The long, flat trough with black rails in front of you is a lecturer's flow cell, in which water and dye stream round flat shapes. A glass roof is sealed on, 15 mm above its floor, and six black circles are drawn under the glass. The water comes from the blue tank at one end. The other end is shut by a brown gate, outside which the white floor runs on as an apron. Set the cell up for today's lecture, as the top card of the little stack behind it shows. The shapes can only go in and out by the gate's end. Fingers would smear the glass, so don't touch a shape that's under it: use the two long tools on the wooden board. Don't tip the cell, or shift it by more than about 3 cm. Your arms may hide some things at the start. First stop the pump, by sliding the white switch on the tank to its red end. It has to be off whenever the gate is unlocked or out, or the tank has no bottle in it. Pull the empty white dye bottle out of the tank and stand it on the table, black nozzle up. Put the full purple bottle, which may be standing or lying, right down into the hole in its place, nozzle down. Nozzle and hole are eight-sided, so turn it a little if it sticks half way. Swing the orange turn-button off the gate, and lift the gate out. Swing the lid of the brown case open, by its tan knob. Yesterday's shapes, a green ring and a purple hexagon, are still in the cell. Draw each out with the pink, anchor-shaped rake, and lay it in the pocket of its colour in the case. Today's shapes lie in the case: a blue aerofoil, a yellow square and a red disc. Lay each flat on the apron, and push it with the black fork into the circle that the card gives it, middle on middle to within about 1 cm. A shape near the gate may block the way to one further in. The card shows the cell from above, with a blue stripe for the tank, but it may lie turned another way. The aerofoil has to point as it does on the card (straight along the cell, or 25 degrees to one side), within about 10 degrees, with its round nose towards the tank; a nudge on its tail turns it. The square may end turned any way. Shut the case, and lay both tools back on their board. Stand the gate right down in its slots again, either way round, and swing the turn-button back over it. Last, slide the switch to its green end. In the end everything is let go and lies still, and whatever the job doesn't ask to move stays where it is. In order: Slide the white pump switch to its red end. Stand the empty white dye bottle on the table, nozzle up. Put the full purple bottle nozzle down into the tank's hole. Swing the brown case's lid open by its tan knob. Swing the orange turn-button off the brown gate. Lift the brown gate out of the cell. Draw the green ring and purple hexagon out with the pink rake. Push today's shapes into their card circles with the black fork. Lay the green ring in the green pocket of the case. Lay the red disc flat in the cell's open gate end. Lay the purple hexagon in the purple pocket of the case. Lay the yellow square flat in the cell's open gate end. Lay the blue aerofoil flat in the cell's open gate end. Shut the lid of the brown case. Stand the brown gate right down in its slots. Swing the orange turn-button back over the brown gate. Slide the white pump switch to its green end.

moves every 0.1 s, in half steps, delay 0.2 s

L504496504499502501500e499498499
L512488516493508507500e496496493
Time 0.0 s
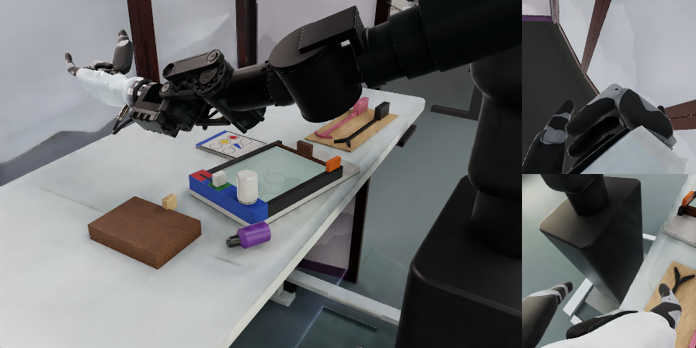C528 R579581525515554417403524498092e652514535 L429552465476430568406534501092e518545393

L526478527486518517500e492490489
L542470540478526524500e488484481
L556464549471532531500e483480474
L571472548466536536500e481476469
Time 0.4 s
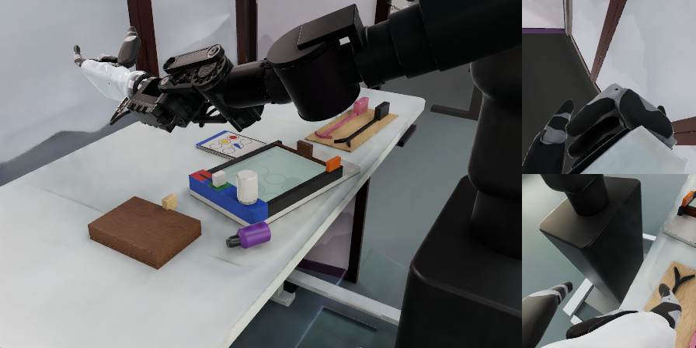C528 R579581525515554417403524498092e652514535 L433549470488435575404526508092e517543391

L581488541460538539500e481472463
L590506530453542540500e481468460
L592526514448542542500e482466456
L589546494446540544500e484464454
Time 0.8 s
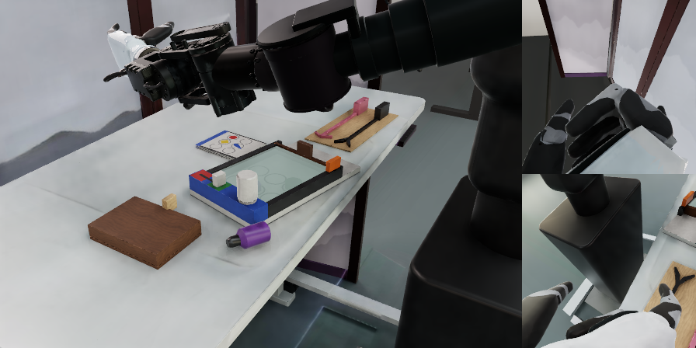C528 R579581525515554417403524498092e652514535 L450547480526460588405506531092e514538385

L582566473443540544500e487462455
L573578452440538544500e489462455
L559582434441534543500e492462452
L546582419444532540500e495464455
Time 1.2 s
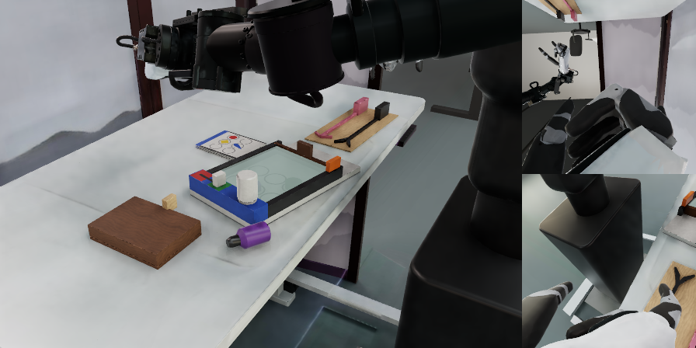C528 R579581525515554417403524498092e652514535 L470560478558512580420496559092e511531376

L533578407448530539500e499466456
L523568406453526535500e501468458
L513556410457522530500e503472463
L507544418464518526500e503476469
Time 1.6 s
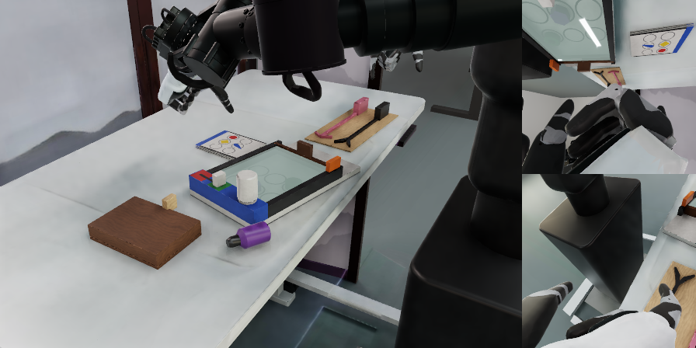C528 R579581525515554417403524498092e652514535 L480578461564558550437503578092e510525367

L502532431471514522500e505480473
L501522446479510515500e503484480
L500510469489506508500e503490489
L499502487e500496494
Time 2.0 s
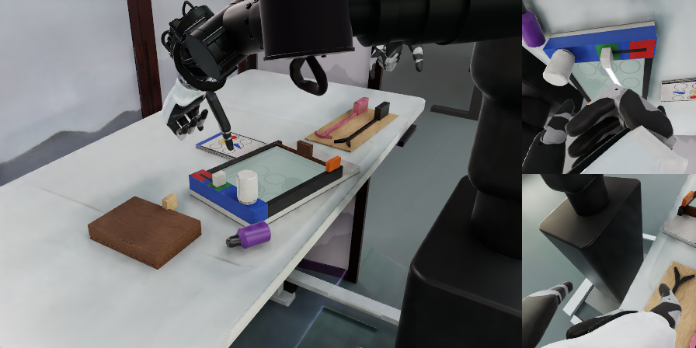C528 R579581525515554417403524498092e652514535 L482588446556579525446512583092e510520361

L499500496
hold
hold
hold
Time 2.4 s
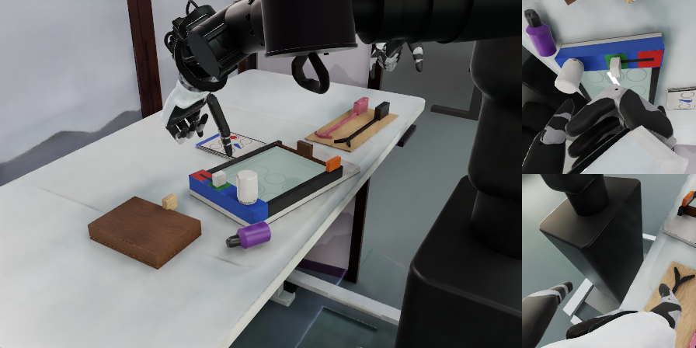C528 R579581525515554417403524498092e652514535 L482589443555581521447514584092e511519360

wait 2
L500510500500500500479
L500518500500500500479
L500524500500498500473
L500524500500498500481
L500526500499500499474
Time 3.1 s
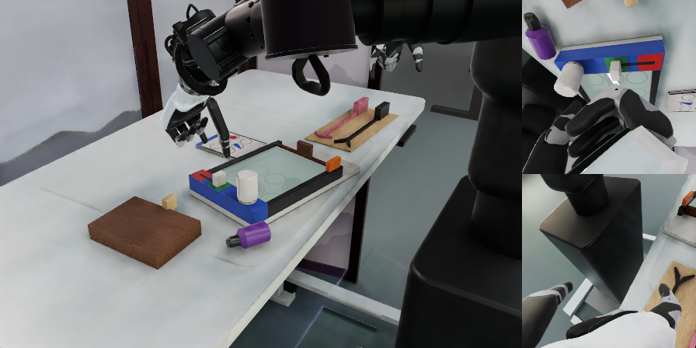C528 R579581525515554417403524498092e652514535 L482590443554581521447514584073e511520360

L501526501499500499481
L501536501501500499495
L501540501
L503536497
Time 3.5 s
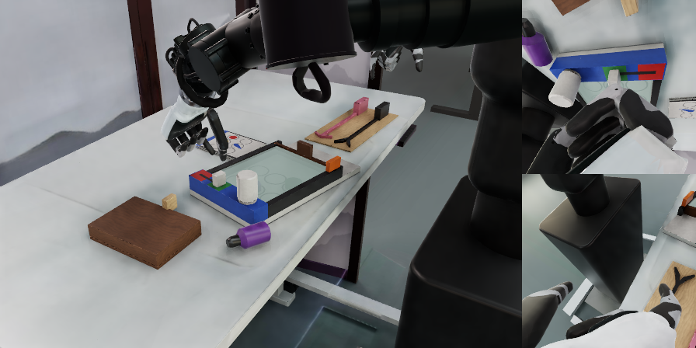C528 R579581525515554417403524498092e652514535 L482595443554581521447514584033e511522361

L503528500
L501526501
L501522501
L501518501
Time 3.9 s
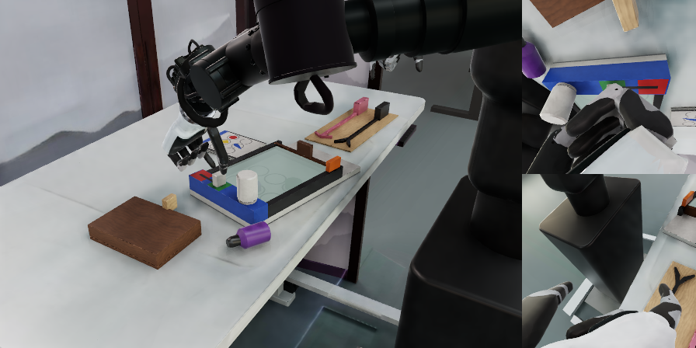C528 R579581525515554417403524498092e652514535 L482602443555581521447514584033e511526363

L500518500
L501516501
L503514500
L501514501
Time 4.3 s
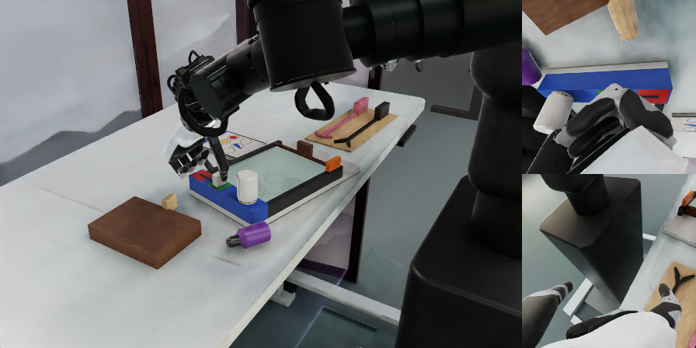C528 R579581525515554417403524498092e652514535 L482605443555581521447514584033e511528364

L500510500
L500504500
L500502500500500500468
L500502500500500500468
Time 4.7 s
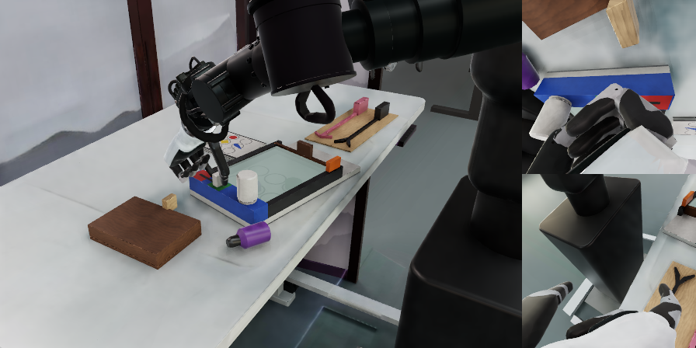C528 R579581525515554417403524498092e652514535 L482607443555581521447514584033e511529364

L500502500500500500488
L500502500500500500488
L500502500500500500488
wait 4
L484502518
L466502536
L460502545
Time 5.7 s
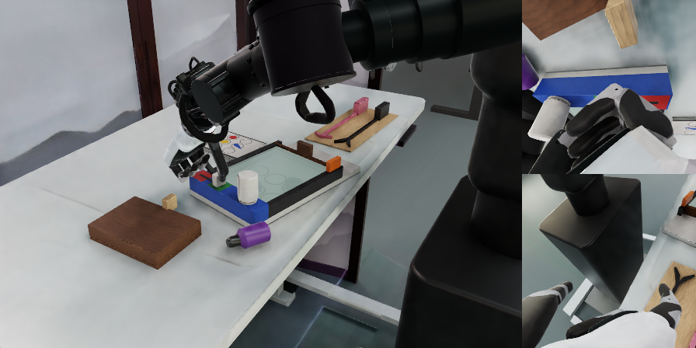C528 R579581525515554417403524498092e652514535 L481607444555581522447513584016e511529366

L461500543
L477500528
L494502511
hold
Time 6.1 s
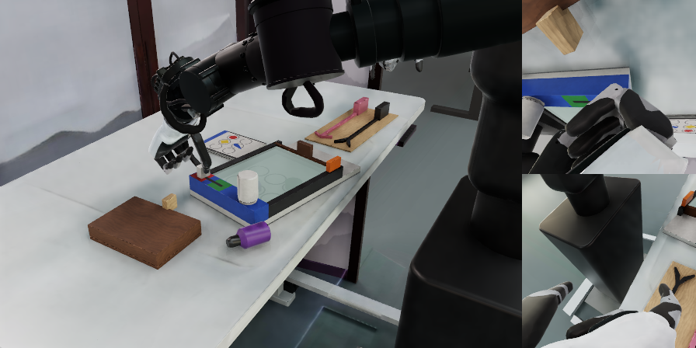C528 R579581525515554417403524498092e652514535 L474607451555581522447513584016e511531376

L501502501500500500520
L500500500500500500520
L500500500499500501511
L500500500
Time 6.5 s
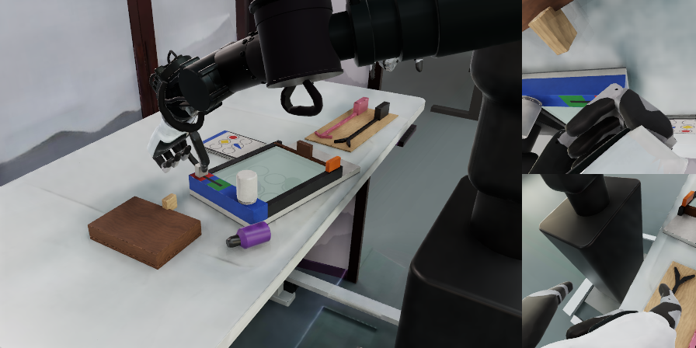C528 R579581525515554417403524498092e652514535 L473607452555581522447513584016e511532378

hold
hold
hold
L499452501
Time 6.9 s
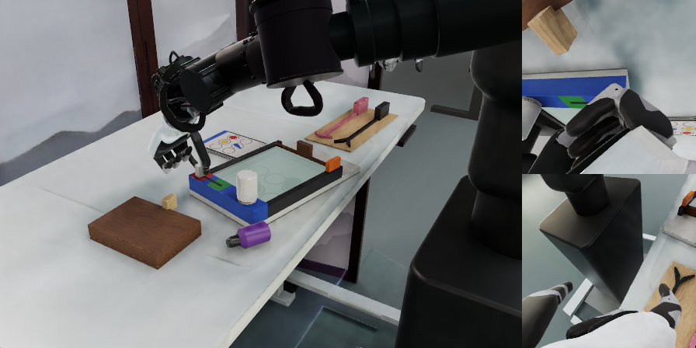C528 R579581525515554417403524498092e652514535 L473607452554581521447514584025e510531378

L499406501
L491424503
L492472500
hold
hold
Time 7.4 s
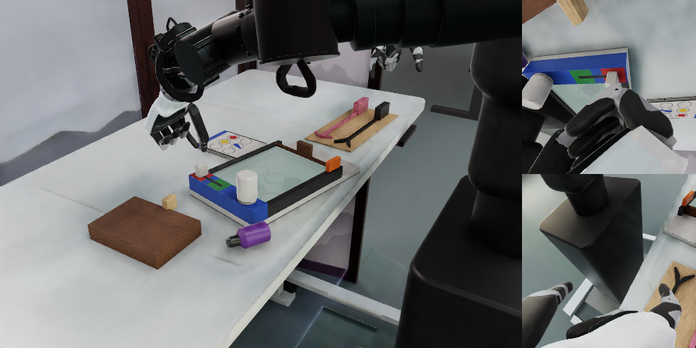C528 R579581525515554417403524498092e652514535 L473596452554581521447513584026e509525374

hold
L510478487510498485508
L520460475517496472508
L515454463520494469511
L518456463522496471509
L516464462522494471510
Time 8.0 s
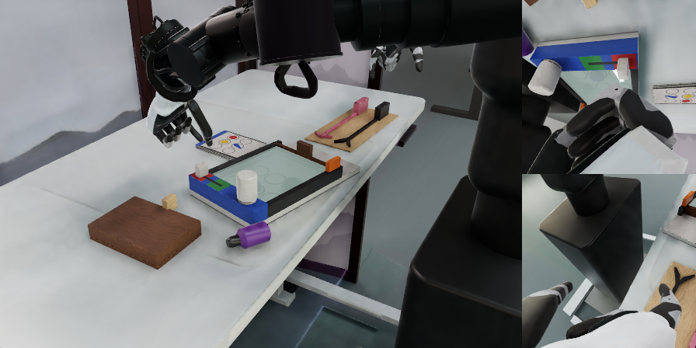C528 R579581525515554417403524498092e652514535 L476590449564571528448514584032e510524370

L518472461522492471508
L519486459522488473509
L519494459523486475508
L520506461524488473509
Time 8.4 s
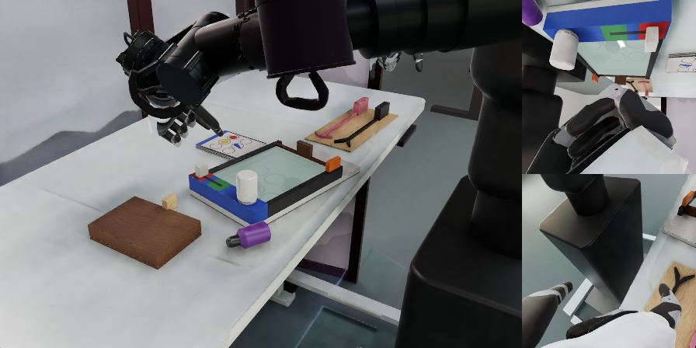C528 R579581525515554417403524498092e652514535 L481583443576550542447511584041e511525361

L520512461524488473508
L525532457523482478508
L528546451523478481506
L535560452524480479506
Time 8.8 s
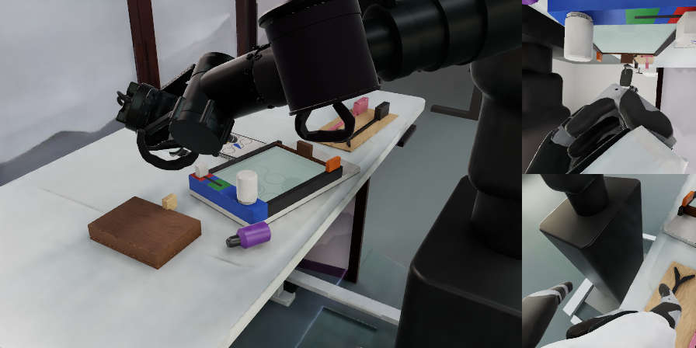C528 R579581525515554417403524498092e652514535 L486583436579526556441505581049e515530353

L532564458524480479505
L520544475513488487500e531552486
L520544497503496494500e524546499
L522552509
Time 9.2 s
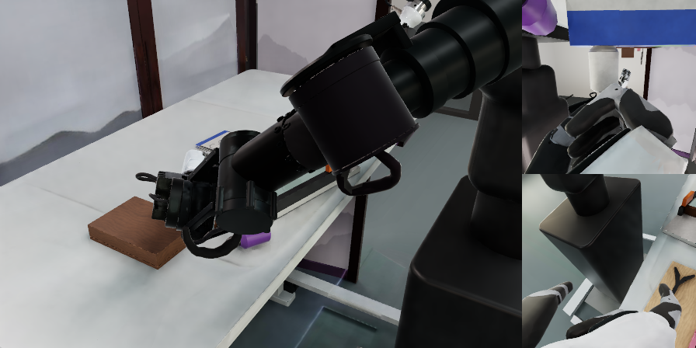C528 R579581525515554417403524498092e652514535 L491591428573506568432500573053e520538347

L520538509
L508516506
L504512504
L503508503e511516500
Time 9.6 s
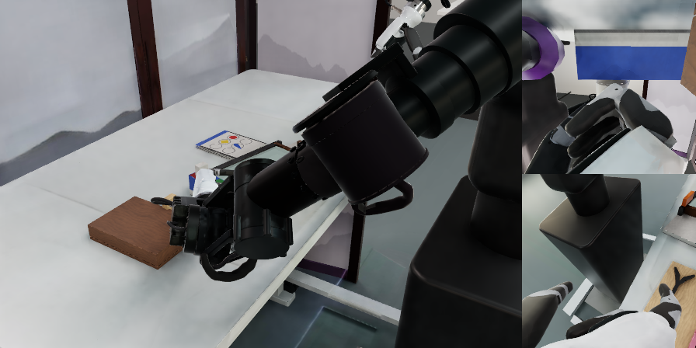C528 R579581525515554417403524498092e652514535 L494600429572503570430500572053e524546348

Le510514496
L501504499500498500460
L501504499500500500460
L500500500500500500468
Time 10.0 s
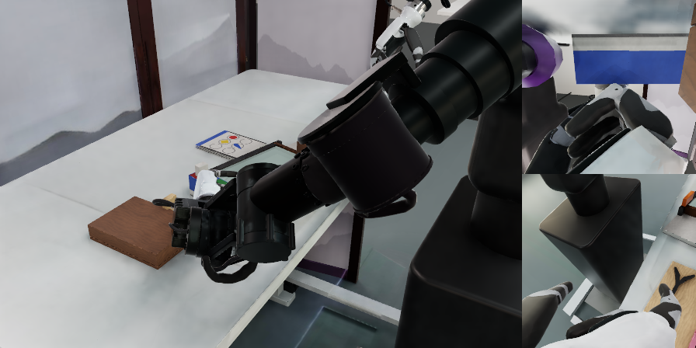C528 R579581525515554417403524498092e652514535 L495600429572503570430500572053e525548348

L500500500500500500471
L500500500500500500471
L499500499500500500471
L499458499
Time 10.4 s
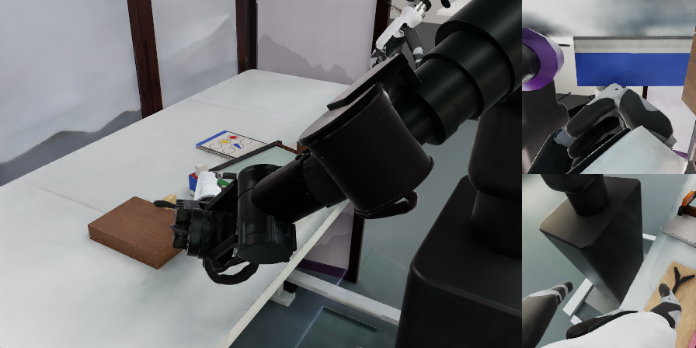C528 R579581525515554417403524498092e652514535 L495601429572503570430500572033e525547347

L500416500
L499436496
L496482493
hold
hold
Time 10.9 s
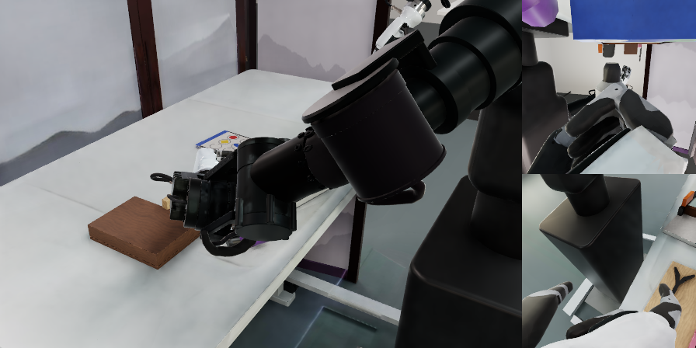C528 R579581525515554417403524498092e652514535 L495590429572503570430500572033e525541342

hold
L489508477489500511490
L480518450477498522490
L470520437473496526490
L473522435473498526490
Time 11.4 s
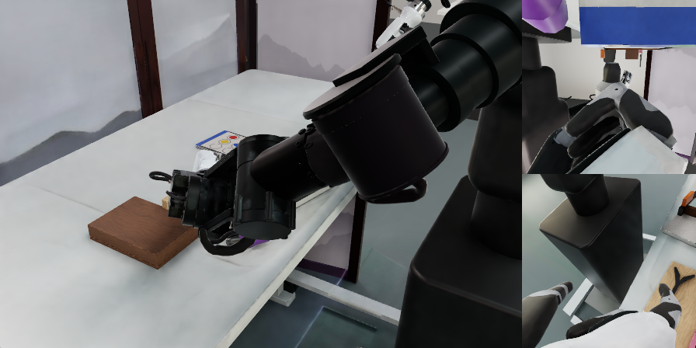C528 R579581525515554417403524498092e652514535 L495591428572508569431501572033e525540341

L474524436473498526490
L474524436473498526490
L478522443473498526490
L478522449471496525490
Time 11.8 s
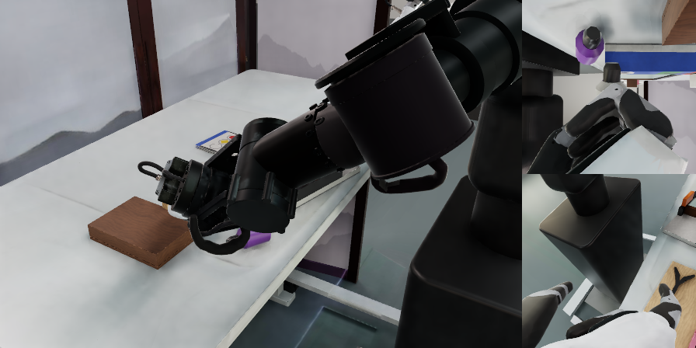C528 R579581525515554417403524498092e652514535 L489597413566538565429501571033e526532335

L485516462473498524490
L491512473474498525490
L492510480473498526490
L493510479473498526490
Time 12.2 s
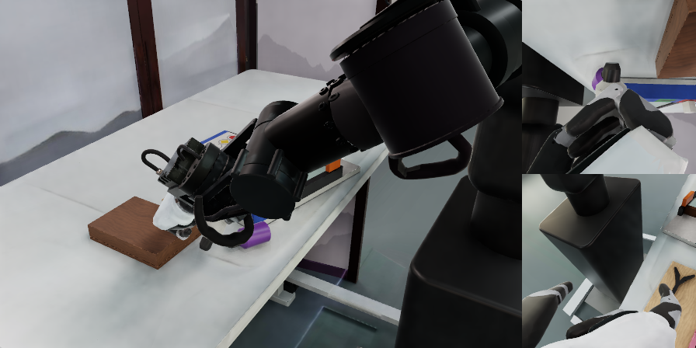C528 R579581525515554417403524498092e652514535 L485601405557560557428502570033e528526331

L492508480476500527490
L492508480474500525490
L490510481474498525490
L492510486476498527490
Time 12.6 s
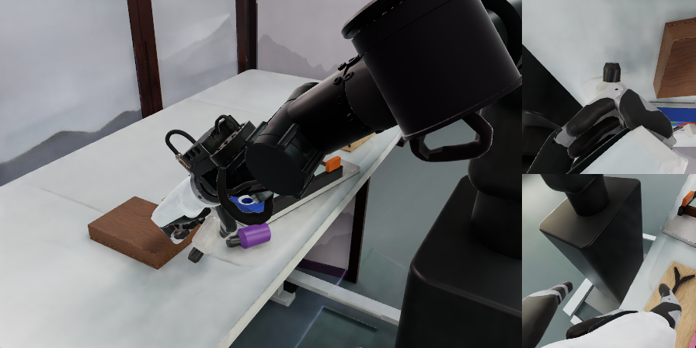C528 R579581525515554417403524498092e652514535 L483605400540582541427502568033e529522329

L493510484474500525490
L495510486476500524490
L495512489477500525490
L495514489476500524490
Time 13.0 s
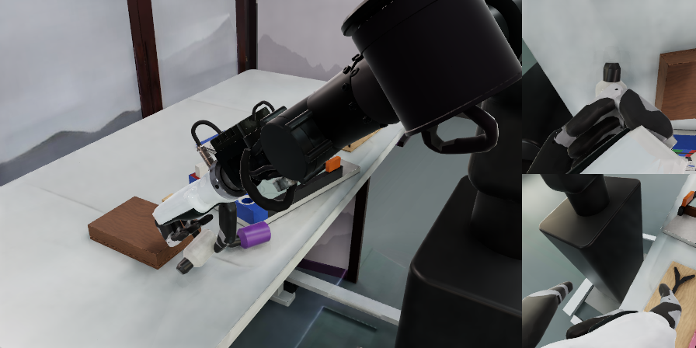C528 R579581525515554417403524498092e652514535 L481607395522595522426502567033e529522329

L496514490476498524490
L497514491474500525490
L501520499486500514490
L503520506e506530503
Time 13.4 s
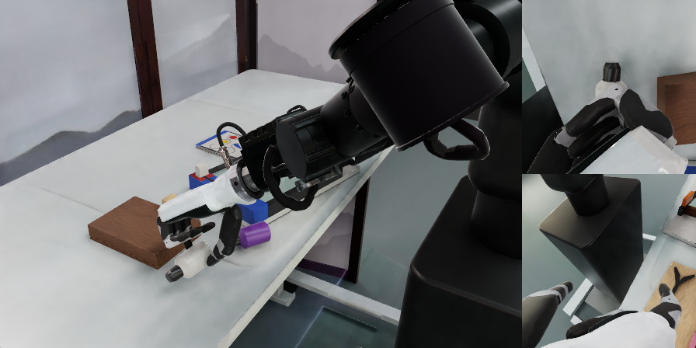C528 R579581525515554417403524498092e652514535 L479610390503600503425500566033e528525331

L499518499499500501490e508526500
L504524493496500501490
L504520496
L501512499
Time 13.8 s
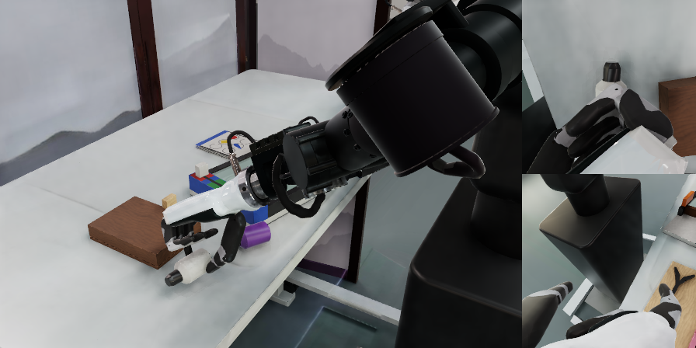C528 R579581525515554417403524498092e652514535 L479613391498600498425500566033e528530332

L499510499
L499512499
L501510499
L501504501e507512496
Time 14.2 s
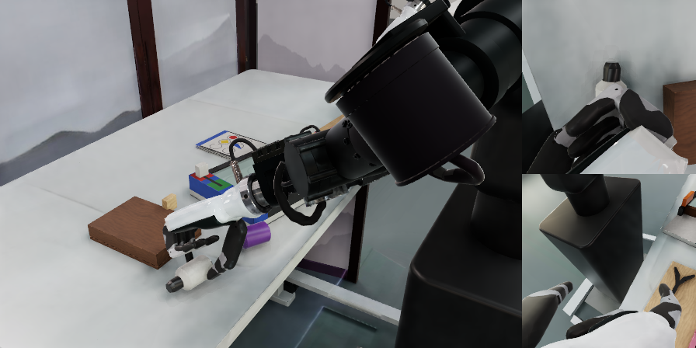C528 R579581525515554417403524498092e652514535 L479616390498600498425500566033e528533333

Le507510496
L504506496
L501504496
hold
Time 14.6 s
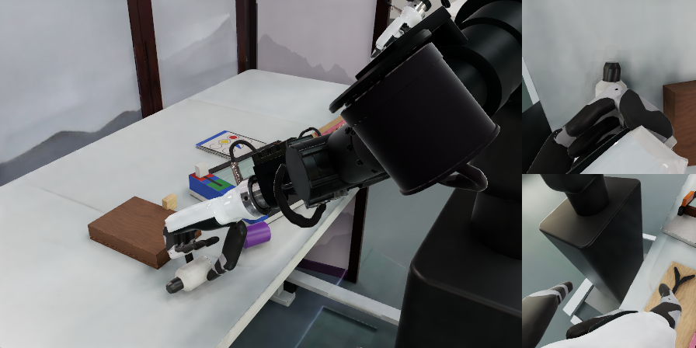C528 R579581525515554417403524498092e652514535 L479616391497600498425499566033e529534333

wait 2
L500500500500500500525
L500500500500500500525
L500500500500500500518
L500500500500500500505
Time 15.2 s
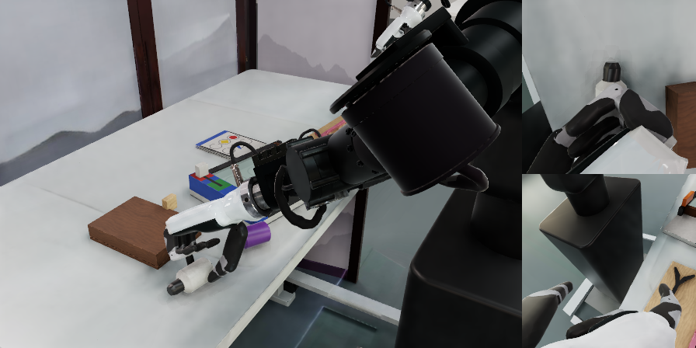C528 R579581525515554417403524498092e652514535 L479617390498600498425500566039e529534333

hold
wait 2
L497498497510500490500
L496496496521500482500
L486490486523498481500
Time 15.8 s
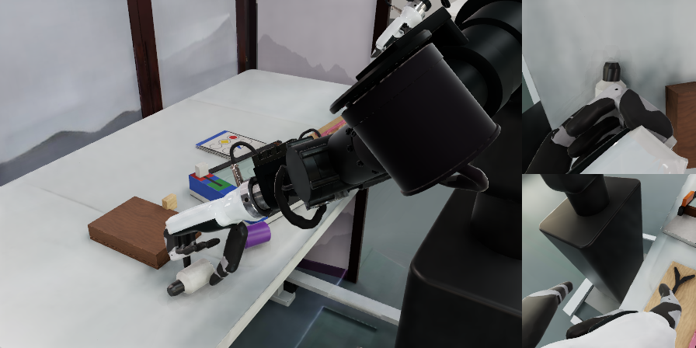C528 R579581525515554417403524498092e652514535 L480617391500600500425500566046e529533332

L489494483522498479500
L488492484523498481500
L489494486524500479500
L489496486524500479500
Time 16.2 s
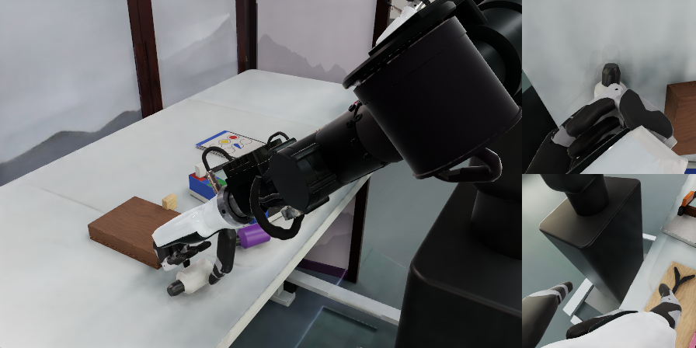C528 R579581525515554417403524498092e652514535 L479616390516597518425500566046e530529329

L489498486523498481500
L490502487522498479500
L493504490523498478500
L493504493526498478500
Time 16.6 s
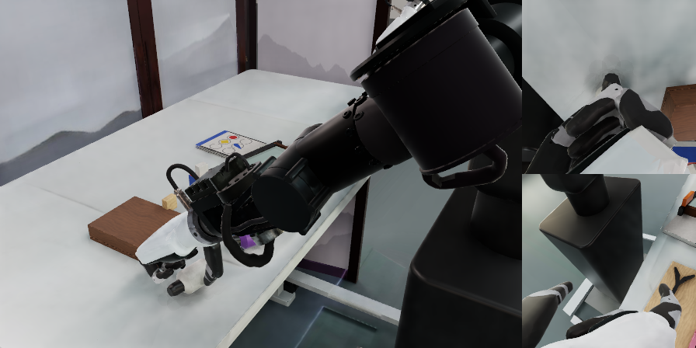C528 R579581525515554417403524498092e652514535 L477615388531588535425500566046e531528328

L493506493526500478500
L492506494524500479500
L490504498524498479500
L494502503516498488500
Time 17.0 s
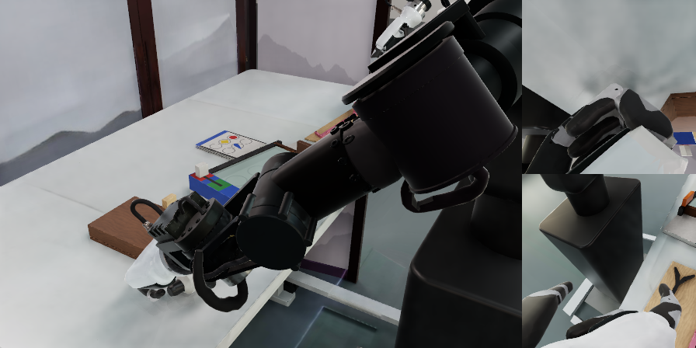C528 R579581525515554417403524498092e652514535 L477616386545574550425501566046e530533331

L496502507
L500498506500500500460
L499498501500500500460
L499498501500500500471
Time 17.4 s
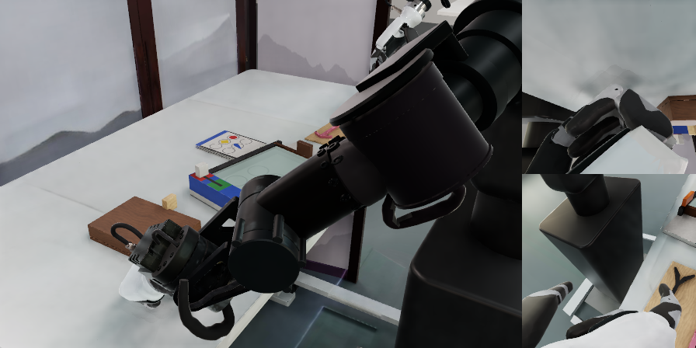C528 R579581525515554417403524498092e652514535 L476616385550566557425500566047e529538334

L499500501500500500471
L500498503501502501471
L500458503
L499420501
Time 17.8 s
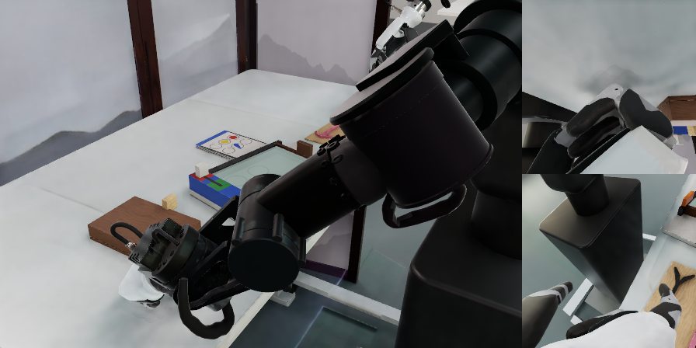C528 R579581525515554417403524498092e652514535 L475616385549566557424500566033e529537334

L494440494
L497482491
hold
hold
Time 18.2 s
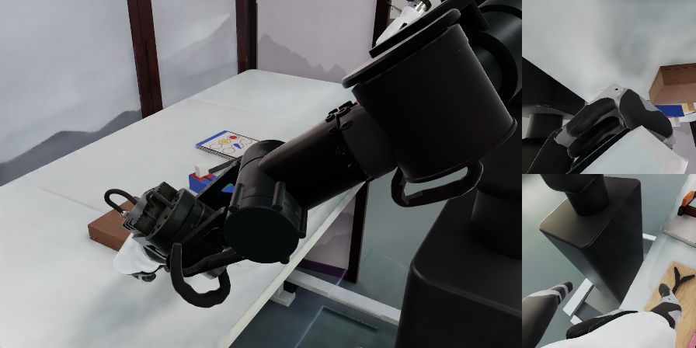C528 R579581525515554417403524498092e652514535 L475606386549566557425499566033e530530330

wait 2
L480496500489500511490
L462492498478502521490
L455482502477504528490
L453482501476506529490
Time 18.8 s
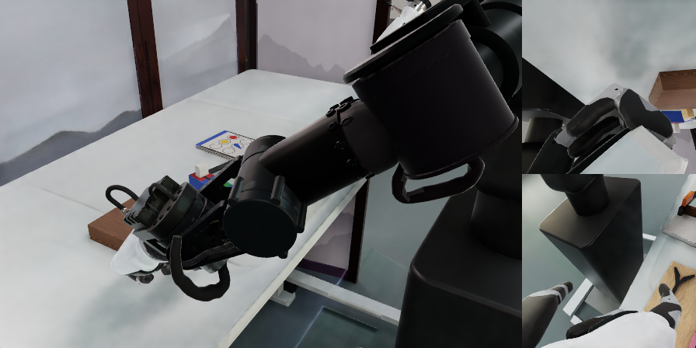C528 R579581525515554417403524498092e652514535 L473606385547572552425500566033e530529330

L455484502477506528490
L452484502478504529490
L453486504477504528490
L453486504477504528490
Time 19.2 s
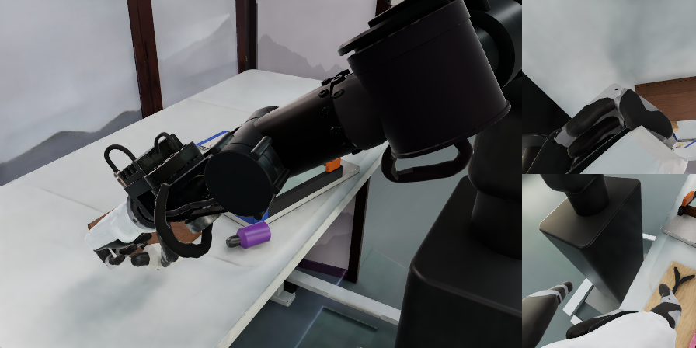C528 R579581525515554417403524498092e652514535 L464604384532588536428498569033e528526330

L453486506478506529490
L457492508477506528490
L457494508478506527490
L456494509478506527490
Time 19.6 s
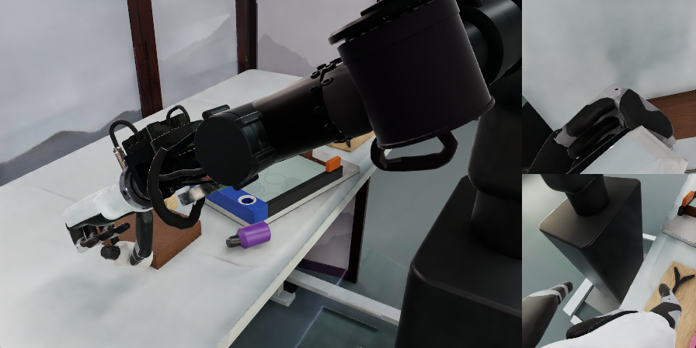C528 R579581525515554417403524498092e652514535 L454603383513598517430497572033e527525332

L456498506477504528490
L455500508477504528490
L456504506478504527490
L455506508478506527490
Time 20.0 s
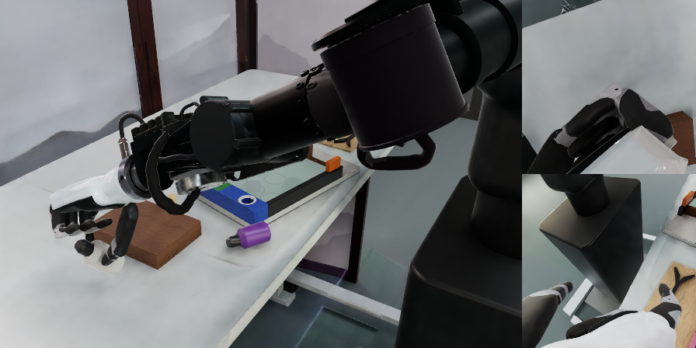C528 R579581525515554417403524498092e652514535 L446602383495600501433497574033e524527335

L456508506478506527490
L456508509478504527490
L457512508477504528490
L457512511477506528490
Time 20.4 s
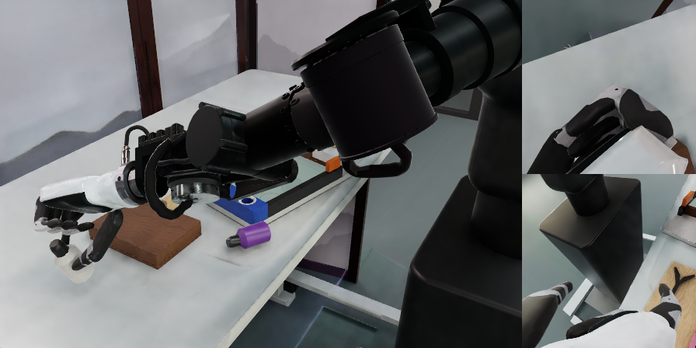C528 R579581525515554417403524498092e652514535 L436604382473594481436498577033e521533342

L459512509478504524490
L464510509481504521490
L474508511487504515490
L487514510494502508490e488508537
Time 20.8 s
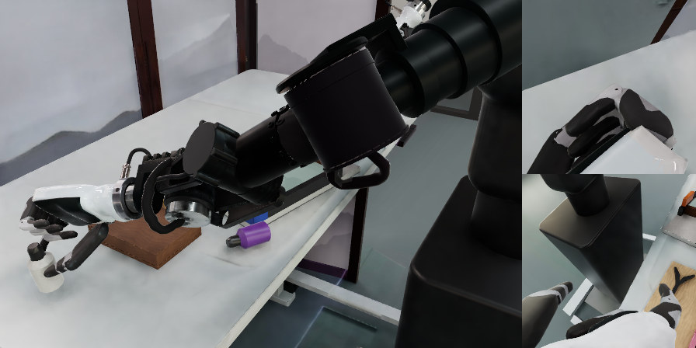C528 R579581525515554417403524498092e652514535 L428606381457584467439499579033e519539349

L491516508497502506490e490504532
L489504511
L491508508499500504490
L496512504
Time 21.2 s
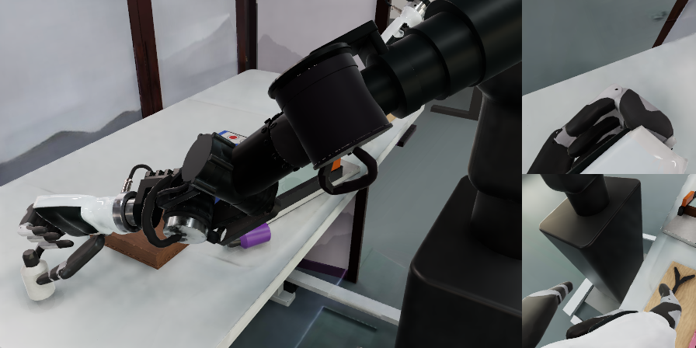C528 R579581525515554417403524498092e652514535 L424610382450578462440500580033e518542357

L498512507
L500512503
L500512503
L500508503
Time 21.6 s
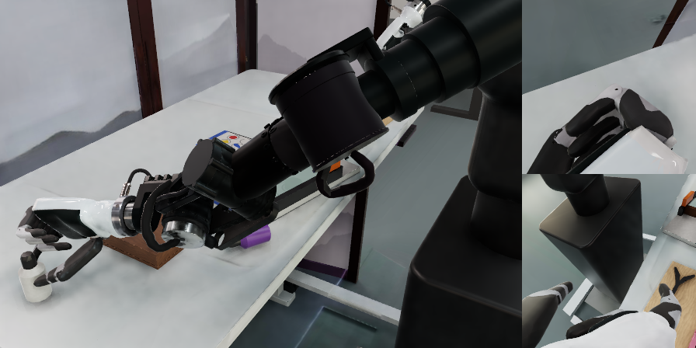C528 R579581525515554417403524498092e652514535 L423611382449577461440500580033e518545360

L501504504
hold
hold
L501502501500502500533
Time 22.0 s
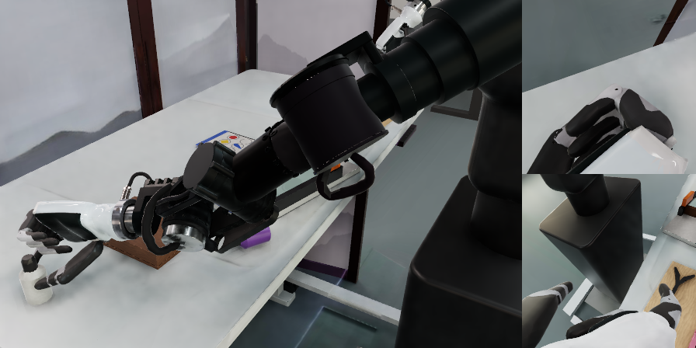C528 R579581525515554417403524498092e652514535 L423613382449577461440500580033e518546361

L501502501500502500533
L500502500500500500523
L500500500500500500506
hold
hold
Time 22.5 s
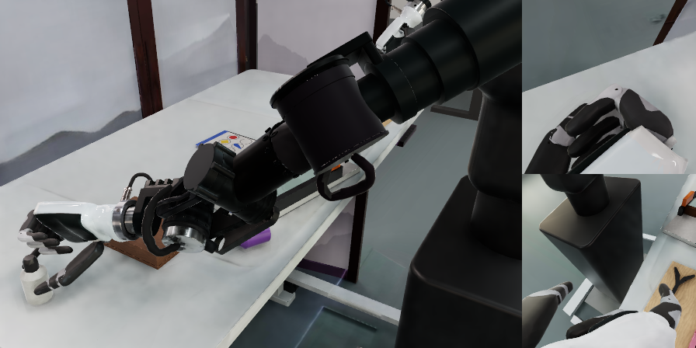C528 R579581525515554417403524498092e652514535 L423613382449577462440500580055e518545360

hold
L507464507
L515428513
L528426515504502499500
L545446518510502493500
L542466515509502492500
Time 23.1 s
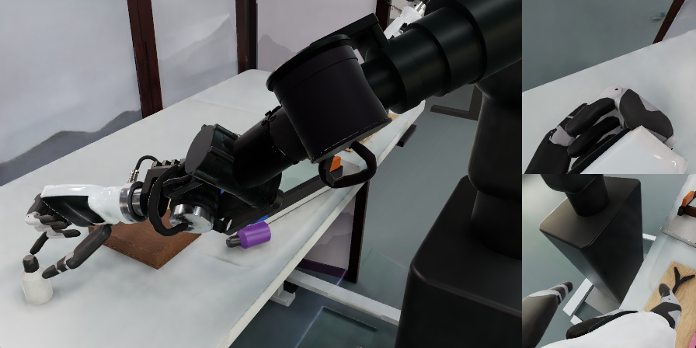C528 R579581525515554417403524498092e652514535 L427606385450578462441501580056e517539354

L542482515509502492500
L553498521513502487500
L565506524513502485500
L538504510507502490500
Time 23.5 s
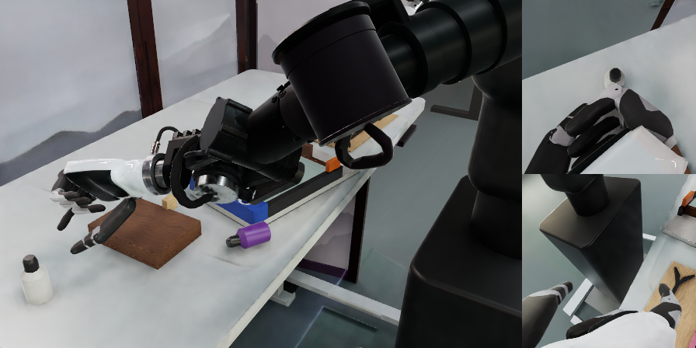C528 R579581525515554417403524498092e652514535 L437601389455584469442499582056e518531346

L537504512507502490496
L553506521512502486500
L565508524513504485500
L538504510507502493500
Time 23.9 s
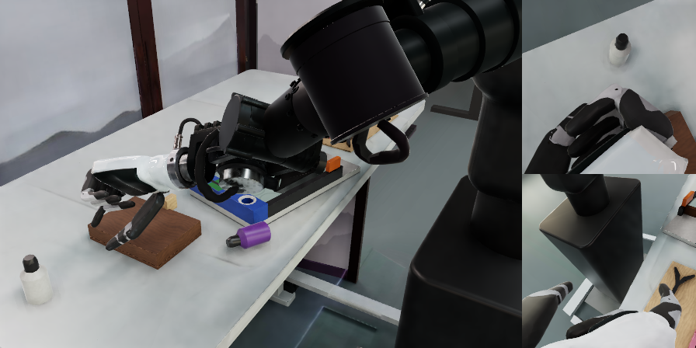C528 R579581525515554417403524498092e652514535 L446602392461589475443498582056e520529343

L538504513509502492500
L555506522512502486500
L563506525513504485500e517506478
L538502513507502490500e516512482
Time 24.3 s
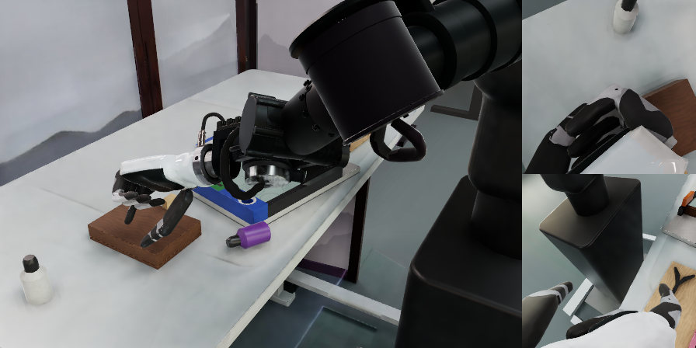C528 R579581525515554417403524498092e652514535 L459604397470594484445497583056e521528339

L545516506504502487500
L559514518510504485500
L566508525513504485500
L538504513507502490500
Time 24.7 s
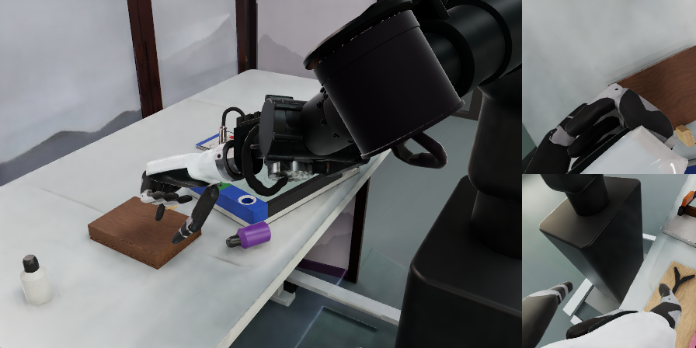C528 R579581525515554417403524498092e652514535 L469605401479597491446496584056e524529336

L537504515507502490495
L552506522510504487495
L560508525512504486500e516514488
L539506515507502490500e514514489
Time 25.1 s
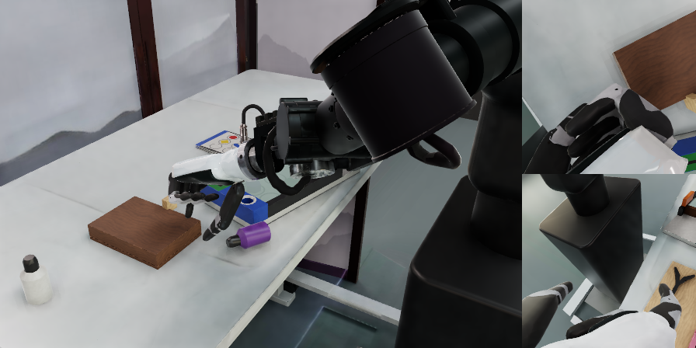C528 R579581525515554417403524498092e652514535 L480606406488599498448495585055e525529335

L539514509506502489500
L537508512507502490500
L531504515506504492500
L525504512504502493500
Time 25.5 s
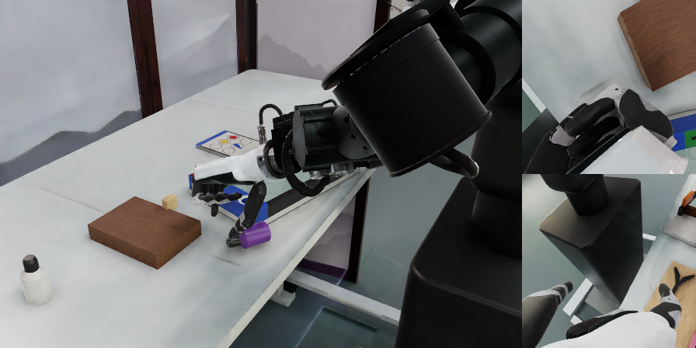C528 R579581525515554417403524498092e652514535 L488607409495600504449494586054e527531333

L520504509504502496500
L517504509504502496500e511514495
L515504507e513516493
L520508503503500494500
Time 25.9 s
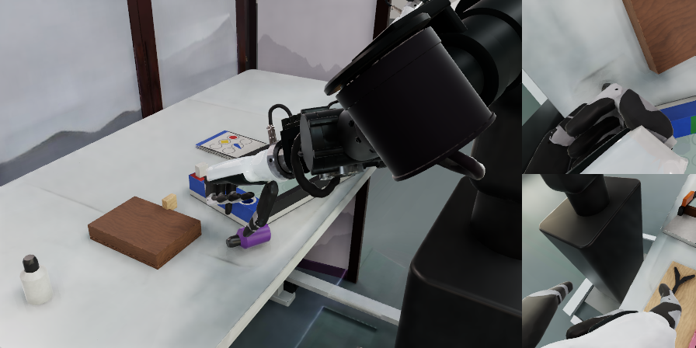C528 R579581525515554417403524498092e652514535 L493608410499600507450493586054e528531333

L517506506503500494500
L513502507504502496500
L508500506
hold
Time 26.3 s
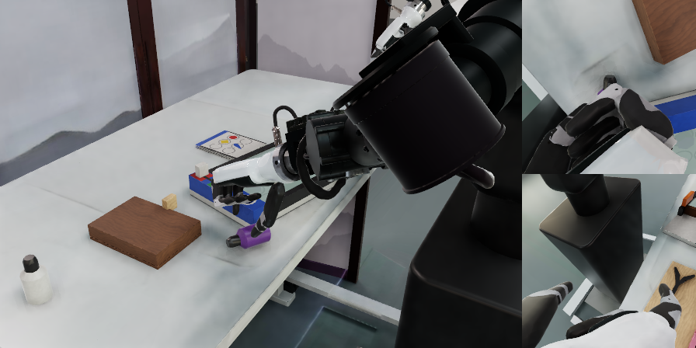C528 R579581525515554417403524498092e652514535 L496609411502600509450493586054e529533332

hold
hold
L504524504
L508550506
L510544504
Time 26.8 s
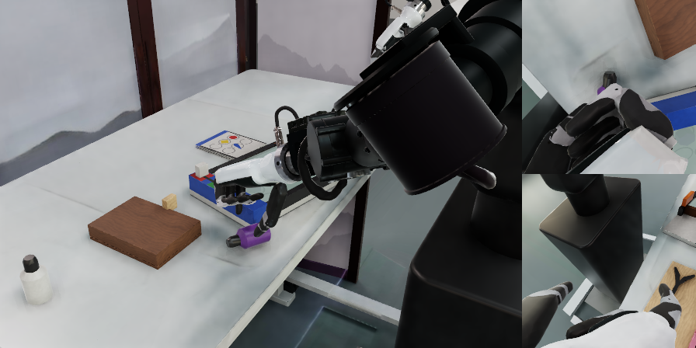C528 R579581525515554417403524498092e652514535 L497609412503599510451493587054e530533332

L506522503
L500508500
L500506500e507510499
L500502500499500499460e507508499
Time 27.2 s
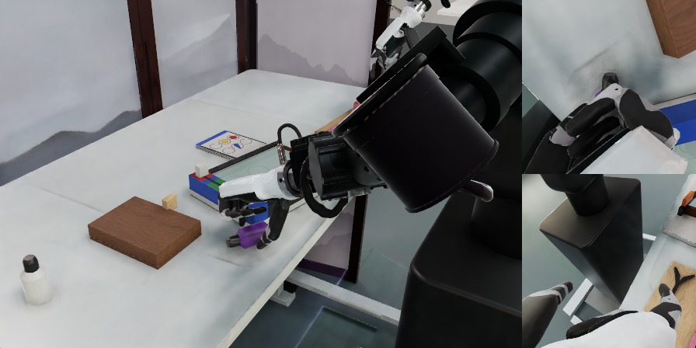C528 R579581525515554417403524498092e652514535 L498616413504599511451492587054e530538334

L501504499499500499460
L500502500500500500471
L501502499500500500472
L501502499500500500472
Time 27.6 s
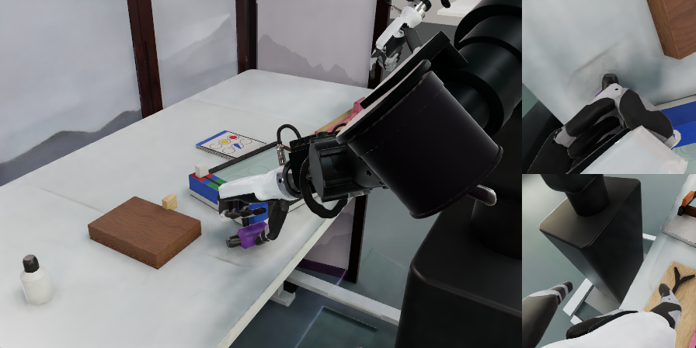C528 R579581525515554417403524498092e652514535 L498616413504599510451493587033e531539333

L500472500
L500442500
L494426500
L493426498
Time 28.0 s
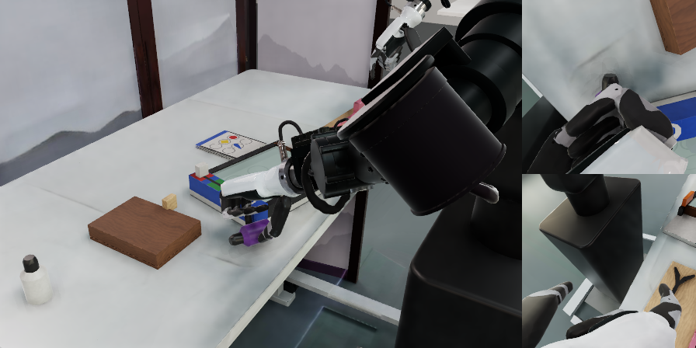C528 R579581525515554417403524498092e652514535 L499615413505599510451493587033e531538333

L493454498
L493484498
hold
hold
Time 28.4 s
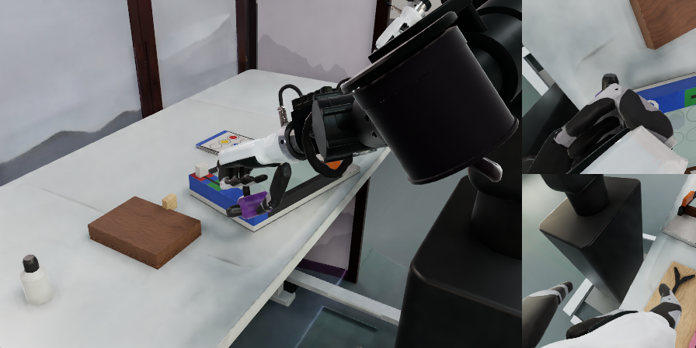C528 R579581525515554417403524498092e652514535 L498602413504599511451493587033e530531330

hold
L497496506511492492490
L497494511524484485490
L494494508529482483490
L498498507530482482490
L497498506529482483490
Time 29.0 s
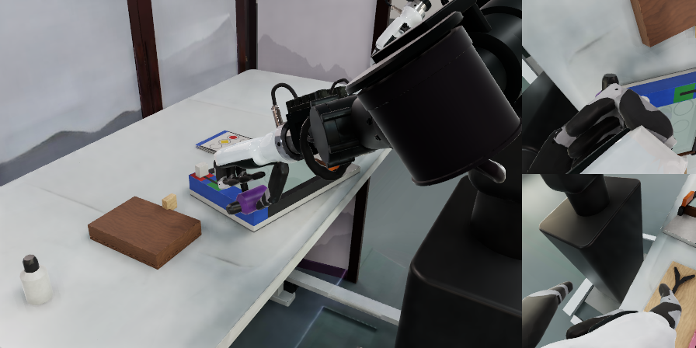C528 R579581525515554417403524498092e652514535 L498600415510597523444486582033e531530329

L500498506527484482490
L500498508529484481490
L498498510530482482490
L498498510529482483490
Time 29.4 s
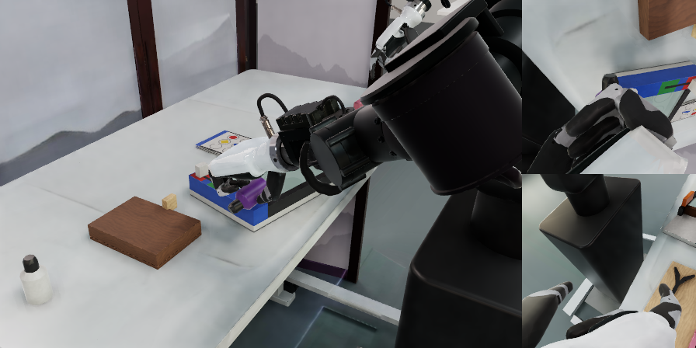C528 R579581525515554417403524498092e652514535 L497599417518587546432477570033e534531327

L501498510529482481490
L501498510529482481490
L498498510530484482490
L500498511530484482490
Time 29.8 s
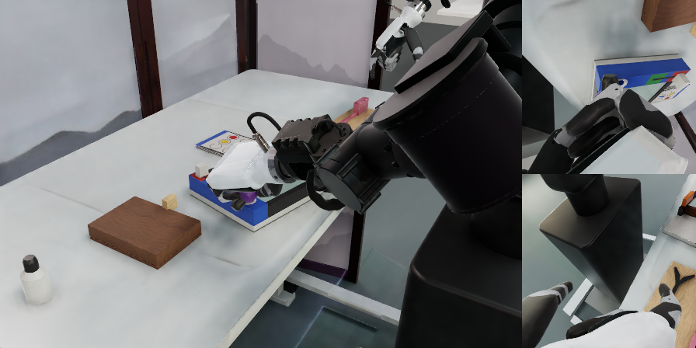C528 R579581525515554417403524498092e652514535 L497597420521572566420474554033e536535327

L500500508529482483490
L501498510530482482490e537546498
L500498511530482482490e542550501
L507506510529482478490
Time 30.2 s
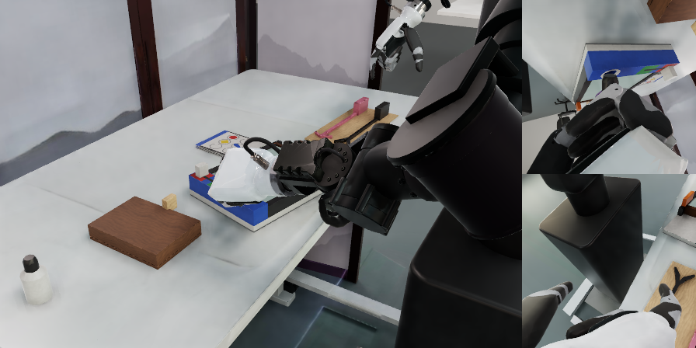C528 R579581525515554417403524498092e652514535 L496595422519552583411473538033e540540326

L505502511530482479490
L501496513530482482490
L500498511530482482490
L500496511530482482490e552552516
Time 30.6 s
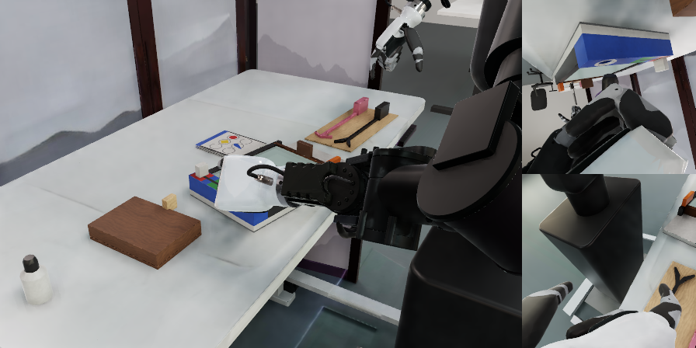C528 R579581525515554417403524498092e652514535 L496594424514530594404480520033e547549327

L501498513530482482490e559554521
L507504513531482478490
L504502513531482481490
L503506509521488488490
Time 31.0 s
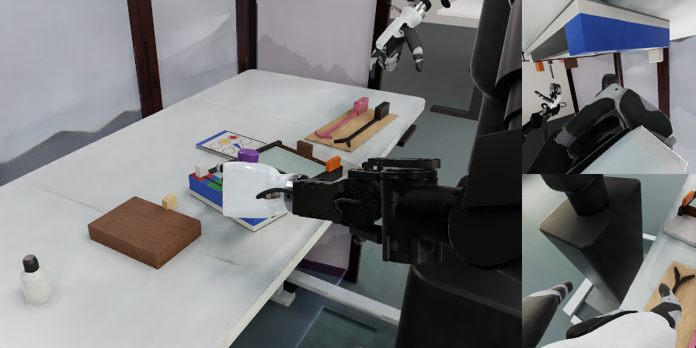C528 R579581525515554417403524498092e652514535 L495593427503508600401490504033e556558331

L501514504510494493490
L499516501507496496490
L500516503507496496490e527522519
L500514503506496497490e527520519
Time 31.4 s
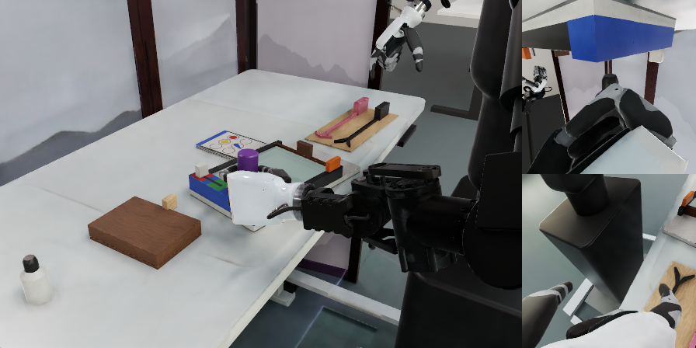C528 R579581525515554417403524498092e652514535 L495594428496495600400498496033e561563334

L503512503504498496490
hold
hold
hold
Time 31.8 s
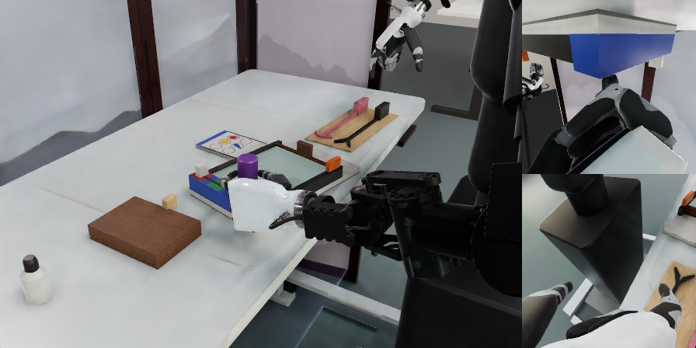C528 R579581525515554417403524498092e652514535 L495597429495491599400500495033e564566337

hold
L499508499
L496518499
L497522500
L500518503
L501516501
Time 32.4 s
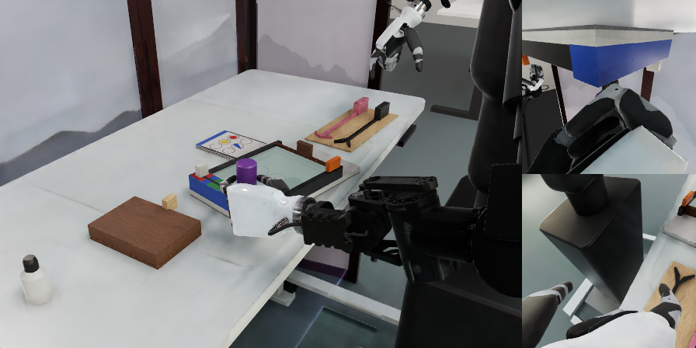C528 R579581525515554417403524498092e652514535 L495599428494491599400500494033e564567338

L501510501
L500512500
L500516500
L500520500
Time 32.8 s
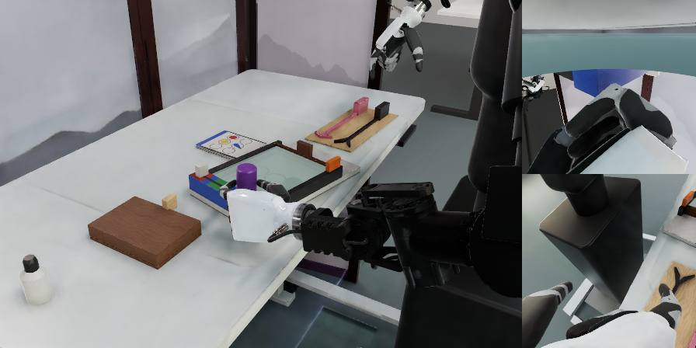C528 R579581525515554417403524498092e652514535 L495601428495490599400500494033e564568339

L499516501
L500510500
L500502500
hold
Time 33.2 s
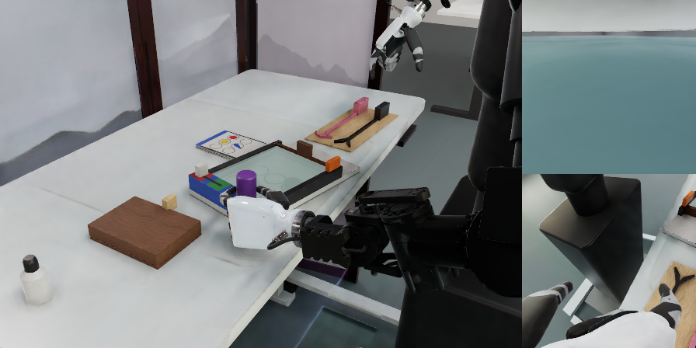C528 R579581525515554417403524498092e652514535 L495604428494491599400500494033e564569340

hold
L500502500499500499534
L500502500499500499534
L500502500500500500523
L501500501500500500505
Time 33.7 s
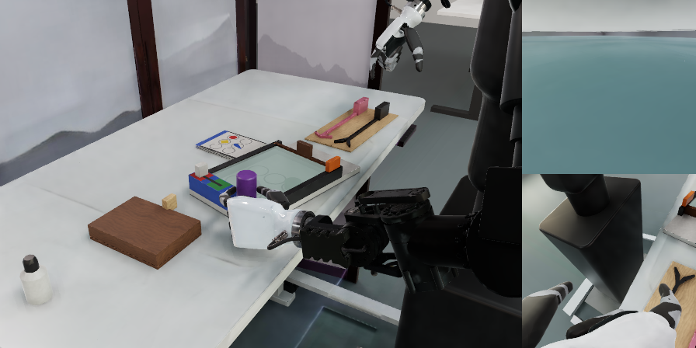C528 R579581525515554417403524498092e652514535 L495604428494491599400500494043e564569340

hold
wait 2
L502472482
L501444460
L496458459486504503500
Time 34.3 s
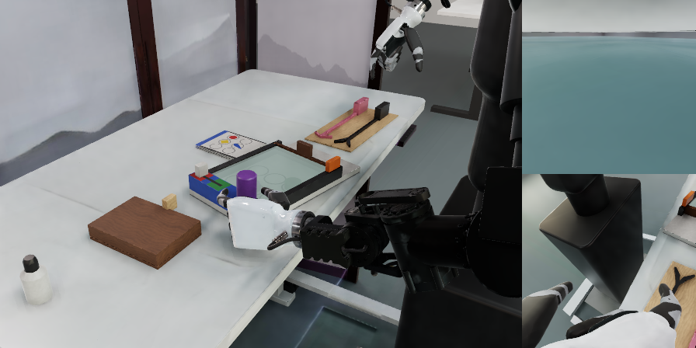C528 R579581525515554417403524498092e652514535 L495605428494491599400500494055e564569340

L496486473473510504500
L493492482469514505496
L493492484467514504500
L493490487469514505500
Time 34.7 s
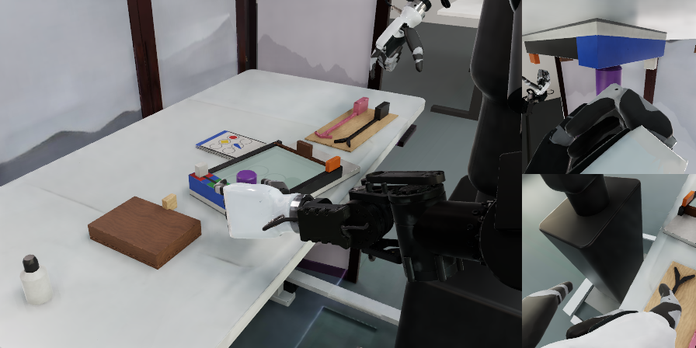C528 R579581525515554417403524498092e652514535 L495597422499502600400499499055e562560331

L492492489467516507500
L490494487467516507495
L490492487469514505495
L492492489469514505495
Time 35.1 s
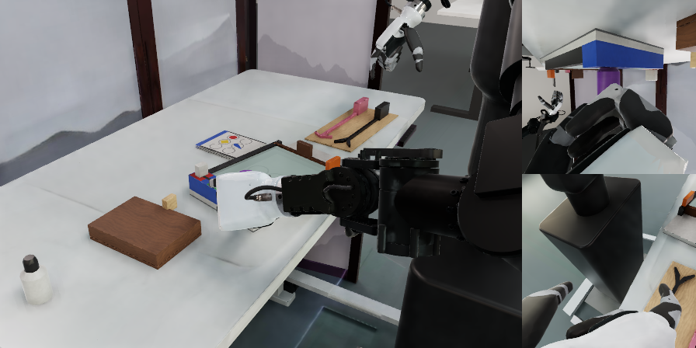C528 R579581525515554417403524498092e652514535 L493596419509526596400498509055e553551326

L490492490469516505500
L492492494482510504500
L490492493482508504500
L495498489472512502500
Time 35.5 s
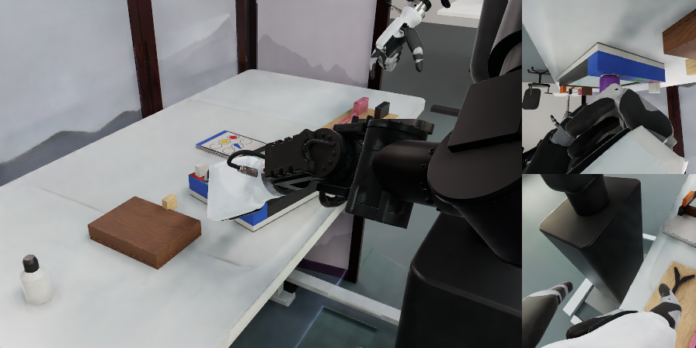C528 R579581525515554417403524498092e652514535 L492596417517546587402499519050e546544325

L492492494483508505500
L494492500496502504500
hold
hold
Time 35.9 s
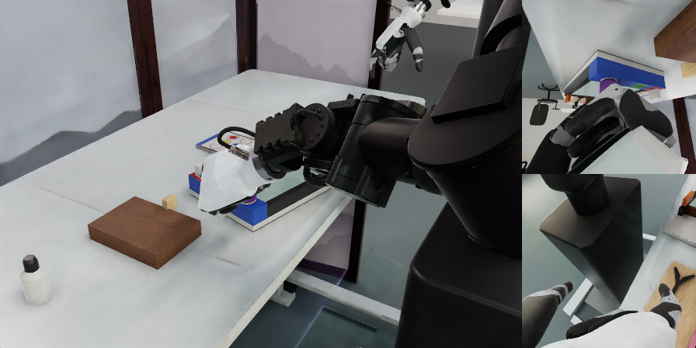C528 R579581525515554417403524498092e652514535 L491595415520557580403500525050e542540325

hold
L496498504500502503500e499502501
L486498511498506507500e497512508
L476498521496512513500e494526517
L463496531493514518500e491538528
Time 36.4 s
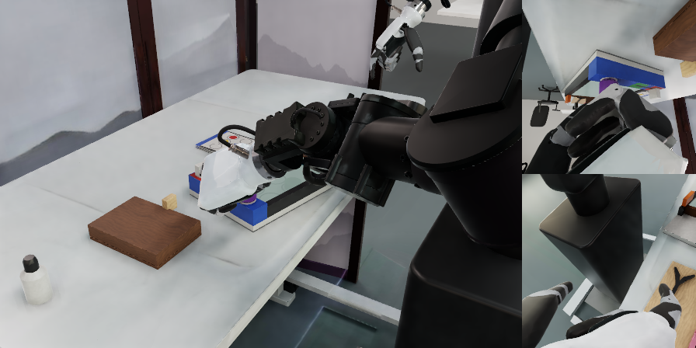C528 R579581525515554417403524498092e652514535 L491595416520558579403499526050e541541326

L454496536488514522500e488548539
L446500539484514524500e485552551
L443504539480514522500e482554559
L439508537476512521500e482552568
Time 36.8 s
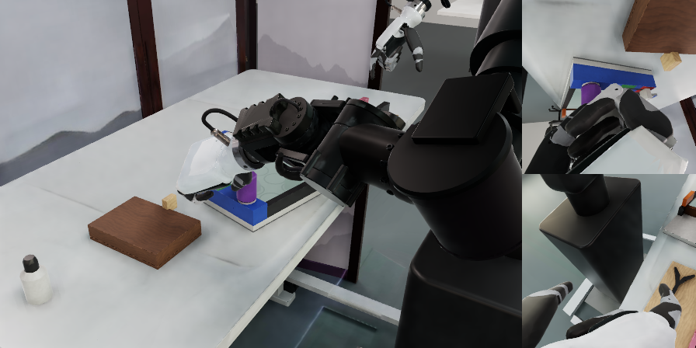C528 R579581525515554417403524498092e652514535 L482595421519569570408488537050e540548332

L441512534474510519500e480548575
L447512532473506515500e482542579
L453514529472504511500e483534580
L461514526472502508500e483528578
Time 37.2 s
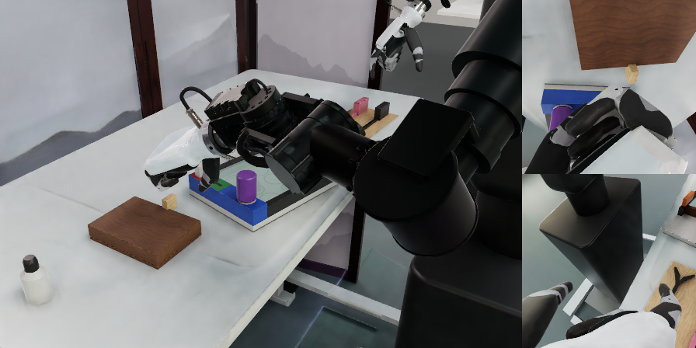C528 R579581525515554417403524498092e652514535 L470598426512584552414482548050e536558345

L471512522474500505500e488520571
L480508519479500501500e491514559
L488506514484500501500e494508545
L494502511492500500500e497506528
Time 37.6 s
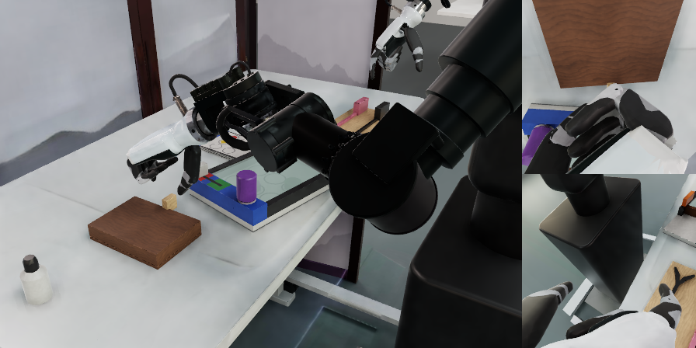C528 R579581525515554417403524498092e652514535 L462601429507594532416488552050e533563359

L500504506e498502513
hold
hold
hold
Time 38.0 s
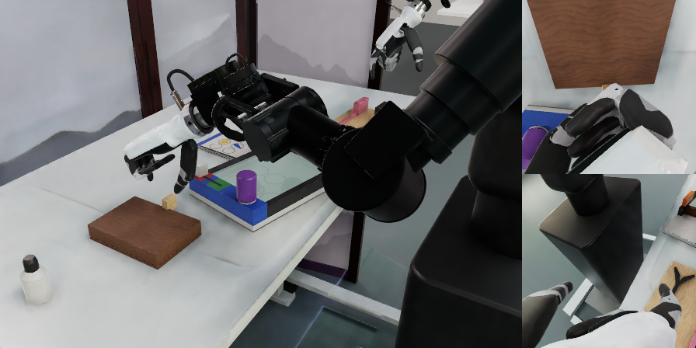C528 R579581525515554417403524498092e652514535 L460602431507596526416491553050e532564365

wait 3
L500510503500500500493
L500522503500500500493
L503528503500500500494
L501528501
L503520500
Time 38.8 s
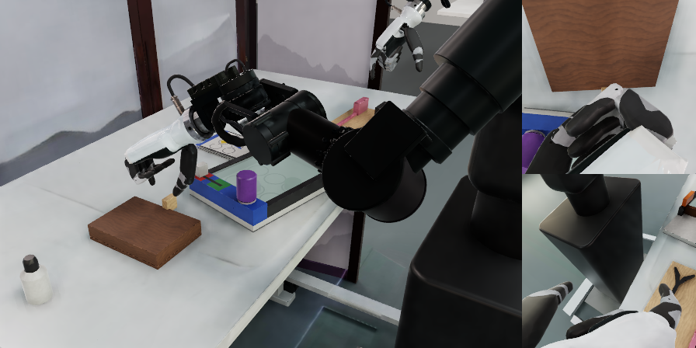C528 R579581525515554417403524498092e652514535 L460604431506596527415491553042e532564365

L503516500
L503516500
L503518500
L503518500
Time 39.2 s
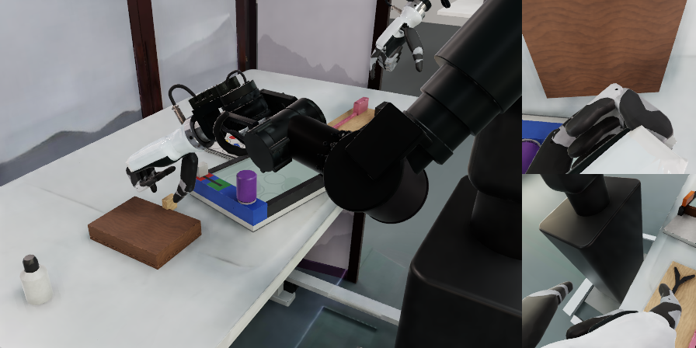C528 R579581525515554417403524498092e652514535 L460608431506596527415491552040e533565366

L503514500
L503514500
L503514500
L503510500
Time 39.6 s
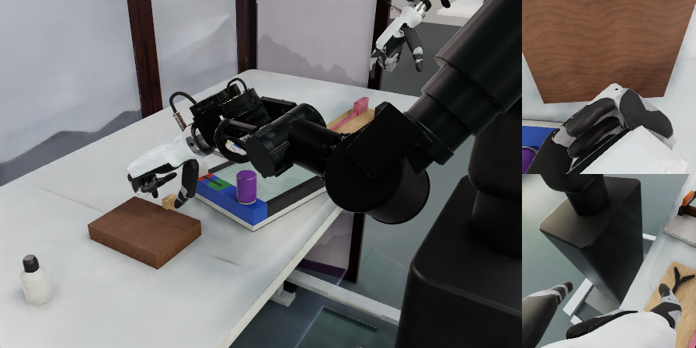C528 R579581525515554417403524498092e652514535 L460611432506596527415491552040e533566366

L503506500
L503502500500502500463
L501502499500502500463
L501502499500500500493
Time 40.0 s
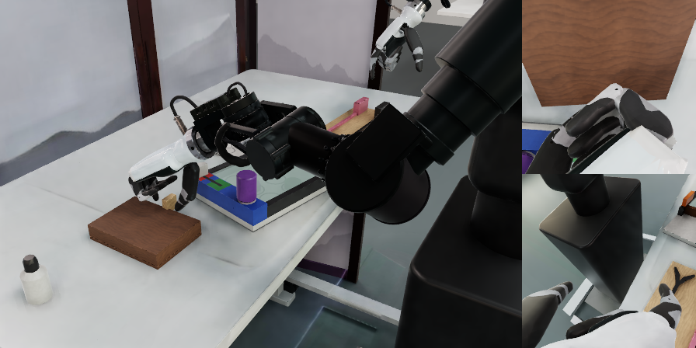C528 R579581525515554417403524498092e652514535 L461612432506596527415491553026e534566366

L501502499500500500492
L500502497500500500492
L500502497
L501500499
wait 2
L496484493513500490492
L493468487527500482492
L492464483531500481492
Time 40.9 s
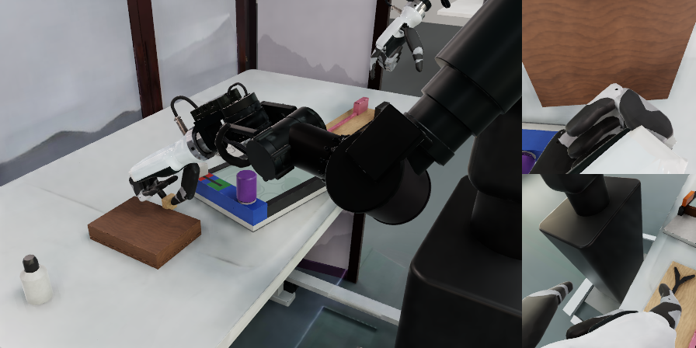C528 R579581525515554417403524498092e652514535 L461612432508595529415491553012e534565365

L489464480531500481492
L486464477531500481492
L485466476531500481492
L485468473531500481492
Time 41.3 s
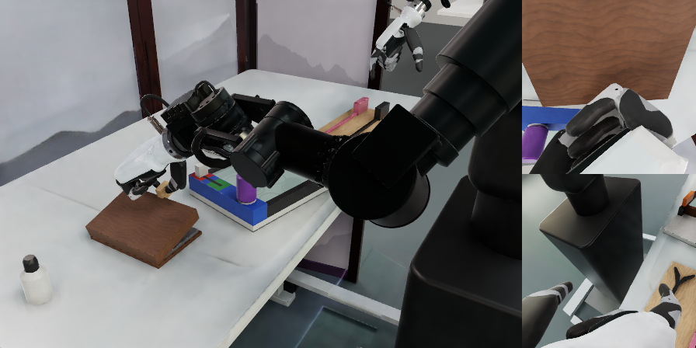C528 R579581525515554417403524498092e652514535 L459604429521584550414492551012e532563360

L483470471531500481492
L481472469531500481492
L479474467530500479492
L478476466531498478492
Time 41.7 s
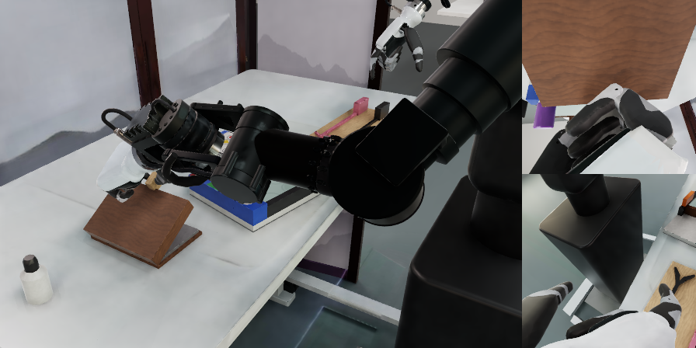C528 R579581525515554417403524498092e652514535 L457598425532568567413492549012e531560357

L476476464533498479492
L485486479517498489492
L492496491
L497498497500500500524
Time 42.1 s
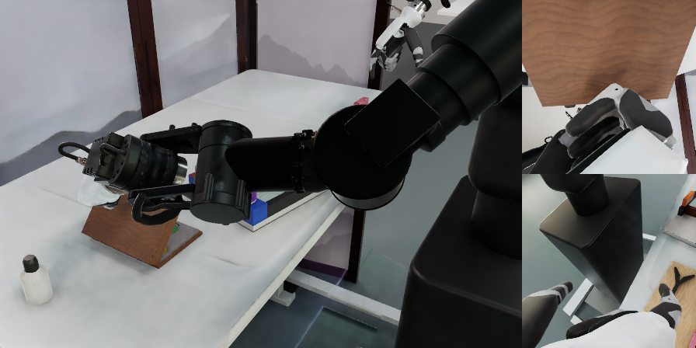C528 R579581525515554417403524498092e652514535 L453593419541542581412494547012e526555356

L497498497500500500524
L499498499499500501514
L500498500499500501505
hold
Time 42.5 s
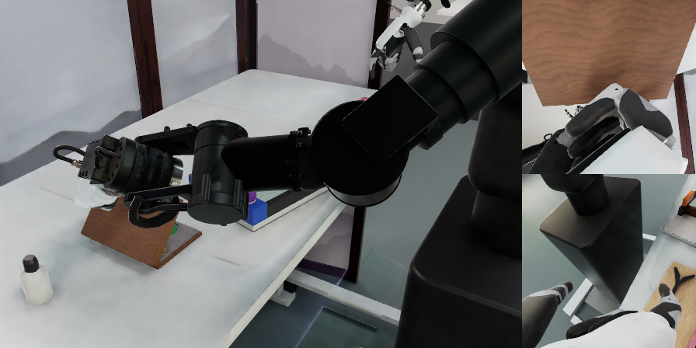C528 R579581525515554417403524498092e652514535 L452593418541542581412494547025e525554357

hold
hold
L499498499489500508500
L499498499476498518500
L501498499473498524500
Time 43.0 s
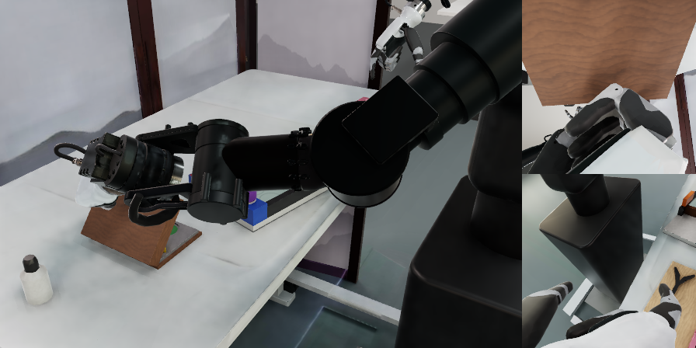C528 R579581525515554417403524498092e652514535 L452593418540544580412494547026e526555356

L503502497471498522500
L503502497473498521500
L504500501473498521500
L504504501471498522500
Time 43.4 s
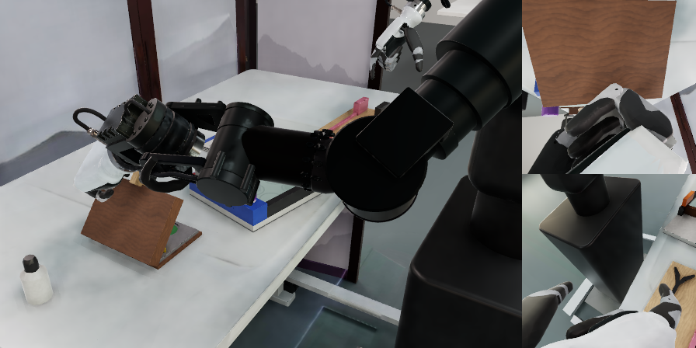C528 R579581525515554417403524498092e652514535 L451592418530565570412490547026e529557353

L504502504471500522500
L504502504473498521500
L503498503473498521500
L504500504473498521500
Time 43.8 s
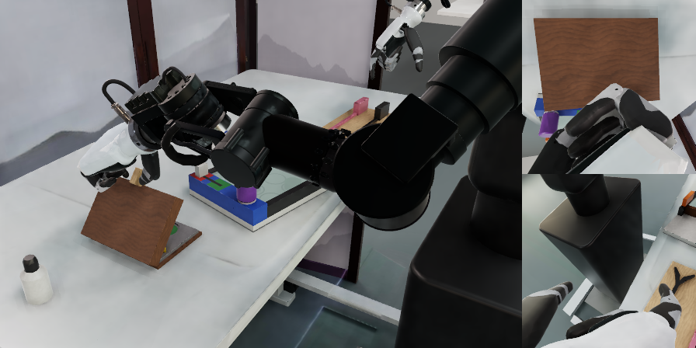C528 R579581525515554417403524498092e652514535 L451592417516583554413486548026e531558352

L503500506473498521500
L504502504473500521500
L503500506474500522500
L501496507474498522500
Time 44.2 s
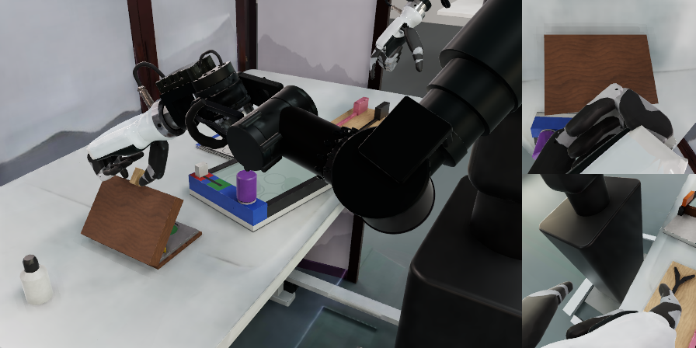C528 R579581525515554417403524498092e652514535 L452593417501594535415483549026e532560354

L501498507473498521500
L501498507486500511500
L503498506
hold
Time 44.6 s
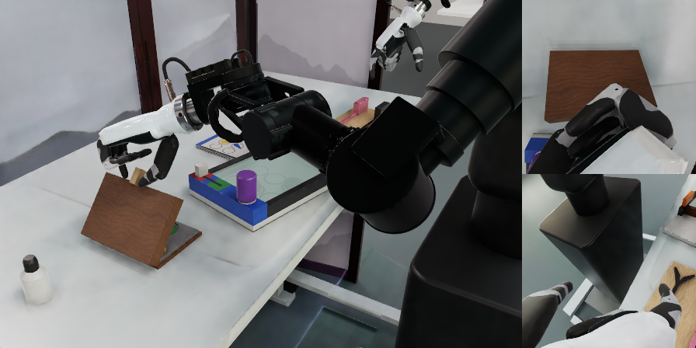C528 R579581525515554417403524498092e652514535 L452593417486598516417479552026e532561356

hold
hold
hold
L500498500500500500470
L500500500500500500470
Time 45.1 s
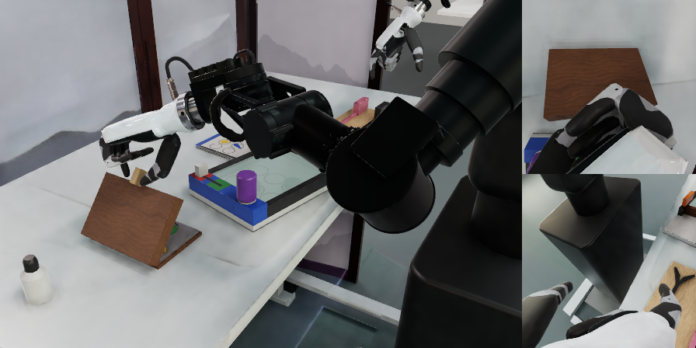C528 R579581525515554417403524498092e652514535 L452593418485598516417479552026e532561356

L499500501500500500493
L499500501499500501492
L499498501499500501492
L490492487514500492492
L482488473529500483492
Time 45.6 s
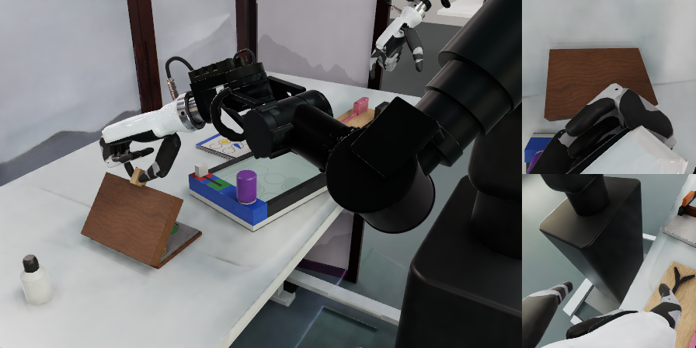C528 R579581525515554417403524498092e652514535 L452593418486598516417479552012e532561356

L478488463530500482492
L477490461530500482492
L475494460530498482492
L475496460530498482492
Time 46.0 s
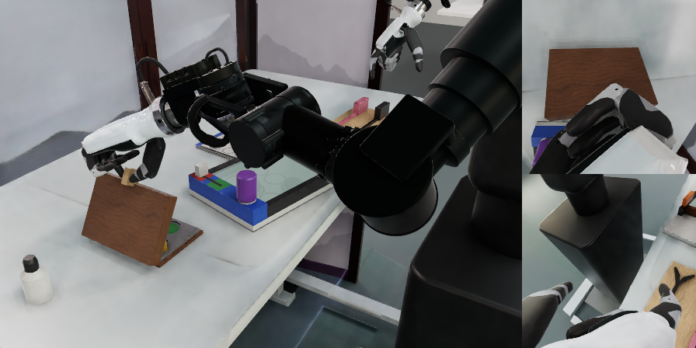C528 R579581525515554417403524498092e652514535 L449591413498594534415480549012e532558351

L475498460530498482492
L475500460529498481492
L474504461529500481492
L474506461530500482492
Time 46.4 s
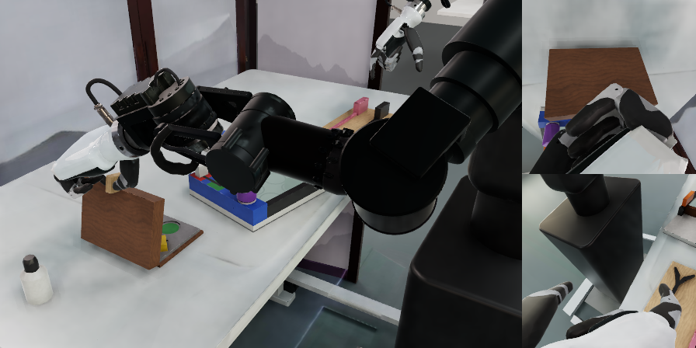C528 R579581525515554417403524498092e652514535 L445590406510583555412482544013e530555348

L474508461530498482492
L474508461530498479492
L483504477517498489492
L490496493
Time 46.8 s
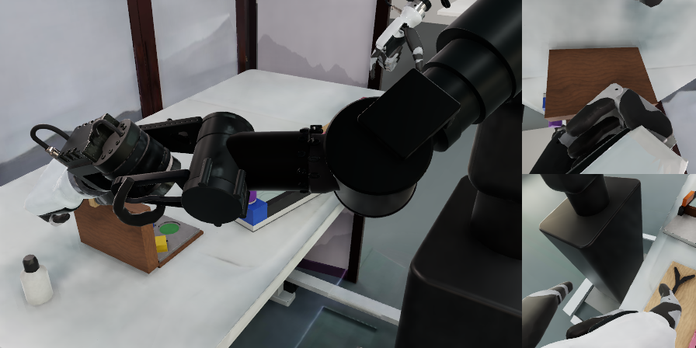C528 R579581525515554417403524498092e652514535 L440592399522565573410485541013e526551349

L496496499499498501530
L496496499499498501530
L499498499500500500518
L501502499500500500505
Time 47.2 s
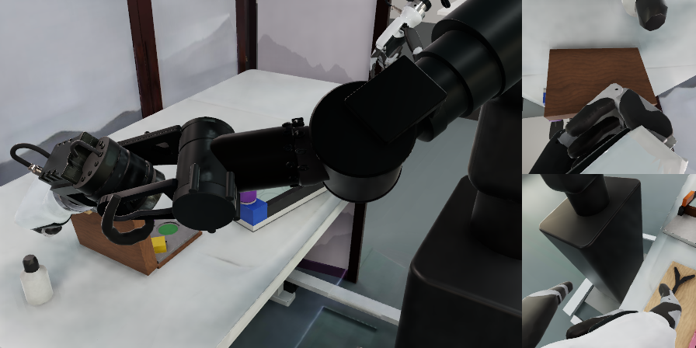C528 R579581525515554417403524498092e652514535 L439592397523561576409486539023e523548351

hold
hold
hold
L493462484
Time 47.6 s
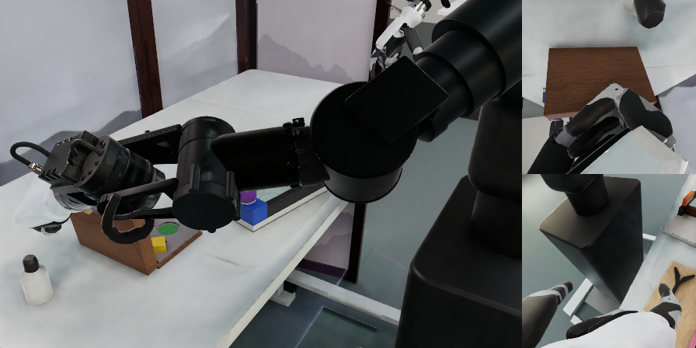C528 R579581525515554417403524498092e652514535 L439592397523561576409486539031e524548351

L491422470
L490440476
L494480491
hold
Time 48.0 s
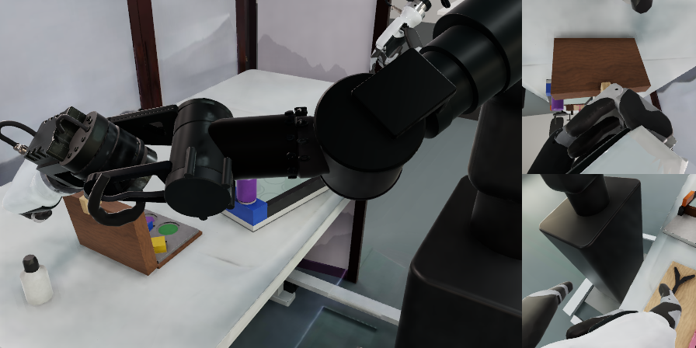C528 R579581525515554417403524498092e652514535 L438585394523561576409487539031e523546348

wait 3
R497506497503496500500e496502501
R490520484508488500500e484510504
R476538467516476502500e470522507
R464552451521466505500e455534508
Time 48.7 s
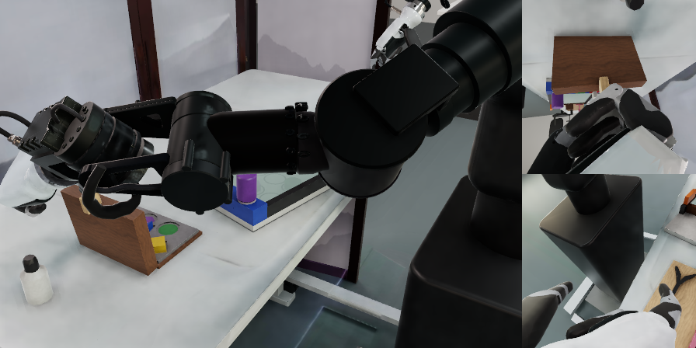C528 R579583524517556419403525496092e651515536 L438582393522561576409486539031e523545348

R453562434524456510500e442542506
R440562421527450516500e432548502
R425554408529448524500e427554496
R415544395528446532500e425556489
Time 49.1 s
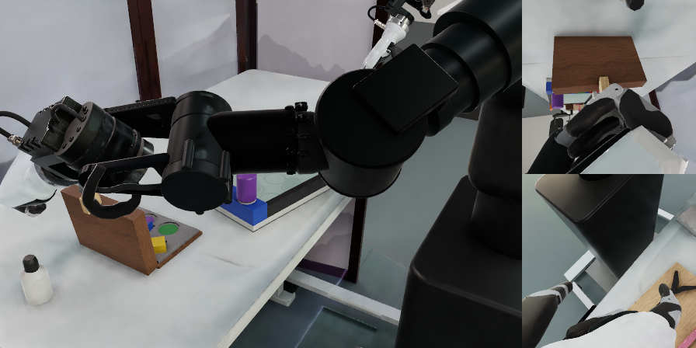C528 R571594515533571438406522475092e642521537 L438582393523561576409486539031e523545348

R410528381525446537500e424556482
R407510373519450543500e425554475
R413494370514454543500e433550471
R424484376509460541500e440544469
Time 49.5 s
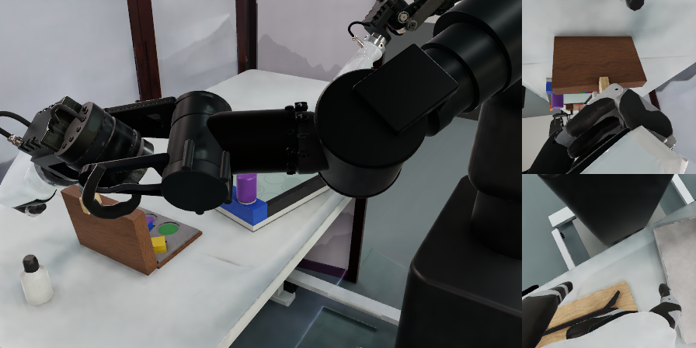C528 R553602496530590470417509445092e628531534 L438582393523561576409486539031e523545348

R438476387505468537500e452536471
R456476412502478528500e466526477
R477484444500486517500e480516486
R493492476498494507500e492506494
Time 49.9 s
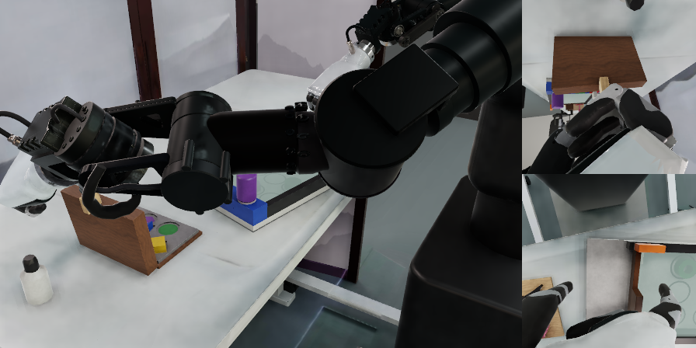C528 R538598474509598483434493425092e617539529 L438582393523561576409486539031e523545348

R499498493
hold
hold
hold
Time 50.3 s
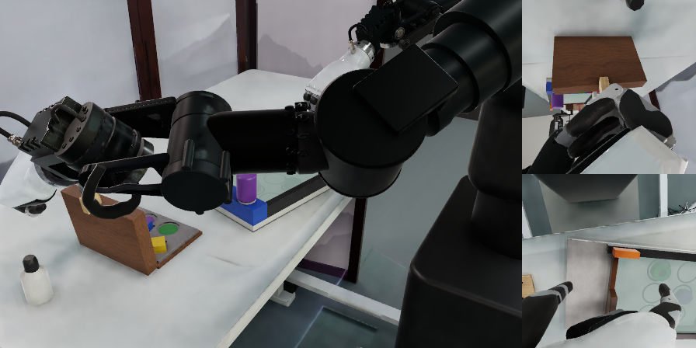C528 R536597469504598483438489422092e615541528 L438582393523561576409486539031e523545348

R500506500500500500482
R500512500500500500482
R501514499500500500476
R501514499500500500483
R501514499500500500476
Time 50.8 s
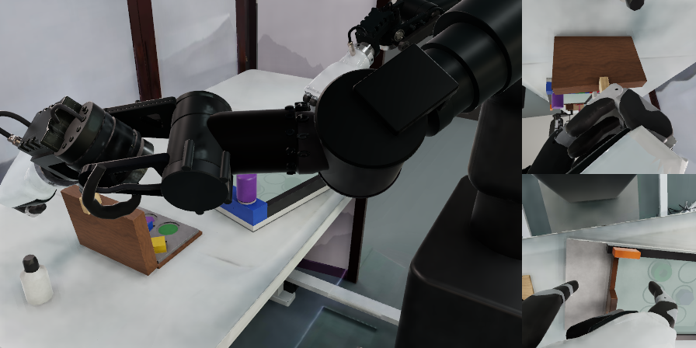C528 R536598469504598483438489422070e615541527 L438582393523561576409486539031e523545348

R501514499501500499482
R500514500501500499476
R500514500500500500483
R501514499500500500477
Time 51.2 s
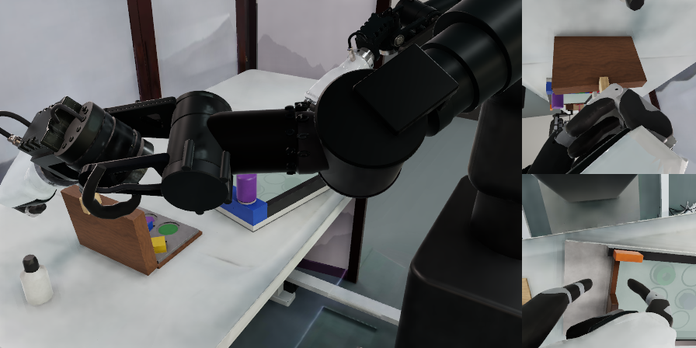C528 R536600469504599484438490422032e614542527 L438582393523561576409486539032e523545348

R503514500499500499483
R501516499
R501522499
R504526496
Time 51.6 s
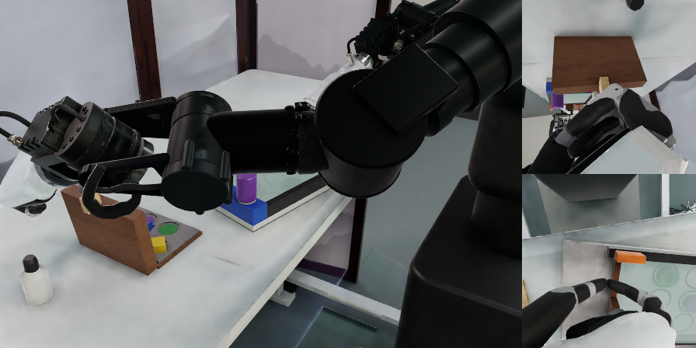C528 R536602469504599483438489423000e614543526 L438582393523561576409486539032e523545348

R506528494
R506530494
R504518496
R513506490
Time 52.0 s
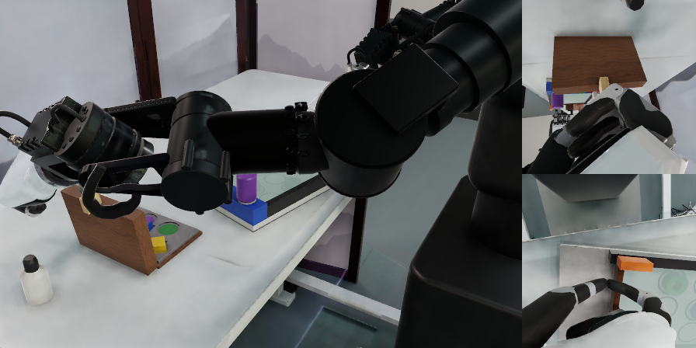C528 R536607469504598483438489422000e614546525 L438582393523561576409486539032e523545348

R519500485
R521502485
R514502492
R513502490
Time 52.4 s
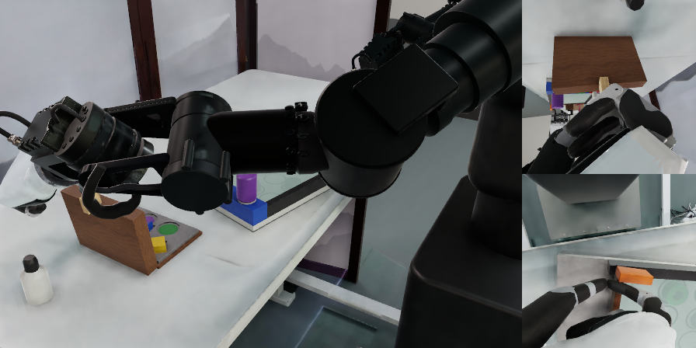C528 R539609466504598483438489423000e615547524 L438582393523561576409486539032e523545348

R512502486
R512502483
R510502485e496494501
R510504487e496494501
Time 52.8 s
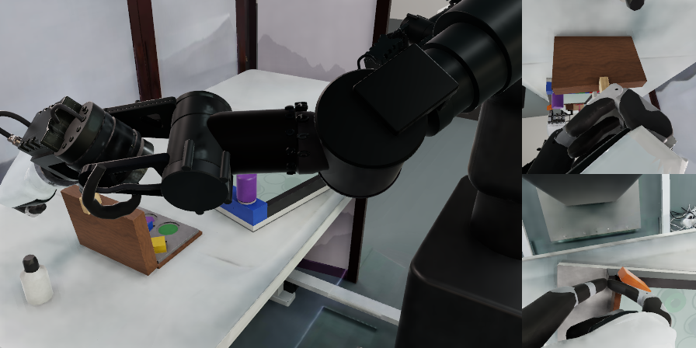C528 R540609464504598483437489423000e616548525 L438582393523561576409486539032e523545348

R503498494
R501498499
R500488503
R501476507
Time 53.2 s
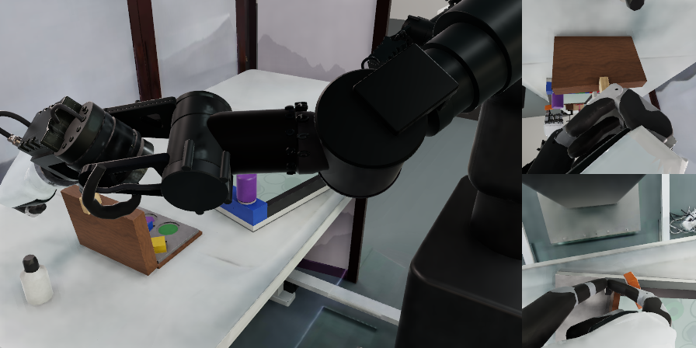C528 R542610462505598483438489423000e616547525 L438582393523561576409486539032e523545348

R500470508
R500470508
R500476508
R500486506
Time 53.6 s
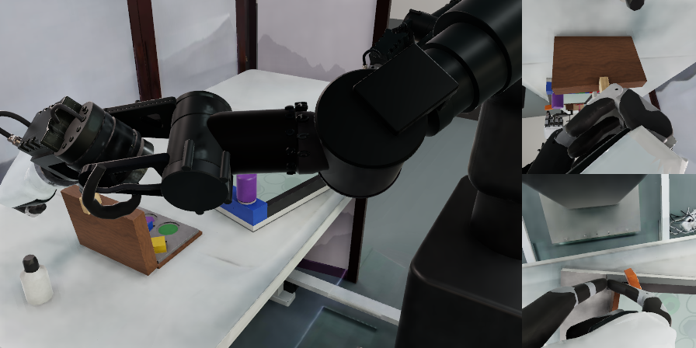C528 R543606463505598483438490422000e617545526 L438582393523561576409486539032e523545348

R500494503
hold
hold
hold
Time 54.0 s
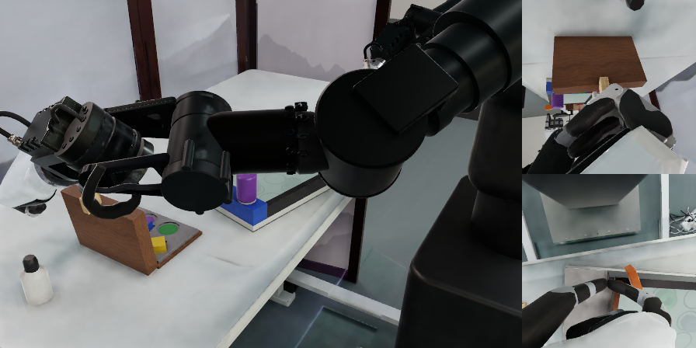C528 R543604463505598483438490422000e617544527 L438582393523561576409486539032e523545348

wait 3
R489498505503502500520
R479498512506504500520
R473496515507504502512
R476496515507504502500
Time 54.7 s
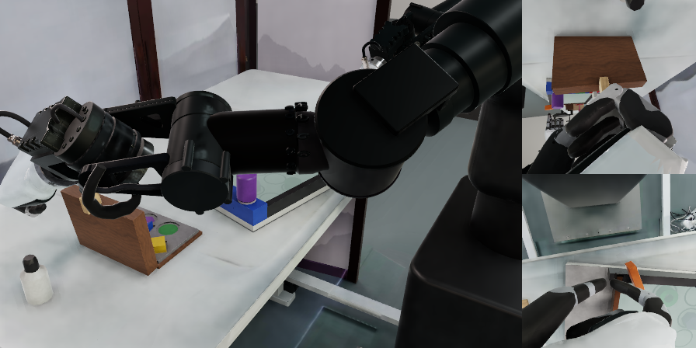C528 R542603464505599484437490423005e617544527 L438582393523561576409486539032e523545348

R476496515507504502500
R474496514507504502500
R473494515507506502500
R483496508
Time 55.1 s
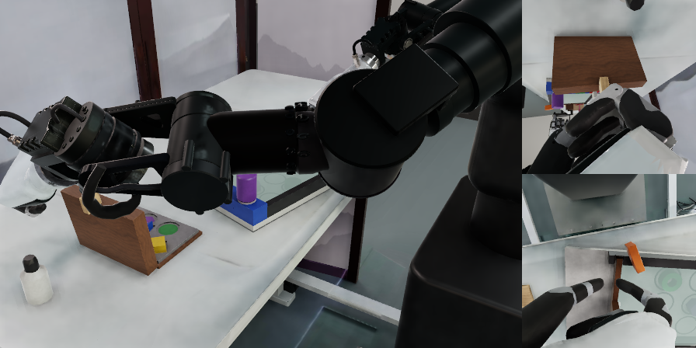C528 R537603467504599489435494424014e614542526 L438582393523561576409486539032e523545348

R483498508504502501514
R479498512506504500514
R476498515508504500508
R473496515507504502500
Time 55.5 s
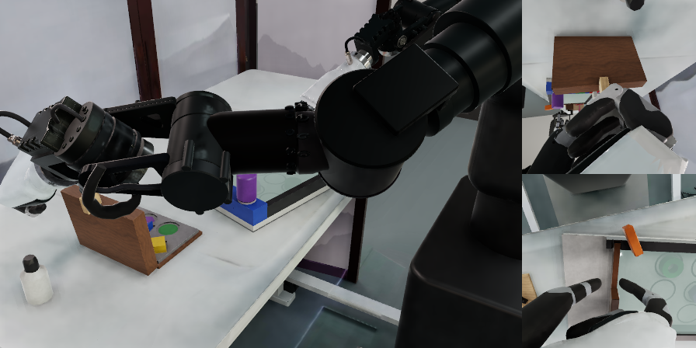C528 R533602470503600493433497426022e611542526 L438582393523561576409486539032e523545348

R474496514507504502500
R479498512506504500500
R480498511506504500500
R480498511506504500500
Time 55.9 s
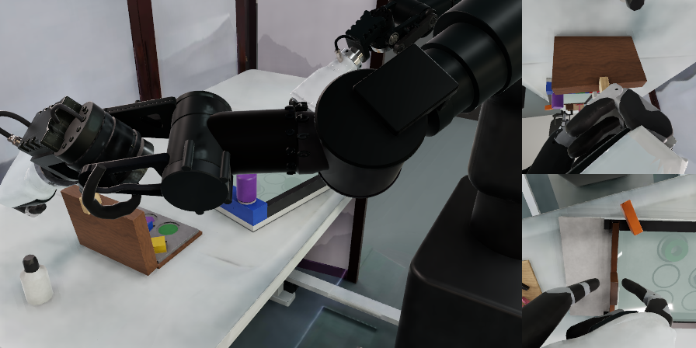C528 R528601473503600498430501428025e608540524 L438582393523561576409486539032e523545348

R483496508
R489498505
R494506503501500501500
R496512501
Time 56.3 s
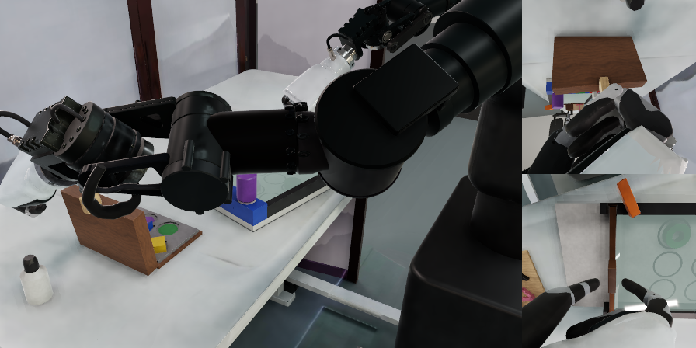C528 R525601476503600501429503430025e606540524 L438582393523561576409486539032e523545348

R499514501
R500516500
R500516500
R501514499501500499500
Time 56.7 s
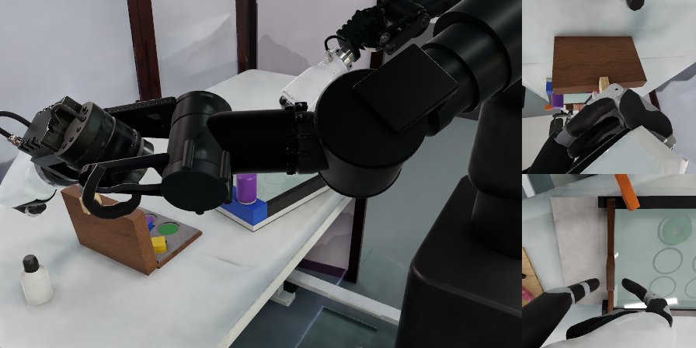C528 R524602476502600501429502430025e605540523 L438582393523561576409486539032e523545348

R501514499
R500514500
R501514501
R500514500
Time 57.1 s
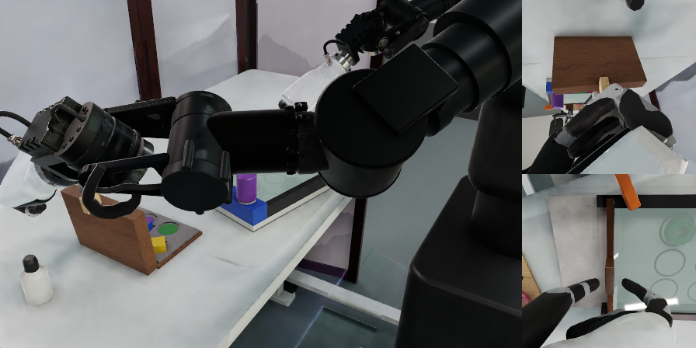C528 R523604476502600502429503430025e605541522 L438582393523561576409486539032e523545348

R500514500
R500512500501502499500
R501510499
R501512499
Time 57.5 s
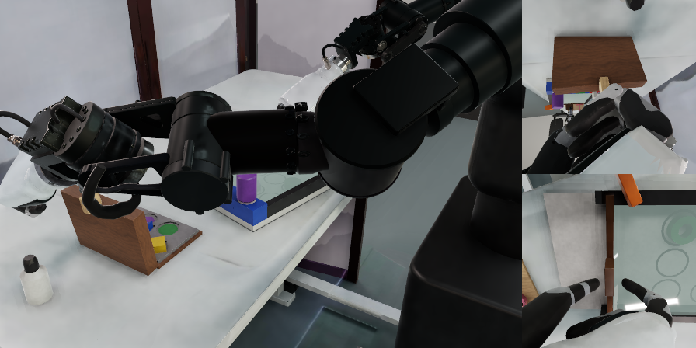C528 R523606477502600502429503430026e604541522 L438582393523561576409486539032e523545348

R503514500
R503514500
R503510500
R503506500
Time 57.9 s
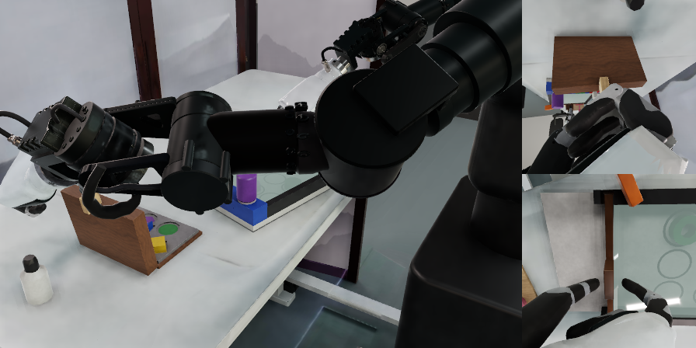C528 R523607477503600502428503431026e604542521 L438582393523561576409486539032e523545348

R503504497500500500471
R503504497500500500471
R503504500500498500495
R503504500
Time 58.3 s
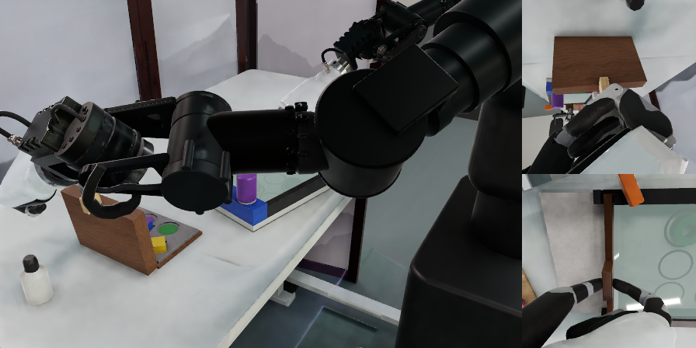C528 R523608477502600502428503431008e604542521 L438582393523561576409486539032e523545348

R503504500
R503504500
R503504500
R501504499
R501504499
R503504500
R503504500
R503504500
R503504500
R503504500
R501504499
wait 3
R501492501
R500480503
R500470503
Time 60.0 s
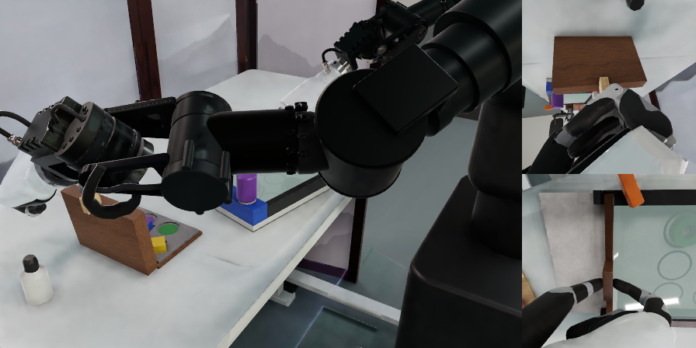C528 R523608477502600502429503430009e604542521 L438582393523561576409486539032e523545348

R497464506
R496464507
R494466506
R493476515500506503496
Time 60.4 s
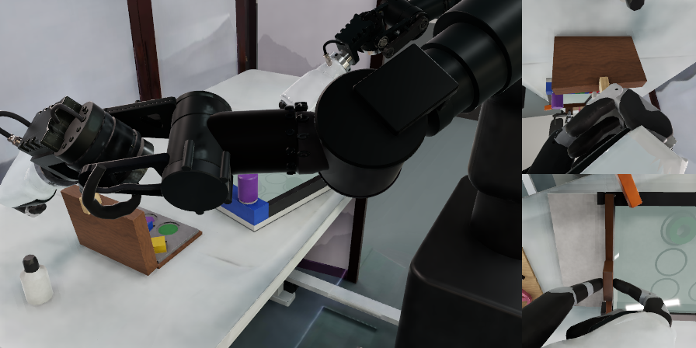C528 R524603477503600502429504430009e605540523 L438582393523561576409486539032e523545348

R491486525500510503496
R491492531500512500496
R492494530500514500496
R491492531500514503496
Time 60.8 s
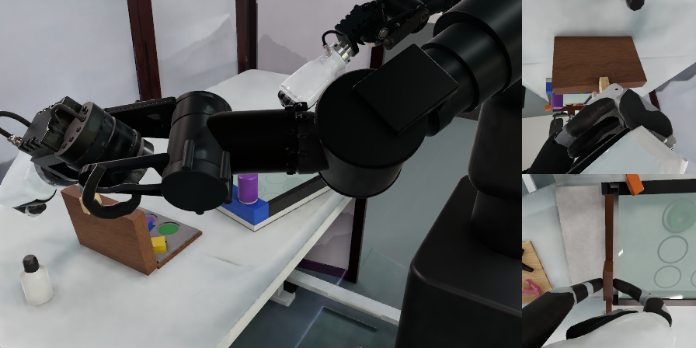C528 R523600480503600503427504432009e606539524 L438582393523561576409486539032e523545348

R492494530499512501496
R494496528499510501496
R492498530500512503496
R491498531499512501496
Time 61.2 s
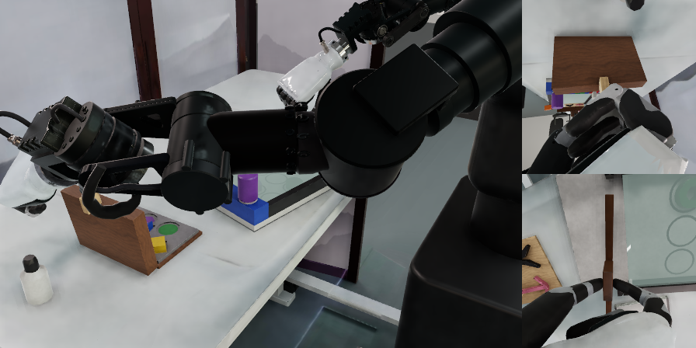C528 R522600486503600502421504439009e607539525 L438582393523561576409486539032e523545348

R491498531500512500496
R491498531500512500496
R492500530499510501496
R492500530500510503496
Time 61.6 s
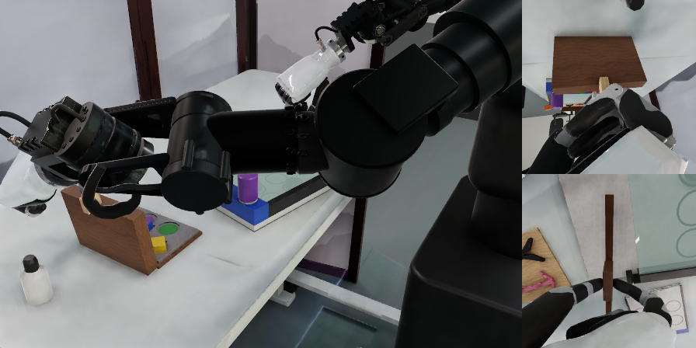C528 R521600492504600502416504446009e608539525 L438582393523561576409486539032e523545348

R492498530500512503496
R492498530499512501496
R491498531500512500496
R491498531500512500496
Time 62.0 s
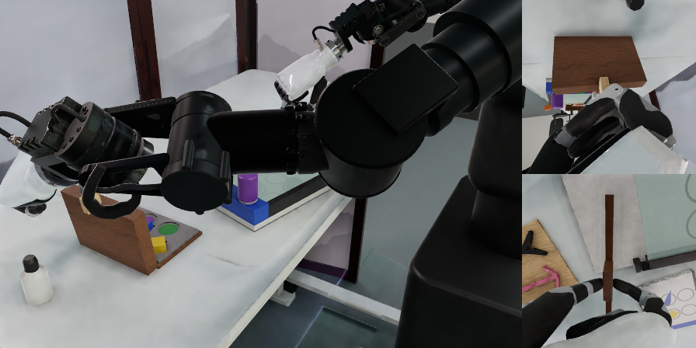C528 R520601498503600502412504452009e609539526 L438582393523561576409486539032e523545348

R492498530499510501496
R492498530500510503496
R492498530500512503496
R492498530499512501496
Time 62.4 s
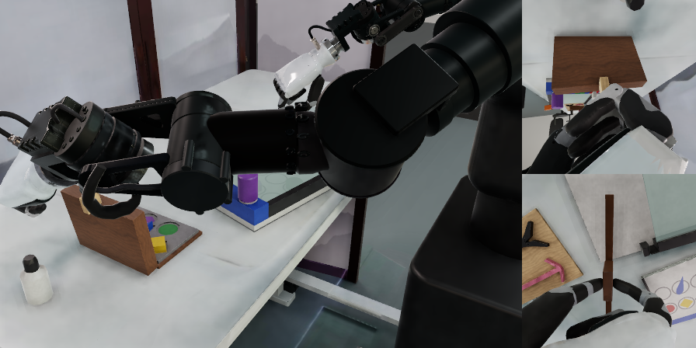C528 R519602503504600502409505458009e610540526 L438582393523561576409486539032e523545348

R492498530499512501496
R491498531499512501496
R492500530499510501496
R491498528500510503496
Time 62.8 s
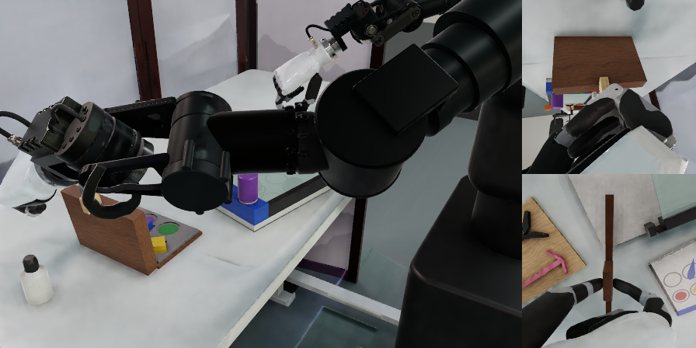C528 R518603510504600501406504466009e610540526 L438582393523561576409486539032e523545348

R490498527500512503496
R490498527499512501496
R493498527499510501496
R493498527500510500496
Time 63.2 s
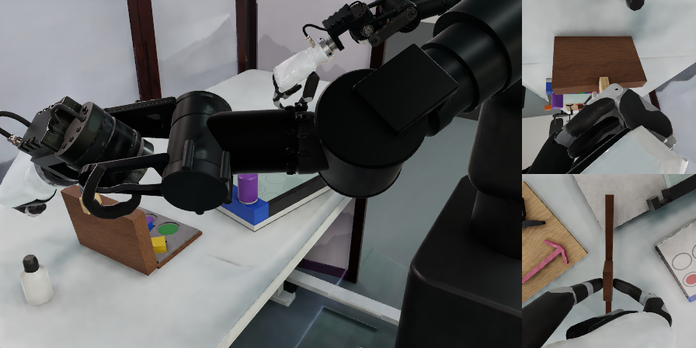C528 R517603516504600501404504473009e610540526 L438582393523561576409486539032e523545348

R491498528499510501496
R490496527500510503496
R490496527500512503496
R490496527499512501496
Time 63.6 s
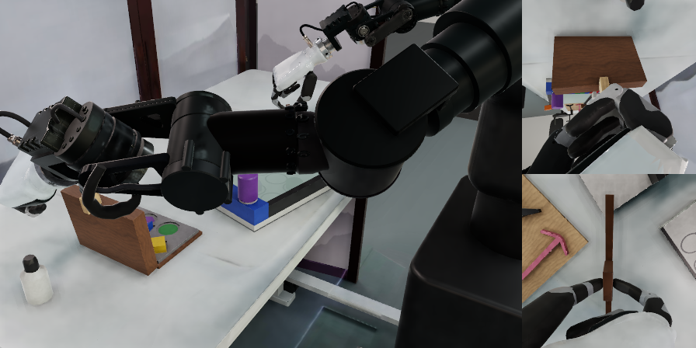C528 R517605521505600501402505479009e609541525 L438582393523561576409486539032e523545348

R490498527499510501496
R490496527500510503496
R488494525500510503496
R488496528500510503496
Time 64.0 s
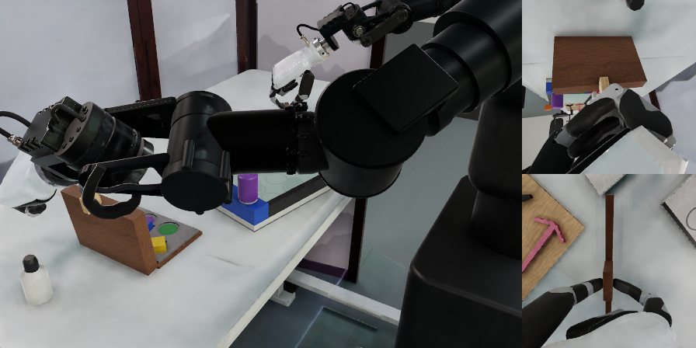C528 R516606527505600501401505488009e608541524 L438582393523561576409486539032e523545348

R488494525500510503496
R488494522499510501496
R490494521499508501496
R490494518500508503496
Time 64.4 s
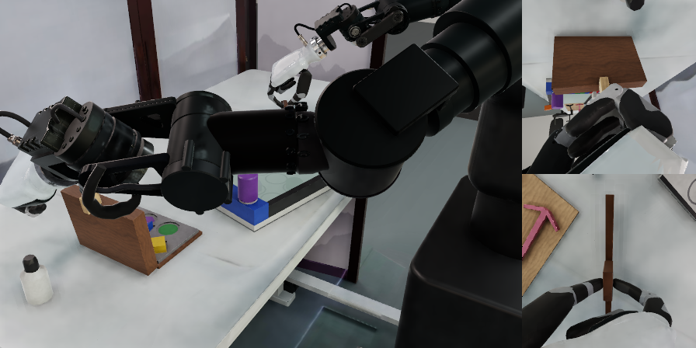C528 R515606533505600501400505495009e607541523 L438582393523561576409486539032e523545348

R491494517500506503496
R491494511500504503496
R493496510500504503496
R491500508
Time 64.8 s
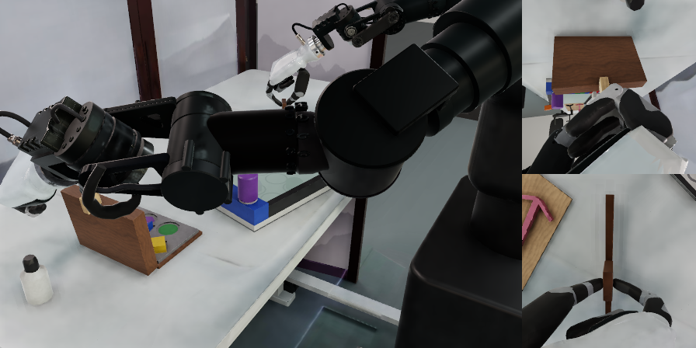C528 R514607537505600500400505500009e606542522 L438582393523561576409486539032e523545348

R491502508499504501496
R494502506
R493502504500502503496
R493502504
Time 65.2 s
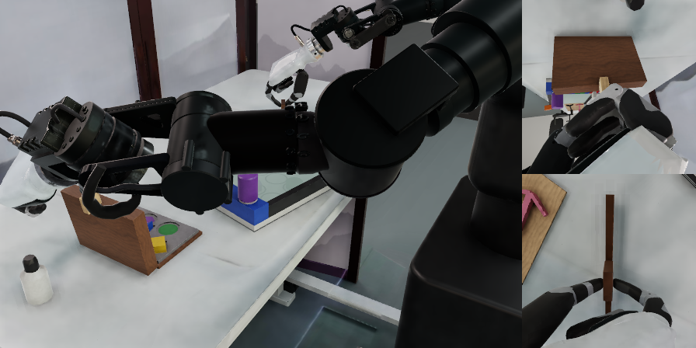C528 R514608539504600500400504502009e605542522 L438582393523561576409486539032e523545348

R496502504500502500496
R497504506
R496504504499502501496
R493500504500504503496
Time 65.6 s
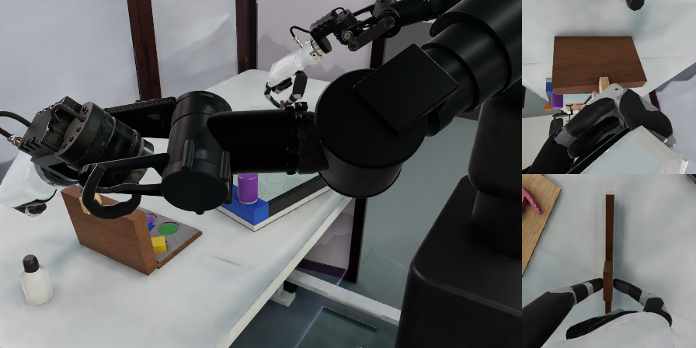C528 R514609540504600500400504503009e604542521 L438582393523561576409486539032e523545348

R494502506
R496502504
R496504501
R496504499
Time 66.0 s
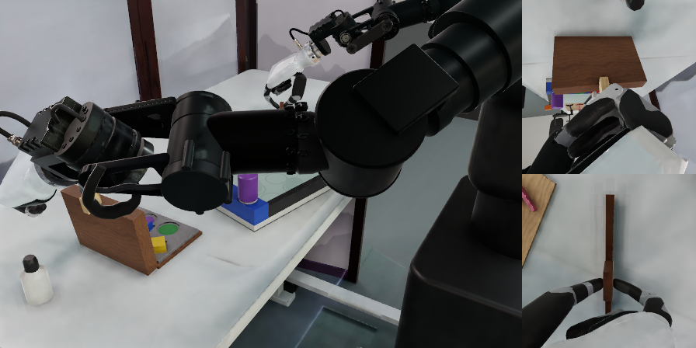C528 R513610541504600500400504505009e603543520 L438582393523561576409486539032e523545348

R497506500
R499504499
hold
hold
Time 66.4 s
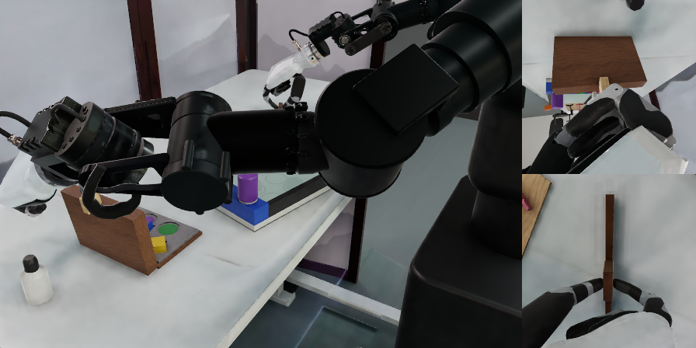C528 R512611541503600500400503505009e602543519 L438582393523561576409486539032e523545348

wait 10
R501502499499502499530
R501502499499502499530
R500502500500500500517
hold
hold
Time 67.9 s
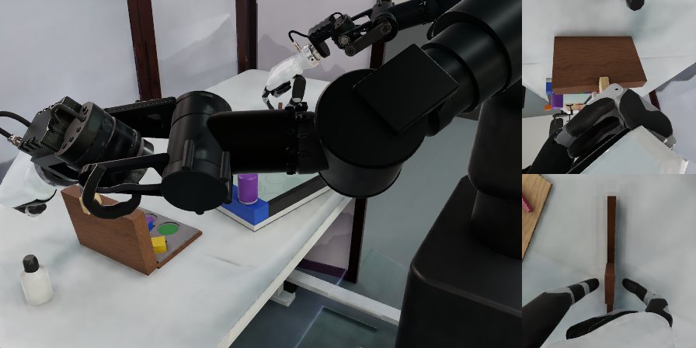C528 R513612541504600500400504506027e602543519 L438582393523561576409486539032e523545348

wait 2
R501486499
R504474499497502500500
R504468504
R504466507
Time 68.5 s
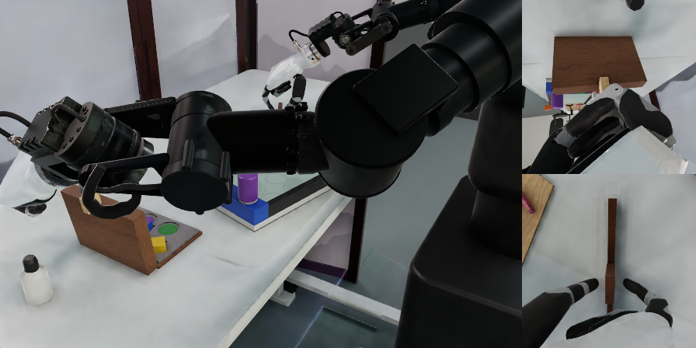C528 R513611540504600499400504505028e603543520 L438582393523561576409486539032e523545348

R504464504499500501500
R503470506
R511482506490506501500
R521490502480510503500
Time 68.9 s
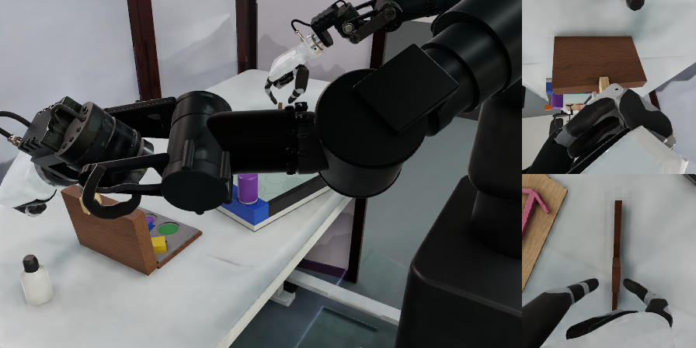C528 R514606540504600498400504506028e605541522 L438582393523561576409486539032e523545348

R530496505479510501500
R524500505486508500500
R523500506487506501500
R527500502484508501500
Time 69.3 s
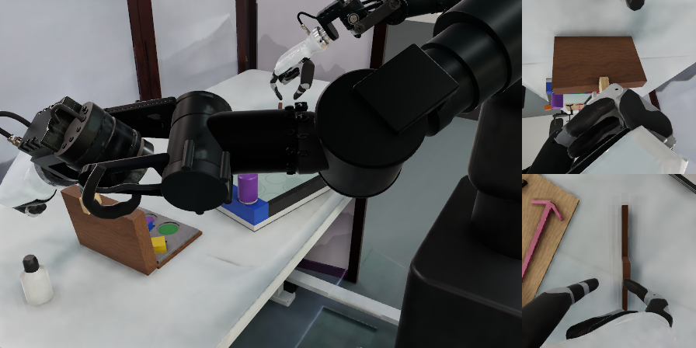C528 R518603540503599485401504511028e610541525 L438582393523561576409486539033e523545348

R532502505482510498500
R527502505483508500500
R527502505484508501500
R530502505483508503500
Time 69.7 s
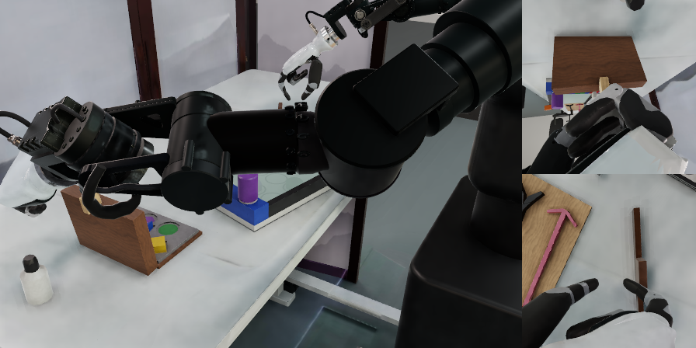C528 R523603540502597475401506515028e614541527 L438582393523561576409486539033e523545348

R531504506483510503500
R530504508484510501500
R530504508484508501505
R530502508484510504505
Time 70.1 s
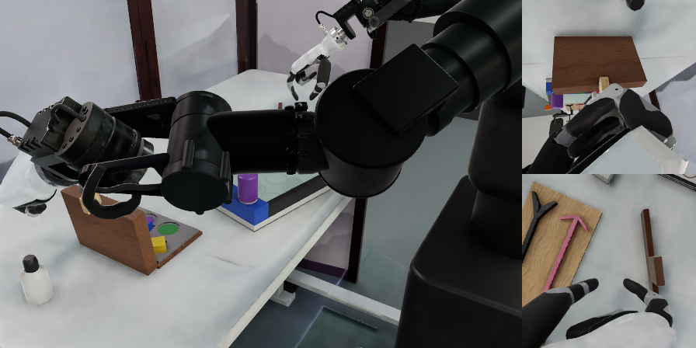C528 R528604540498592462402506521028e620543529 L438582393523561576409486539033e523545348

R532502508484510504500
R532504508486510503500
R530502510484510504500
R530504510483510503500
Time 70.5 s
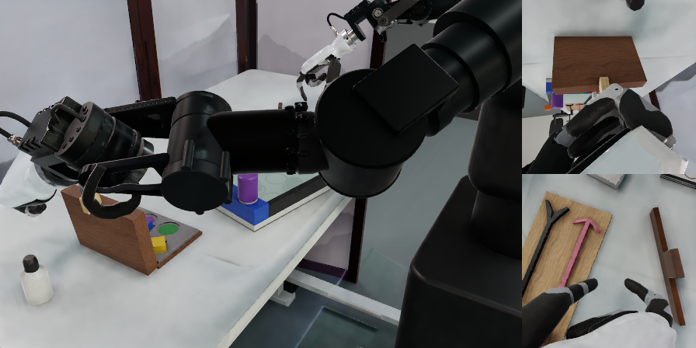C528 R534604541492587451404506526030e626544529 L438582393523561576409486539033e523545348

R531504512483512503500
R530502510484510504500
R530504513487510504500
R528504515489510505500
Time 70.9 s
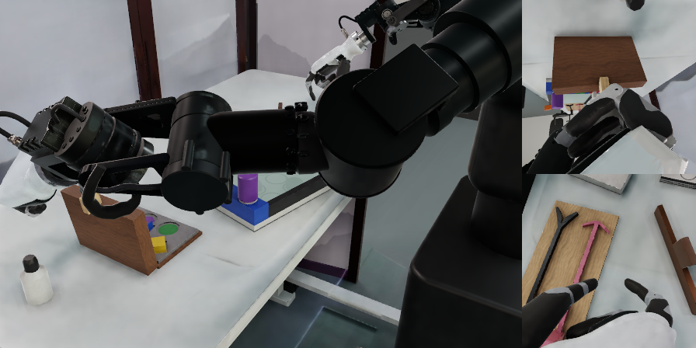C528 R540604542486580442406507532030e631545530 L438582393523561576409486539033e523545348

R531504515490510507500
R531502515489510505500
R528502512490510504500
R525502515491510506500
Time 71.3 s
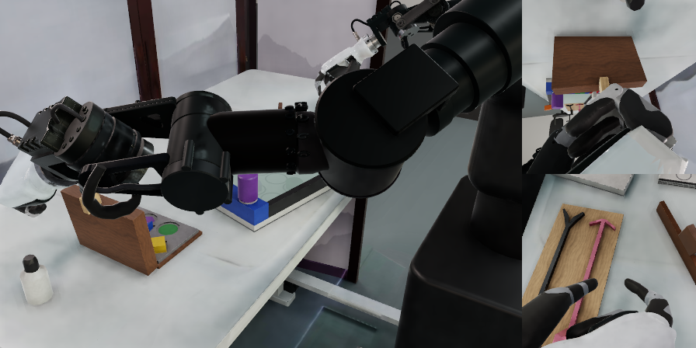C528 R545605545478574436408506538030e637546530 L438582393523561576409486539033e523545348

R528504515490510507500
R529504519489510505500
R529504519490510504500
R528502517491510506500
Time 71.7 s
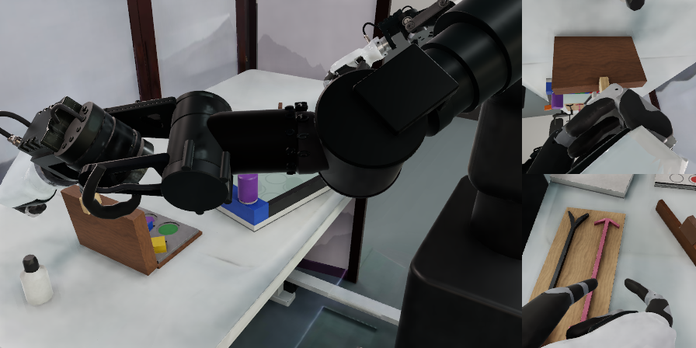C528 R550605547471568432410505543030e642546529 L438582393523561576409486539033e523545348

R528502517491510506500
R527504519494510506500
R527502519494510506500
R528502517494508506500
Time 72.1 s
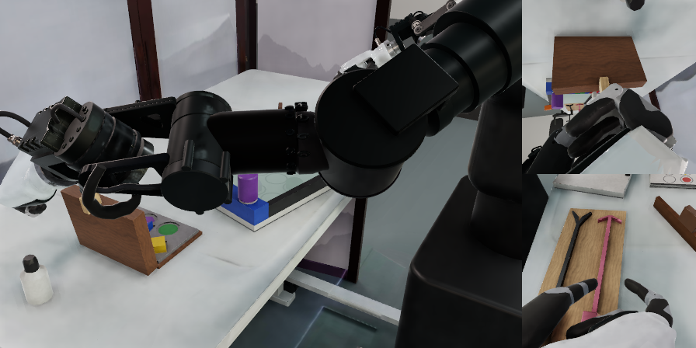C528 R555606550464562430413504549030e646547528 L438582393523561576409486539033e523545348

R527502519494508506500
R522502517494508506500
R520502514496508504500
R518500513496508504500
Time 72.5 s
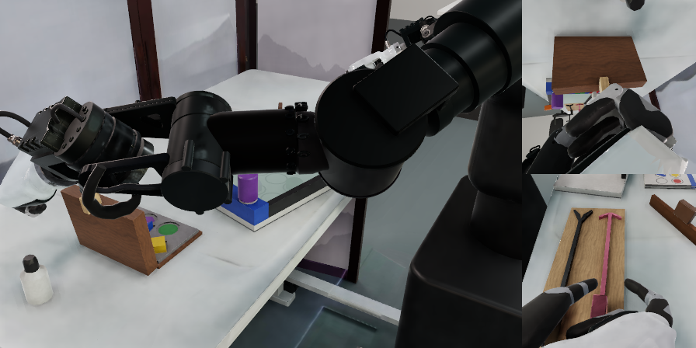C528 R560606553457557430416502554030e650547527 L438582393523561576409486539033e523545348

R518500513499506504500
R517500514499506504500
R514500512497504503500
R513500510497504503500
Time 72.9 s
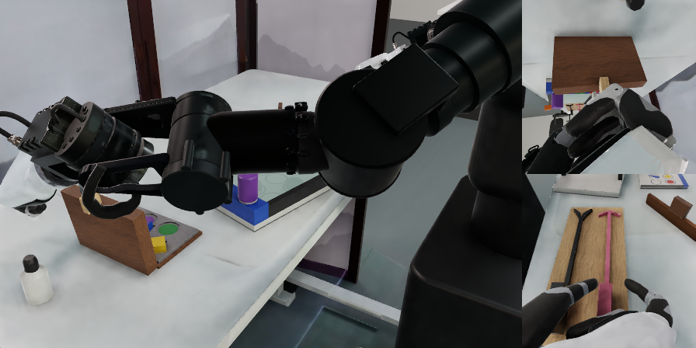C528 R563606555453554430418501557030e652548527 L438582393523561576409486539033e523545348

R510498510499504504500
R510500510499504504500
R508500509
R507498507499504501500
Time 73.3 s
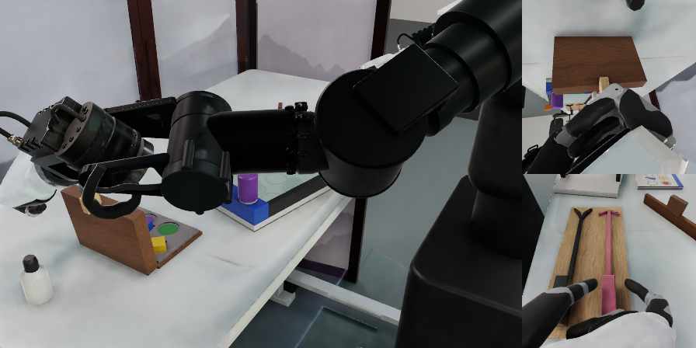C528 R566607557449551431419500559031e653548526 L438582393523561576409486539033e523545348

R507498507
R507500507499504501500
R507498507499504504500
R508498509
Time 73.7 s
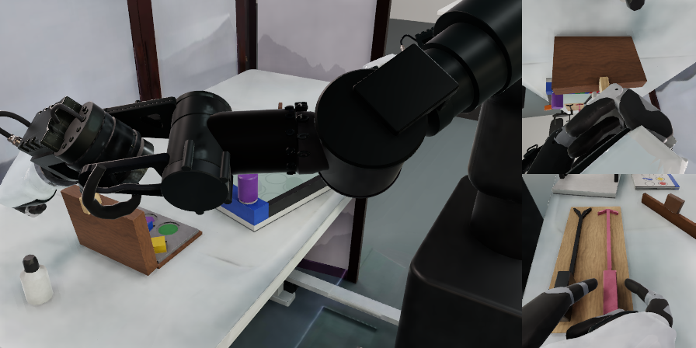C528 R567607558447550431421500561031e653548526 L438582393523561576409486539033e523545348

R508500509499504501500
R506500506
R508500506497502503500
R507498507
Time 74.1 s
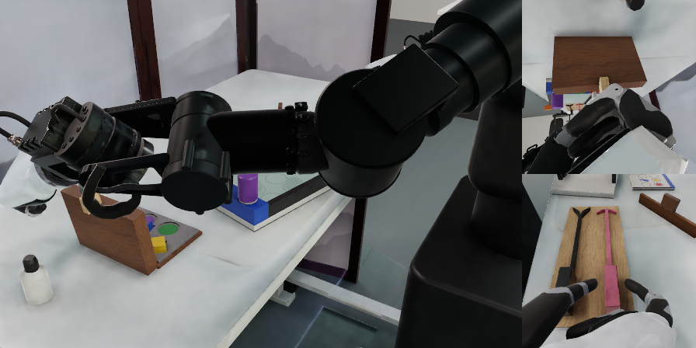C528 R569607559445549432422499562031e654548526 L438582393523561576409486539033e523545348

R506498506499504501500
R500498503
hold
hold
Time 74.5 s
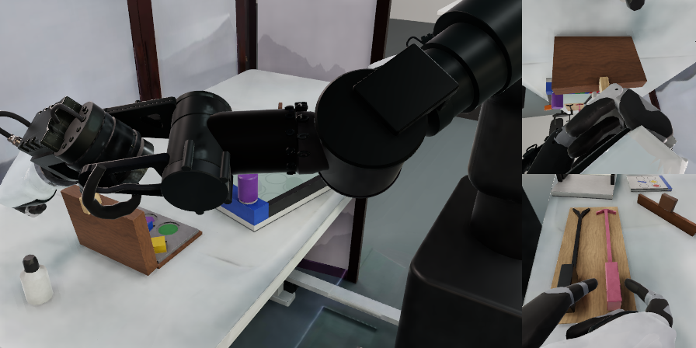C528 R570607560443547432423499564031e654549525 L438582393523561576409486539033e523545348

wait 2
L500498503499502501500e499498501
L501492516496506504500e496494501
L501482533493512510500e493490504
L499470548490518515500e487484507
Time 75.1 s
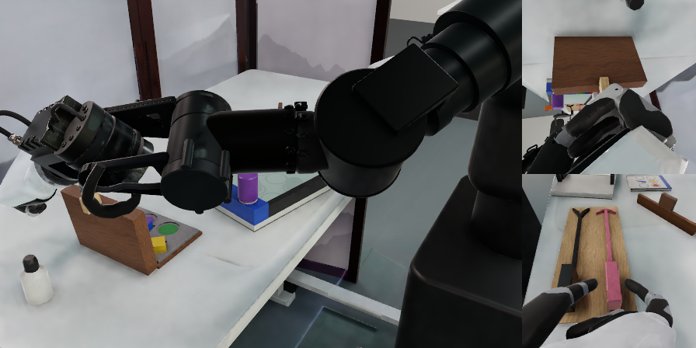C528 R570607560443547432423499564031e654549525 L438582393523562575409486539033e523545348

L503464561487522518500e484478507
L509458572484528521500e483474508
L517460578483532522500e481470510
L526460584484534524500e483468508
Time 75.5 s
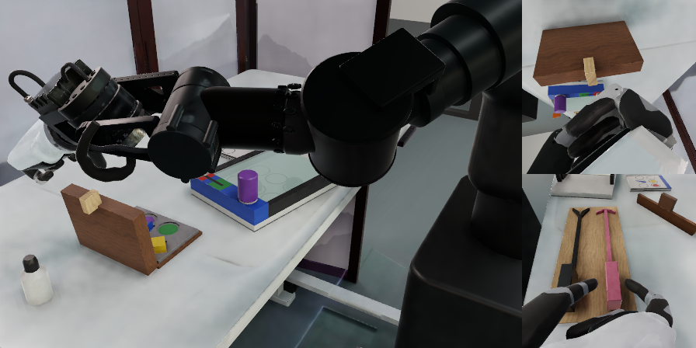C528 R570607560443547432423499564031e654549525 L439578405527571565418482554033e520541349

L536466583483536525500e483466508
L543474578481536524500e484464507
L551482573481536521500e484462510
L554490564480536519500e486460508
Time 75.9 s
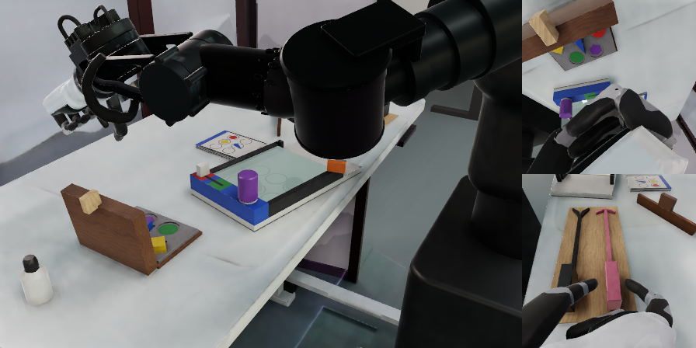C528 R570607560443547432423499564031e654549525 L447573422529584546438479576033e517535351

L559500552481536518500e487460507
L560504542484534515500e490462504
L559512529483530511500e493464504
L556514521486526508500e493466504
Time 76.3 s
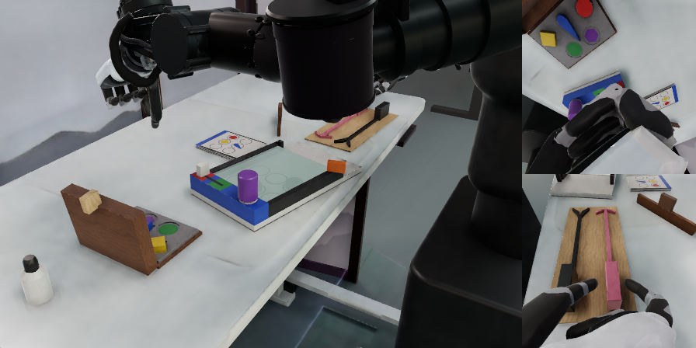C528 R570607560443547432423499564031e654549525 L458574433528592528460485590033e514528352

L551514512487524507500e496470501
L542516503489520505500e497474500
L535514499491516503500e499480501
L525508498493510501500e500484500
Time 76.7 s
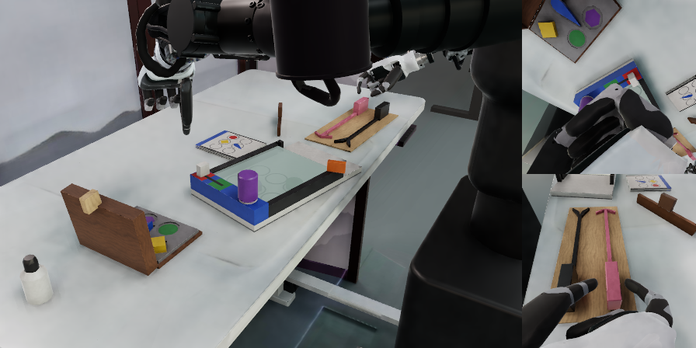C528 R570607560443547432423499564031e654549525 L470579437527596510480495598033e513522353

L514502500496506501500e500490500
L504498501e500496500
L501500499
hold
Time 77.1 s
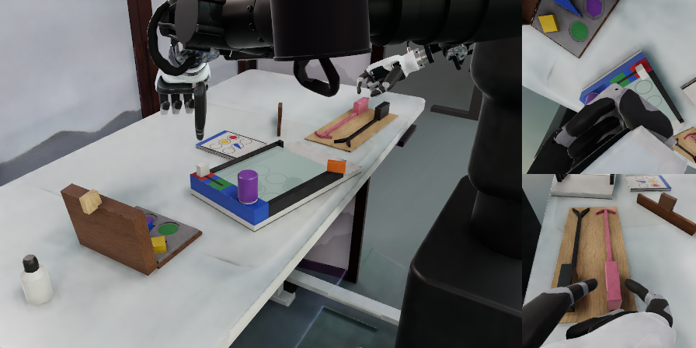C528 R570607560443547432423499564031e654549525 L476581437526597503488500599033e513518354

hold
hold
R500510497
R499520496
R497524494499500501500
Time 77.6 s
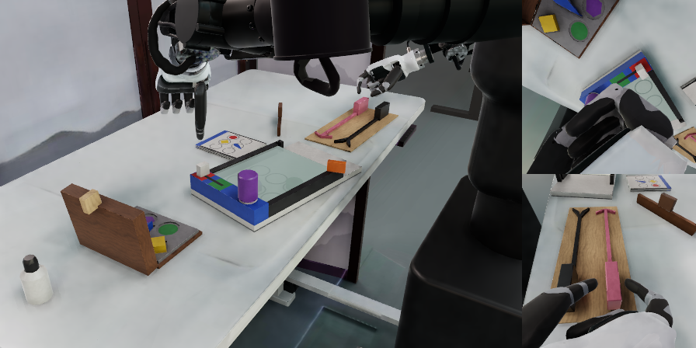C528 R570607561443547433423499564031e654549525 L476581437526597503488500599033e513518354

R494522494
R496520493
R496514493499500501500
R494512494
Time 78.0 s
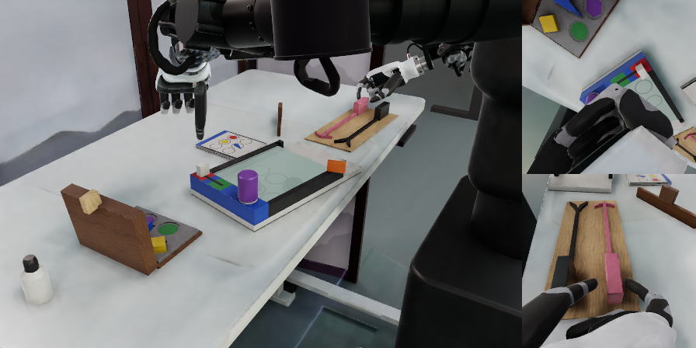C528 R570612560442546433424499565031e652551524 L476581437526597503488500599033e513518353

R494510494
R496506493
R497506491
R499506493500498500466
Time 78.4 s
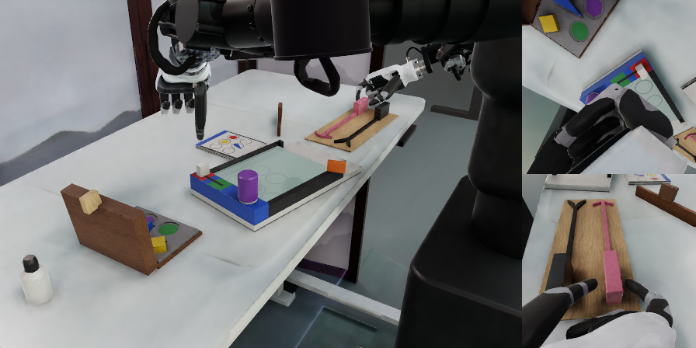C528 R570613560441546433424498566031e651552524 L476581437526597503488500599033e513518353

R499506493500498500466
R499506493499498499489
R499506493499498499489
R499506493499498499489
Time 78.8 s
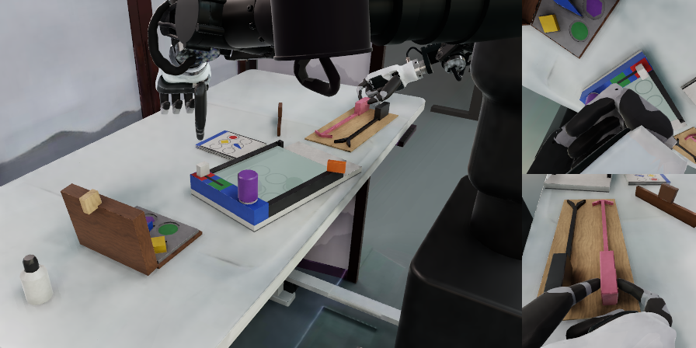C528 R570613560441545433424497565016e650553524 L476581437526597503488500599033e513518353

R499494493
R499482493
R500472494
R503472500
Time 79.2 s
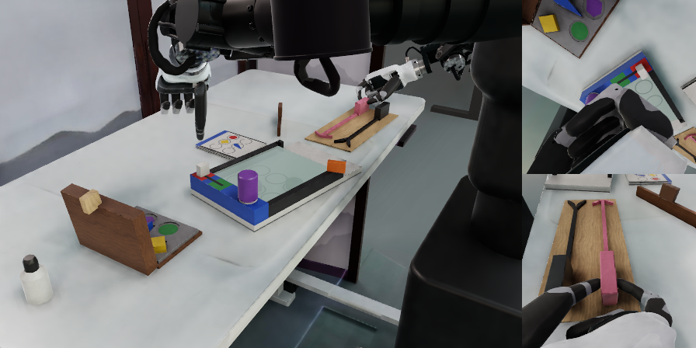C528 R569612560442546433424499565016e651552524 L476581437526597503488500599033e513518353

R504480499
R504492499
hold
hold
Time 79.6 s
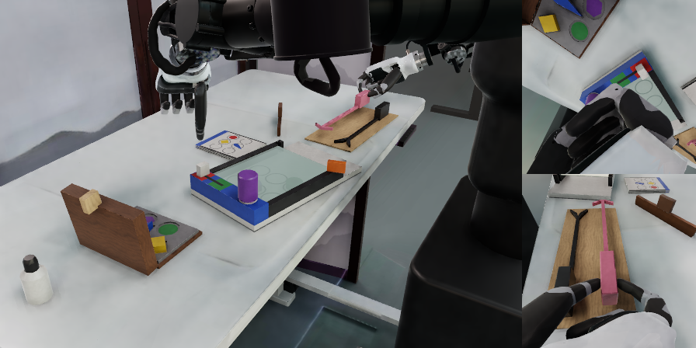C528 R569608559442546433424498565016e655550525 L476581437526597503488500599033e513518353

hold
R504496487501502499490
R506492477503504500490
R512494472503504497490
R513496470503504497490
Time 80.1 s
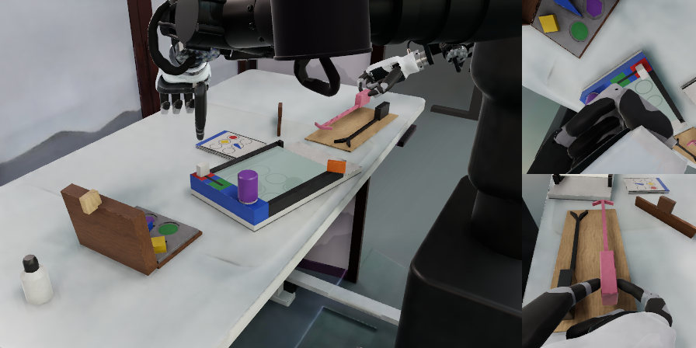C528 R569607558441546434425498566016e657549524 L476581437526597503488500599033e513518353

R513494470503504497490
R513496470503506497490
R513496473
R512496472503504497490
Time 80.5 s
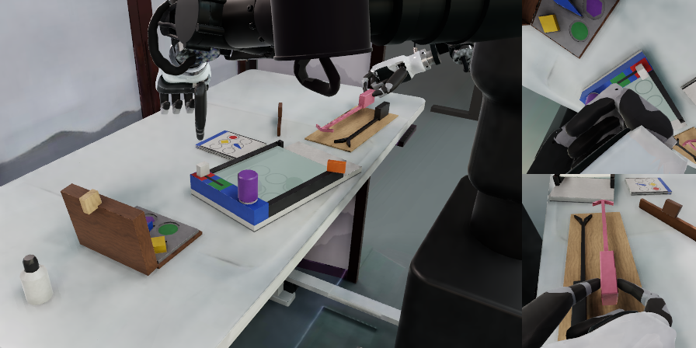C528 R571605552439548437427497569016e664547522 L476581437526597503488500599033e513518353

R510494473503506497490
R510494470501504499490
R512496472503504497490
R512494472503506497490
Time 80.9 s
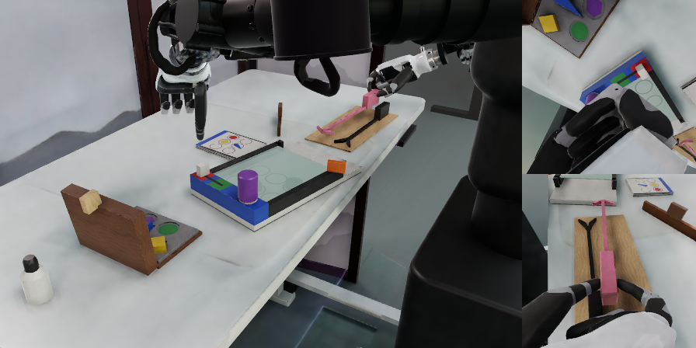C528 R573603547437550441430496571016e670545520 L476581437526597503488500599033e513518353

R512492472503506497490
R510494473
R506498472501502499490
R503500472
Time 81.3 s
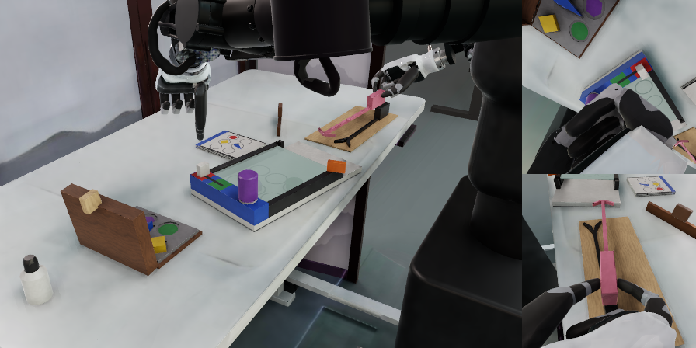C528 R574602542436552444433496574016e674542518 L476581437526597503488500599033e513518353

R500500469
R500500469500502497490
R500500469
R500500469
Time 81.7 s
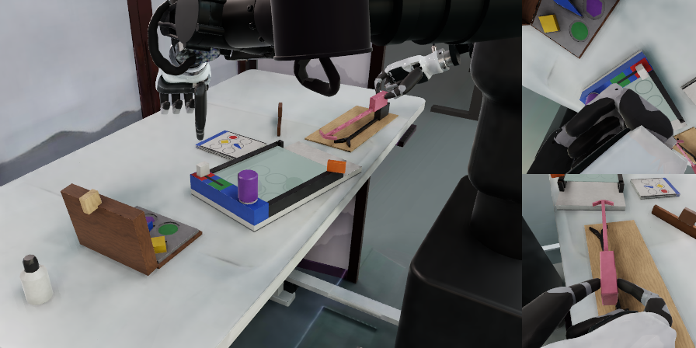C528 R575601536435553446434495575016e676541517 L476581437526597503488500599033e513518353

R500502472
R500502480
R496504484
R492504483
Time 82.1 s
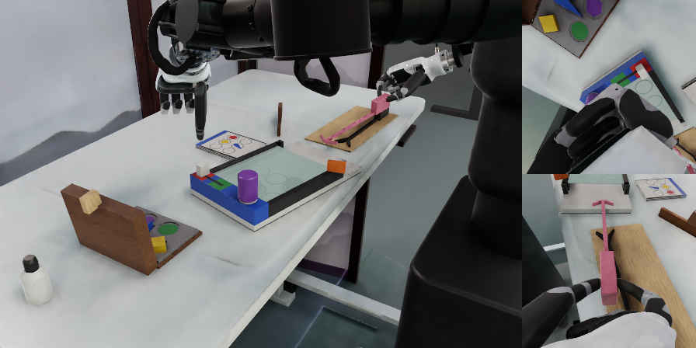C528 R575601531435554446434496575016e677541516 L476581437526597503488500599033e513518353

R490504481
R489500486
R490500487
R490500487
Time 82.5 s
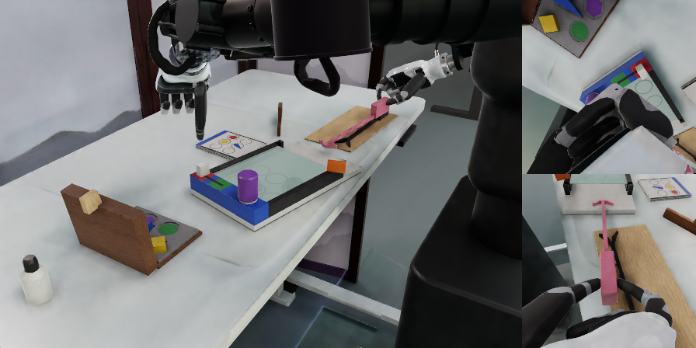C528 R574602529435554446434496575016e677543516 L476581437526597503488500599033e513518353

R492500486
R492500489
R493500490
R493500490
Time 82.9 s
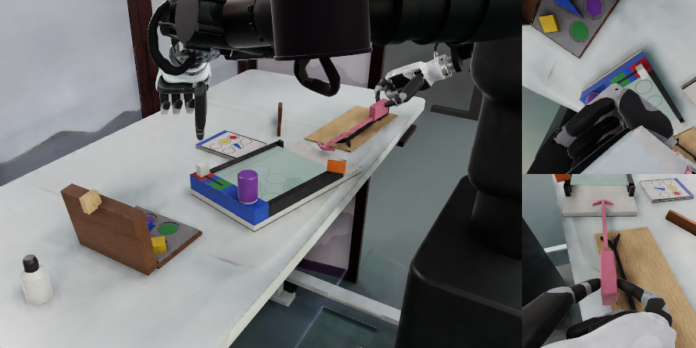C528 R573602526435554446434496575016e677544515 L476581437526597503488500599033e513518353

R493500490
R493500490
R493500490
R493500490
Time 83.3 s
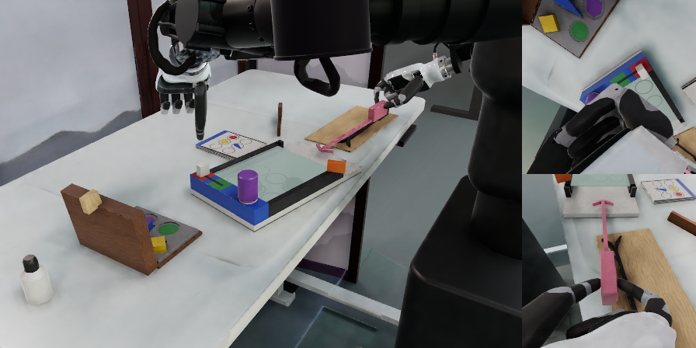C528 R572603525435554446434496575016e676545515 L476581437526597503488500599033e513518353

R492500491
R492500489
R492500489
R493500490
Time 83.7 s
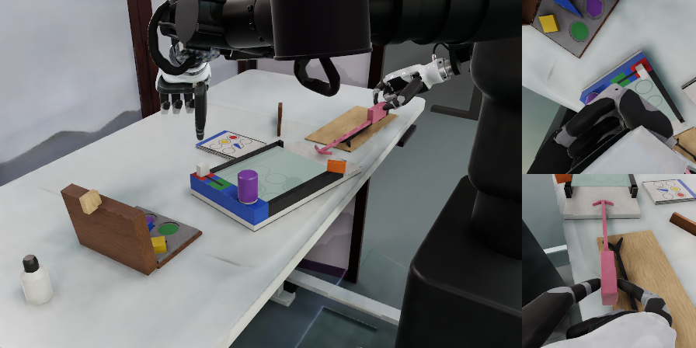C528 R571603523435554446434496575016e676546515 L476581437526597503488500599033e513518353

R496498496
R497498497
hold
hold
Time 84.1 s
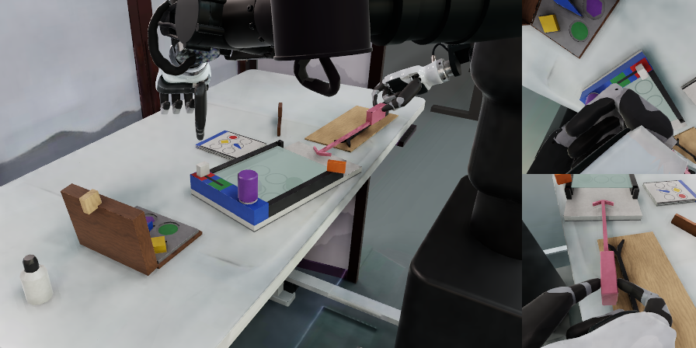C528 R570603522435554446434496575016e675547514 L476581437526597503488500599033e513518353

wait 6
R493506493
R487512487
R482512484497500503490
R479510484
R479506481
R479504481
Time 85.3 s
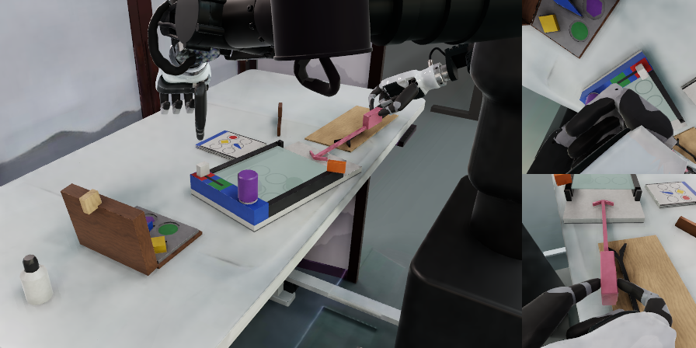C528 R568605519435553446434496575016e673550513 L476581437526597503488500599033e513518353

R479502481
R478502480497500503490
R476502481
R478502483
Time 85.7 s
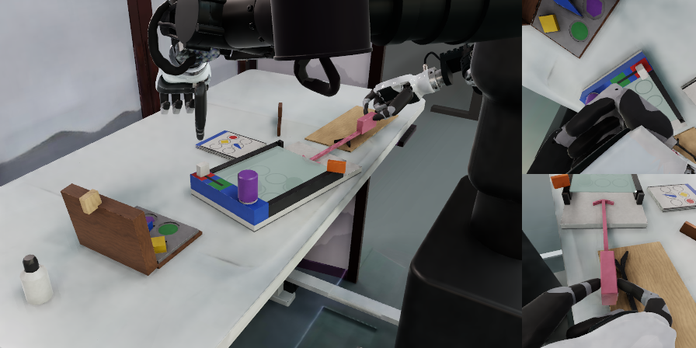C528 R564607515435553445434496575016e670554513 L476581437526597503488500599033e513518353

R478502483
R478502480499500501490
R478502480
R479502481497502503490
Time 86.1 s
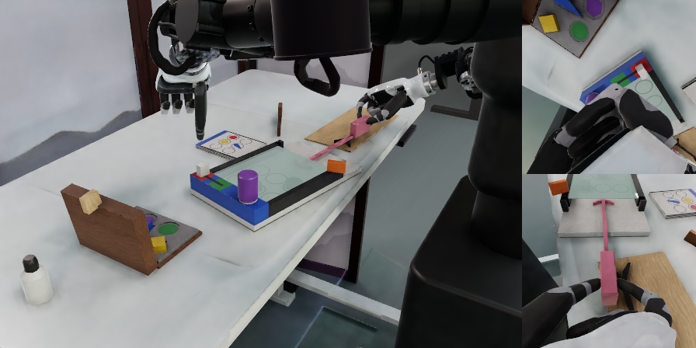C528 R559607511435552445434496575016e667558511 L476581437526597503488500599033e513518353

R478502483
R479504481
R478502480
R478502480499500501490
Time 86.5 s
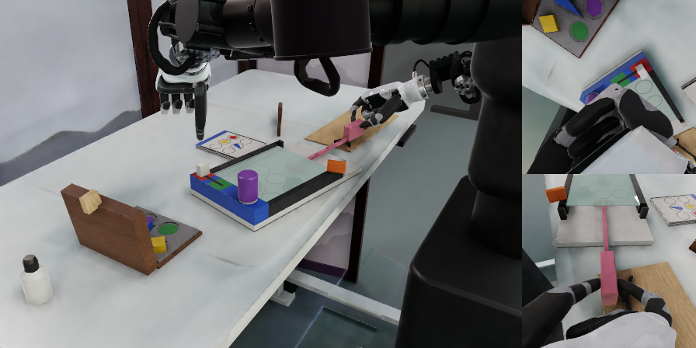C528 R555608507434550445434497575016e664561510 L476581437526597503488500599033e513518353

R476500481
R480502483
R487500490
R487500490
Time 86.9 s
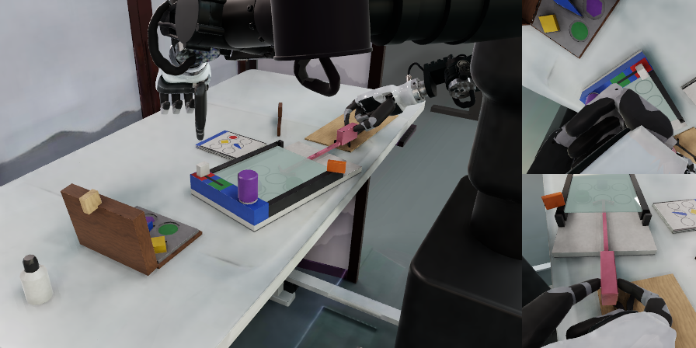C528 R551608503433550444434497575016e660564508 L476581437526597503488500599033e513518353

R486502488
R486502488
R487502490e493514484
R487502490499500501490e493514484
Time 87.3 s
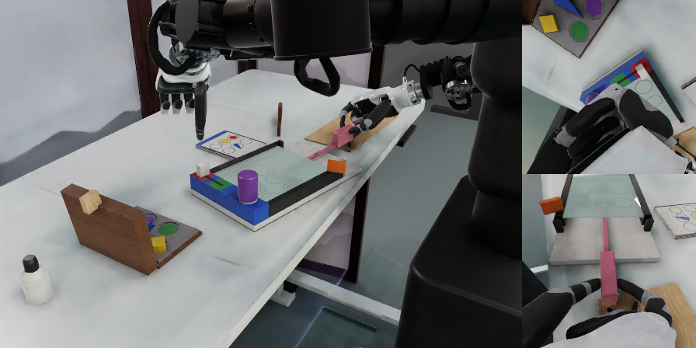C528 R548608500433550444434497575016e657566507 L476581437526597503488500599033e513518353

R490502487
R493504490
R492502491
R492502494
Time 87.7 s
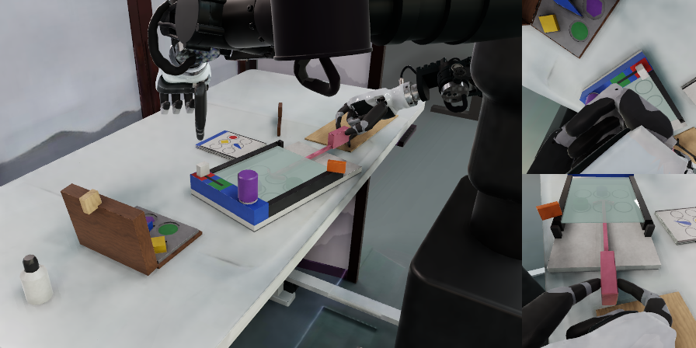C528 R546608498433549444434496575016e655568505 L476581437526597503488500599033e513518353

R493502493
R494502494
R493502496
R493502496
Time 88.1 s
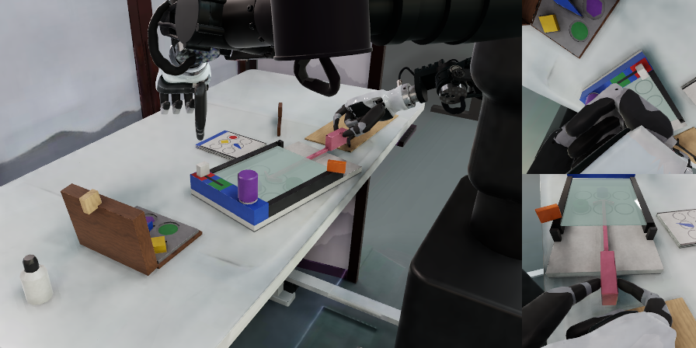C528 R544608496433549444434497575016e654569504 L476581437526597503488500599033e513518353

R497500497e500508486
R497500497e500508486
R499506493
R496504493
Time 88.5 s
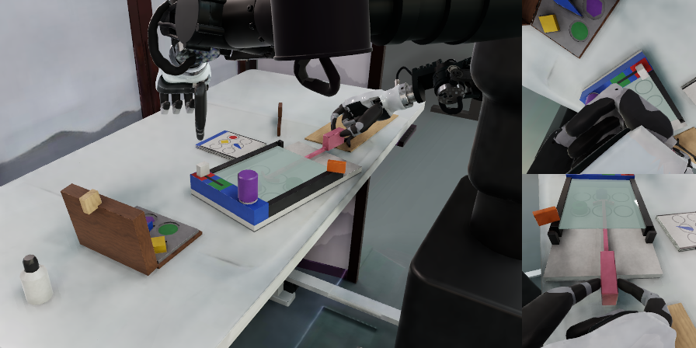C528 R543608496433549444434496575016e653570503 L476581437526597503488500599033e513518353

R496504493
R494502494
R493502496
R493502496
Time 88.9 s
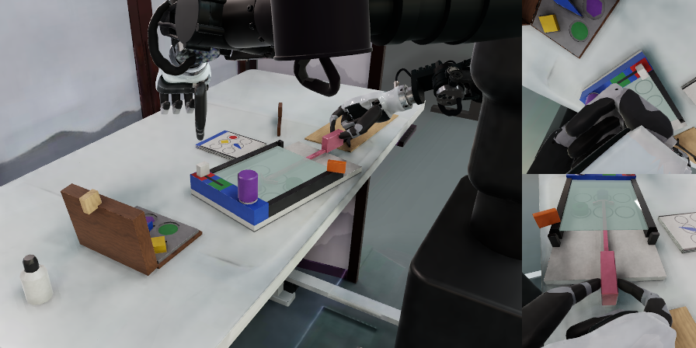C528 R542609494433549444434497575016e652571502 L476581437526597503488500599033e513518353

hold
hold
hold
hold
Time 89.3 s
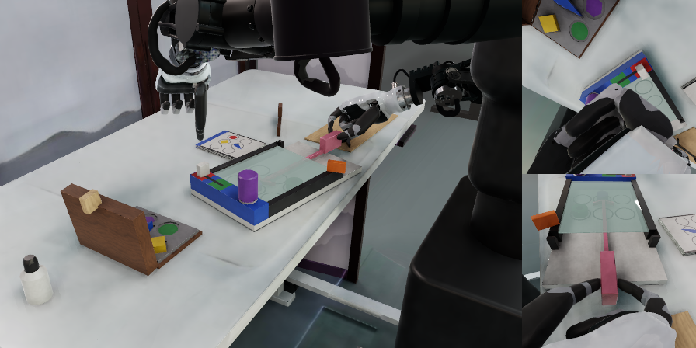C528 R541609494433549444434497575016e651571502 L476581437526597503488500599033e513518353

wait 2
R509500494499488501490
R519500488499474501490
R525502506503484500490
R525502523
R524500522
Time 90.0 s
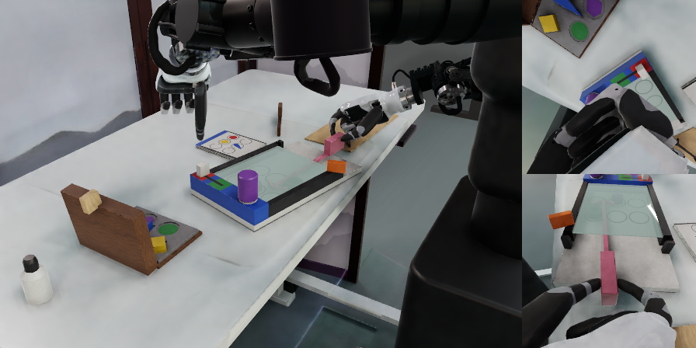C528 R542609491439547437427497568016e653570504 L476581437526597503488500599033e513518353

R524500522
R524500522500500497490
R525500520
R525498520
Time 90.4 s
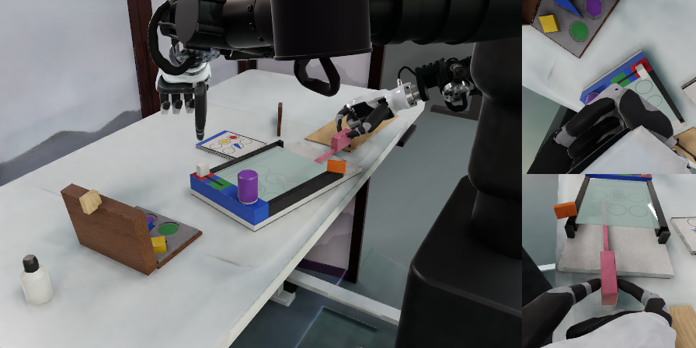C528 R546608495439548437427496568016e657567506 L476581437526597503488500599033e513518353

R525500520501500499490
R524500522
R524498522
R525498520503500497490
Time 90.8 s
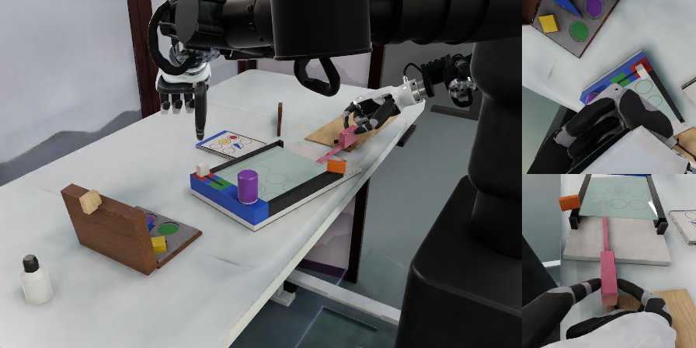C528 R551608500440549437426496568016e661564508 L476581437526597503488500599033e513518353

R525498520
R525498520
R524500519
R517502512
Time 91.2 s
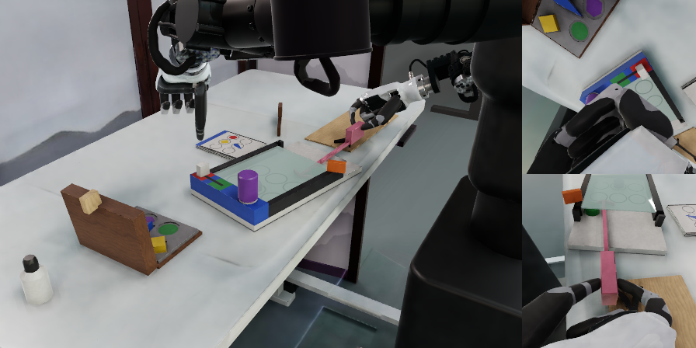C528 R556607504440550438426496568016e665561510 L476581437526597503488500599033e513518353

R514500512
R517498514
R517500514
R515500510501500499490
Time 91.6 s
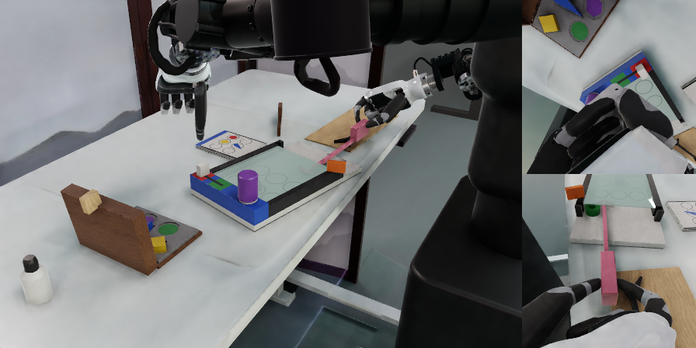C528 R559607507440550438426496568016e667558510 L476581437526597503488500599033e513518353

R514500512
R514498512
R513500510
R511500509
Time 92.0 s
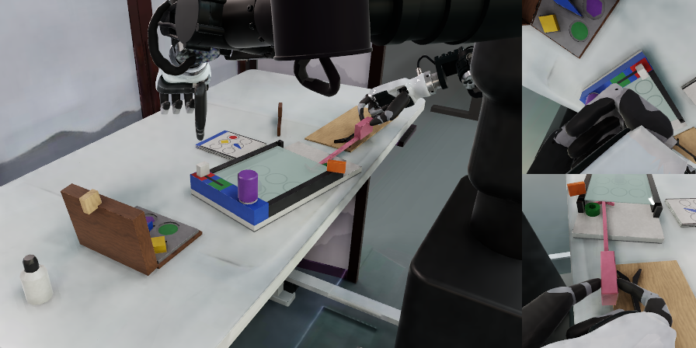C528 R561607509440551438426496568016e669556511 L476581437526597503488500599033e513518353

R511500509
R511500509
R510500507501500499490
R510500507
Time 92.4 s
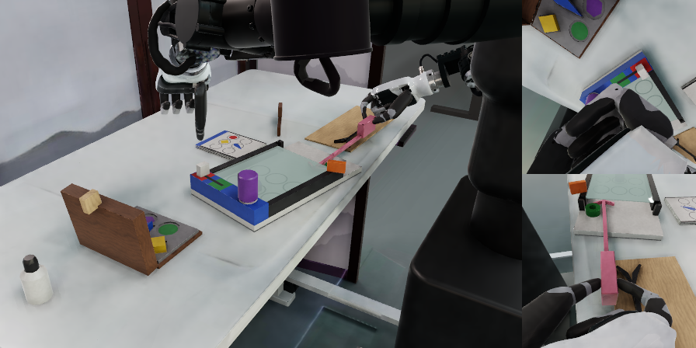C528 R563607510440551438426496567016e670555511 L476581437526597503488500599033e513518353

R508500509
R506500506
R507500504
R508498506
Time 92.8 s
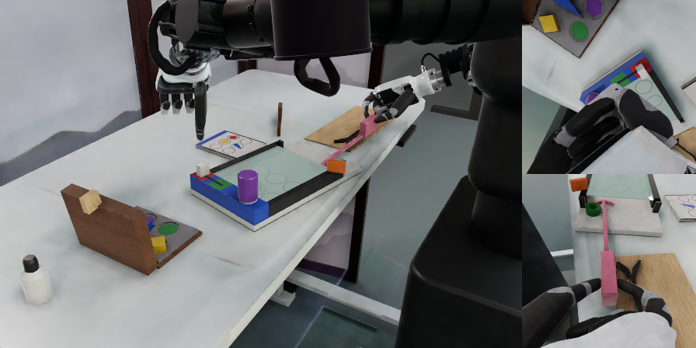C528 R564607511441552438426496567016e672554512 L476581437526597503488500599034e513518353

R508500506
R508500506
R510500507
R508500509
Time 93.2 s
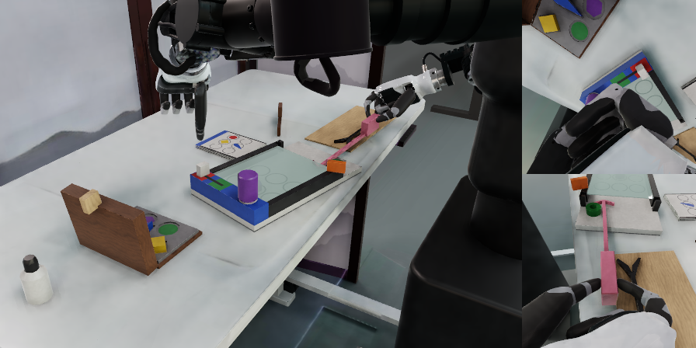C528 R565606512441552438426496567016e672553512 L476581437526597503488500599034e513518353

R507500507
R504500504
R504500501
hold
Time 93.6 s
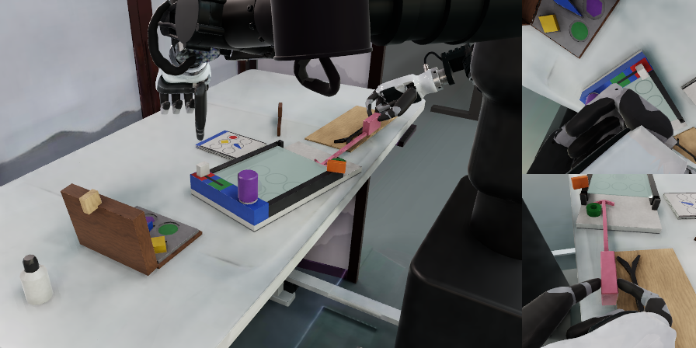C528 R566606513441552438426496567016e673552512 L476581437526597503488500599034e513518353

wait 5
R489500497
R476500495
R479498495
R479498495
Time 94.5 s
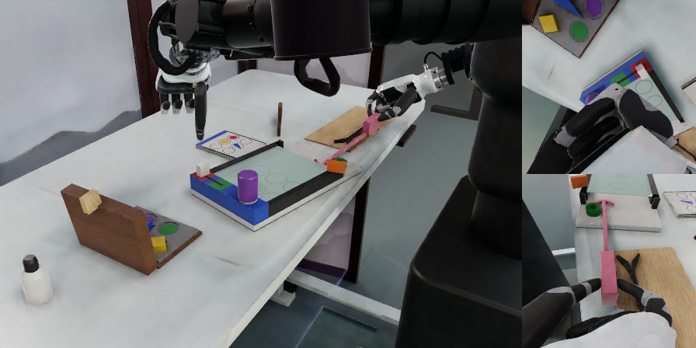C528 R566606514441552439427496568016e673552512 L476581437526597503488500599034e513518353

R475502494500502500490
R480500494
R479500495
R475504494
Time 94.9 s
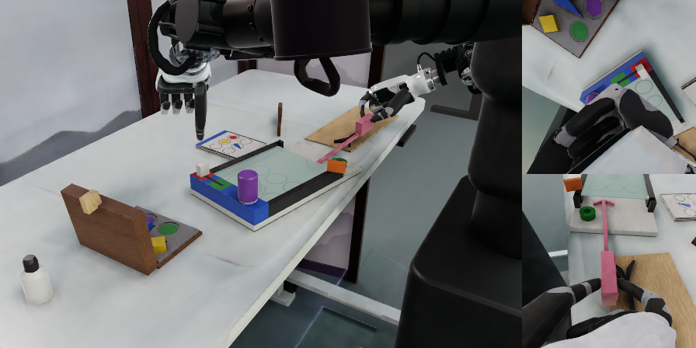C528 R562606513440552439427496568016e669555512 L476581437526597503488500599034e513518353

R479500495
R479500495
R475502494499502501490
R480500494
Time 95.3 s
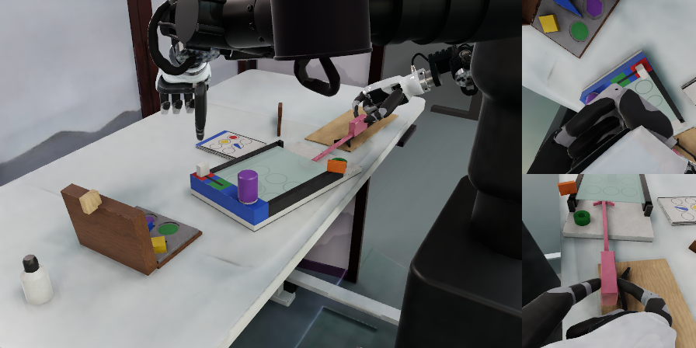C528 R558607512440552439427496568016e666557512 L476581437526597503488500599034e513518353

R480500494
R475504494
R479500495
R479500495
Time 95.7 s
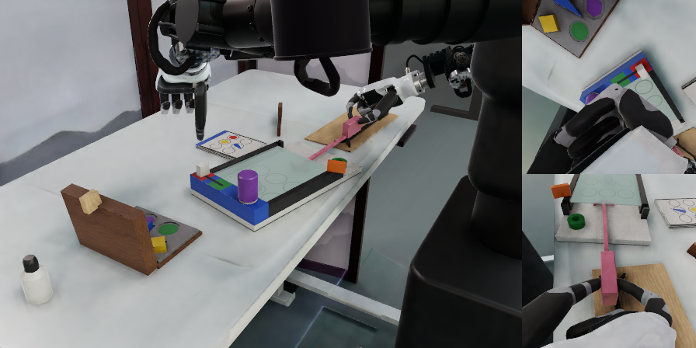C528 R554607511439551439428496569016e663560512 L476581437526597503488500599034e513518353

R475504494500502500490
R480500494
R477498494
R475502494499502501490
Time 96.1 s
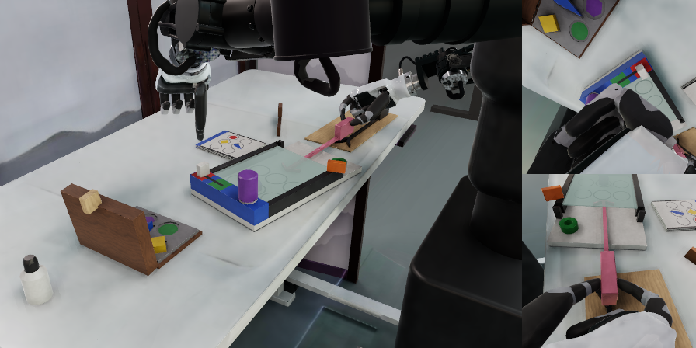C528 R550608510439551440428496570016e660562511 L476581437526597503488500599034e513518353

R480500494
R480502494
R475502494
R479500495
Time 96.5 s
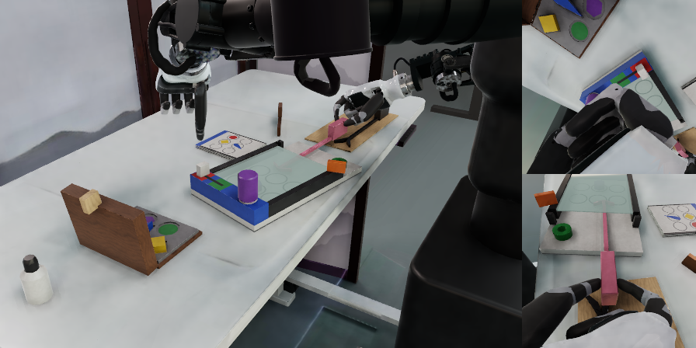C528 R546608509438550440429496570016e656564511 L476581437526597503488500599034e513518353

R477500494
R473502493499500501490
R479498493
R479500493
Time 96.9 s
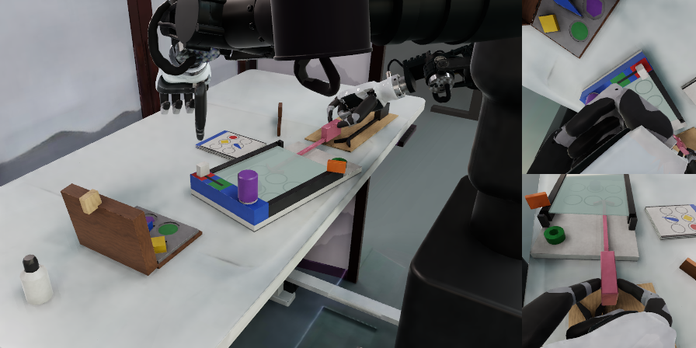C528 R543608509438550440429496570016e653565510 L476581437526597503488500599034e513518353

R475502491500502500490
R482500493
R479500490
R475502488
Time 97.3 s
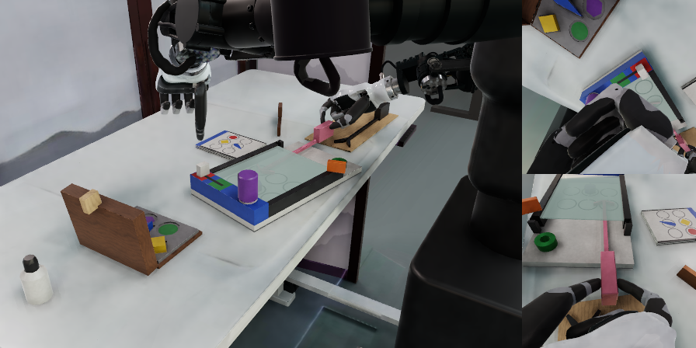C528 R538609507437549440430496571016e649567509 L476581437526597503488500599034e513518353

R480498491
R482498490
R478502486
R482500487
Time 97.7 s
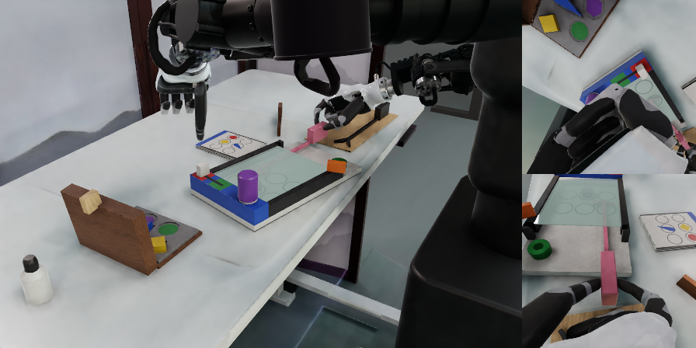C528 R534609506436549440430496571016e645568509 L476581437526597503488500599034e513518353

R482498487
R480500486499500501490
R483498486
R485500487
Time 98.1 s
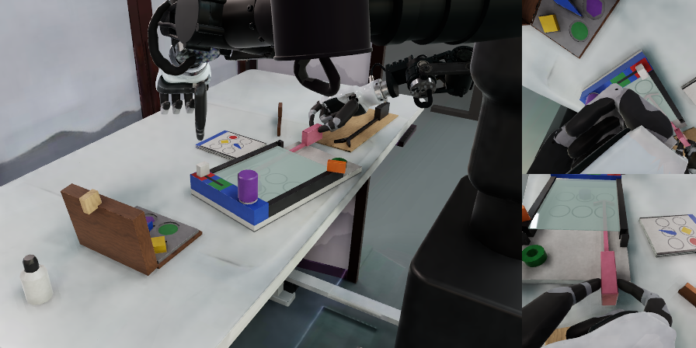C528 R531609503436549440430496571016e642569508 L476581437526597503488500599034e513518353

R483500486
R483500486
R483500486
R486500486
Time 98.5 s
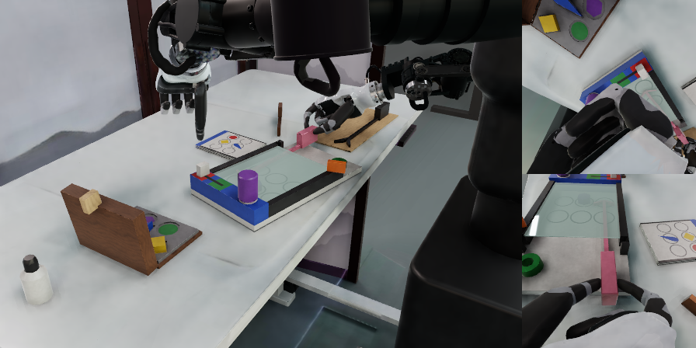C528 R528609501436548440430496571016e639570506 L476581437526597503488500599034e513518353

R486498486
R487500490
R489500491
R490500490e486496508
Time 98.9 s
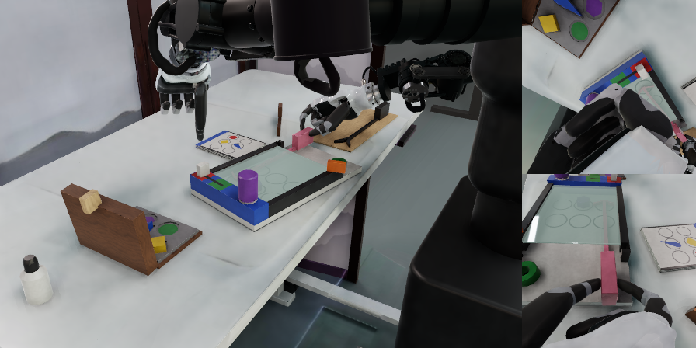C528 R526609498436548440430496571016e637571505 L476581437526597503488500599034e513518353

R490500490e486494508
R490496498
R492498497
R492500491
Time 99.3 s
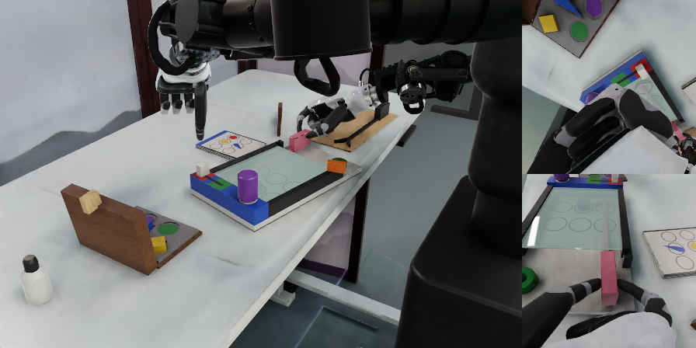C528 R524609497436548440430497571016e635571506 L476581437526597503488500599034e513518353

R494500494
R494500494
R492500494
R492500491e486494508
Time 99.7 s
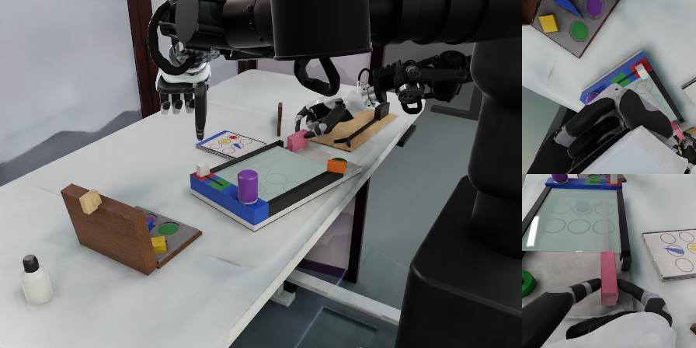C528 R523609496436548440430496571016e634571505 L476581437526597503488500599034e513518353

R492500491e487492510
R490496498
R492498497
R492500494
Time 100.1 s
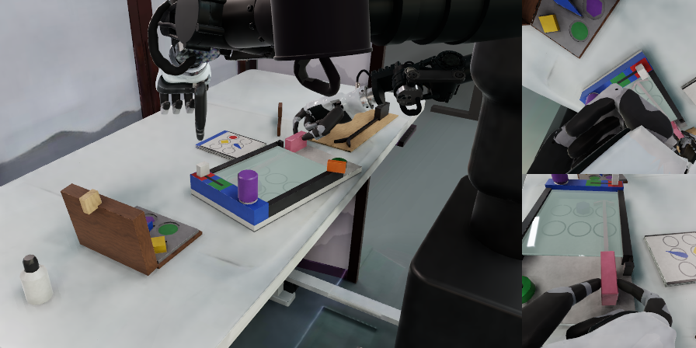C528 R522609494436548440430496571016e632570506 L476581437526597503488500599034e513518353

R496500496
hold
hold
hold
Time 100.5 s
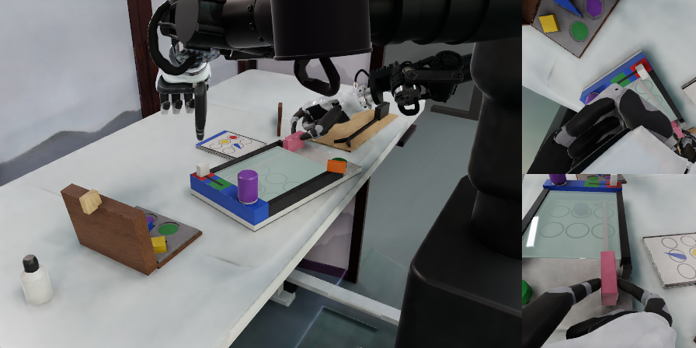C528 R521609494436548440430496571016e631570506 L476581437526597503488500599034e513518353

R507500490
R514498480
R512502486
R514504489
R520502483
R514504486
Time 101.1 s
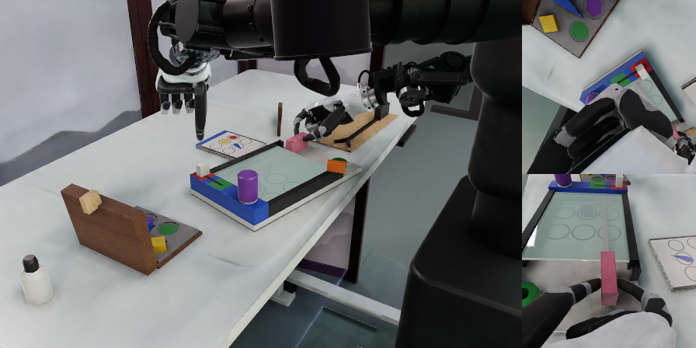C528 R523609491436548440430496571016e632571505 L476581437526597503488500599034e513518353

R516504496
R521502502500498500490
R524504510
R524504519
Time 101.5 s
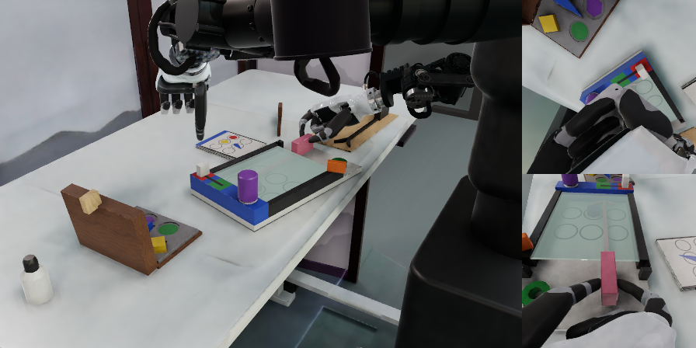C528 R526609489436547439430496571016e635571505 L476581437526597503488500599034e513518353

R514502514
R515500516501498499490
R518498519
R514500517
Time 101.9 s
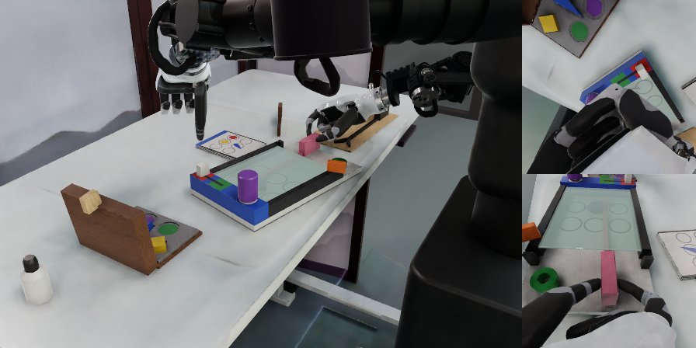C528 R529609491437548439429496571016e638570507 L476581437526597503488500599034e513518353

R514502514
R520500517
R515500516
R515502516
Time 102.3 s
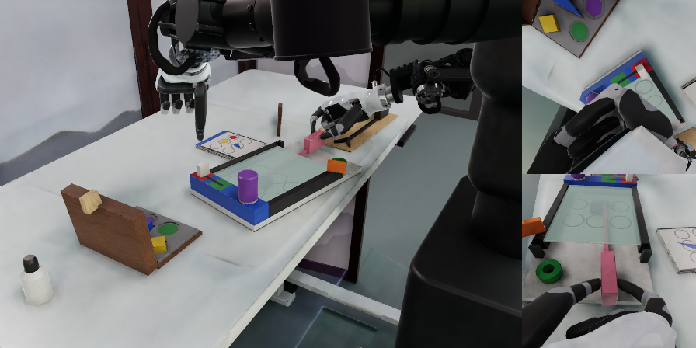C528 R532609494438548438428496570016e641569509 L476581437526597503488500599034e513518353

R518498519501498499490
R514500514
R514500514
R520498517
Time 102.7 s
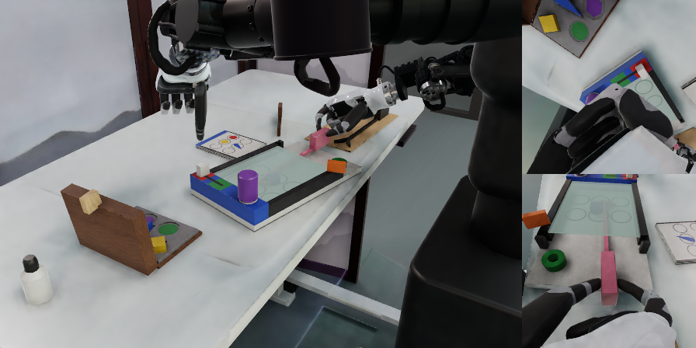C528 R535608497438549438428496569016e645567511 L476581437526597503488500599034e513518353

R515500516
R515502516
R518500519
R514500514
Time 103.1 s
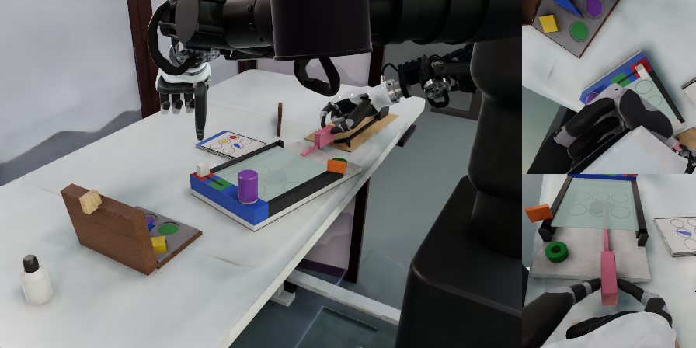C528 R538608500438549438428496569016e648565512 L476581437526597503488500599034e513518353

R514500514
R518498519501498499490
R515502516
R515500516
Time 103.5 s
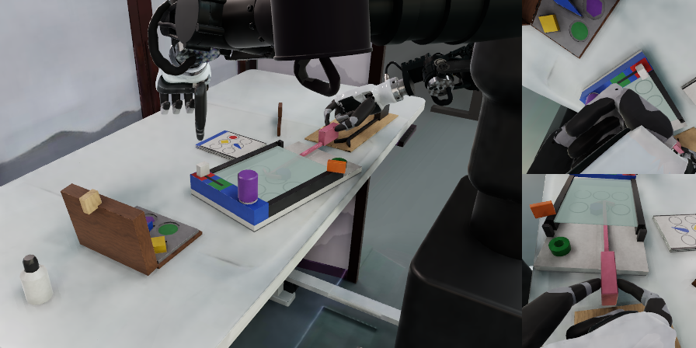C528 R541608503439549438427496569016e650564513 L476581437526597503488500599034e513518353

R520498517
R514500514
R515502513
R518498519
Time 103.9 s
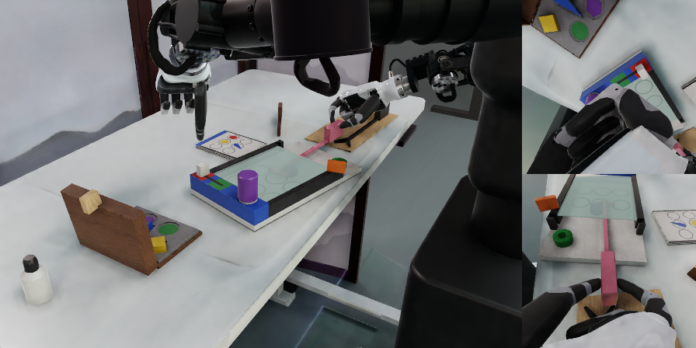C528 R544607506439550438427496568016e653562514 L476581437526597503488500599034e513518353

R515500516
R514502514503500497490
R518500516
R514498514
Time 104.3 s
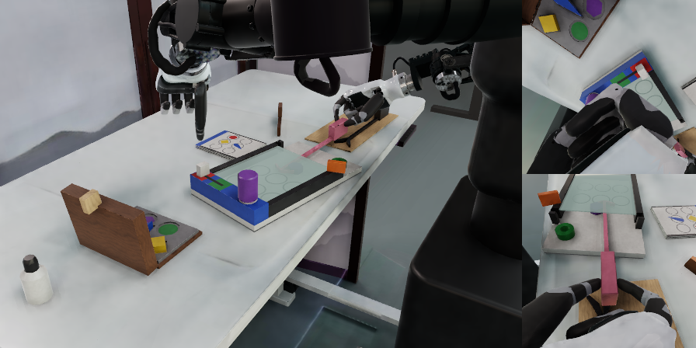C528 R547607509439550438427496568016e656560515 L476581437526597503488500599034e513518353

R515500516
R518498519
R514500514
R517502514501498499490
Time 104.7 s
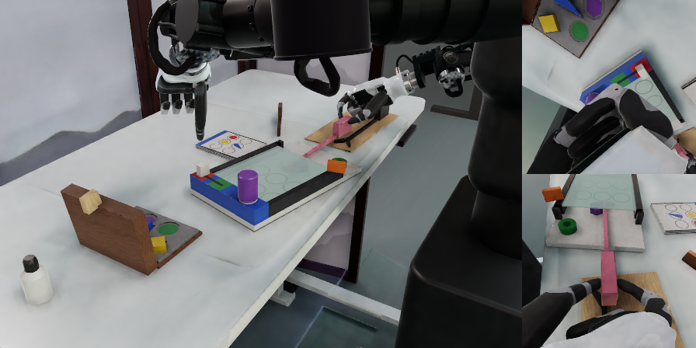C528 R550607511440551438427496568016e658558516 L476581437526597503488500599034e513518353

R520500517
R515502516
R515502516
R518498519
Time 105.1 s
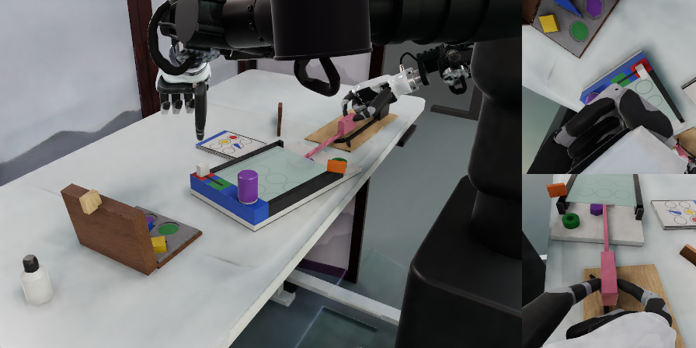C528 R552606514440551438426495567016e660556517 L476581437526597503488500599034e513518353

R515500516
R515502516
R517500517500500497490
R515502516
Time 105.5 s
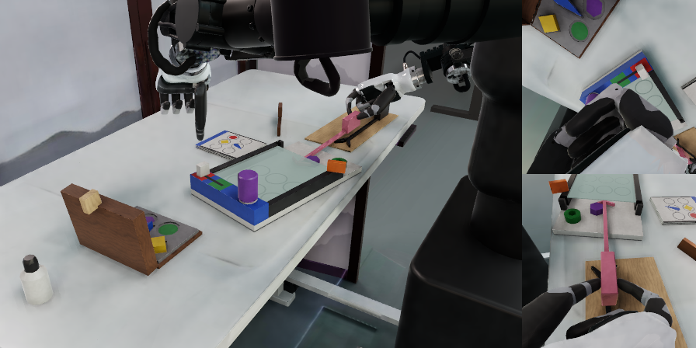C528 R555606517440551438426495567016e663554518 L476581437526597503488500599034e513518353

R514500514
R514500514
R514500514
R511502511501500499490
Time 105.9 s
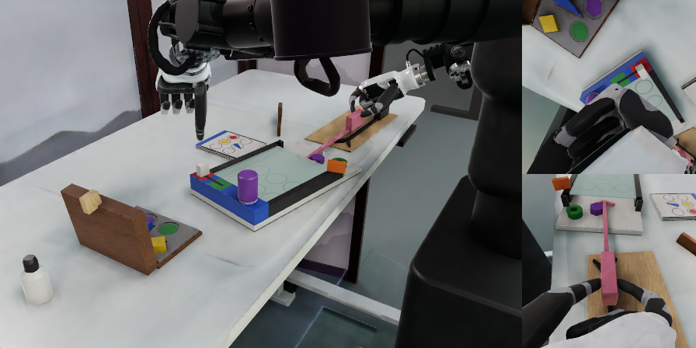C528 R558606519441552438426496567016e664552518 L476581437526597503488500599034e513518353

R507500507
R504500504
R497498506
R493496504
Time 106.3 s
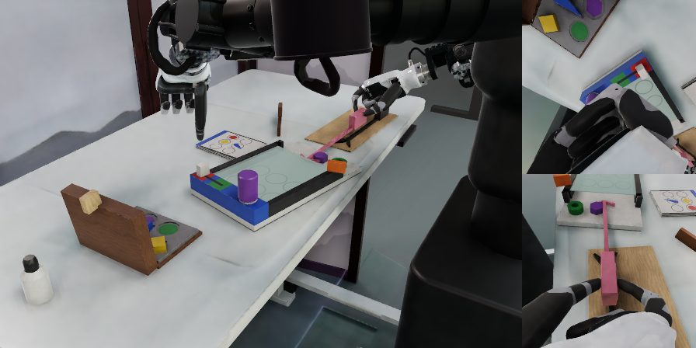C528 R560606521441552438426496567016e665551519 L476581437526597503489500599034e513518353

R490494507
R491494506
R496488507
R498482507
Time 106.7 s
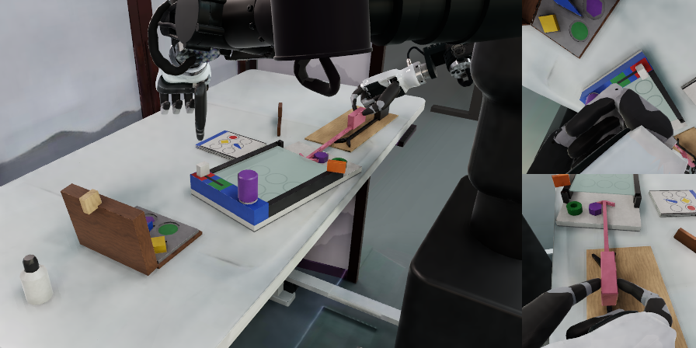C528 R559606522442553438426496567016e665551519 L476581437526597503489500599034e513518353

R500476508
R501474507
R501484507
R501496504
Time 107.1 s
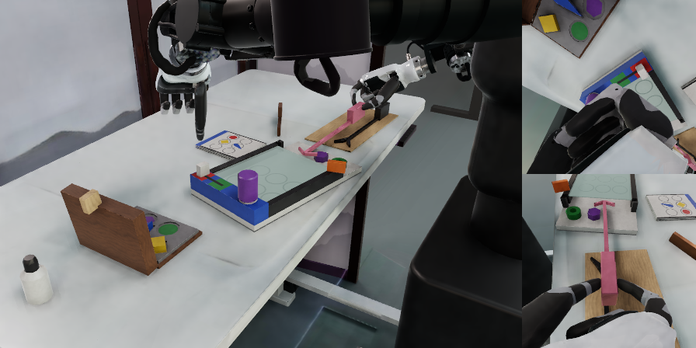C528 R559603522441552438426497567016e665549520 L476581437526597503489500599034e513518353

hold
hold
R501498513
R505498526500498503490
R508498531
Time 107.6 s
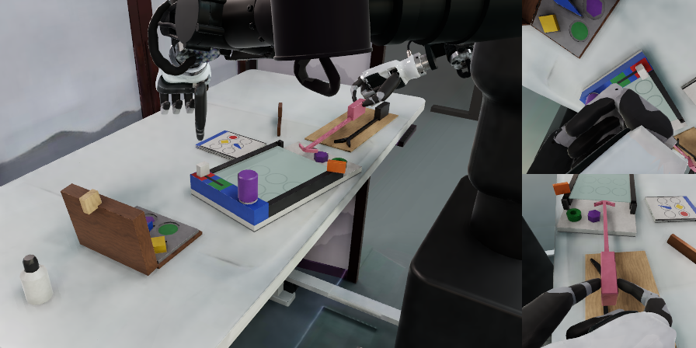C528 R559601523442552438426496567016e666548521 L476581437526597503489500599034e513518353

R508502531499498501490
R507500530
R507498533
R507498530500500503490
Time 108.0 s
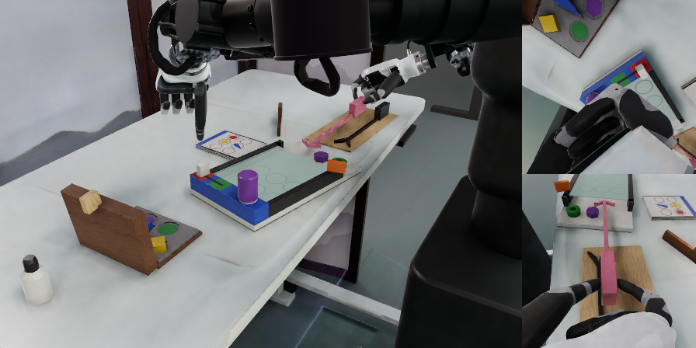C528 R560601529442551436425496566016e666547521 L476581437526597503489500599034e513518353

R507498530
R507502530499498501490
R507502530
R505502531500500503490
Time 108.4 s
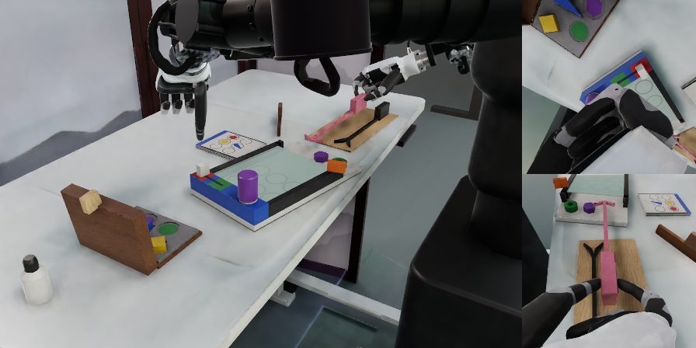C528 R562601534442550436424496565016e666546522 L476581437526597503489500599034e513518353

R505502531
R504502530500498503490
R504502527
R505504528
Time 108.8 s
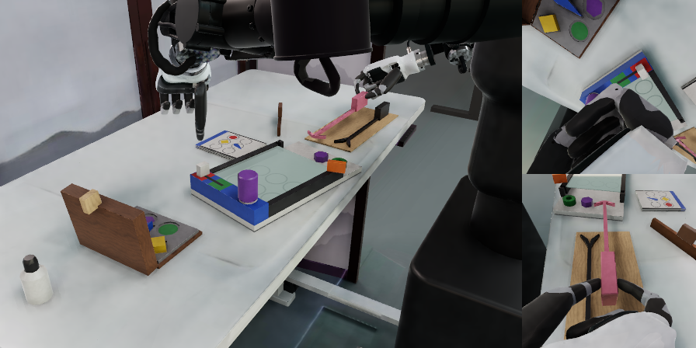C528 R564602541442549435424495564016e664546523 L476581437526597503489500599034e513518353

R505504526499498501490
R505506526
R504508527
R502510525
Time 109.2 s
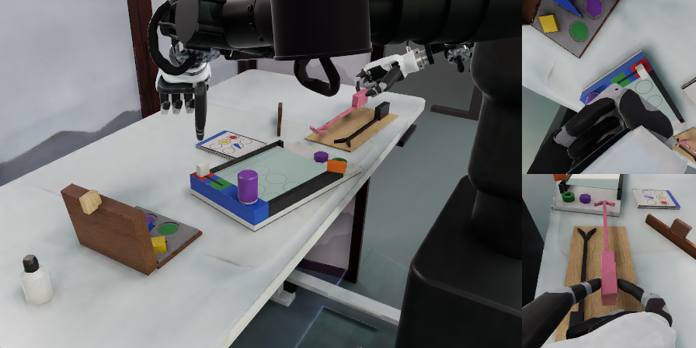C528 R565603546442547434423494563016e662546524 L476581437526597503489500599034e513518353

R504510524500498503490
R504510524
R502510523
R501506518
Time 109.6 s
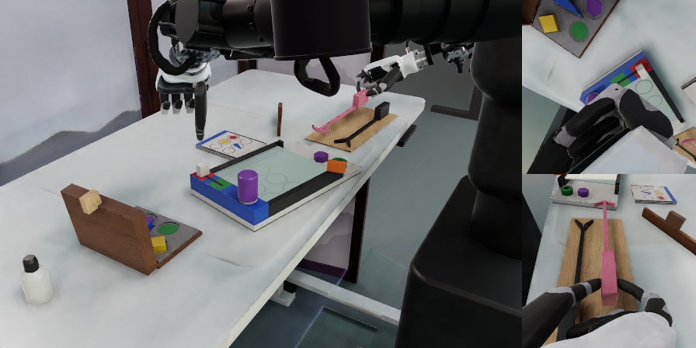C528 R567605552442547433422493563016e659547524 L476581437526597503489500599034e513518353

R503506517499500501490
R501506516
R500506511
R498506507
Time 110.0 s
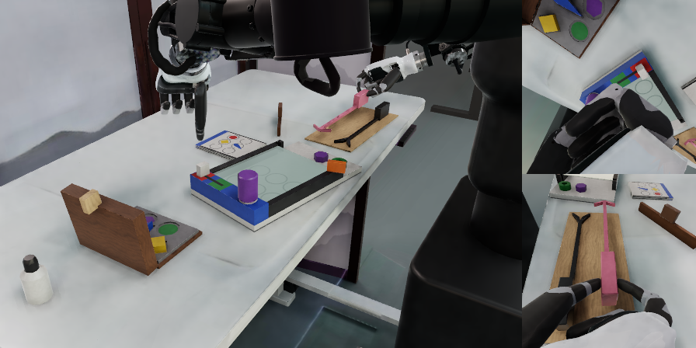C528 R568606556442546433422493563016e656549525 L476581437526597503489500599034e513518353

R500510506499498501490
R500510506
R498508507
R497506506
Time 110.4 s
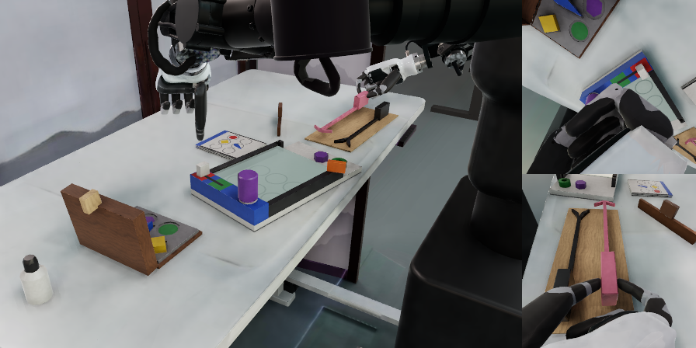C528 R568608558442546433422493562016e654550525 L476581437526597503489500599034e513518353

R499508504
R499506504
R499506504
R499506504
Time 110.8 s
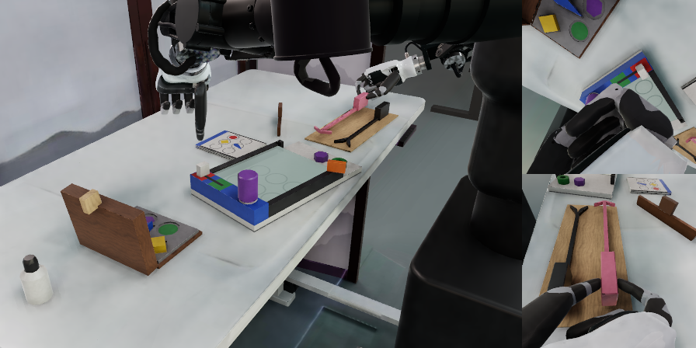C528 R568609559442545433422493562016e651551525 L476581437526597503489500599034e513518353

R500508503
R500508503
R499506504
R497506503
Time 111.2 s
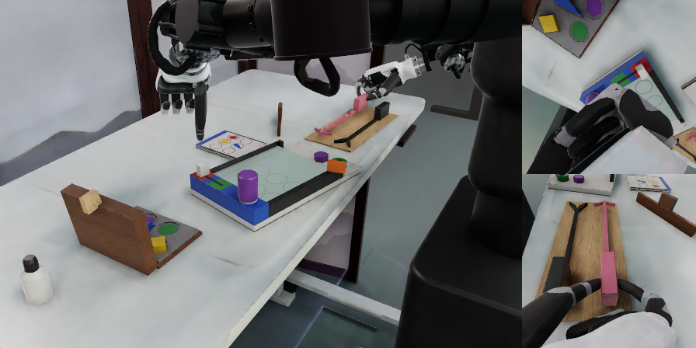C528 R569611561442546433422493562016e649551525 L476581437526597503489500599034e513518353

R497506500
R499508499
R499506499e486512494
R497504497e489510494
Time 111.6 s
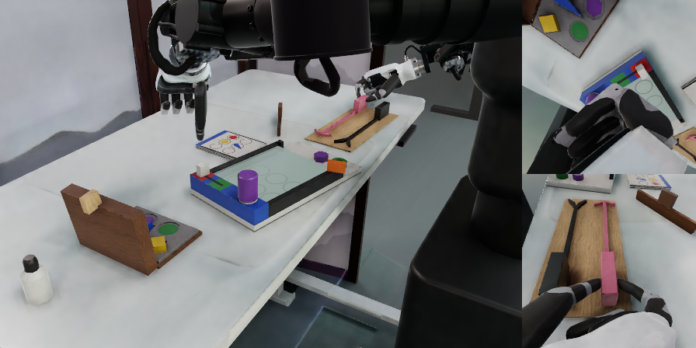C528 R569612561442545433422493562016e647552525 L476581437526597503489500599034e513518353

R499506496
R501504499497498500527
R501502499499498501527
R496500499500500500515
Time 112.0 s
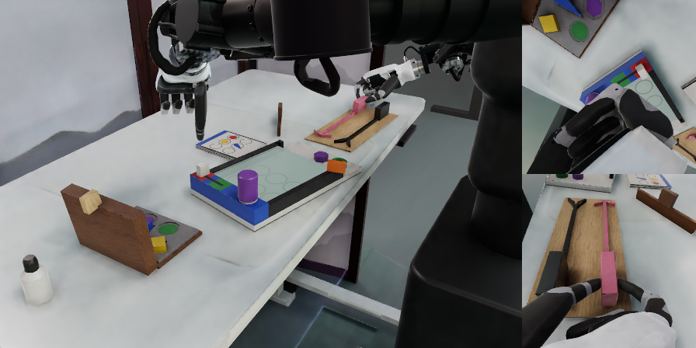C528 R569613561442546433422493562016e646553524 L476581437526597503489500599034e513518353

hold
hold
hold
hold
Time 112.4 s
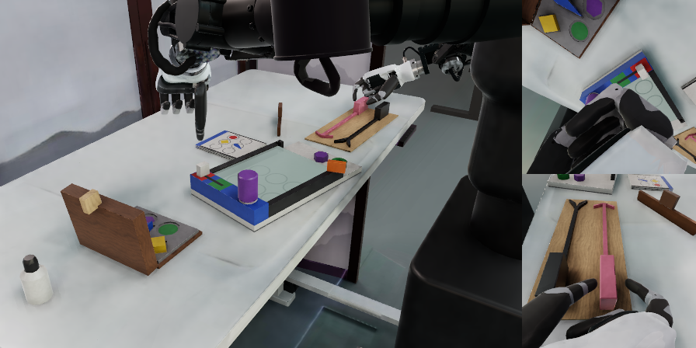C528 R568613561443545431421493561032e645553524 L476581437526597503489500599034e513518353

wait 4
R504488504
R507478507
R511474509
R511474509
R510480507
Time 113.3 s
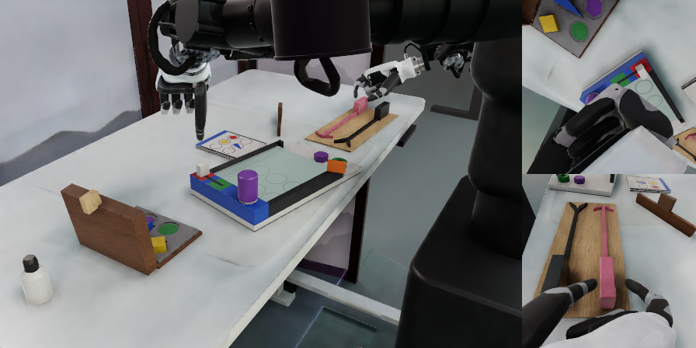C528 R569610562442545432422493562032e647552525 L476581437526597503489500599034e513518353

R516490496
R521496488500502497500
R527500485
R527502485
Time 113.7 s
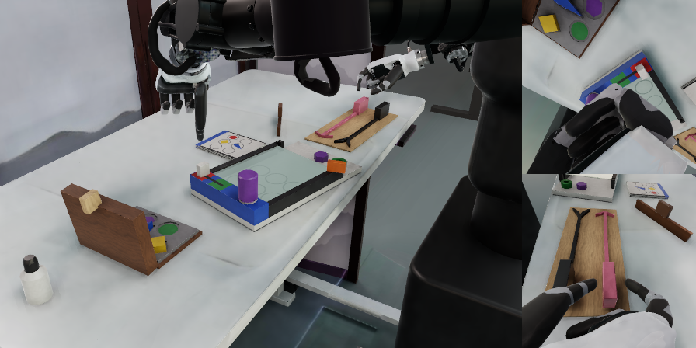C528 R571606562442545432422493562032e652550525 L476581437526597503489500599034e513518353

R523502486499500496500
R520500489
R513500493
R511504495
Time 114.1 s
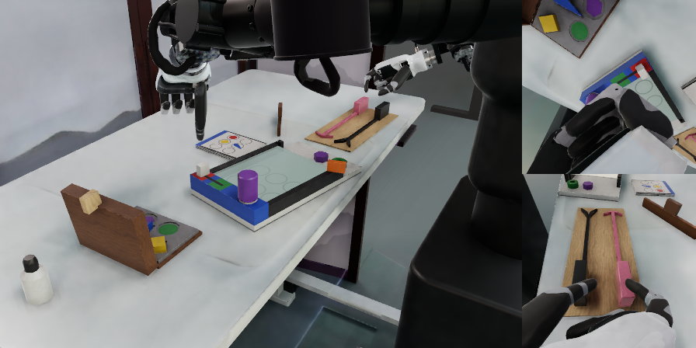C528 R575606559442546432422495563032e658548524 L476581437526597503489500599034e513518353

R511502492499502499500e517506489
R513502490e519504488
R513510485
R511506489
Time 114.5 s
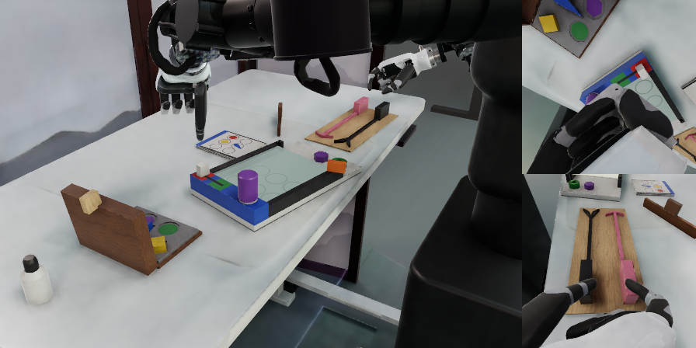C528 R577605559442546433423495563032e661548523 L476581437526597503489500599034e513518353

R509502492500500497500
R509504494
R509502494
R507500493
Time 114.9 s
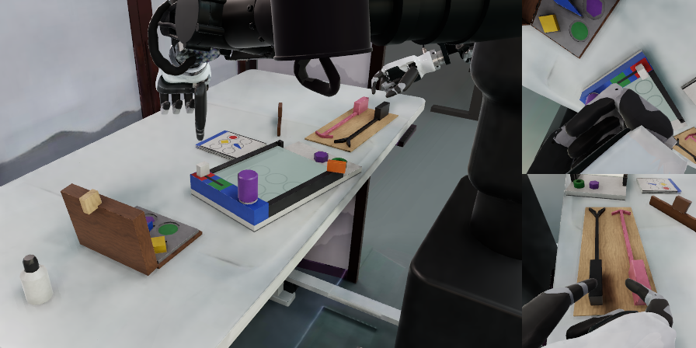C528 R580606556443546432423497563032e664547522 L476581437526597503489500599034e513518353

R507500493
R509502494499502499500
R509502494
R509502494
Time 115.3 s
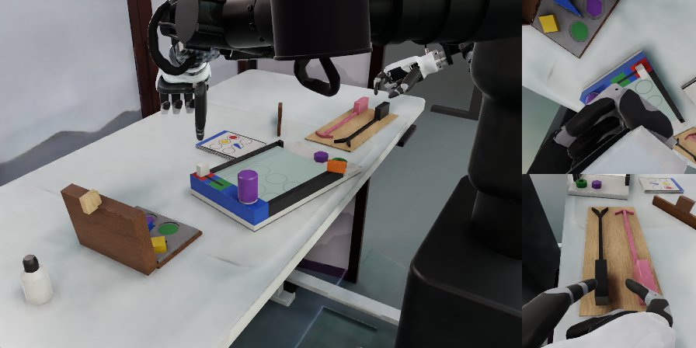C528 R581606555443546433423497564032e666547521 L476581437526597503489500599034e513518353

R507502496
R506502494500500497500
R506502494
R504500496e506506492
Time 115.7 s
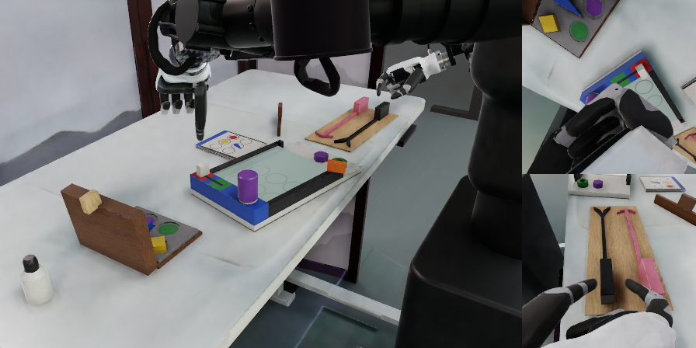C528 R582607554443547433423498564032e667546521 L476581437526597503489500599034e513518353

Re504508493
R502506493
R501504496
R500504497
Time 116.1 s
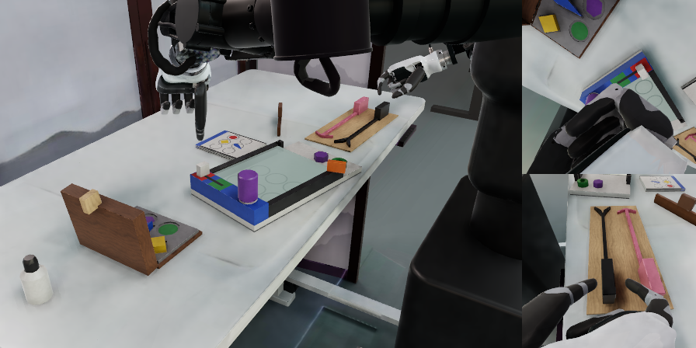C528 R583606554442547433423498564032e668547520 L476581437526597503489500599034e513518353

R500504497
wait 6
R497508497
R496516496
R494520494
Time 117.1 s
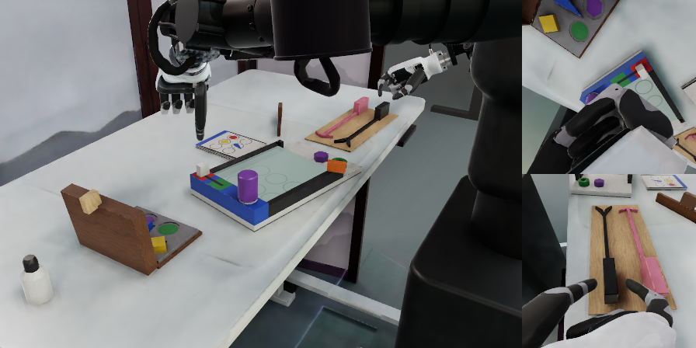C528 R583607554443547433423498564032e668547520 L476581437526597503489500599034e513518353

R492520494
R494512497
R494510497
R494514497
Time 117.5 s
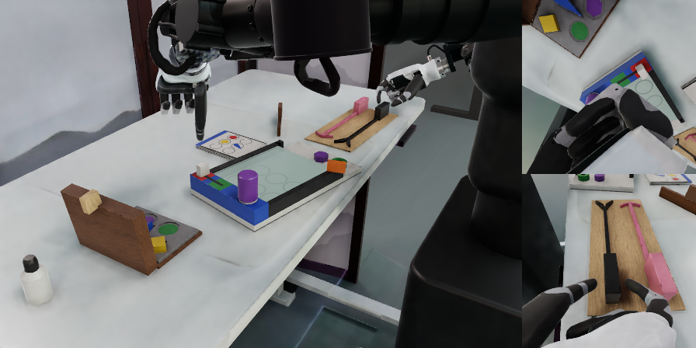C528 R582611552443547433423499564032e666550519 L476581437526597503489500599034e513518353

R494512497
R494508497
R494510497
R497508497
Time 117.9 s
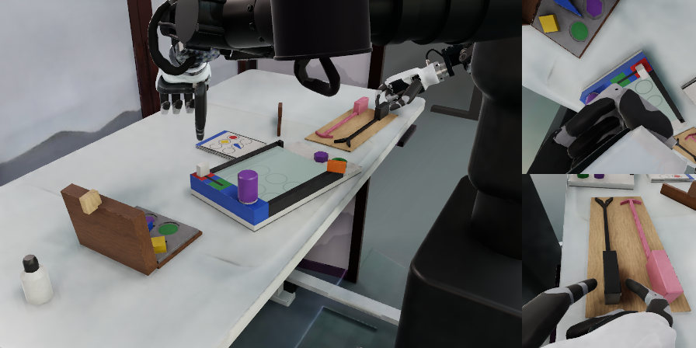C528 R582613552443547433423499564032e665551519 L476581437526597503489500599034e513518353

R500500500
R500500500
hold
hold
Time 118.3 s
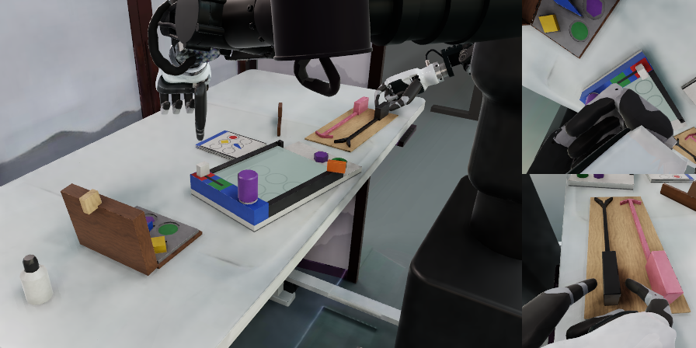C528 R581613551443547433423498564032e665551519 L476581437526597503489500599034e513518353

hold
hold
R500500500506500497500
R500502500511500492500
R500500500507500493500
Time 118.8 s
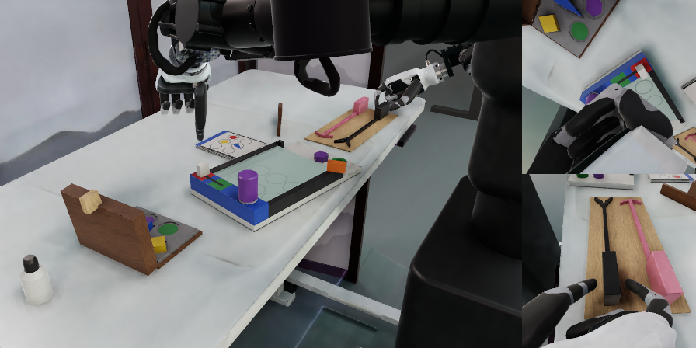C528 R581614551443548433423498564032e665551519 L476581437526597503489500599034e513518353

hold
R501498501500500500465
R501498501500502500465
R500498503500502500490
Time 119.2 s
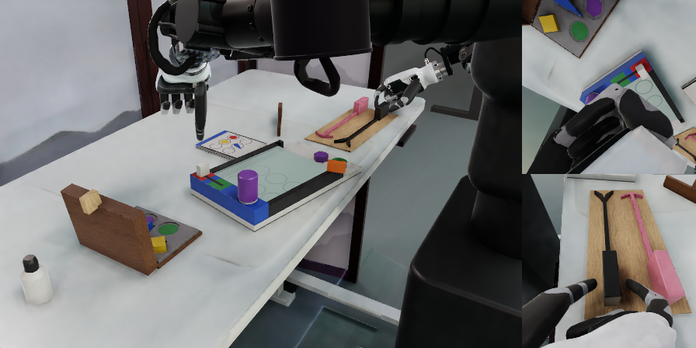C528 R581614551445552435423498564032e666550519 L476581437526597503489500599034e513518353

R500498503500500500489
R500498503500500500489
R500486503
R500474503
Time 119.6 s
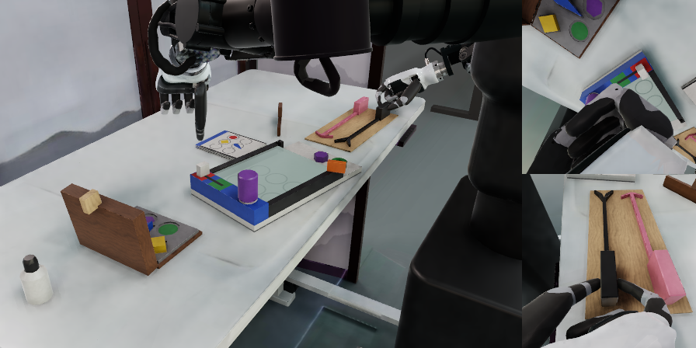C528 R581614551445552435423498564016e666550519 L476581437526597503489500599034e513518353

R501468501
R504470501
R503478503
R503490503
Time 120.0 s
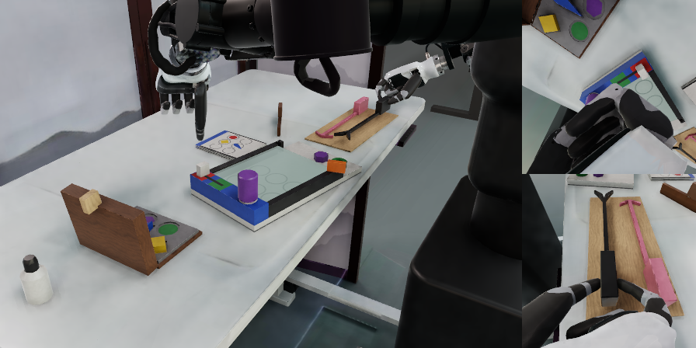C528 R581609551445552435423498564016e668548519 L476581437526597503489500599034e513518353

hold
hold
hold
hold
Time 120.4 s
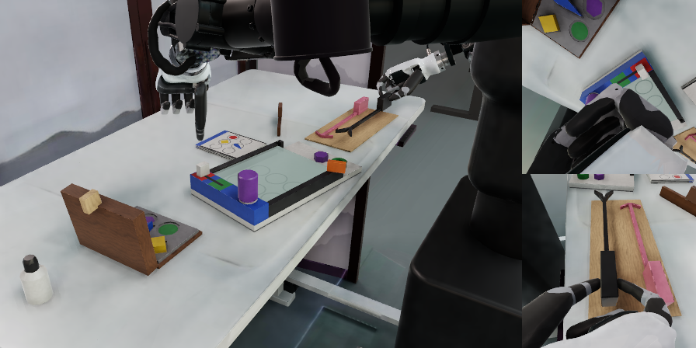C528 R581608551445552435423498564016e669546519 L476581437526597503489500599034e513518353

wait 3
L525510515500508500500
L548520529500516500500
L562526535499520499500
L538516522499512499500
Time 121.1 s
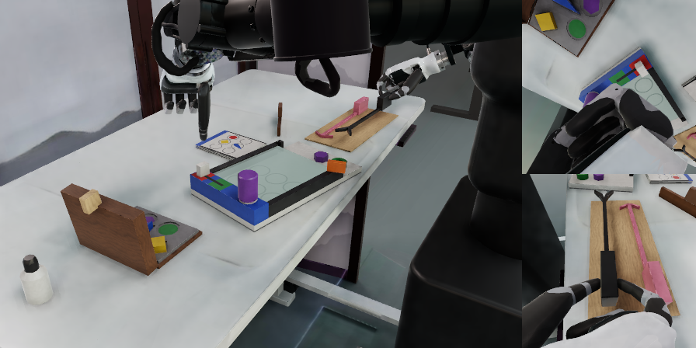C528 R581607551445552435423498564016e669546519 L477582437525597502490500600034e513518354

L538514522499514499500
L549520530497518500500
L563522539499522499500
L538512525500514500500
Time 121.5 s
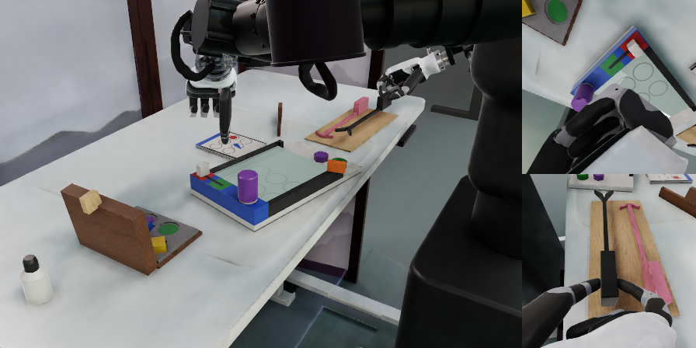C528 R581607551445552435423498564016e669546519 L486586442526597498501501600034e512520356

L539514523500514500505
L552520530500518500505
L564522538499522499500
L538514522499512499500
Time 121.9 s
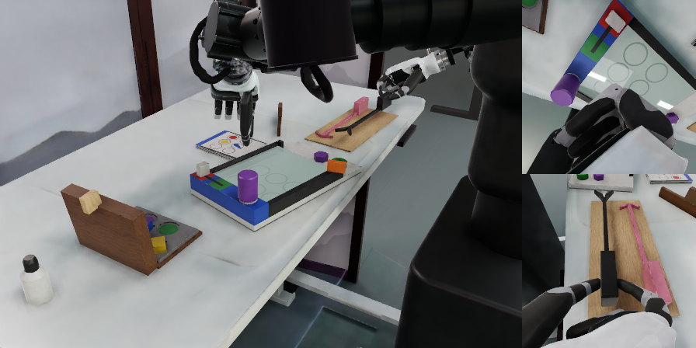C528 R581607551445552435423498564016e669546519 L497590449526596494515502599035e511522361

L539514523500514500500
L549520530499520501500
L564522538499522501500
L539510526500514500500
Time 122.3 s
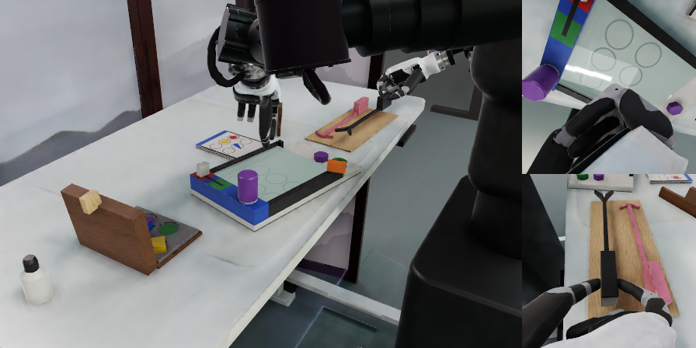C528 R581607551445552435423498564016e669546519 L505593453525596491524503597035e510525365

L539512523500514500505
L549518530500520503505
L563522539499524501500
L538512525500514500500
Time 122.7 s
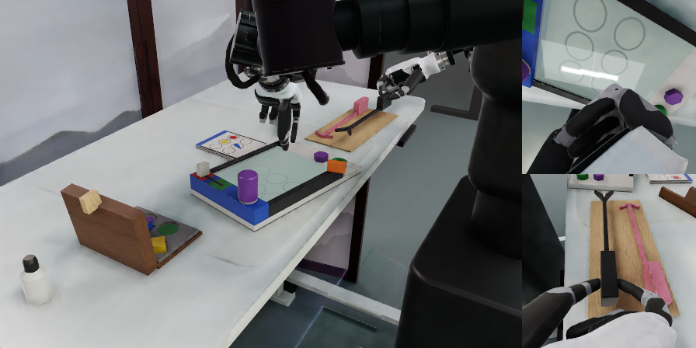C528 R581607551445552435423498564016e669546519 L516598459522596486537504593036e510527372

L538510525500514500500
L549518530500518503500
L559520535501522501500
L539512523500514500500
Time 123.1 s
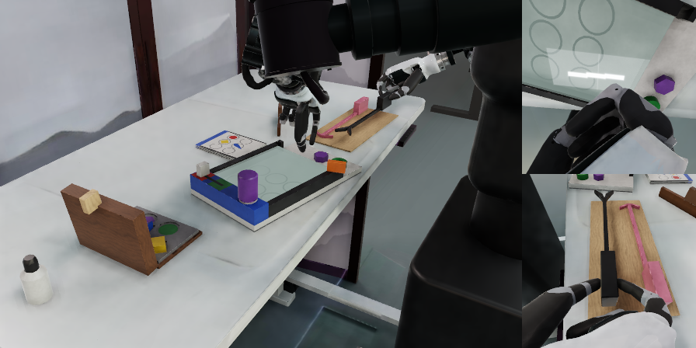C528 R581607551445552435423498564016e669546519 L523601464520596483546505588036e510529379

L529510519499512501505
L528512517499512501505
L528510517500512500500
L522508514501510501500
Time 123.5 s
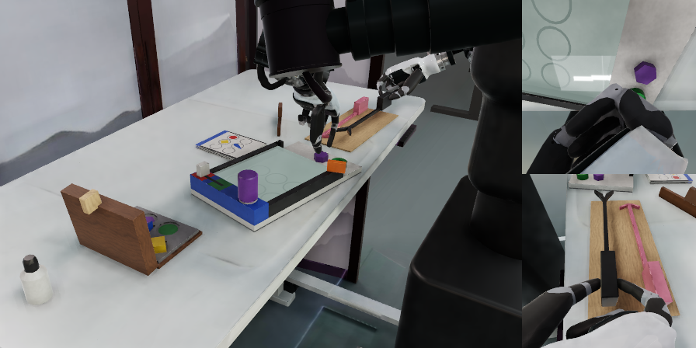C528 R581607551445552435423498564016e669546519 L533604469517597481557506582037e512532387

L518508513501508501500
L515506510500506500500
L513504507499506501500
L513504507499506501500
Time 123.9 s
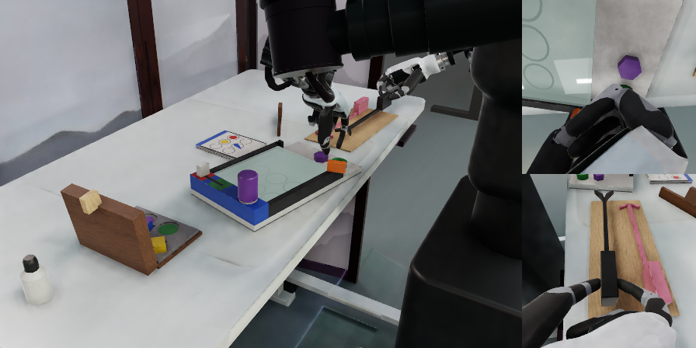C528 R581607551445552435423498564016e669546519 L537606472516597480562506578038e513533390

L511504509500506500500
L511506509
L507504504
hold
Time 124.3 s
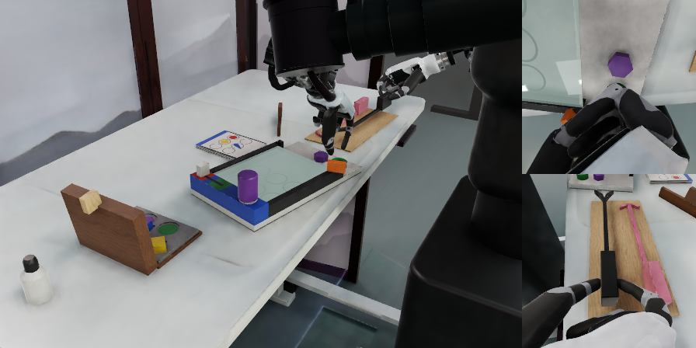C528 R581607551445552435423498564016e669546519 L539607473515597479565507576038e514534393

hold
hold
L503526500
L508550500
L510542499
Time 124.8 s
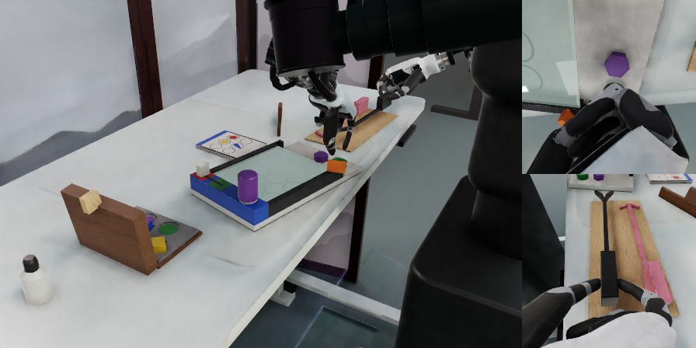C528 R581607551445552435423498564016e669546519 L540608474514597479565507575038e514534394

L507520499
L503506500
hold
L500502500500502500460
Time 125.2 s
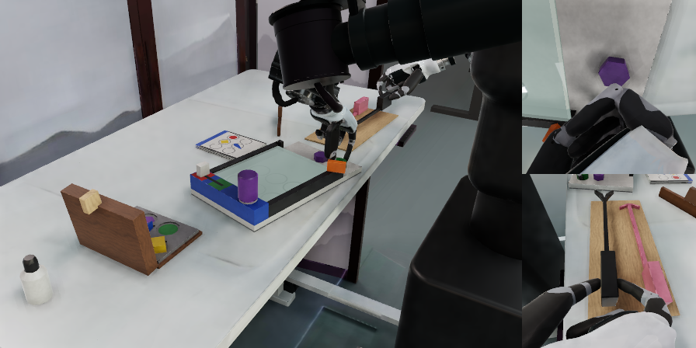C528 R581607551445552435423498564016e669546519 L541614473514597479565506575038e516538395

L500502500500502500460
L500500500499500501473
L500500500499500501473
L500500500500500500473
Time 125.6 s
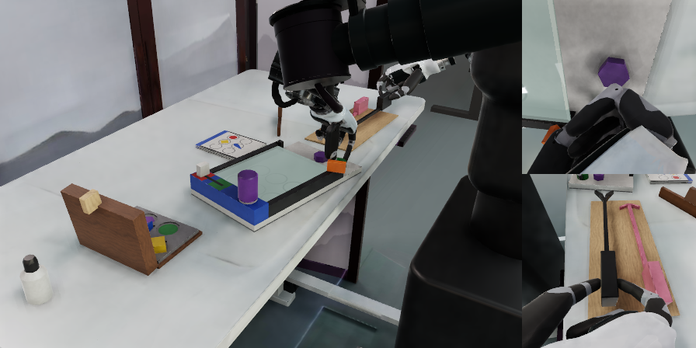C528 R581607551445552435423498564016e669546519 L541615473514597479566506575031e516538395

L500452500
L500404500
L494428506
L491478503
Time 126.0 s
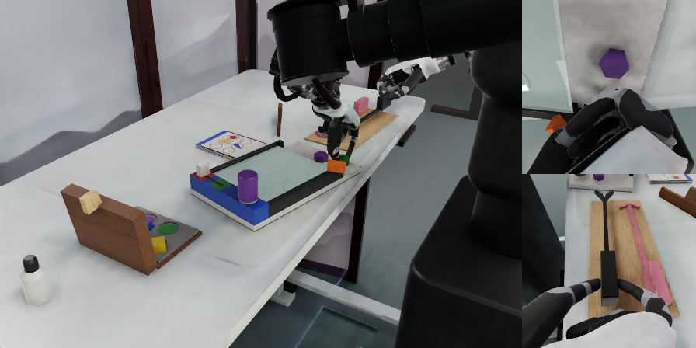C528 R581607551445552435423498564016e669546519 L542609473515596478566507575031e515536394

hold
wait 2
L472486500503490500490
L443474502506478497490
L436472503506474497490
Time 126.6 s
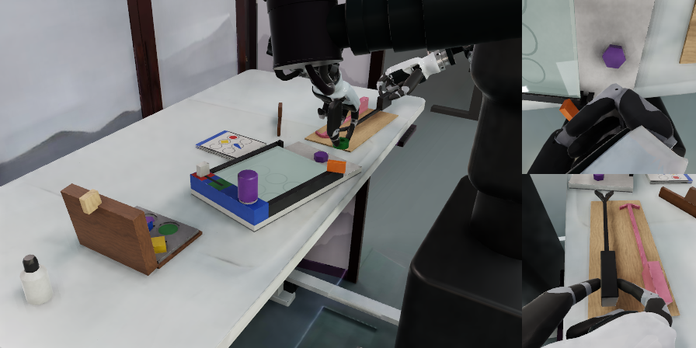C528 R581607551445552435423498564016e669546519 L542603474514597479566506575031e513532393

L435482496503476497490
L432484490503474497490
L431484489503474497490
L432492482503476497490
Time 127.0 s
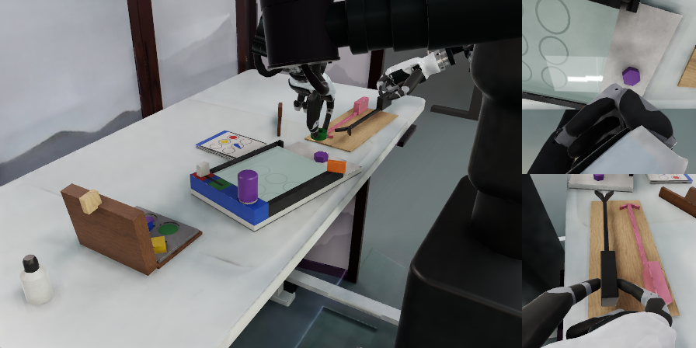C528 R581607551445552435423498564016e669546519 L529598474520597486551502586031e511530387

L431496478503474497490
L430498476501474499490
L431500472501476499490
L433504468501476499490
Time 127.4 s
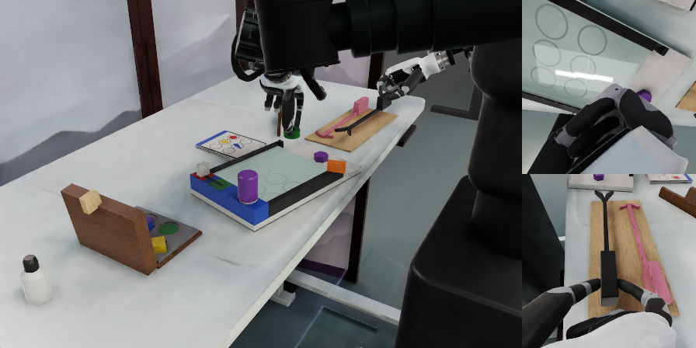C528 R581607551445552435423498564016e669546519 L515596470523597491535500594031e510529380

L433506465501474499490
L456502478500484500490
L459504473500486500490
L450504465499482499490
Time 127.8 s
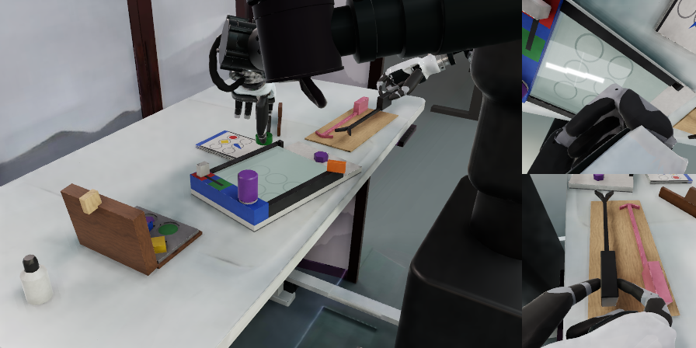C528 R581607551445552435423498564016e669546519 L502596464525597496520499598031e510529374

L437508455499476499490
L459504473500486500490
L464506468499486501490
L455508460499482499490
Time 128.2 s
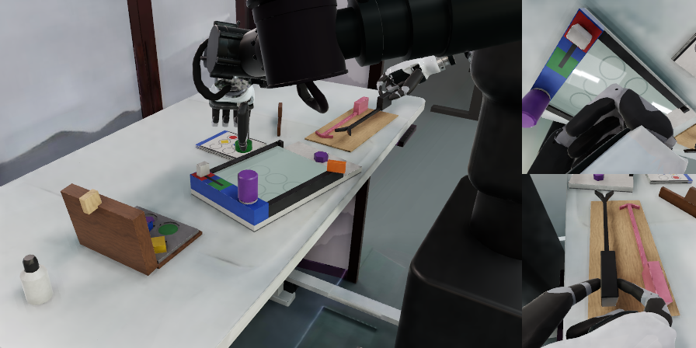C528 R581607551445552435423498564016e669546519 L493597458526597498508500600031e510529369

L446510450499480499490
L464506468499486501490
L468508467499486501490
L462512456499484499490
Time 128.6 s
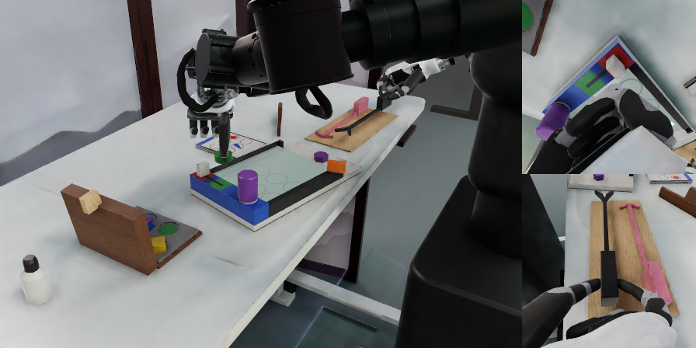C528 R581607551445552435423498564016e669546519 L484599450526597500496501600031e511529365

L451516444497480500490
L469508466497488500490
L472510463499488499490
L464514451499484499490
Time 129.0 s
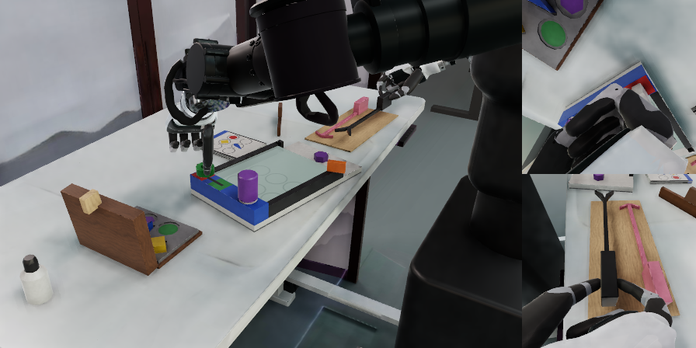C528 R581607551445552435423498564016e669546519 L476601441526597501485503599031e512529361

L456518440496480501490
L474510464499488501490
L476510464499488501490
L471512456497486500490
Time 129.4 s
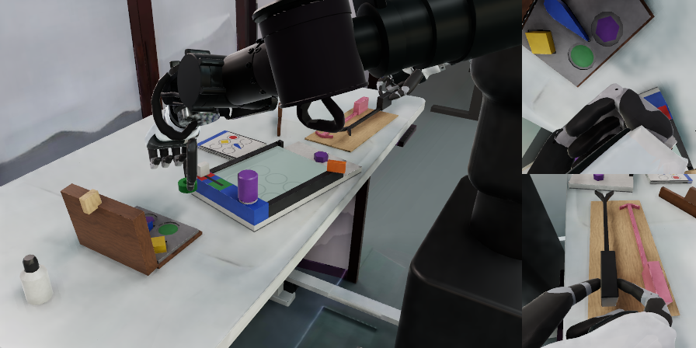C528 R581607551445552435423498564016e669546519 L470604432526597502475505597031e513529358

L470514451497486500490
L478512463499490501490
L486508474500494500490
L490514484499496499490
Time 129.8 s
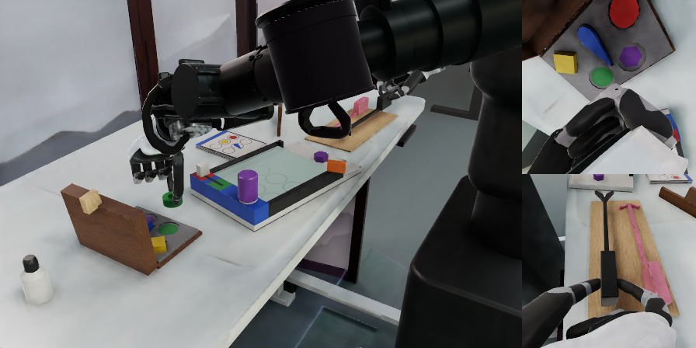C528 R581607551445552435423498564016e669546519 L465606425525597502468506594031e513529356

L494518491
L500520497500498500490
L500518497
L499516496
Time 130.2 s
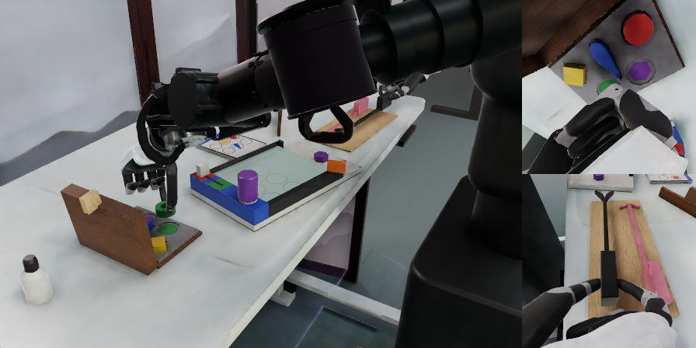C528 R581607551445552435423498564016e669546519 L462609421525597502464507593031e514531355

L499516496
L499516496500498500490
L500514497
L500508500
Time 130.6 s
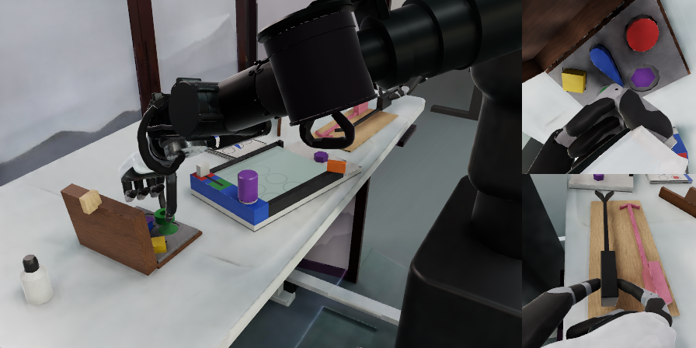C528 R581607551445552435423498564016e669546519 L462611421525597503464507593031e514532356

hold
hold
hold
L503506500
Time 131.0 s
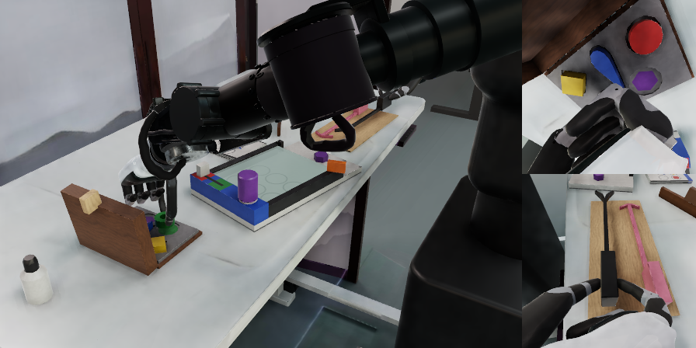C528 R581607551445552435423498564016e669546519 L462613420525597503463507593031e514533356

L507512502
L506510500
L504512501
L501514501
L501510501
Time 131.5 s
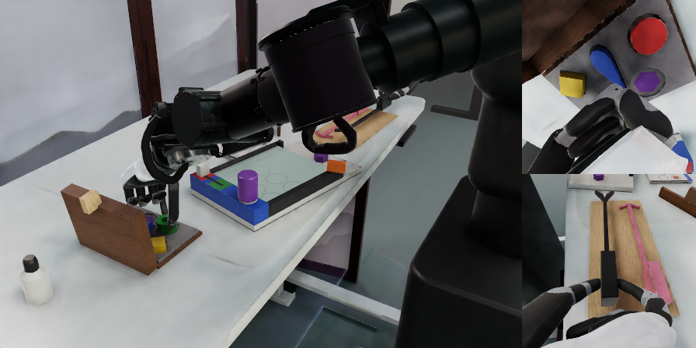C528 R581607551445552435423498564016e669546519 L462614420525597503463507593031e514534356

hold
hold
hold
hold
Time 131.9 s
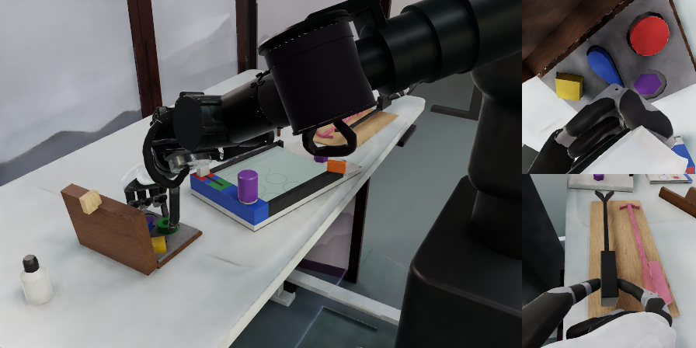C528 R581607551445552435423498564016e669546519 L463616421525597503463507593031e514535357

L500500500500500500514
L500500500500500500514
L500500500500500500510
hold
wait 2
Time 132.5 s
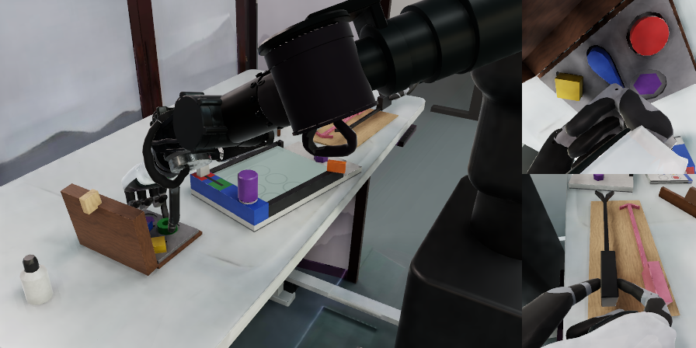C528 R581607551445552435423498564016e669546519 L463616421525597503463507593034e514534357

L494466500
L490434498499500501500
L460446502495500518505
L439478501490500532505
L466496502493500518500
L472498505496500515500
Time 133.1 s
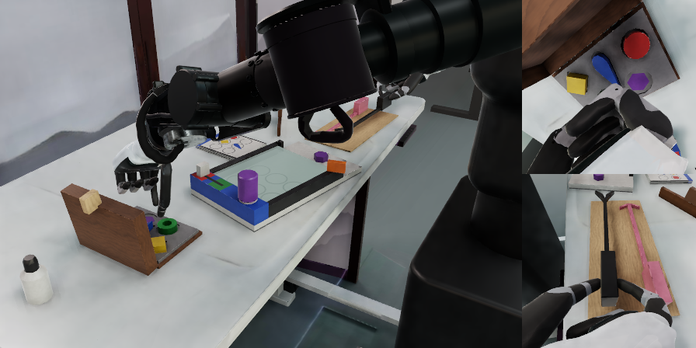C528 R581607551445552435423498564016e669546519 L458608420517599499462507592035e514530356

L462500501495502521500
L465500504495502518500
L477500502497500511500
L482500504497500511500
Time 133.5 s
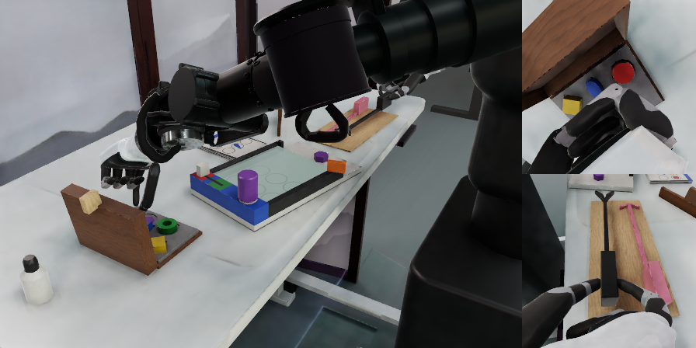C528 R581607551445552435423498564016e669546519 L450608420503600494462506592035e513531358

L480502503497502514500
L484502504498502510500
L487504501498500507500
L486504500498500510500
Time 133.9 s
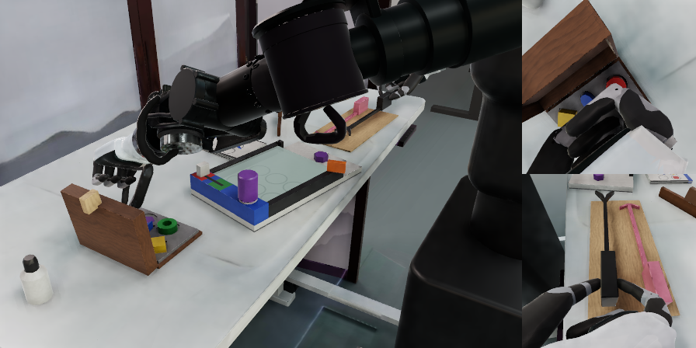C528 R581607551445552435423498564016e669546519 L446608420494600492463505593035e513532360

L486504500498502510500
L487506498497502508500
L493504498
hold
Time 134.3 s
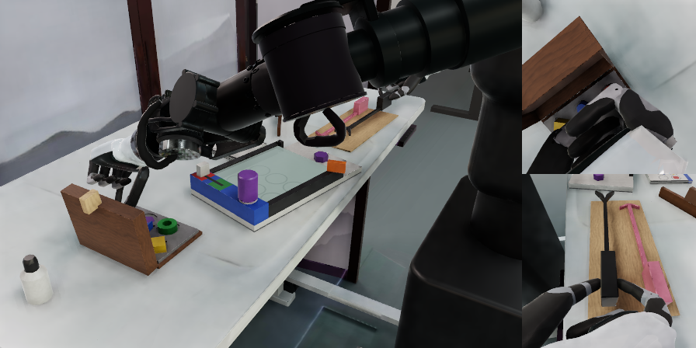C528 R581607551445552435423498564016e669546519 L443609420488599492463503593035e513533362

hold
hold
L493524498
L486548497
L496544499
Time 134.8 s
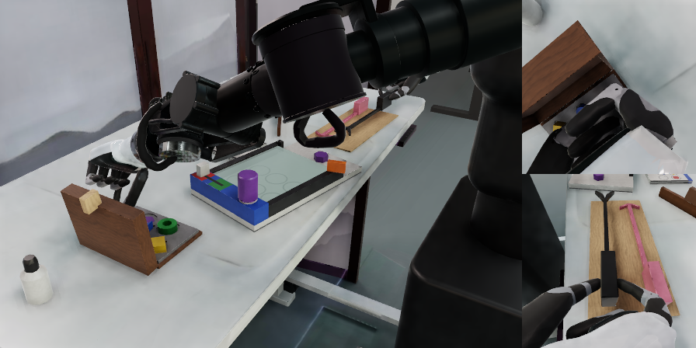C528 R581607551445552435423498564016e669546519 L442610420485598491463503593035e513535363

L503526503
L503510503
hold
L500500500500500500461
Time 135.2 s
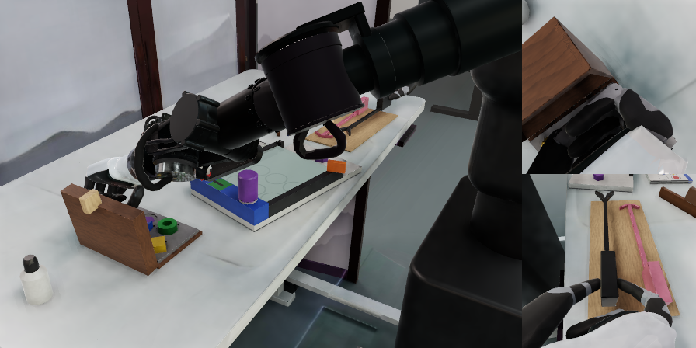C528 R581607551445552435423498564016e669546519 L440616420485598491463503593035e514539367

L500500500500500500461
L501500501500500500476
L501500501500500500477
L501500501500500500477
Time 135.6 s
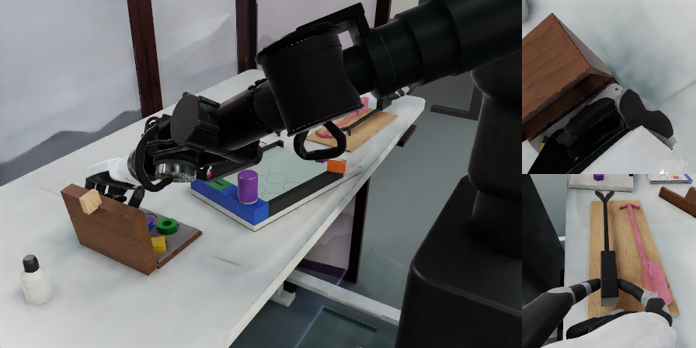C528 R581607551445552435423498564016e669546519 L440616420485598491463503593028e514538367

L500466500
L500434500
L493412498
L492408497
L493410498
L493410498
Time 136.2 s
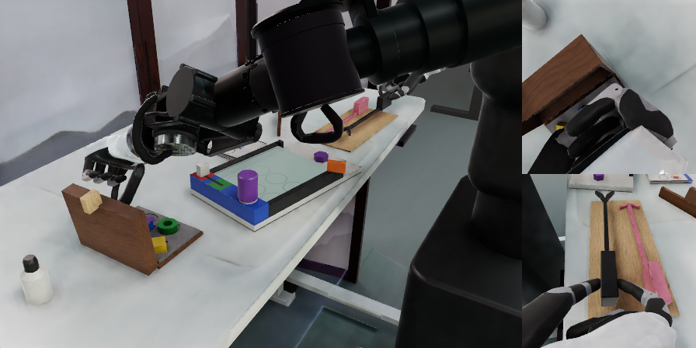C528 R581607551445552435423498564016e669546519 L442605420486599490463505593028e512532362

L494444500
L494476500
L500496500
hold
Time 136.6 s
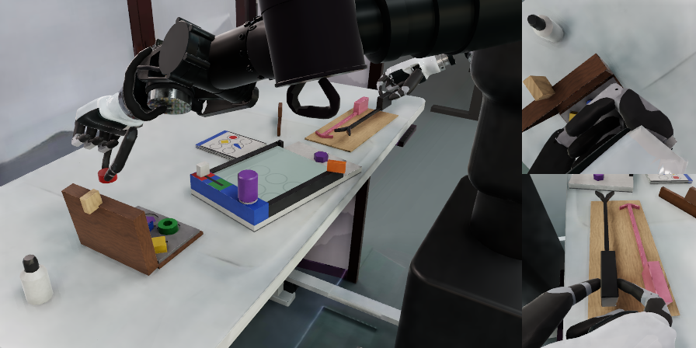C528 R581607551445552435423498564016e669546519 L440592420485598490463503593028e512524357

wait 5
L522498520500504500490
L546496539500510500490
L554492547500512500490
L534494529500506500490
L533494532501508501490
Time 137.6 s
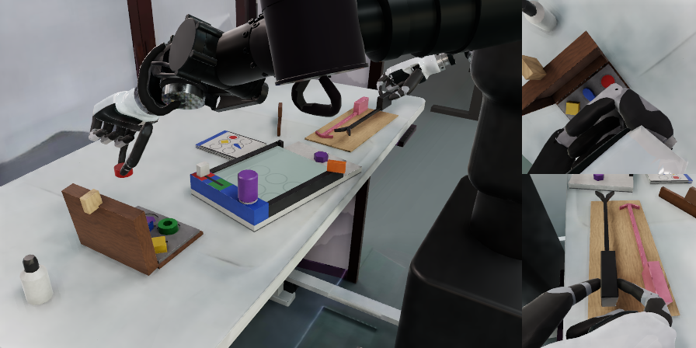C528 R581607551445552435423498564016e669546519 L446592424485599491466504594028e512524357

L545496540501510501490
L554496547500512500490
L536498532500508500490
L536500534501508501490
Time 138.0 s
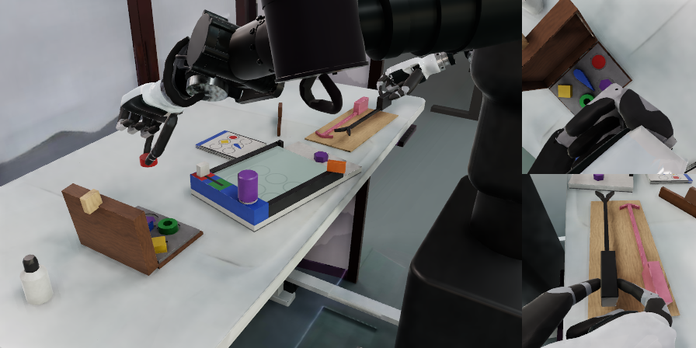C528 R581607551445552435423498564016e669546519 L456591432485598492473504596028e512523357

L546502542501510501490
L559506552500512500490
L538504533500508500490
L539506535500510500490
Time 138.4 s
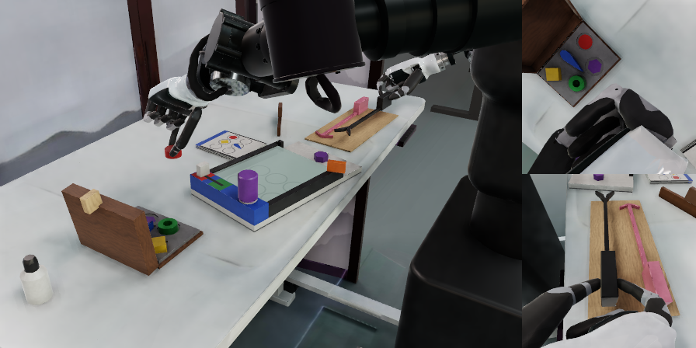C528 R581607551445552435423498564016e669546519 L465591439484598493479504598028e512524358

L545510540500510500490
L557512550501512499490
L538508533500508500490
L541510533500508500490
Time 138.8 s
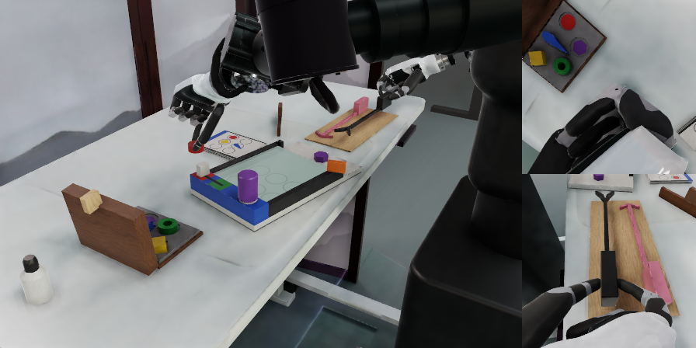C528 R581607551445552435423498564016e669546519 L473592447483598494486503599028e511526362

L547512540500510500490
L560514548500514500490
L539510532500508500490
L541510533500508500490
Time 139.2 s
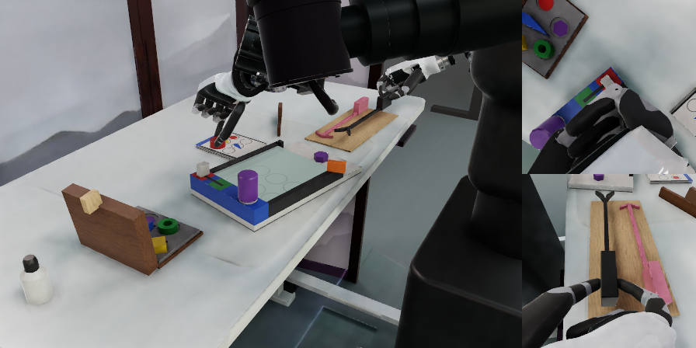C528 R581607551445552435423498564016e669546519 L481594454483598495491503600028e511528366

L547512540500510500490
L561514549501514499490
L541510533500508500490
L541512533500508500490
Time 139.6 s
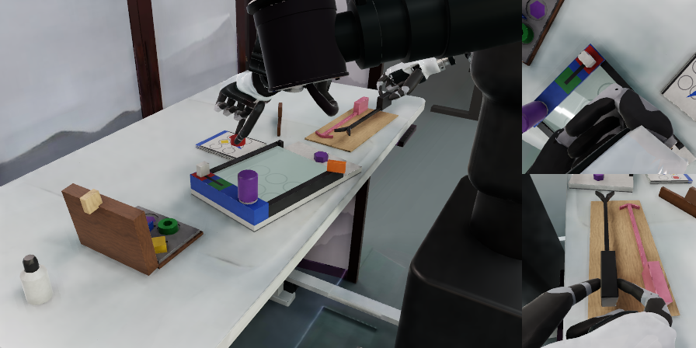C528 R581607551445552435423498564016e669546519 L491596462483598497499503600028e511531372

L549516542500510500490
L557518548500512500490
L539512532500508500490
L536516532500508500490
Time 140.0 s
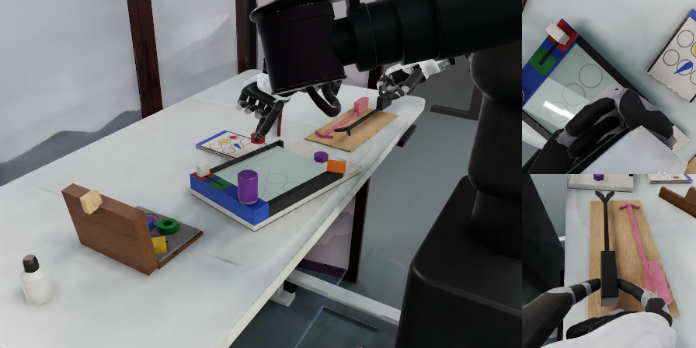C528 R581607551445552435423498564016e669546519 L501598470482598498506503600028e511534379

L543522539500508500490
L556524546500510500490
L541518530500508500490
L541520530500508500490
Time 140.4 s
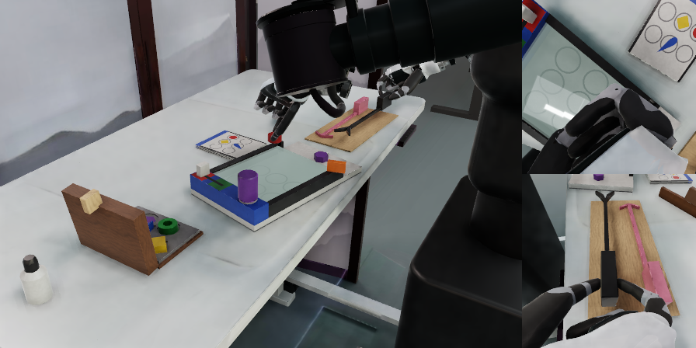C528 R581607551445552435423498564016e669546519 L509602477482598499512503599028e513537386

L545526537500510500490
L557528545500512497490
L541518530500508497490
L531530523
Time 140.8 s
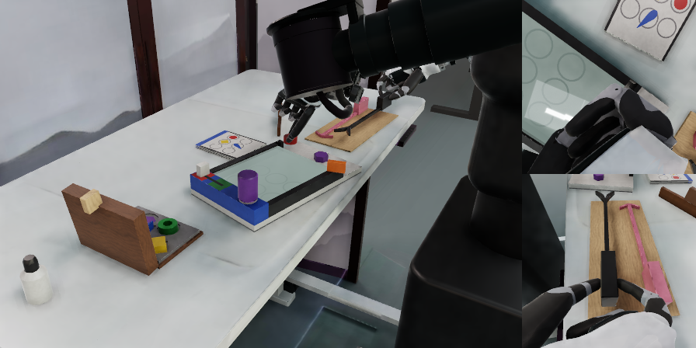C528 R581607551445552435423498564016e669546519 L517606484482598500518504598028e516540393

L524544519500504500490
L525542515
L514526509
L506518503
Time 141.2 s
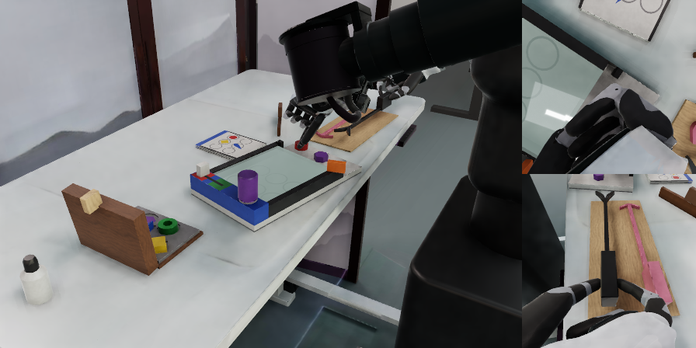C528 R581607551445552435423498564016e669546519 L523612489482598500522504597028e520544398

L503510500
L503504500
L503502500500502500518
L503502500500502500518
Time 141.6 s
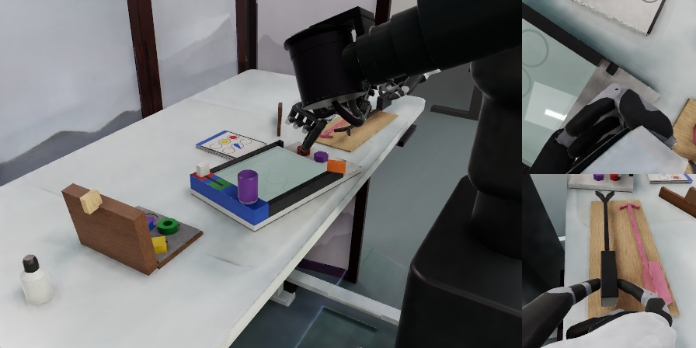C528 R581607551445552435423498564016e669546519 L524615490482598500522504597028e521545400

L500502500500500500513
hold
hold
hold
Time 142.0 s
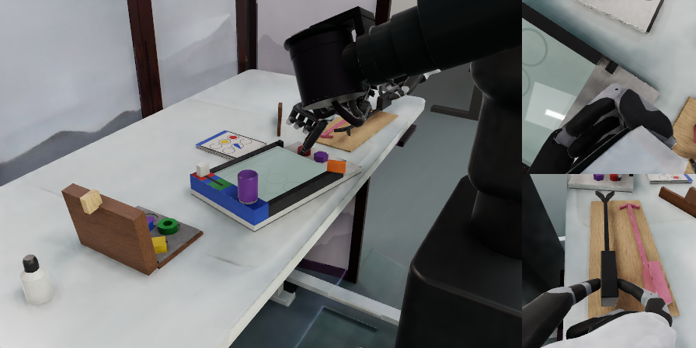C528 R581607551445552435423498564016e669546519 L524615490483598500523504597034e521545400

hold
L500470500
L501440501
L496452504
L496484501
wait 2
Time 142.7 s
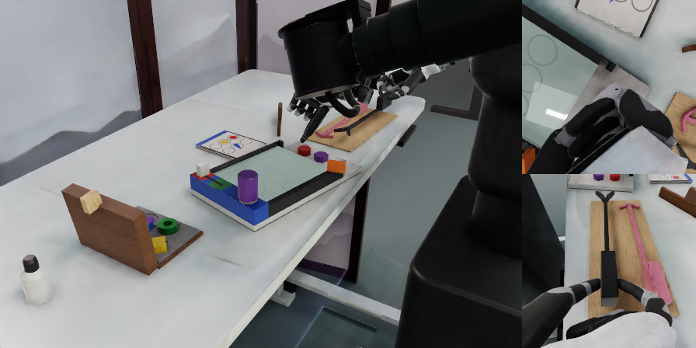C528 R581607551445552435423498564016e669546519 L525608490483598501523503597034e519542399

hold
L507500493497502486500
L514498486492502472500
L512494483492502469500
L509494483492502469500
L509496483491502467500
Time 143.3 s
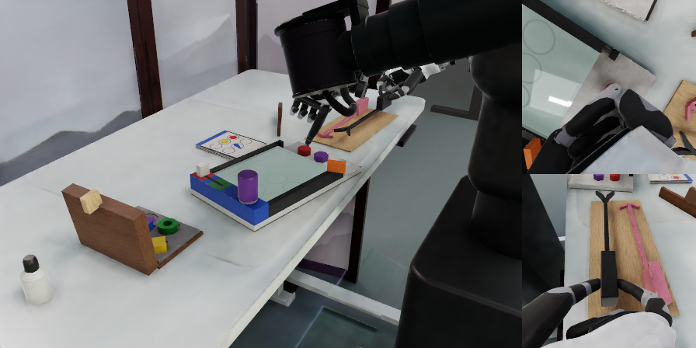C528 R581607551445552435423498564016e669546519 L528608488497600497525504597034e518541397

L510496485492502469500
L509498486492502469500
L509500486492502469500
L506524492495500483500
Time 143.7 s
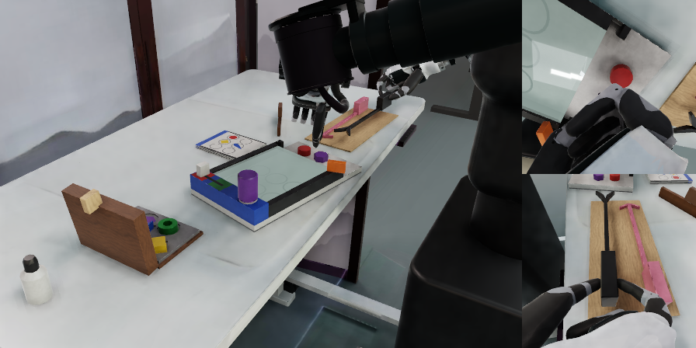C528 R581607551445552435423498564016e669546519 L532608484521597490529504596034e516540395

L506548494
L513542496
L509522497
L503508500
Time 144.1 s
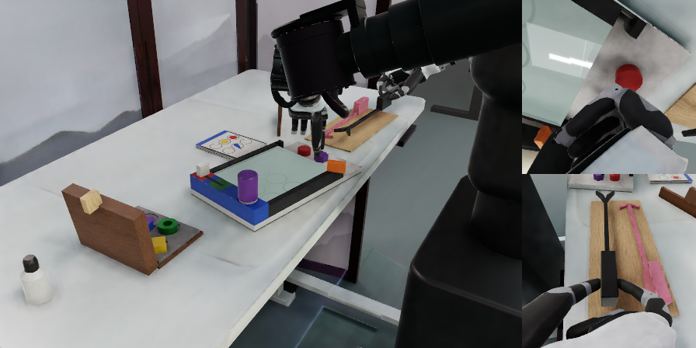C528 R581607551445552435423498564016e669546519 L532613482531594487529504596034e517541395

L503504500
L503502500501500499462
L500502500501500499462
L500502500500500500478
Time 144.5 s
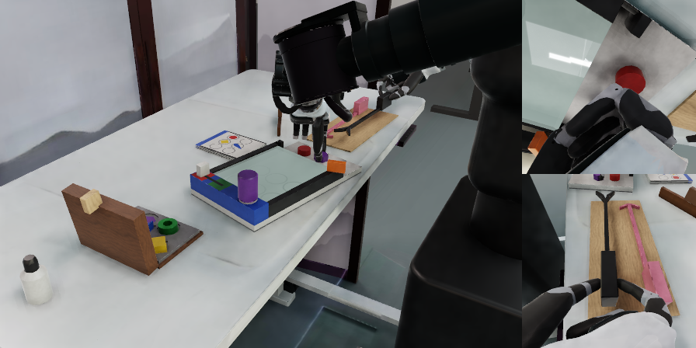C528 R581607551445552435423498564016e669546519 L533615482532594486529504596034e518543396

L500502500500500500478
L500502500500500500478
L500456500
L500412500
L493432504
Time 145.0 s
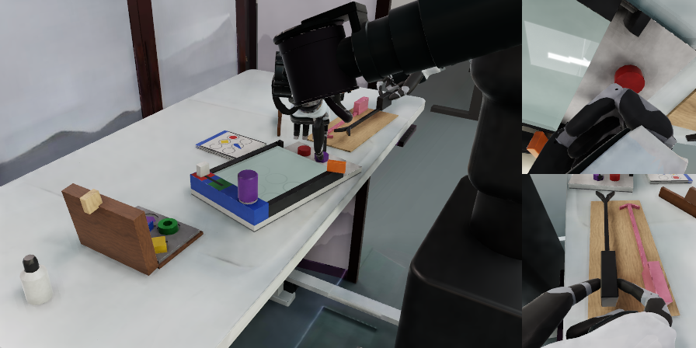C528 R581607551445552435423498564016e669546519 L533615482532594487529503596026e518543396

L492480500
hold
hold
hold
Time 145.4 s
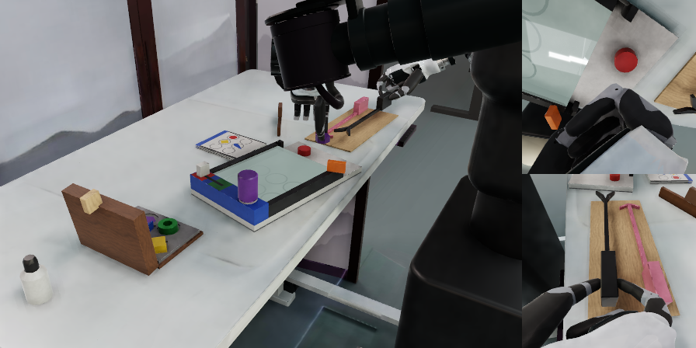C528 R581607551445552435423498564016e669546519 L533604482532594487529503596026e515538394

L476488512506488500490
L450478523510476502490
L456480521508478500490
L453484515508478500490
L440480516511472500490
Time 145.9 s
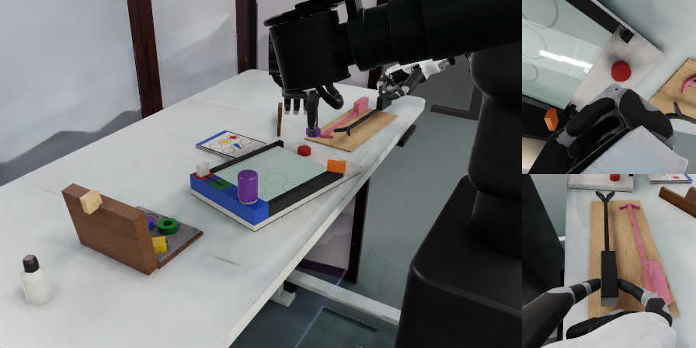C528 R581607551445552435423498564016e669546519 L529601485532594493521500598026e515538393

L450486512507478499490
L450488503506478497490
L438484502507472499490
L445490498506476500490
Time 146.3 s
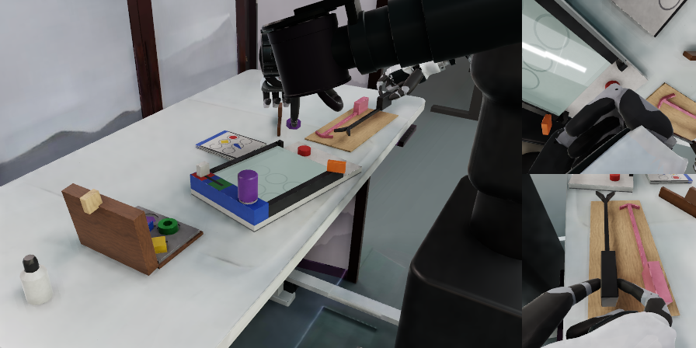C528 R581607551445552435423498564016e669546519 L517597488533594505503494600026e515538391

L446494491504478499490
L437492486504474499490
L438494485503476500490
L442498481503476500490
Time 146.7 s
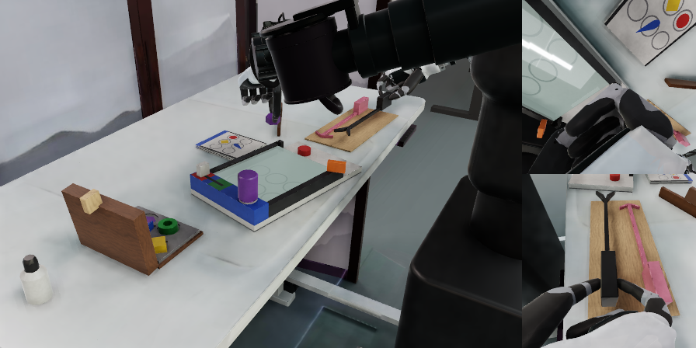C528 R581607551445552435423498564016e669546519 L506595487532594514485490598026e514539388

L437498475504472499490
L444500474503476497490
L445504469500476497490
L440504464500474497490
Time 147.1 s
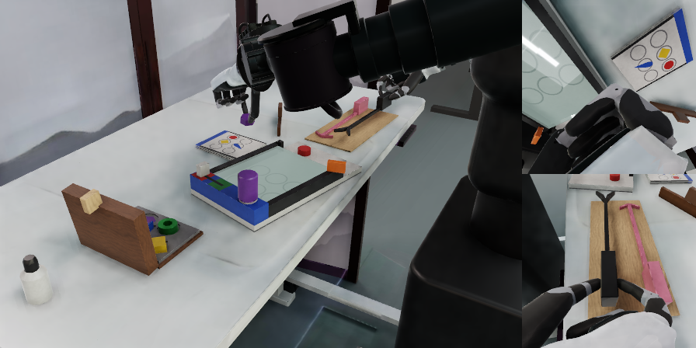C528 R581607551445552435423498564016e669546519 L493594483529593522468488594026e514540385

L440504461500474497490
L443508455499474499490
L446510453499474499490
L448510453500474497490
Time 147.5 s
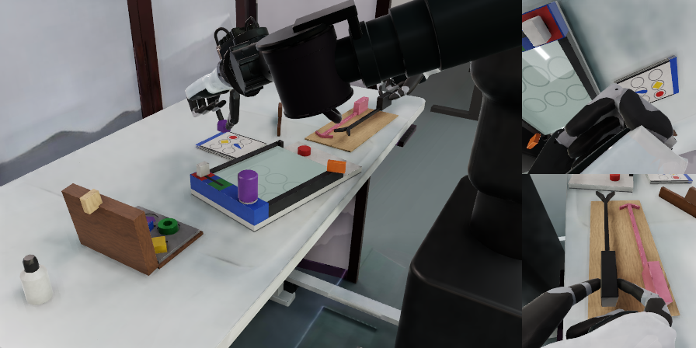C528 R581607551445552435423498564016e669546519 L482595476526593526451489587026e514540381

L450512448499476496490
L451514444497476497490
L450514443497476497490
L471510464499484499490
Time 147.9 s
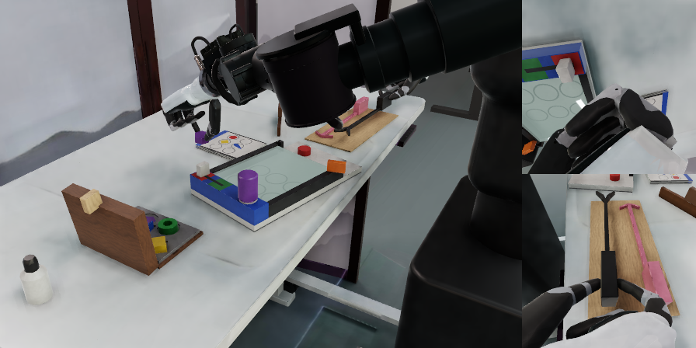C528 R581607551445552435423498564016e669546519 L473597467523593530438491578026e514541378

L474510461497484497490
L470514451499480496490
L460516439497476497490
L474512459497484497490
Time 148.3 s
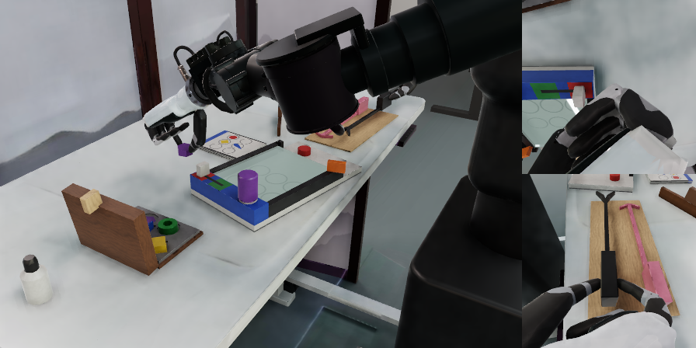C528 R581607551445552435423498564016e669546519 L465599457521593531427494568026e514541374

L478512457497486497490
L475516446496482496490
L470520432496478496490
L481512457497486497490
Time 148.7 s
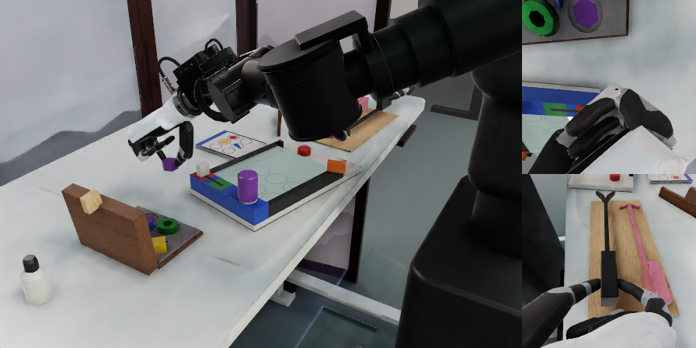C528 R581607551445552435423498564016e669546519 L460601449519593531420496559026e514542371

L482514456497486497490
L481514452497482497490
L480516447494482497490
L484512460497488497490
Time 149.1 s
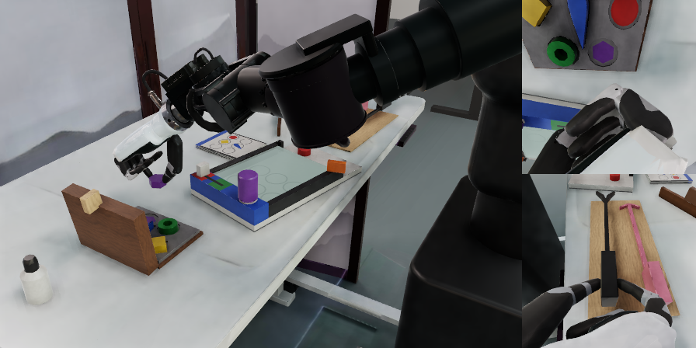C528 R581607551445552435423498564016e669546519 L456604439518593531413500550026e515542368

L488508470499490499490
L493514482499494499490
L496518490
L497518494500498500490
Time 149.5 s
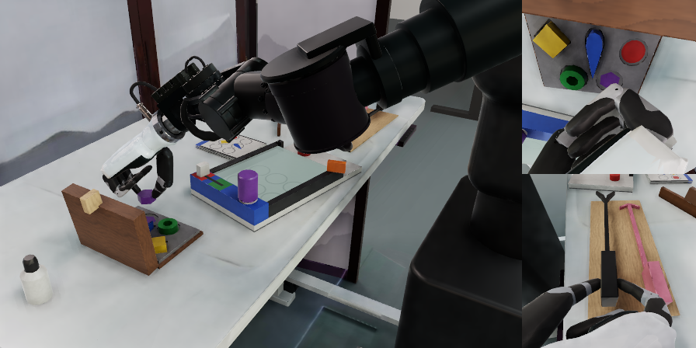C528 R581607551445552435423498564016e669546519 L452607429516594530409503540026e515542365

L499518496
L500518497501498499490
L500516497
L500516497e497498506
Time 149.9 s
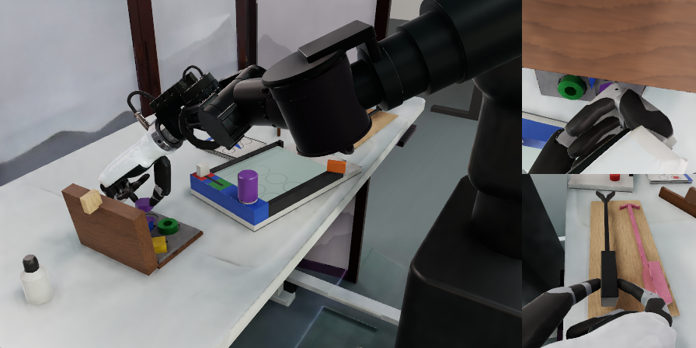C528 R581607551445552435423498564016e669546519 L451610428516594530408503539026e516543366

L500512497e497496506
L496500501
L496496501
L497498503
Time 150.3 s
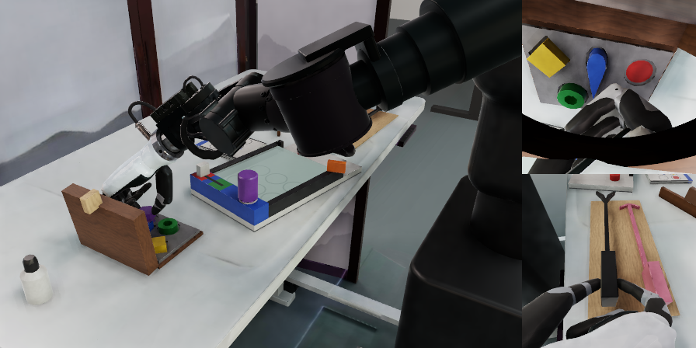C528 R581607551445552435423498564016e669546519 L452614427517594530408504539026e516544366

L497498503
L497498503
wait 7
L500504500
L499510501
L500516500
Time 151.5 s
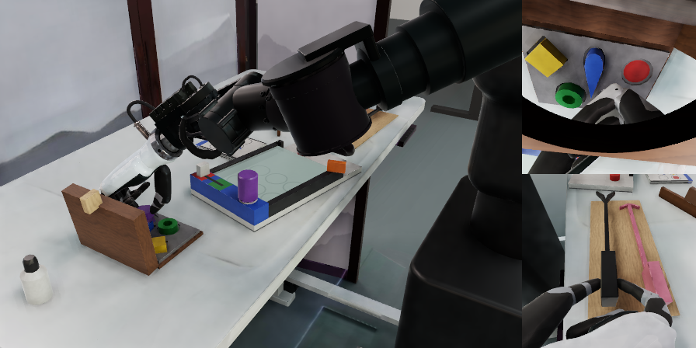C528 R581607551445552435423498564016e669546519 L451613427516594531408503538026e516544367

L503518500
L503512500
L503506497
L503504497
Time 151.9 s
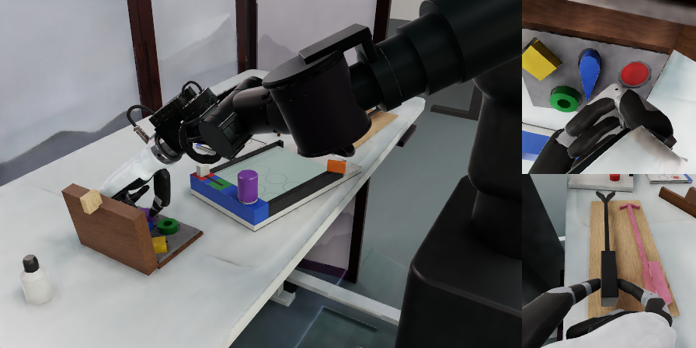C528 R581607551445552435423498564016e669546519 L451615428516594531408503538026e516544368

L501504499
L501504499
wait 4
L501502499499498499514
L501500499499498499514
L501500499500500500510
hold
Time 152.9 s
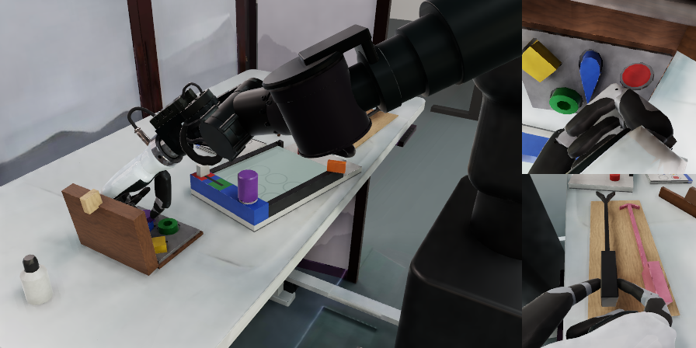C528 R581607551445552435423498564016e669546519 L451616428516594531408504538027e516545368

hold
hold
L501466496499500501500
L503434492499502504500
L500446486496512515500
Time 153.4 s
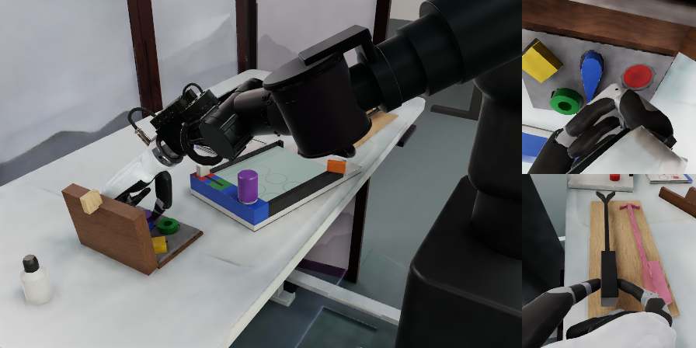C528 R581607551445552435423498564016e669546519 L452615428516594530408504538029e516544367

L500476480488520525500
L509500475485520525505
L510502473488520525505
L512504469487522524505
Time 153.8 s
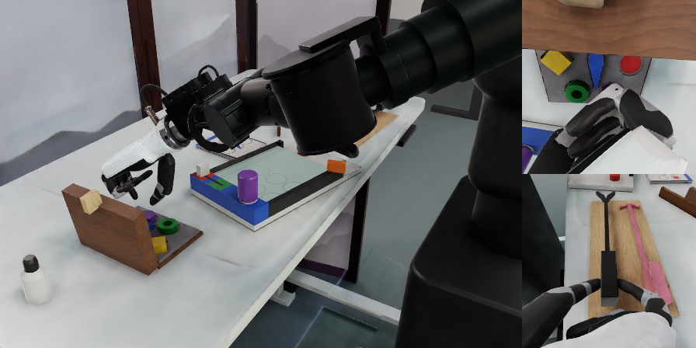C528 R581607551445552435423498564016e669546519 L452607425506597524412494548029e516541360

L513506468484524521500
L513504470483526517500
L512502469483528514500
L510500468483528514500
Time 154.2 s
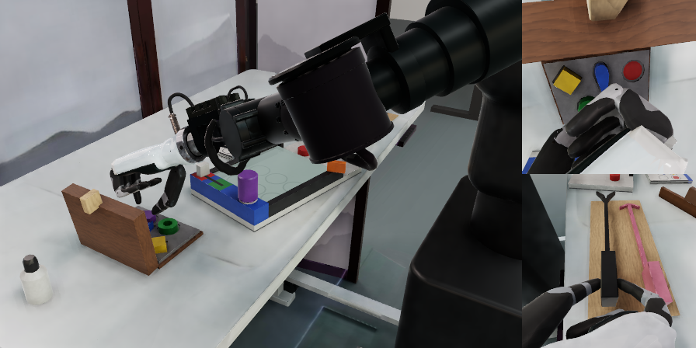C528 R581607551445552435423498564016e669546519 L454607421494599515423486562032e517539354

L509502466483526514500
L510502470483524508505
L509500475484520501505
L505498479487516498500
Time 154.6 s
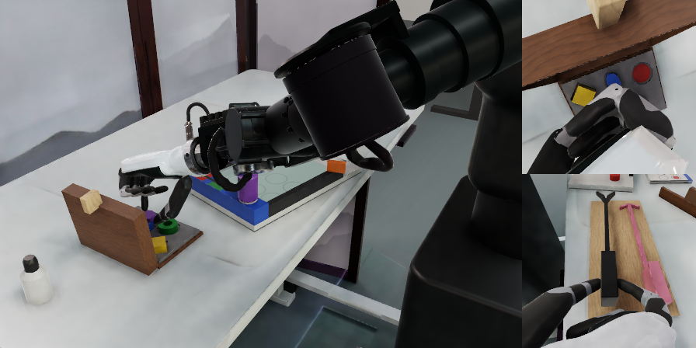C528 R581607551445552435423498564016e669546519 L458608415485599504441488580032e518535348

L500496486492510500500
L500498489492510500500
L503500489490514498500
L500500486489514500500
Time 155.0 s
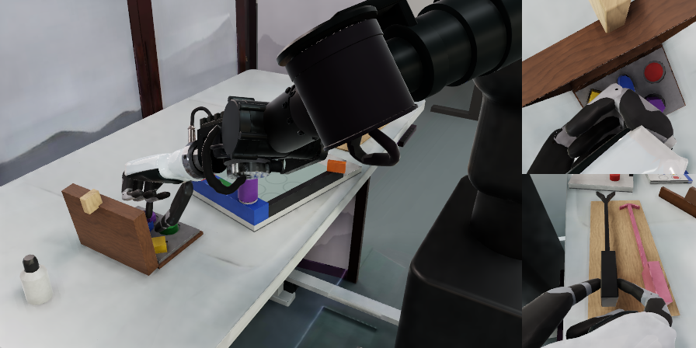C528 R581607551445552435423498564016e669546519 L459609411485599497451495587033e519532345

L497500483489512500500
L499498490493506501500
L496496496
hold
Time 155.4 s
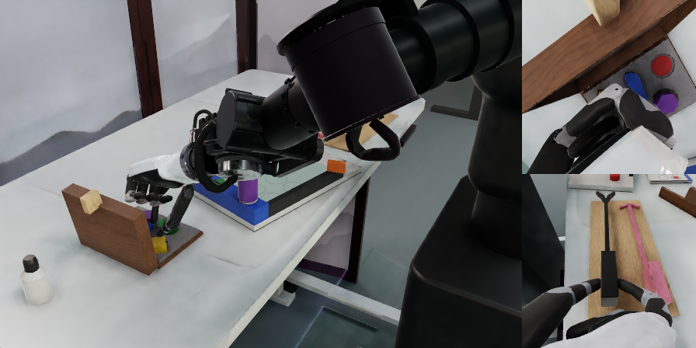C528 R581607551445552435423498564016e669546519 L461610409486599491459502591033e519530344

hold
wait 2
R494496491501502499490
R490492481501506496490
R488488476501508496490
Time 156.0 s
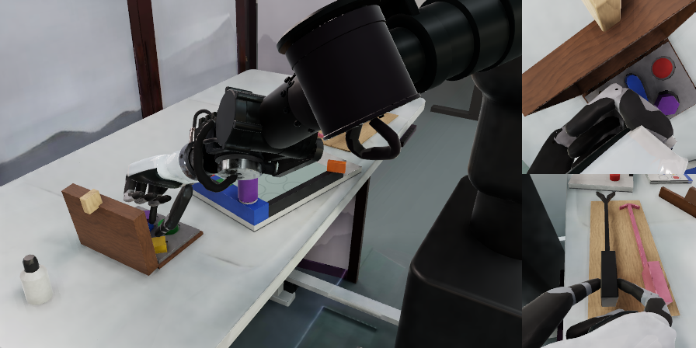C528 R581607551445552435424498564016e670546519 L460609408485598490459503591033e519529344

R490490476502506493490
R490490476500506494490
R489488477501506496490
R490490476501506496490
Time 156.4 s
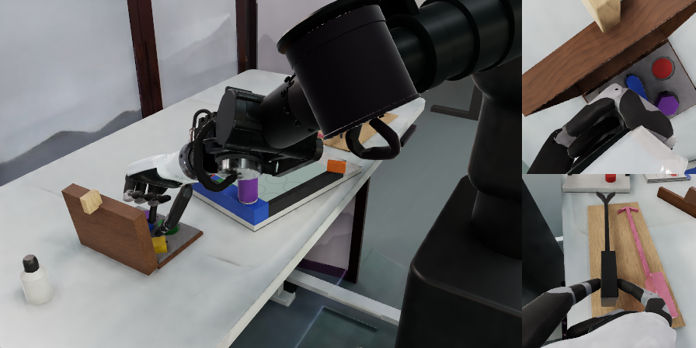C528 R578605547443555439427501568016e673545518 L460609408485598490459503591033e519529344

R489488477501508496490
R488490476500508494490
R485492476500506494490
R483494477
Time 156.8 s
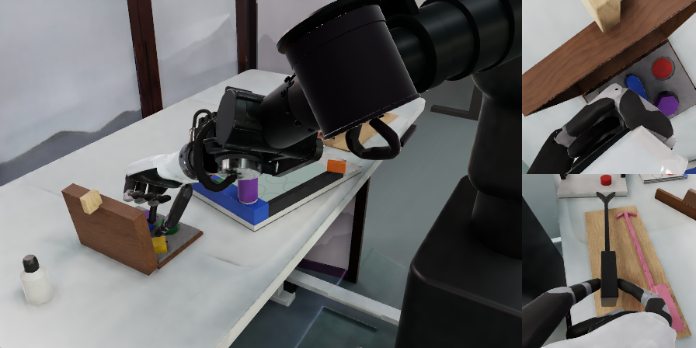C528 R576603543442558443431502572016e674544517 L460609408485598490459503591033e519529344

R481496477
R479498478
R478498480
R485498487
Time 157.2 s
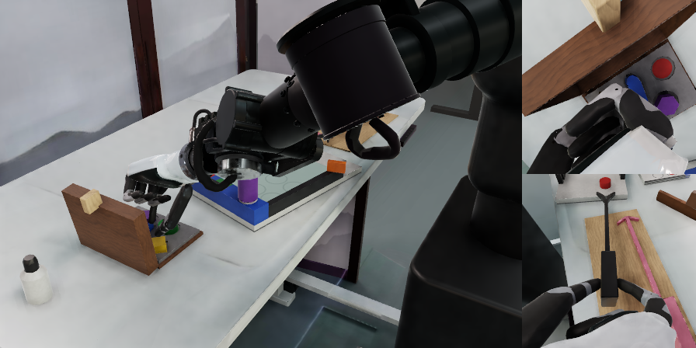C528 R574603538442560444433504574016e674545517 L460609408485598490459503591033e519529344

R485498487
R483500486
R485500487
R487506493
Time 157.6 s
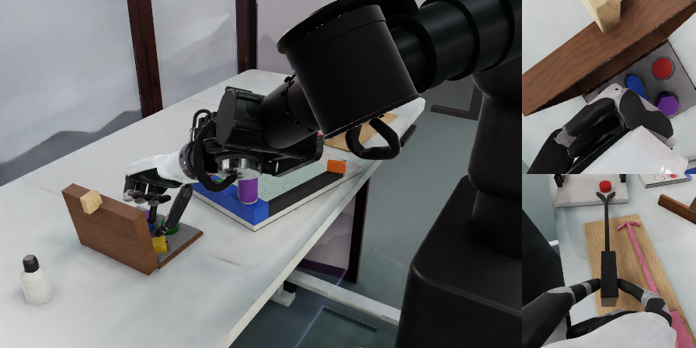C528 R571603535442560444433504574016e673547517 L460609408485598490459503591033e519529344

R490512493
R492512494
R492510494
R490508493
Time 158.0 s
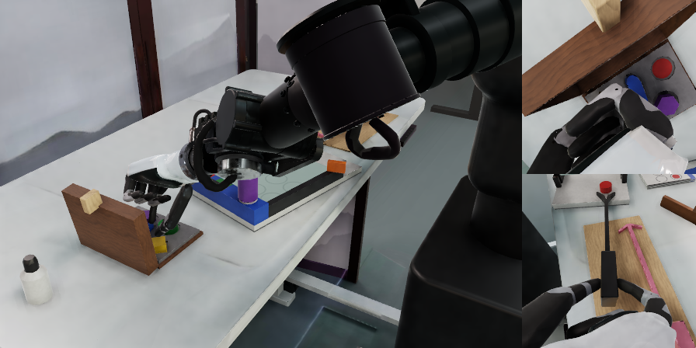C528 R569604533442560444433504574016e671549516 L460609408485598490459503591033e519529344

R490506493
R493504496
R493502496
R492502494
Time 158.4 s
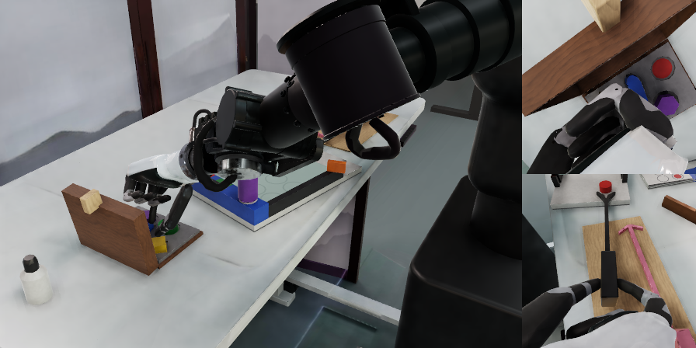C528 R567606532442559444433504574016e670551516 L460609408485598490459503591033e519529344

R493502493
R493500493
R493500493
R493500493
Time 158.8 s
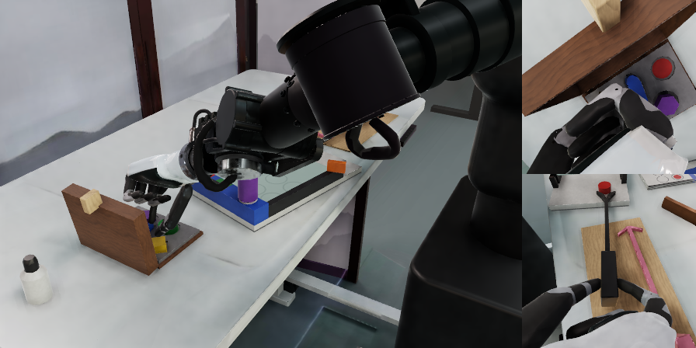C528 R566606531442559444433504574016e669552515 L460609408485598490459503591033e519529344

R493500493
R492500491
R492500491
R492500491
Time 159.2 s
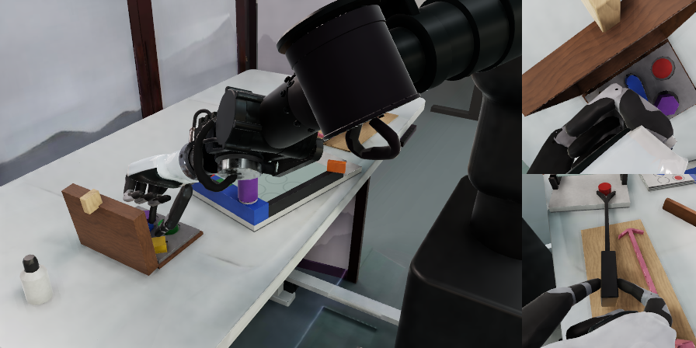C528 R565606530442559444433504574016e669552515 L460609408485598490459503591033e519529344

R490500493
R492500494
R496500496
hold
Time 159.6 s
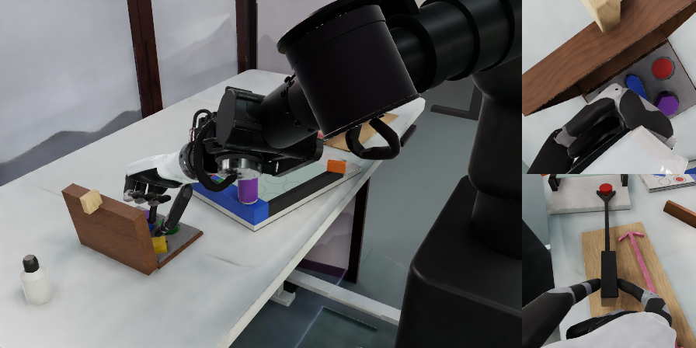C528 R564606529442559444433504574016e668553515 L460609408485598490459503591034e519529344

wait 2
R489500491
R479500484
R475498480
R475498480
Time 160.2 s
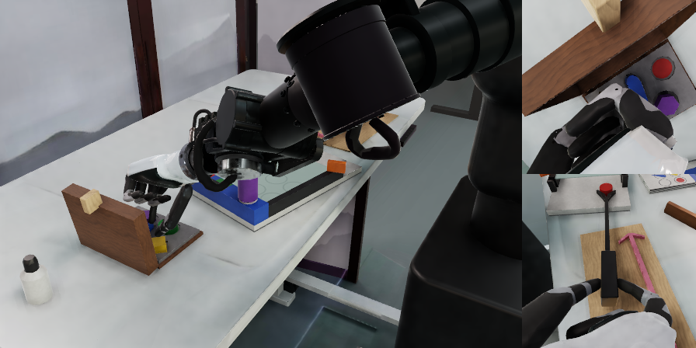C528 R562607528442560444433504574016e667554515 L460609408485598490459503591034e519529344

R483498488
R483500488499500504490
R480502486
R476502481
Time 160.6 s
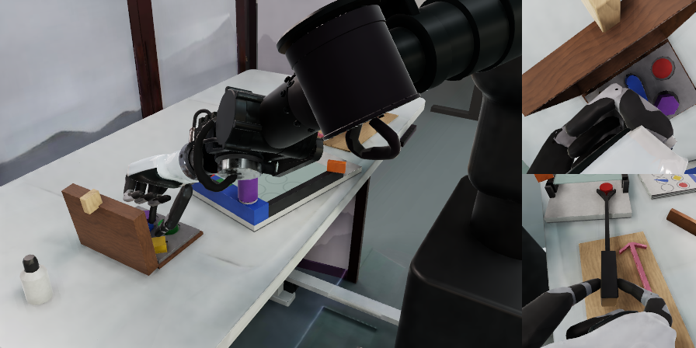C528 R559607524442559444433504574016e664557515 L460609408485598490459503591034e519529344

R475498483
R473498481
R473500481
R473500481497500503490
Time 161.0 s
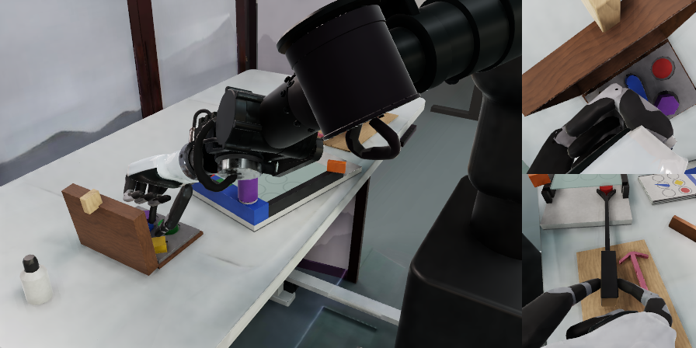C528 R554608521441559444433504574016e661559514 L460609408485598490459503591034e519529344

R475500483e480504505
R485500490e486498508
R483496494
R480500488
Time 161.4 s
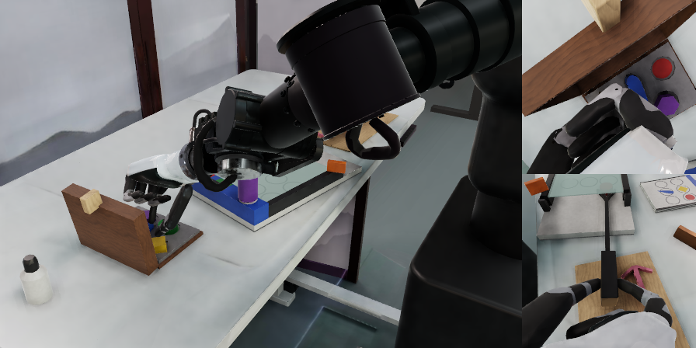C528 R550608516441557443433504574016e657562513 L460609408485598490459503591034e519529344

R476500481
R475500483497498503490
R473500481
R475500480
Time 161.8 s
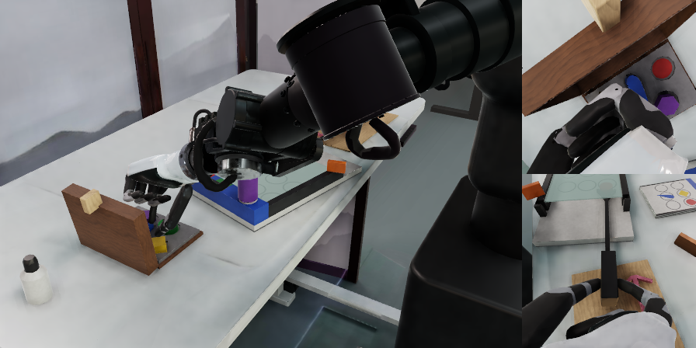C528 R546608514441557443433504574016e653563513 L460609408485598490459503591034e519529344

R475500480
R475500483
R485498490
R485498490500500503490e484498507
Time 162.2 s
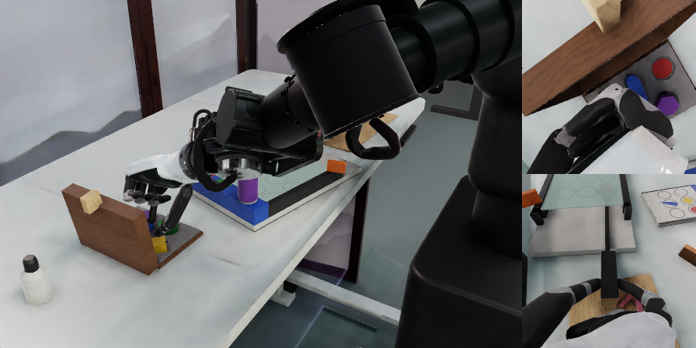C528 R542609510441557442432504573016e649565512 L460609408485598490459503591034e519529344

R482502487e480498505
R483498494
R485498493
R483500488
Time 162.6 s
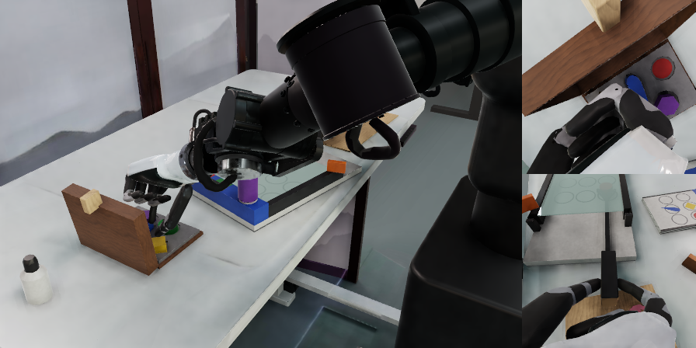C528 R539609508441556442432504573016e646566512 L460609408485598490459503591034e519529344

R483500488499500501490
R485500490
R486500488
R486498488
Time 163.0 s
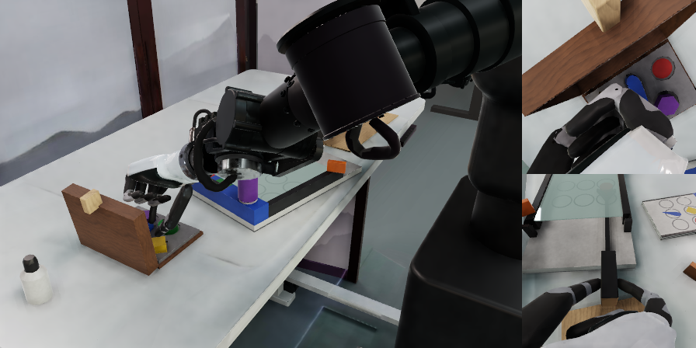C528 R536610506440556442432504574016e643567511 L460609408485598490459503591034e519529344

R487498493e487496507
R492500497e490494510
R492498500
R492498497
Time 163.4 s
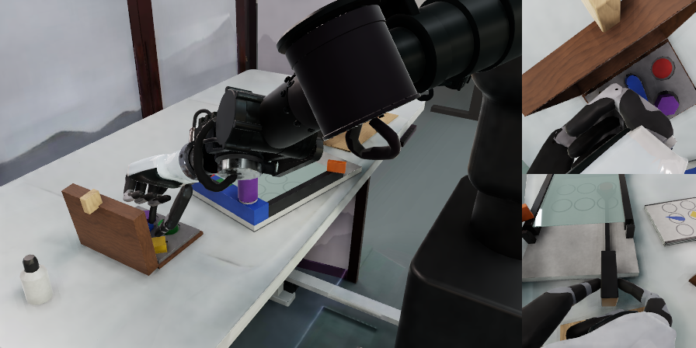C528 R534610503440555442432504573016e641567511 L460609408485598490459503591034e519529344

R492498494
R493498496
R493500496499500501490
R492500494
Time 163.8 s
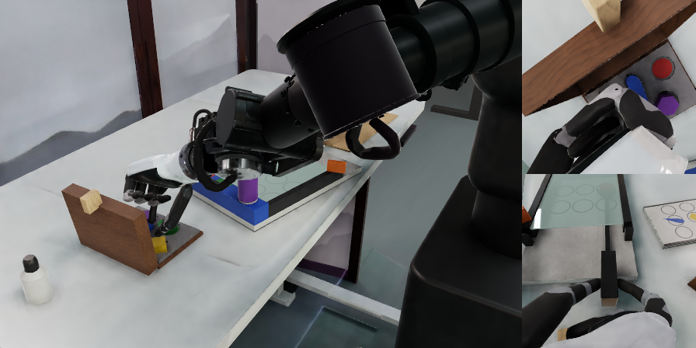C528 R533610502440555442432504574016e639567511 L460609408485598490459503591034e519529344

R493498496
R493498496e490492510
R493500496e489492511
R490496501
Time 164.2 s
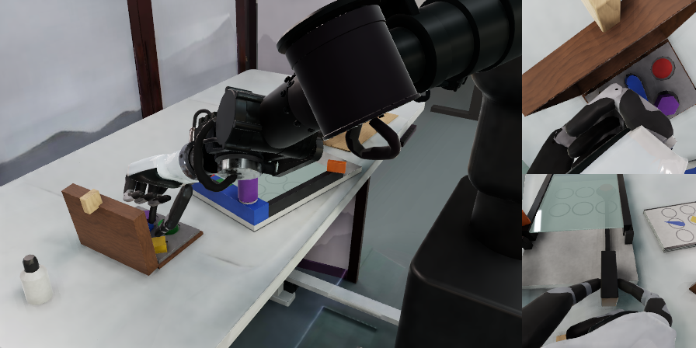C528 R531610501440554441432505573016e638567511 L460609408485598490459503591034e519529344

R492498497
R492500494
R493498496
hold
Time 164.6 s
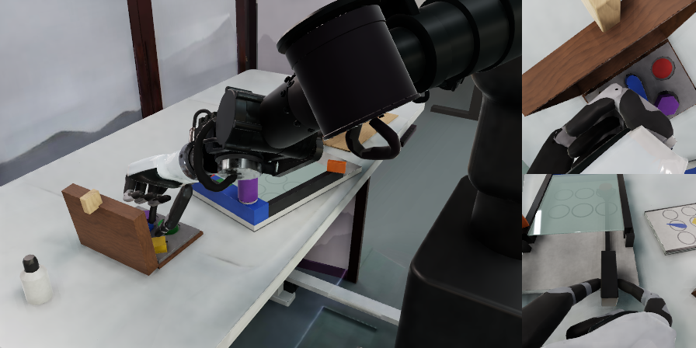C528 R530610500440555442432504573016e637567512 L460609408485598490459503591034e519529344

hold
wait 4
R508500509
R518500519
R515502516
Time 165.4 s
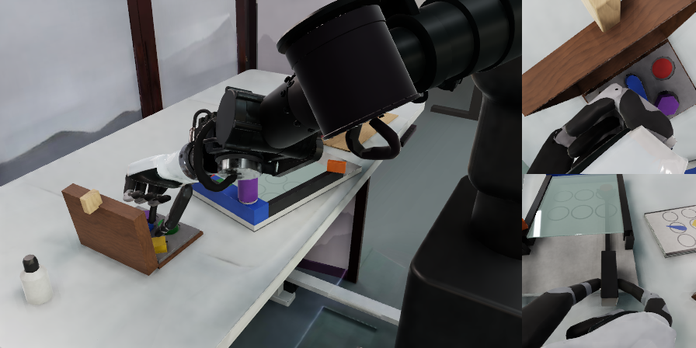C528 R530610500440555442432504573016e636567512 L460609408485598490459503591034e519529344

R515502516
R518500519500498500490
R514502517
R515502516e511484517
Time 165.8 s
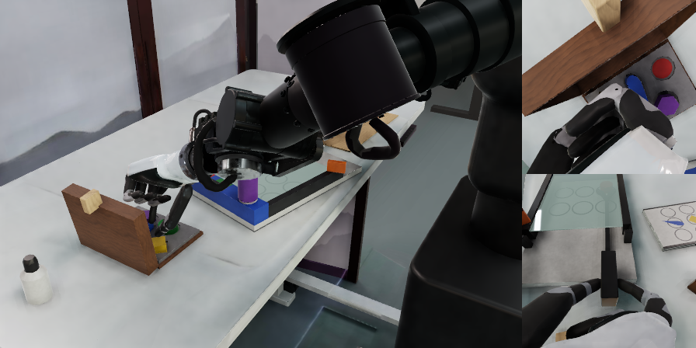C528 R532610503440555441432504573016e639565513 L460609408485598490459503591034e519529344

R521500516e517482520
R514496517
R517496514
R522498514
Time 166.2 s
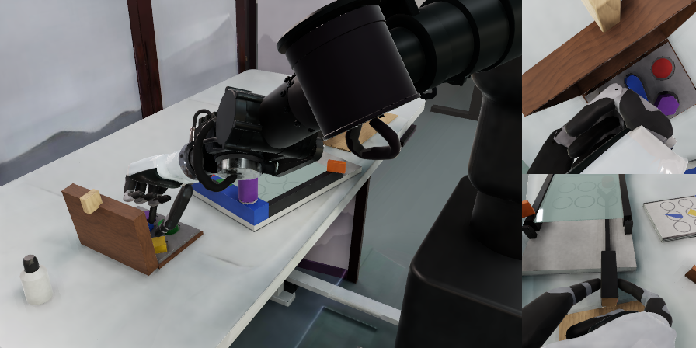C528 R536610506441555441432504573016e642563516 L460609408485598490459503591034e519529344

R518500513
R520500512501500499490
R522498514
R517500512e511484514
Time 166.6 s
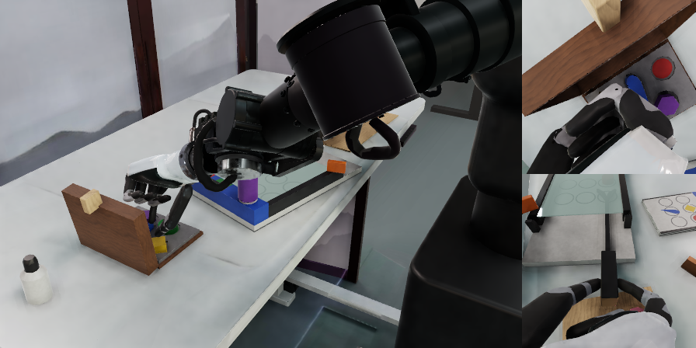C528 R539609508441555441431504573016e645561517 L460609408485598490459503591034e519529344

R518500510e510482516
R521494516501500499490
R515496513
R517498512
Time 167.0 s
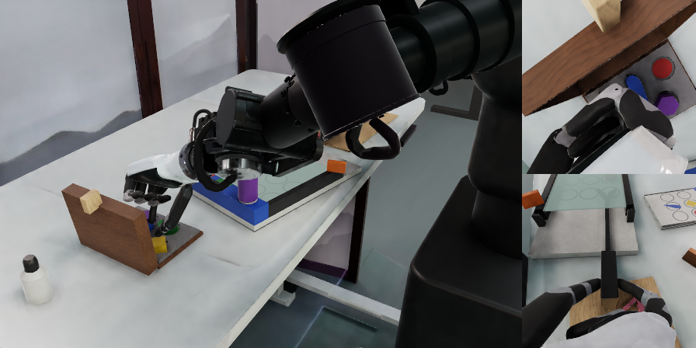C528 R542609510441555441431504573016e648559519 L460609408485598490459503591034e519529344

R522498514
R518500513
R520500512501500499490
R522498512
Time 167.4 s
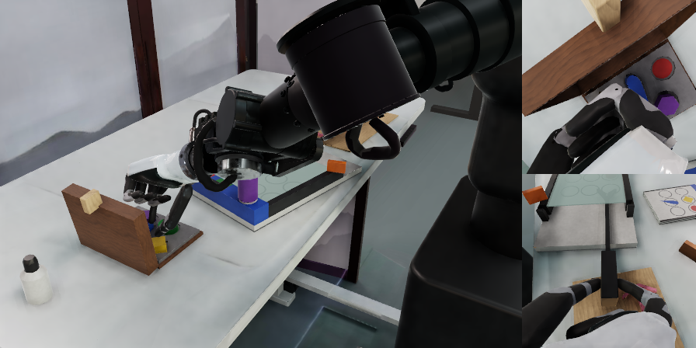C528 R546609512441556442432504573016e651556521 L460609408485598490459503591034e519529344

R518500510
R518500510e511482511
R522496514e515478513
R515496516
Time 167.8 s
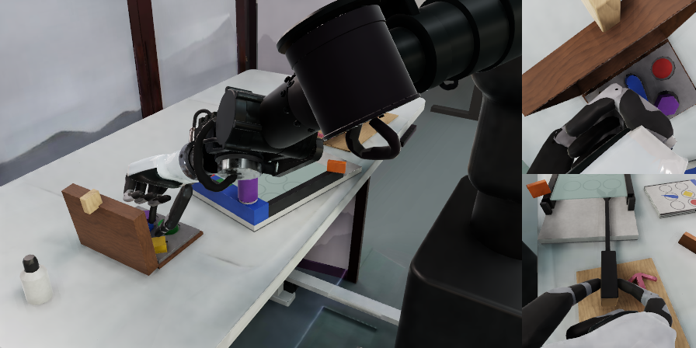C528 R549609514442557442432504573016e653555521 L460609408485598490459503591034e519529344

R515498513503500497490
R522498512
R518498510
R520500512
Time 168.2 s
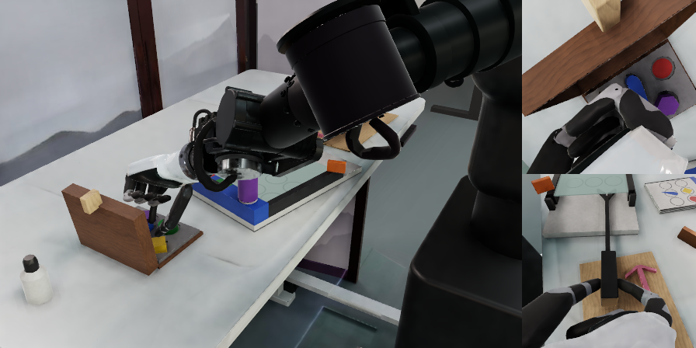C528 R552608516442557442431504573016e656551523 L460609408485598490459503591034e519529344

R524498513
R518500510
R518500510
R522496512
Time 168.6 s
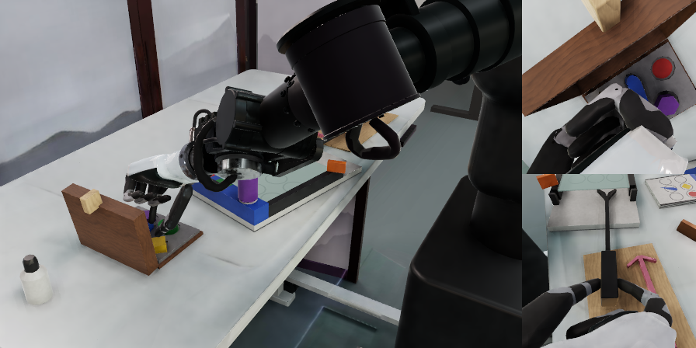C528 R556608519442558442431504573016e659549523 L460609408485598490459503591034e519529344

R518500510
R518500510501500499490
R522496514
R518498510
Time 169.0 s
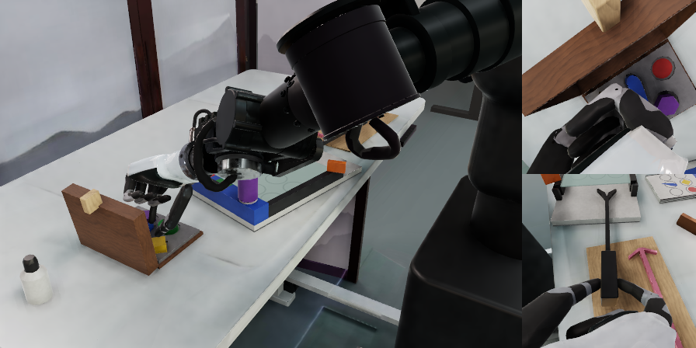C528 R559607520442558442431504573016e661547524 L460609408485598490459503591034e519529344

R520496509
R522492512501500499490
R518496510
R517496509
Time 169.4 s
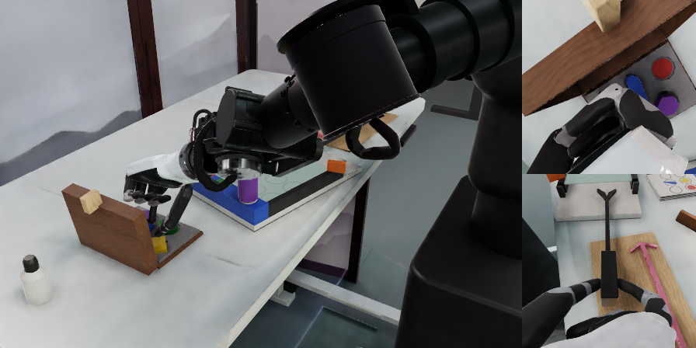C528 R563606522442558443431504573016e664544524 L460609408485598490459503591034e519529344

R521492510
R517494509
R520496509
R522492512
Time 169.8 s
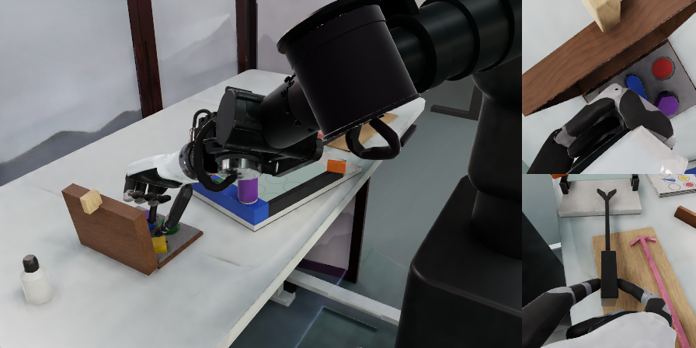C528 R566605524443559443431503573016e667541524 L460609408485598490459503591034e519529344

R517496509
R518496507
R521492510
R518496510
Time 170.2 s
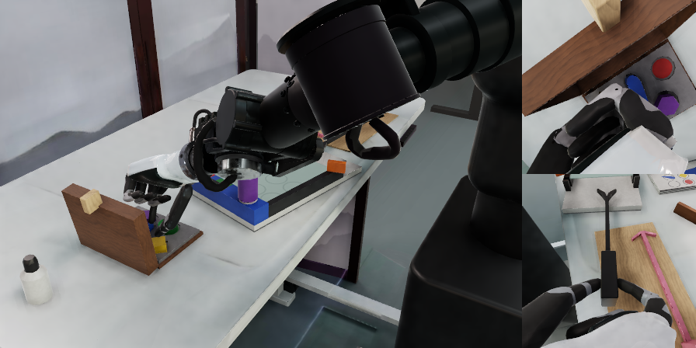C528 R569604526443559443432503573016e669538524 L460609408485598490459503591034e519529344

R517498509
R518496510
R520496512
R518498510
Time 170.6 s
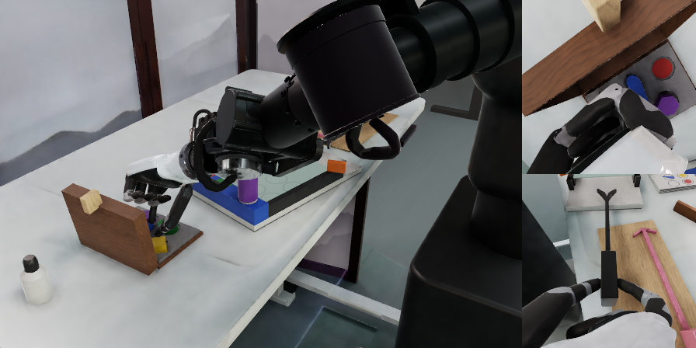C528 R573603528443559443431503573016e671535524 L460609408485598490459503591034e519529344

R517500509
R517500509
R514500509
R514500509
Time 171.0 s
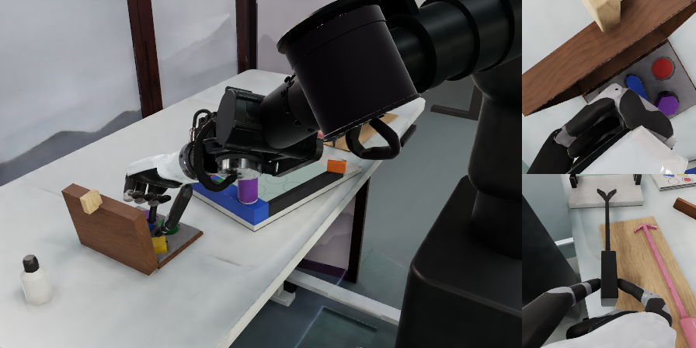C528 R576603529443559443431503573016e673532524 L460609408485598490459503591034e519529344

R513498507
R511500509
R510500507
R510498507
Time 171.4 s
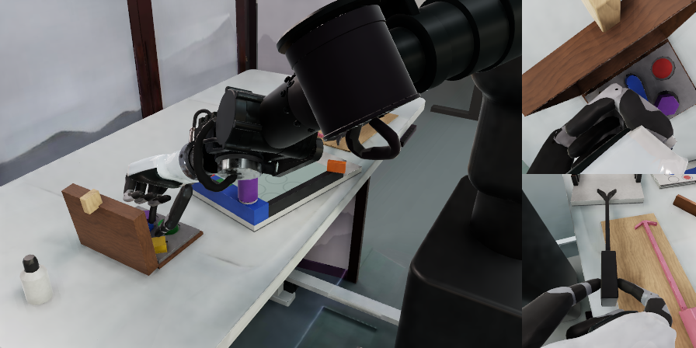C528 R578602531443559443431504573016e674530524 L460609408485598490459503591034e519529344

R510498504
R507500504
R507500504
R508498506
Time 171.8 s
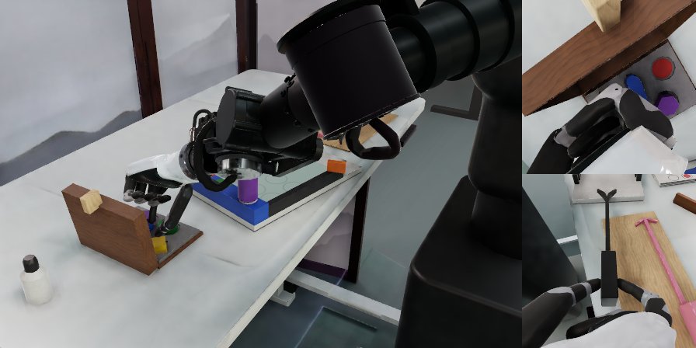C528 R580602532443559443431504573016e674529524 L460609408485598490459503591034e519529344

R508498506
R508500506
R510500507
R510498507
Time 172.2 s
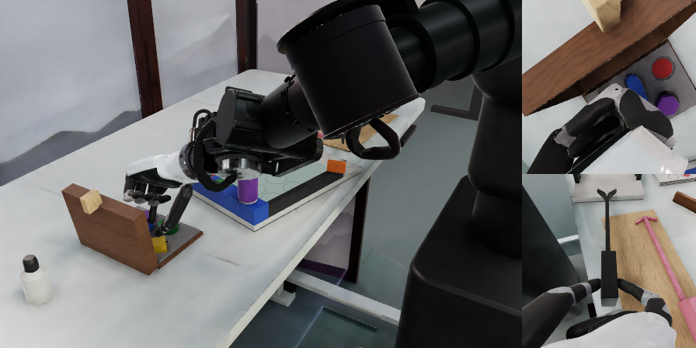C528 R581602532443559443431504573016e675528524 L460609408485598490459503591034e519529344

R508498506
R506500503
hold
hold
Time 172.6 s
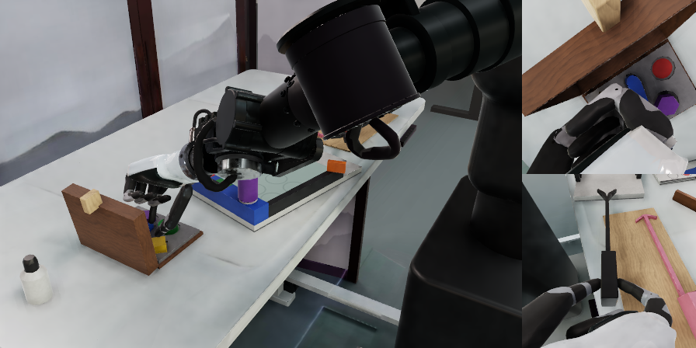C528 R582602533443559443431504573016e675527524 L460609408485598490459503591034e519530344

hold
L499524496
L500550492499502499500
L506546492
L506526497
L501510499
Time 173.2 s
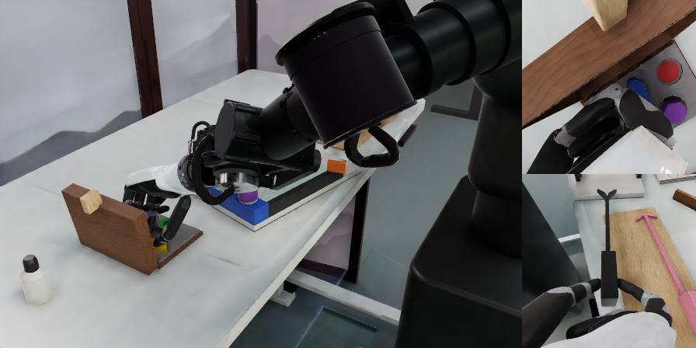C528 R583602534443559443431504573016e675527524 L459613407485598490460503592034e519532345

L501506499
L501504499500500500462
L501502499500500500462
L501502499500500500479
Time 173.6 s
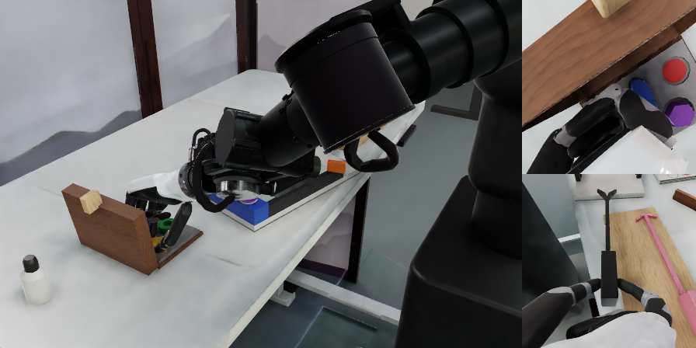C528 R583602534443559443431504573016e675527524 L460616407485598490460503592034e519533346

L501502499500500500479
L501502499500500500479
L501470499
L501436499
L494416500
L493414498
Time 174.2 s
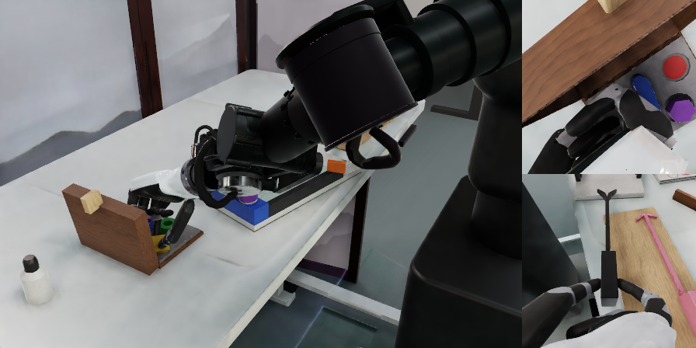C528 R583602534443559443431504573016e675527524 L461615407486598490460504592025e519532345

L494448497
L494480497
hold
hold
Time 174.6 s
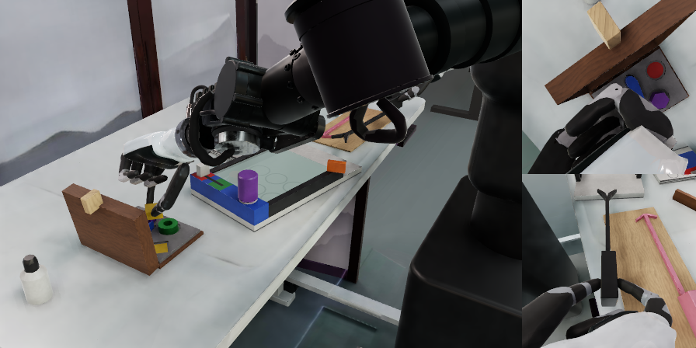C528 R583602534443559443431504573016e675527524 L460600407485598490460503592025e519524341

L519488520499504499490
L539478540499508499490
L543470553503510500490
L525478534501506501490
L526482533501508501490
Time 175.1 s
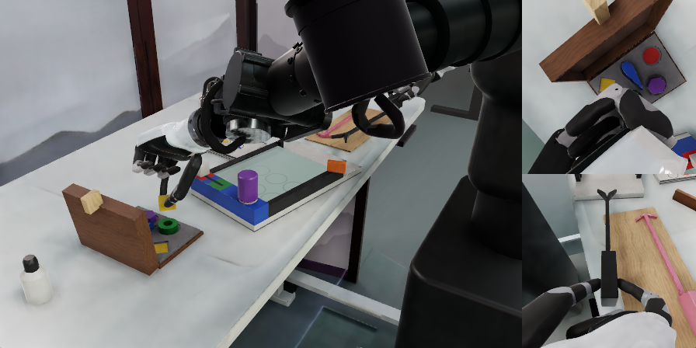C528 R583602534443559443431504573016e675527524 L465598412486598490464504593025e519523341

L539480546501510501490
L547478554501510501490
L531484537501506499490
L531488537501508499490
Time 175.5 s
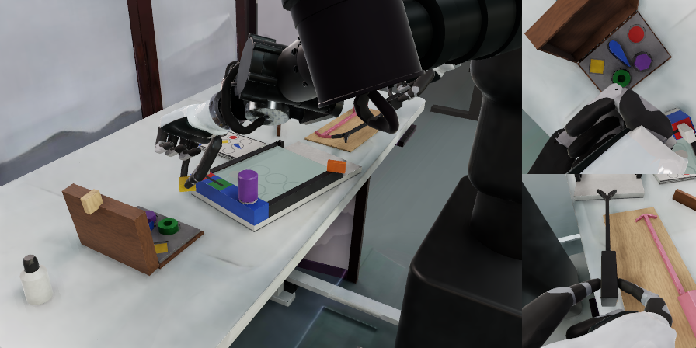C528 R583602534443559443431504573016e675527524 L471595418485598491468504595025e519523342

L540490547501510501490
L550488560501512501490
L532492539500508500490
L532496539501508499490
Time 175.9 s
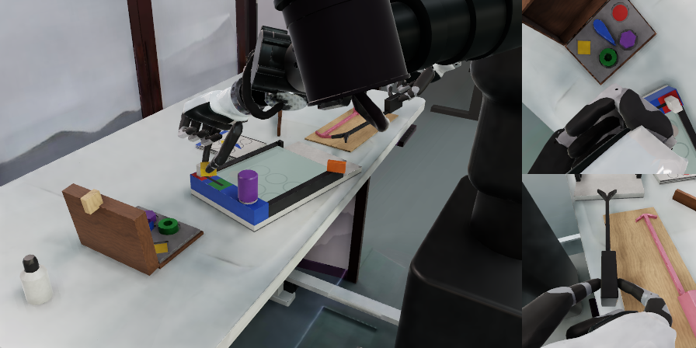C528 R583602534443559443431504573016e675527524 L480592428484598492474504597025e517524346

L540500547500508500490
L553500560503512500490
L535500542503508500490
L533502537500508500490
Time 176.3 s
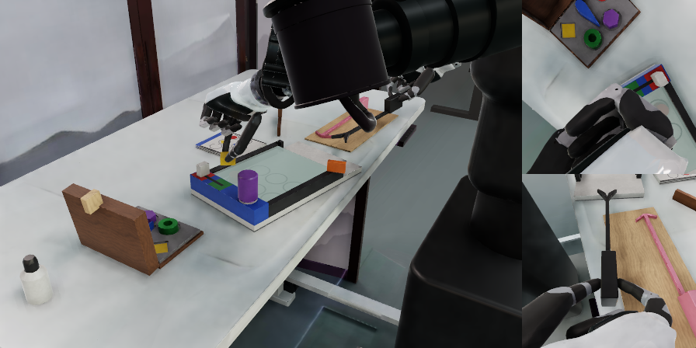C528 R583602534443559443431504573016e675527524 L488592436484598492480504598025e515527351

L542504546500510500490
L556506557501512499490e498540541
L536504537500508500490e502536525
L540510536500508497490
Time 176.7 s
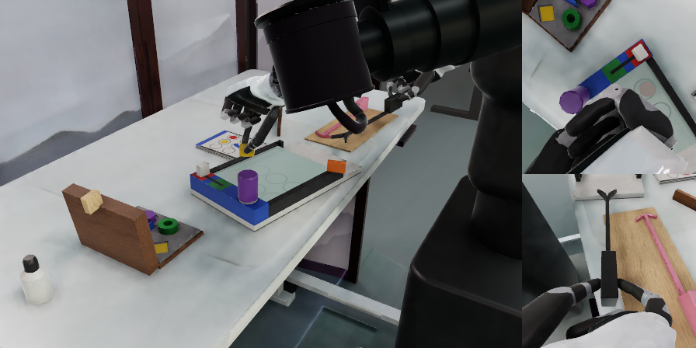C528 R583602534443559443431504573016e675527524 L495592445483598494486504599025e513531358

L545510546500510497490
L551508556501512499490
L532504536501506501490e508534528
L532510536500506500490e514542528
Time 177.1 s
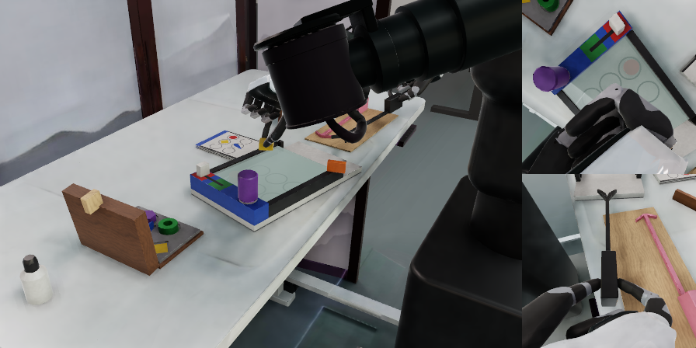C528 R583602534443559443431504573016e675527524 L503593452483598495492504600025e513536363

L546524542500508497490
L557524553500512497490
L535514536499508499490
L531514534500506500490e518534530
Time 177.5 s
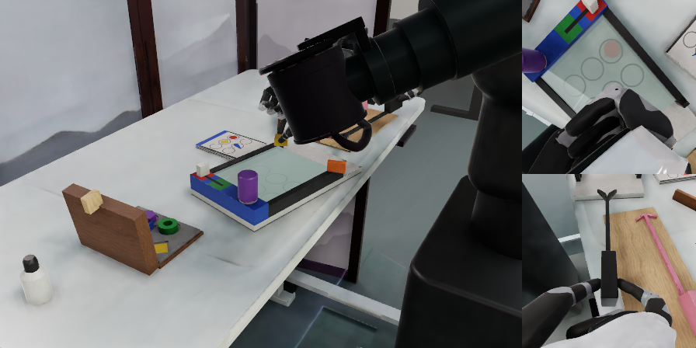C528 R583602534443559443431504573016e675527524 L512596462482598496498503600025e515544372

L539522543500508500490e524542536
L557536548499510496490
L536522532500506497490
L533520532501506499490
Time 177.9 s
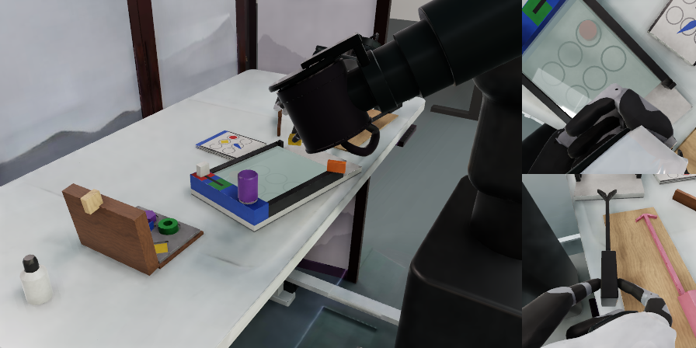C528 R583602534443559443431504573016e675527524 L519600470482598497503504600025e518549379

L535528539500508500490
L542530540501508499490
L532522533501506499490
L522524523
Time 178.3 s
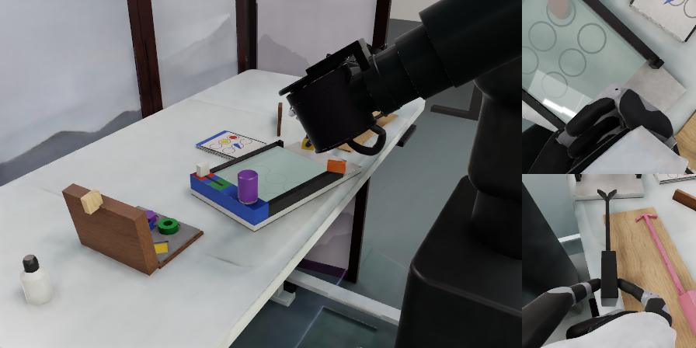C528 R583602534443559443431504573016e675527524 L526605477482598498508504600025e521553386

L514526514500504500490
L511524509
L508520506
L508516506
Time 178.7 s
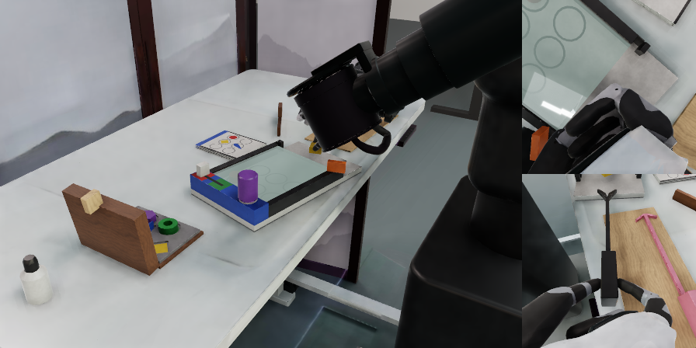C528 R583602534443559443431504573016e675527524 L530610481482598499511503599025e524555391

L508516506
L506516506e500494511
L504510504e496490510
L497502506
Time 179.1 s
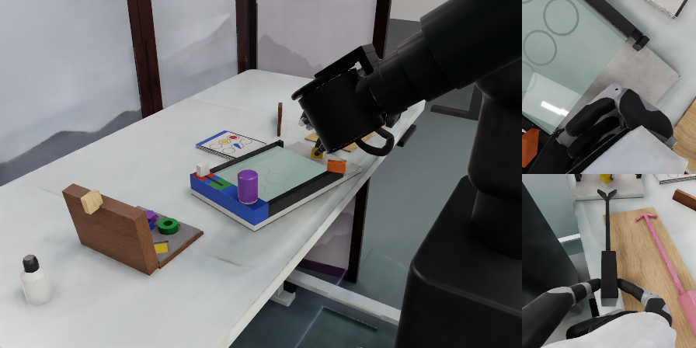C528 R583602534443559443431504573016e675527524 L531613482483598499512504599025e525556392

L499508504
L500508500
hold
hold
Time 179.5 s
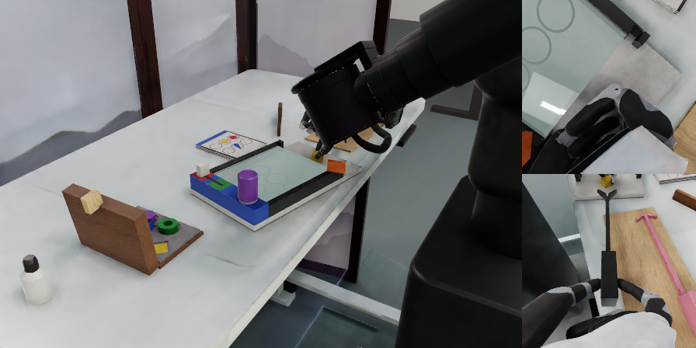C528 R583602534443559443431504573016e675527524 L531615483482598499512503599025e525555393

hold
L500502500500502500519
L500500500500502500519
L500500500500500500515
L500500500500500500505
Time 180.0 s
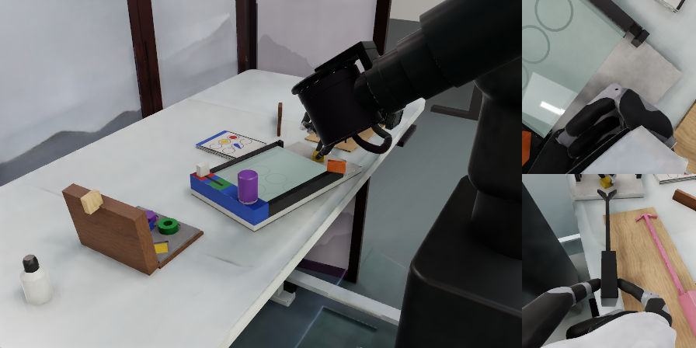C528 R583602534443559443431504573016e675527524 L531615483482598499512503599028e525555393

hold
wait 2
L494462497
L490424493
L466426483501492501500
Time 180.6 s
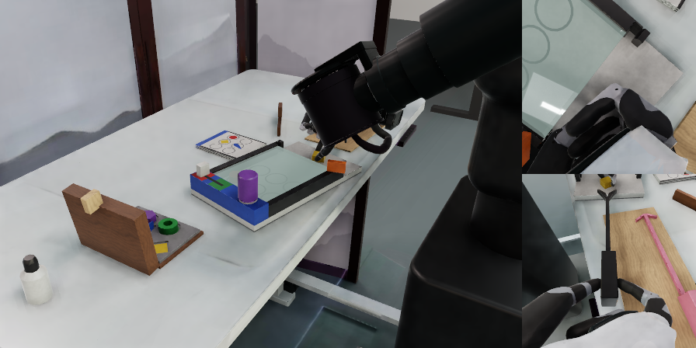C528 R583602534443559443431504573016e675527524 L532614482483599499513504599033e525554393

L451452467501486501500
L445466458500484503500
L465480473499488501500e500510469
L465484470500488500500e505514468
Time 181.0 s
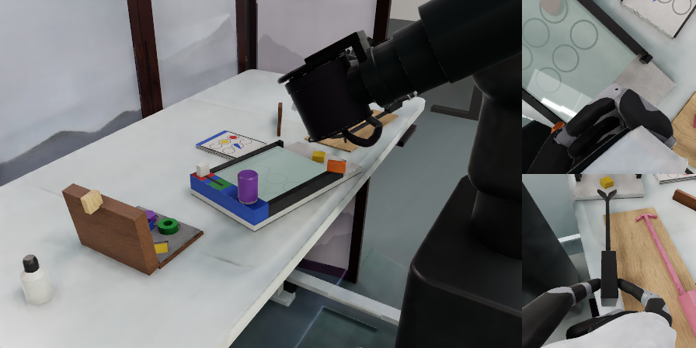C528 R583602534443559443431504573016e675527524 L525602478483598498507503600033e521551388

L462486458500486497500
L447482451499484499500
L462488467499488501500
L459490467499488501500
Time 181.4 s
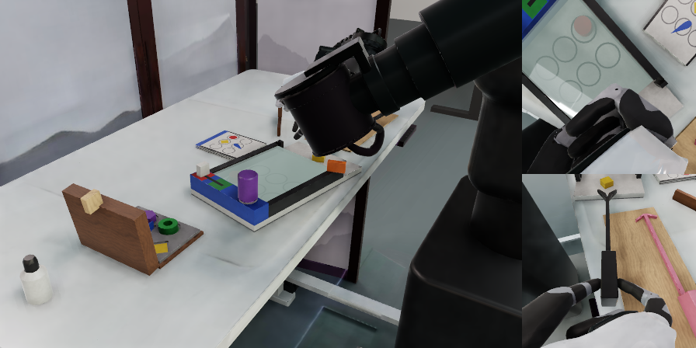C528 R583602534443559443431504573016e675527524 L517597471483599497497503600033e520551381

L453490460500486500500
L441490451500482500500e505506456
L464494466500488500500e510512470
L468504464499488499500
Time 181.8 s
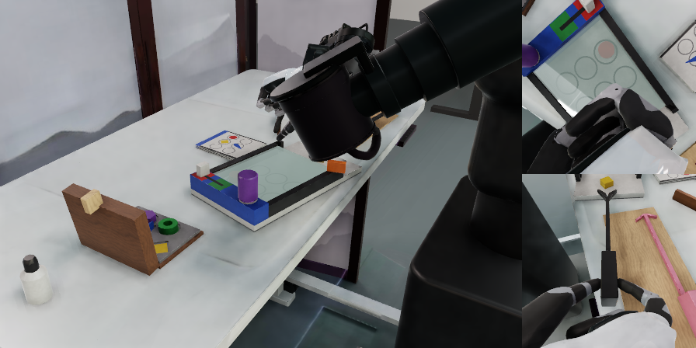C528 R583602534443559443431504573016e675527524 L508594464483598495487503599033e519550375

L454502458499486499500
L441500451499482501500
L461502465499488501500
L461504465500488500496
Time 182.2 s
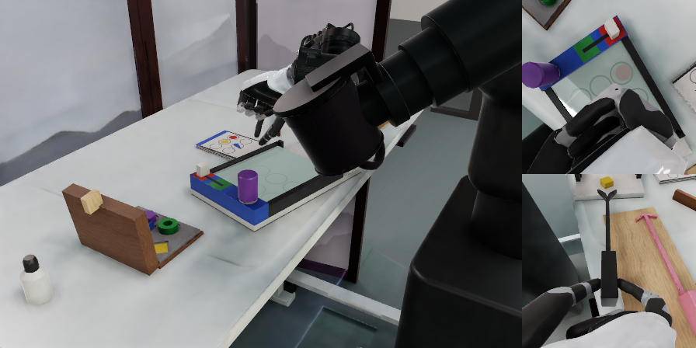C528 R583602534443559443431504573016e675527524 L499594456484598493478503597033e519550369

L450502457501484499500
L441504448499482499500e509502469
L461504465497488500500e509506480
L465510464497488500500
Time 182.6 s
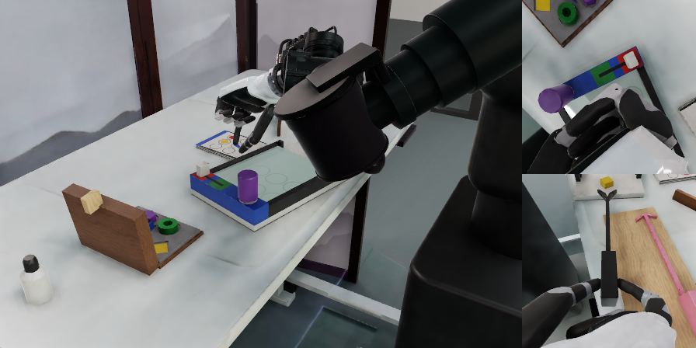C528 R583602534443559443431504573016e675527524 L491594450485598492470503595033e519549364

L454508458500484500500
L443508450500482500500
L462506464500488500500
L461508465500488500500
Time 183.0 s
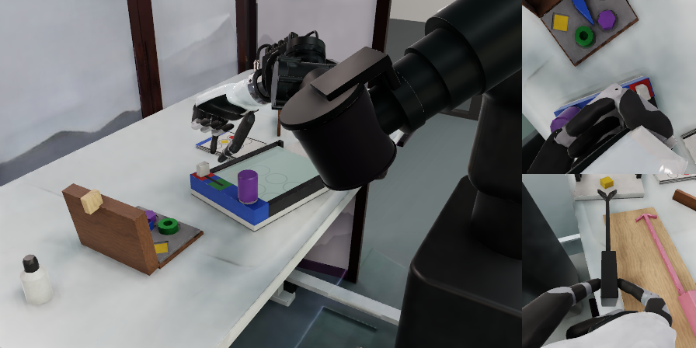C528 R583602534443559443431504573016e675527524 L482595442485598490460503592033e521549360

L453514460500484500500
L444518451499482499500
L464512468499488499500
L464514468500488500500
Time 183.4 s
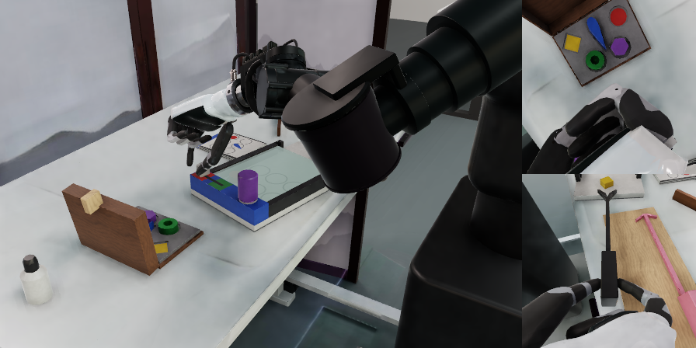C528 R583602534443559443431504573016e675527524 L473597434486598489452503587033e521548357

L454522461501486501500
L450526454499484501500
L467518468499490499500
L475516477500492500500
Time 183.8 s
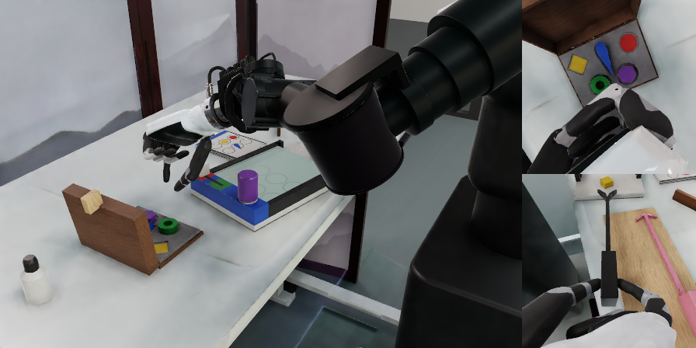C528 R583602534443559443431504573016e675527524 L463601426488598487442503582033e521548355

L472516477500492500500
L476518478500492500500
L482514484500494500500
L486512488500494500500
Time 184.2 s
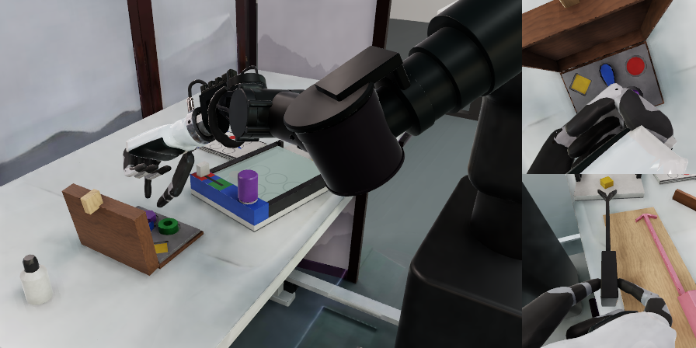C528 R583602534443559443431504573016e675527524 L457605420489598486437503578033e521548355

L489510491
L490510493
L492508491500496500500
L492508491
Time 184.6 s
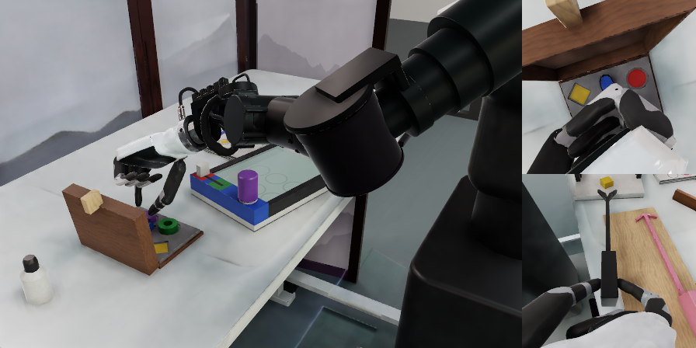C528 R583602534443559443431504573016e675527524 L454607418489598486435503576033e521548356

L490508493
L494506494500498500500
hold
hold
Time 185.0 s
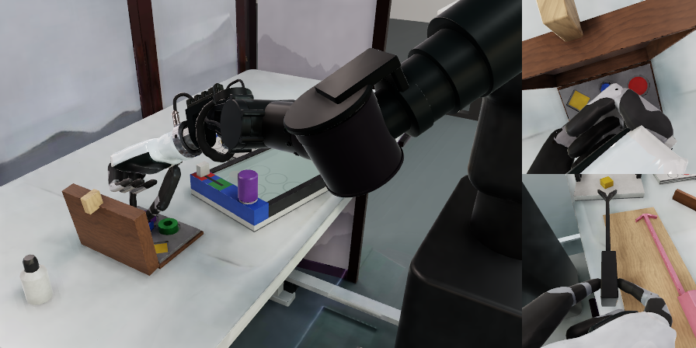C528 R583602534443559443431504573016e675527524 L452608416489598486433503574033e521549356

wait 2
R492500491
R485502481
R486500486
R485502484
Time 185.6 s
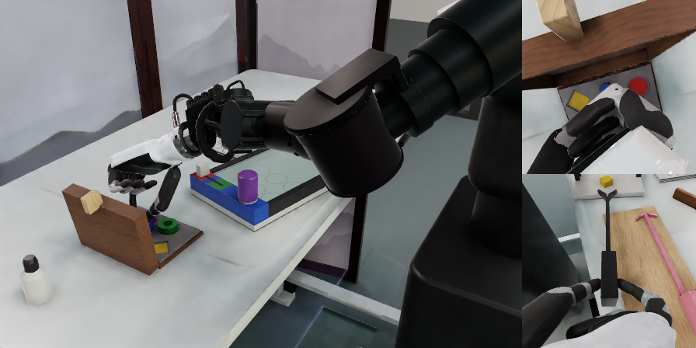C528 R583602533443559443432504573016e675527524 L452609416489598486433503574033e521549356

R481504480
R483500483
R485500484
R482504481
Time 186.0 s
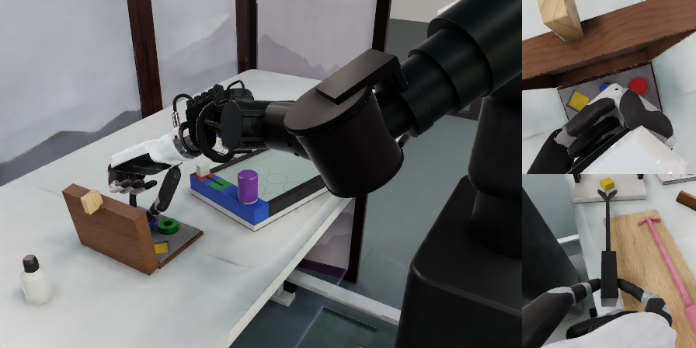C528 R579603530443559443432504573016e674530524 L452609416489598486433503574033e521549356

R485502484
R485506487
R486514486
R480514483
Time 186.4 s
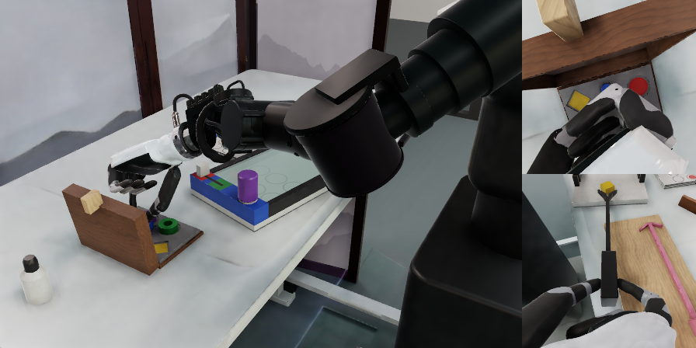C528 R577604527443559443432504573016e673533523 L452609416489598486433503574033e521549356

R478510483
R476504481
R476500478
R482498484
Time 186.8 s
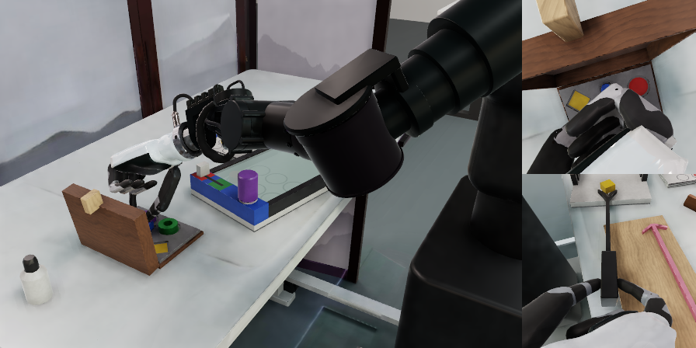C528 R574607524443559443432504573016e671537523 L452609416489598486433503574033e521549356

R482498484
R478498483
R483498486
R482498484
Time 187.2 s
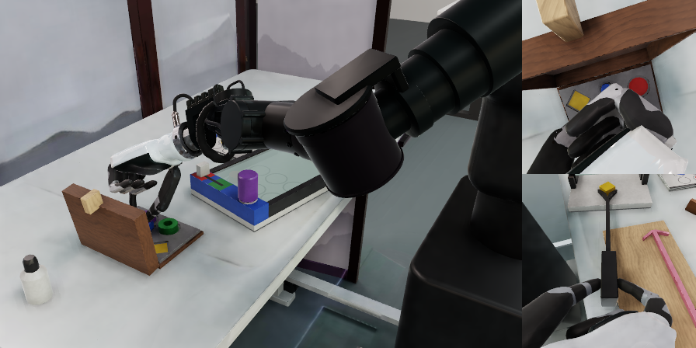C528 R570607521443560443432504573016e669540523 L452609416489598486433503574033e521549356

R478502483499498501490
R480498486
R482500487
R479502484
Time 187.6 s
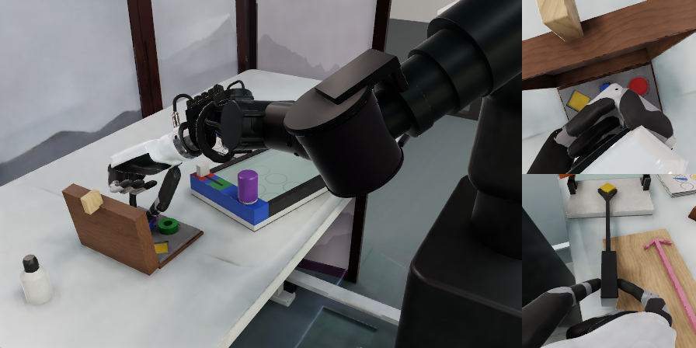C528 R567607518443559443431504573016e667543523 L452609416489598486433503574033e521549356

R482500487
R482498487499498501490
R479500484
R483500488
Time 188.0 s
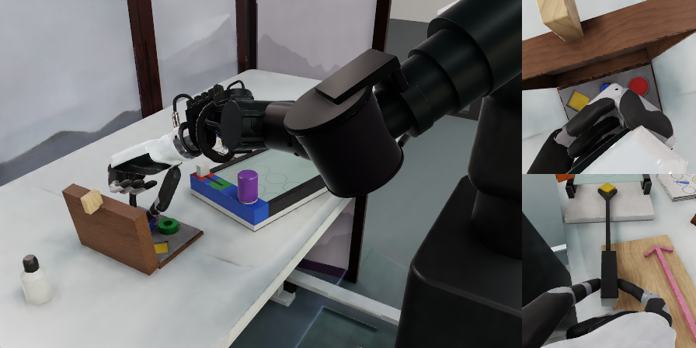C528 R564607516443559442431504572016e665545523 L452609416489598486433503574033e521549356

R482500487500498503490
R479502484
R482500487
R482500487499498501490
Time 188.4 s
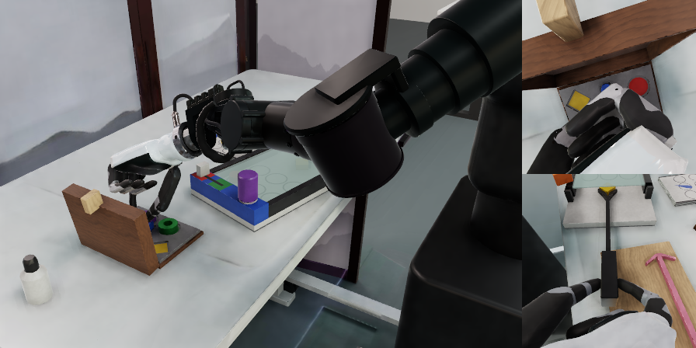C528 R561608513443558442430504572016e662548522 L452609416489598486433503574033e521549356

R479502484
R482500487
R482498487499498501490
R479500484
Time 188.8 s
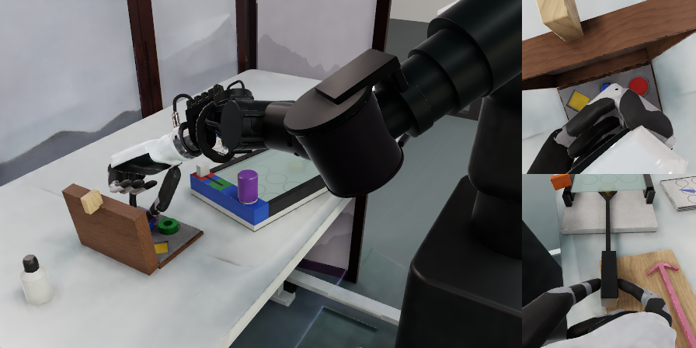C528 R557608511444558441430504571016e659550522 L452609416489598486433503574033e521549356

R483500486
R480500486499498504490
R478502486
R483500488
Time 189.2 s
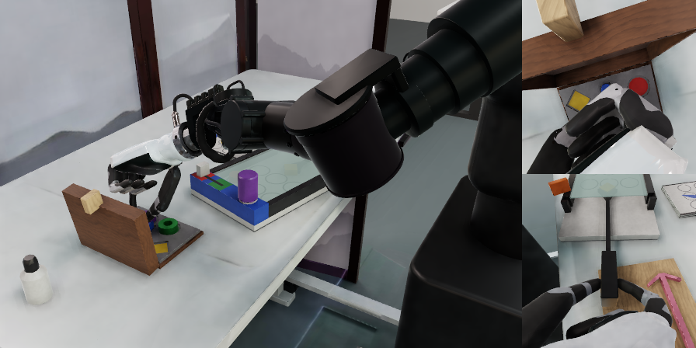C528 R555608508444557440429504570016e657552522 L452609416489598486433503574033e521549356

R482498487
R479502484
R483500486
R482498487499498501490
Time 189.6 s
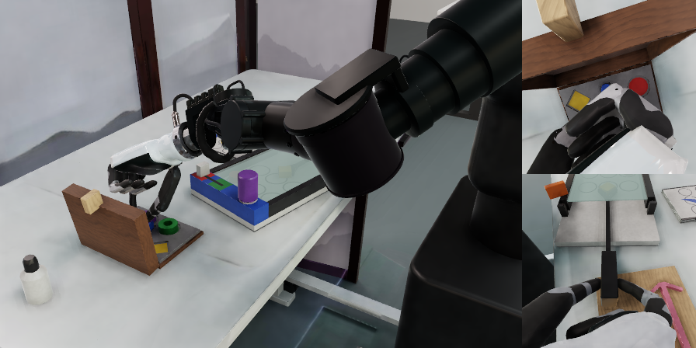C528 R551609506444556440429504570016e654555521 L452609416489598486433503574033e521549356

R478500483
R482500487
R480498486497498503490
R479500484
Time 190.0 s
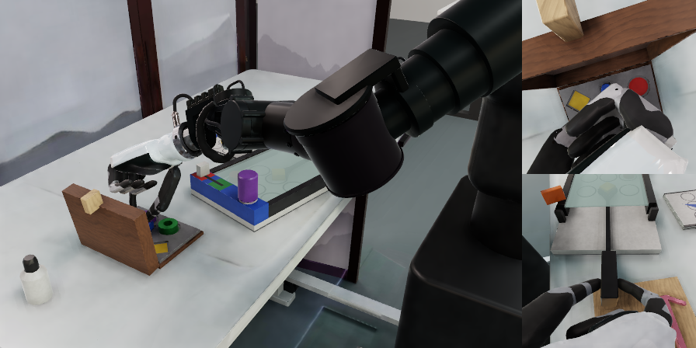C528 R548609503444556439428504570016e651557520 L452609416489598486433503574033e521549356

R483498486
R485500487
R483500486
R482498484
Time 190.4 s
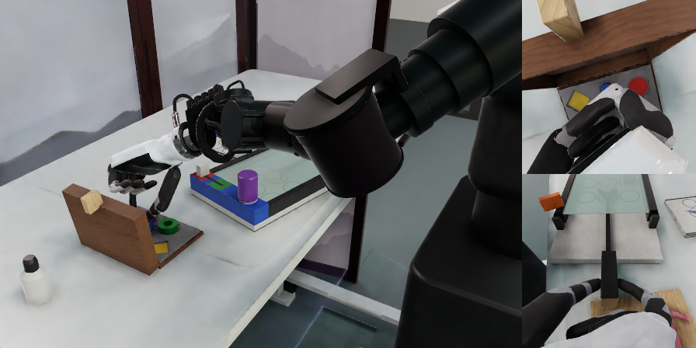C528 R545610501444555438428504569016e648559519 L452609416489598486433503574033e521549356

R482498487
R485498487
R486498488
R487498490501498501490
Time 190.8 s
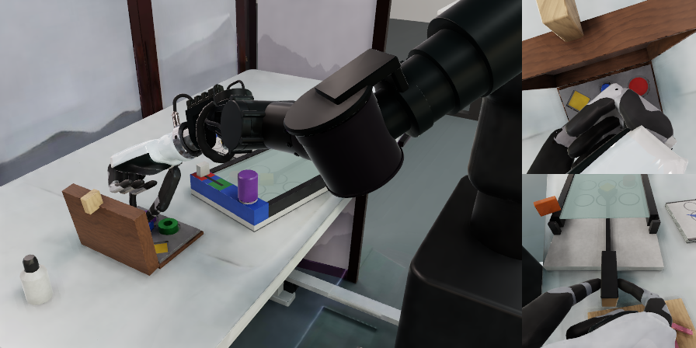C528 R542610499444555438428504569016e645560518 L452609416489598486433503574033e521549356

R490498493
R492498494
R490500493
R492500491
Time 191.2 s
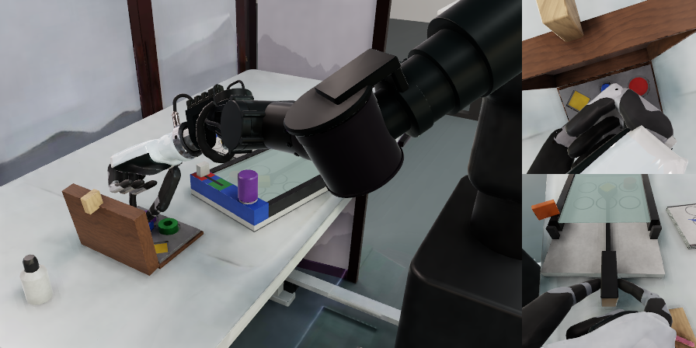C528 R540610497444555438427504569016e644561518 L452609416489598486433503574033e521549356

R492498491
R490498493
R490498493
R492498494
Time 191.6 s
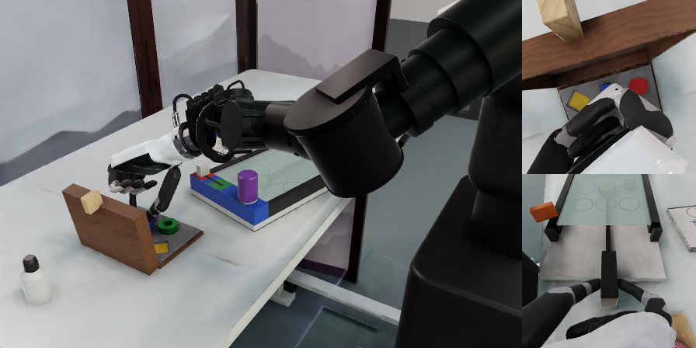C528 R539610496444555438428504569016e642562517 L452609416489598486433503574033e521549356

R493498493
R493500493499498501490
R492500491
R492498491
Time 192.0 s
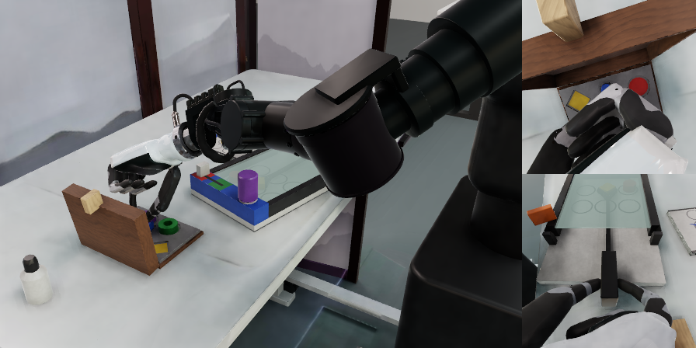C528 R537610495444555438427504569016e641562517 L452609416489598486433503574033e521549356

R492498491
R493498493
R494498497
R496498499
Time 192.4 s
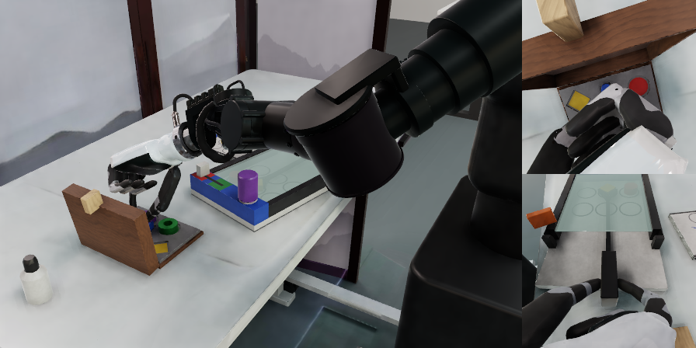C528 R536610494444554437427504568016e640563516 L452609416489598486433503574033e521549356

hold
R497498497
hold
hold
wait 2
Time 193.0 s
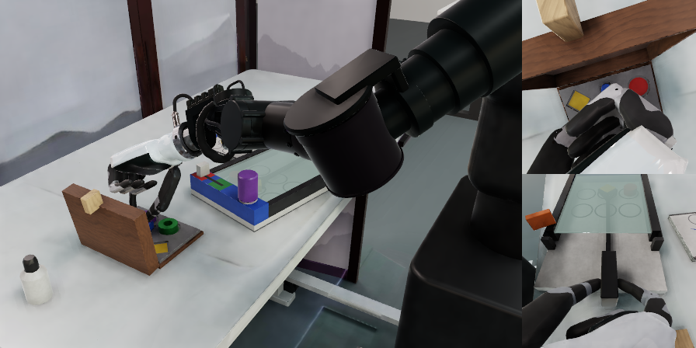C528 R536610494444554437427504568016e639563516 L452609416489598486433503574033e521549356

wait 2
R508500509
R517500517
R522502523
R524502524
R525500523
R525500520501500499490
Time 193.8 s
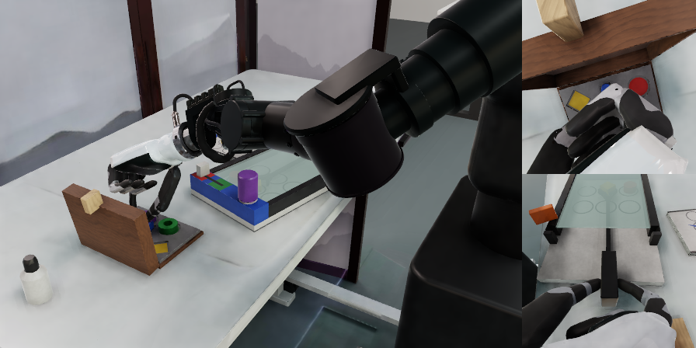C528 R538610496444554437427503568016e642562517 L452609416489598486433503574033e521549356

R525500520
R525500520
R527500522501500499490
R528498520
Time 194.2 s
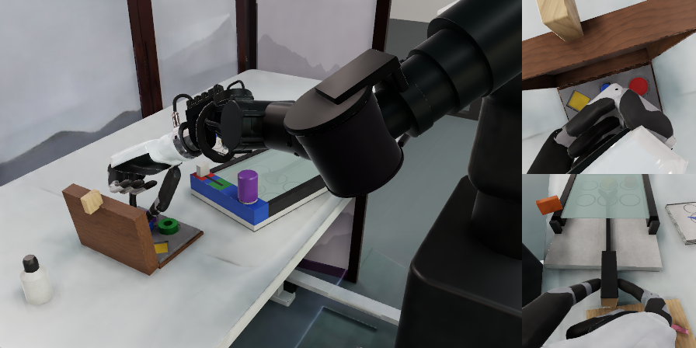C528 R543609500444555437427503568016e647559519 L452609416489598486433503574033e521549356

R525498520500500497490
R527500519
R525498520501502499490
R527498519
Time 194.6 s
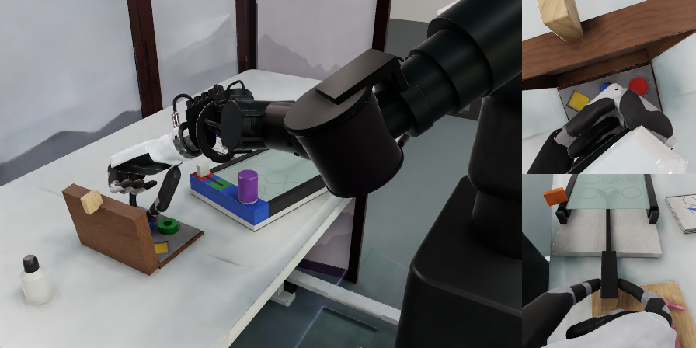C528 R548609504445555437426504568016e651556521 L452609416489598486433503574033e521549356

R527498519
R527500519501500499490
R527500519e518476510
R527498519
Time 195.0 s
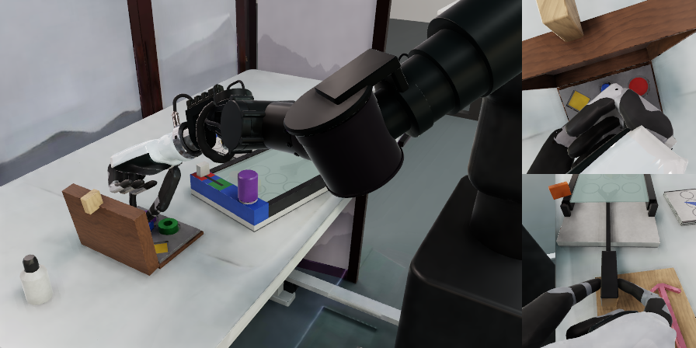C528 R552608507445556438427504568016e655553522 L452609416489598486433503574033e521549356

R527498522
R525498520503500497490
R527498519
R525496520
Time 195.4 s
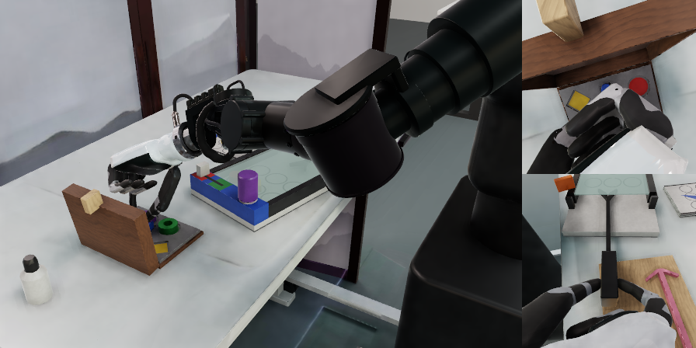C528 R557608511446557438427504568016e659549523 L452609416489598486433503574033e521549356

R527498519
R527500519
R527498519
R528498520503500497490
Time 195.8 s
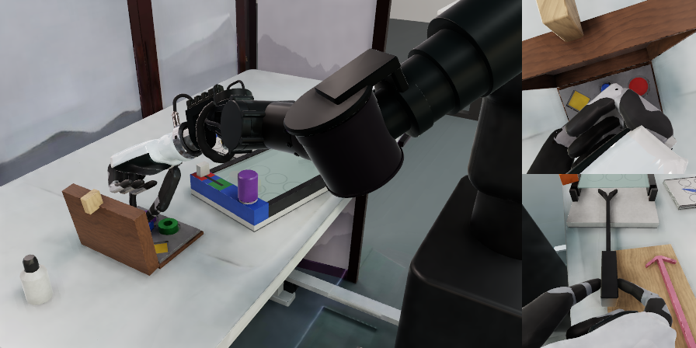C528 R561607514446558439427503568016e662545524 L452609416489598486433503574033e521549356

R528496520
R525492517
R525492517
R527492516
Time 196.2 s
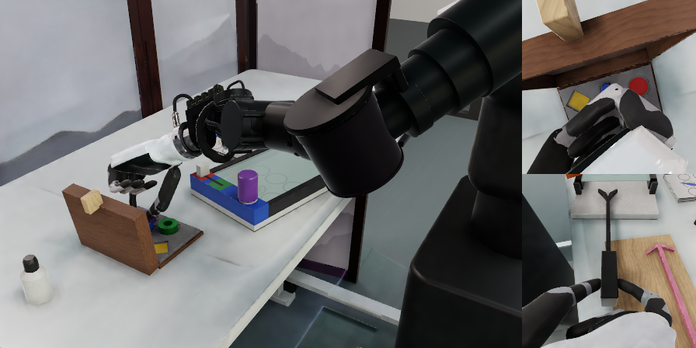C528 R567606518447559439427503568016e666541525 L452609416489598486433503574033e521549356

R527492516
R525492517
R525492517
R525494517
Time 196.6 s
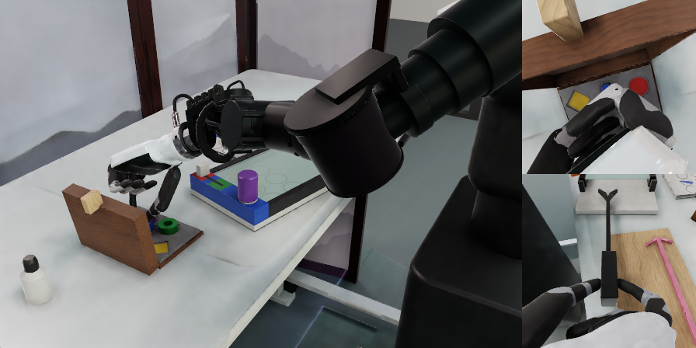C528 R571605521447559439427503568016e669537525 L452609416489598486433503574033e521549356

R517498512
R515498510
R517496512
R518496513
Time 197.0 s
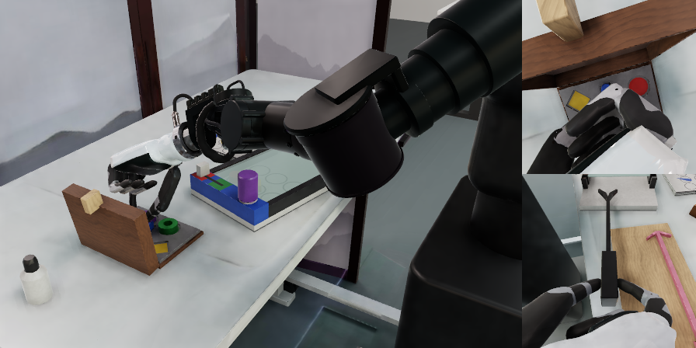C528 R575603524447559439426503568016e671532525 L452609416489598486433503574033e521549356

R517498512
R515498513
R515500513
R513500510
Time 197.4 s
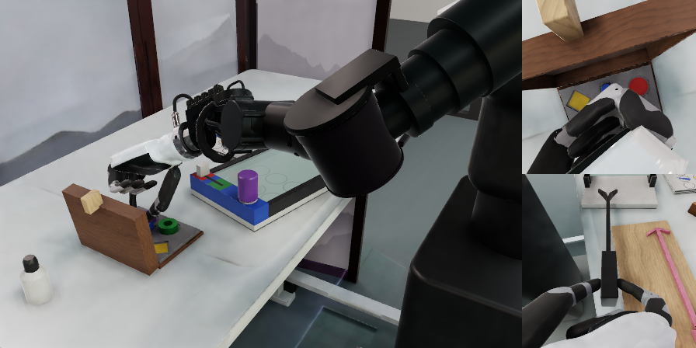C528 R577603526447559439426503568016e672530525 L452609416489598486433503574033e521549356

R513498507
R511498509
R511500509
R510500507
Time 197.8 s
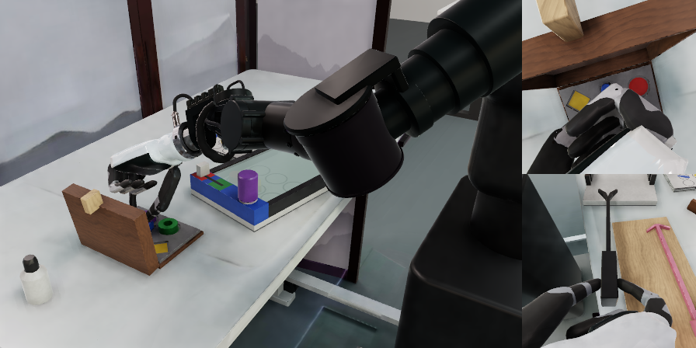C528 R580602528447559439426503568016e673528525 L452609416489598486433503574033e521549356

R508498506
R508498506
R506500506
R506500506
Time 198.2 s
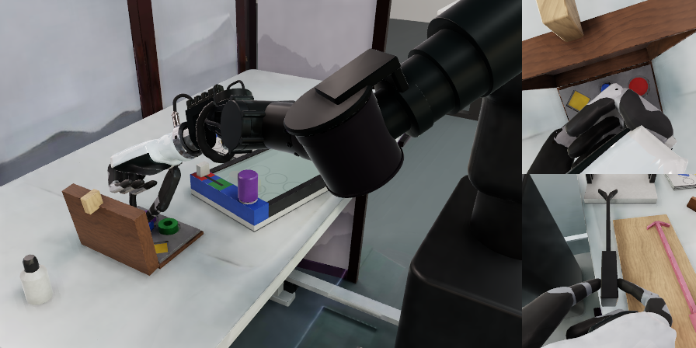C528 R581602529447559439426503568016e674527525 L452609416489598486433503574033e521549356

R507498507
R510498507
R510500507
R508500506
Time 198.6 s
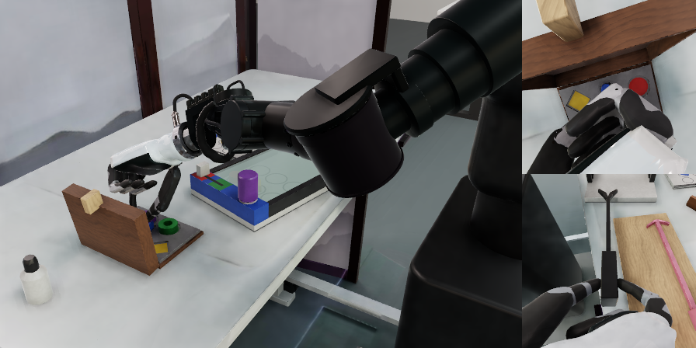C528 R582602530447559439426503568016e674526525 L452609416489598486433503574033e521549356

R508498506
R508498506
R506500506
hold
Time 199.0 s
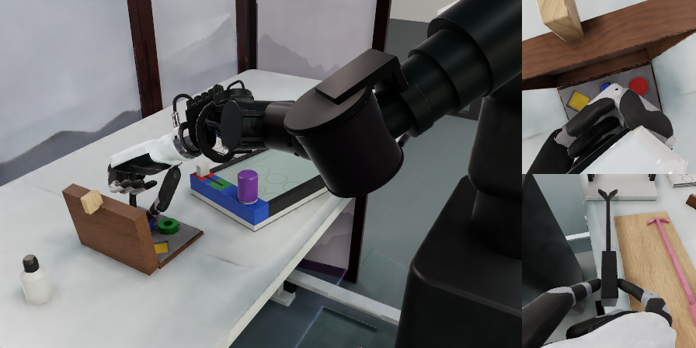C528 R584602530447559439426503568016e675525524 L452609416489598486433503574033e521549356

hold
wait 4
L494526497
L490554493500498500500
L497546494
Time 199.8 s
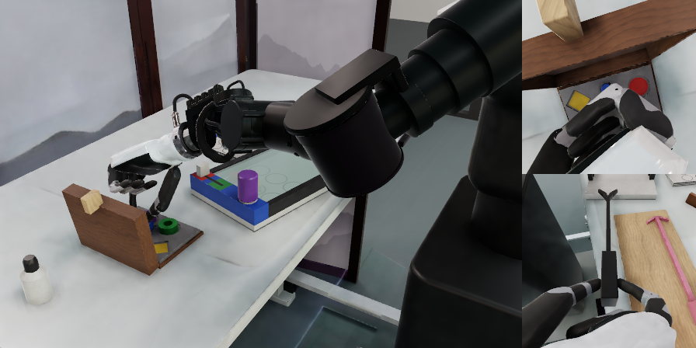C528 R584602531447559439427504568016e675525524 L452609416489598486433503574033e521549356

L503524500
L501508501
L501504501e494492500
L501500501501502499467e494492500
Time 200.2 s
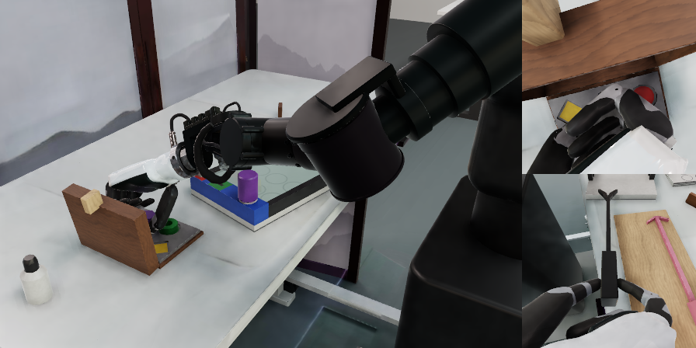C528 R584602531447559439427504568016e675525524 L451616415489598486432503573033e522551359

L500498500500502500467
L499498499500500500489
L500498500500500500489
L500498500500500500489
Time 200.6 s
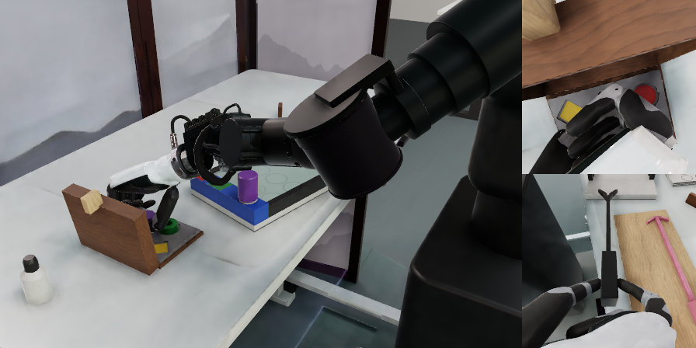C528 R584602531447559439427504568016e675525524 L451617415489598486433503574015e522550358

L499460501
L499422501
L492400500
L493402498
L493440498
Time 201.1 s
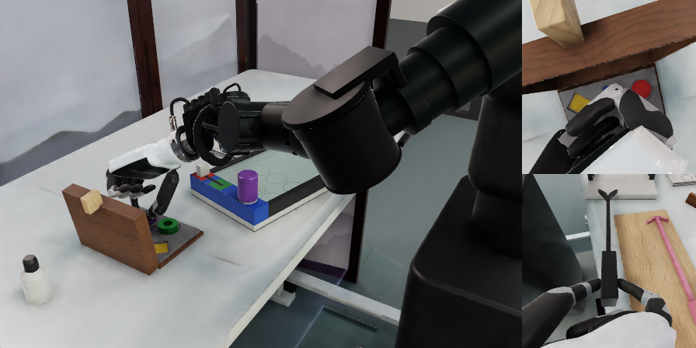C528 R584602531447559439427504568016e675525524 L452608415491599486433504574015e521547356

L494478500
hold
hold
L521486519500506500490
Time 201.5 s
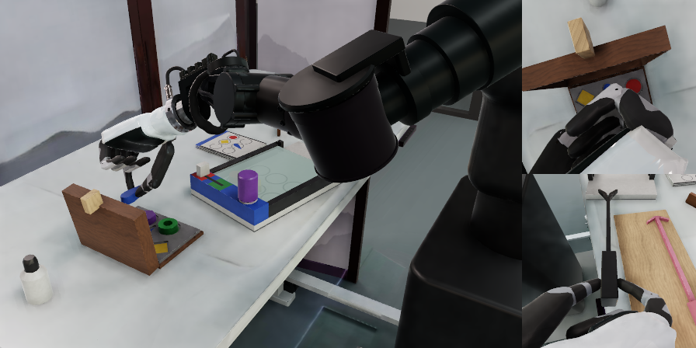C528 R584602531447559439427504568016e675525524 L451598415489598486433503574015e519543353

L543476536500512500490
L552474545500516500490
L532482527500512500490
L532484527501512501490
L543480536500514500490
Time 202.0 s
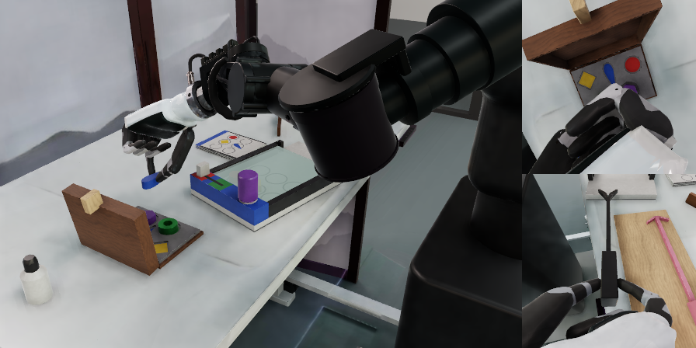C528 R584602531447559439427504568016e675525524 L459595421489598486438504579015e519543353

L553480546500516500490
L535484533501510501490e503514509
L538490533501512499490e504516510
L552496542500516497490
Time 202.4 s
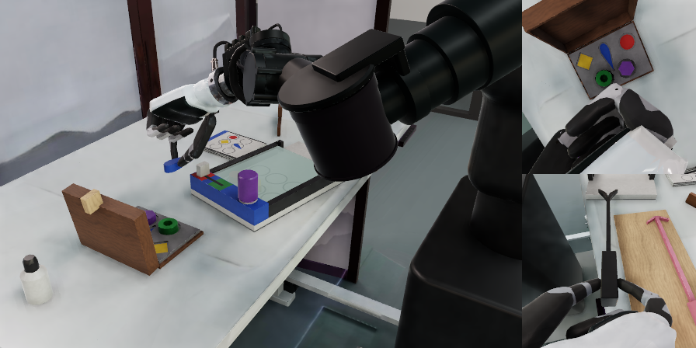C528 R584602531447559439427504568016e675525524 L467591428487598487446504584015e519544354

L560496550501518499490
L538496533501512501490
L538500533501512501490
L547504540500516500490
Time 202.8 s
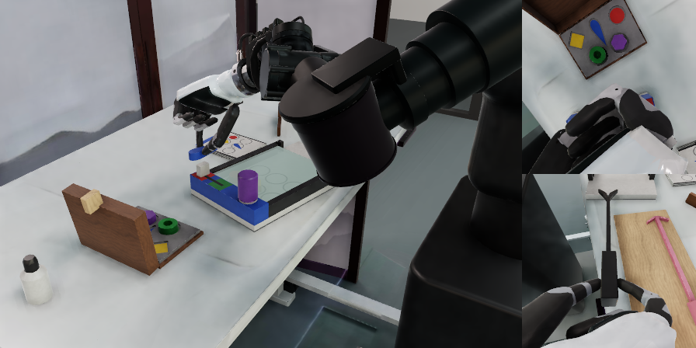C528 R584602531447559439427504568016e675525524 L476590435487598489454504589015e520546356

L557506550500518500490
L538500536500512500490
L540502536501512499490
L549504542500516500490
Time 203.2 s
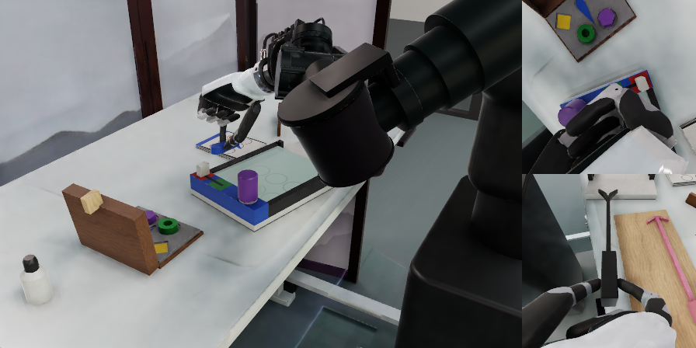C528 R584602531447559439427504568016e675525524 L486591443485598490464504593015e520549360

L559506549500518500490
L538500536503512500490
L538502536503512500490
L547504543501516501490
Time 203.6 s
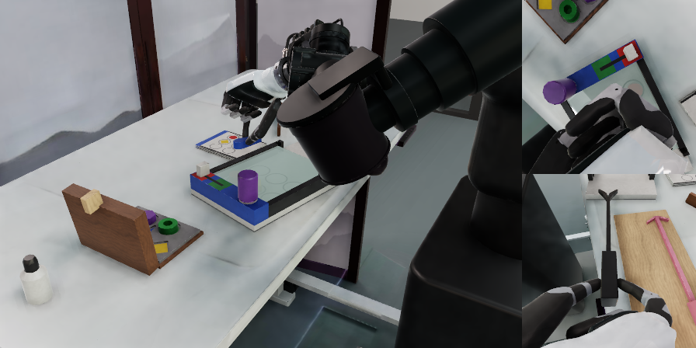C528 R584602531447559439427504568016e675525524 L495592451484598491473504596015e520551365

L560506550500518500490
L539500535501512499490
L538506533501512499490
L546514542501516501490
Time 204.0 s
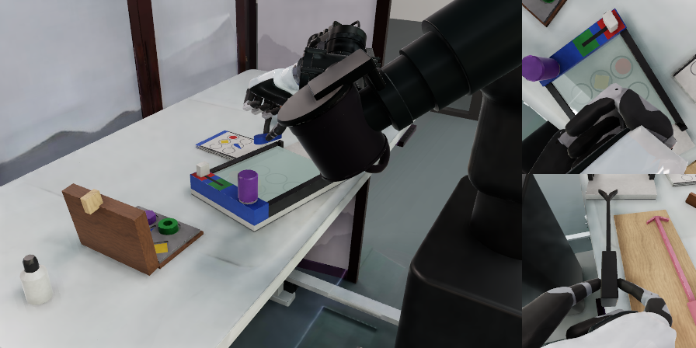C528 R584602531447559439427504568016e675525524 L504593458484598493483504598015e521553371

L556518549500518500490
L538508533501510499490
L536512532501510499490
L543526539500514500490
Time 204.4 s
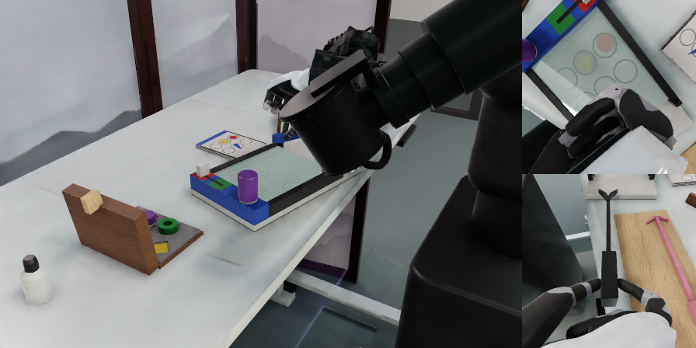C528 R584602531447559439427504568016e675525524 L513596466483598495493504600015e522554376

L553530546500516500490
L536516532503510500490e498494530
L535518530501512499490e497492528
L532522536501512501490
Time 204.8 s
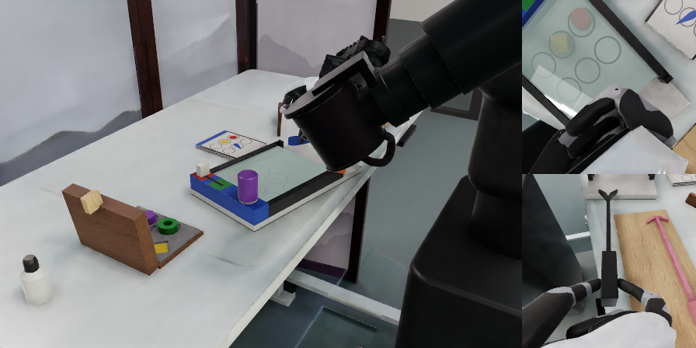C528 R584602531447559439427504568016e675525524 L521601472482598496500504600015e523556382

L542526537500512500490
L538522530500512500490
L525522523501508499490
L514524514500504500490e498492518
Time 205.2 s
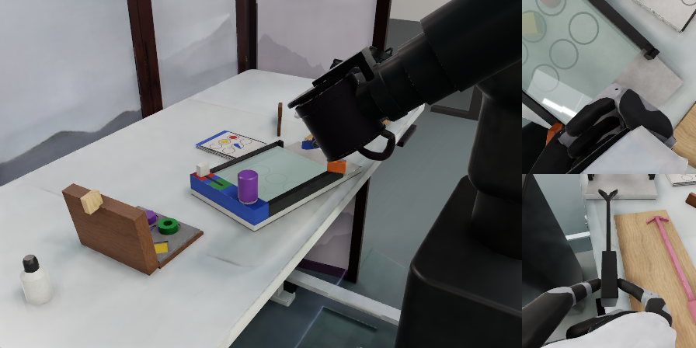C528 R584602531447559439427504568016e675525524 L529607479482598498509504599015e524556388

L511522509e497490517
L503512511501502501490
L504512510
L506512506501504501490
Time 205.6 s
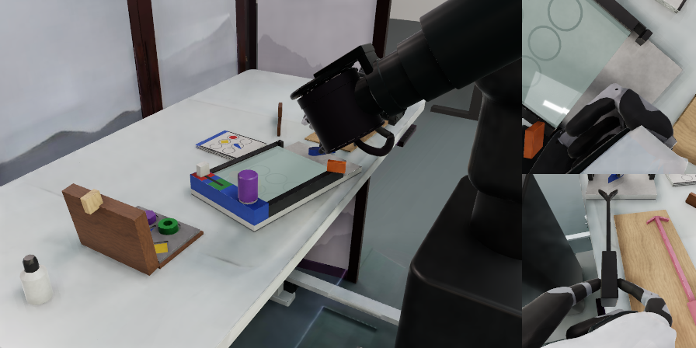C528 R584602531447559439427504568016e675525524 L532612481483598498512504599015e525556392

L508512506
L506510503
L504510501
L503512500e496492507
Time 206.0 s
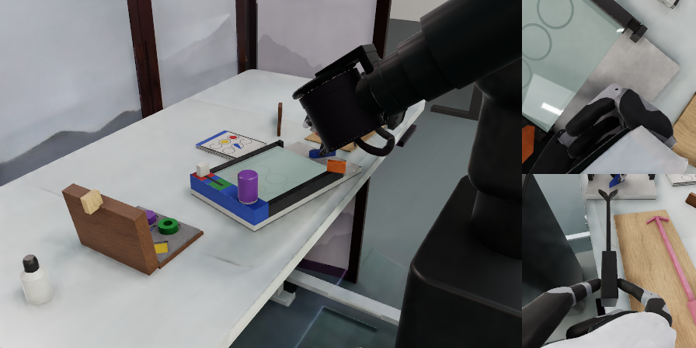C528 R584602531447559439427504568016e675525524 L533614482482598499514503599015e526556393

L503508500e496492507
L497498503
hold
hold
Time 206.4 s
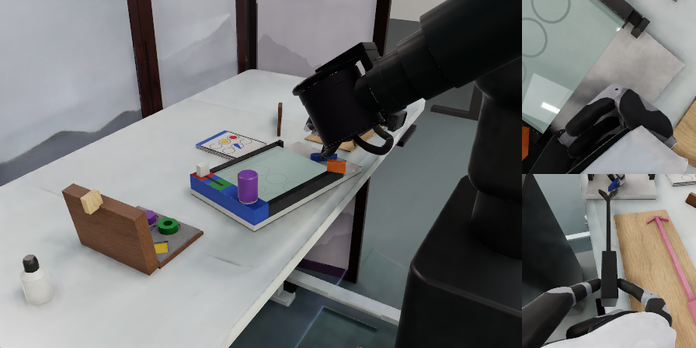C528 R584602531447559439427504568016e675525524 L533616482482598499514503599015e525555393

L499500501500500500524
L499500501500500500524
L499500501500500500514
hold
hold
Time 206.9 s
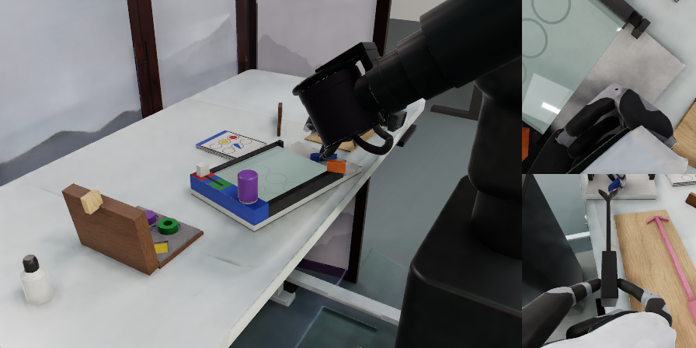C528 R584602531447559439427504568016e675525524 L533616482482598499514503599026e525555393

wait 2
L497460497
L493420493
L462416467507492496496
L437432438513484493500
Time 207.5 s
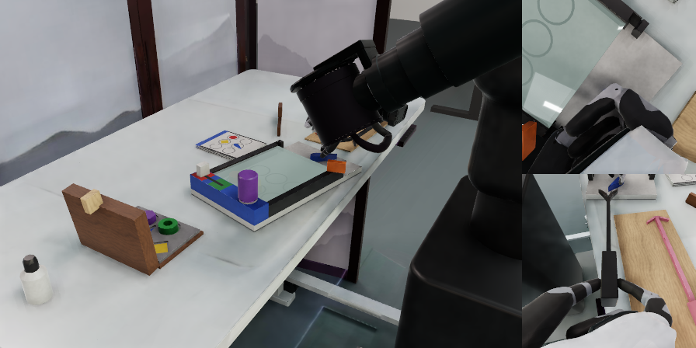C528 R584602531447559439427504568016e675525524 L534611482483599498514504599027e524554392

L432458430509482494500
L444472440506486494500e496500421
L450474446506488494500e502504428
L470492457501490496500
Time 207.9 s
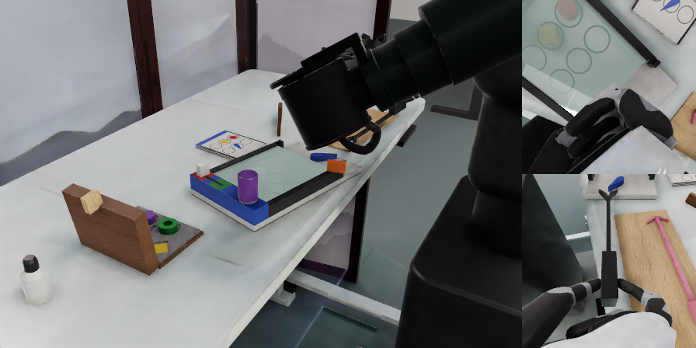C528 R584602531447559439427504568016e675525524 L523597473487599505506496600027e518549379

L468490459503490497495
L460480453506490494495
L451478444506488494500
L465486458504490496500e508494451
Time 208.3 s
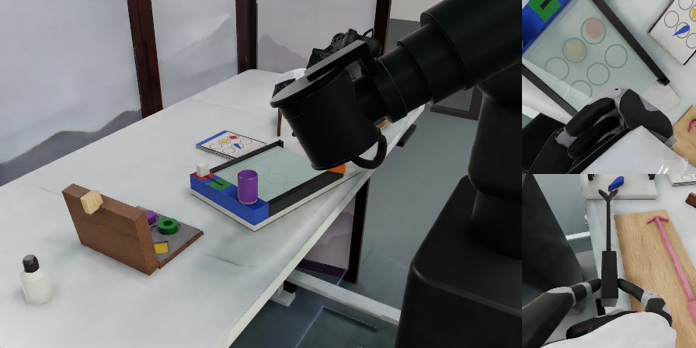C528 R584602531447559439427504568016e675525524 L516592464490599508498492600026e519549368

L465492458504490496500e513496451
L461494448506490494500
L450492440506488494500
L464496457504490496500
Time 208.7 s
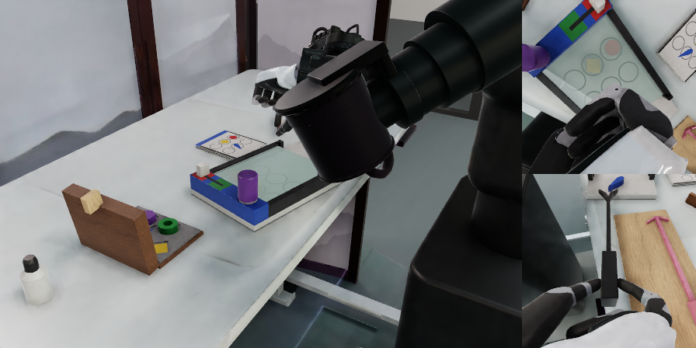C528 R584602531447559439427504568016e675525524 L508589456493599513491487599025e520546357

L464496457504490496493
L458494448506488494493
L447496440506486494500
L464502457503490494500
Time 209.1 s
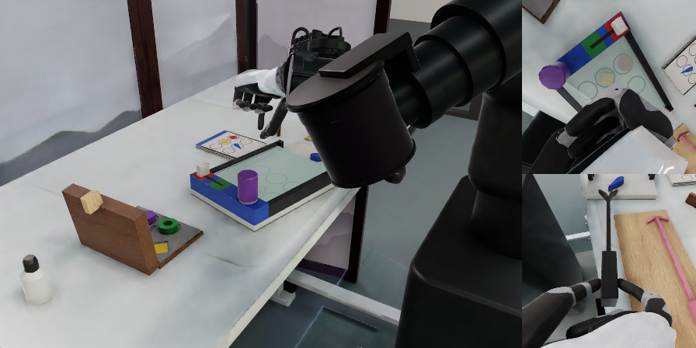C528 R584602531447559439427504568016e675525524 L500586447496598518484482597020e521542348

L462500456501490496500
L457494450506488494500
L446496438507486496500
L464502454503490497500
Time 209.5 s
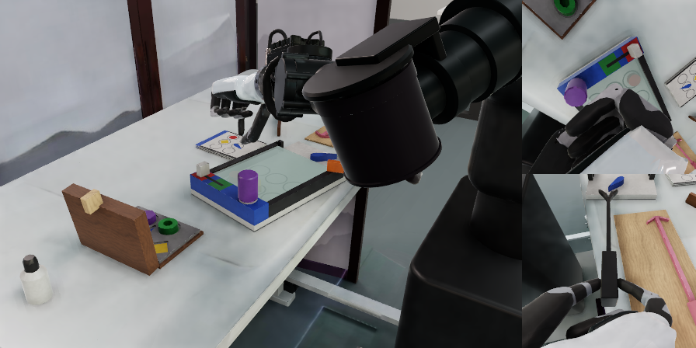C528 R584602531447559439427504568016e675525524 L492585439499598522476478595018e524537340

L464500454501490496494
L458494451507488493494
L447494440506486494500
L465500456503490497500
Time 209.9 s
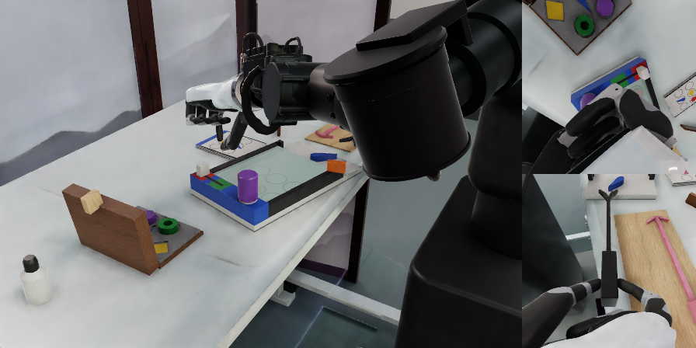C528 R584602531447559439427504568016e675525524 L483584430500596527468475591014e527533334

L464500457503490497500
L458502451507488493500
L447500440506486494500
L467504457503490497500
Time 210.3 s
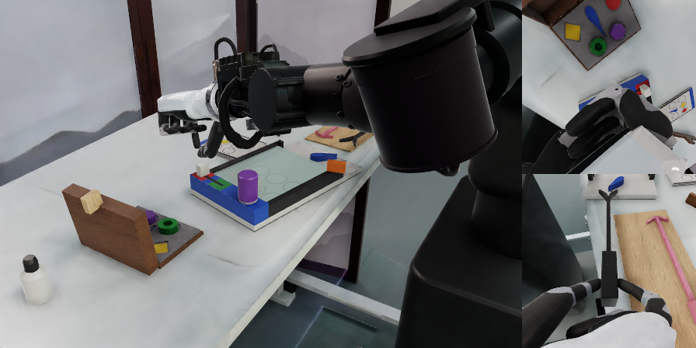C528 R584602531447559439427504568016e675525524 L475583421502595531460472587013e529529331

L465506458504490496500
L458512451507490493500
L449512441506486494500
L467510460504490496500
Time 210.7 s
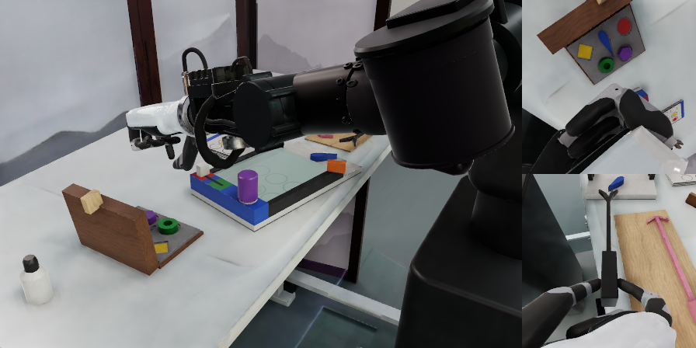C528 R584602531447559439427504568016e675525524 L467583412503593536453470583013e530527329

L467512463506492497495
L460516456509490494495
L454520447507486493500
L469514466504490496505
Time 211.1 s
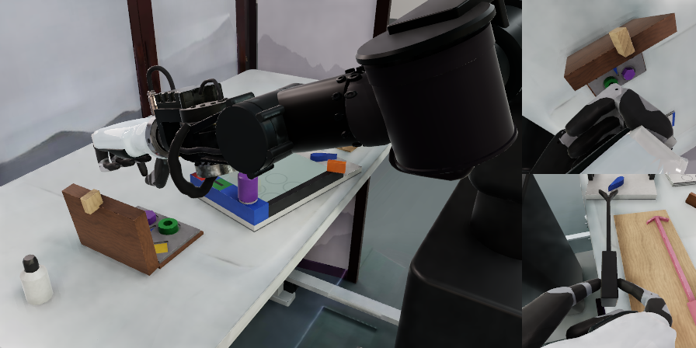C528 R584602531447559439427504568016e675525524 L458585402503591540446467578005e531529329

L469520468504492496500
L464530463507492496496
L460534458507488496500
L487538496504494496500
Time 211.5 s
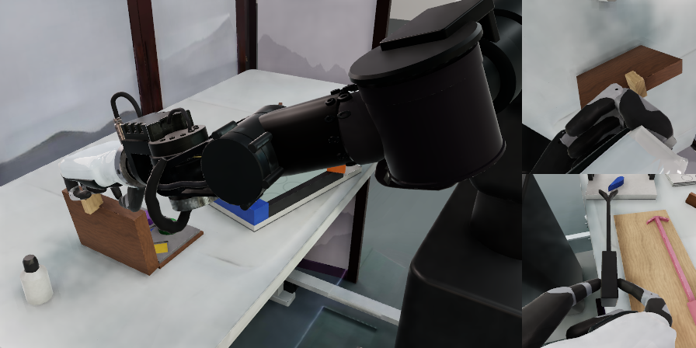C528 R584602531447559439427504568016e675525524 L452589395504590544440467573003e530531330

L514542528
L532520553
L540498559
L532494541
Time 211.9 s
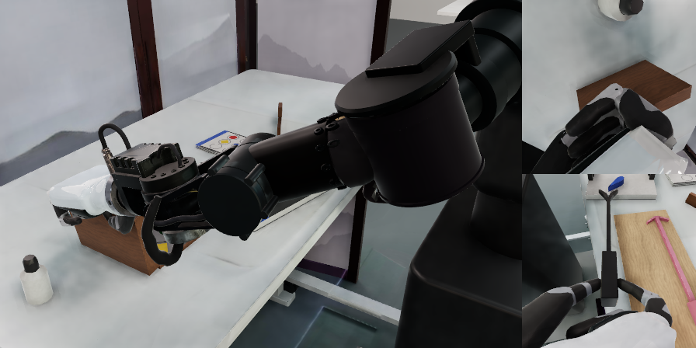C528 R584602531447559439427504568016e675525524 L448596392503589546436466569000e529537334

L529504539
L535510550
L533508543
L532520541
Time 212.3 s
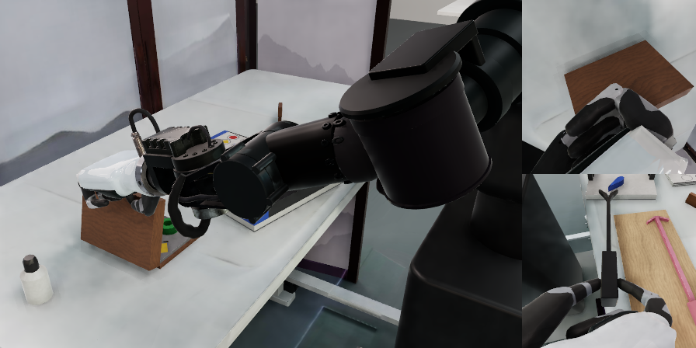C528 R584602531447559439427504568016e675525524 L453596402502588547436466569000e530537333

L533532546
L530526543
L525530537
L526544541
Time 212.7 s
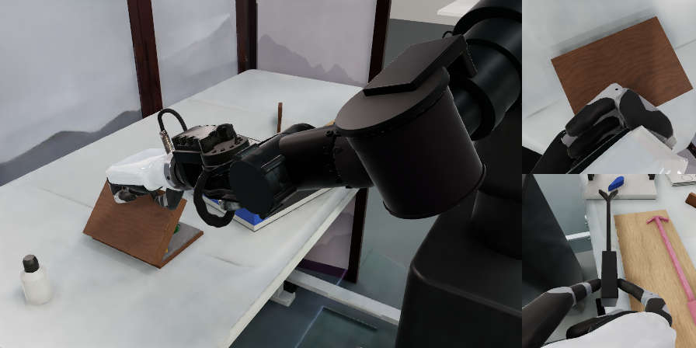C528 R584602531447559439427504568016e675525524 L461600412503589546436466569000e530541335

L524538533
L517534526
L512540521
L514536517
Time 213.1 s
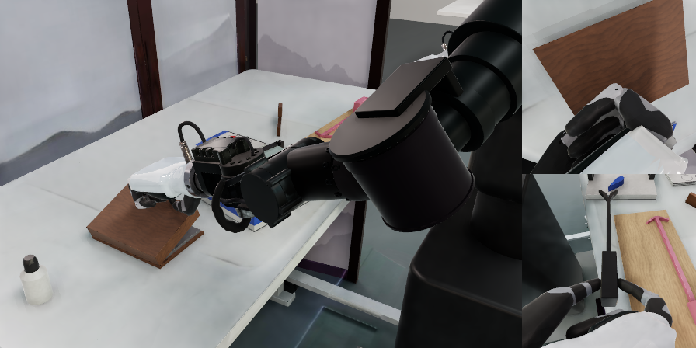C528 R584602531447559439427504568016e675525524 L465607419504588547436466569000e530547339

L507524510e496508513
L503512503
hold
L497472500501498501516
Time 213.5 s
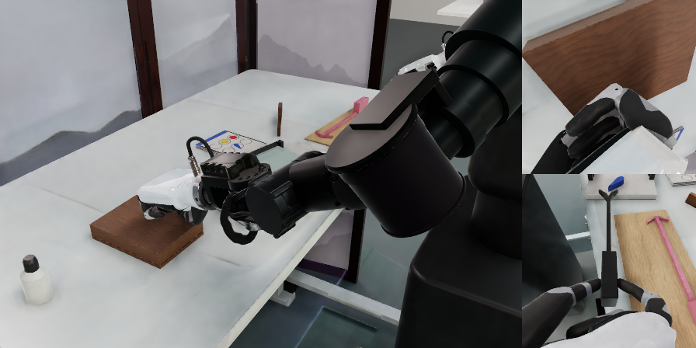C528 R584602531447559439427504568016e675525524 L467613422504588547436466569000e530550342

L499446499501498501516
L497440497500500500532
L499446496499500501526
L497468497499500501513
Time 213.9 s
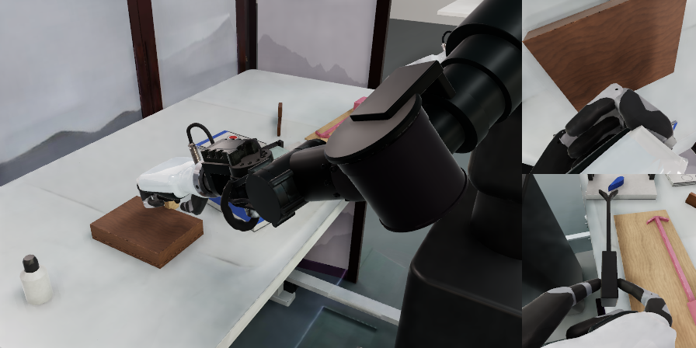C528 R584602531447559439427504568016e675525524 L467607422504588547436466569015e530547340

L497490497
hold
hold
hold
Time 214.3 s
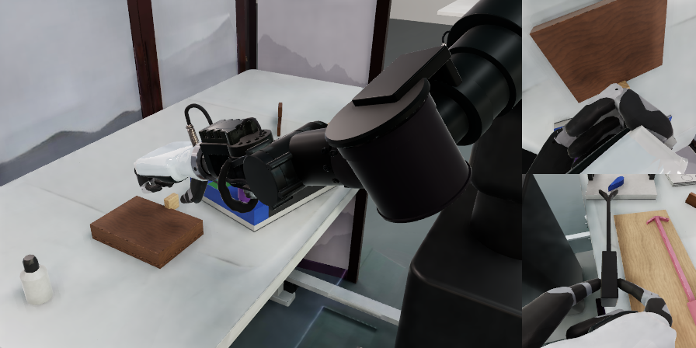C528 R584602531447559439427504568016e675525524 L467602422504588547436466569031e529544338

R493500490501502499490
R488502479
R483500471
R483500474
R483500474499502501490
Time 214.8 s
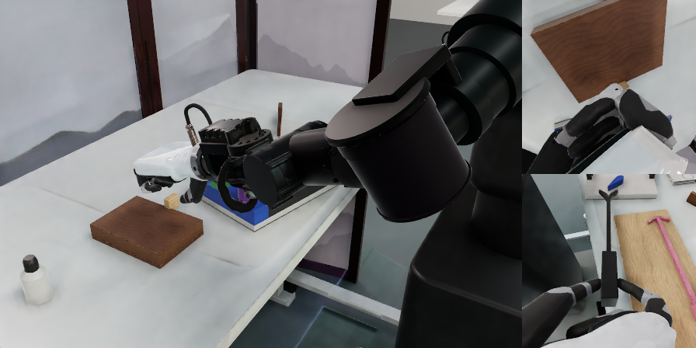C528 R584602530447560440427504569016e675525524 L467602422504588547436466569031e529543338

R482502473
R483510477
R485516484
R485516490
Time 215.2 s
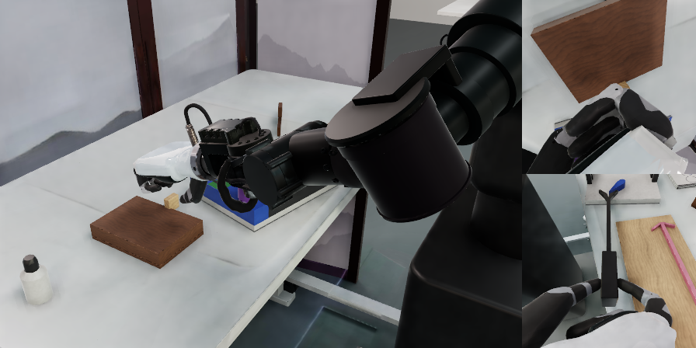C528 R581603525446560441428504570016e674528524 L467601422504588547436466569031e529543338

R482514493
R476506498
R472500502
R469498505501502501490
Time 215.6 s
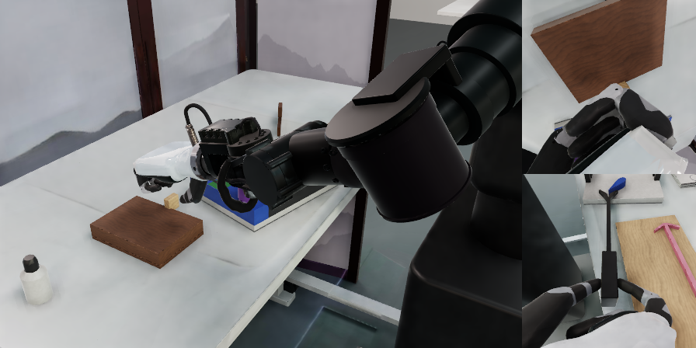C528 R578606522446560441428504569016e672533524 L467601422504588547436466569031e529543338

R469498505
R469498502
R470498504
R480498503
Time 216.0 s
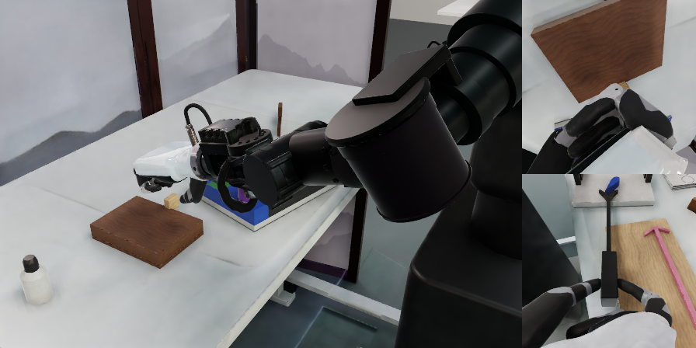C528 R572606524445560442429504570016e669537524 L467601422504588547436466569031e529543338

R482498498500502500490
R480502497
R480500494
R482500493500502503490
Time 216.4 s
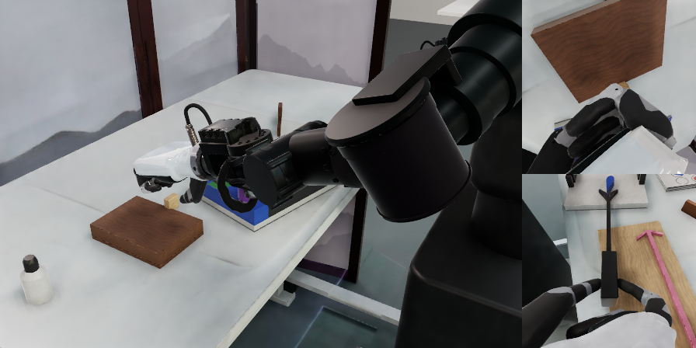C528 R568607524445560442430504571016e667539525 L467601422504588547436466569031e529543338

R483500491
R485500490
R487500493
R490500493
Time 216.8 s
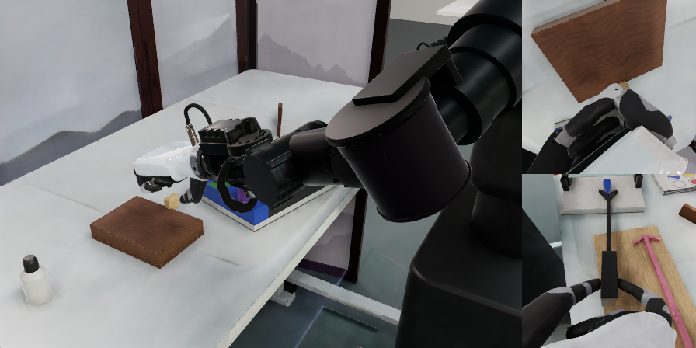C528 R565607523444560443431504572016e665541525 L467601422504588547436466569031e529543338

R490500493
R490500493499500501490
R492500491
R492500491
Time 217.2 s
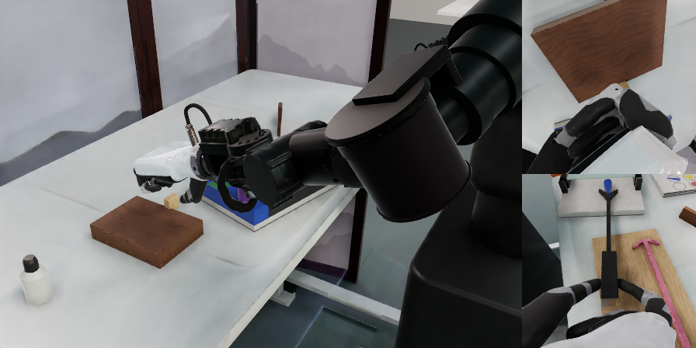C528 R564607522444559443431503572016e664543525 L467601422504588547436466569031e529543338

R490500493
R490498493
R492498491
R490500490
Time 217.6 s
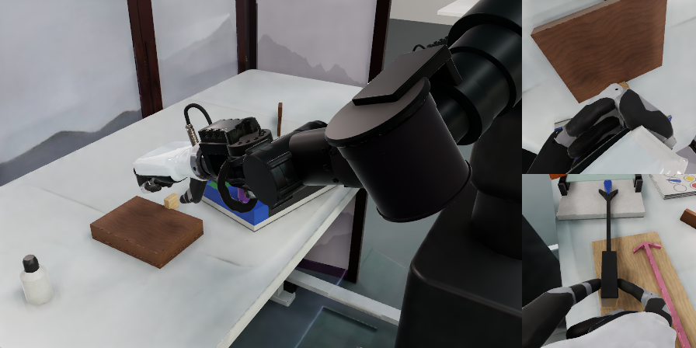C528 R562607521443559442431504572016e663544524 L467601422504588547436466569032e529543338

R490500490
R492500491
R492500491499500501490
R493500493
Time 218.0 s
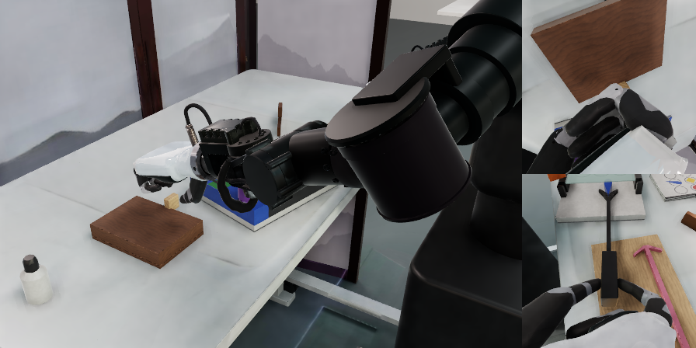C528 R561607519443559442431504572016e662545524 L467601422504588547436466569032e529543338

R494500497
hold
hold
hold
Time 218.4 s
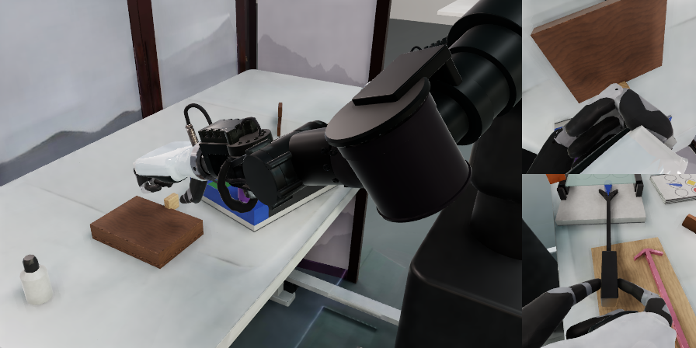C528 R560607518443558442431504572016e662546524 L467601422504588547436466569032e529543338

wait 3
R493500490
R488502481
R483500474497500503490
R483500474
R483502474
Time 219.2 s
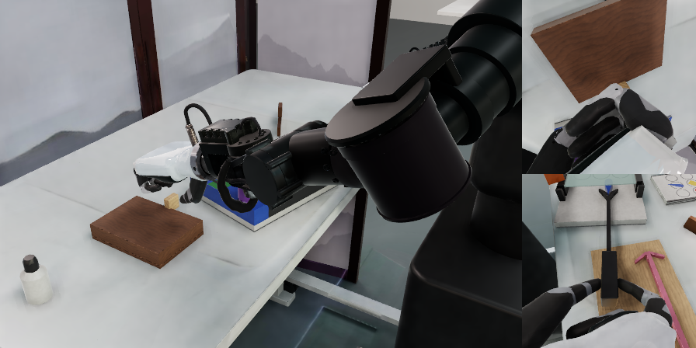C528 R559608516443558442431504572016e660547524 L467601422504588547436466569032e529543338

R483500474
R483500474
R483500474497498503490
R483500474
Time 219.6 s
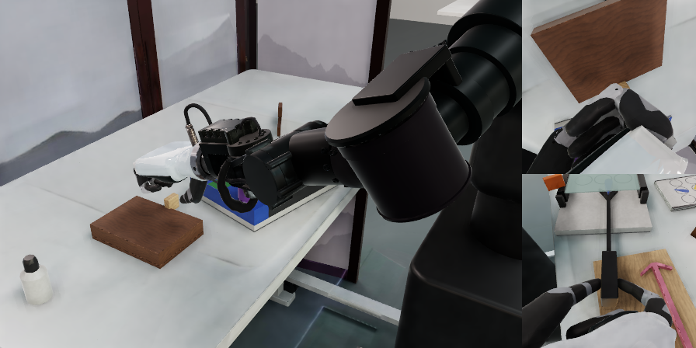C528 R556609512442558442431504572016e658551523 L467601422504588547436466569032e529543338

R483500477
R482500479
R479500478e488524484
R481500480500500503490e489524483
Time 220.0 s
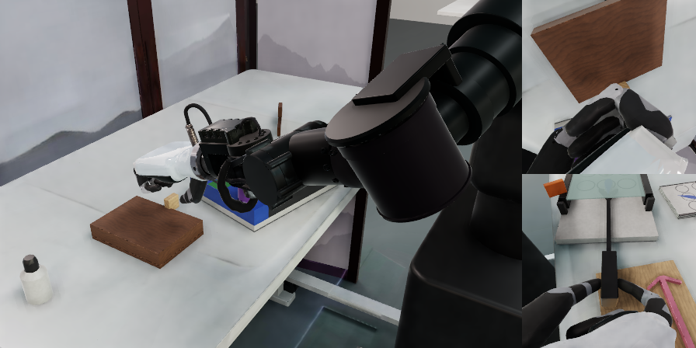C528 R553609508442557441431504572016e655553522 L467601422504588547436466569032e529543338

R485502479
R492504489
R496500496
R506498506
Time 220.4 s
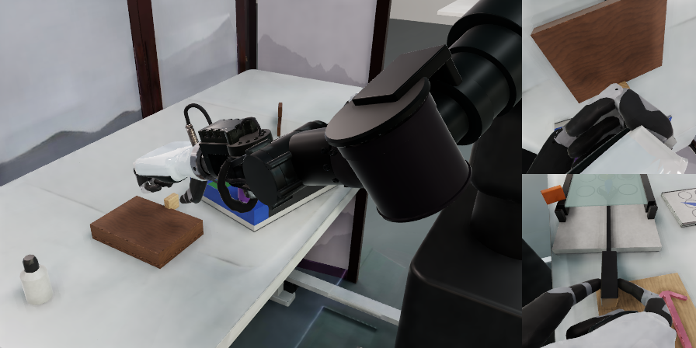C528 R549609504442556441430503572016e653557520 L467601422504588547436466569032e529543338

R513498513
R514500514
R515500507
R517498500
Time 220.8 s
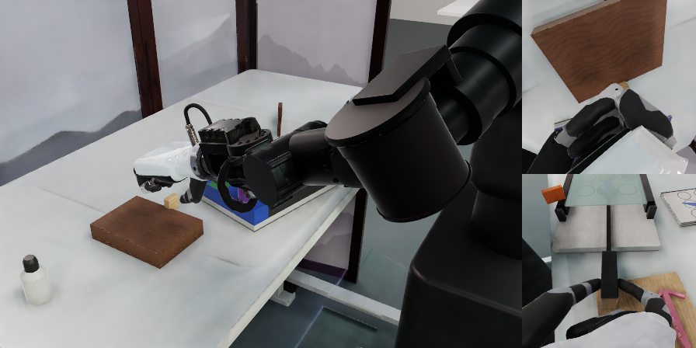C528 R550609504442556441430503572016e653557520 L467601422504588547436466569032e529543338

R514498500
R513498499
R510498496
R510500493e513506490
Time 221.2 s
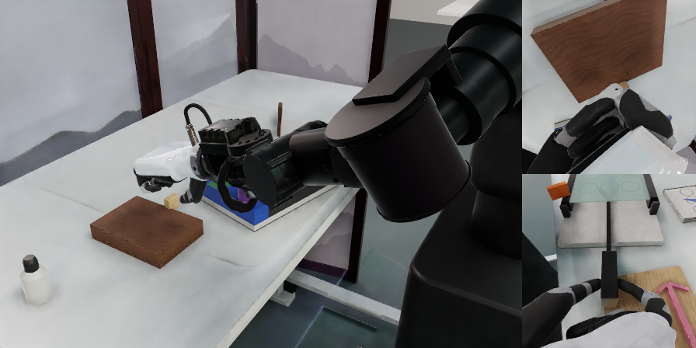C528 R553609505442556441430504572016e655555520 L467601422504588547436466569032e529543338

R510500493e513508487
R510502490
R507502493
R506500494
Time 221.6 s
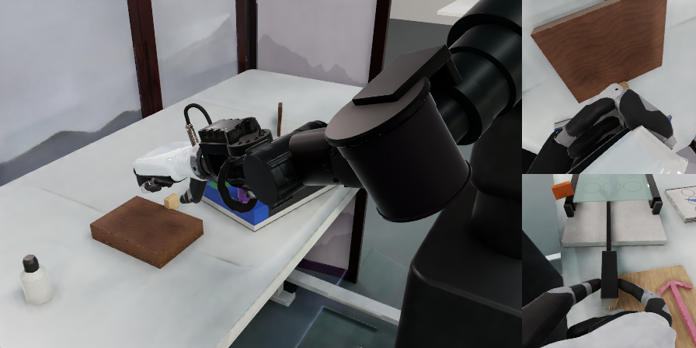C528 R554609504442556441430503572016e658556519 L467601422504588547436466569032e529543338

R507500493
R509500492
R509500492
R509500494
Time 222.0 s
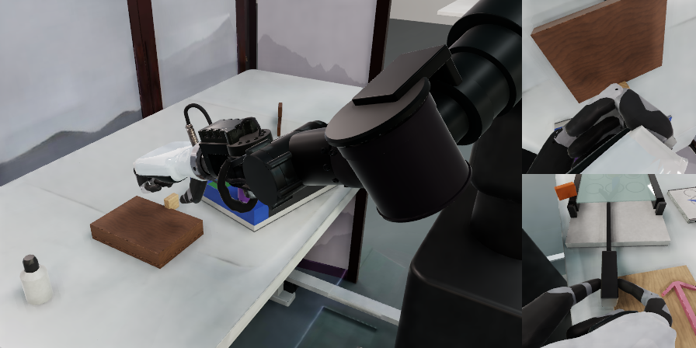C528 R555609503442556441430503572016e659556518 L467601422504588547436466569032e529543338

R509502494
R510502493e512508486
R509502492e513508485
R507504490
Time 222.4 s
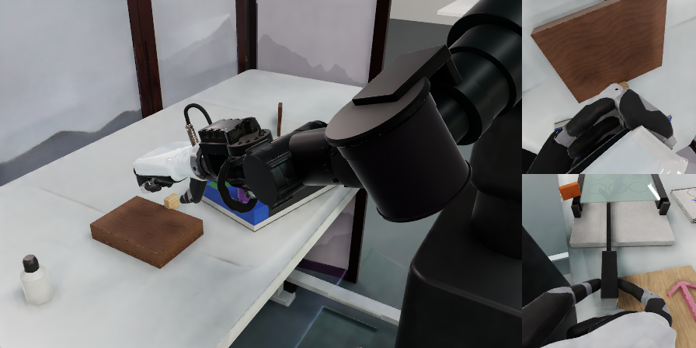C528 R557609502442556441430503572016e660556518 L467601422504588547436466569032e529543338

R504500496
R503500497
hold
hold
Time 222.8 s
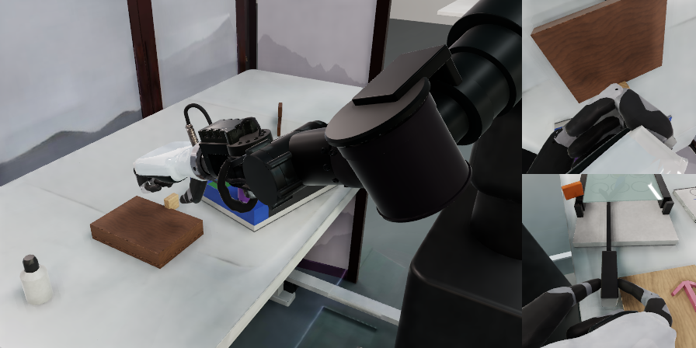C528 R558609500442556441430503572016e661557516 L467601422504588547436466569032e529543338

hold
R510498507
R517496517
R514498514
R517500514501500499490
R518496519
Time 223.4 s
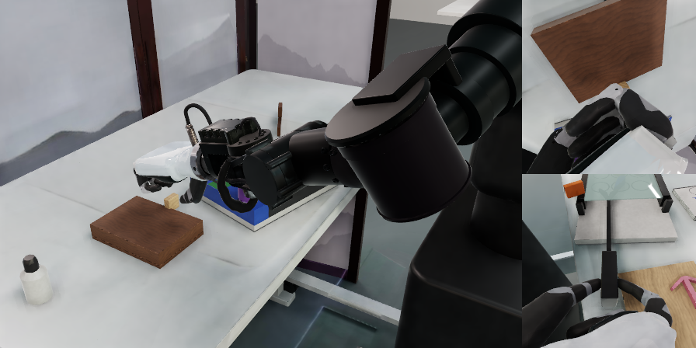C528 R560609502442556441430503572016e663555517 L467601422504588547436466569032e529543338

R512498516
R514500514501500499490
R515498519501500499490
R512498516
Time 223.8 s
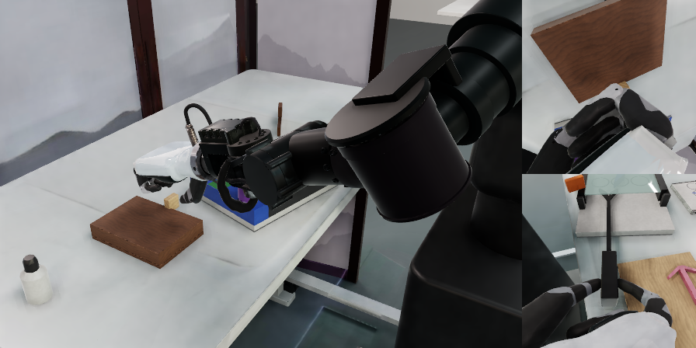C528 R562608505442556441430503572016e665553517 L467601422504588547436466569032e529543338

R511498517501498499490
R514496520
R510498519
R511500517501498499490
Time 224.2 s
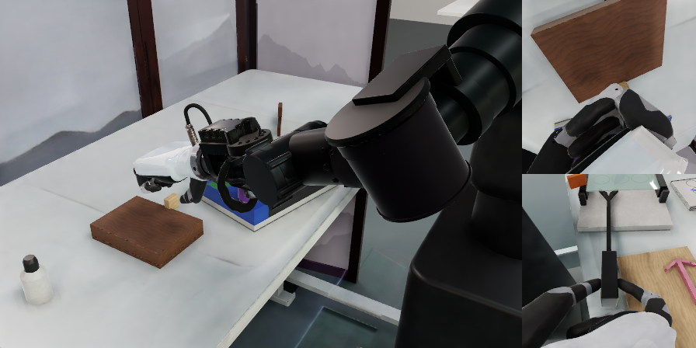C528 R565608508443557441430503571016e667550518 L467601422504588547436466569032e529543338

R514496523501496499490
R511498520
R512498519
R514496523501498499490
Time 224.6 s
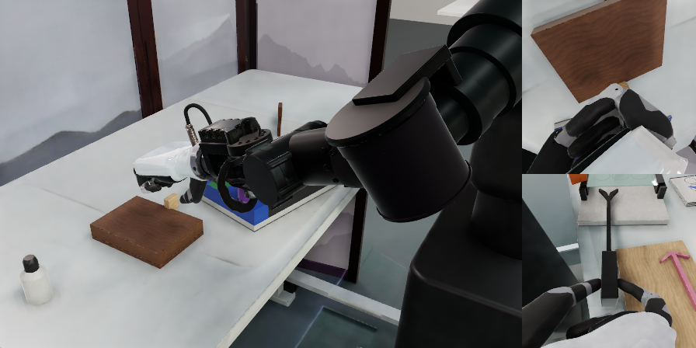C528 R567607511444558440429503570016e669547520 L467601422504588547436466569032e529543338

R511498520
R510496519
R512492521
R510494519
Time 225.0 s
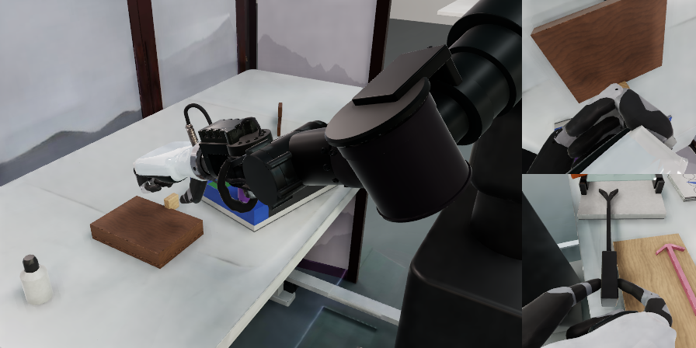C528 R569607515445559440428503569016e670544521 L467601422504588547436466569032e529543338

R510496519501498499490
R511492523
R510494519
R511496517501498499490
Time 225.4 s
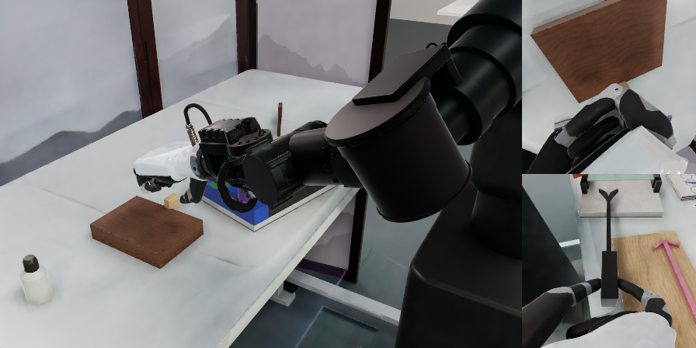C528 R571605518446559440427504568016e671541521 L467601422504588547436466569032e529543338

R511492523
R508494520
R510496519
R511494523501498499490
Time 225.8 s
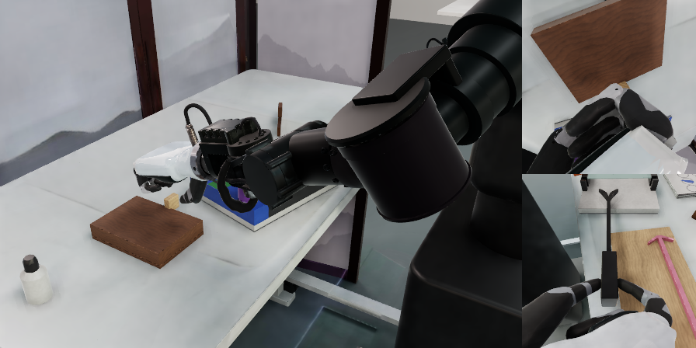C528 R572604521447559439426504568016e672538522 L467601422504588547436466569032e529543338

R508496520
R507496518
R507496524500498500490
R505498520
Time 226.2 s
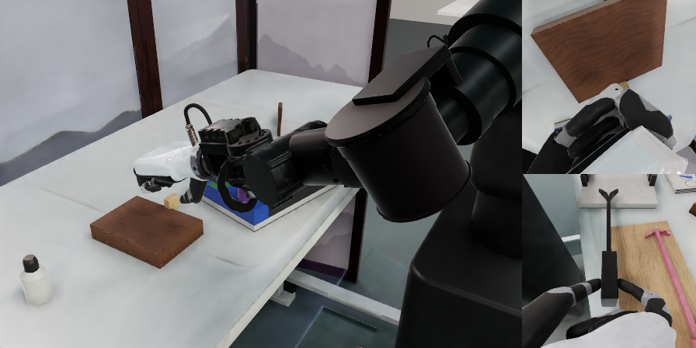C528 R574604525448560439426504567016e673536523 L467601422504588547436466569032e529543338

R507498521501498501490
R505496526
R505498523
R504496521500498500490
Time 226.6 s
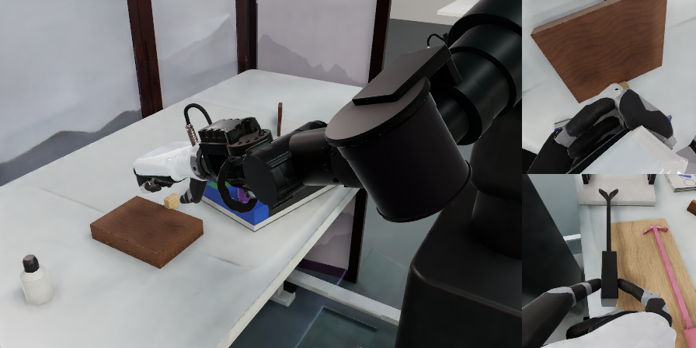C528 R576604528449560438425504566016e673534523 L467601422504588547436466569032e529543338

R505496526
R502496523
R503498520501498501490
R505498526501496501490
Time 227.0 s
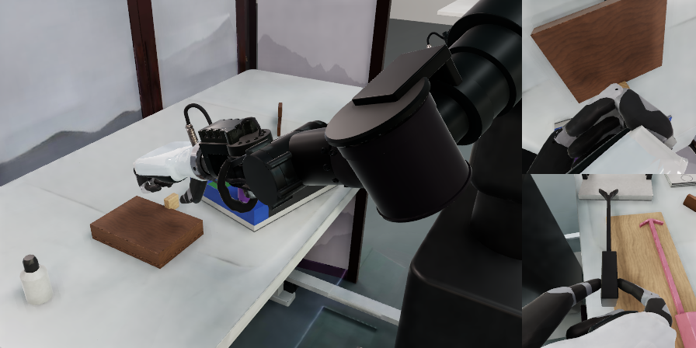C528 R577604533450560437424504565016e673533524 L467601422504588547436466569032e529543338

R504498521
R501498521500498500490
R502500525499496501490
R500500520
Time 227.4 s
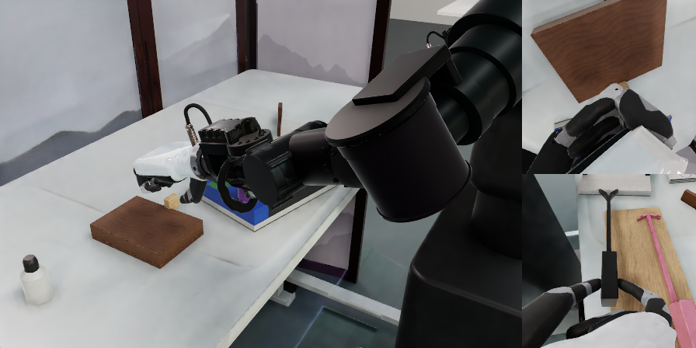C528 R579604536451560437423504564016e672533524 L467601422504588547436466569032e529543338

R500504517499500504490
R501508521496498504490
R501508516
R497504517499498504490
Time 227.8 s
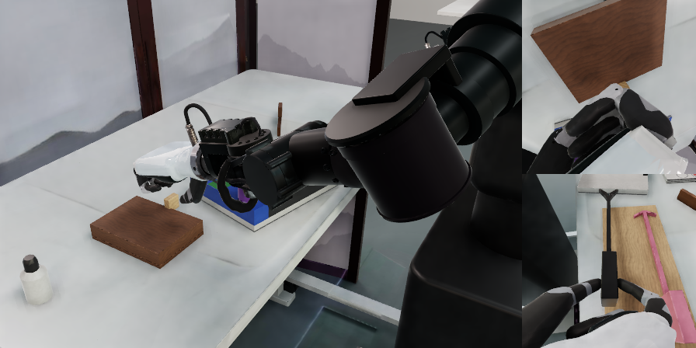C528 R580605541451558435422504562016e671534524 L467601422504588547436466569032e529543338

R498508521
R500506517
R498506516497498503490
R501510521494496503490
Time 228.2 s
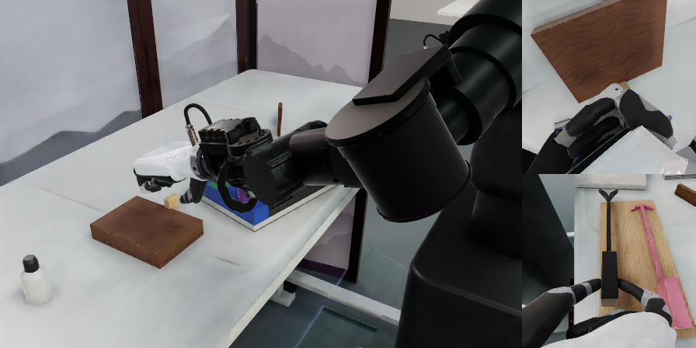C528 R580607545451557434421504561016e669537525 L467601422504588547436466569032e529543338

R497506517
R494504517499500504490
R498508521497498506490
R498506516
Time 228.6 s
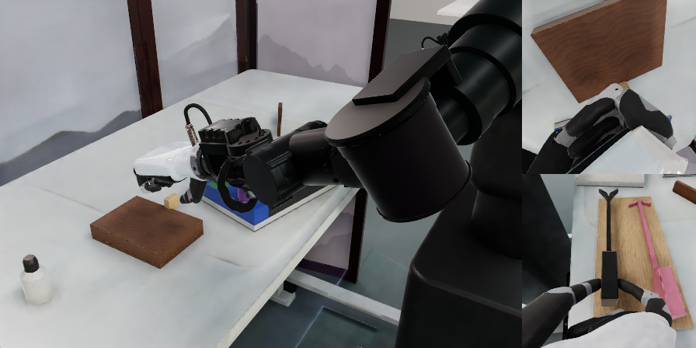C528 R580609548451555432420504560016e667539525 L467601422504588547436466569032e529543338

R494510508
R499516504
R497514503
R496508501
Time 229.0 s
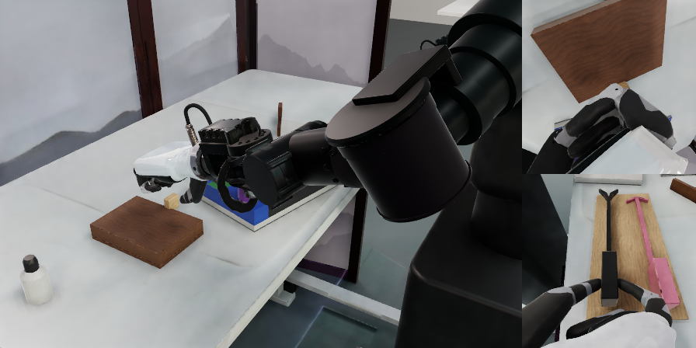C528 R581611551451553431420503559016e664542525 L467601422504588547436466569032e529543338

R497508500
R497504500
hold
R497498500500500500529
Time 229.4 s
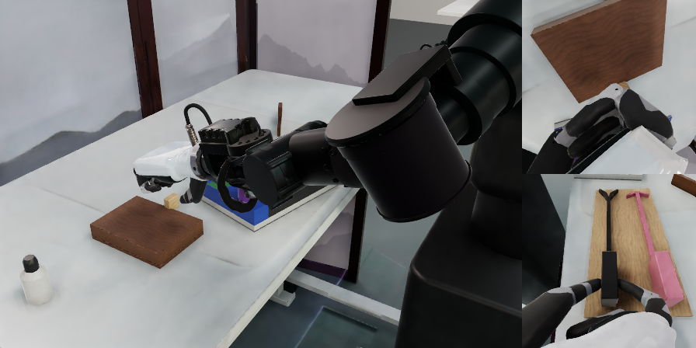C528 R581614551451553431420503559016e663544525 L467601422504588547436466569032e529543338

R499498501500500500529
R499498501499498501517
hold
hold
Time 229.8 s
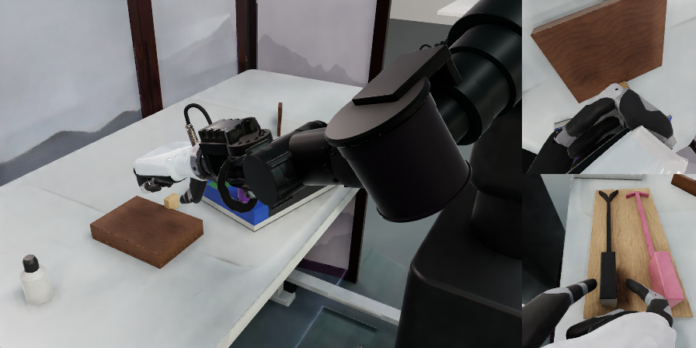C528 R581614551451553431420503559032e662544525 L467601422504588547436466569032e529543338

hold
hold
R499488499
R500476500
R503470503
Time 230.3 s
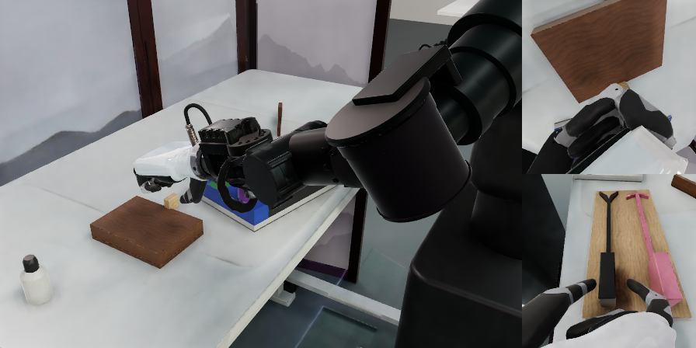C528 R580613551451552430419503559034e662544525 L467601422504588547436466569032e529543338

R504472501
R504472501
R504472501
R504482501
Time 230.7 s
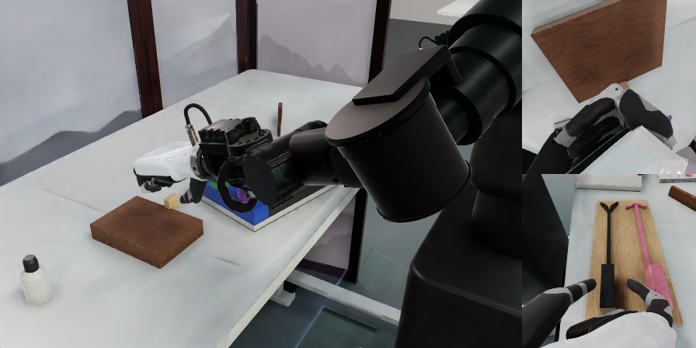C528 R580607551451552430419503558034e664540526 L467601422504588547436466569032e529543338

R504494501
hold
hold
hold
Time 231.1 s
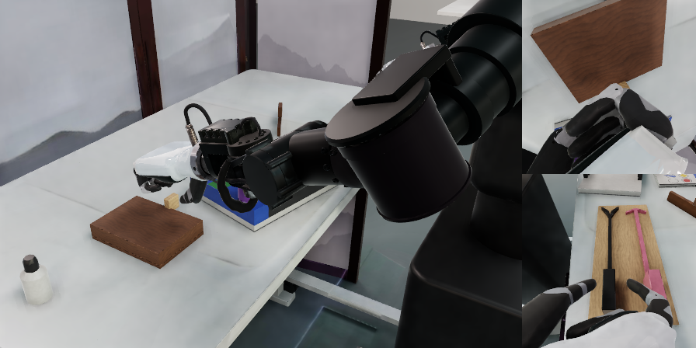C528 R580604551452552430419503558035e665538526 L467601422504588547436466569032e529543338

R494500500501500499500e497500503
R475500494506492494500e484502507
R449494488514482492500e466504514
R422484486521474490500e449504522
R407474490528470489500e435500524
R394460500537470489500e425492526
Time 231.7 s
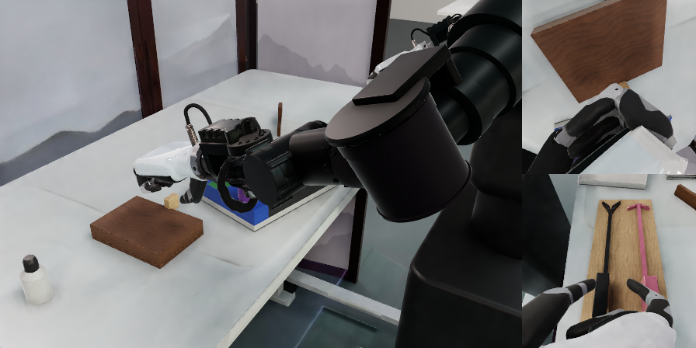C528 R575605550461560430415505552035e661538528 L467601422504588547436466569032e529543338

R390446510544470491500e419484526
R392430518550472494500e422476523
R398420524550478497500e428470517
R412420524545484498500e438470513
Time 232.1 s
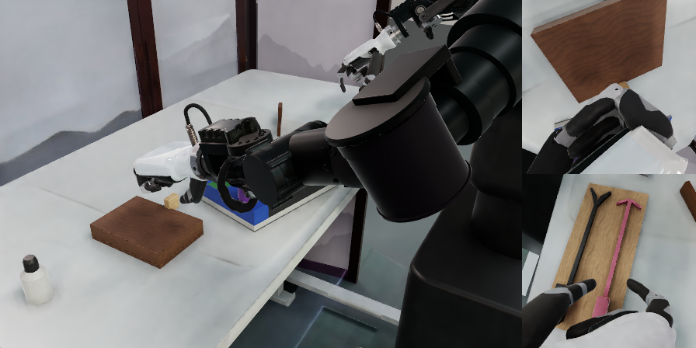C528 R559601550481579442407505536035e649537532 L467601422504588547436466569032e529543338

R430430520535488499500e450474509
R457452511521492502500e469482505
R480476503508498503500e487492501
R496494501
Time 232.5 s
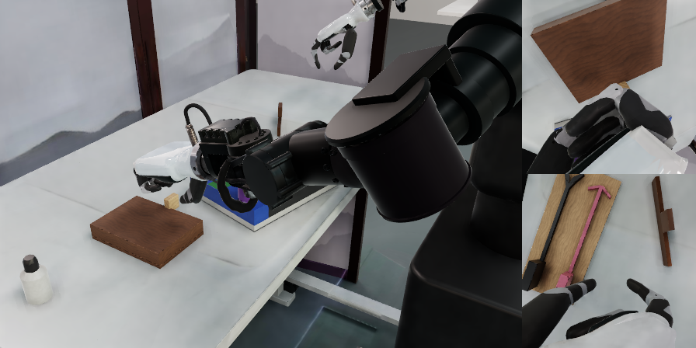C528 R543588555491594468403499525035e636531535 L467601422504588547436466569032e529543338

hold
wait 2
R490506498501498499500e487504498
R469524494507496496500e465514495
R442544481513494493500e437526486
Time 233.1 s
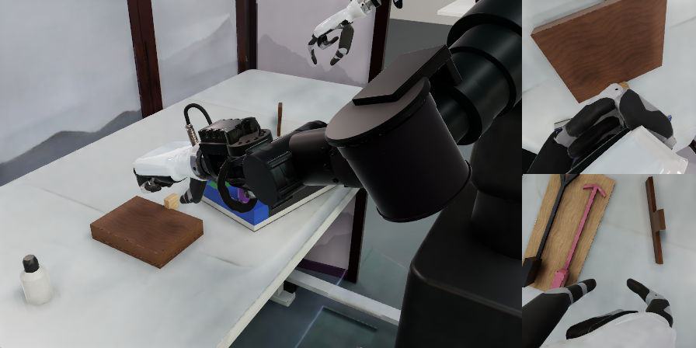C528 R541585556490595471403497524035e635530535 L467601422504588547436466569032e529543338

R420556463517490492500e414536475
R405560448520484492500e400538463
R403556435521482493500e399534453
R409542429521482493500e409526449
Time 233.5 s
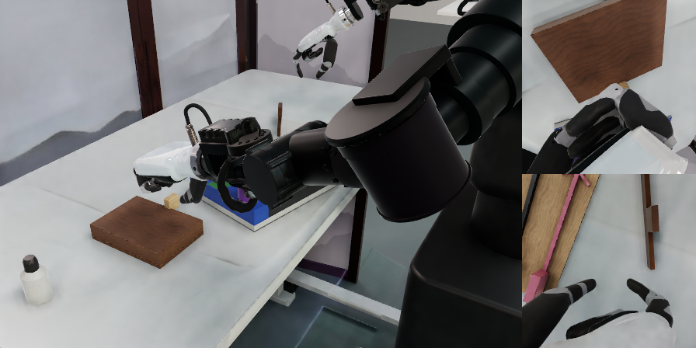C528 R530595554498599483402501519035e622536532 L467601422504588547436466569032e529543338

R426530438520484495500e426518452
R451514455511488497500e454510467
R478504477e482504487
R493500493
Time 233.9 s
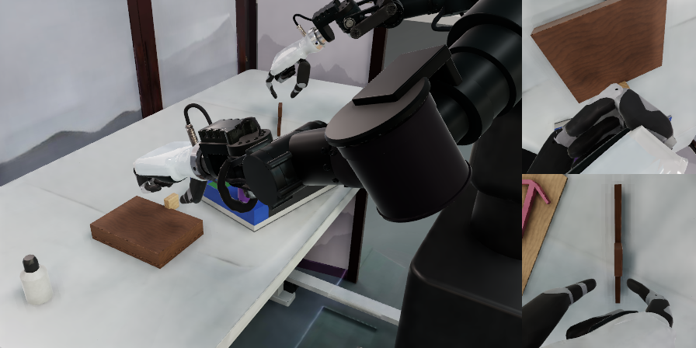C528 R515603544504600498400504509035e606540523 L467601422504588547436466569032e529543338

hold
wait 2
R499512499500500500494
R499524499500500500494
R501530499
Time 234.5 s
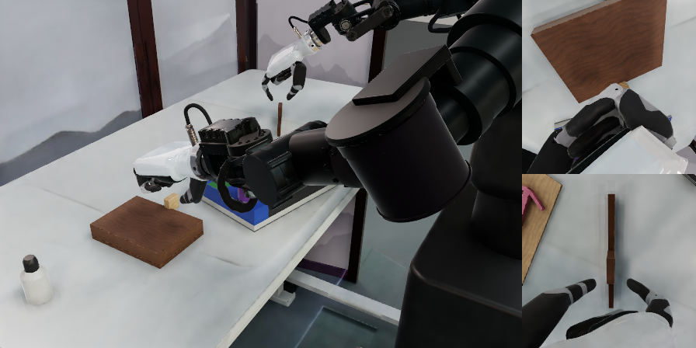C528 R513604542504600500400504507035e604541521 L467601422504588547436466569032e529543338

R503532497
R503528497
R503522497
R503518497
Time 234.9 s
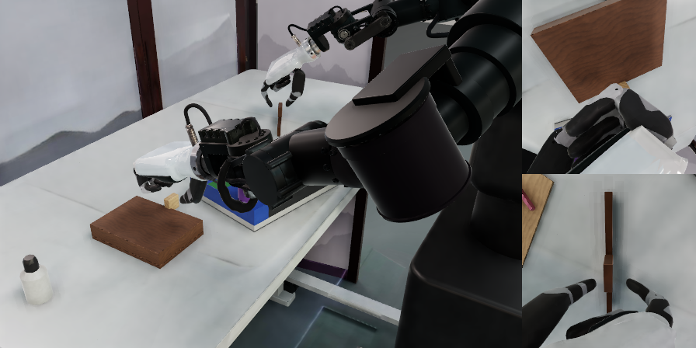C528 R512608542503600500400503507034e602543520 L467601422504588547436466569032e529543338

R503512497
R503506497
R503504500500500500468
R501504501500500500468
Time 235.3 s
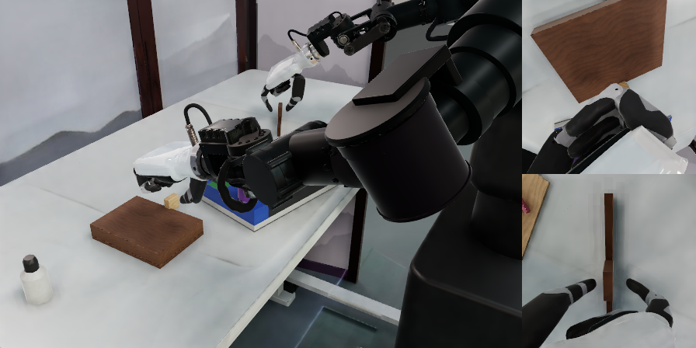C528 R512611541504600500400504507034e602544518 L467601422504588547436466569032e529543338

hold
hold
hold
R503492500
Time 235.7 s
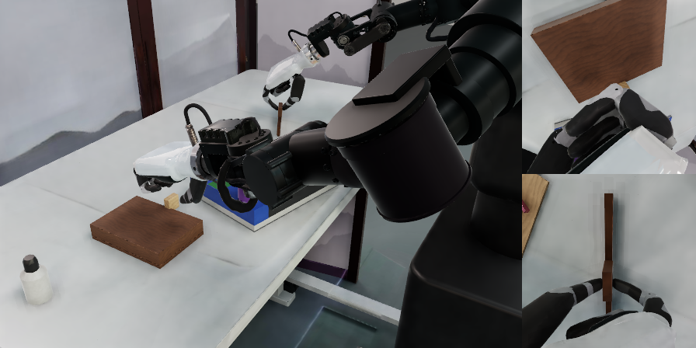C528 R512611541503600500400503507009e602544518 L467601422504588547436466569032e529543338

R503482500
R500474503
R499470504
R497470503
R497470503
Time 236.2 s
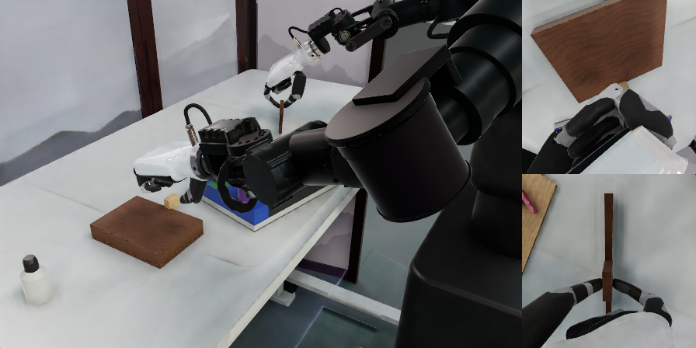C528 R513609541505600500400505507009e603543520 L467601422504588547436466569033e529543338

R497470503
R496470504
R497480506
R497488503
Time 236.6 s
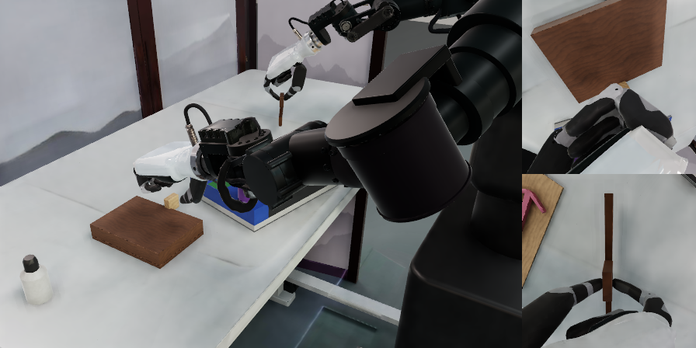C528 R513605541505600500400505507009e604541521 L467601422504588547436466569033e529543338

R499494501
R499496501
R499496501
R499496501
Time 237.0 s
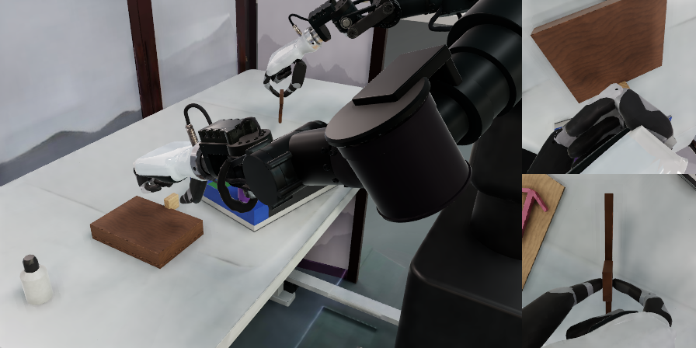C528 R513602541504600500400504507009e604540522 L467601422504588547436466569033e529543338

R499496501
R499496501
R499496501
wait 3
L503502506500502497500e497500503
L507506518497504491500e487494513
L511508534495508483500e473488526
L513502551493510479500e461480538
L516492560490514476500e454470547
L517480561489516472500e450458554
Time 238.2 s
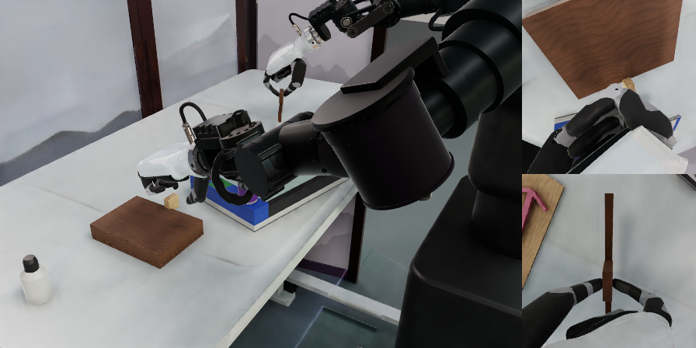C528 R513602541504600500400504507009e604540522 L469604426515589543435475572033e525541342

L515464558488516473500e452448557
L513450554489514477500e457442556
L513440548490514479500e464438552
L511436537490512481500e472438546
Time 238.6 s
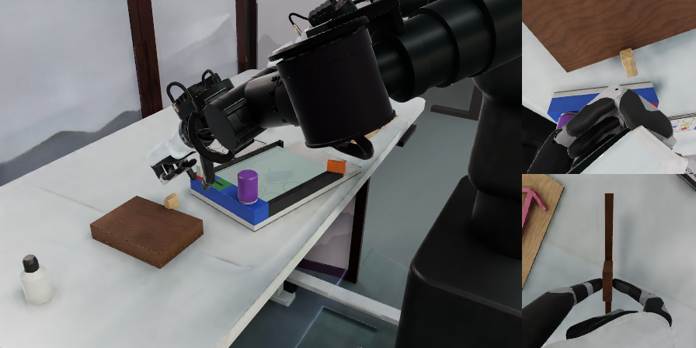C528 R513602541504600500400504507009e604540522 L474604434537587532439496579033e517534351

L505436528493508487500e481444538
L504446521494506491500e488454528
L501464516497504494500e493472518
L498482510e497488508
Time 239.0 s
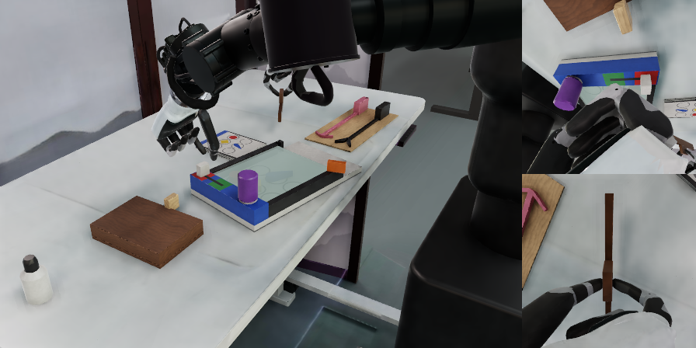C528 R513602541504600500400504507009e604540522 L478592441553582522447513584033e511522360

L500496503
hold
hold
hold
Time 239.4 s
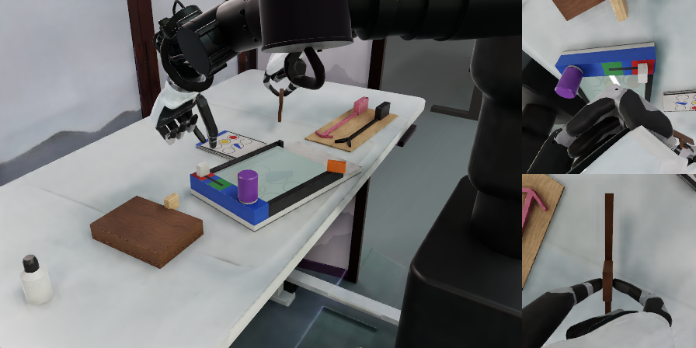C528 R513602541504600500400504507009e604540522 L478589442555581521448514584033e510519362

R497498486500496500496e501500501
R488496447501480501496e501500501
R486494397501460501496e503500503
R492492354501446501496e503500503
R508494328500438500496e504500501
R528496317499434499496e503500503
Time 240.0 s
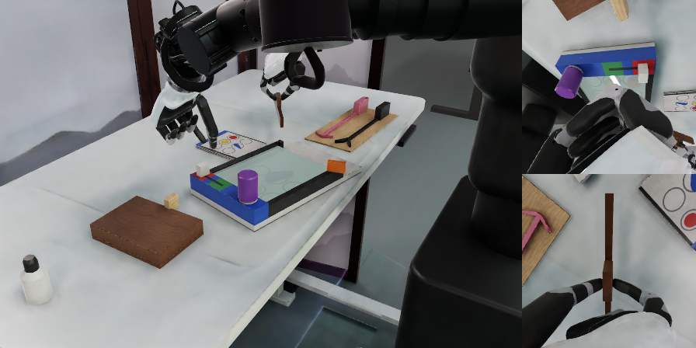C528 R511601530503600501400503492009e604540523 L478589442555581521448514584033e510519362

R549498324500436497496e504500501
R560498347500444497496e504500501
R558500382499456499496e504500501
R539502431499472499496e504500501
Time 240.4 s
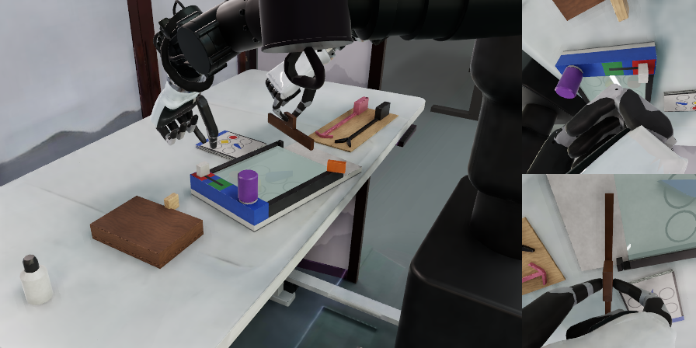C528 R517599489502600503417503444009e605540523 L478589442555581521448514584033e510519362

R517502475499490499496e503502500
R504504496
R503504500
R503504500
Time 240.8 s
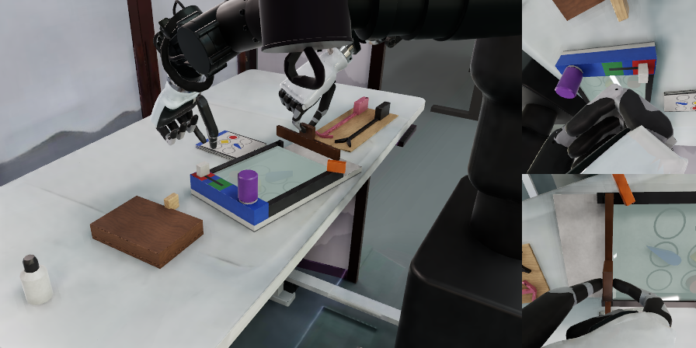C528 R523598477502600502428503431009e605540523 L478589442555581521448514584033e510519362

R503504500
R503504500
R503504500
R503504500
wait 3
R499504499500498500496
R497506500
R496508499500496500496
R496506499
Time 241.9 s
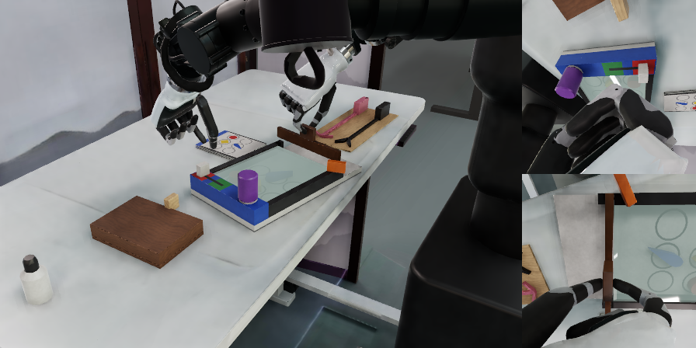C528 R524599477502600502428503431009e606540523 L478589442555581521448514584033e510519362

R499506499
R499508499
R499508499
R500506497
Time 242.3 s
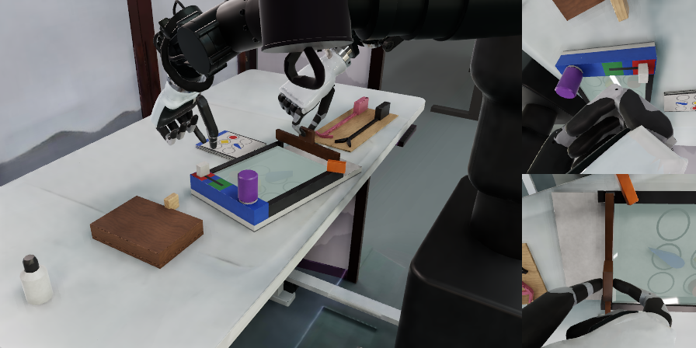C528 R523600477502600502429503430009e605540523 L478589442555581521448514584033e510519362

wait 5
R503502500
R503506500
R501510499
R500512500
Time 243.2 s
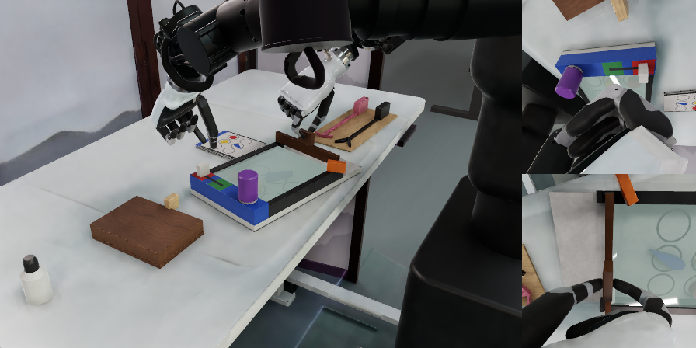C528 R523602477502600502429503429009e605541523 L478589442555581521448514584033e510519362

R500510500
R500508500
R501508499
R501508499
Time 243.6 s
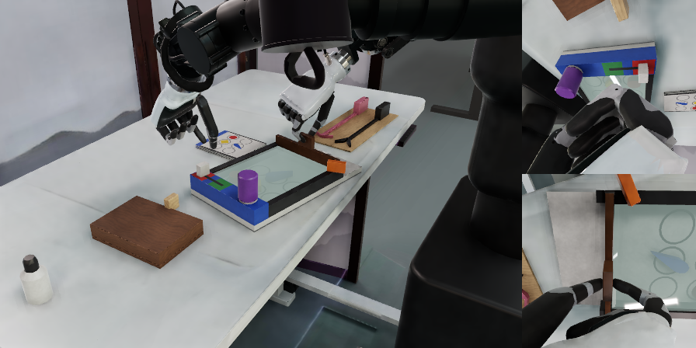C528 R523604477502600502429503429009e605542522 L478589442555581521448514584033e510519362

R499510499
R499510499
R501508499
R501506499
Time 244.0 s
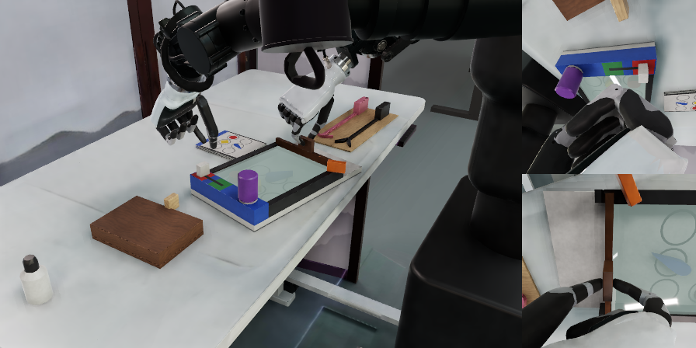C528 R523605477502600502429503429009e605542522 L478589442555581521448514584033e510519362

R500508500e494494500
R500510500e494494500
R499506499
R499506499
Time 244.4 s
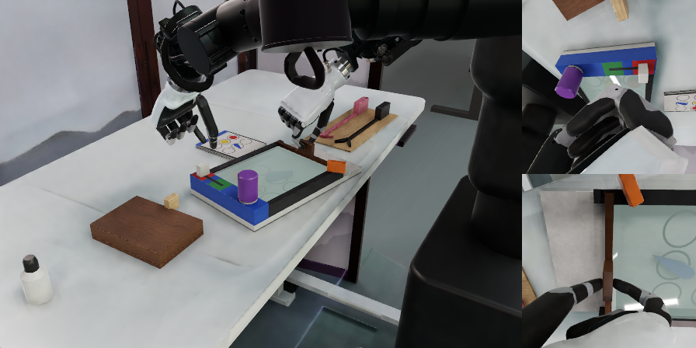C528 R523607477502600502429503429009e605542521 L478589442555581521448514584033e510519362

hold
hold
hold
hold
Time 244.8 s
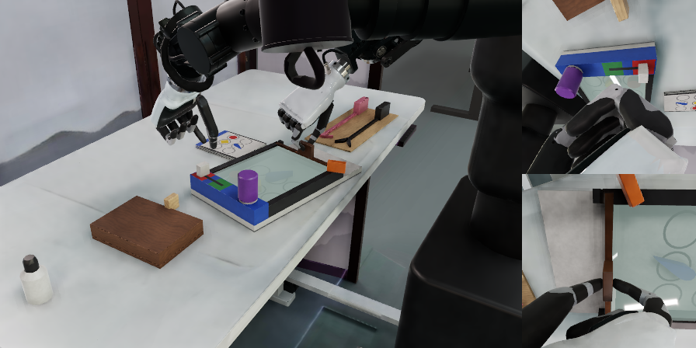C528 R523608477502600502429503429009e604542521 L478589442555581521448514584033e510519362

R500502500500500500524
R500502500500500500524
R500502500500500500513
hold
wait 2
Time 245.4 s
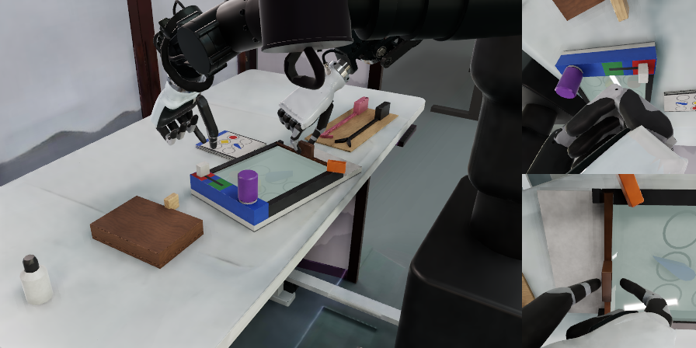C528 R523608476502600502429503429022e604542521 L478589442555581521448514584033e510519362

hold
R500488500
R500476500
R499478501
R497478503
R499472499
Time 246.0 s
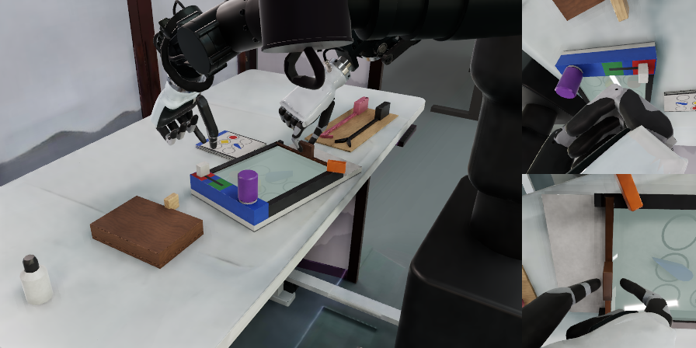C528 R524606476503600502430503429022e604542522 L478589442555581521448514584033e510519362

R500472492499498501500
R506480483497496500500
R510488479494496500496
R510492476493494501500
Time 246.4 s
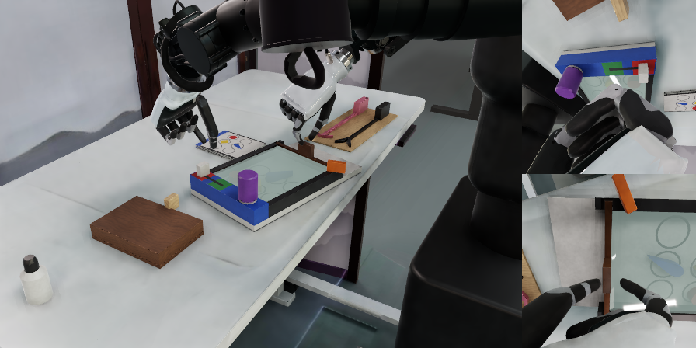C528 R524602475503600501430503428022e605540523 L478589442555581521448514584033e510519362

R506498486
R509498486496498499500
R512498478496496499500
R507498485
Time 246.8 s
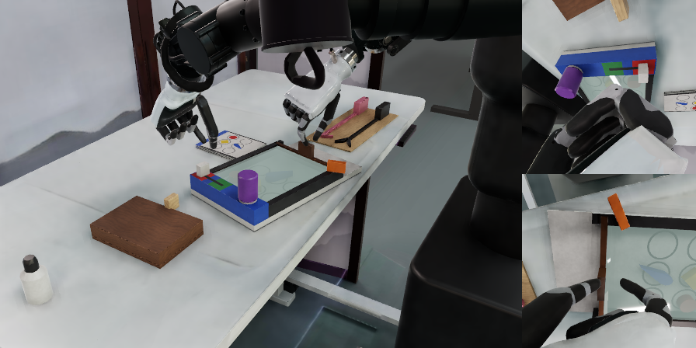C528 R526601471503600498433500426022e605540523 L478589442555581521448514584033e510519362

R507498485496498501495
R510498476494496500495
R513500473493494498495
R513498473493494498500
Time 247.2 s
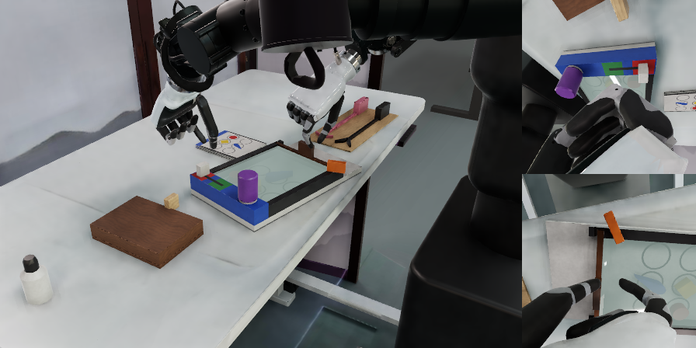C528 R528601468503600496434499425020e605541523 L478589442555581521448514584033e510519362

R513498473493494498500
R513498470494494500500
R507500482
R509500483494498500500
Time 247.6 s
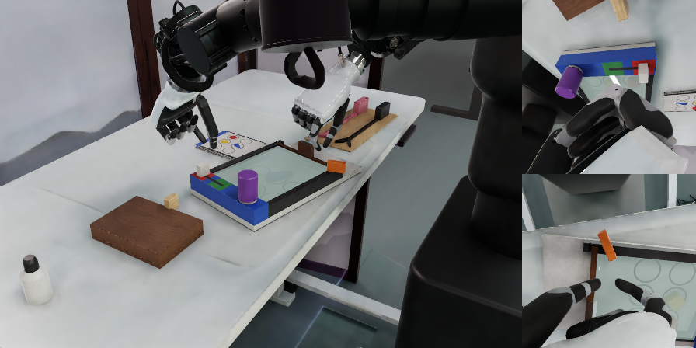C528 R530601462504600491437496422015e606542522 L478589442555581521448514584033e510519362

R512500478494496500500
R513500473494494500495
R513498470493494498495
R509500483
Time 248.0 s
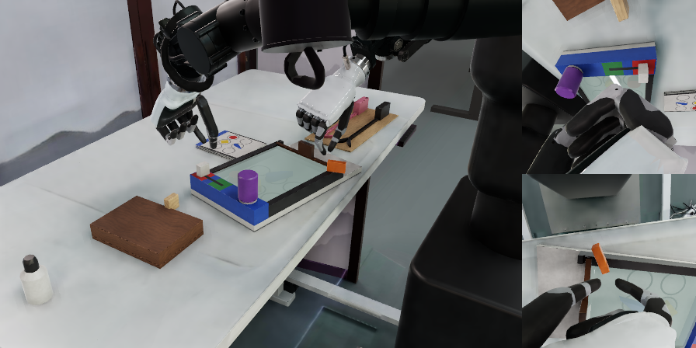C528 R532601459504599489439493421015e606543522 L478589442555581521448514584033e510519362

R509502483496496499496
R512504478494494500500
R513510476
R510514479
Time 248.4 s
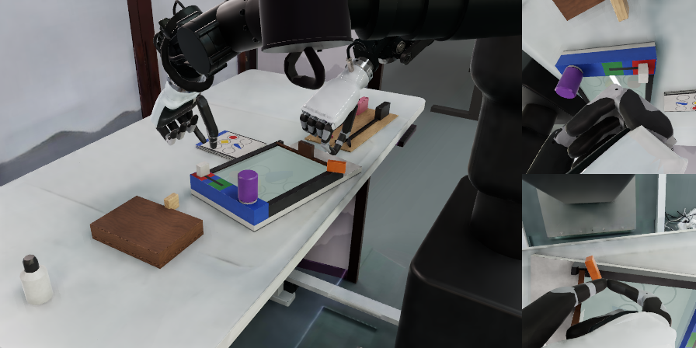C528 R534601454505599485442490419000e606545521 L478589442555581521448514584033e510519362

R509516480
R509518483
R506522489
R503524494
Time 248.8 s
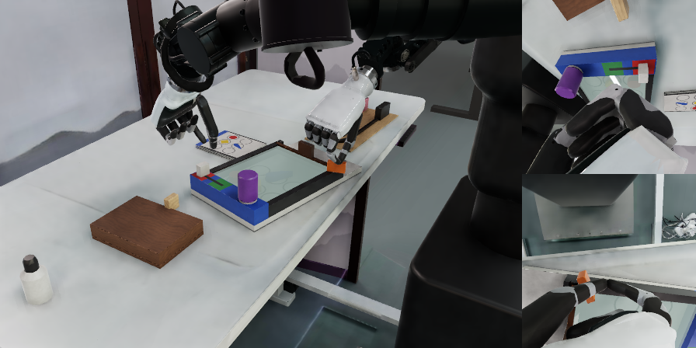C528 R536604451505599484443490419000e606547520 L478589442555581521448514584033e510519362

R503518503
R505512511
R507508518
R508504523
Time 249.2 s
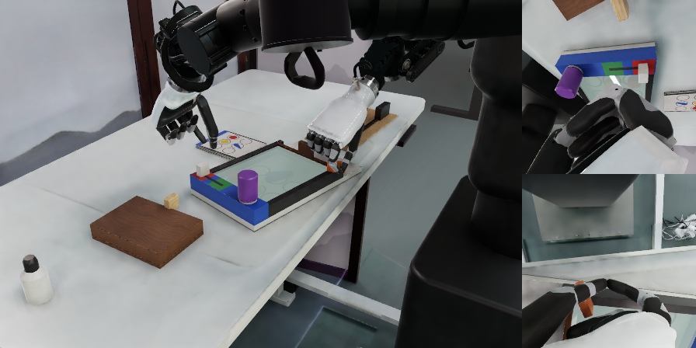C528 R537608449505598484443489418000e606549518 L478589442555581521448514584033e510519362

R511504526
R514506526
R512506524
R510504524
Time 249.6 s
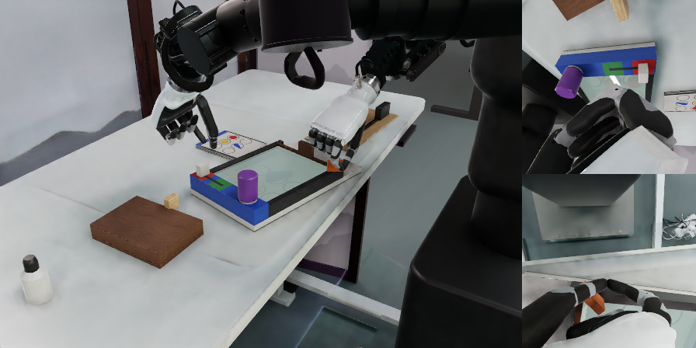C528 R538608453505598483443488418000e609548521 L478589442555581521448514584033e510519362

R502500523
R500500523
R497500517
R498498510
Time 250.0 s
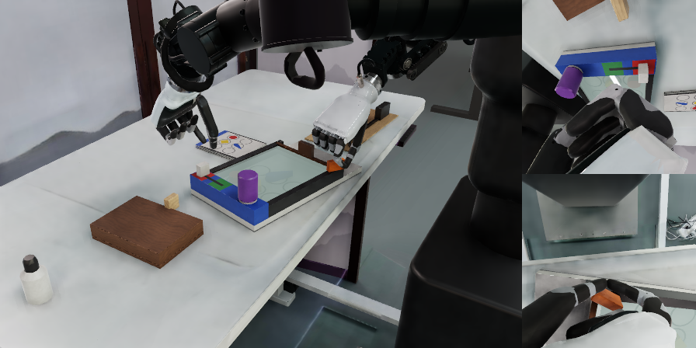C528 R540609457506598483443489418000e611547522 L478589442555581521448514584033e510519362

R499498504
R501494499
R506490494
R503482497
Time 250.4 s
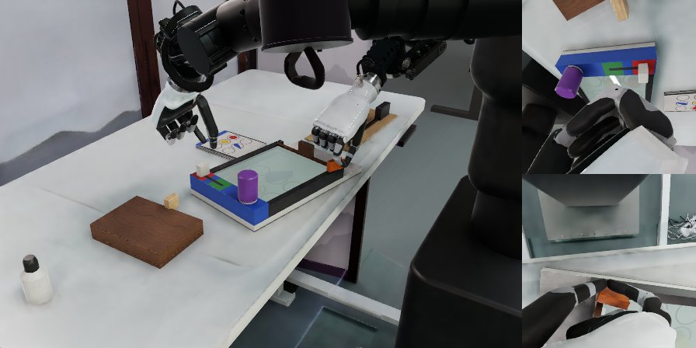C528 R540610458506598483443490418000e612547523 L478589442555581521448514584033e510519362

R499476501
R496474501
R497474503
R497472503
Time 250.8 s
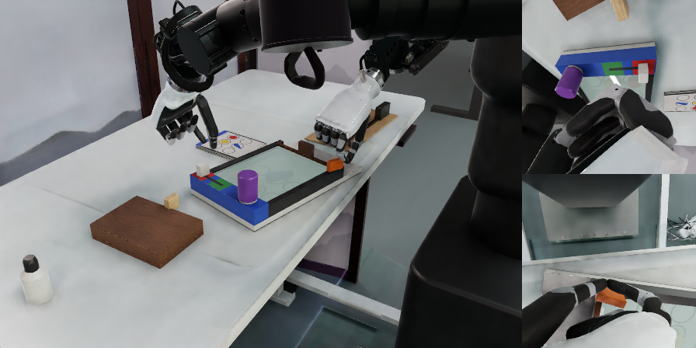C528 R541606457506598483443490418000e612546524 L478589442555581521448514584033e510519362

R496474504
R496484501
R497492503
R497494503
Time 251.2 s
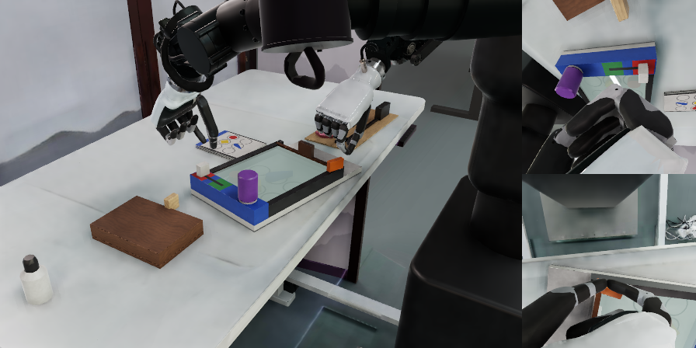C528 R541602457506598483443490418000e612544525 L478589442555581521448514584033e510519362

R497496503
R497496500
R497496500
R499496501
R499496501
R497496500
R497496503
R497496503
R497496500
R497496500
R497506503
R497518503
R499526501
R501526499
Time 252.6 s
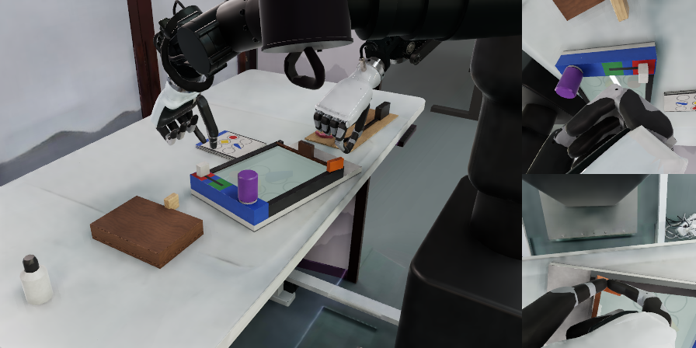C528 R540602458505599484443489418000e612544525 L478589442555581521448514584033e510519362

R500522497
R500520497
R499514501
R496508504
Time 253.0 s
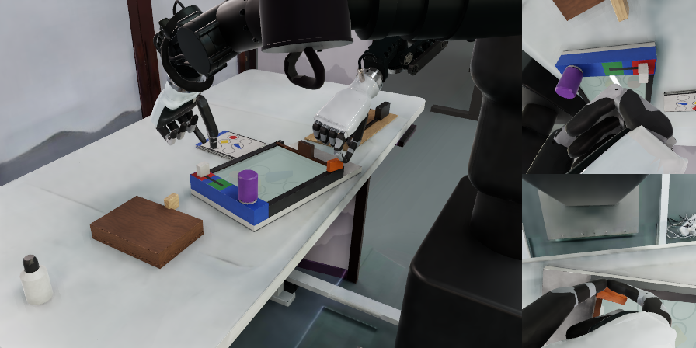C528 R540608458505599484443490419000e612546524 L478589442555581521448514584033e510519362

R493504507
R493500507
R496498504
R496498501
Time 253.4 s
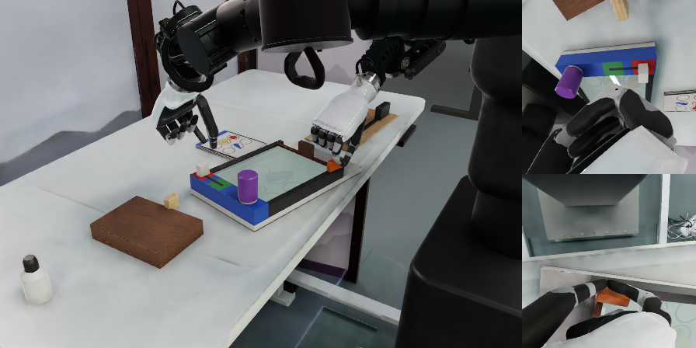C528 R540609459506598483443490419000e611547523 L478589442555581521448514584033e510519362

R500494497
R504490493
R504480496
R500474500
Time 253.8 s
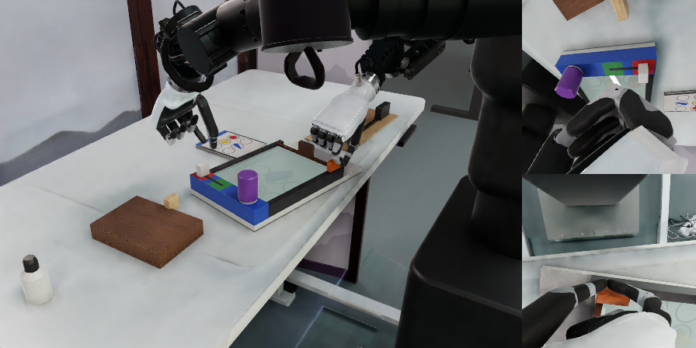C528 R540609459506598483443490418000e611546523 L478589442555581521448514584033e510519362

R496470504
R497470503
R496470504
R497470503
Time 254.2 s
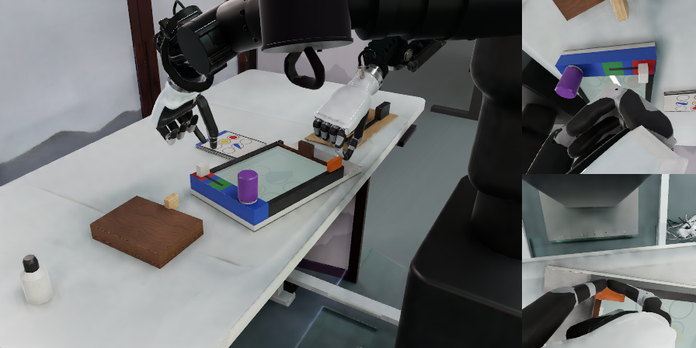C528 R540605458506598483443490418000e612545524 L478589442555581521448514584033e510519362

R497480503
R497492503
R497496503
R496496501
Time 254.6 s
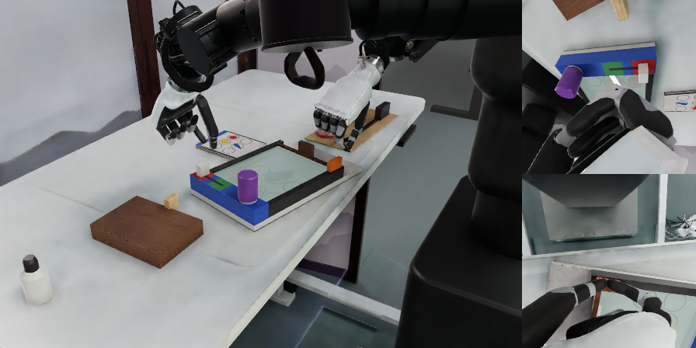C528 R540601458506598483443490418000e612543525 L478589442555581521448514584033e510519362

R496496501
R497496503
R499496501
R497496500
R496496501
R497496503
R499496501
R497496500
R497496500
R497492514500506500500e508498506
R495482549497520497500e529492516
R497472595494538494500e558484531
R508464634496550493500e581474538
R523458659497556491500e598464538
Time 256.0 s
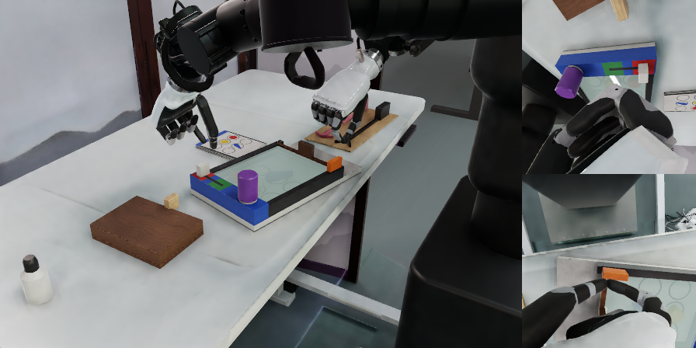C528 R539598464505598481435489425000e616542527 L478589442555581521448514584033e510519362

R540456665500556492500e607456533
R553456655503552492500e606450523
R557458634504544493500e593450513
R552464603506534494500e572458505
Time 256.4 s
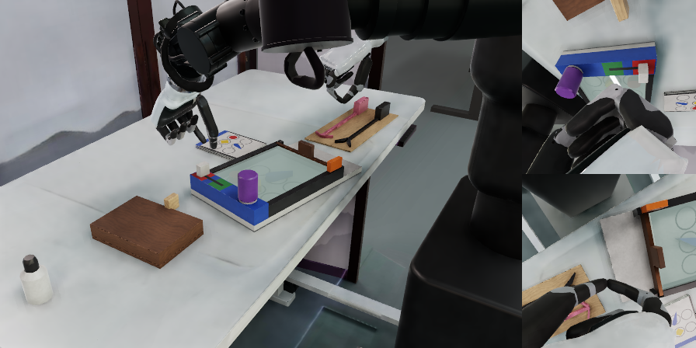C528 R544588494502597476411491455000e634535534 L478589442555581521448514584033e510519362

R537480561504520496500e545472501
R518494524503508497500e520488500
R504498507
hold
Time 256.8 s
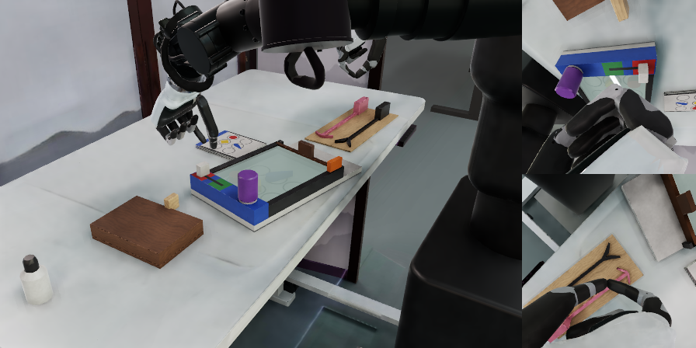C528 R552582511500598479404494474000e647528535 L478589442555581521448514584033e510519362

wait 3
R500498500500500500540
R500498500500500500540
R500498500500500500540
R500498500500500500540
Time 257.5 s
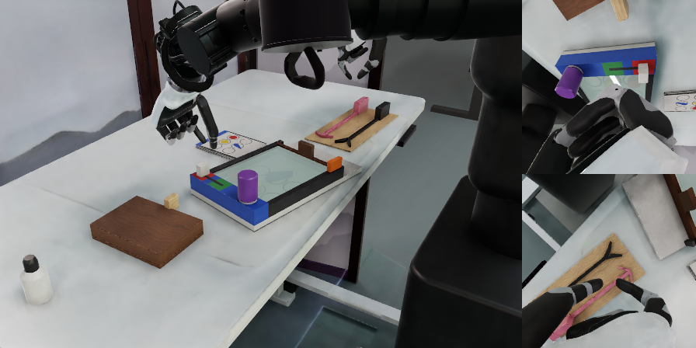C528 R552582512500598479403495475023e647528535 L478589442555581521448514584033e510519362

R500498500500500500533
R500498500500500500516
R499498501500500500506
hold
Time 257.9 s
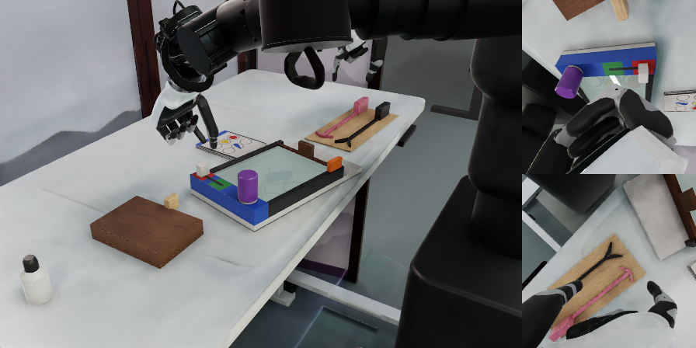C528 R552582512501598479403495475072e647528535 L478589442555581521448514584033e510519362

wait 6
L488518522500500500496
L478534544
L485538548
L492542535
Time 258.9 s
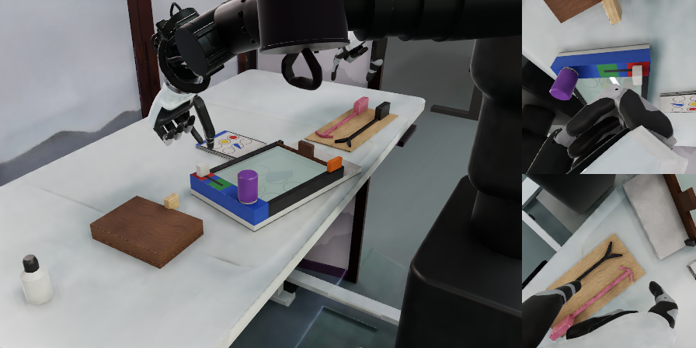C528 R552581512501598479403495475075e647528535 L476591445555581521447514584033e510520365

L494544523
L497540514
L501534507
L501528501
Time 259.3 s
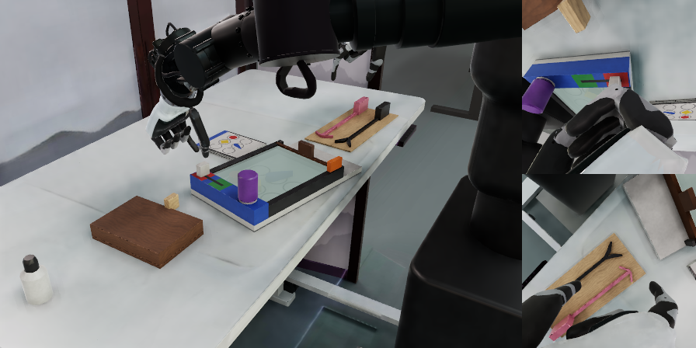C528 R552581512501598479403495475075e647528535 L474598452555581521448514584033e509526375

L501524499
L501520499
L501520499
L501518499
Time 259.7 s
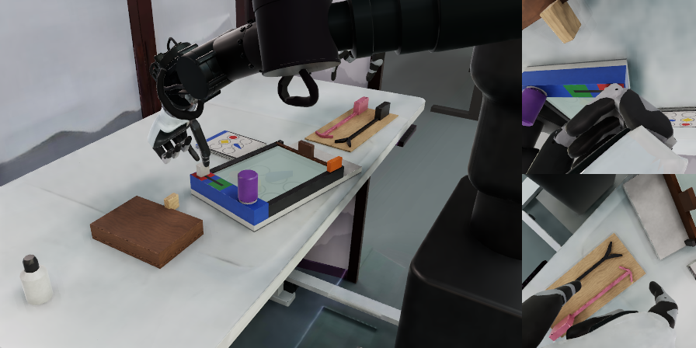C528 R552581512501598479403495475075e647528535 L474603452555581521448514584033e510529378

L501512499
L500512497
L500514497
L501510499
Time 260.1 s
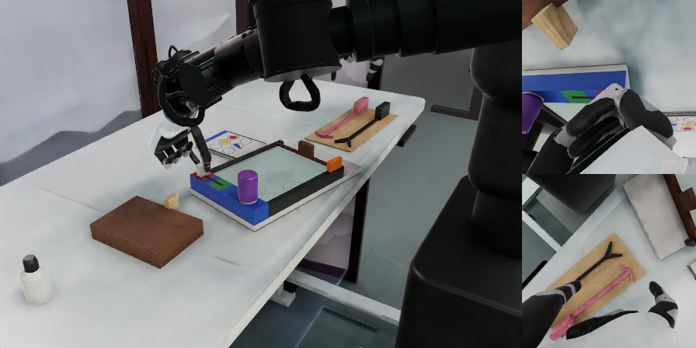C528 R552581512501598479403495475075e647528535 L474605453555581521448514584033e510530378

L501506499
L499504499500500500468
L499502499500500500468
L500502497500500500489
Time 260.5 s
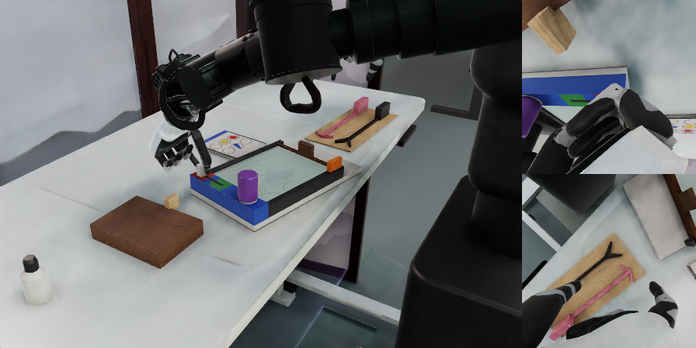C528 R552581512501598479403495475075e647528535 L474607453555581521448514584024e510531379

L501502496499500501488
L500502497499500501488
hold
L500504497
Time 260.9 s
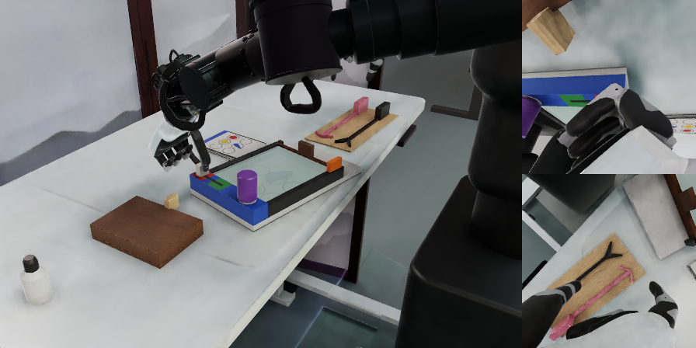C528 R552581512501598479403495475075e647528535 L474607453554581521448513584016e510531379

L500504497
L500502497
L501502496
L501504496
L501504499
L501502499
hold
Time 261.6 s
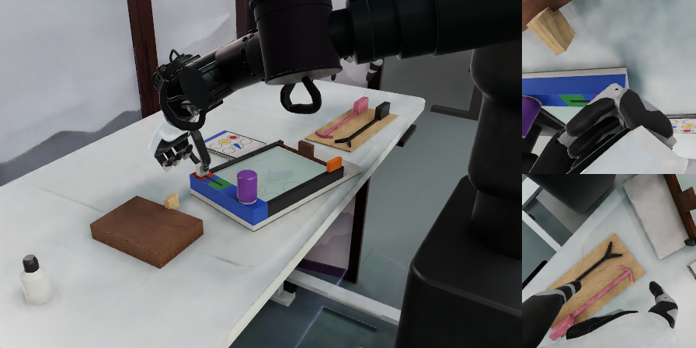C528 R552581512501598479403495475075e647528535 L474607453554581521448513584016e510531378

hold
L500502497
L500504497
hold
L519502479
L537502461
L545504451
L543504450
L527504468
L512502486
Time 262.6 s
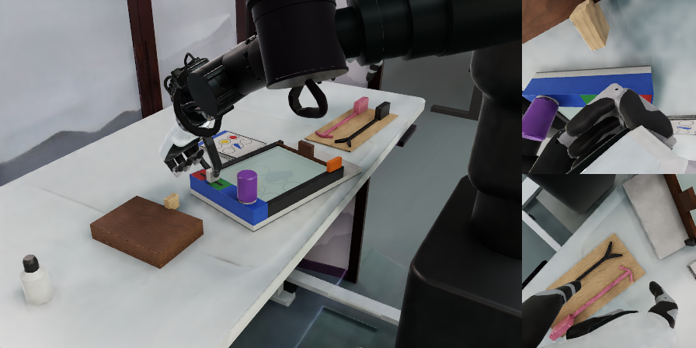C528 R552581512501598479403495475075e647528535 L479607447553582521448513584016e510529370

L503502494
L503504497500500497520
L501504496500500497520
L501502496499498499511
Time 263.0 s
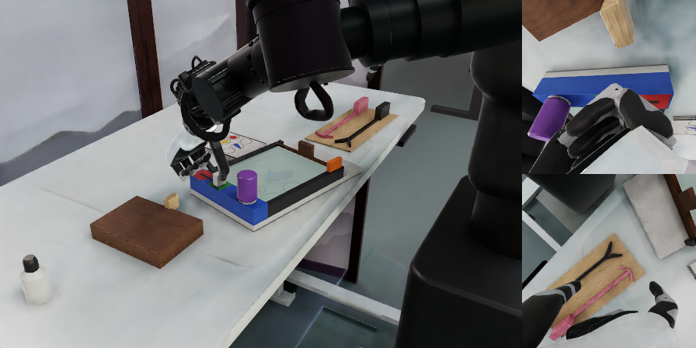C528 R552581512501598479403495475075e647528535 L482607444554582521448513584016e511528365

hold
hold
hold
hold
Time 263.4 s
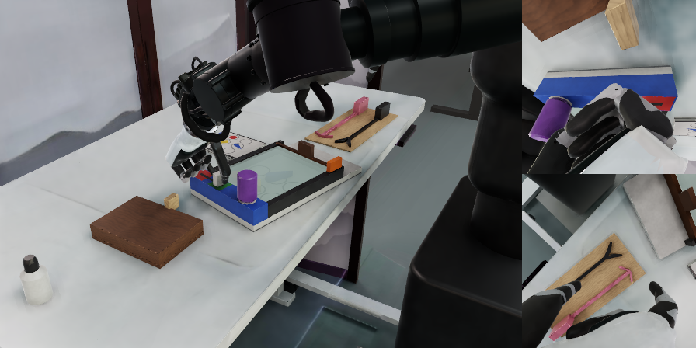C528 R552581512501598479403495475075e647528535 L483607443555581520448514584025e511527365

L500454500
L500408500
L494428503
L492476500
hold
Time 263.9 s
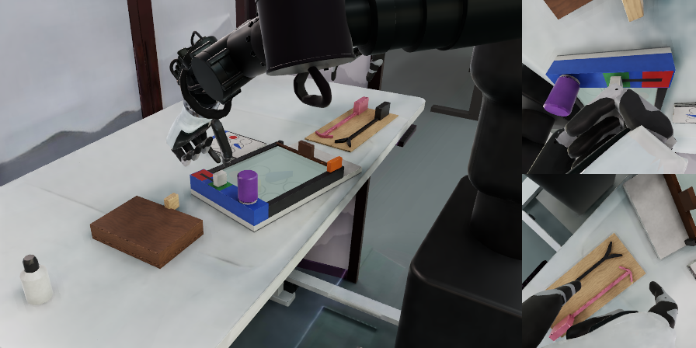C528 R552581512501598479403495475075e647528535 L483597443555581521447514584026e510523362

hold
L495486474500500506522
L489472449498500510522
L480464433498496513511
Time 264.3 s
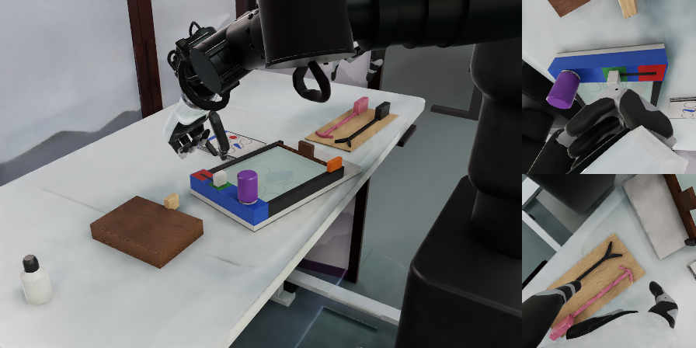C528 R552581512501598479403495475075e647528535 L483595443554581521447514584026e510522362

L485476459500498508500
L486476460500498508516
L488468450500498511516
L482464442500496514509
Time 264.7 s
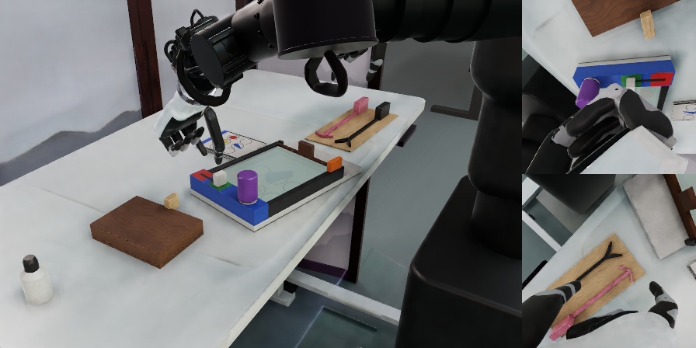C528 R552581512501598479403495475075e647528535 L481590432549585520446511583047e513517352

L485474462501498510500
L489478469501498507509
L492480472498498507509
L491480473498498507506
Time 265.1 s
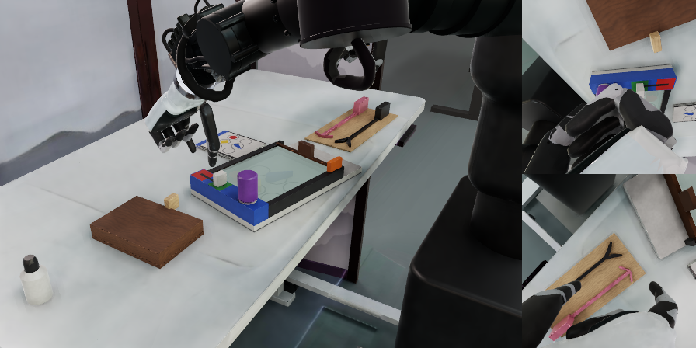C528 R552581512501598479403495475075e647528535 L478585424542588520444508583057e517513344

L492482477
L493486482501500504500
L495488486
L497490489501500504500
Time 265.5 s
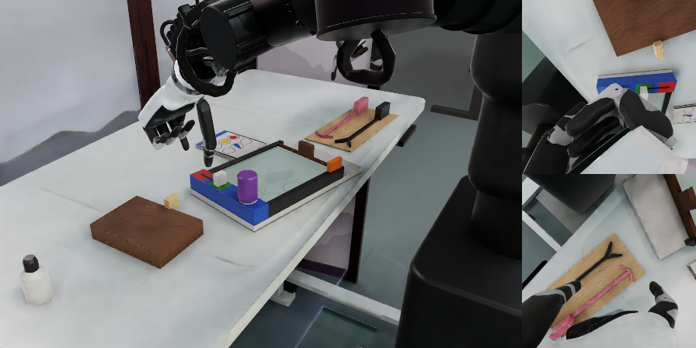C528 R552581512501598479403495475075e647528535 L477582418539590520443506582063e520510340

L497492489
L497492489500500503500
L496492487
L497494494
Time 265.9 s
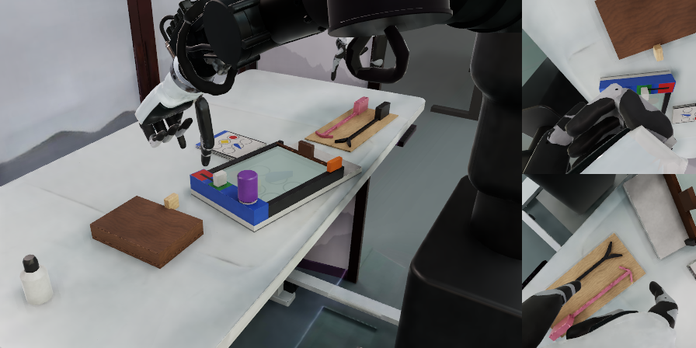C528 R552581512501598479403495475075e647528535 L477580415536591520443504582064e521509338

L499496499
hold
hold
hold
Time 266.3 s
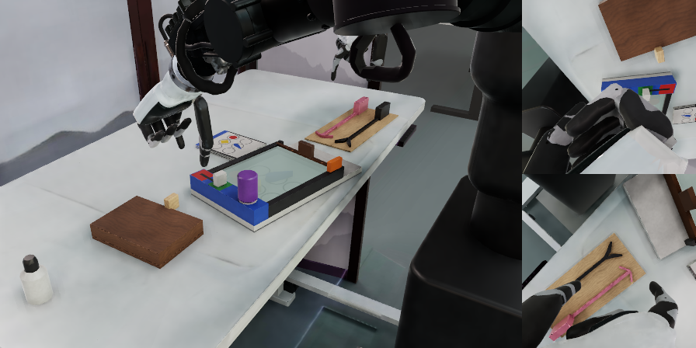C528 R552581512501598479403495475075e647528535 L476579414536591520443504582064e522509337

hold
hold
hold
hold
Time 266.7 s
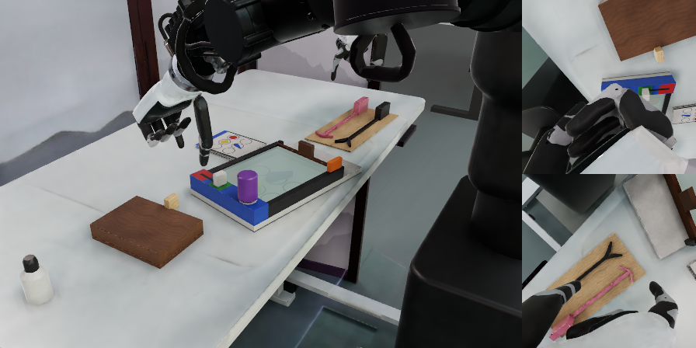C528 R552581512501598479403495475075e647528535 L476579414536591520443504582064e522509337

hold
hold
hold
hold
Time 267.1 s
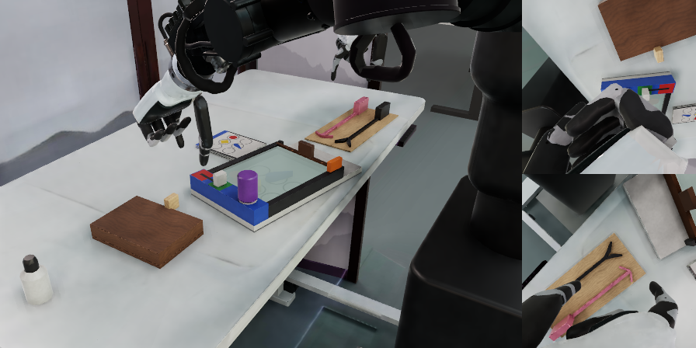C528 R552581512501598479403495475075e647528535 L476579414536591520443504582064e522509337

hold
hold
hold
hold
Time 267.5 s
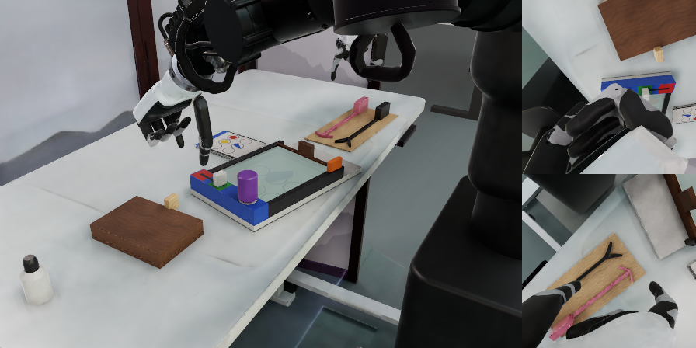C528 R552581512501598479403495475075e647528535 L476579414536591520443504582064e522509337

done
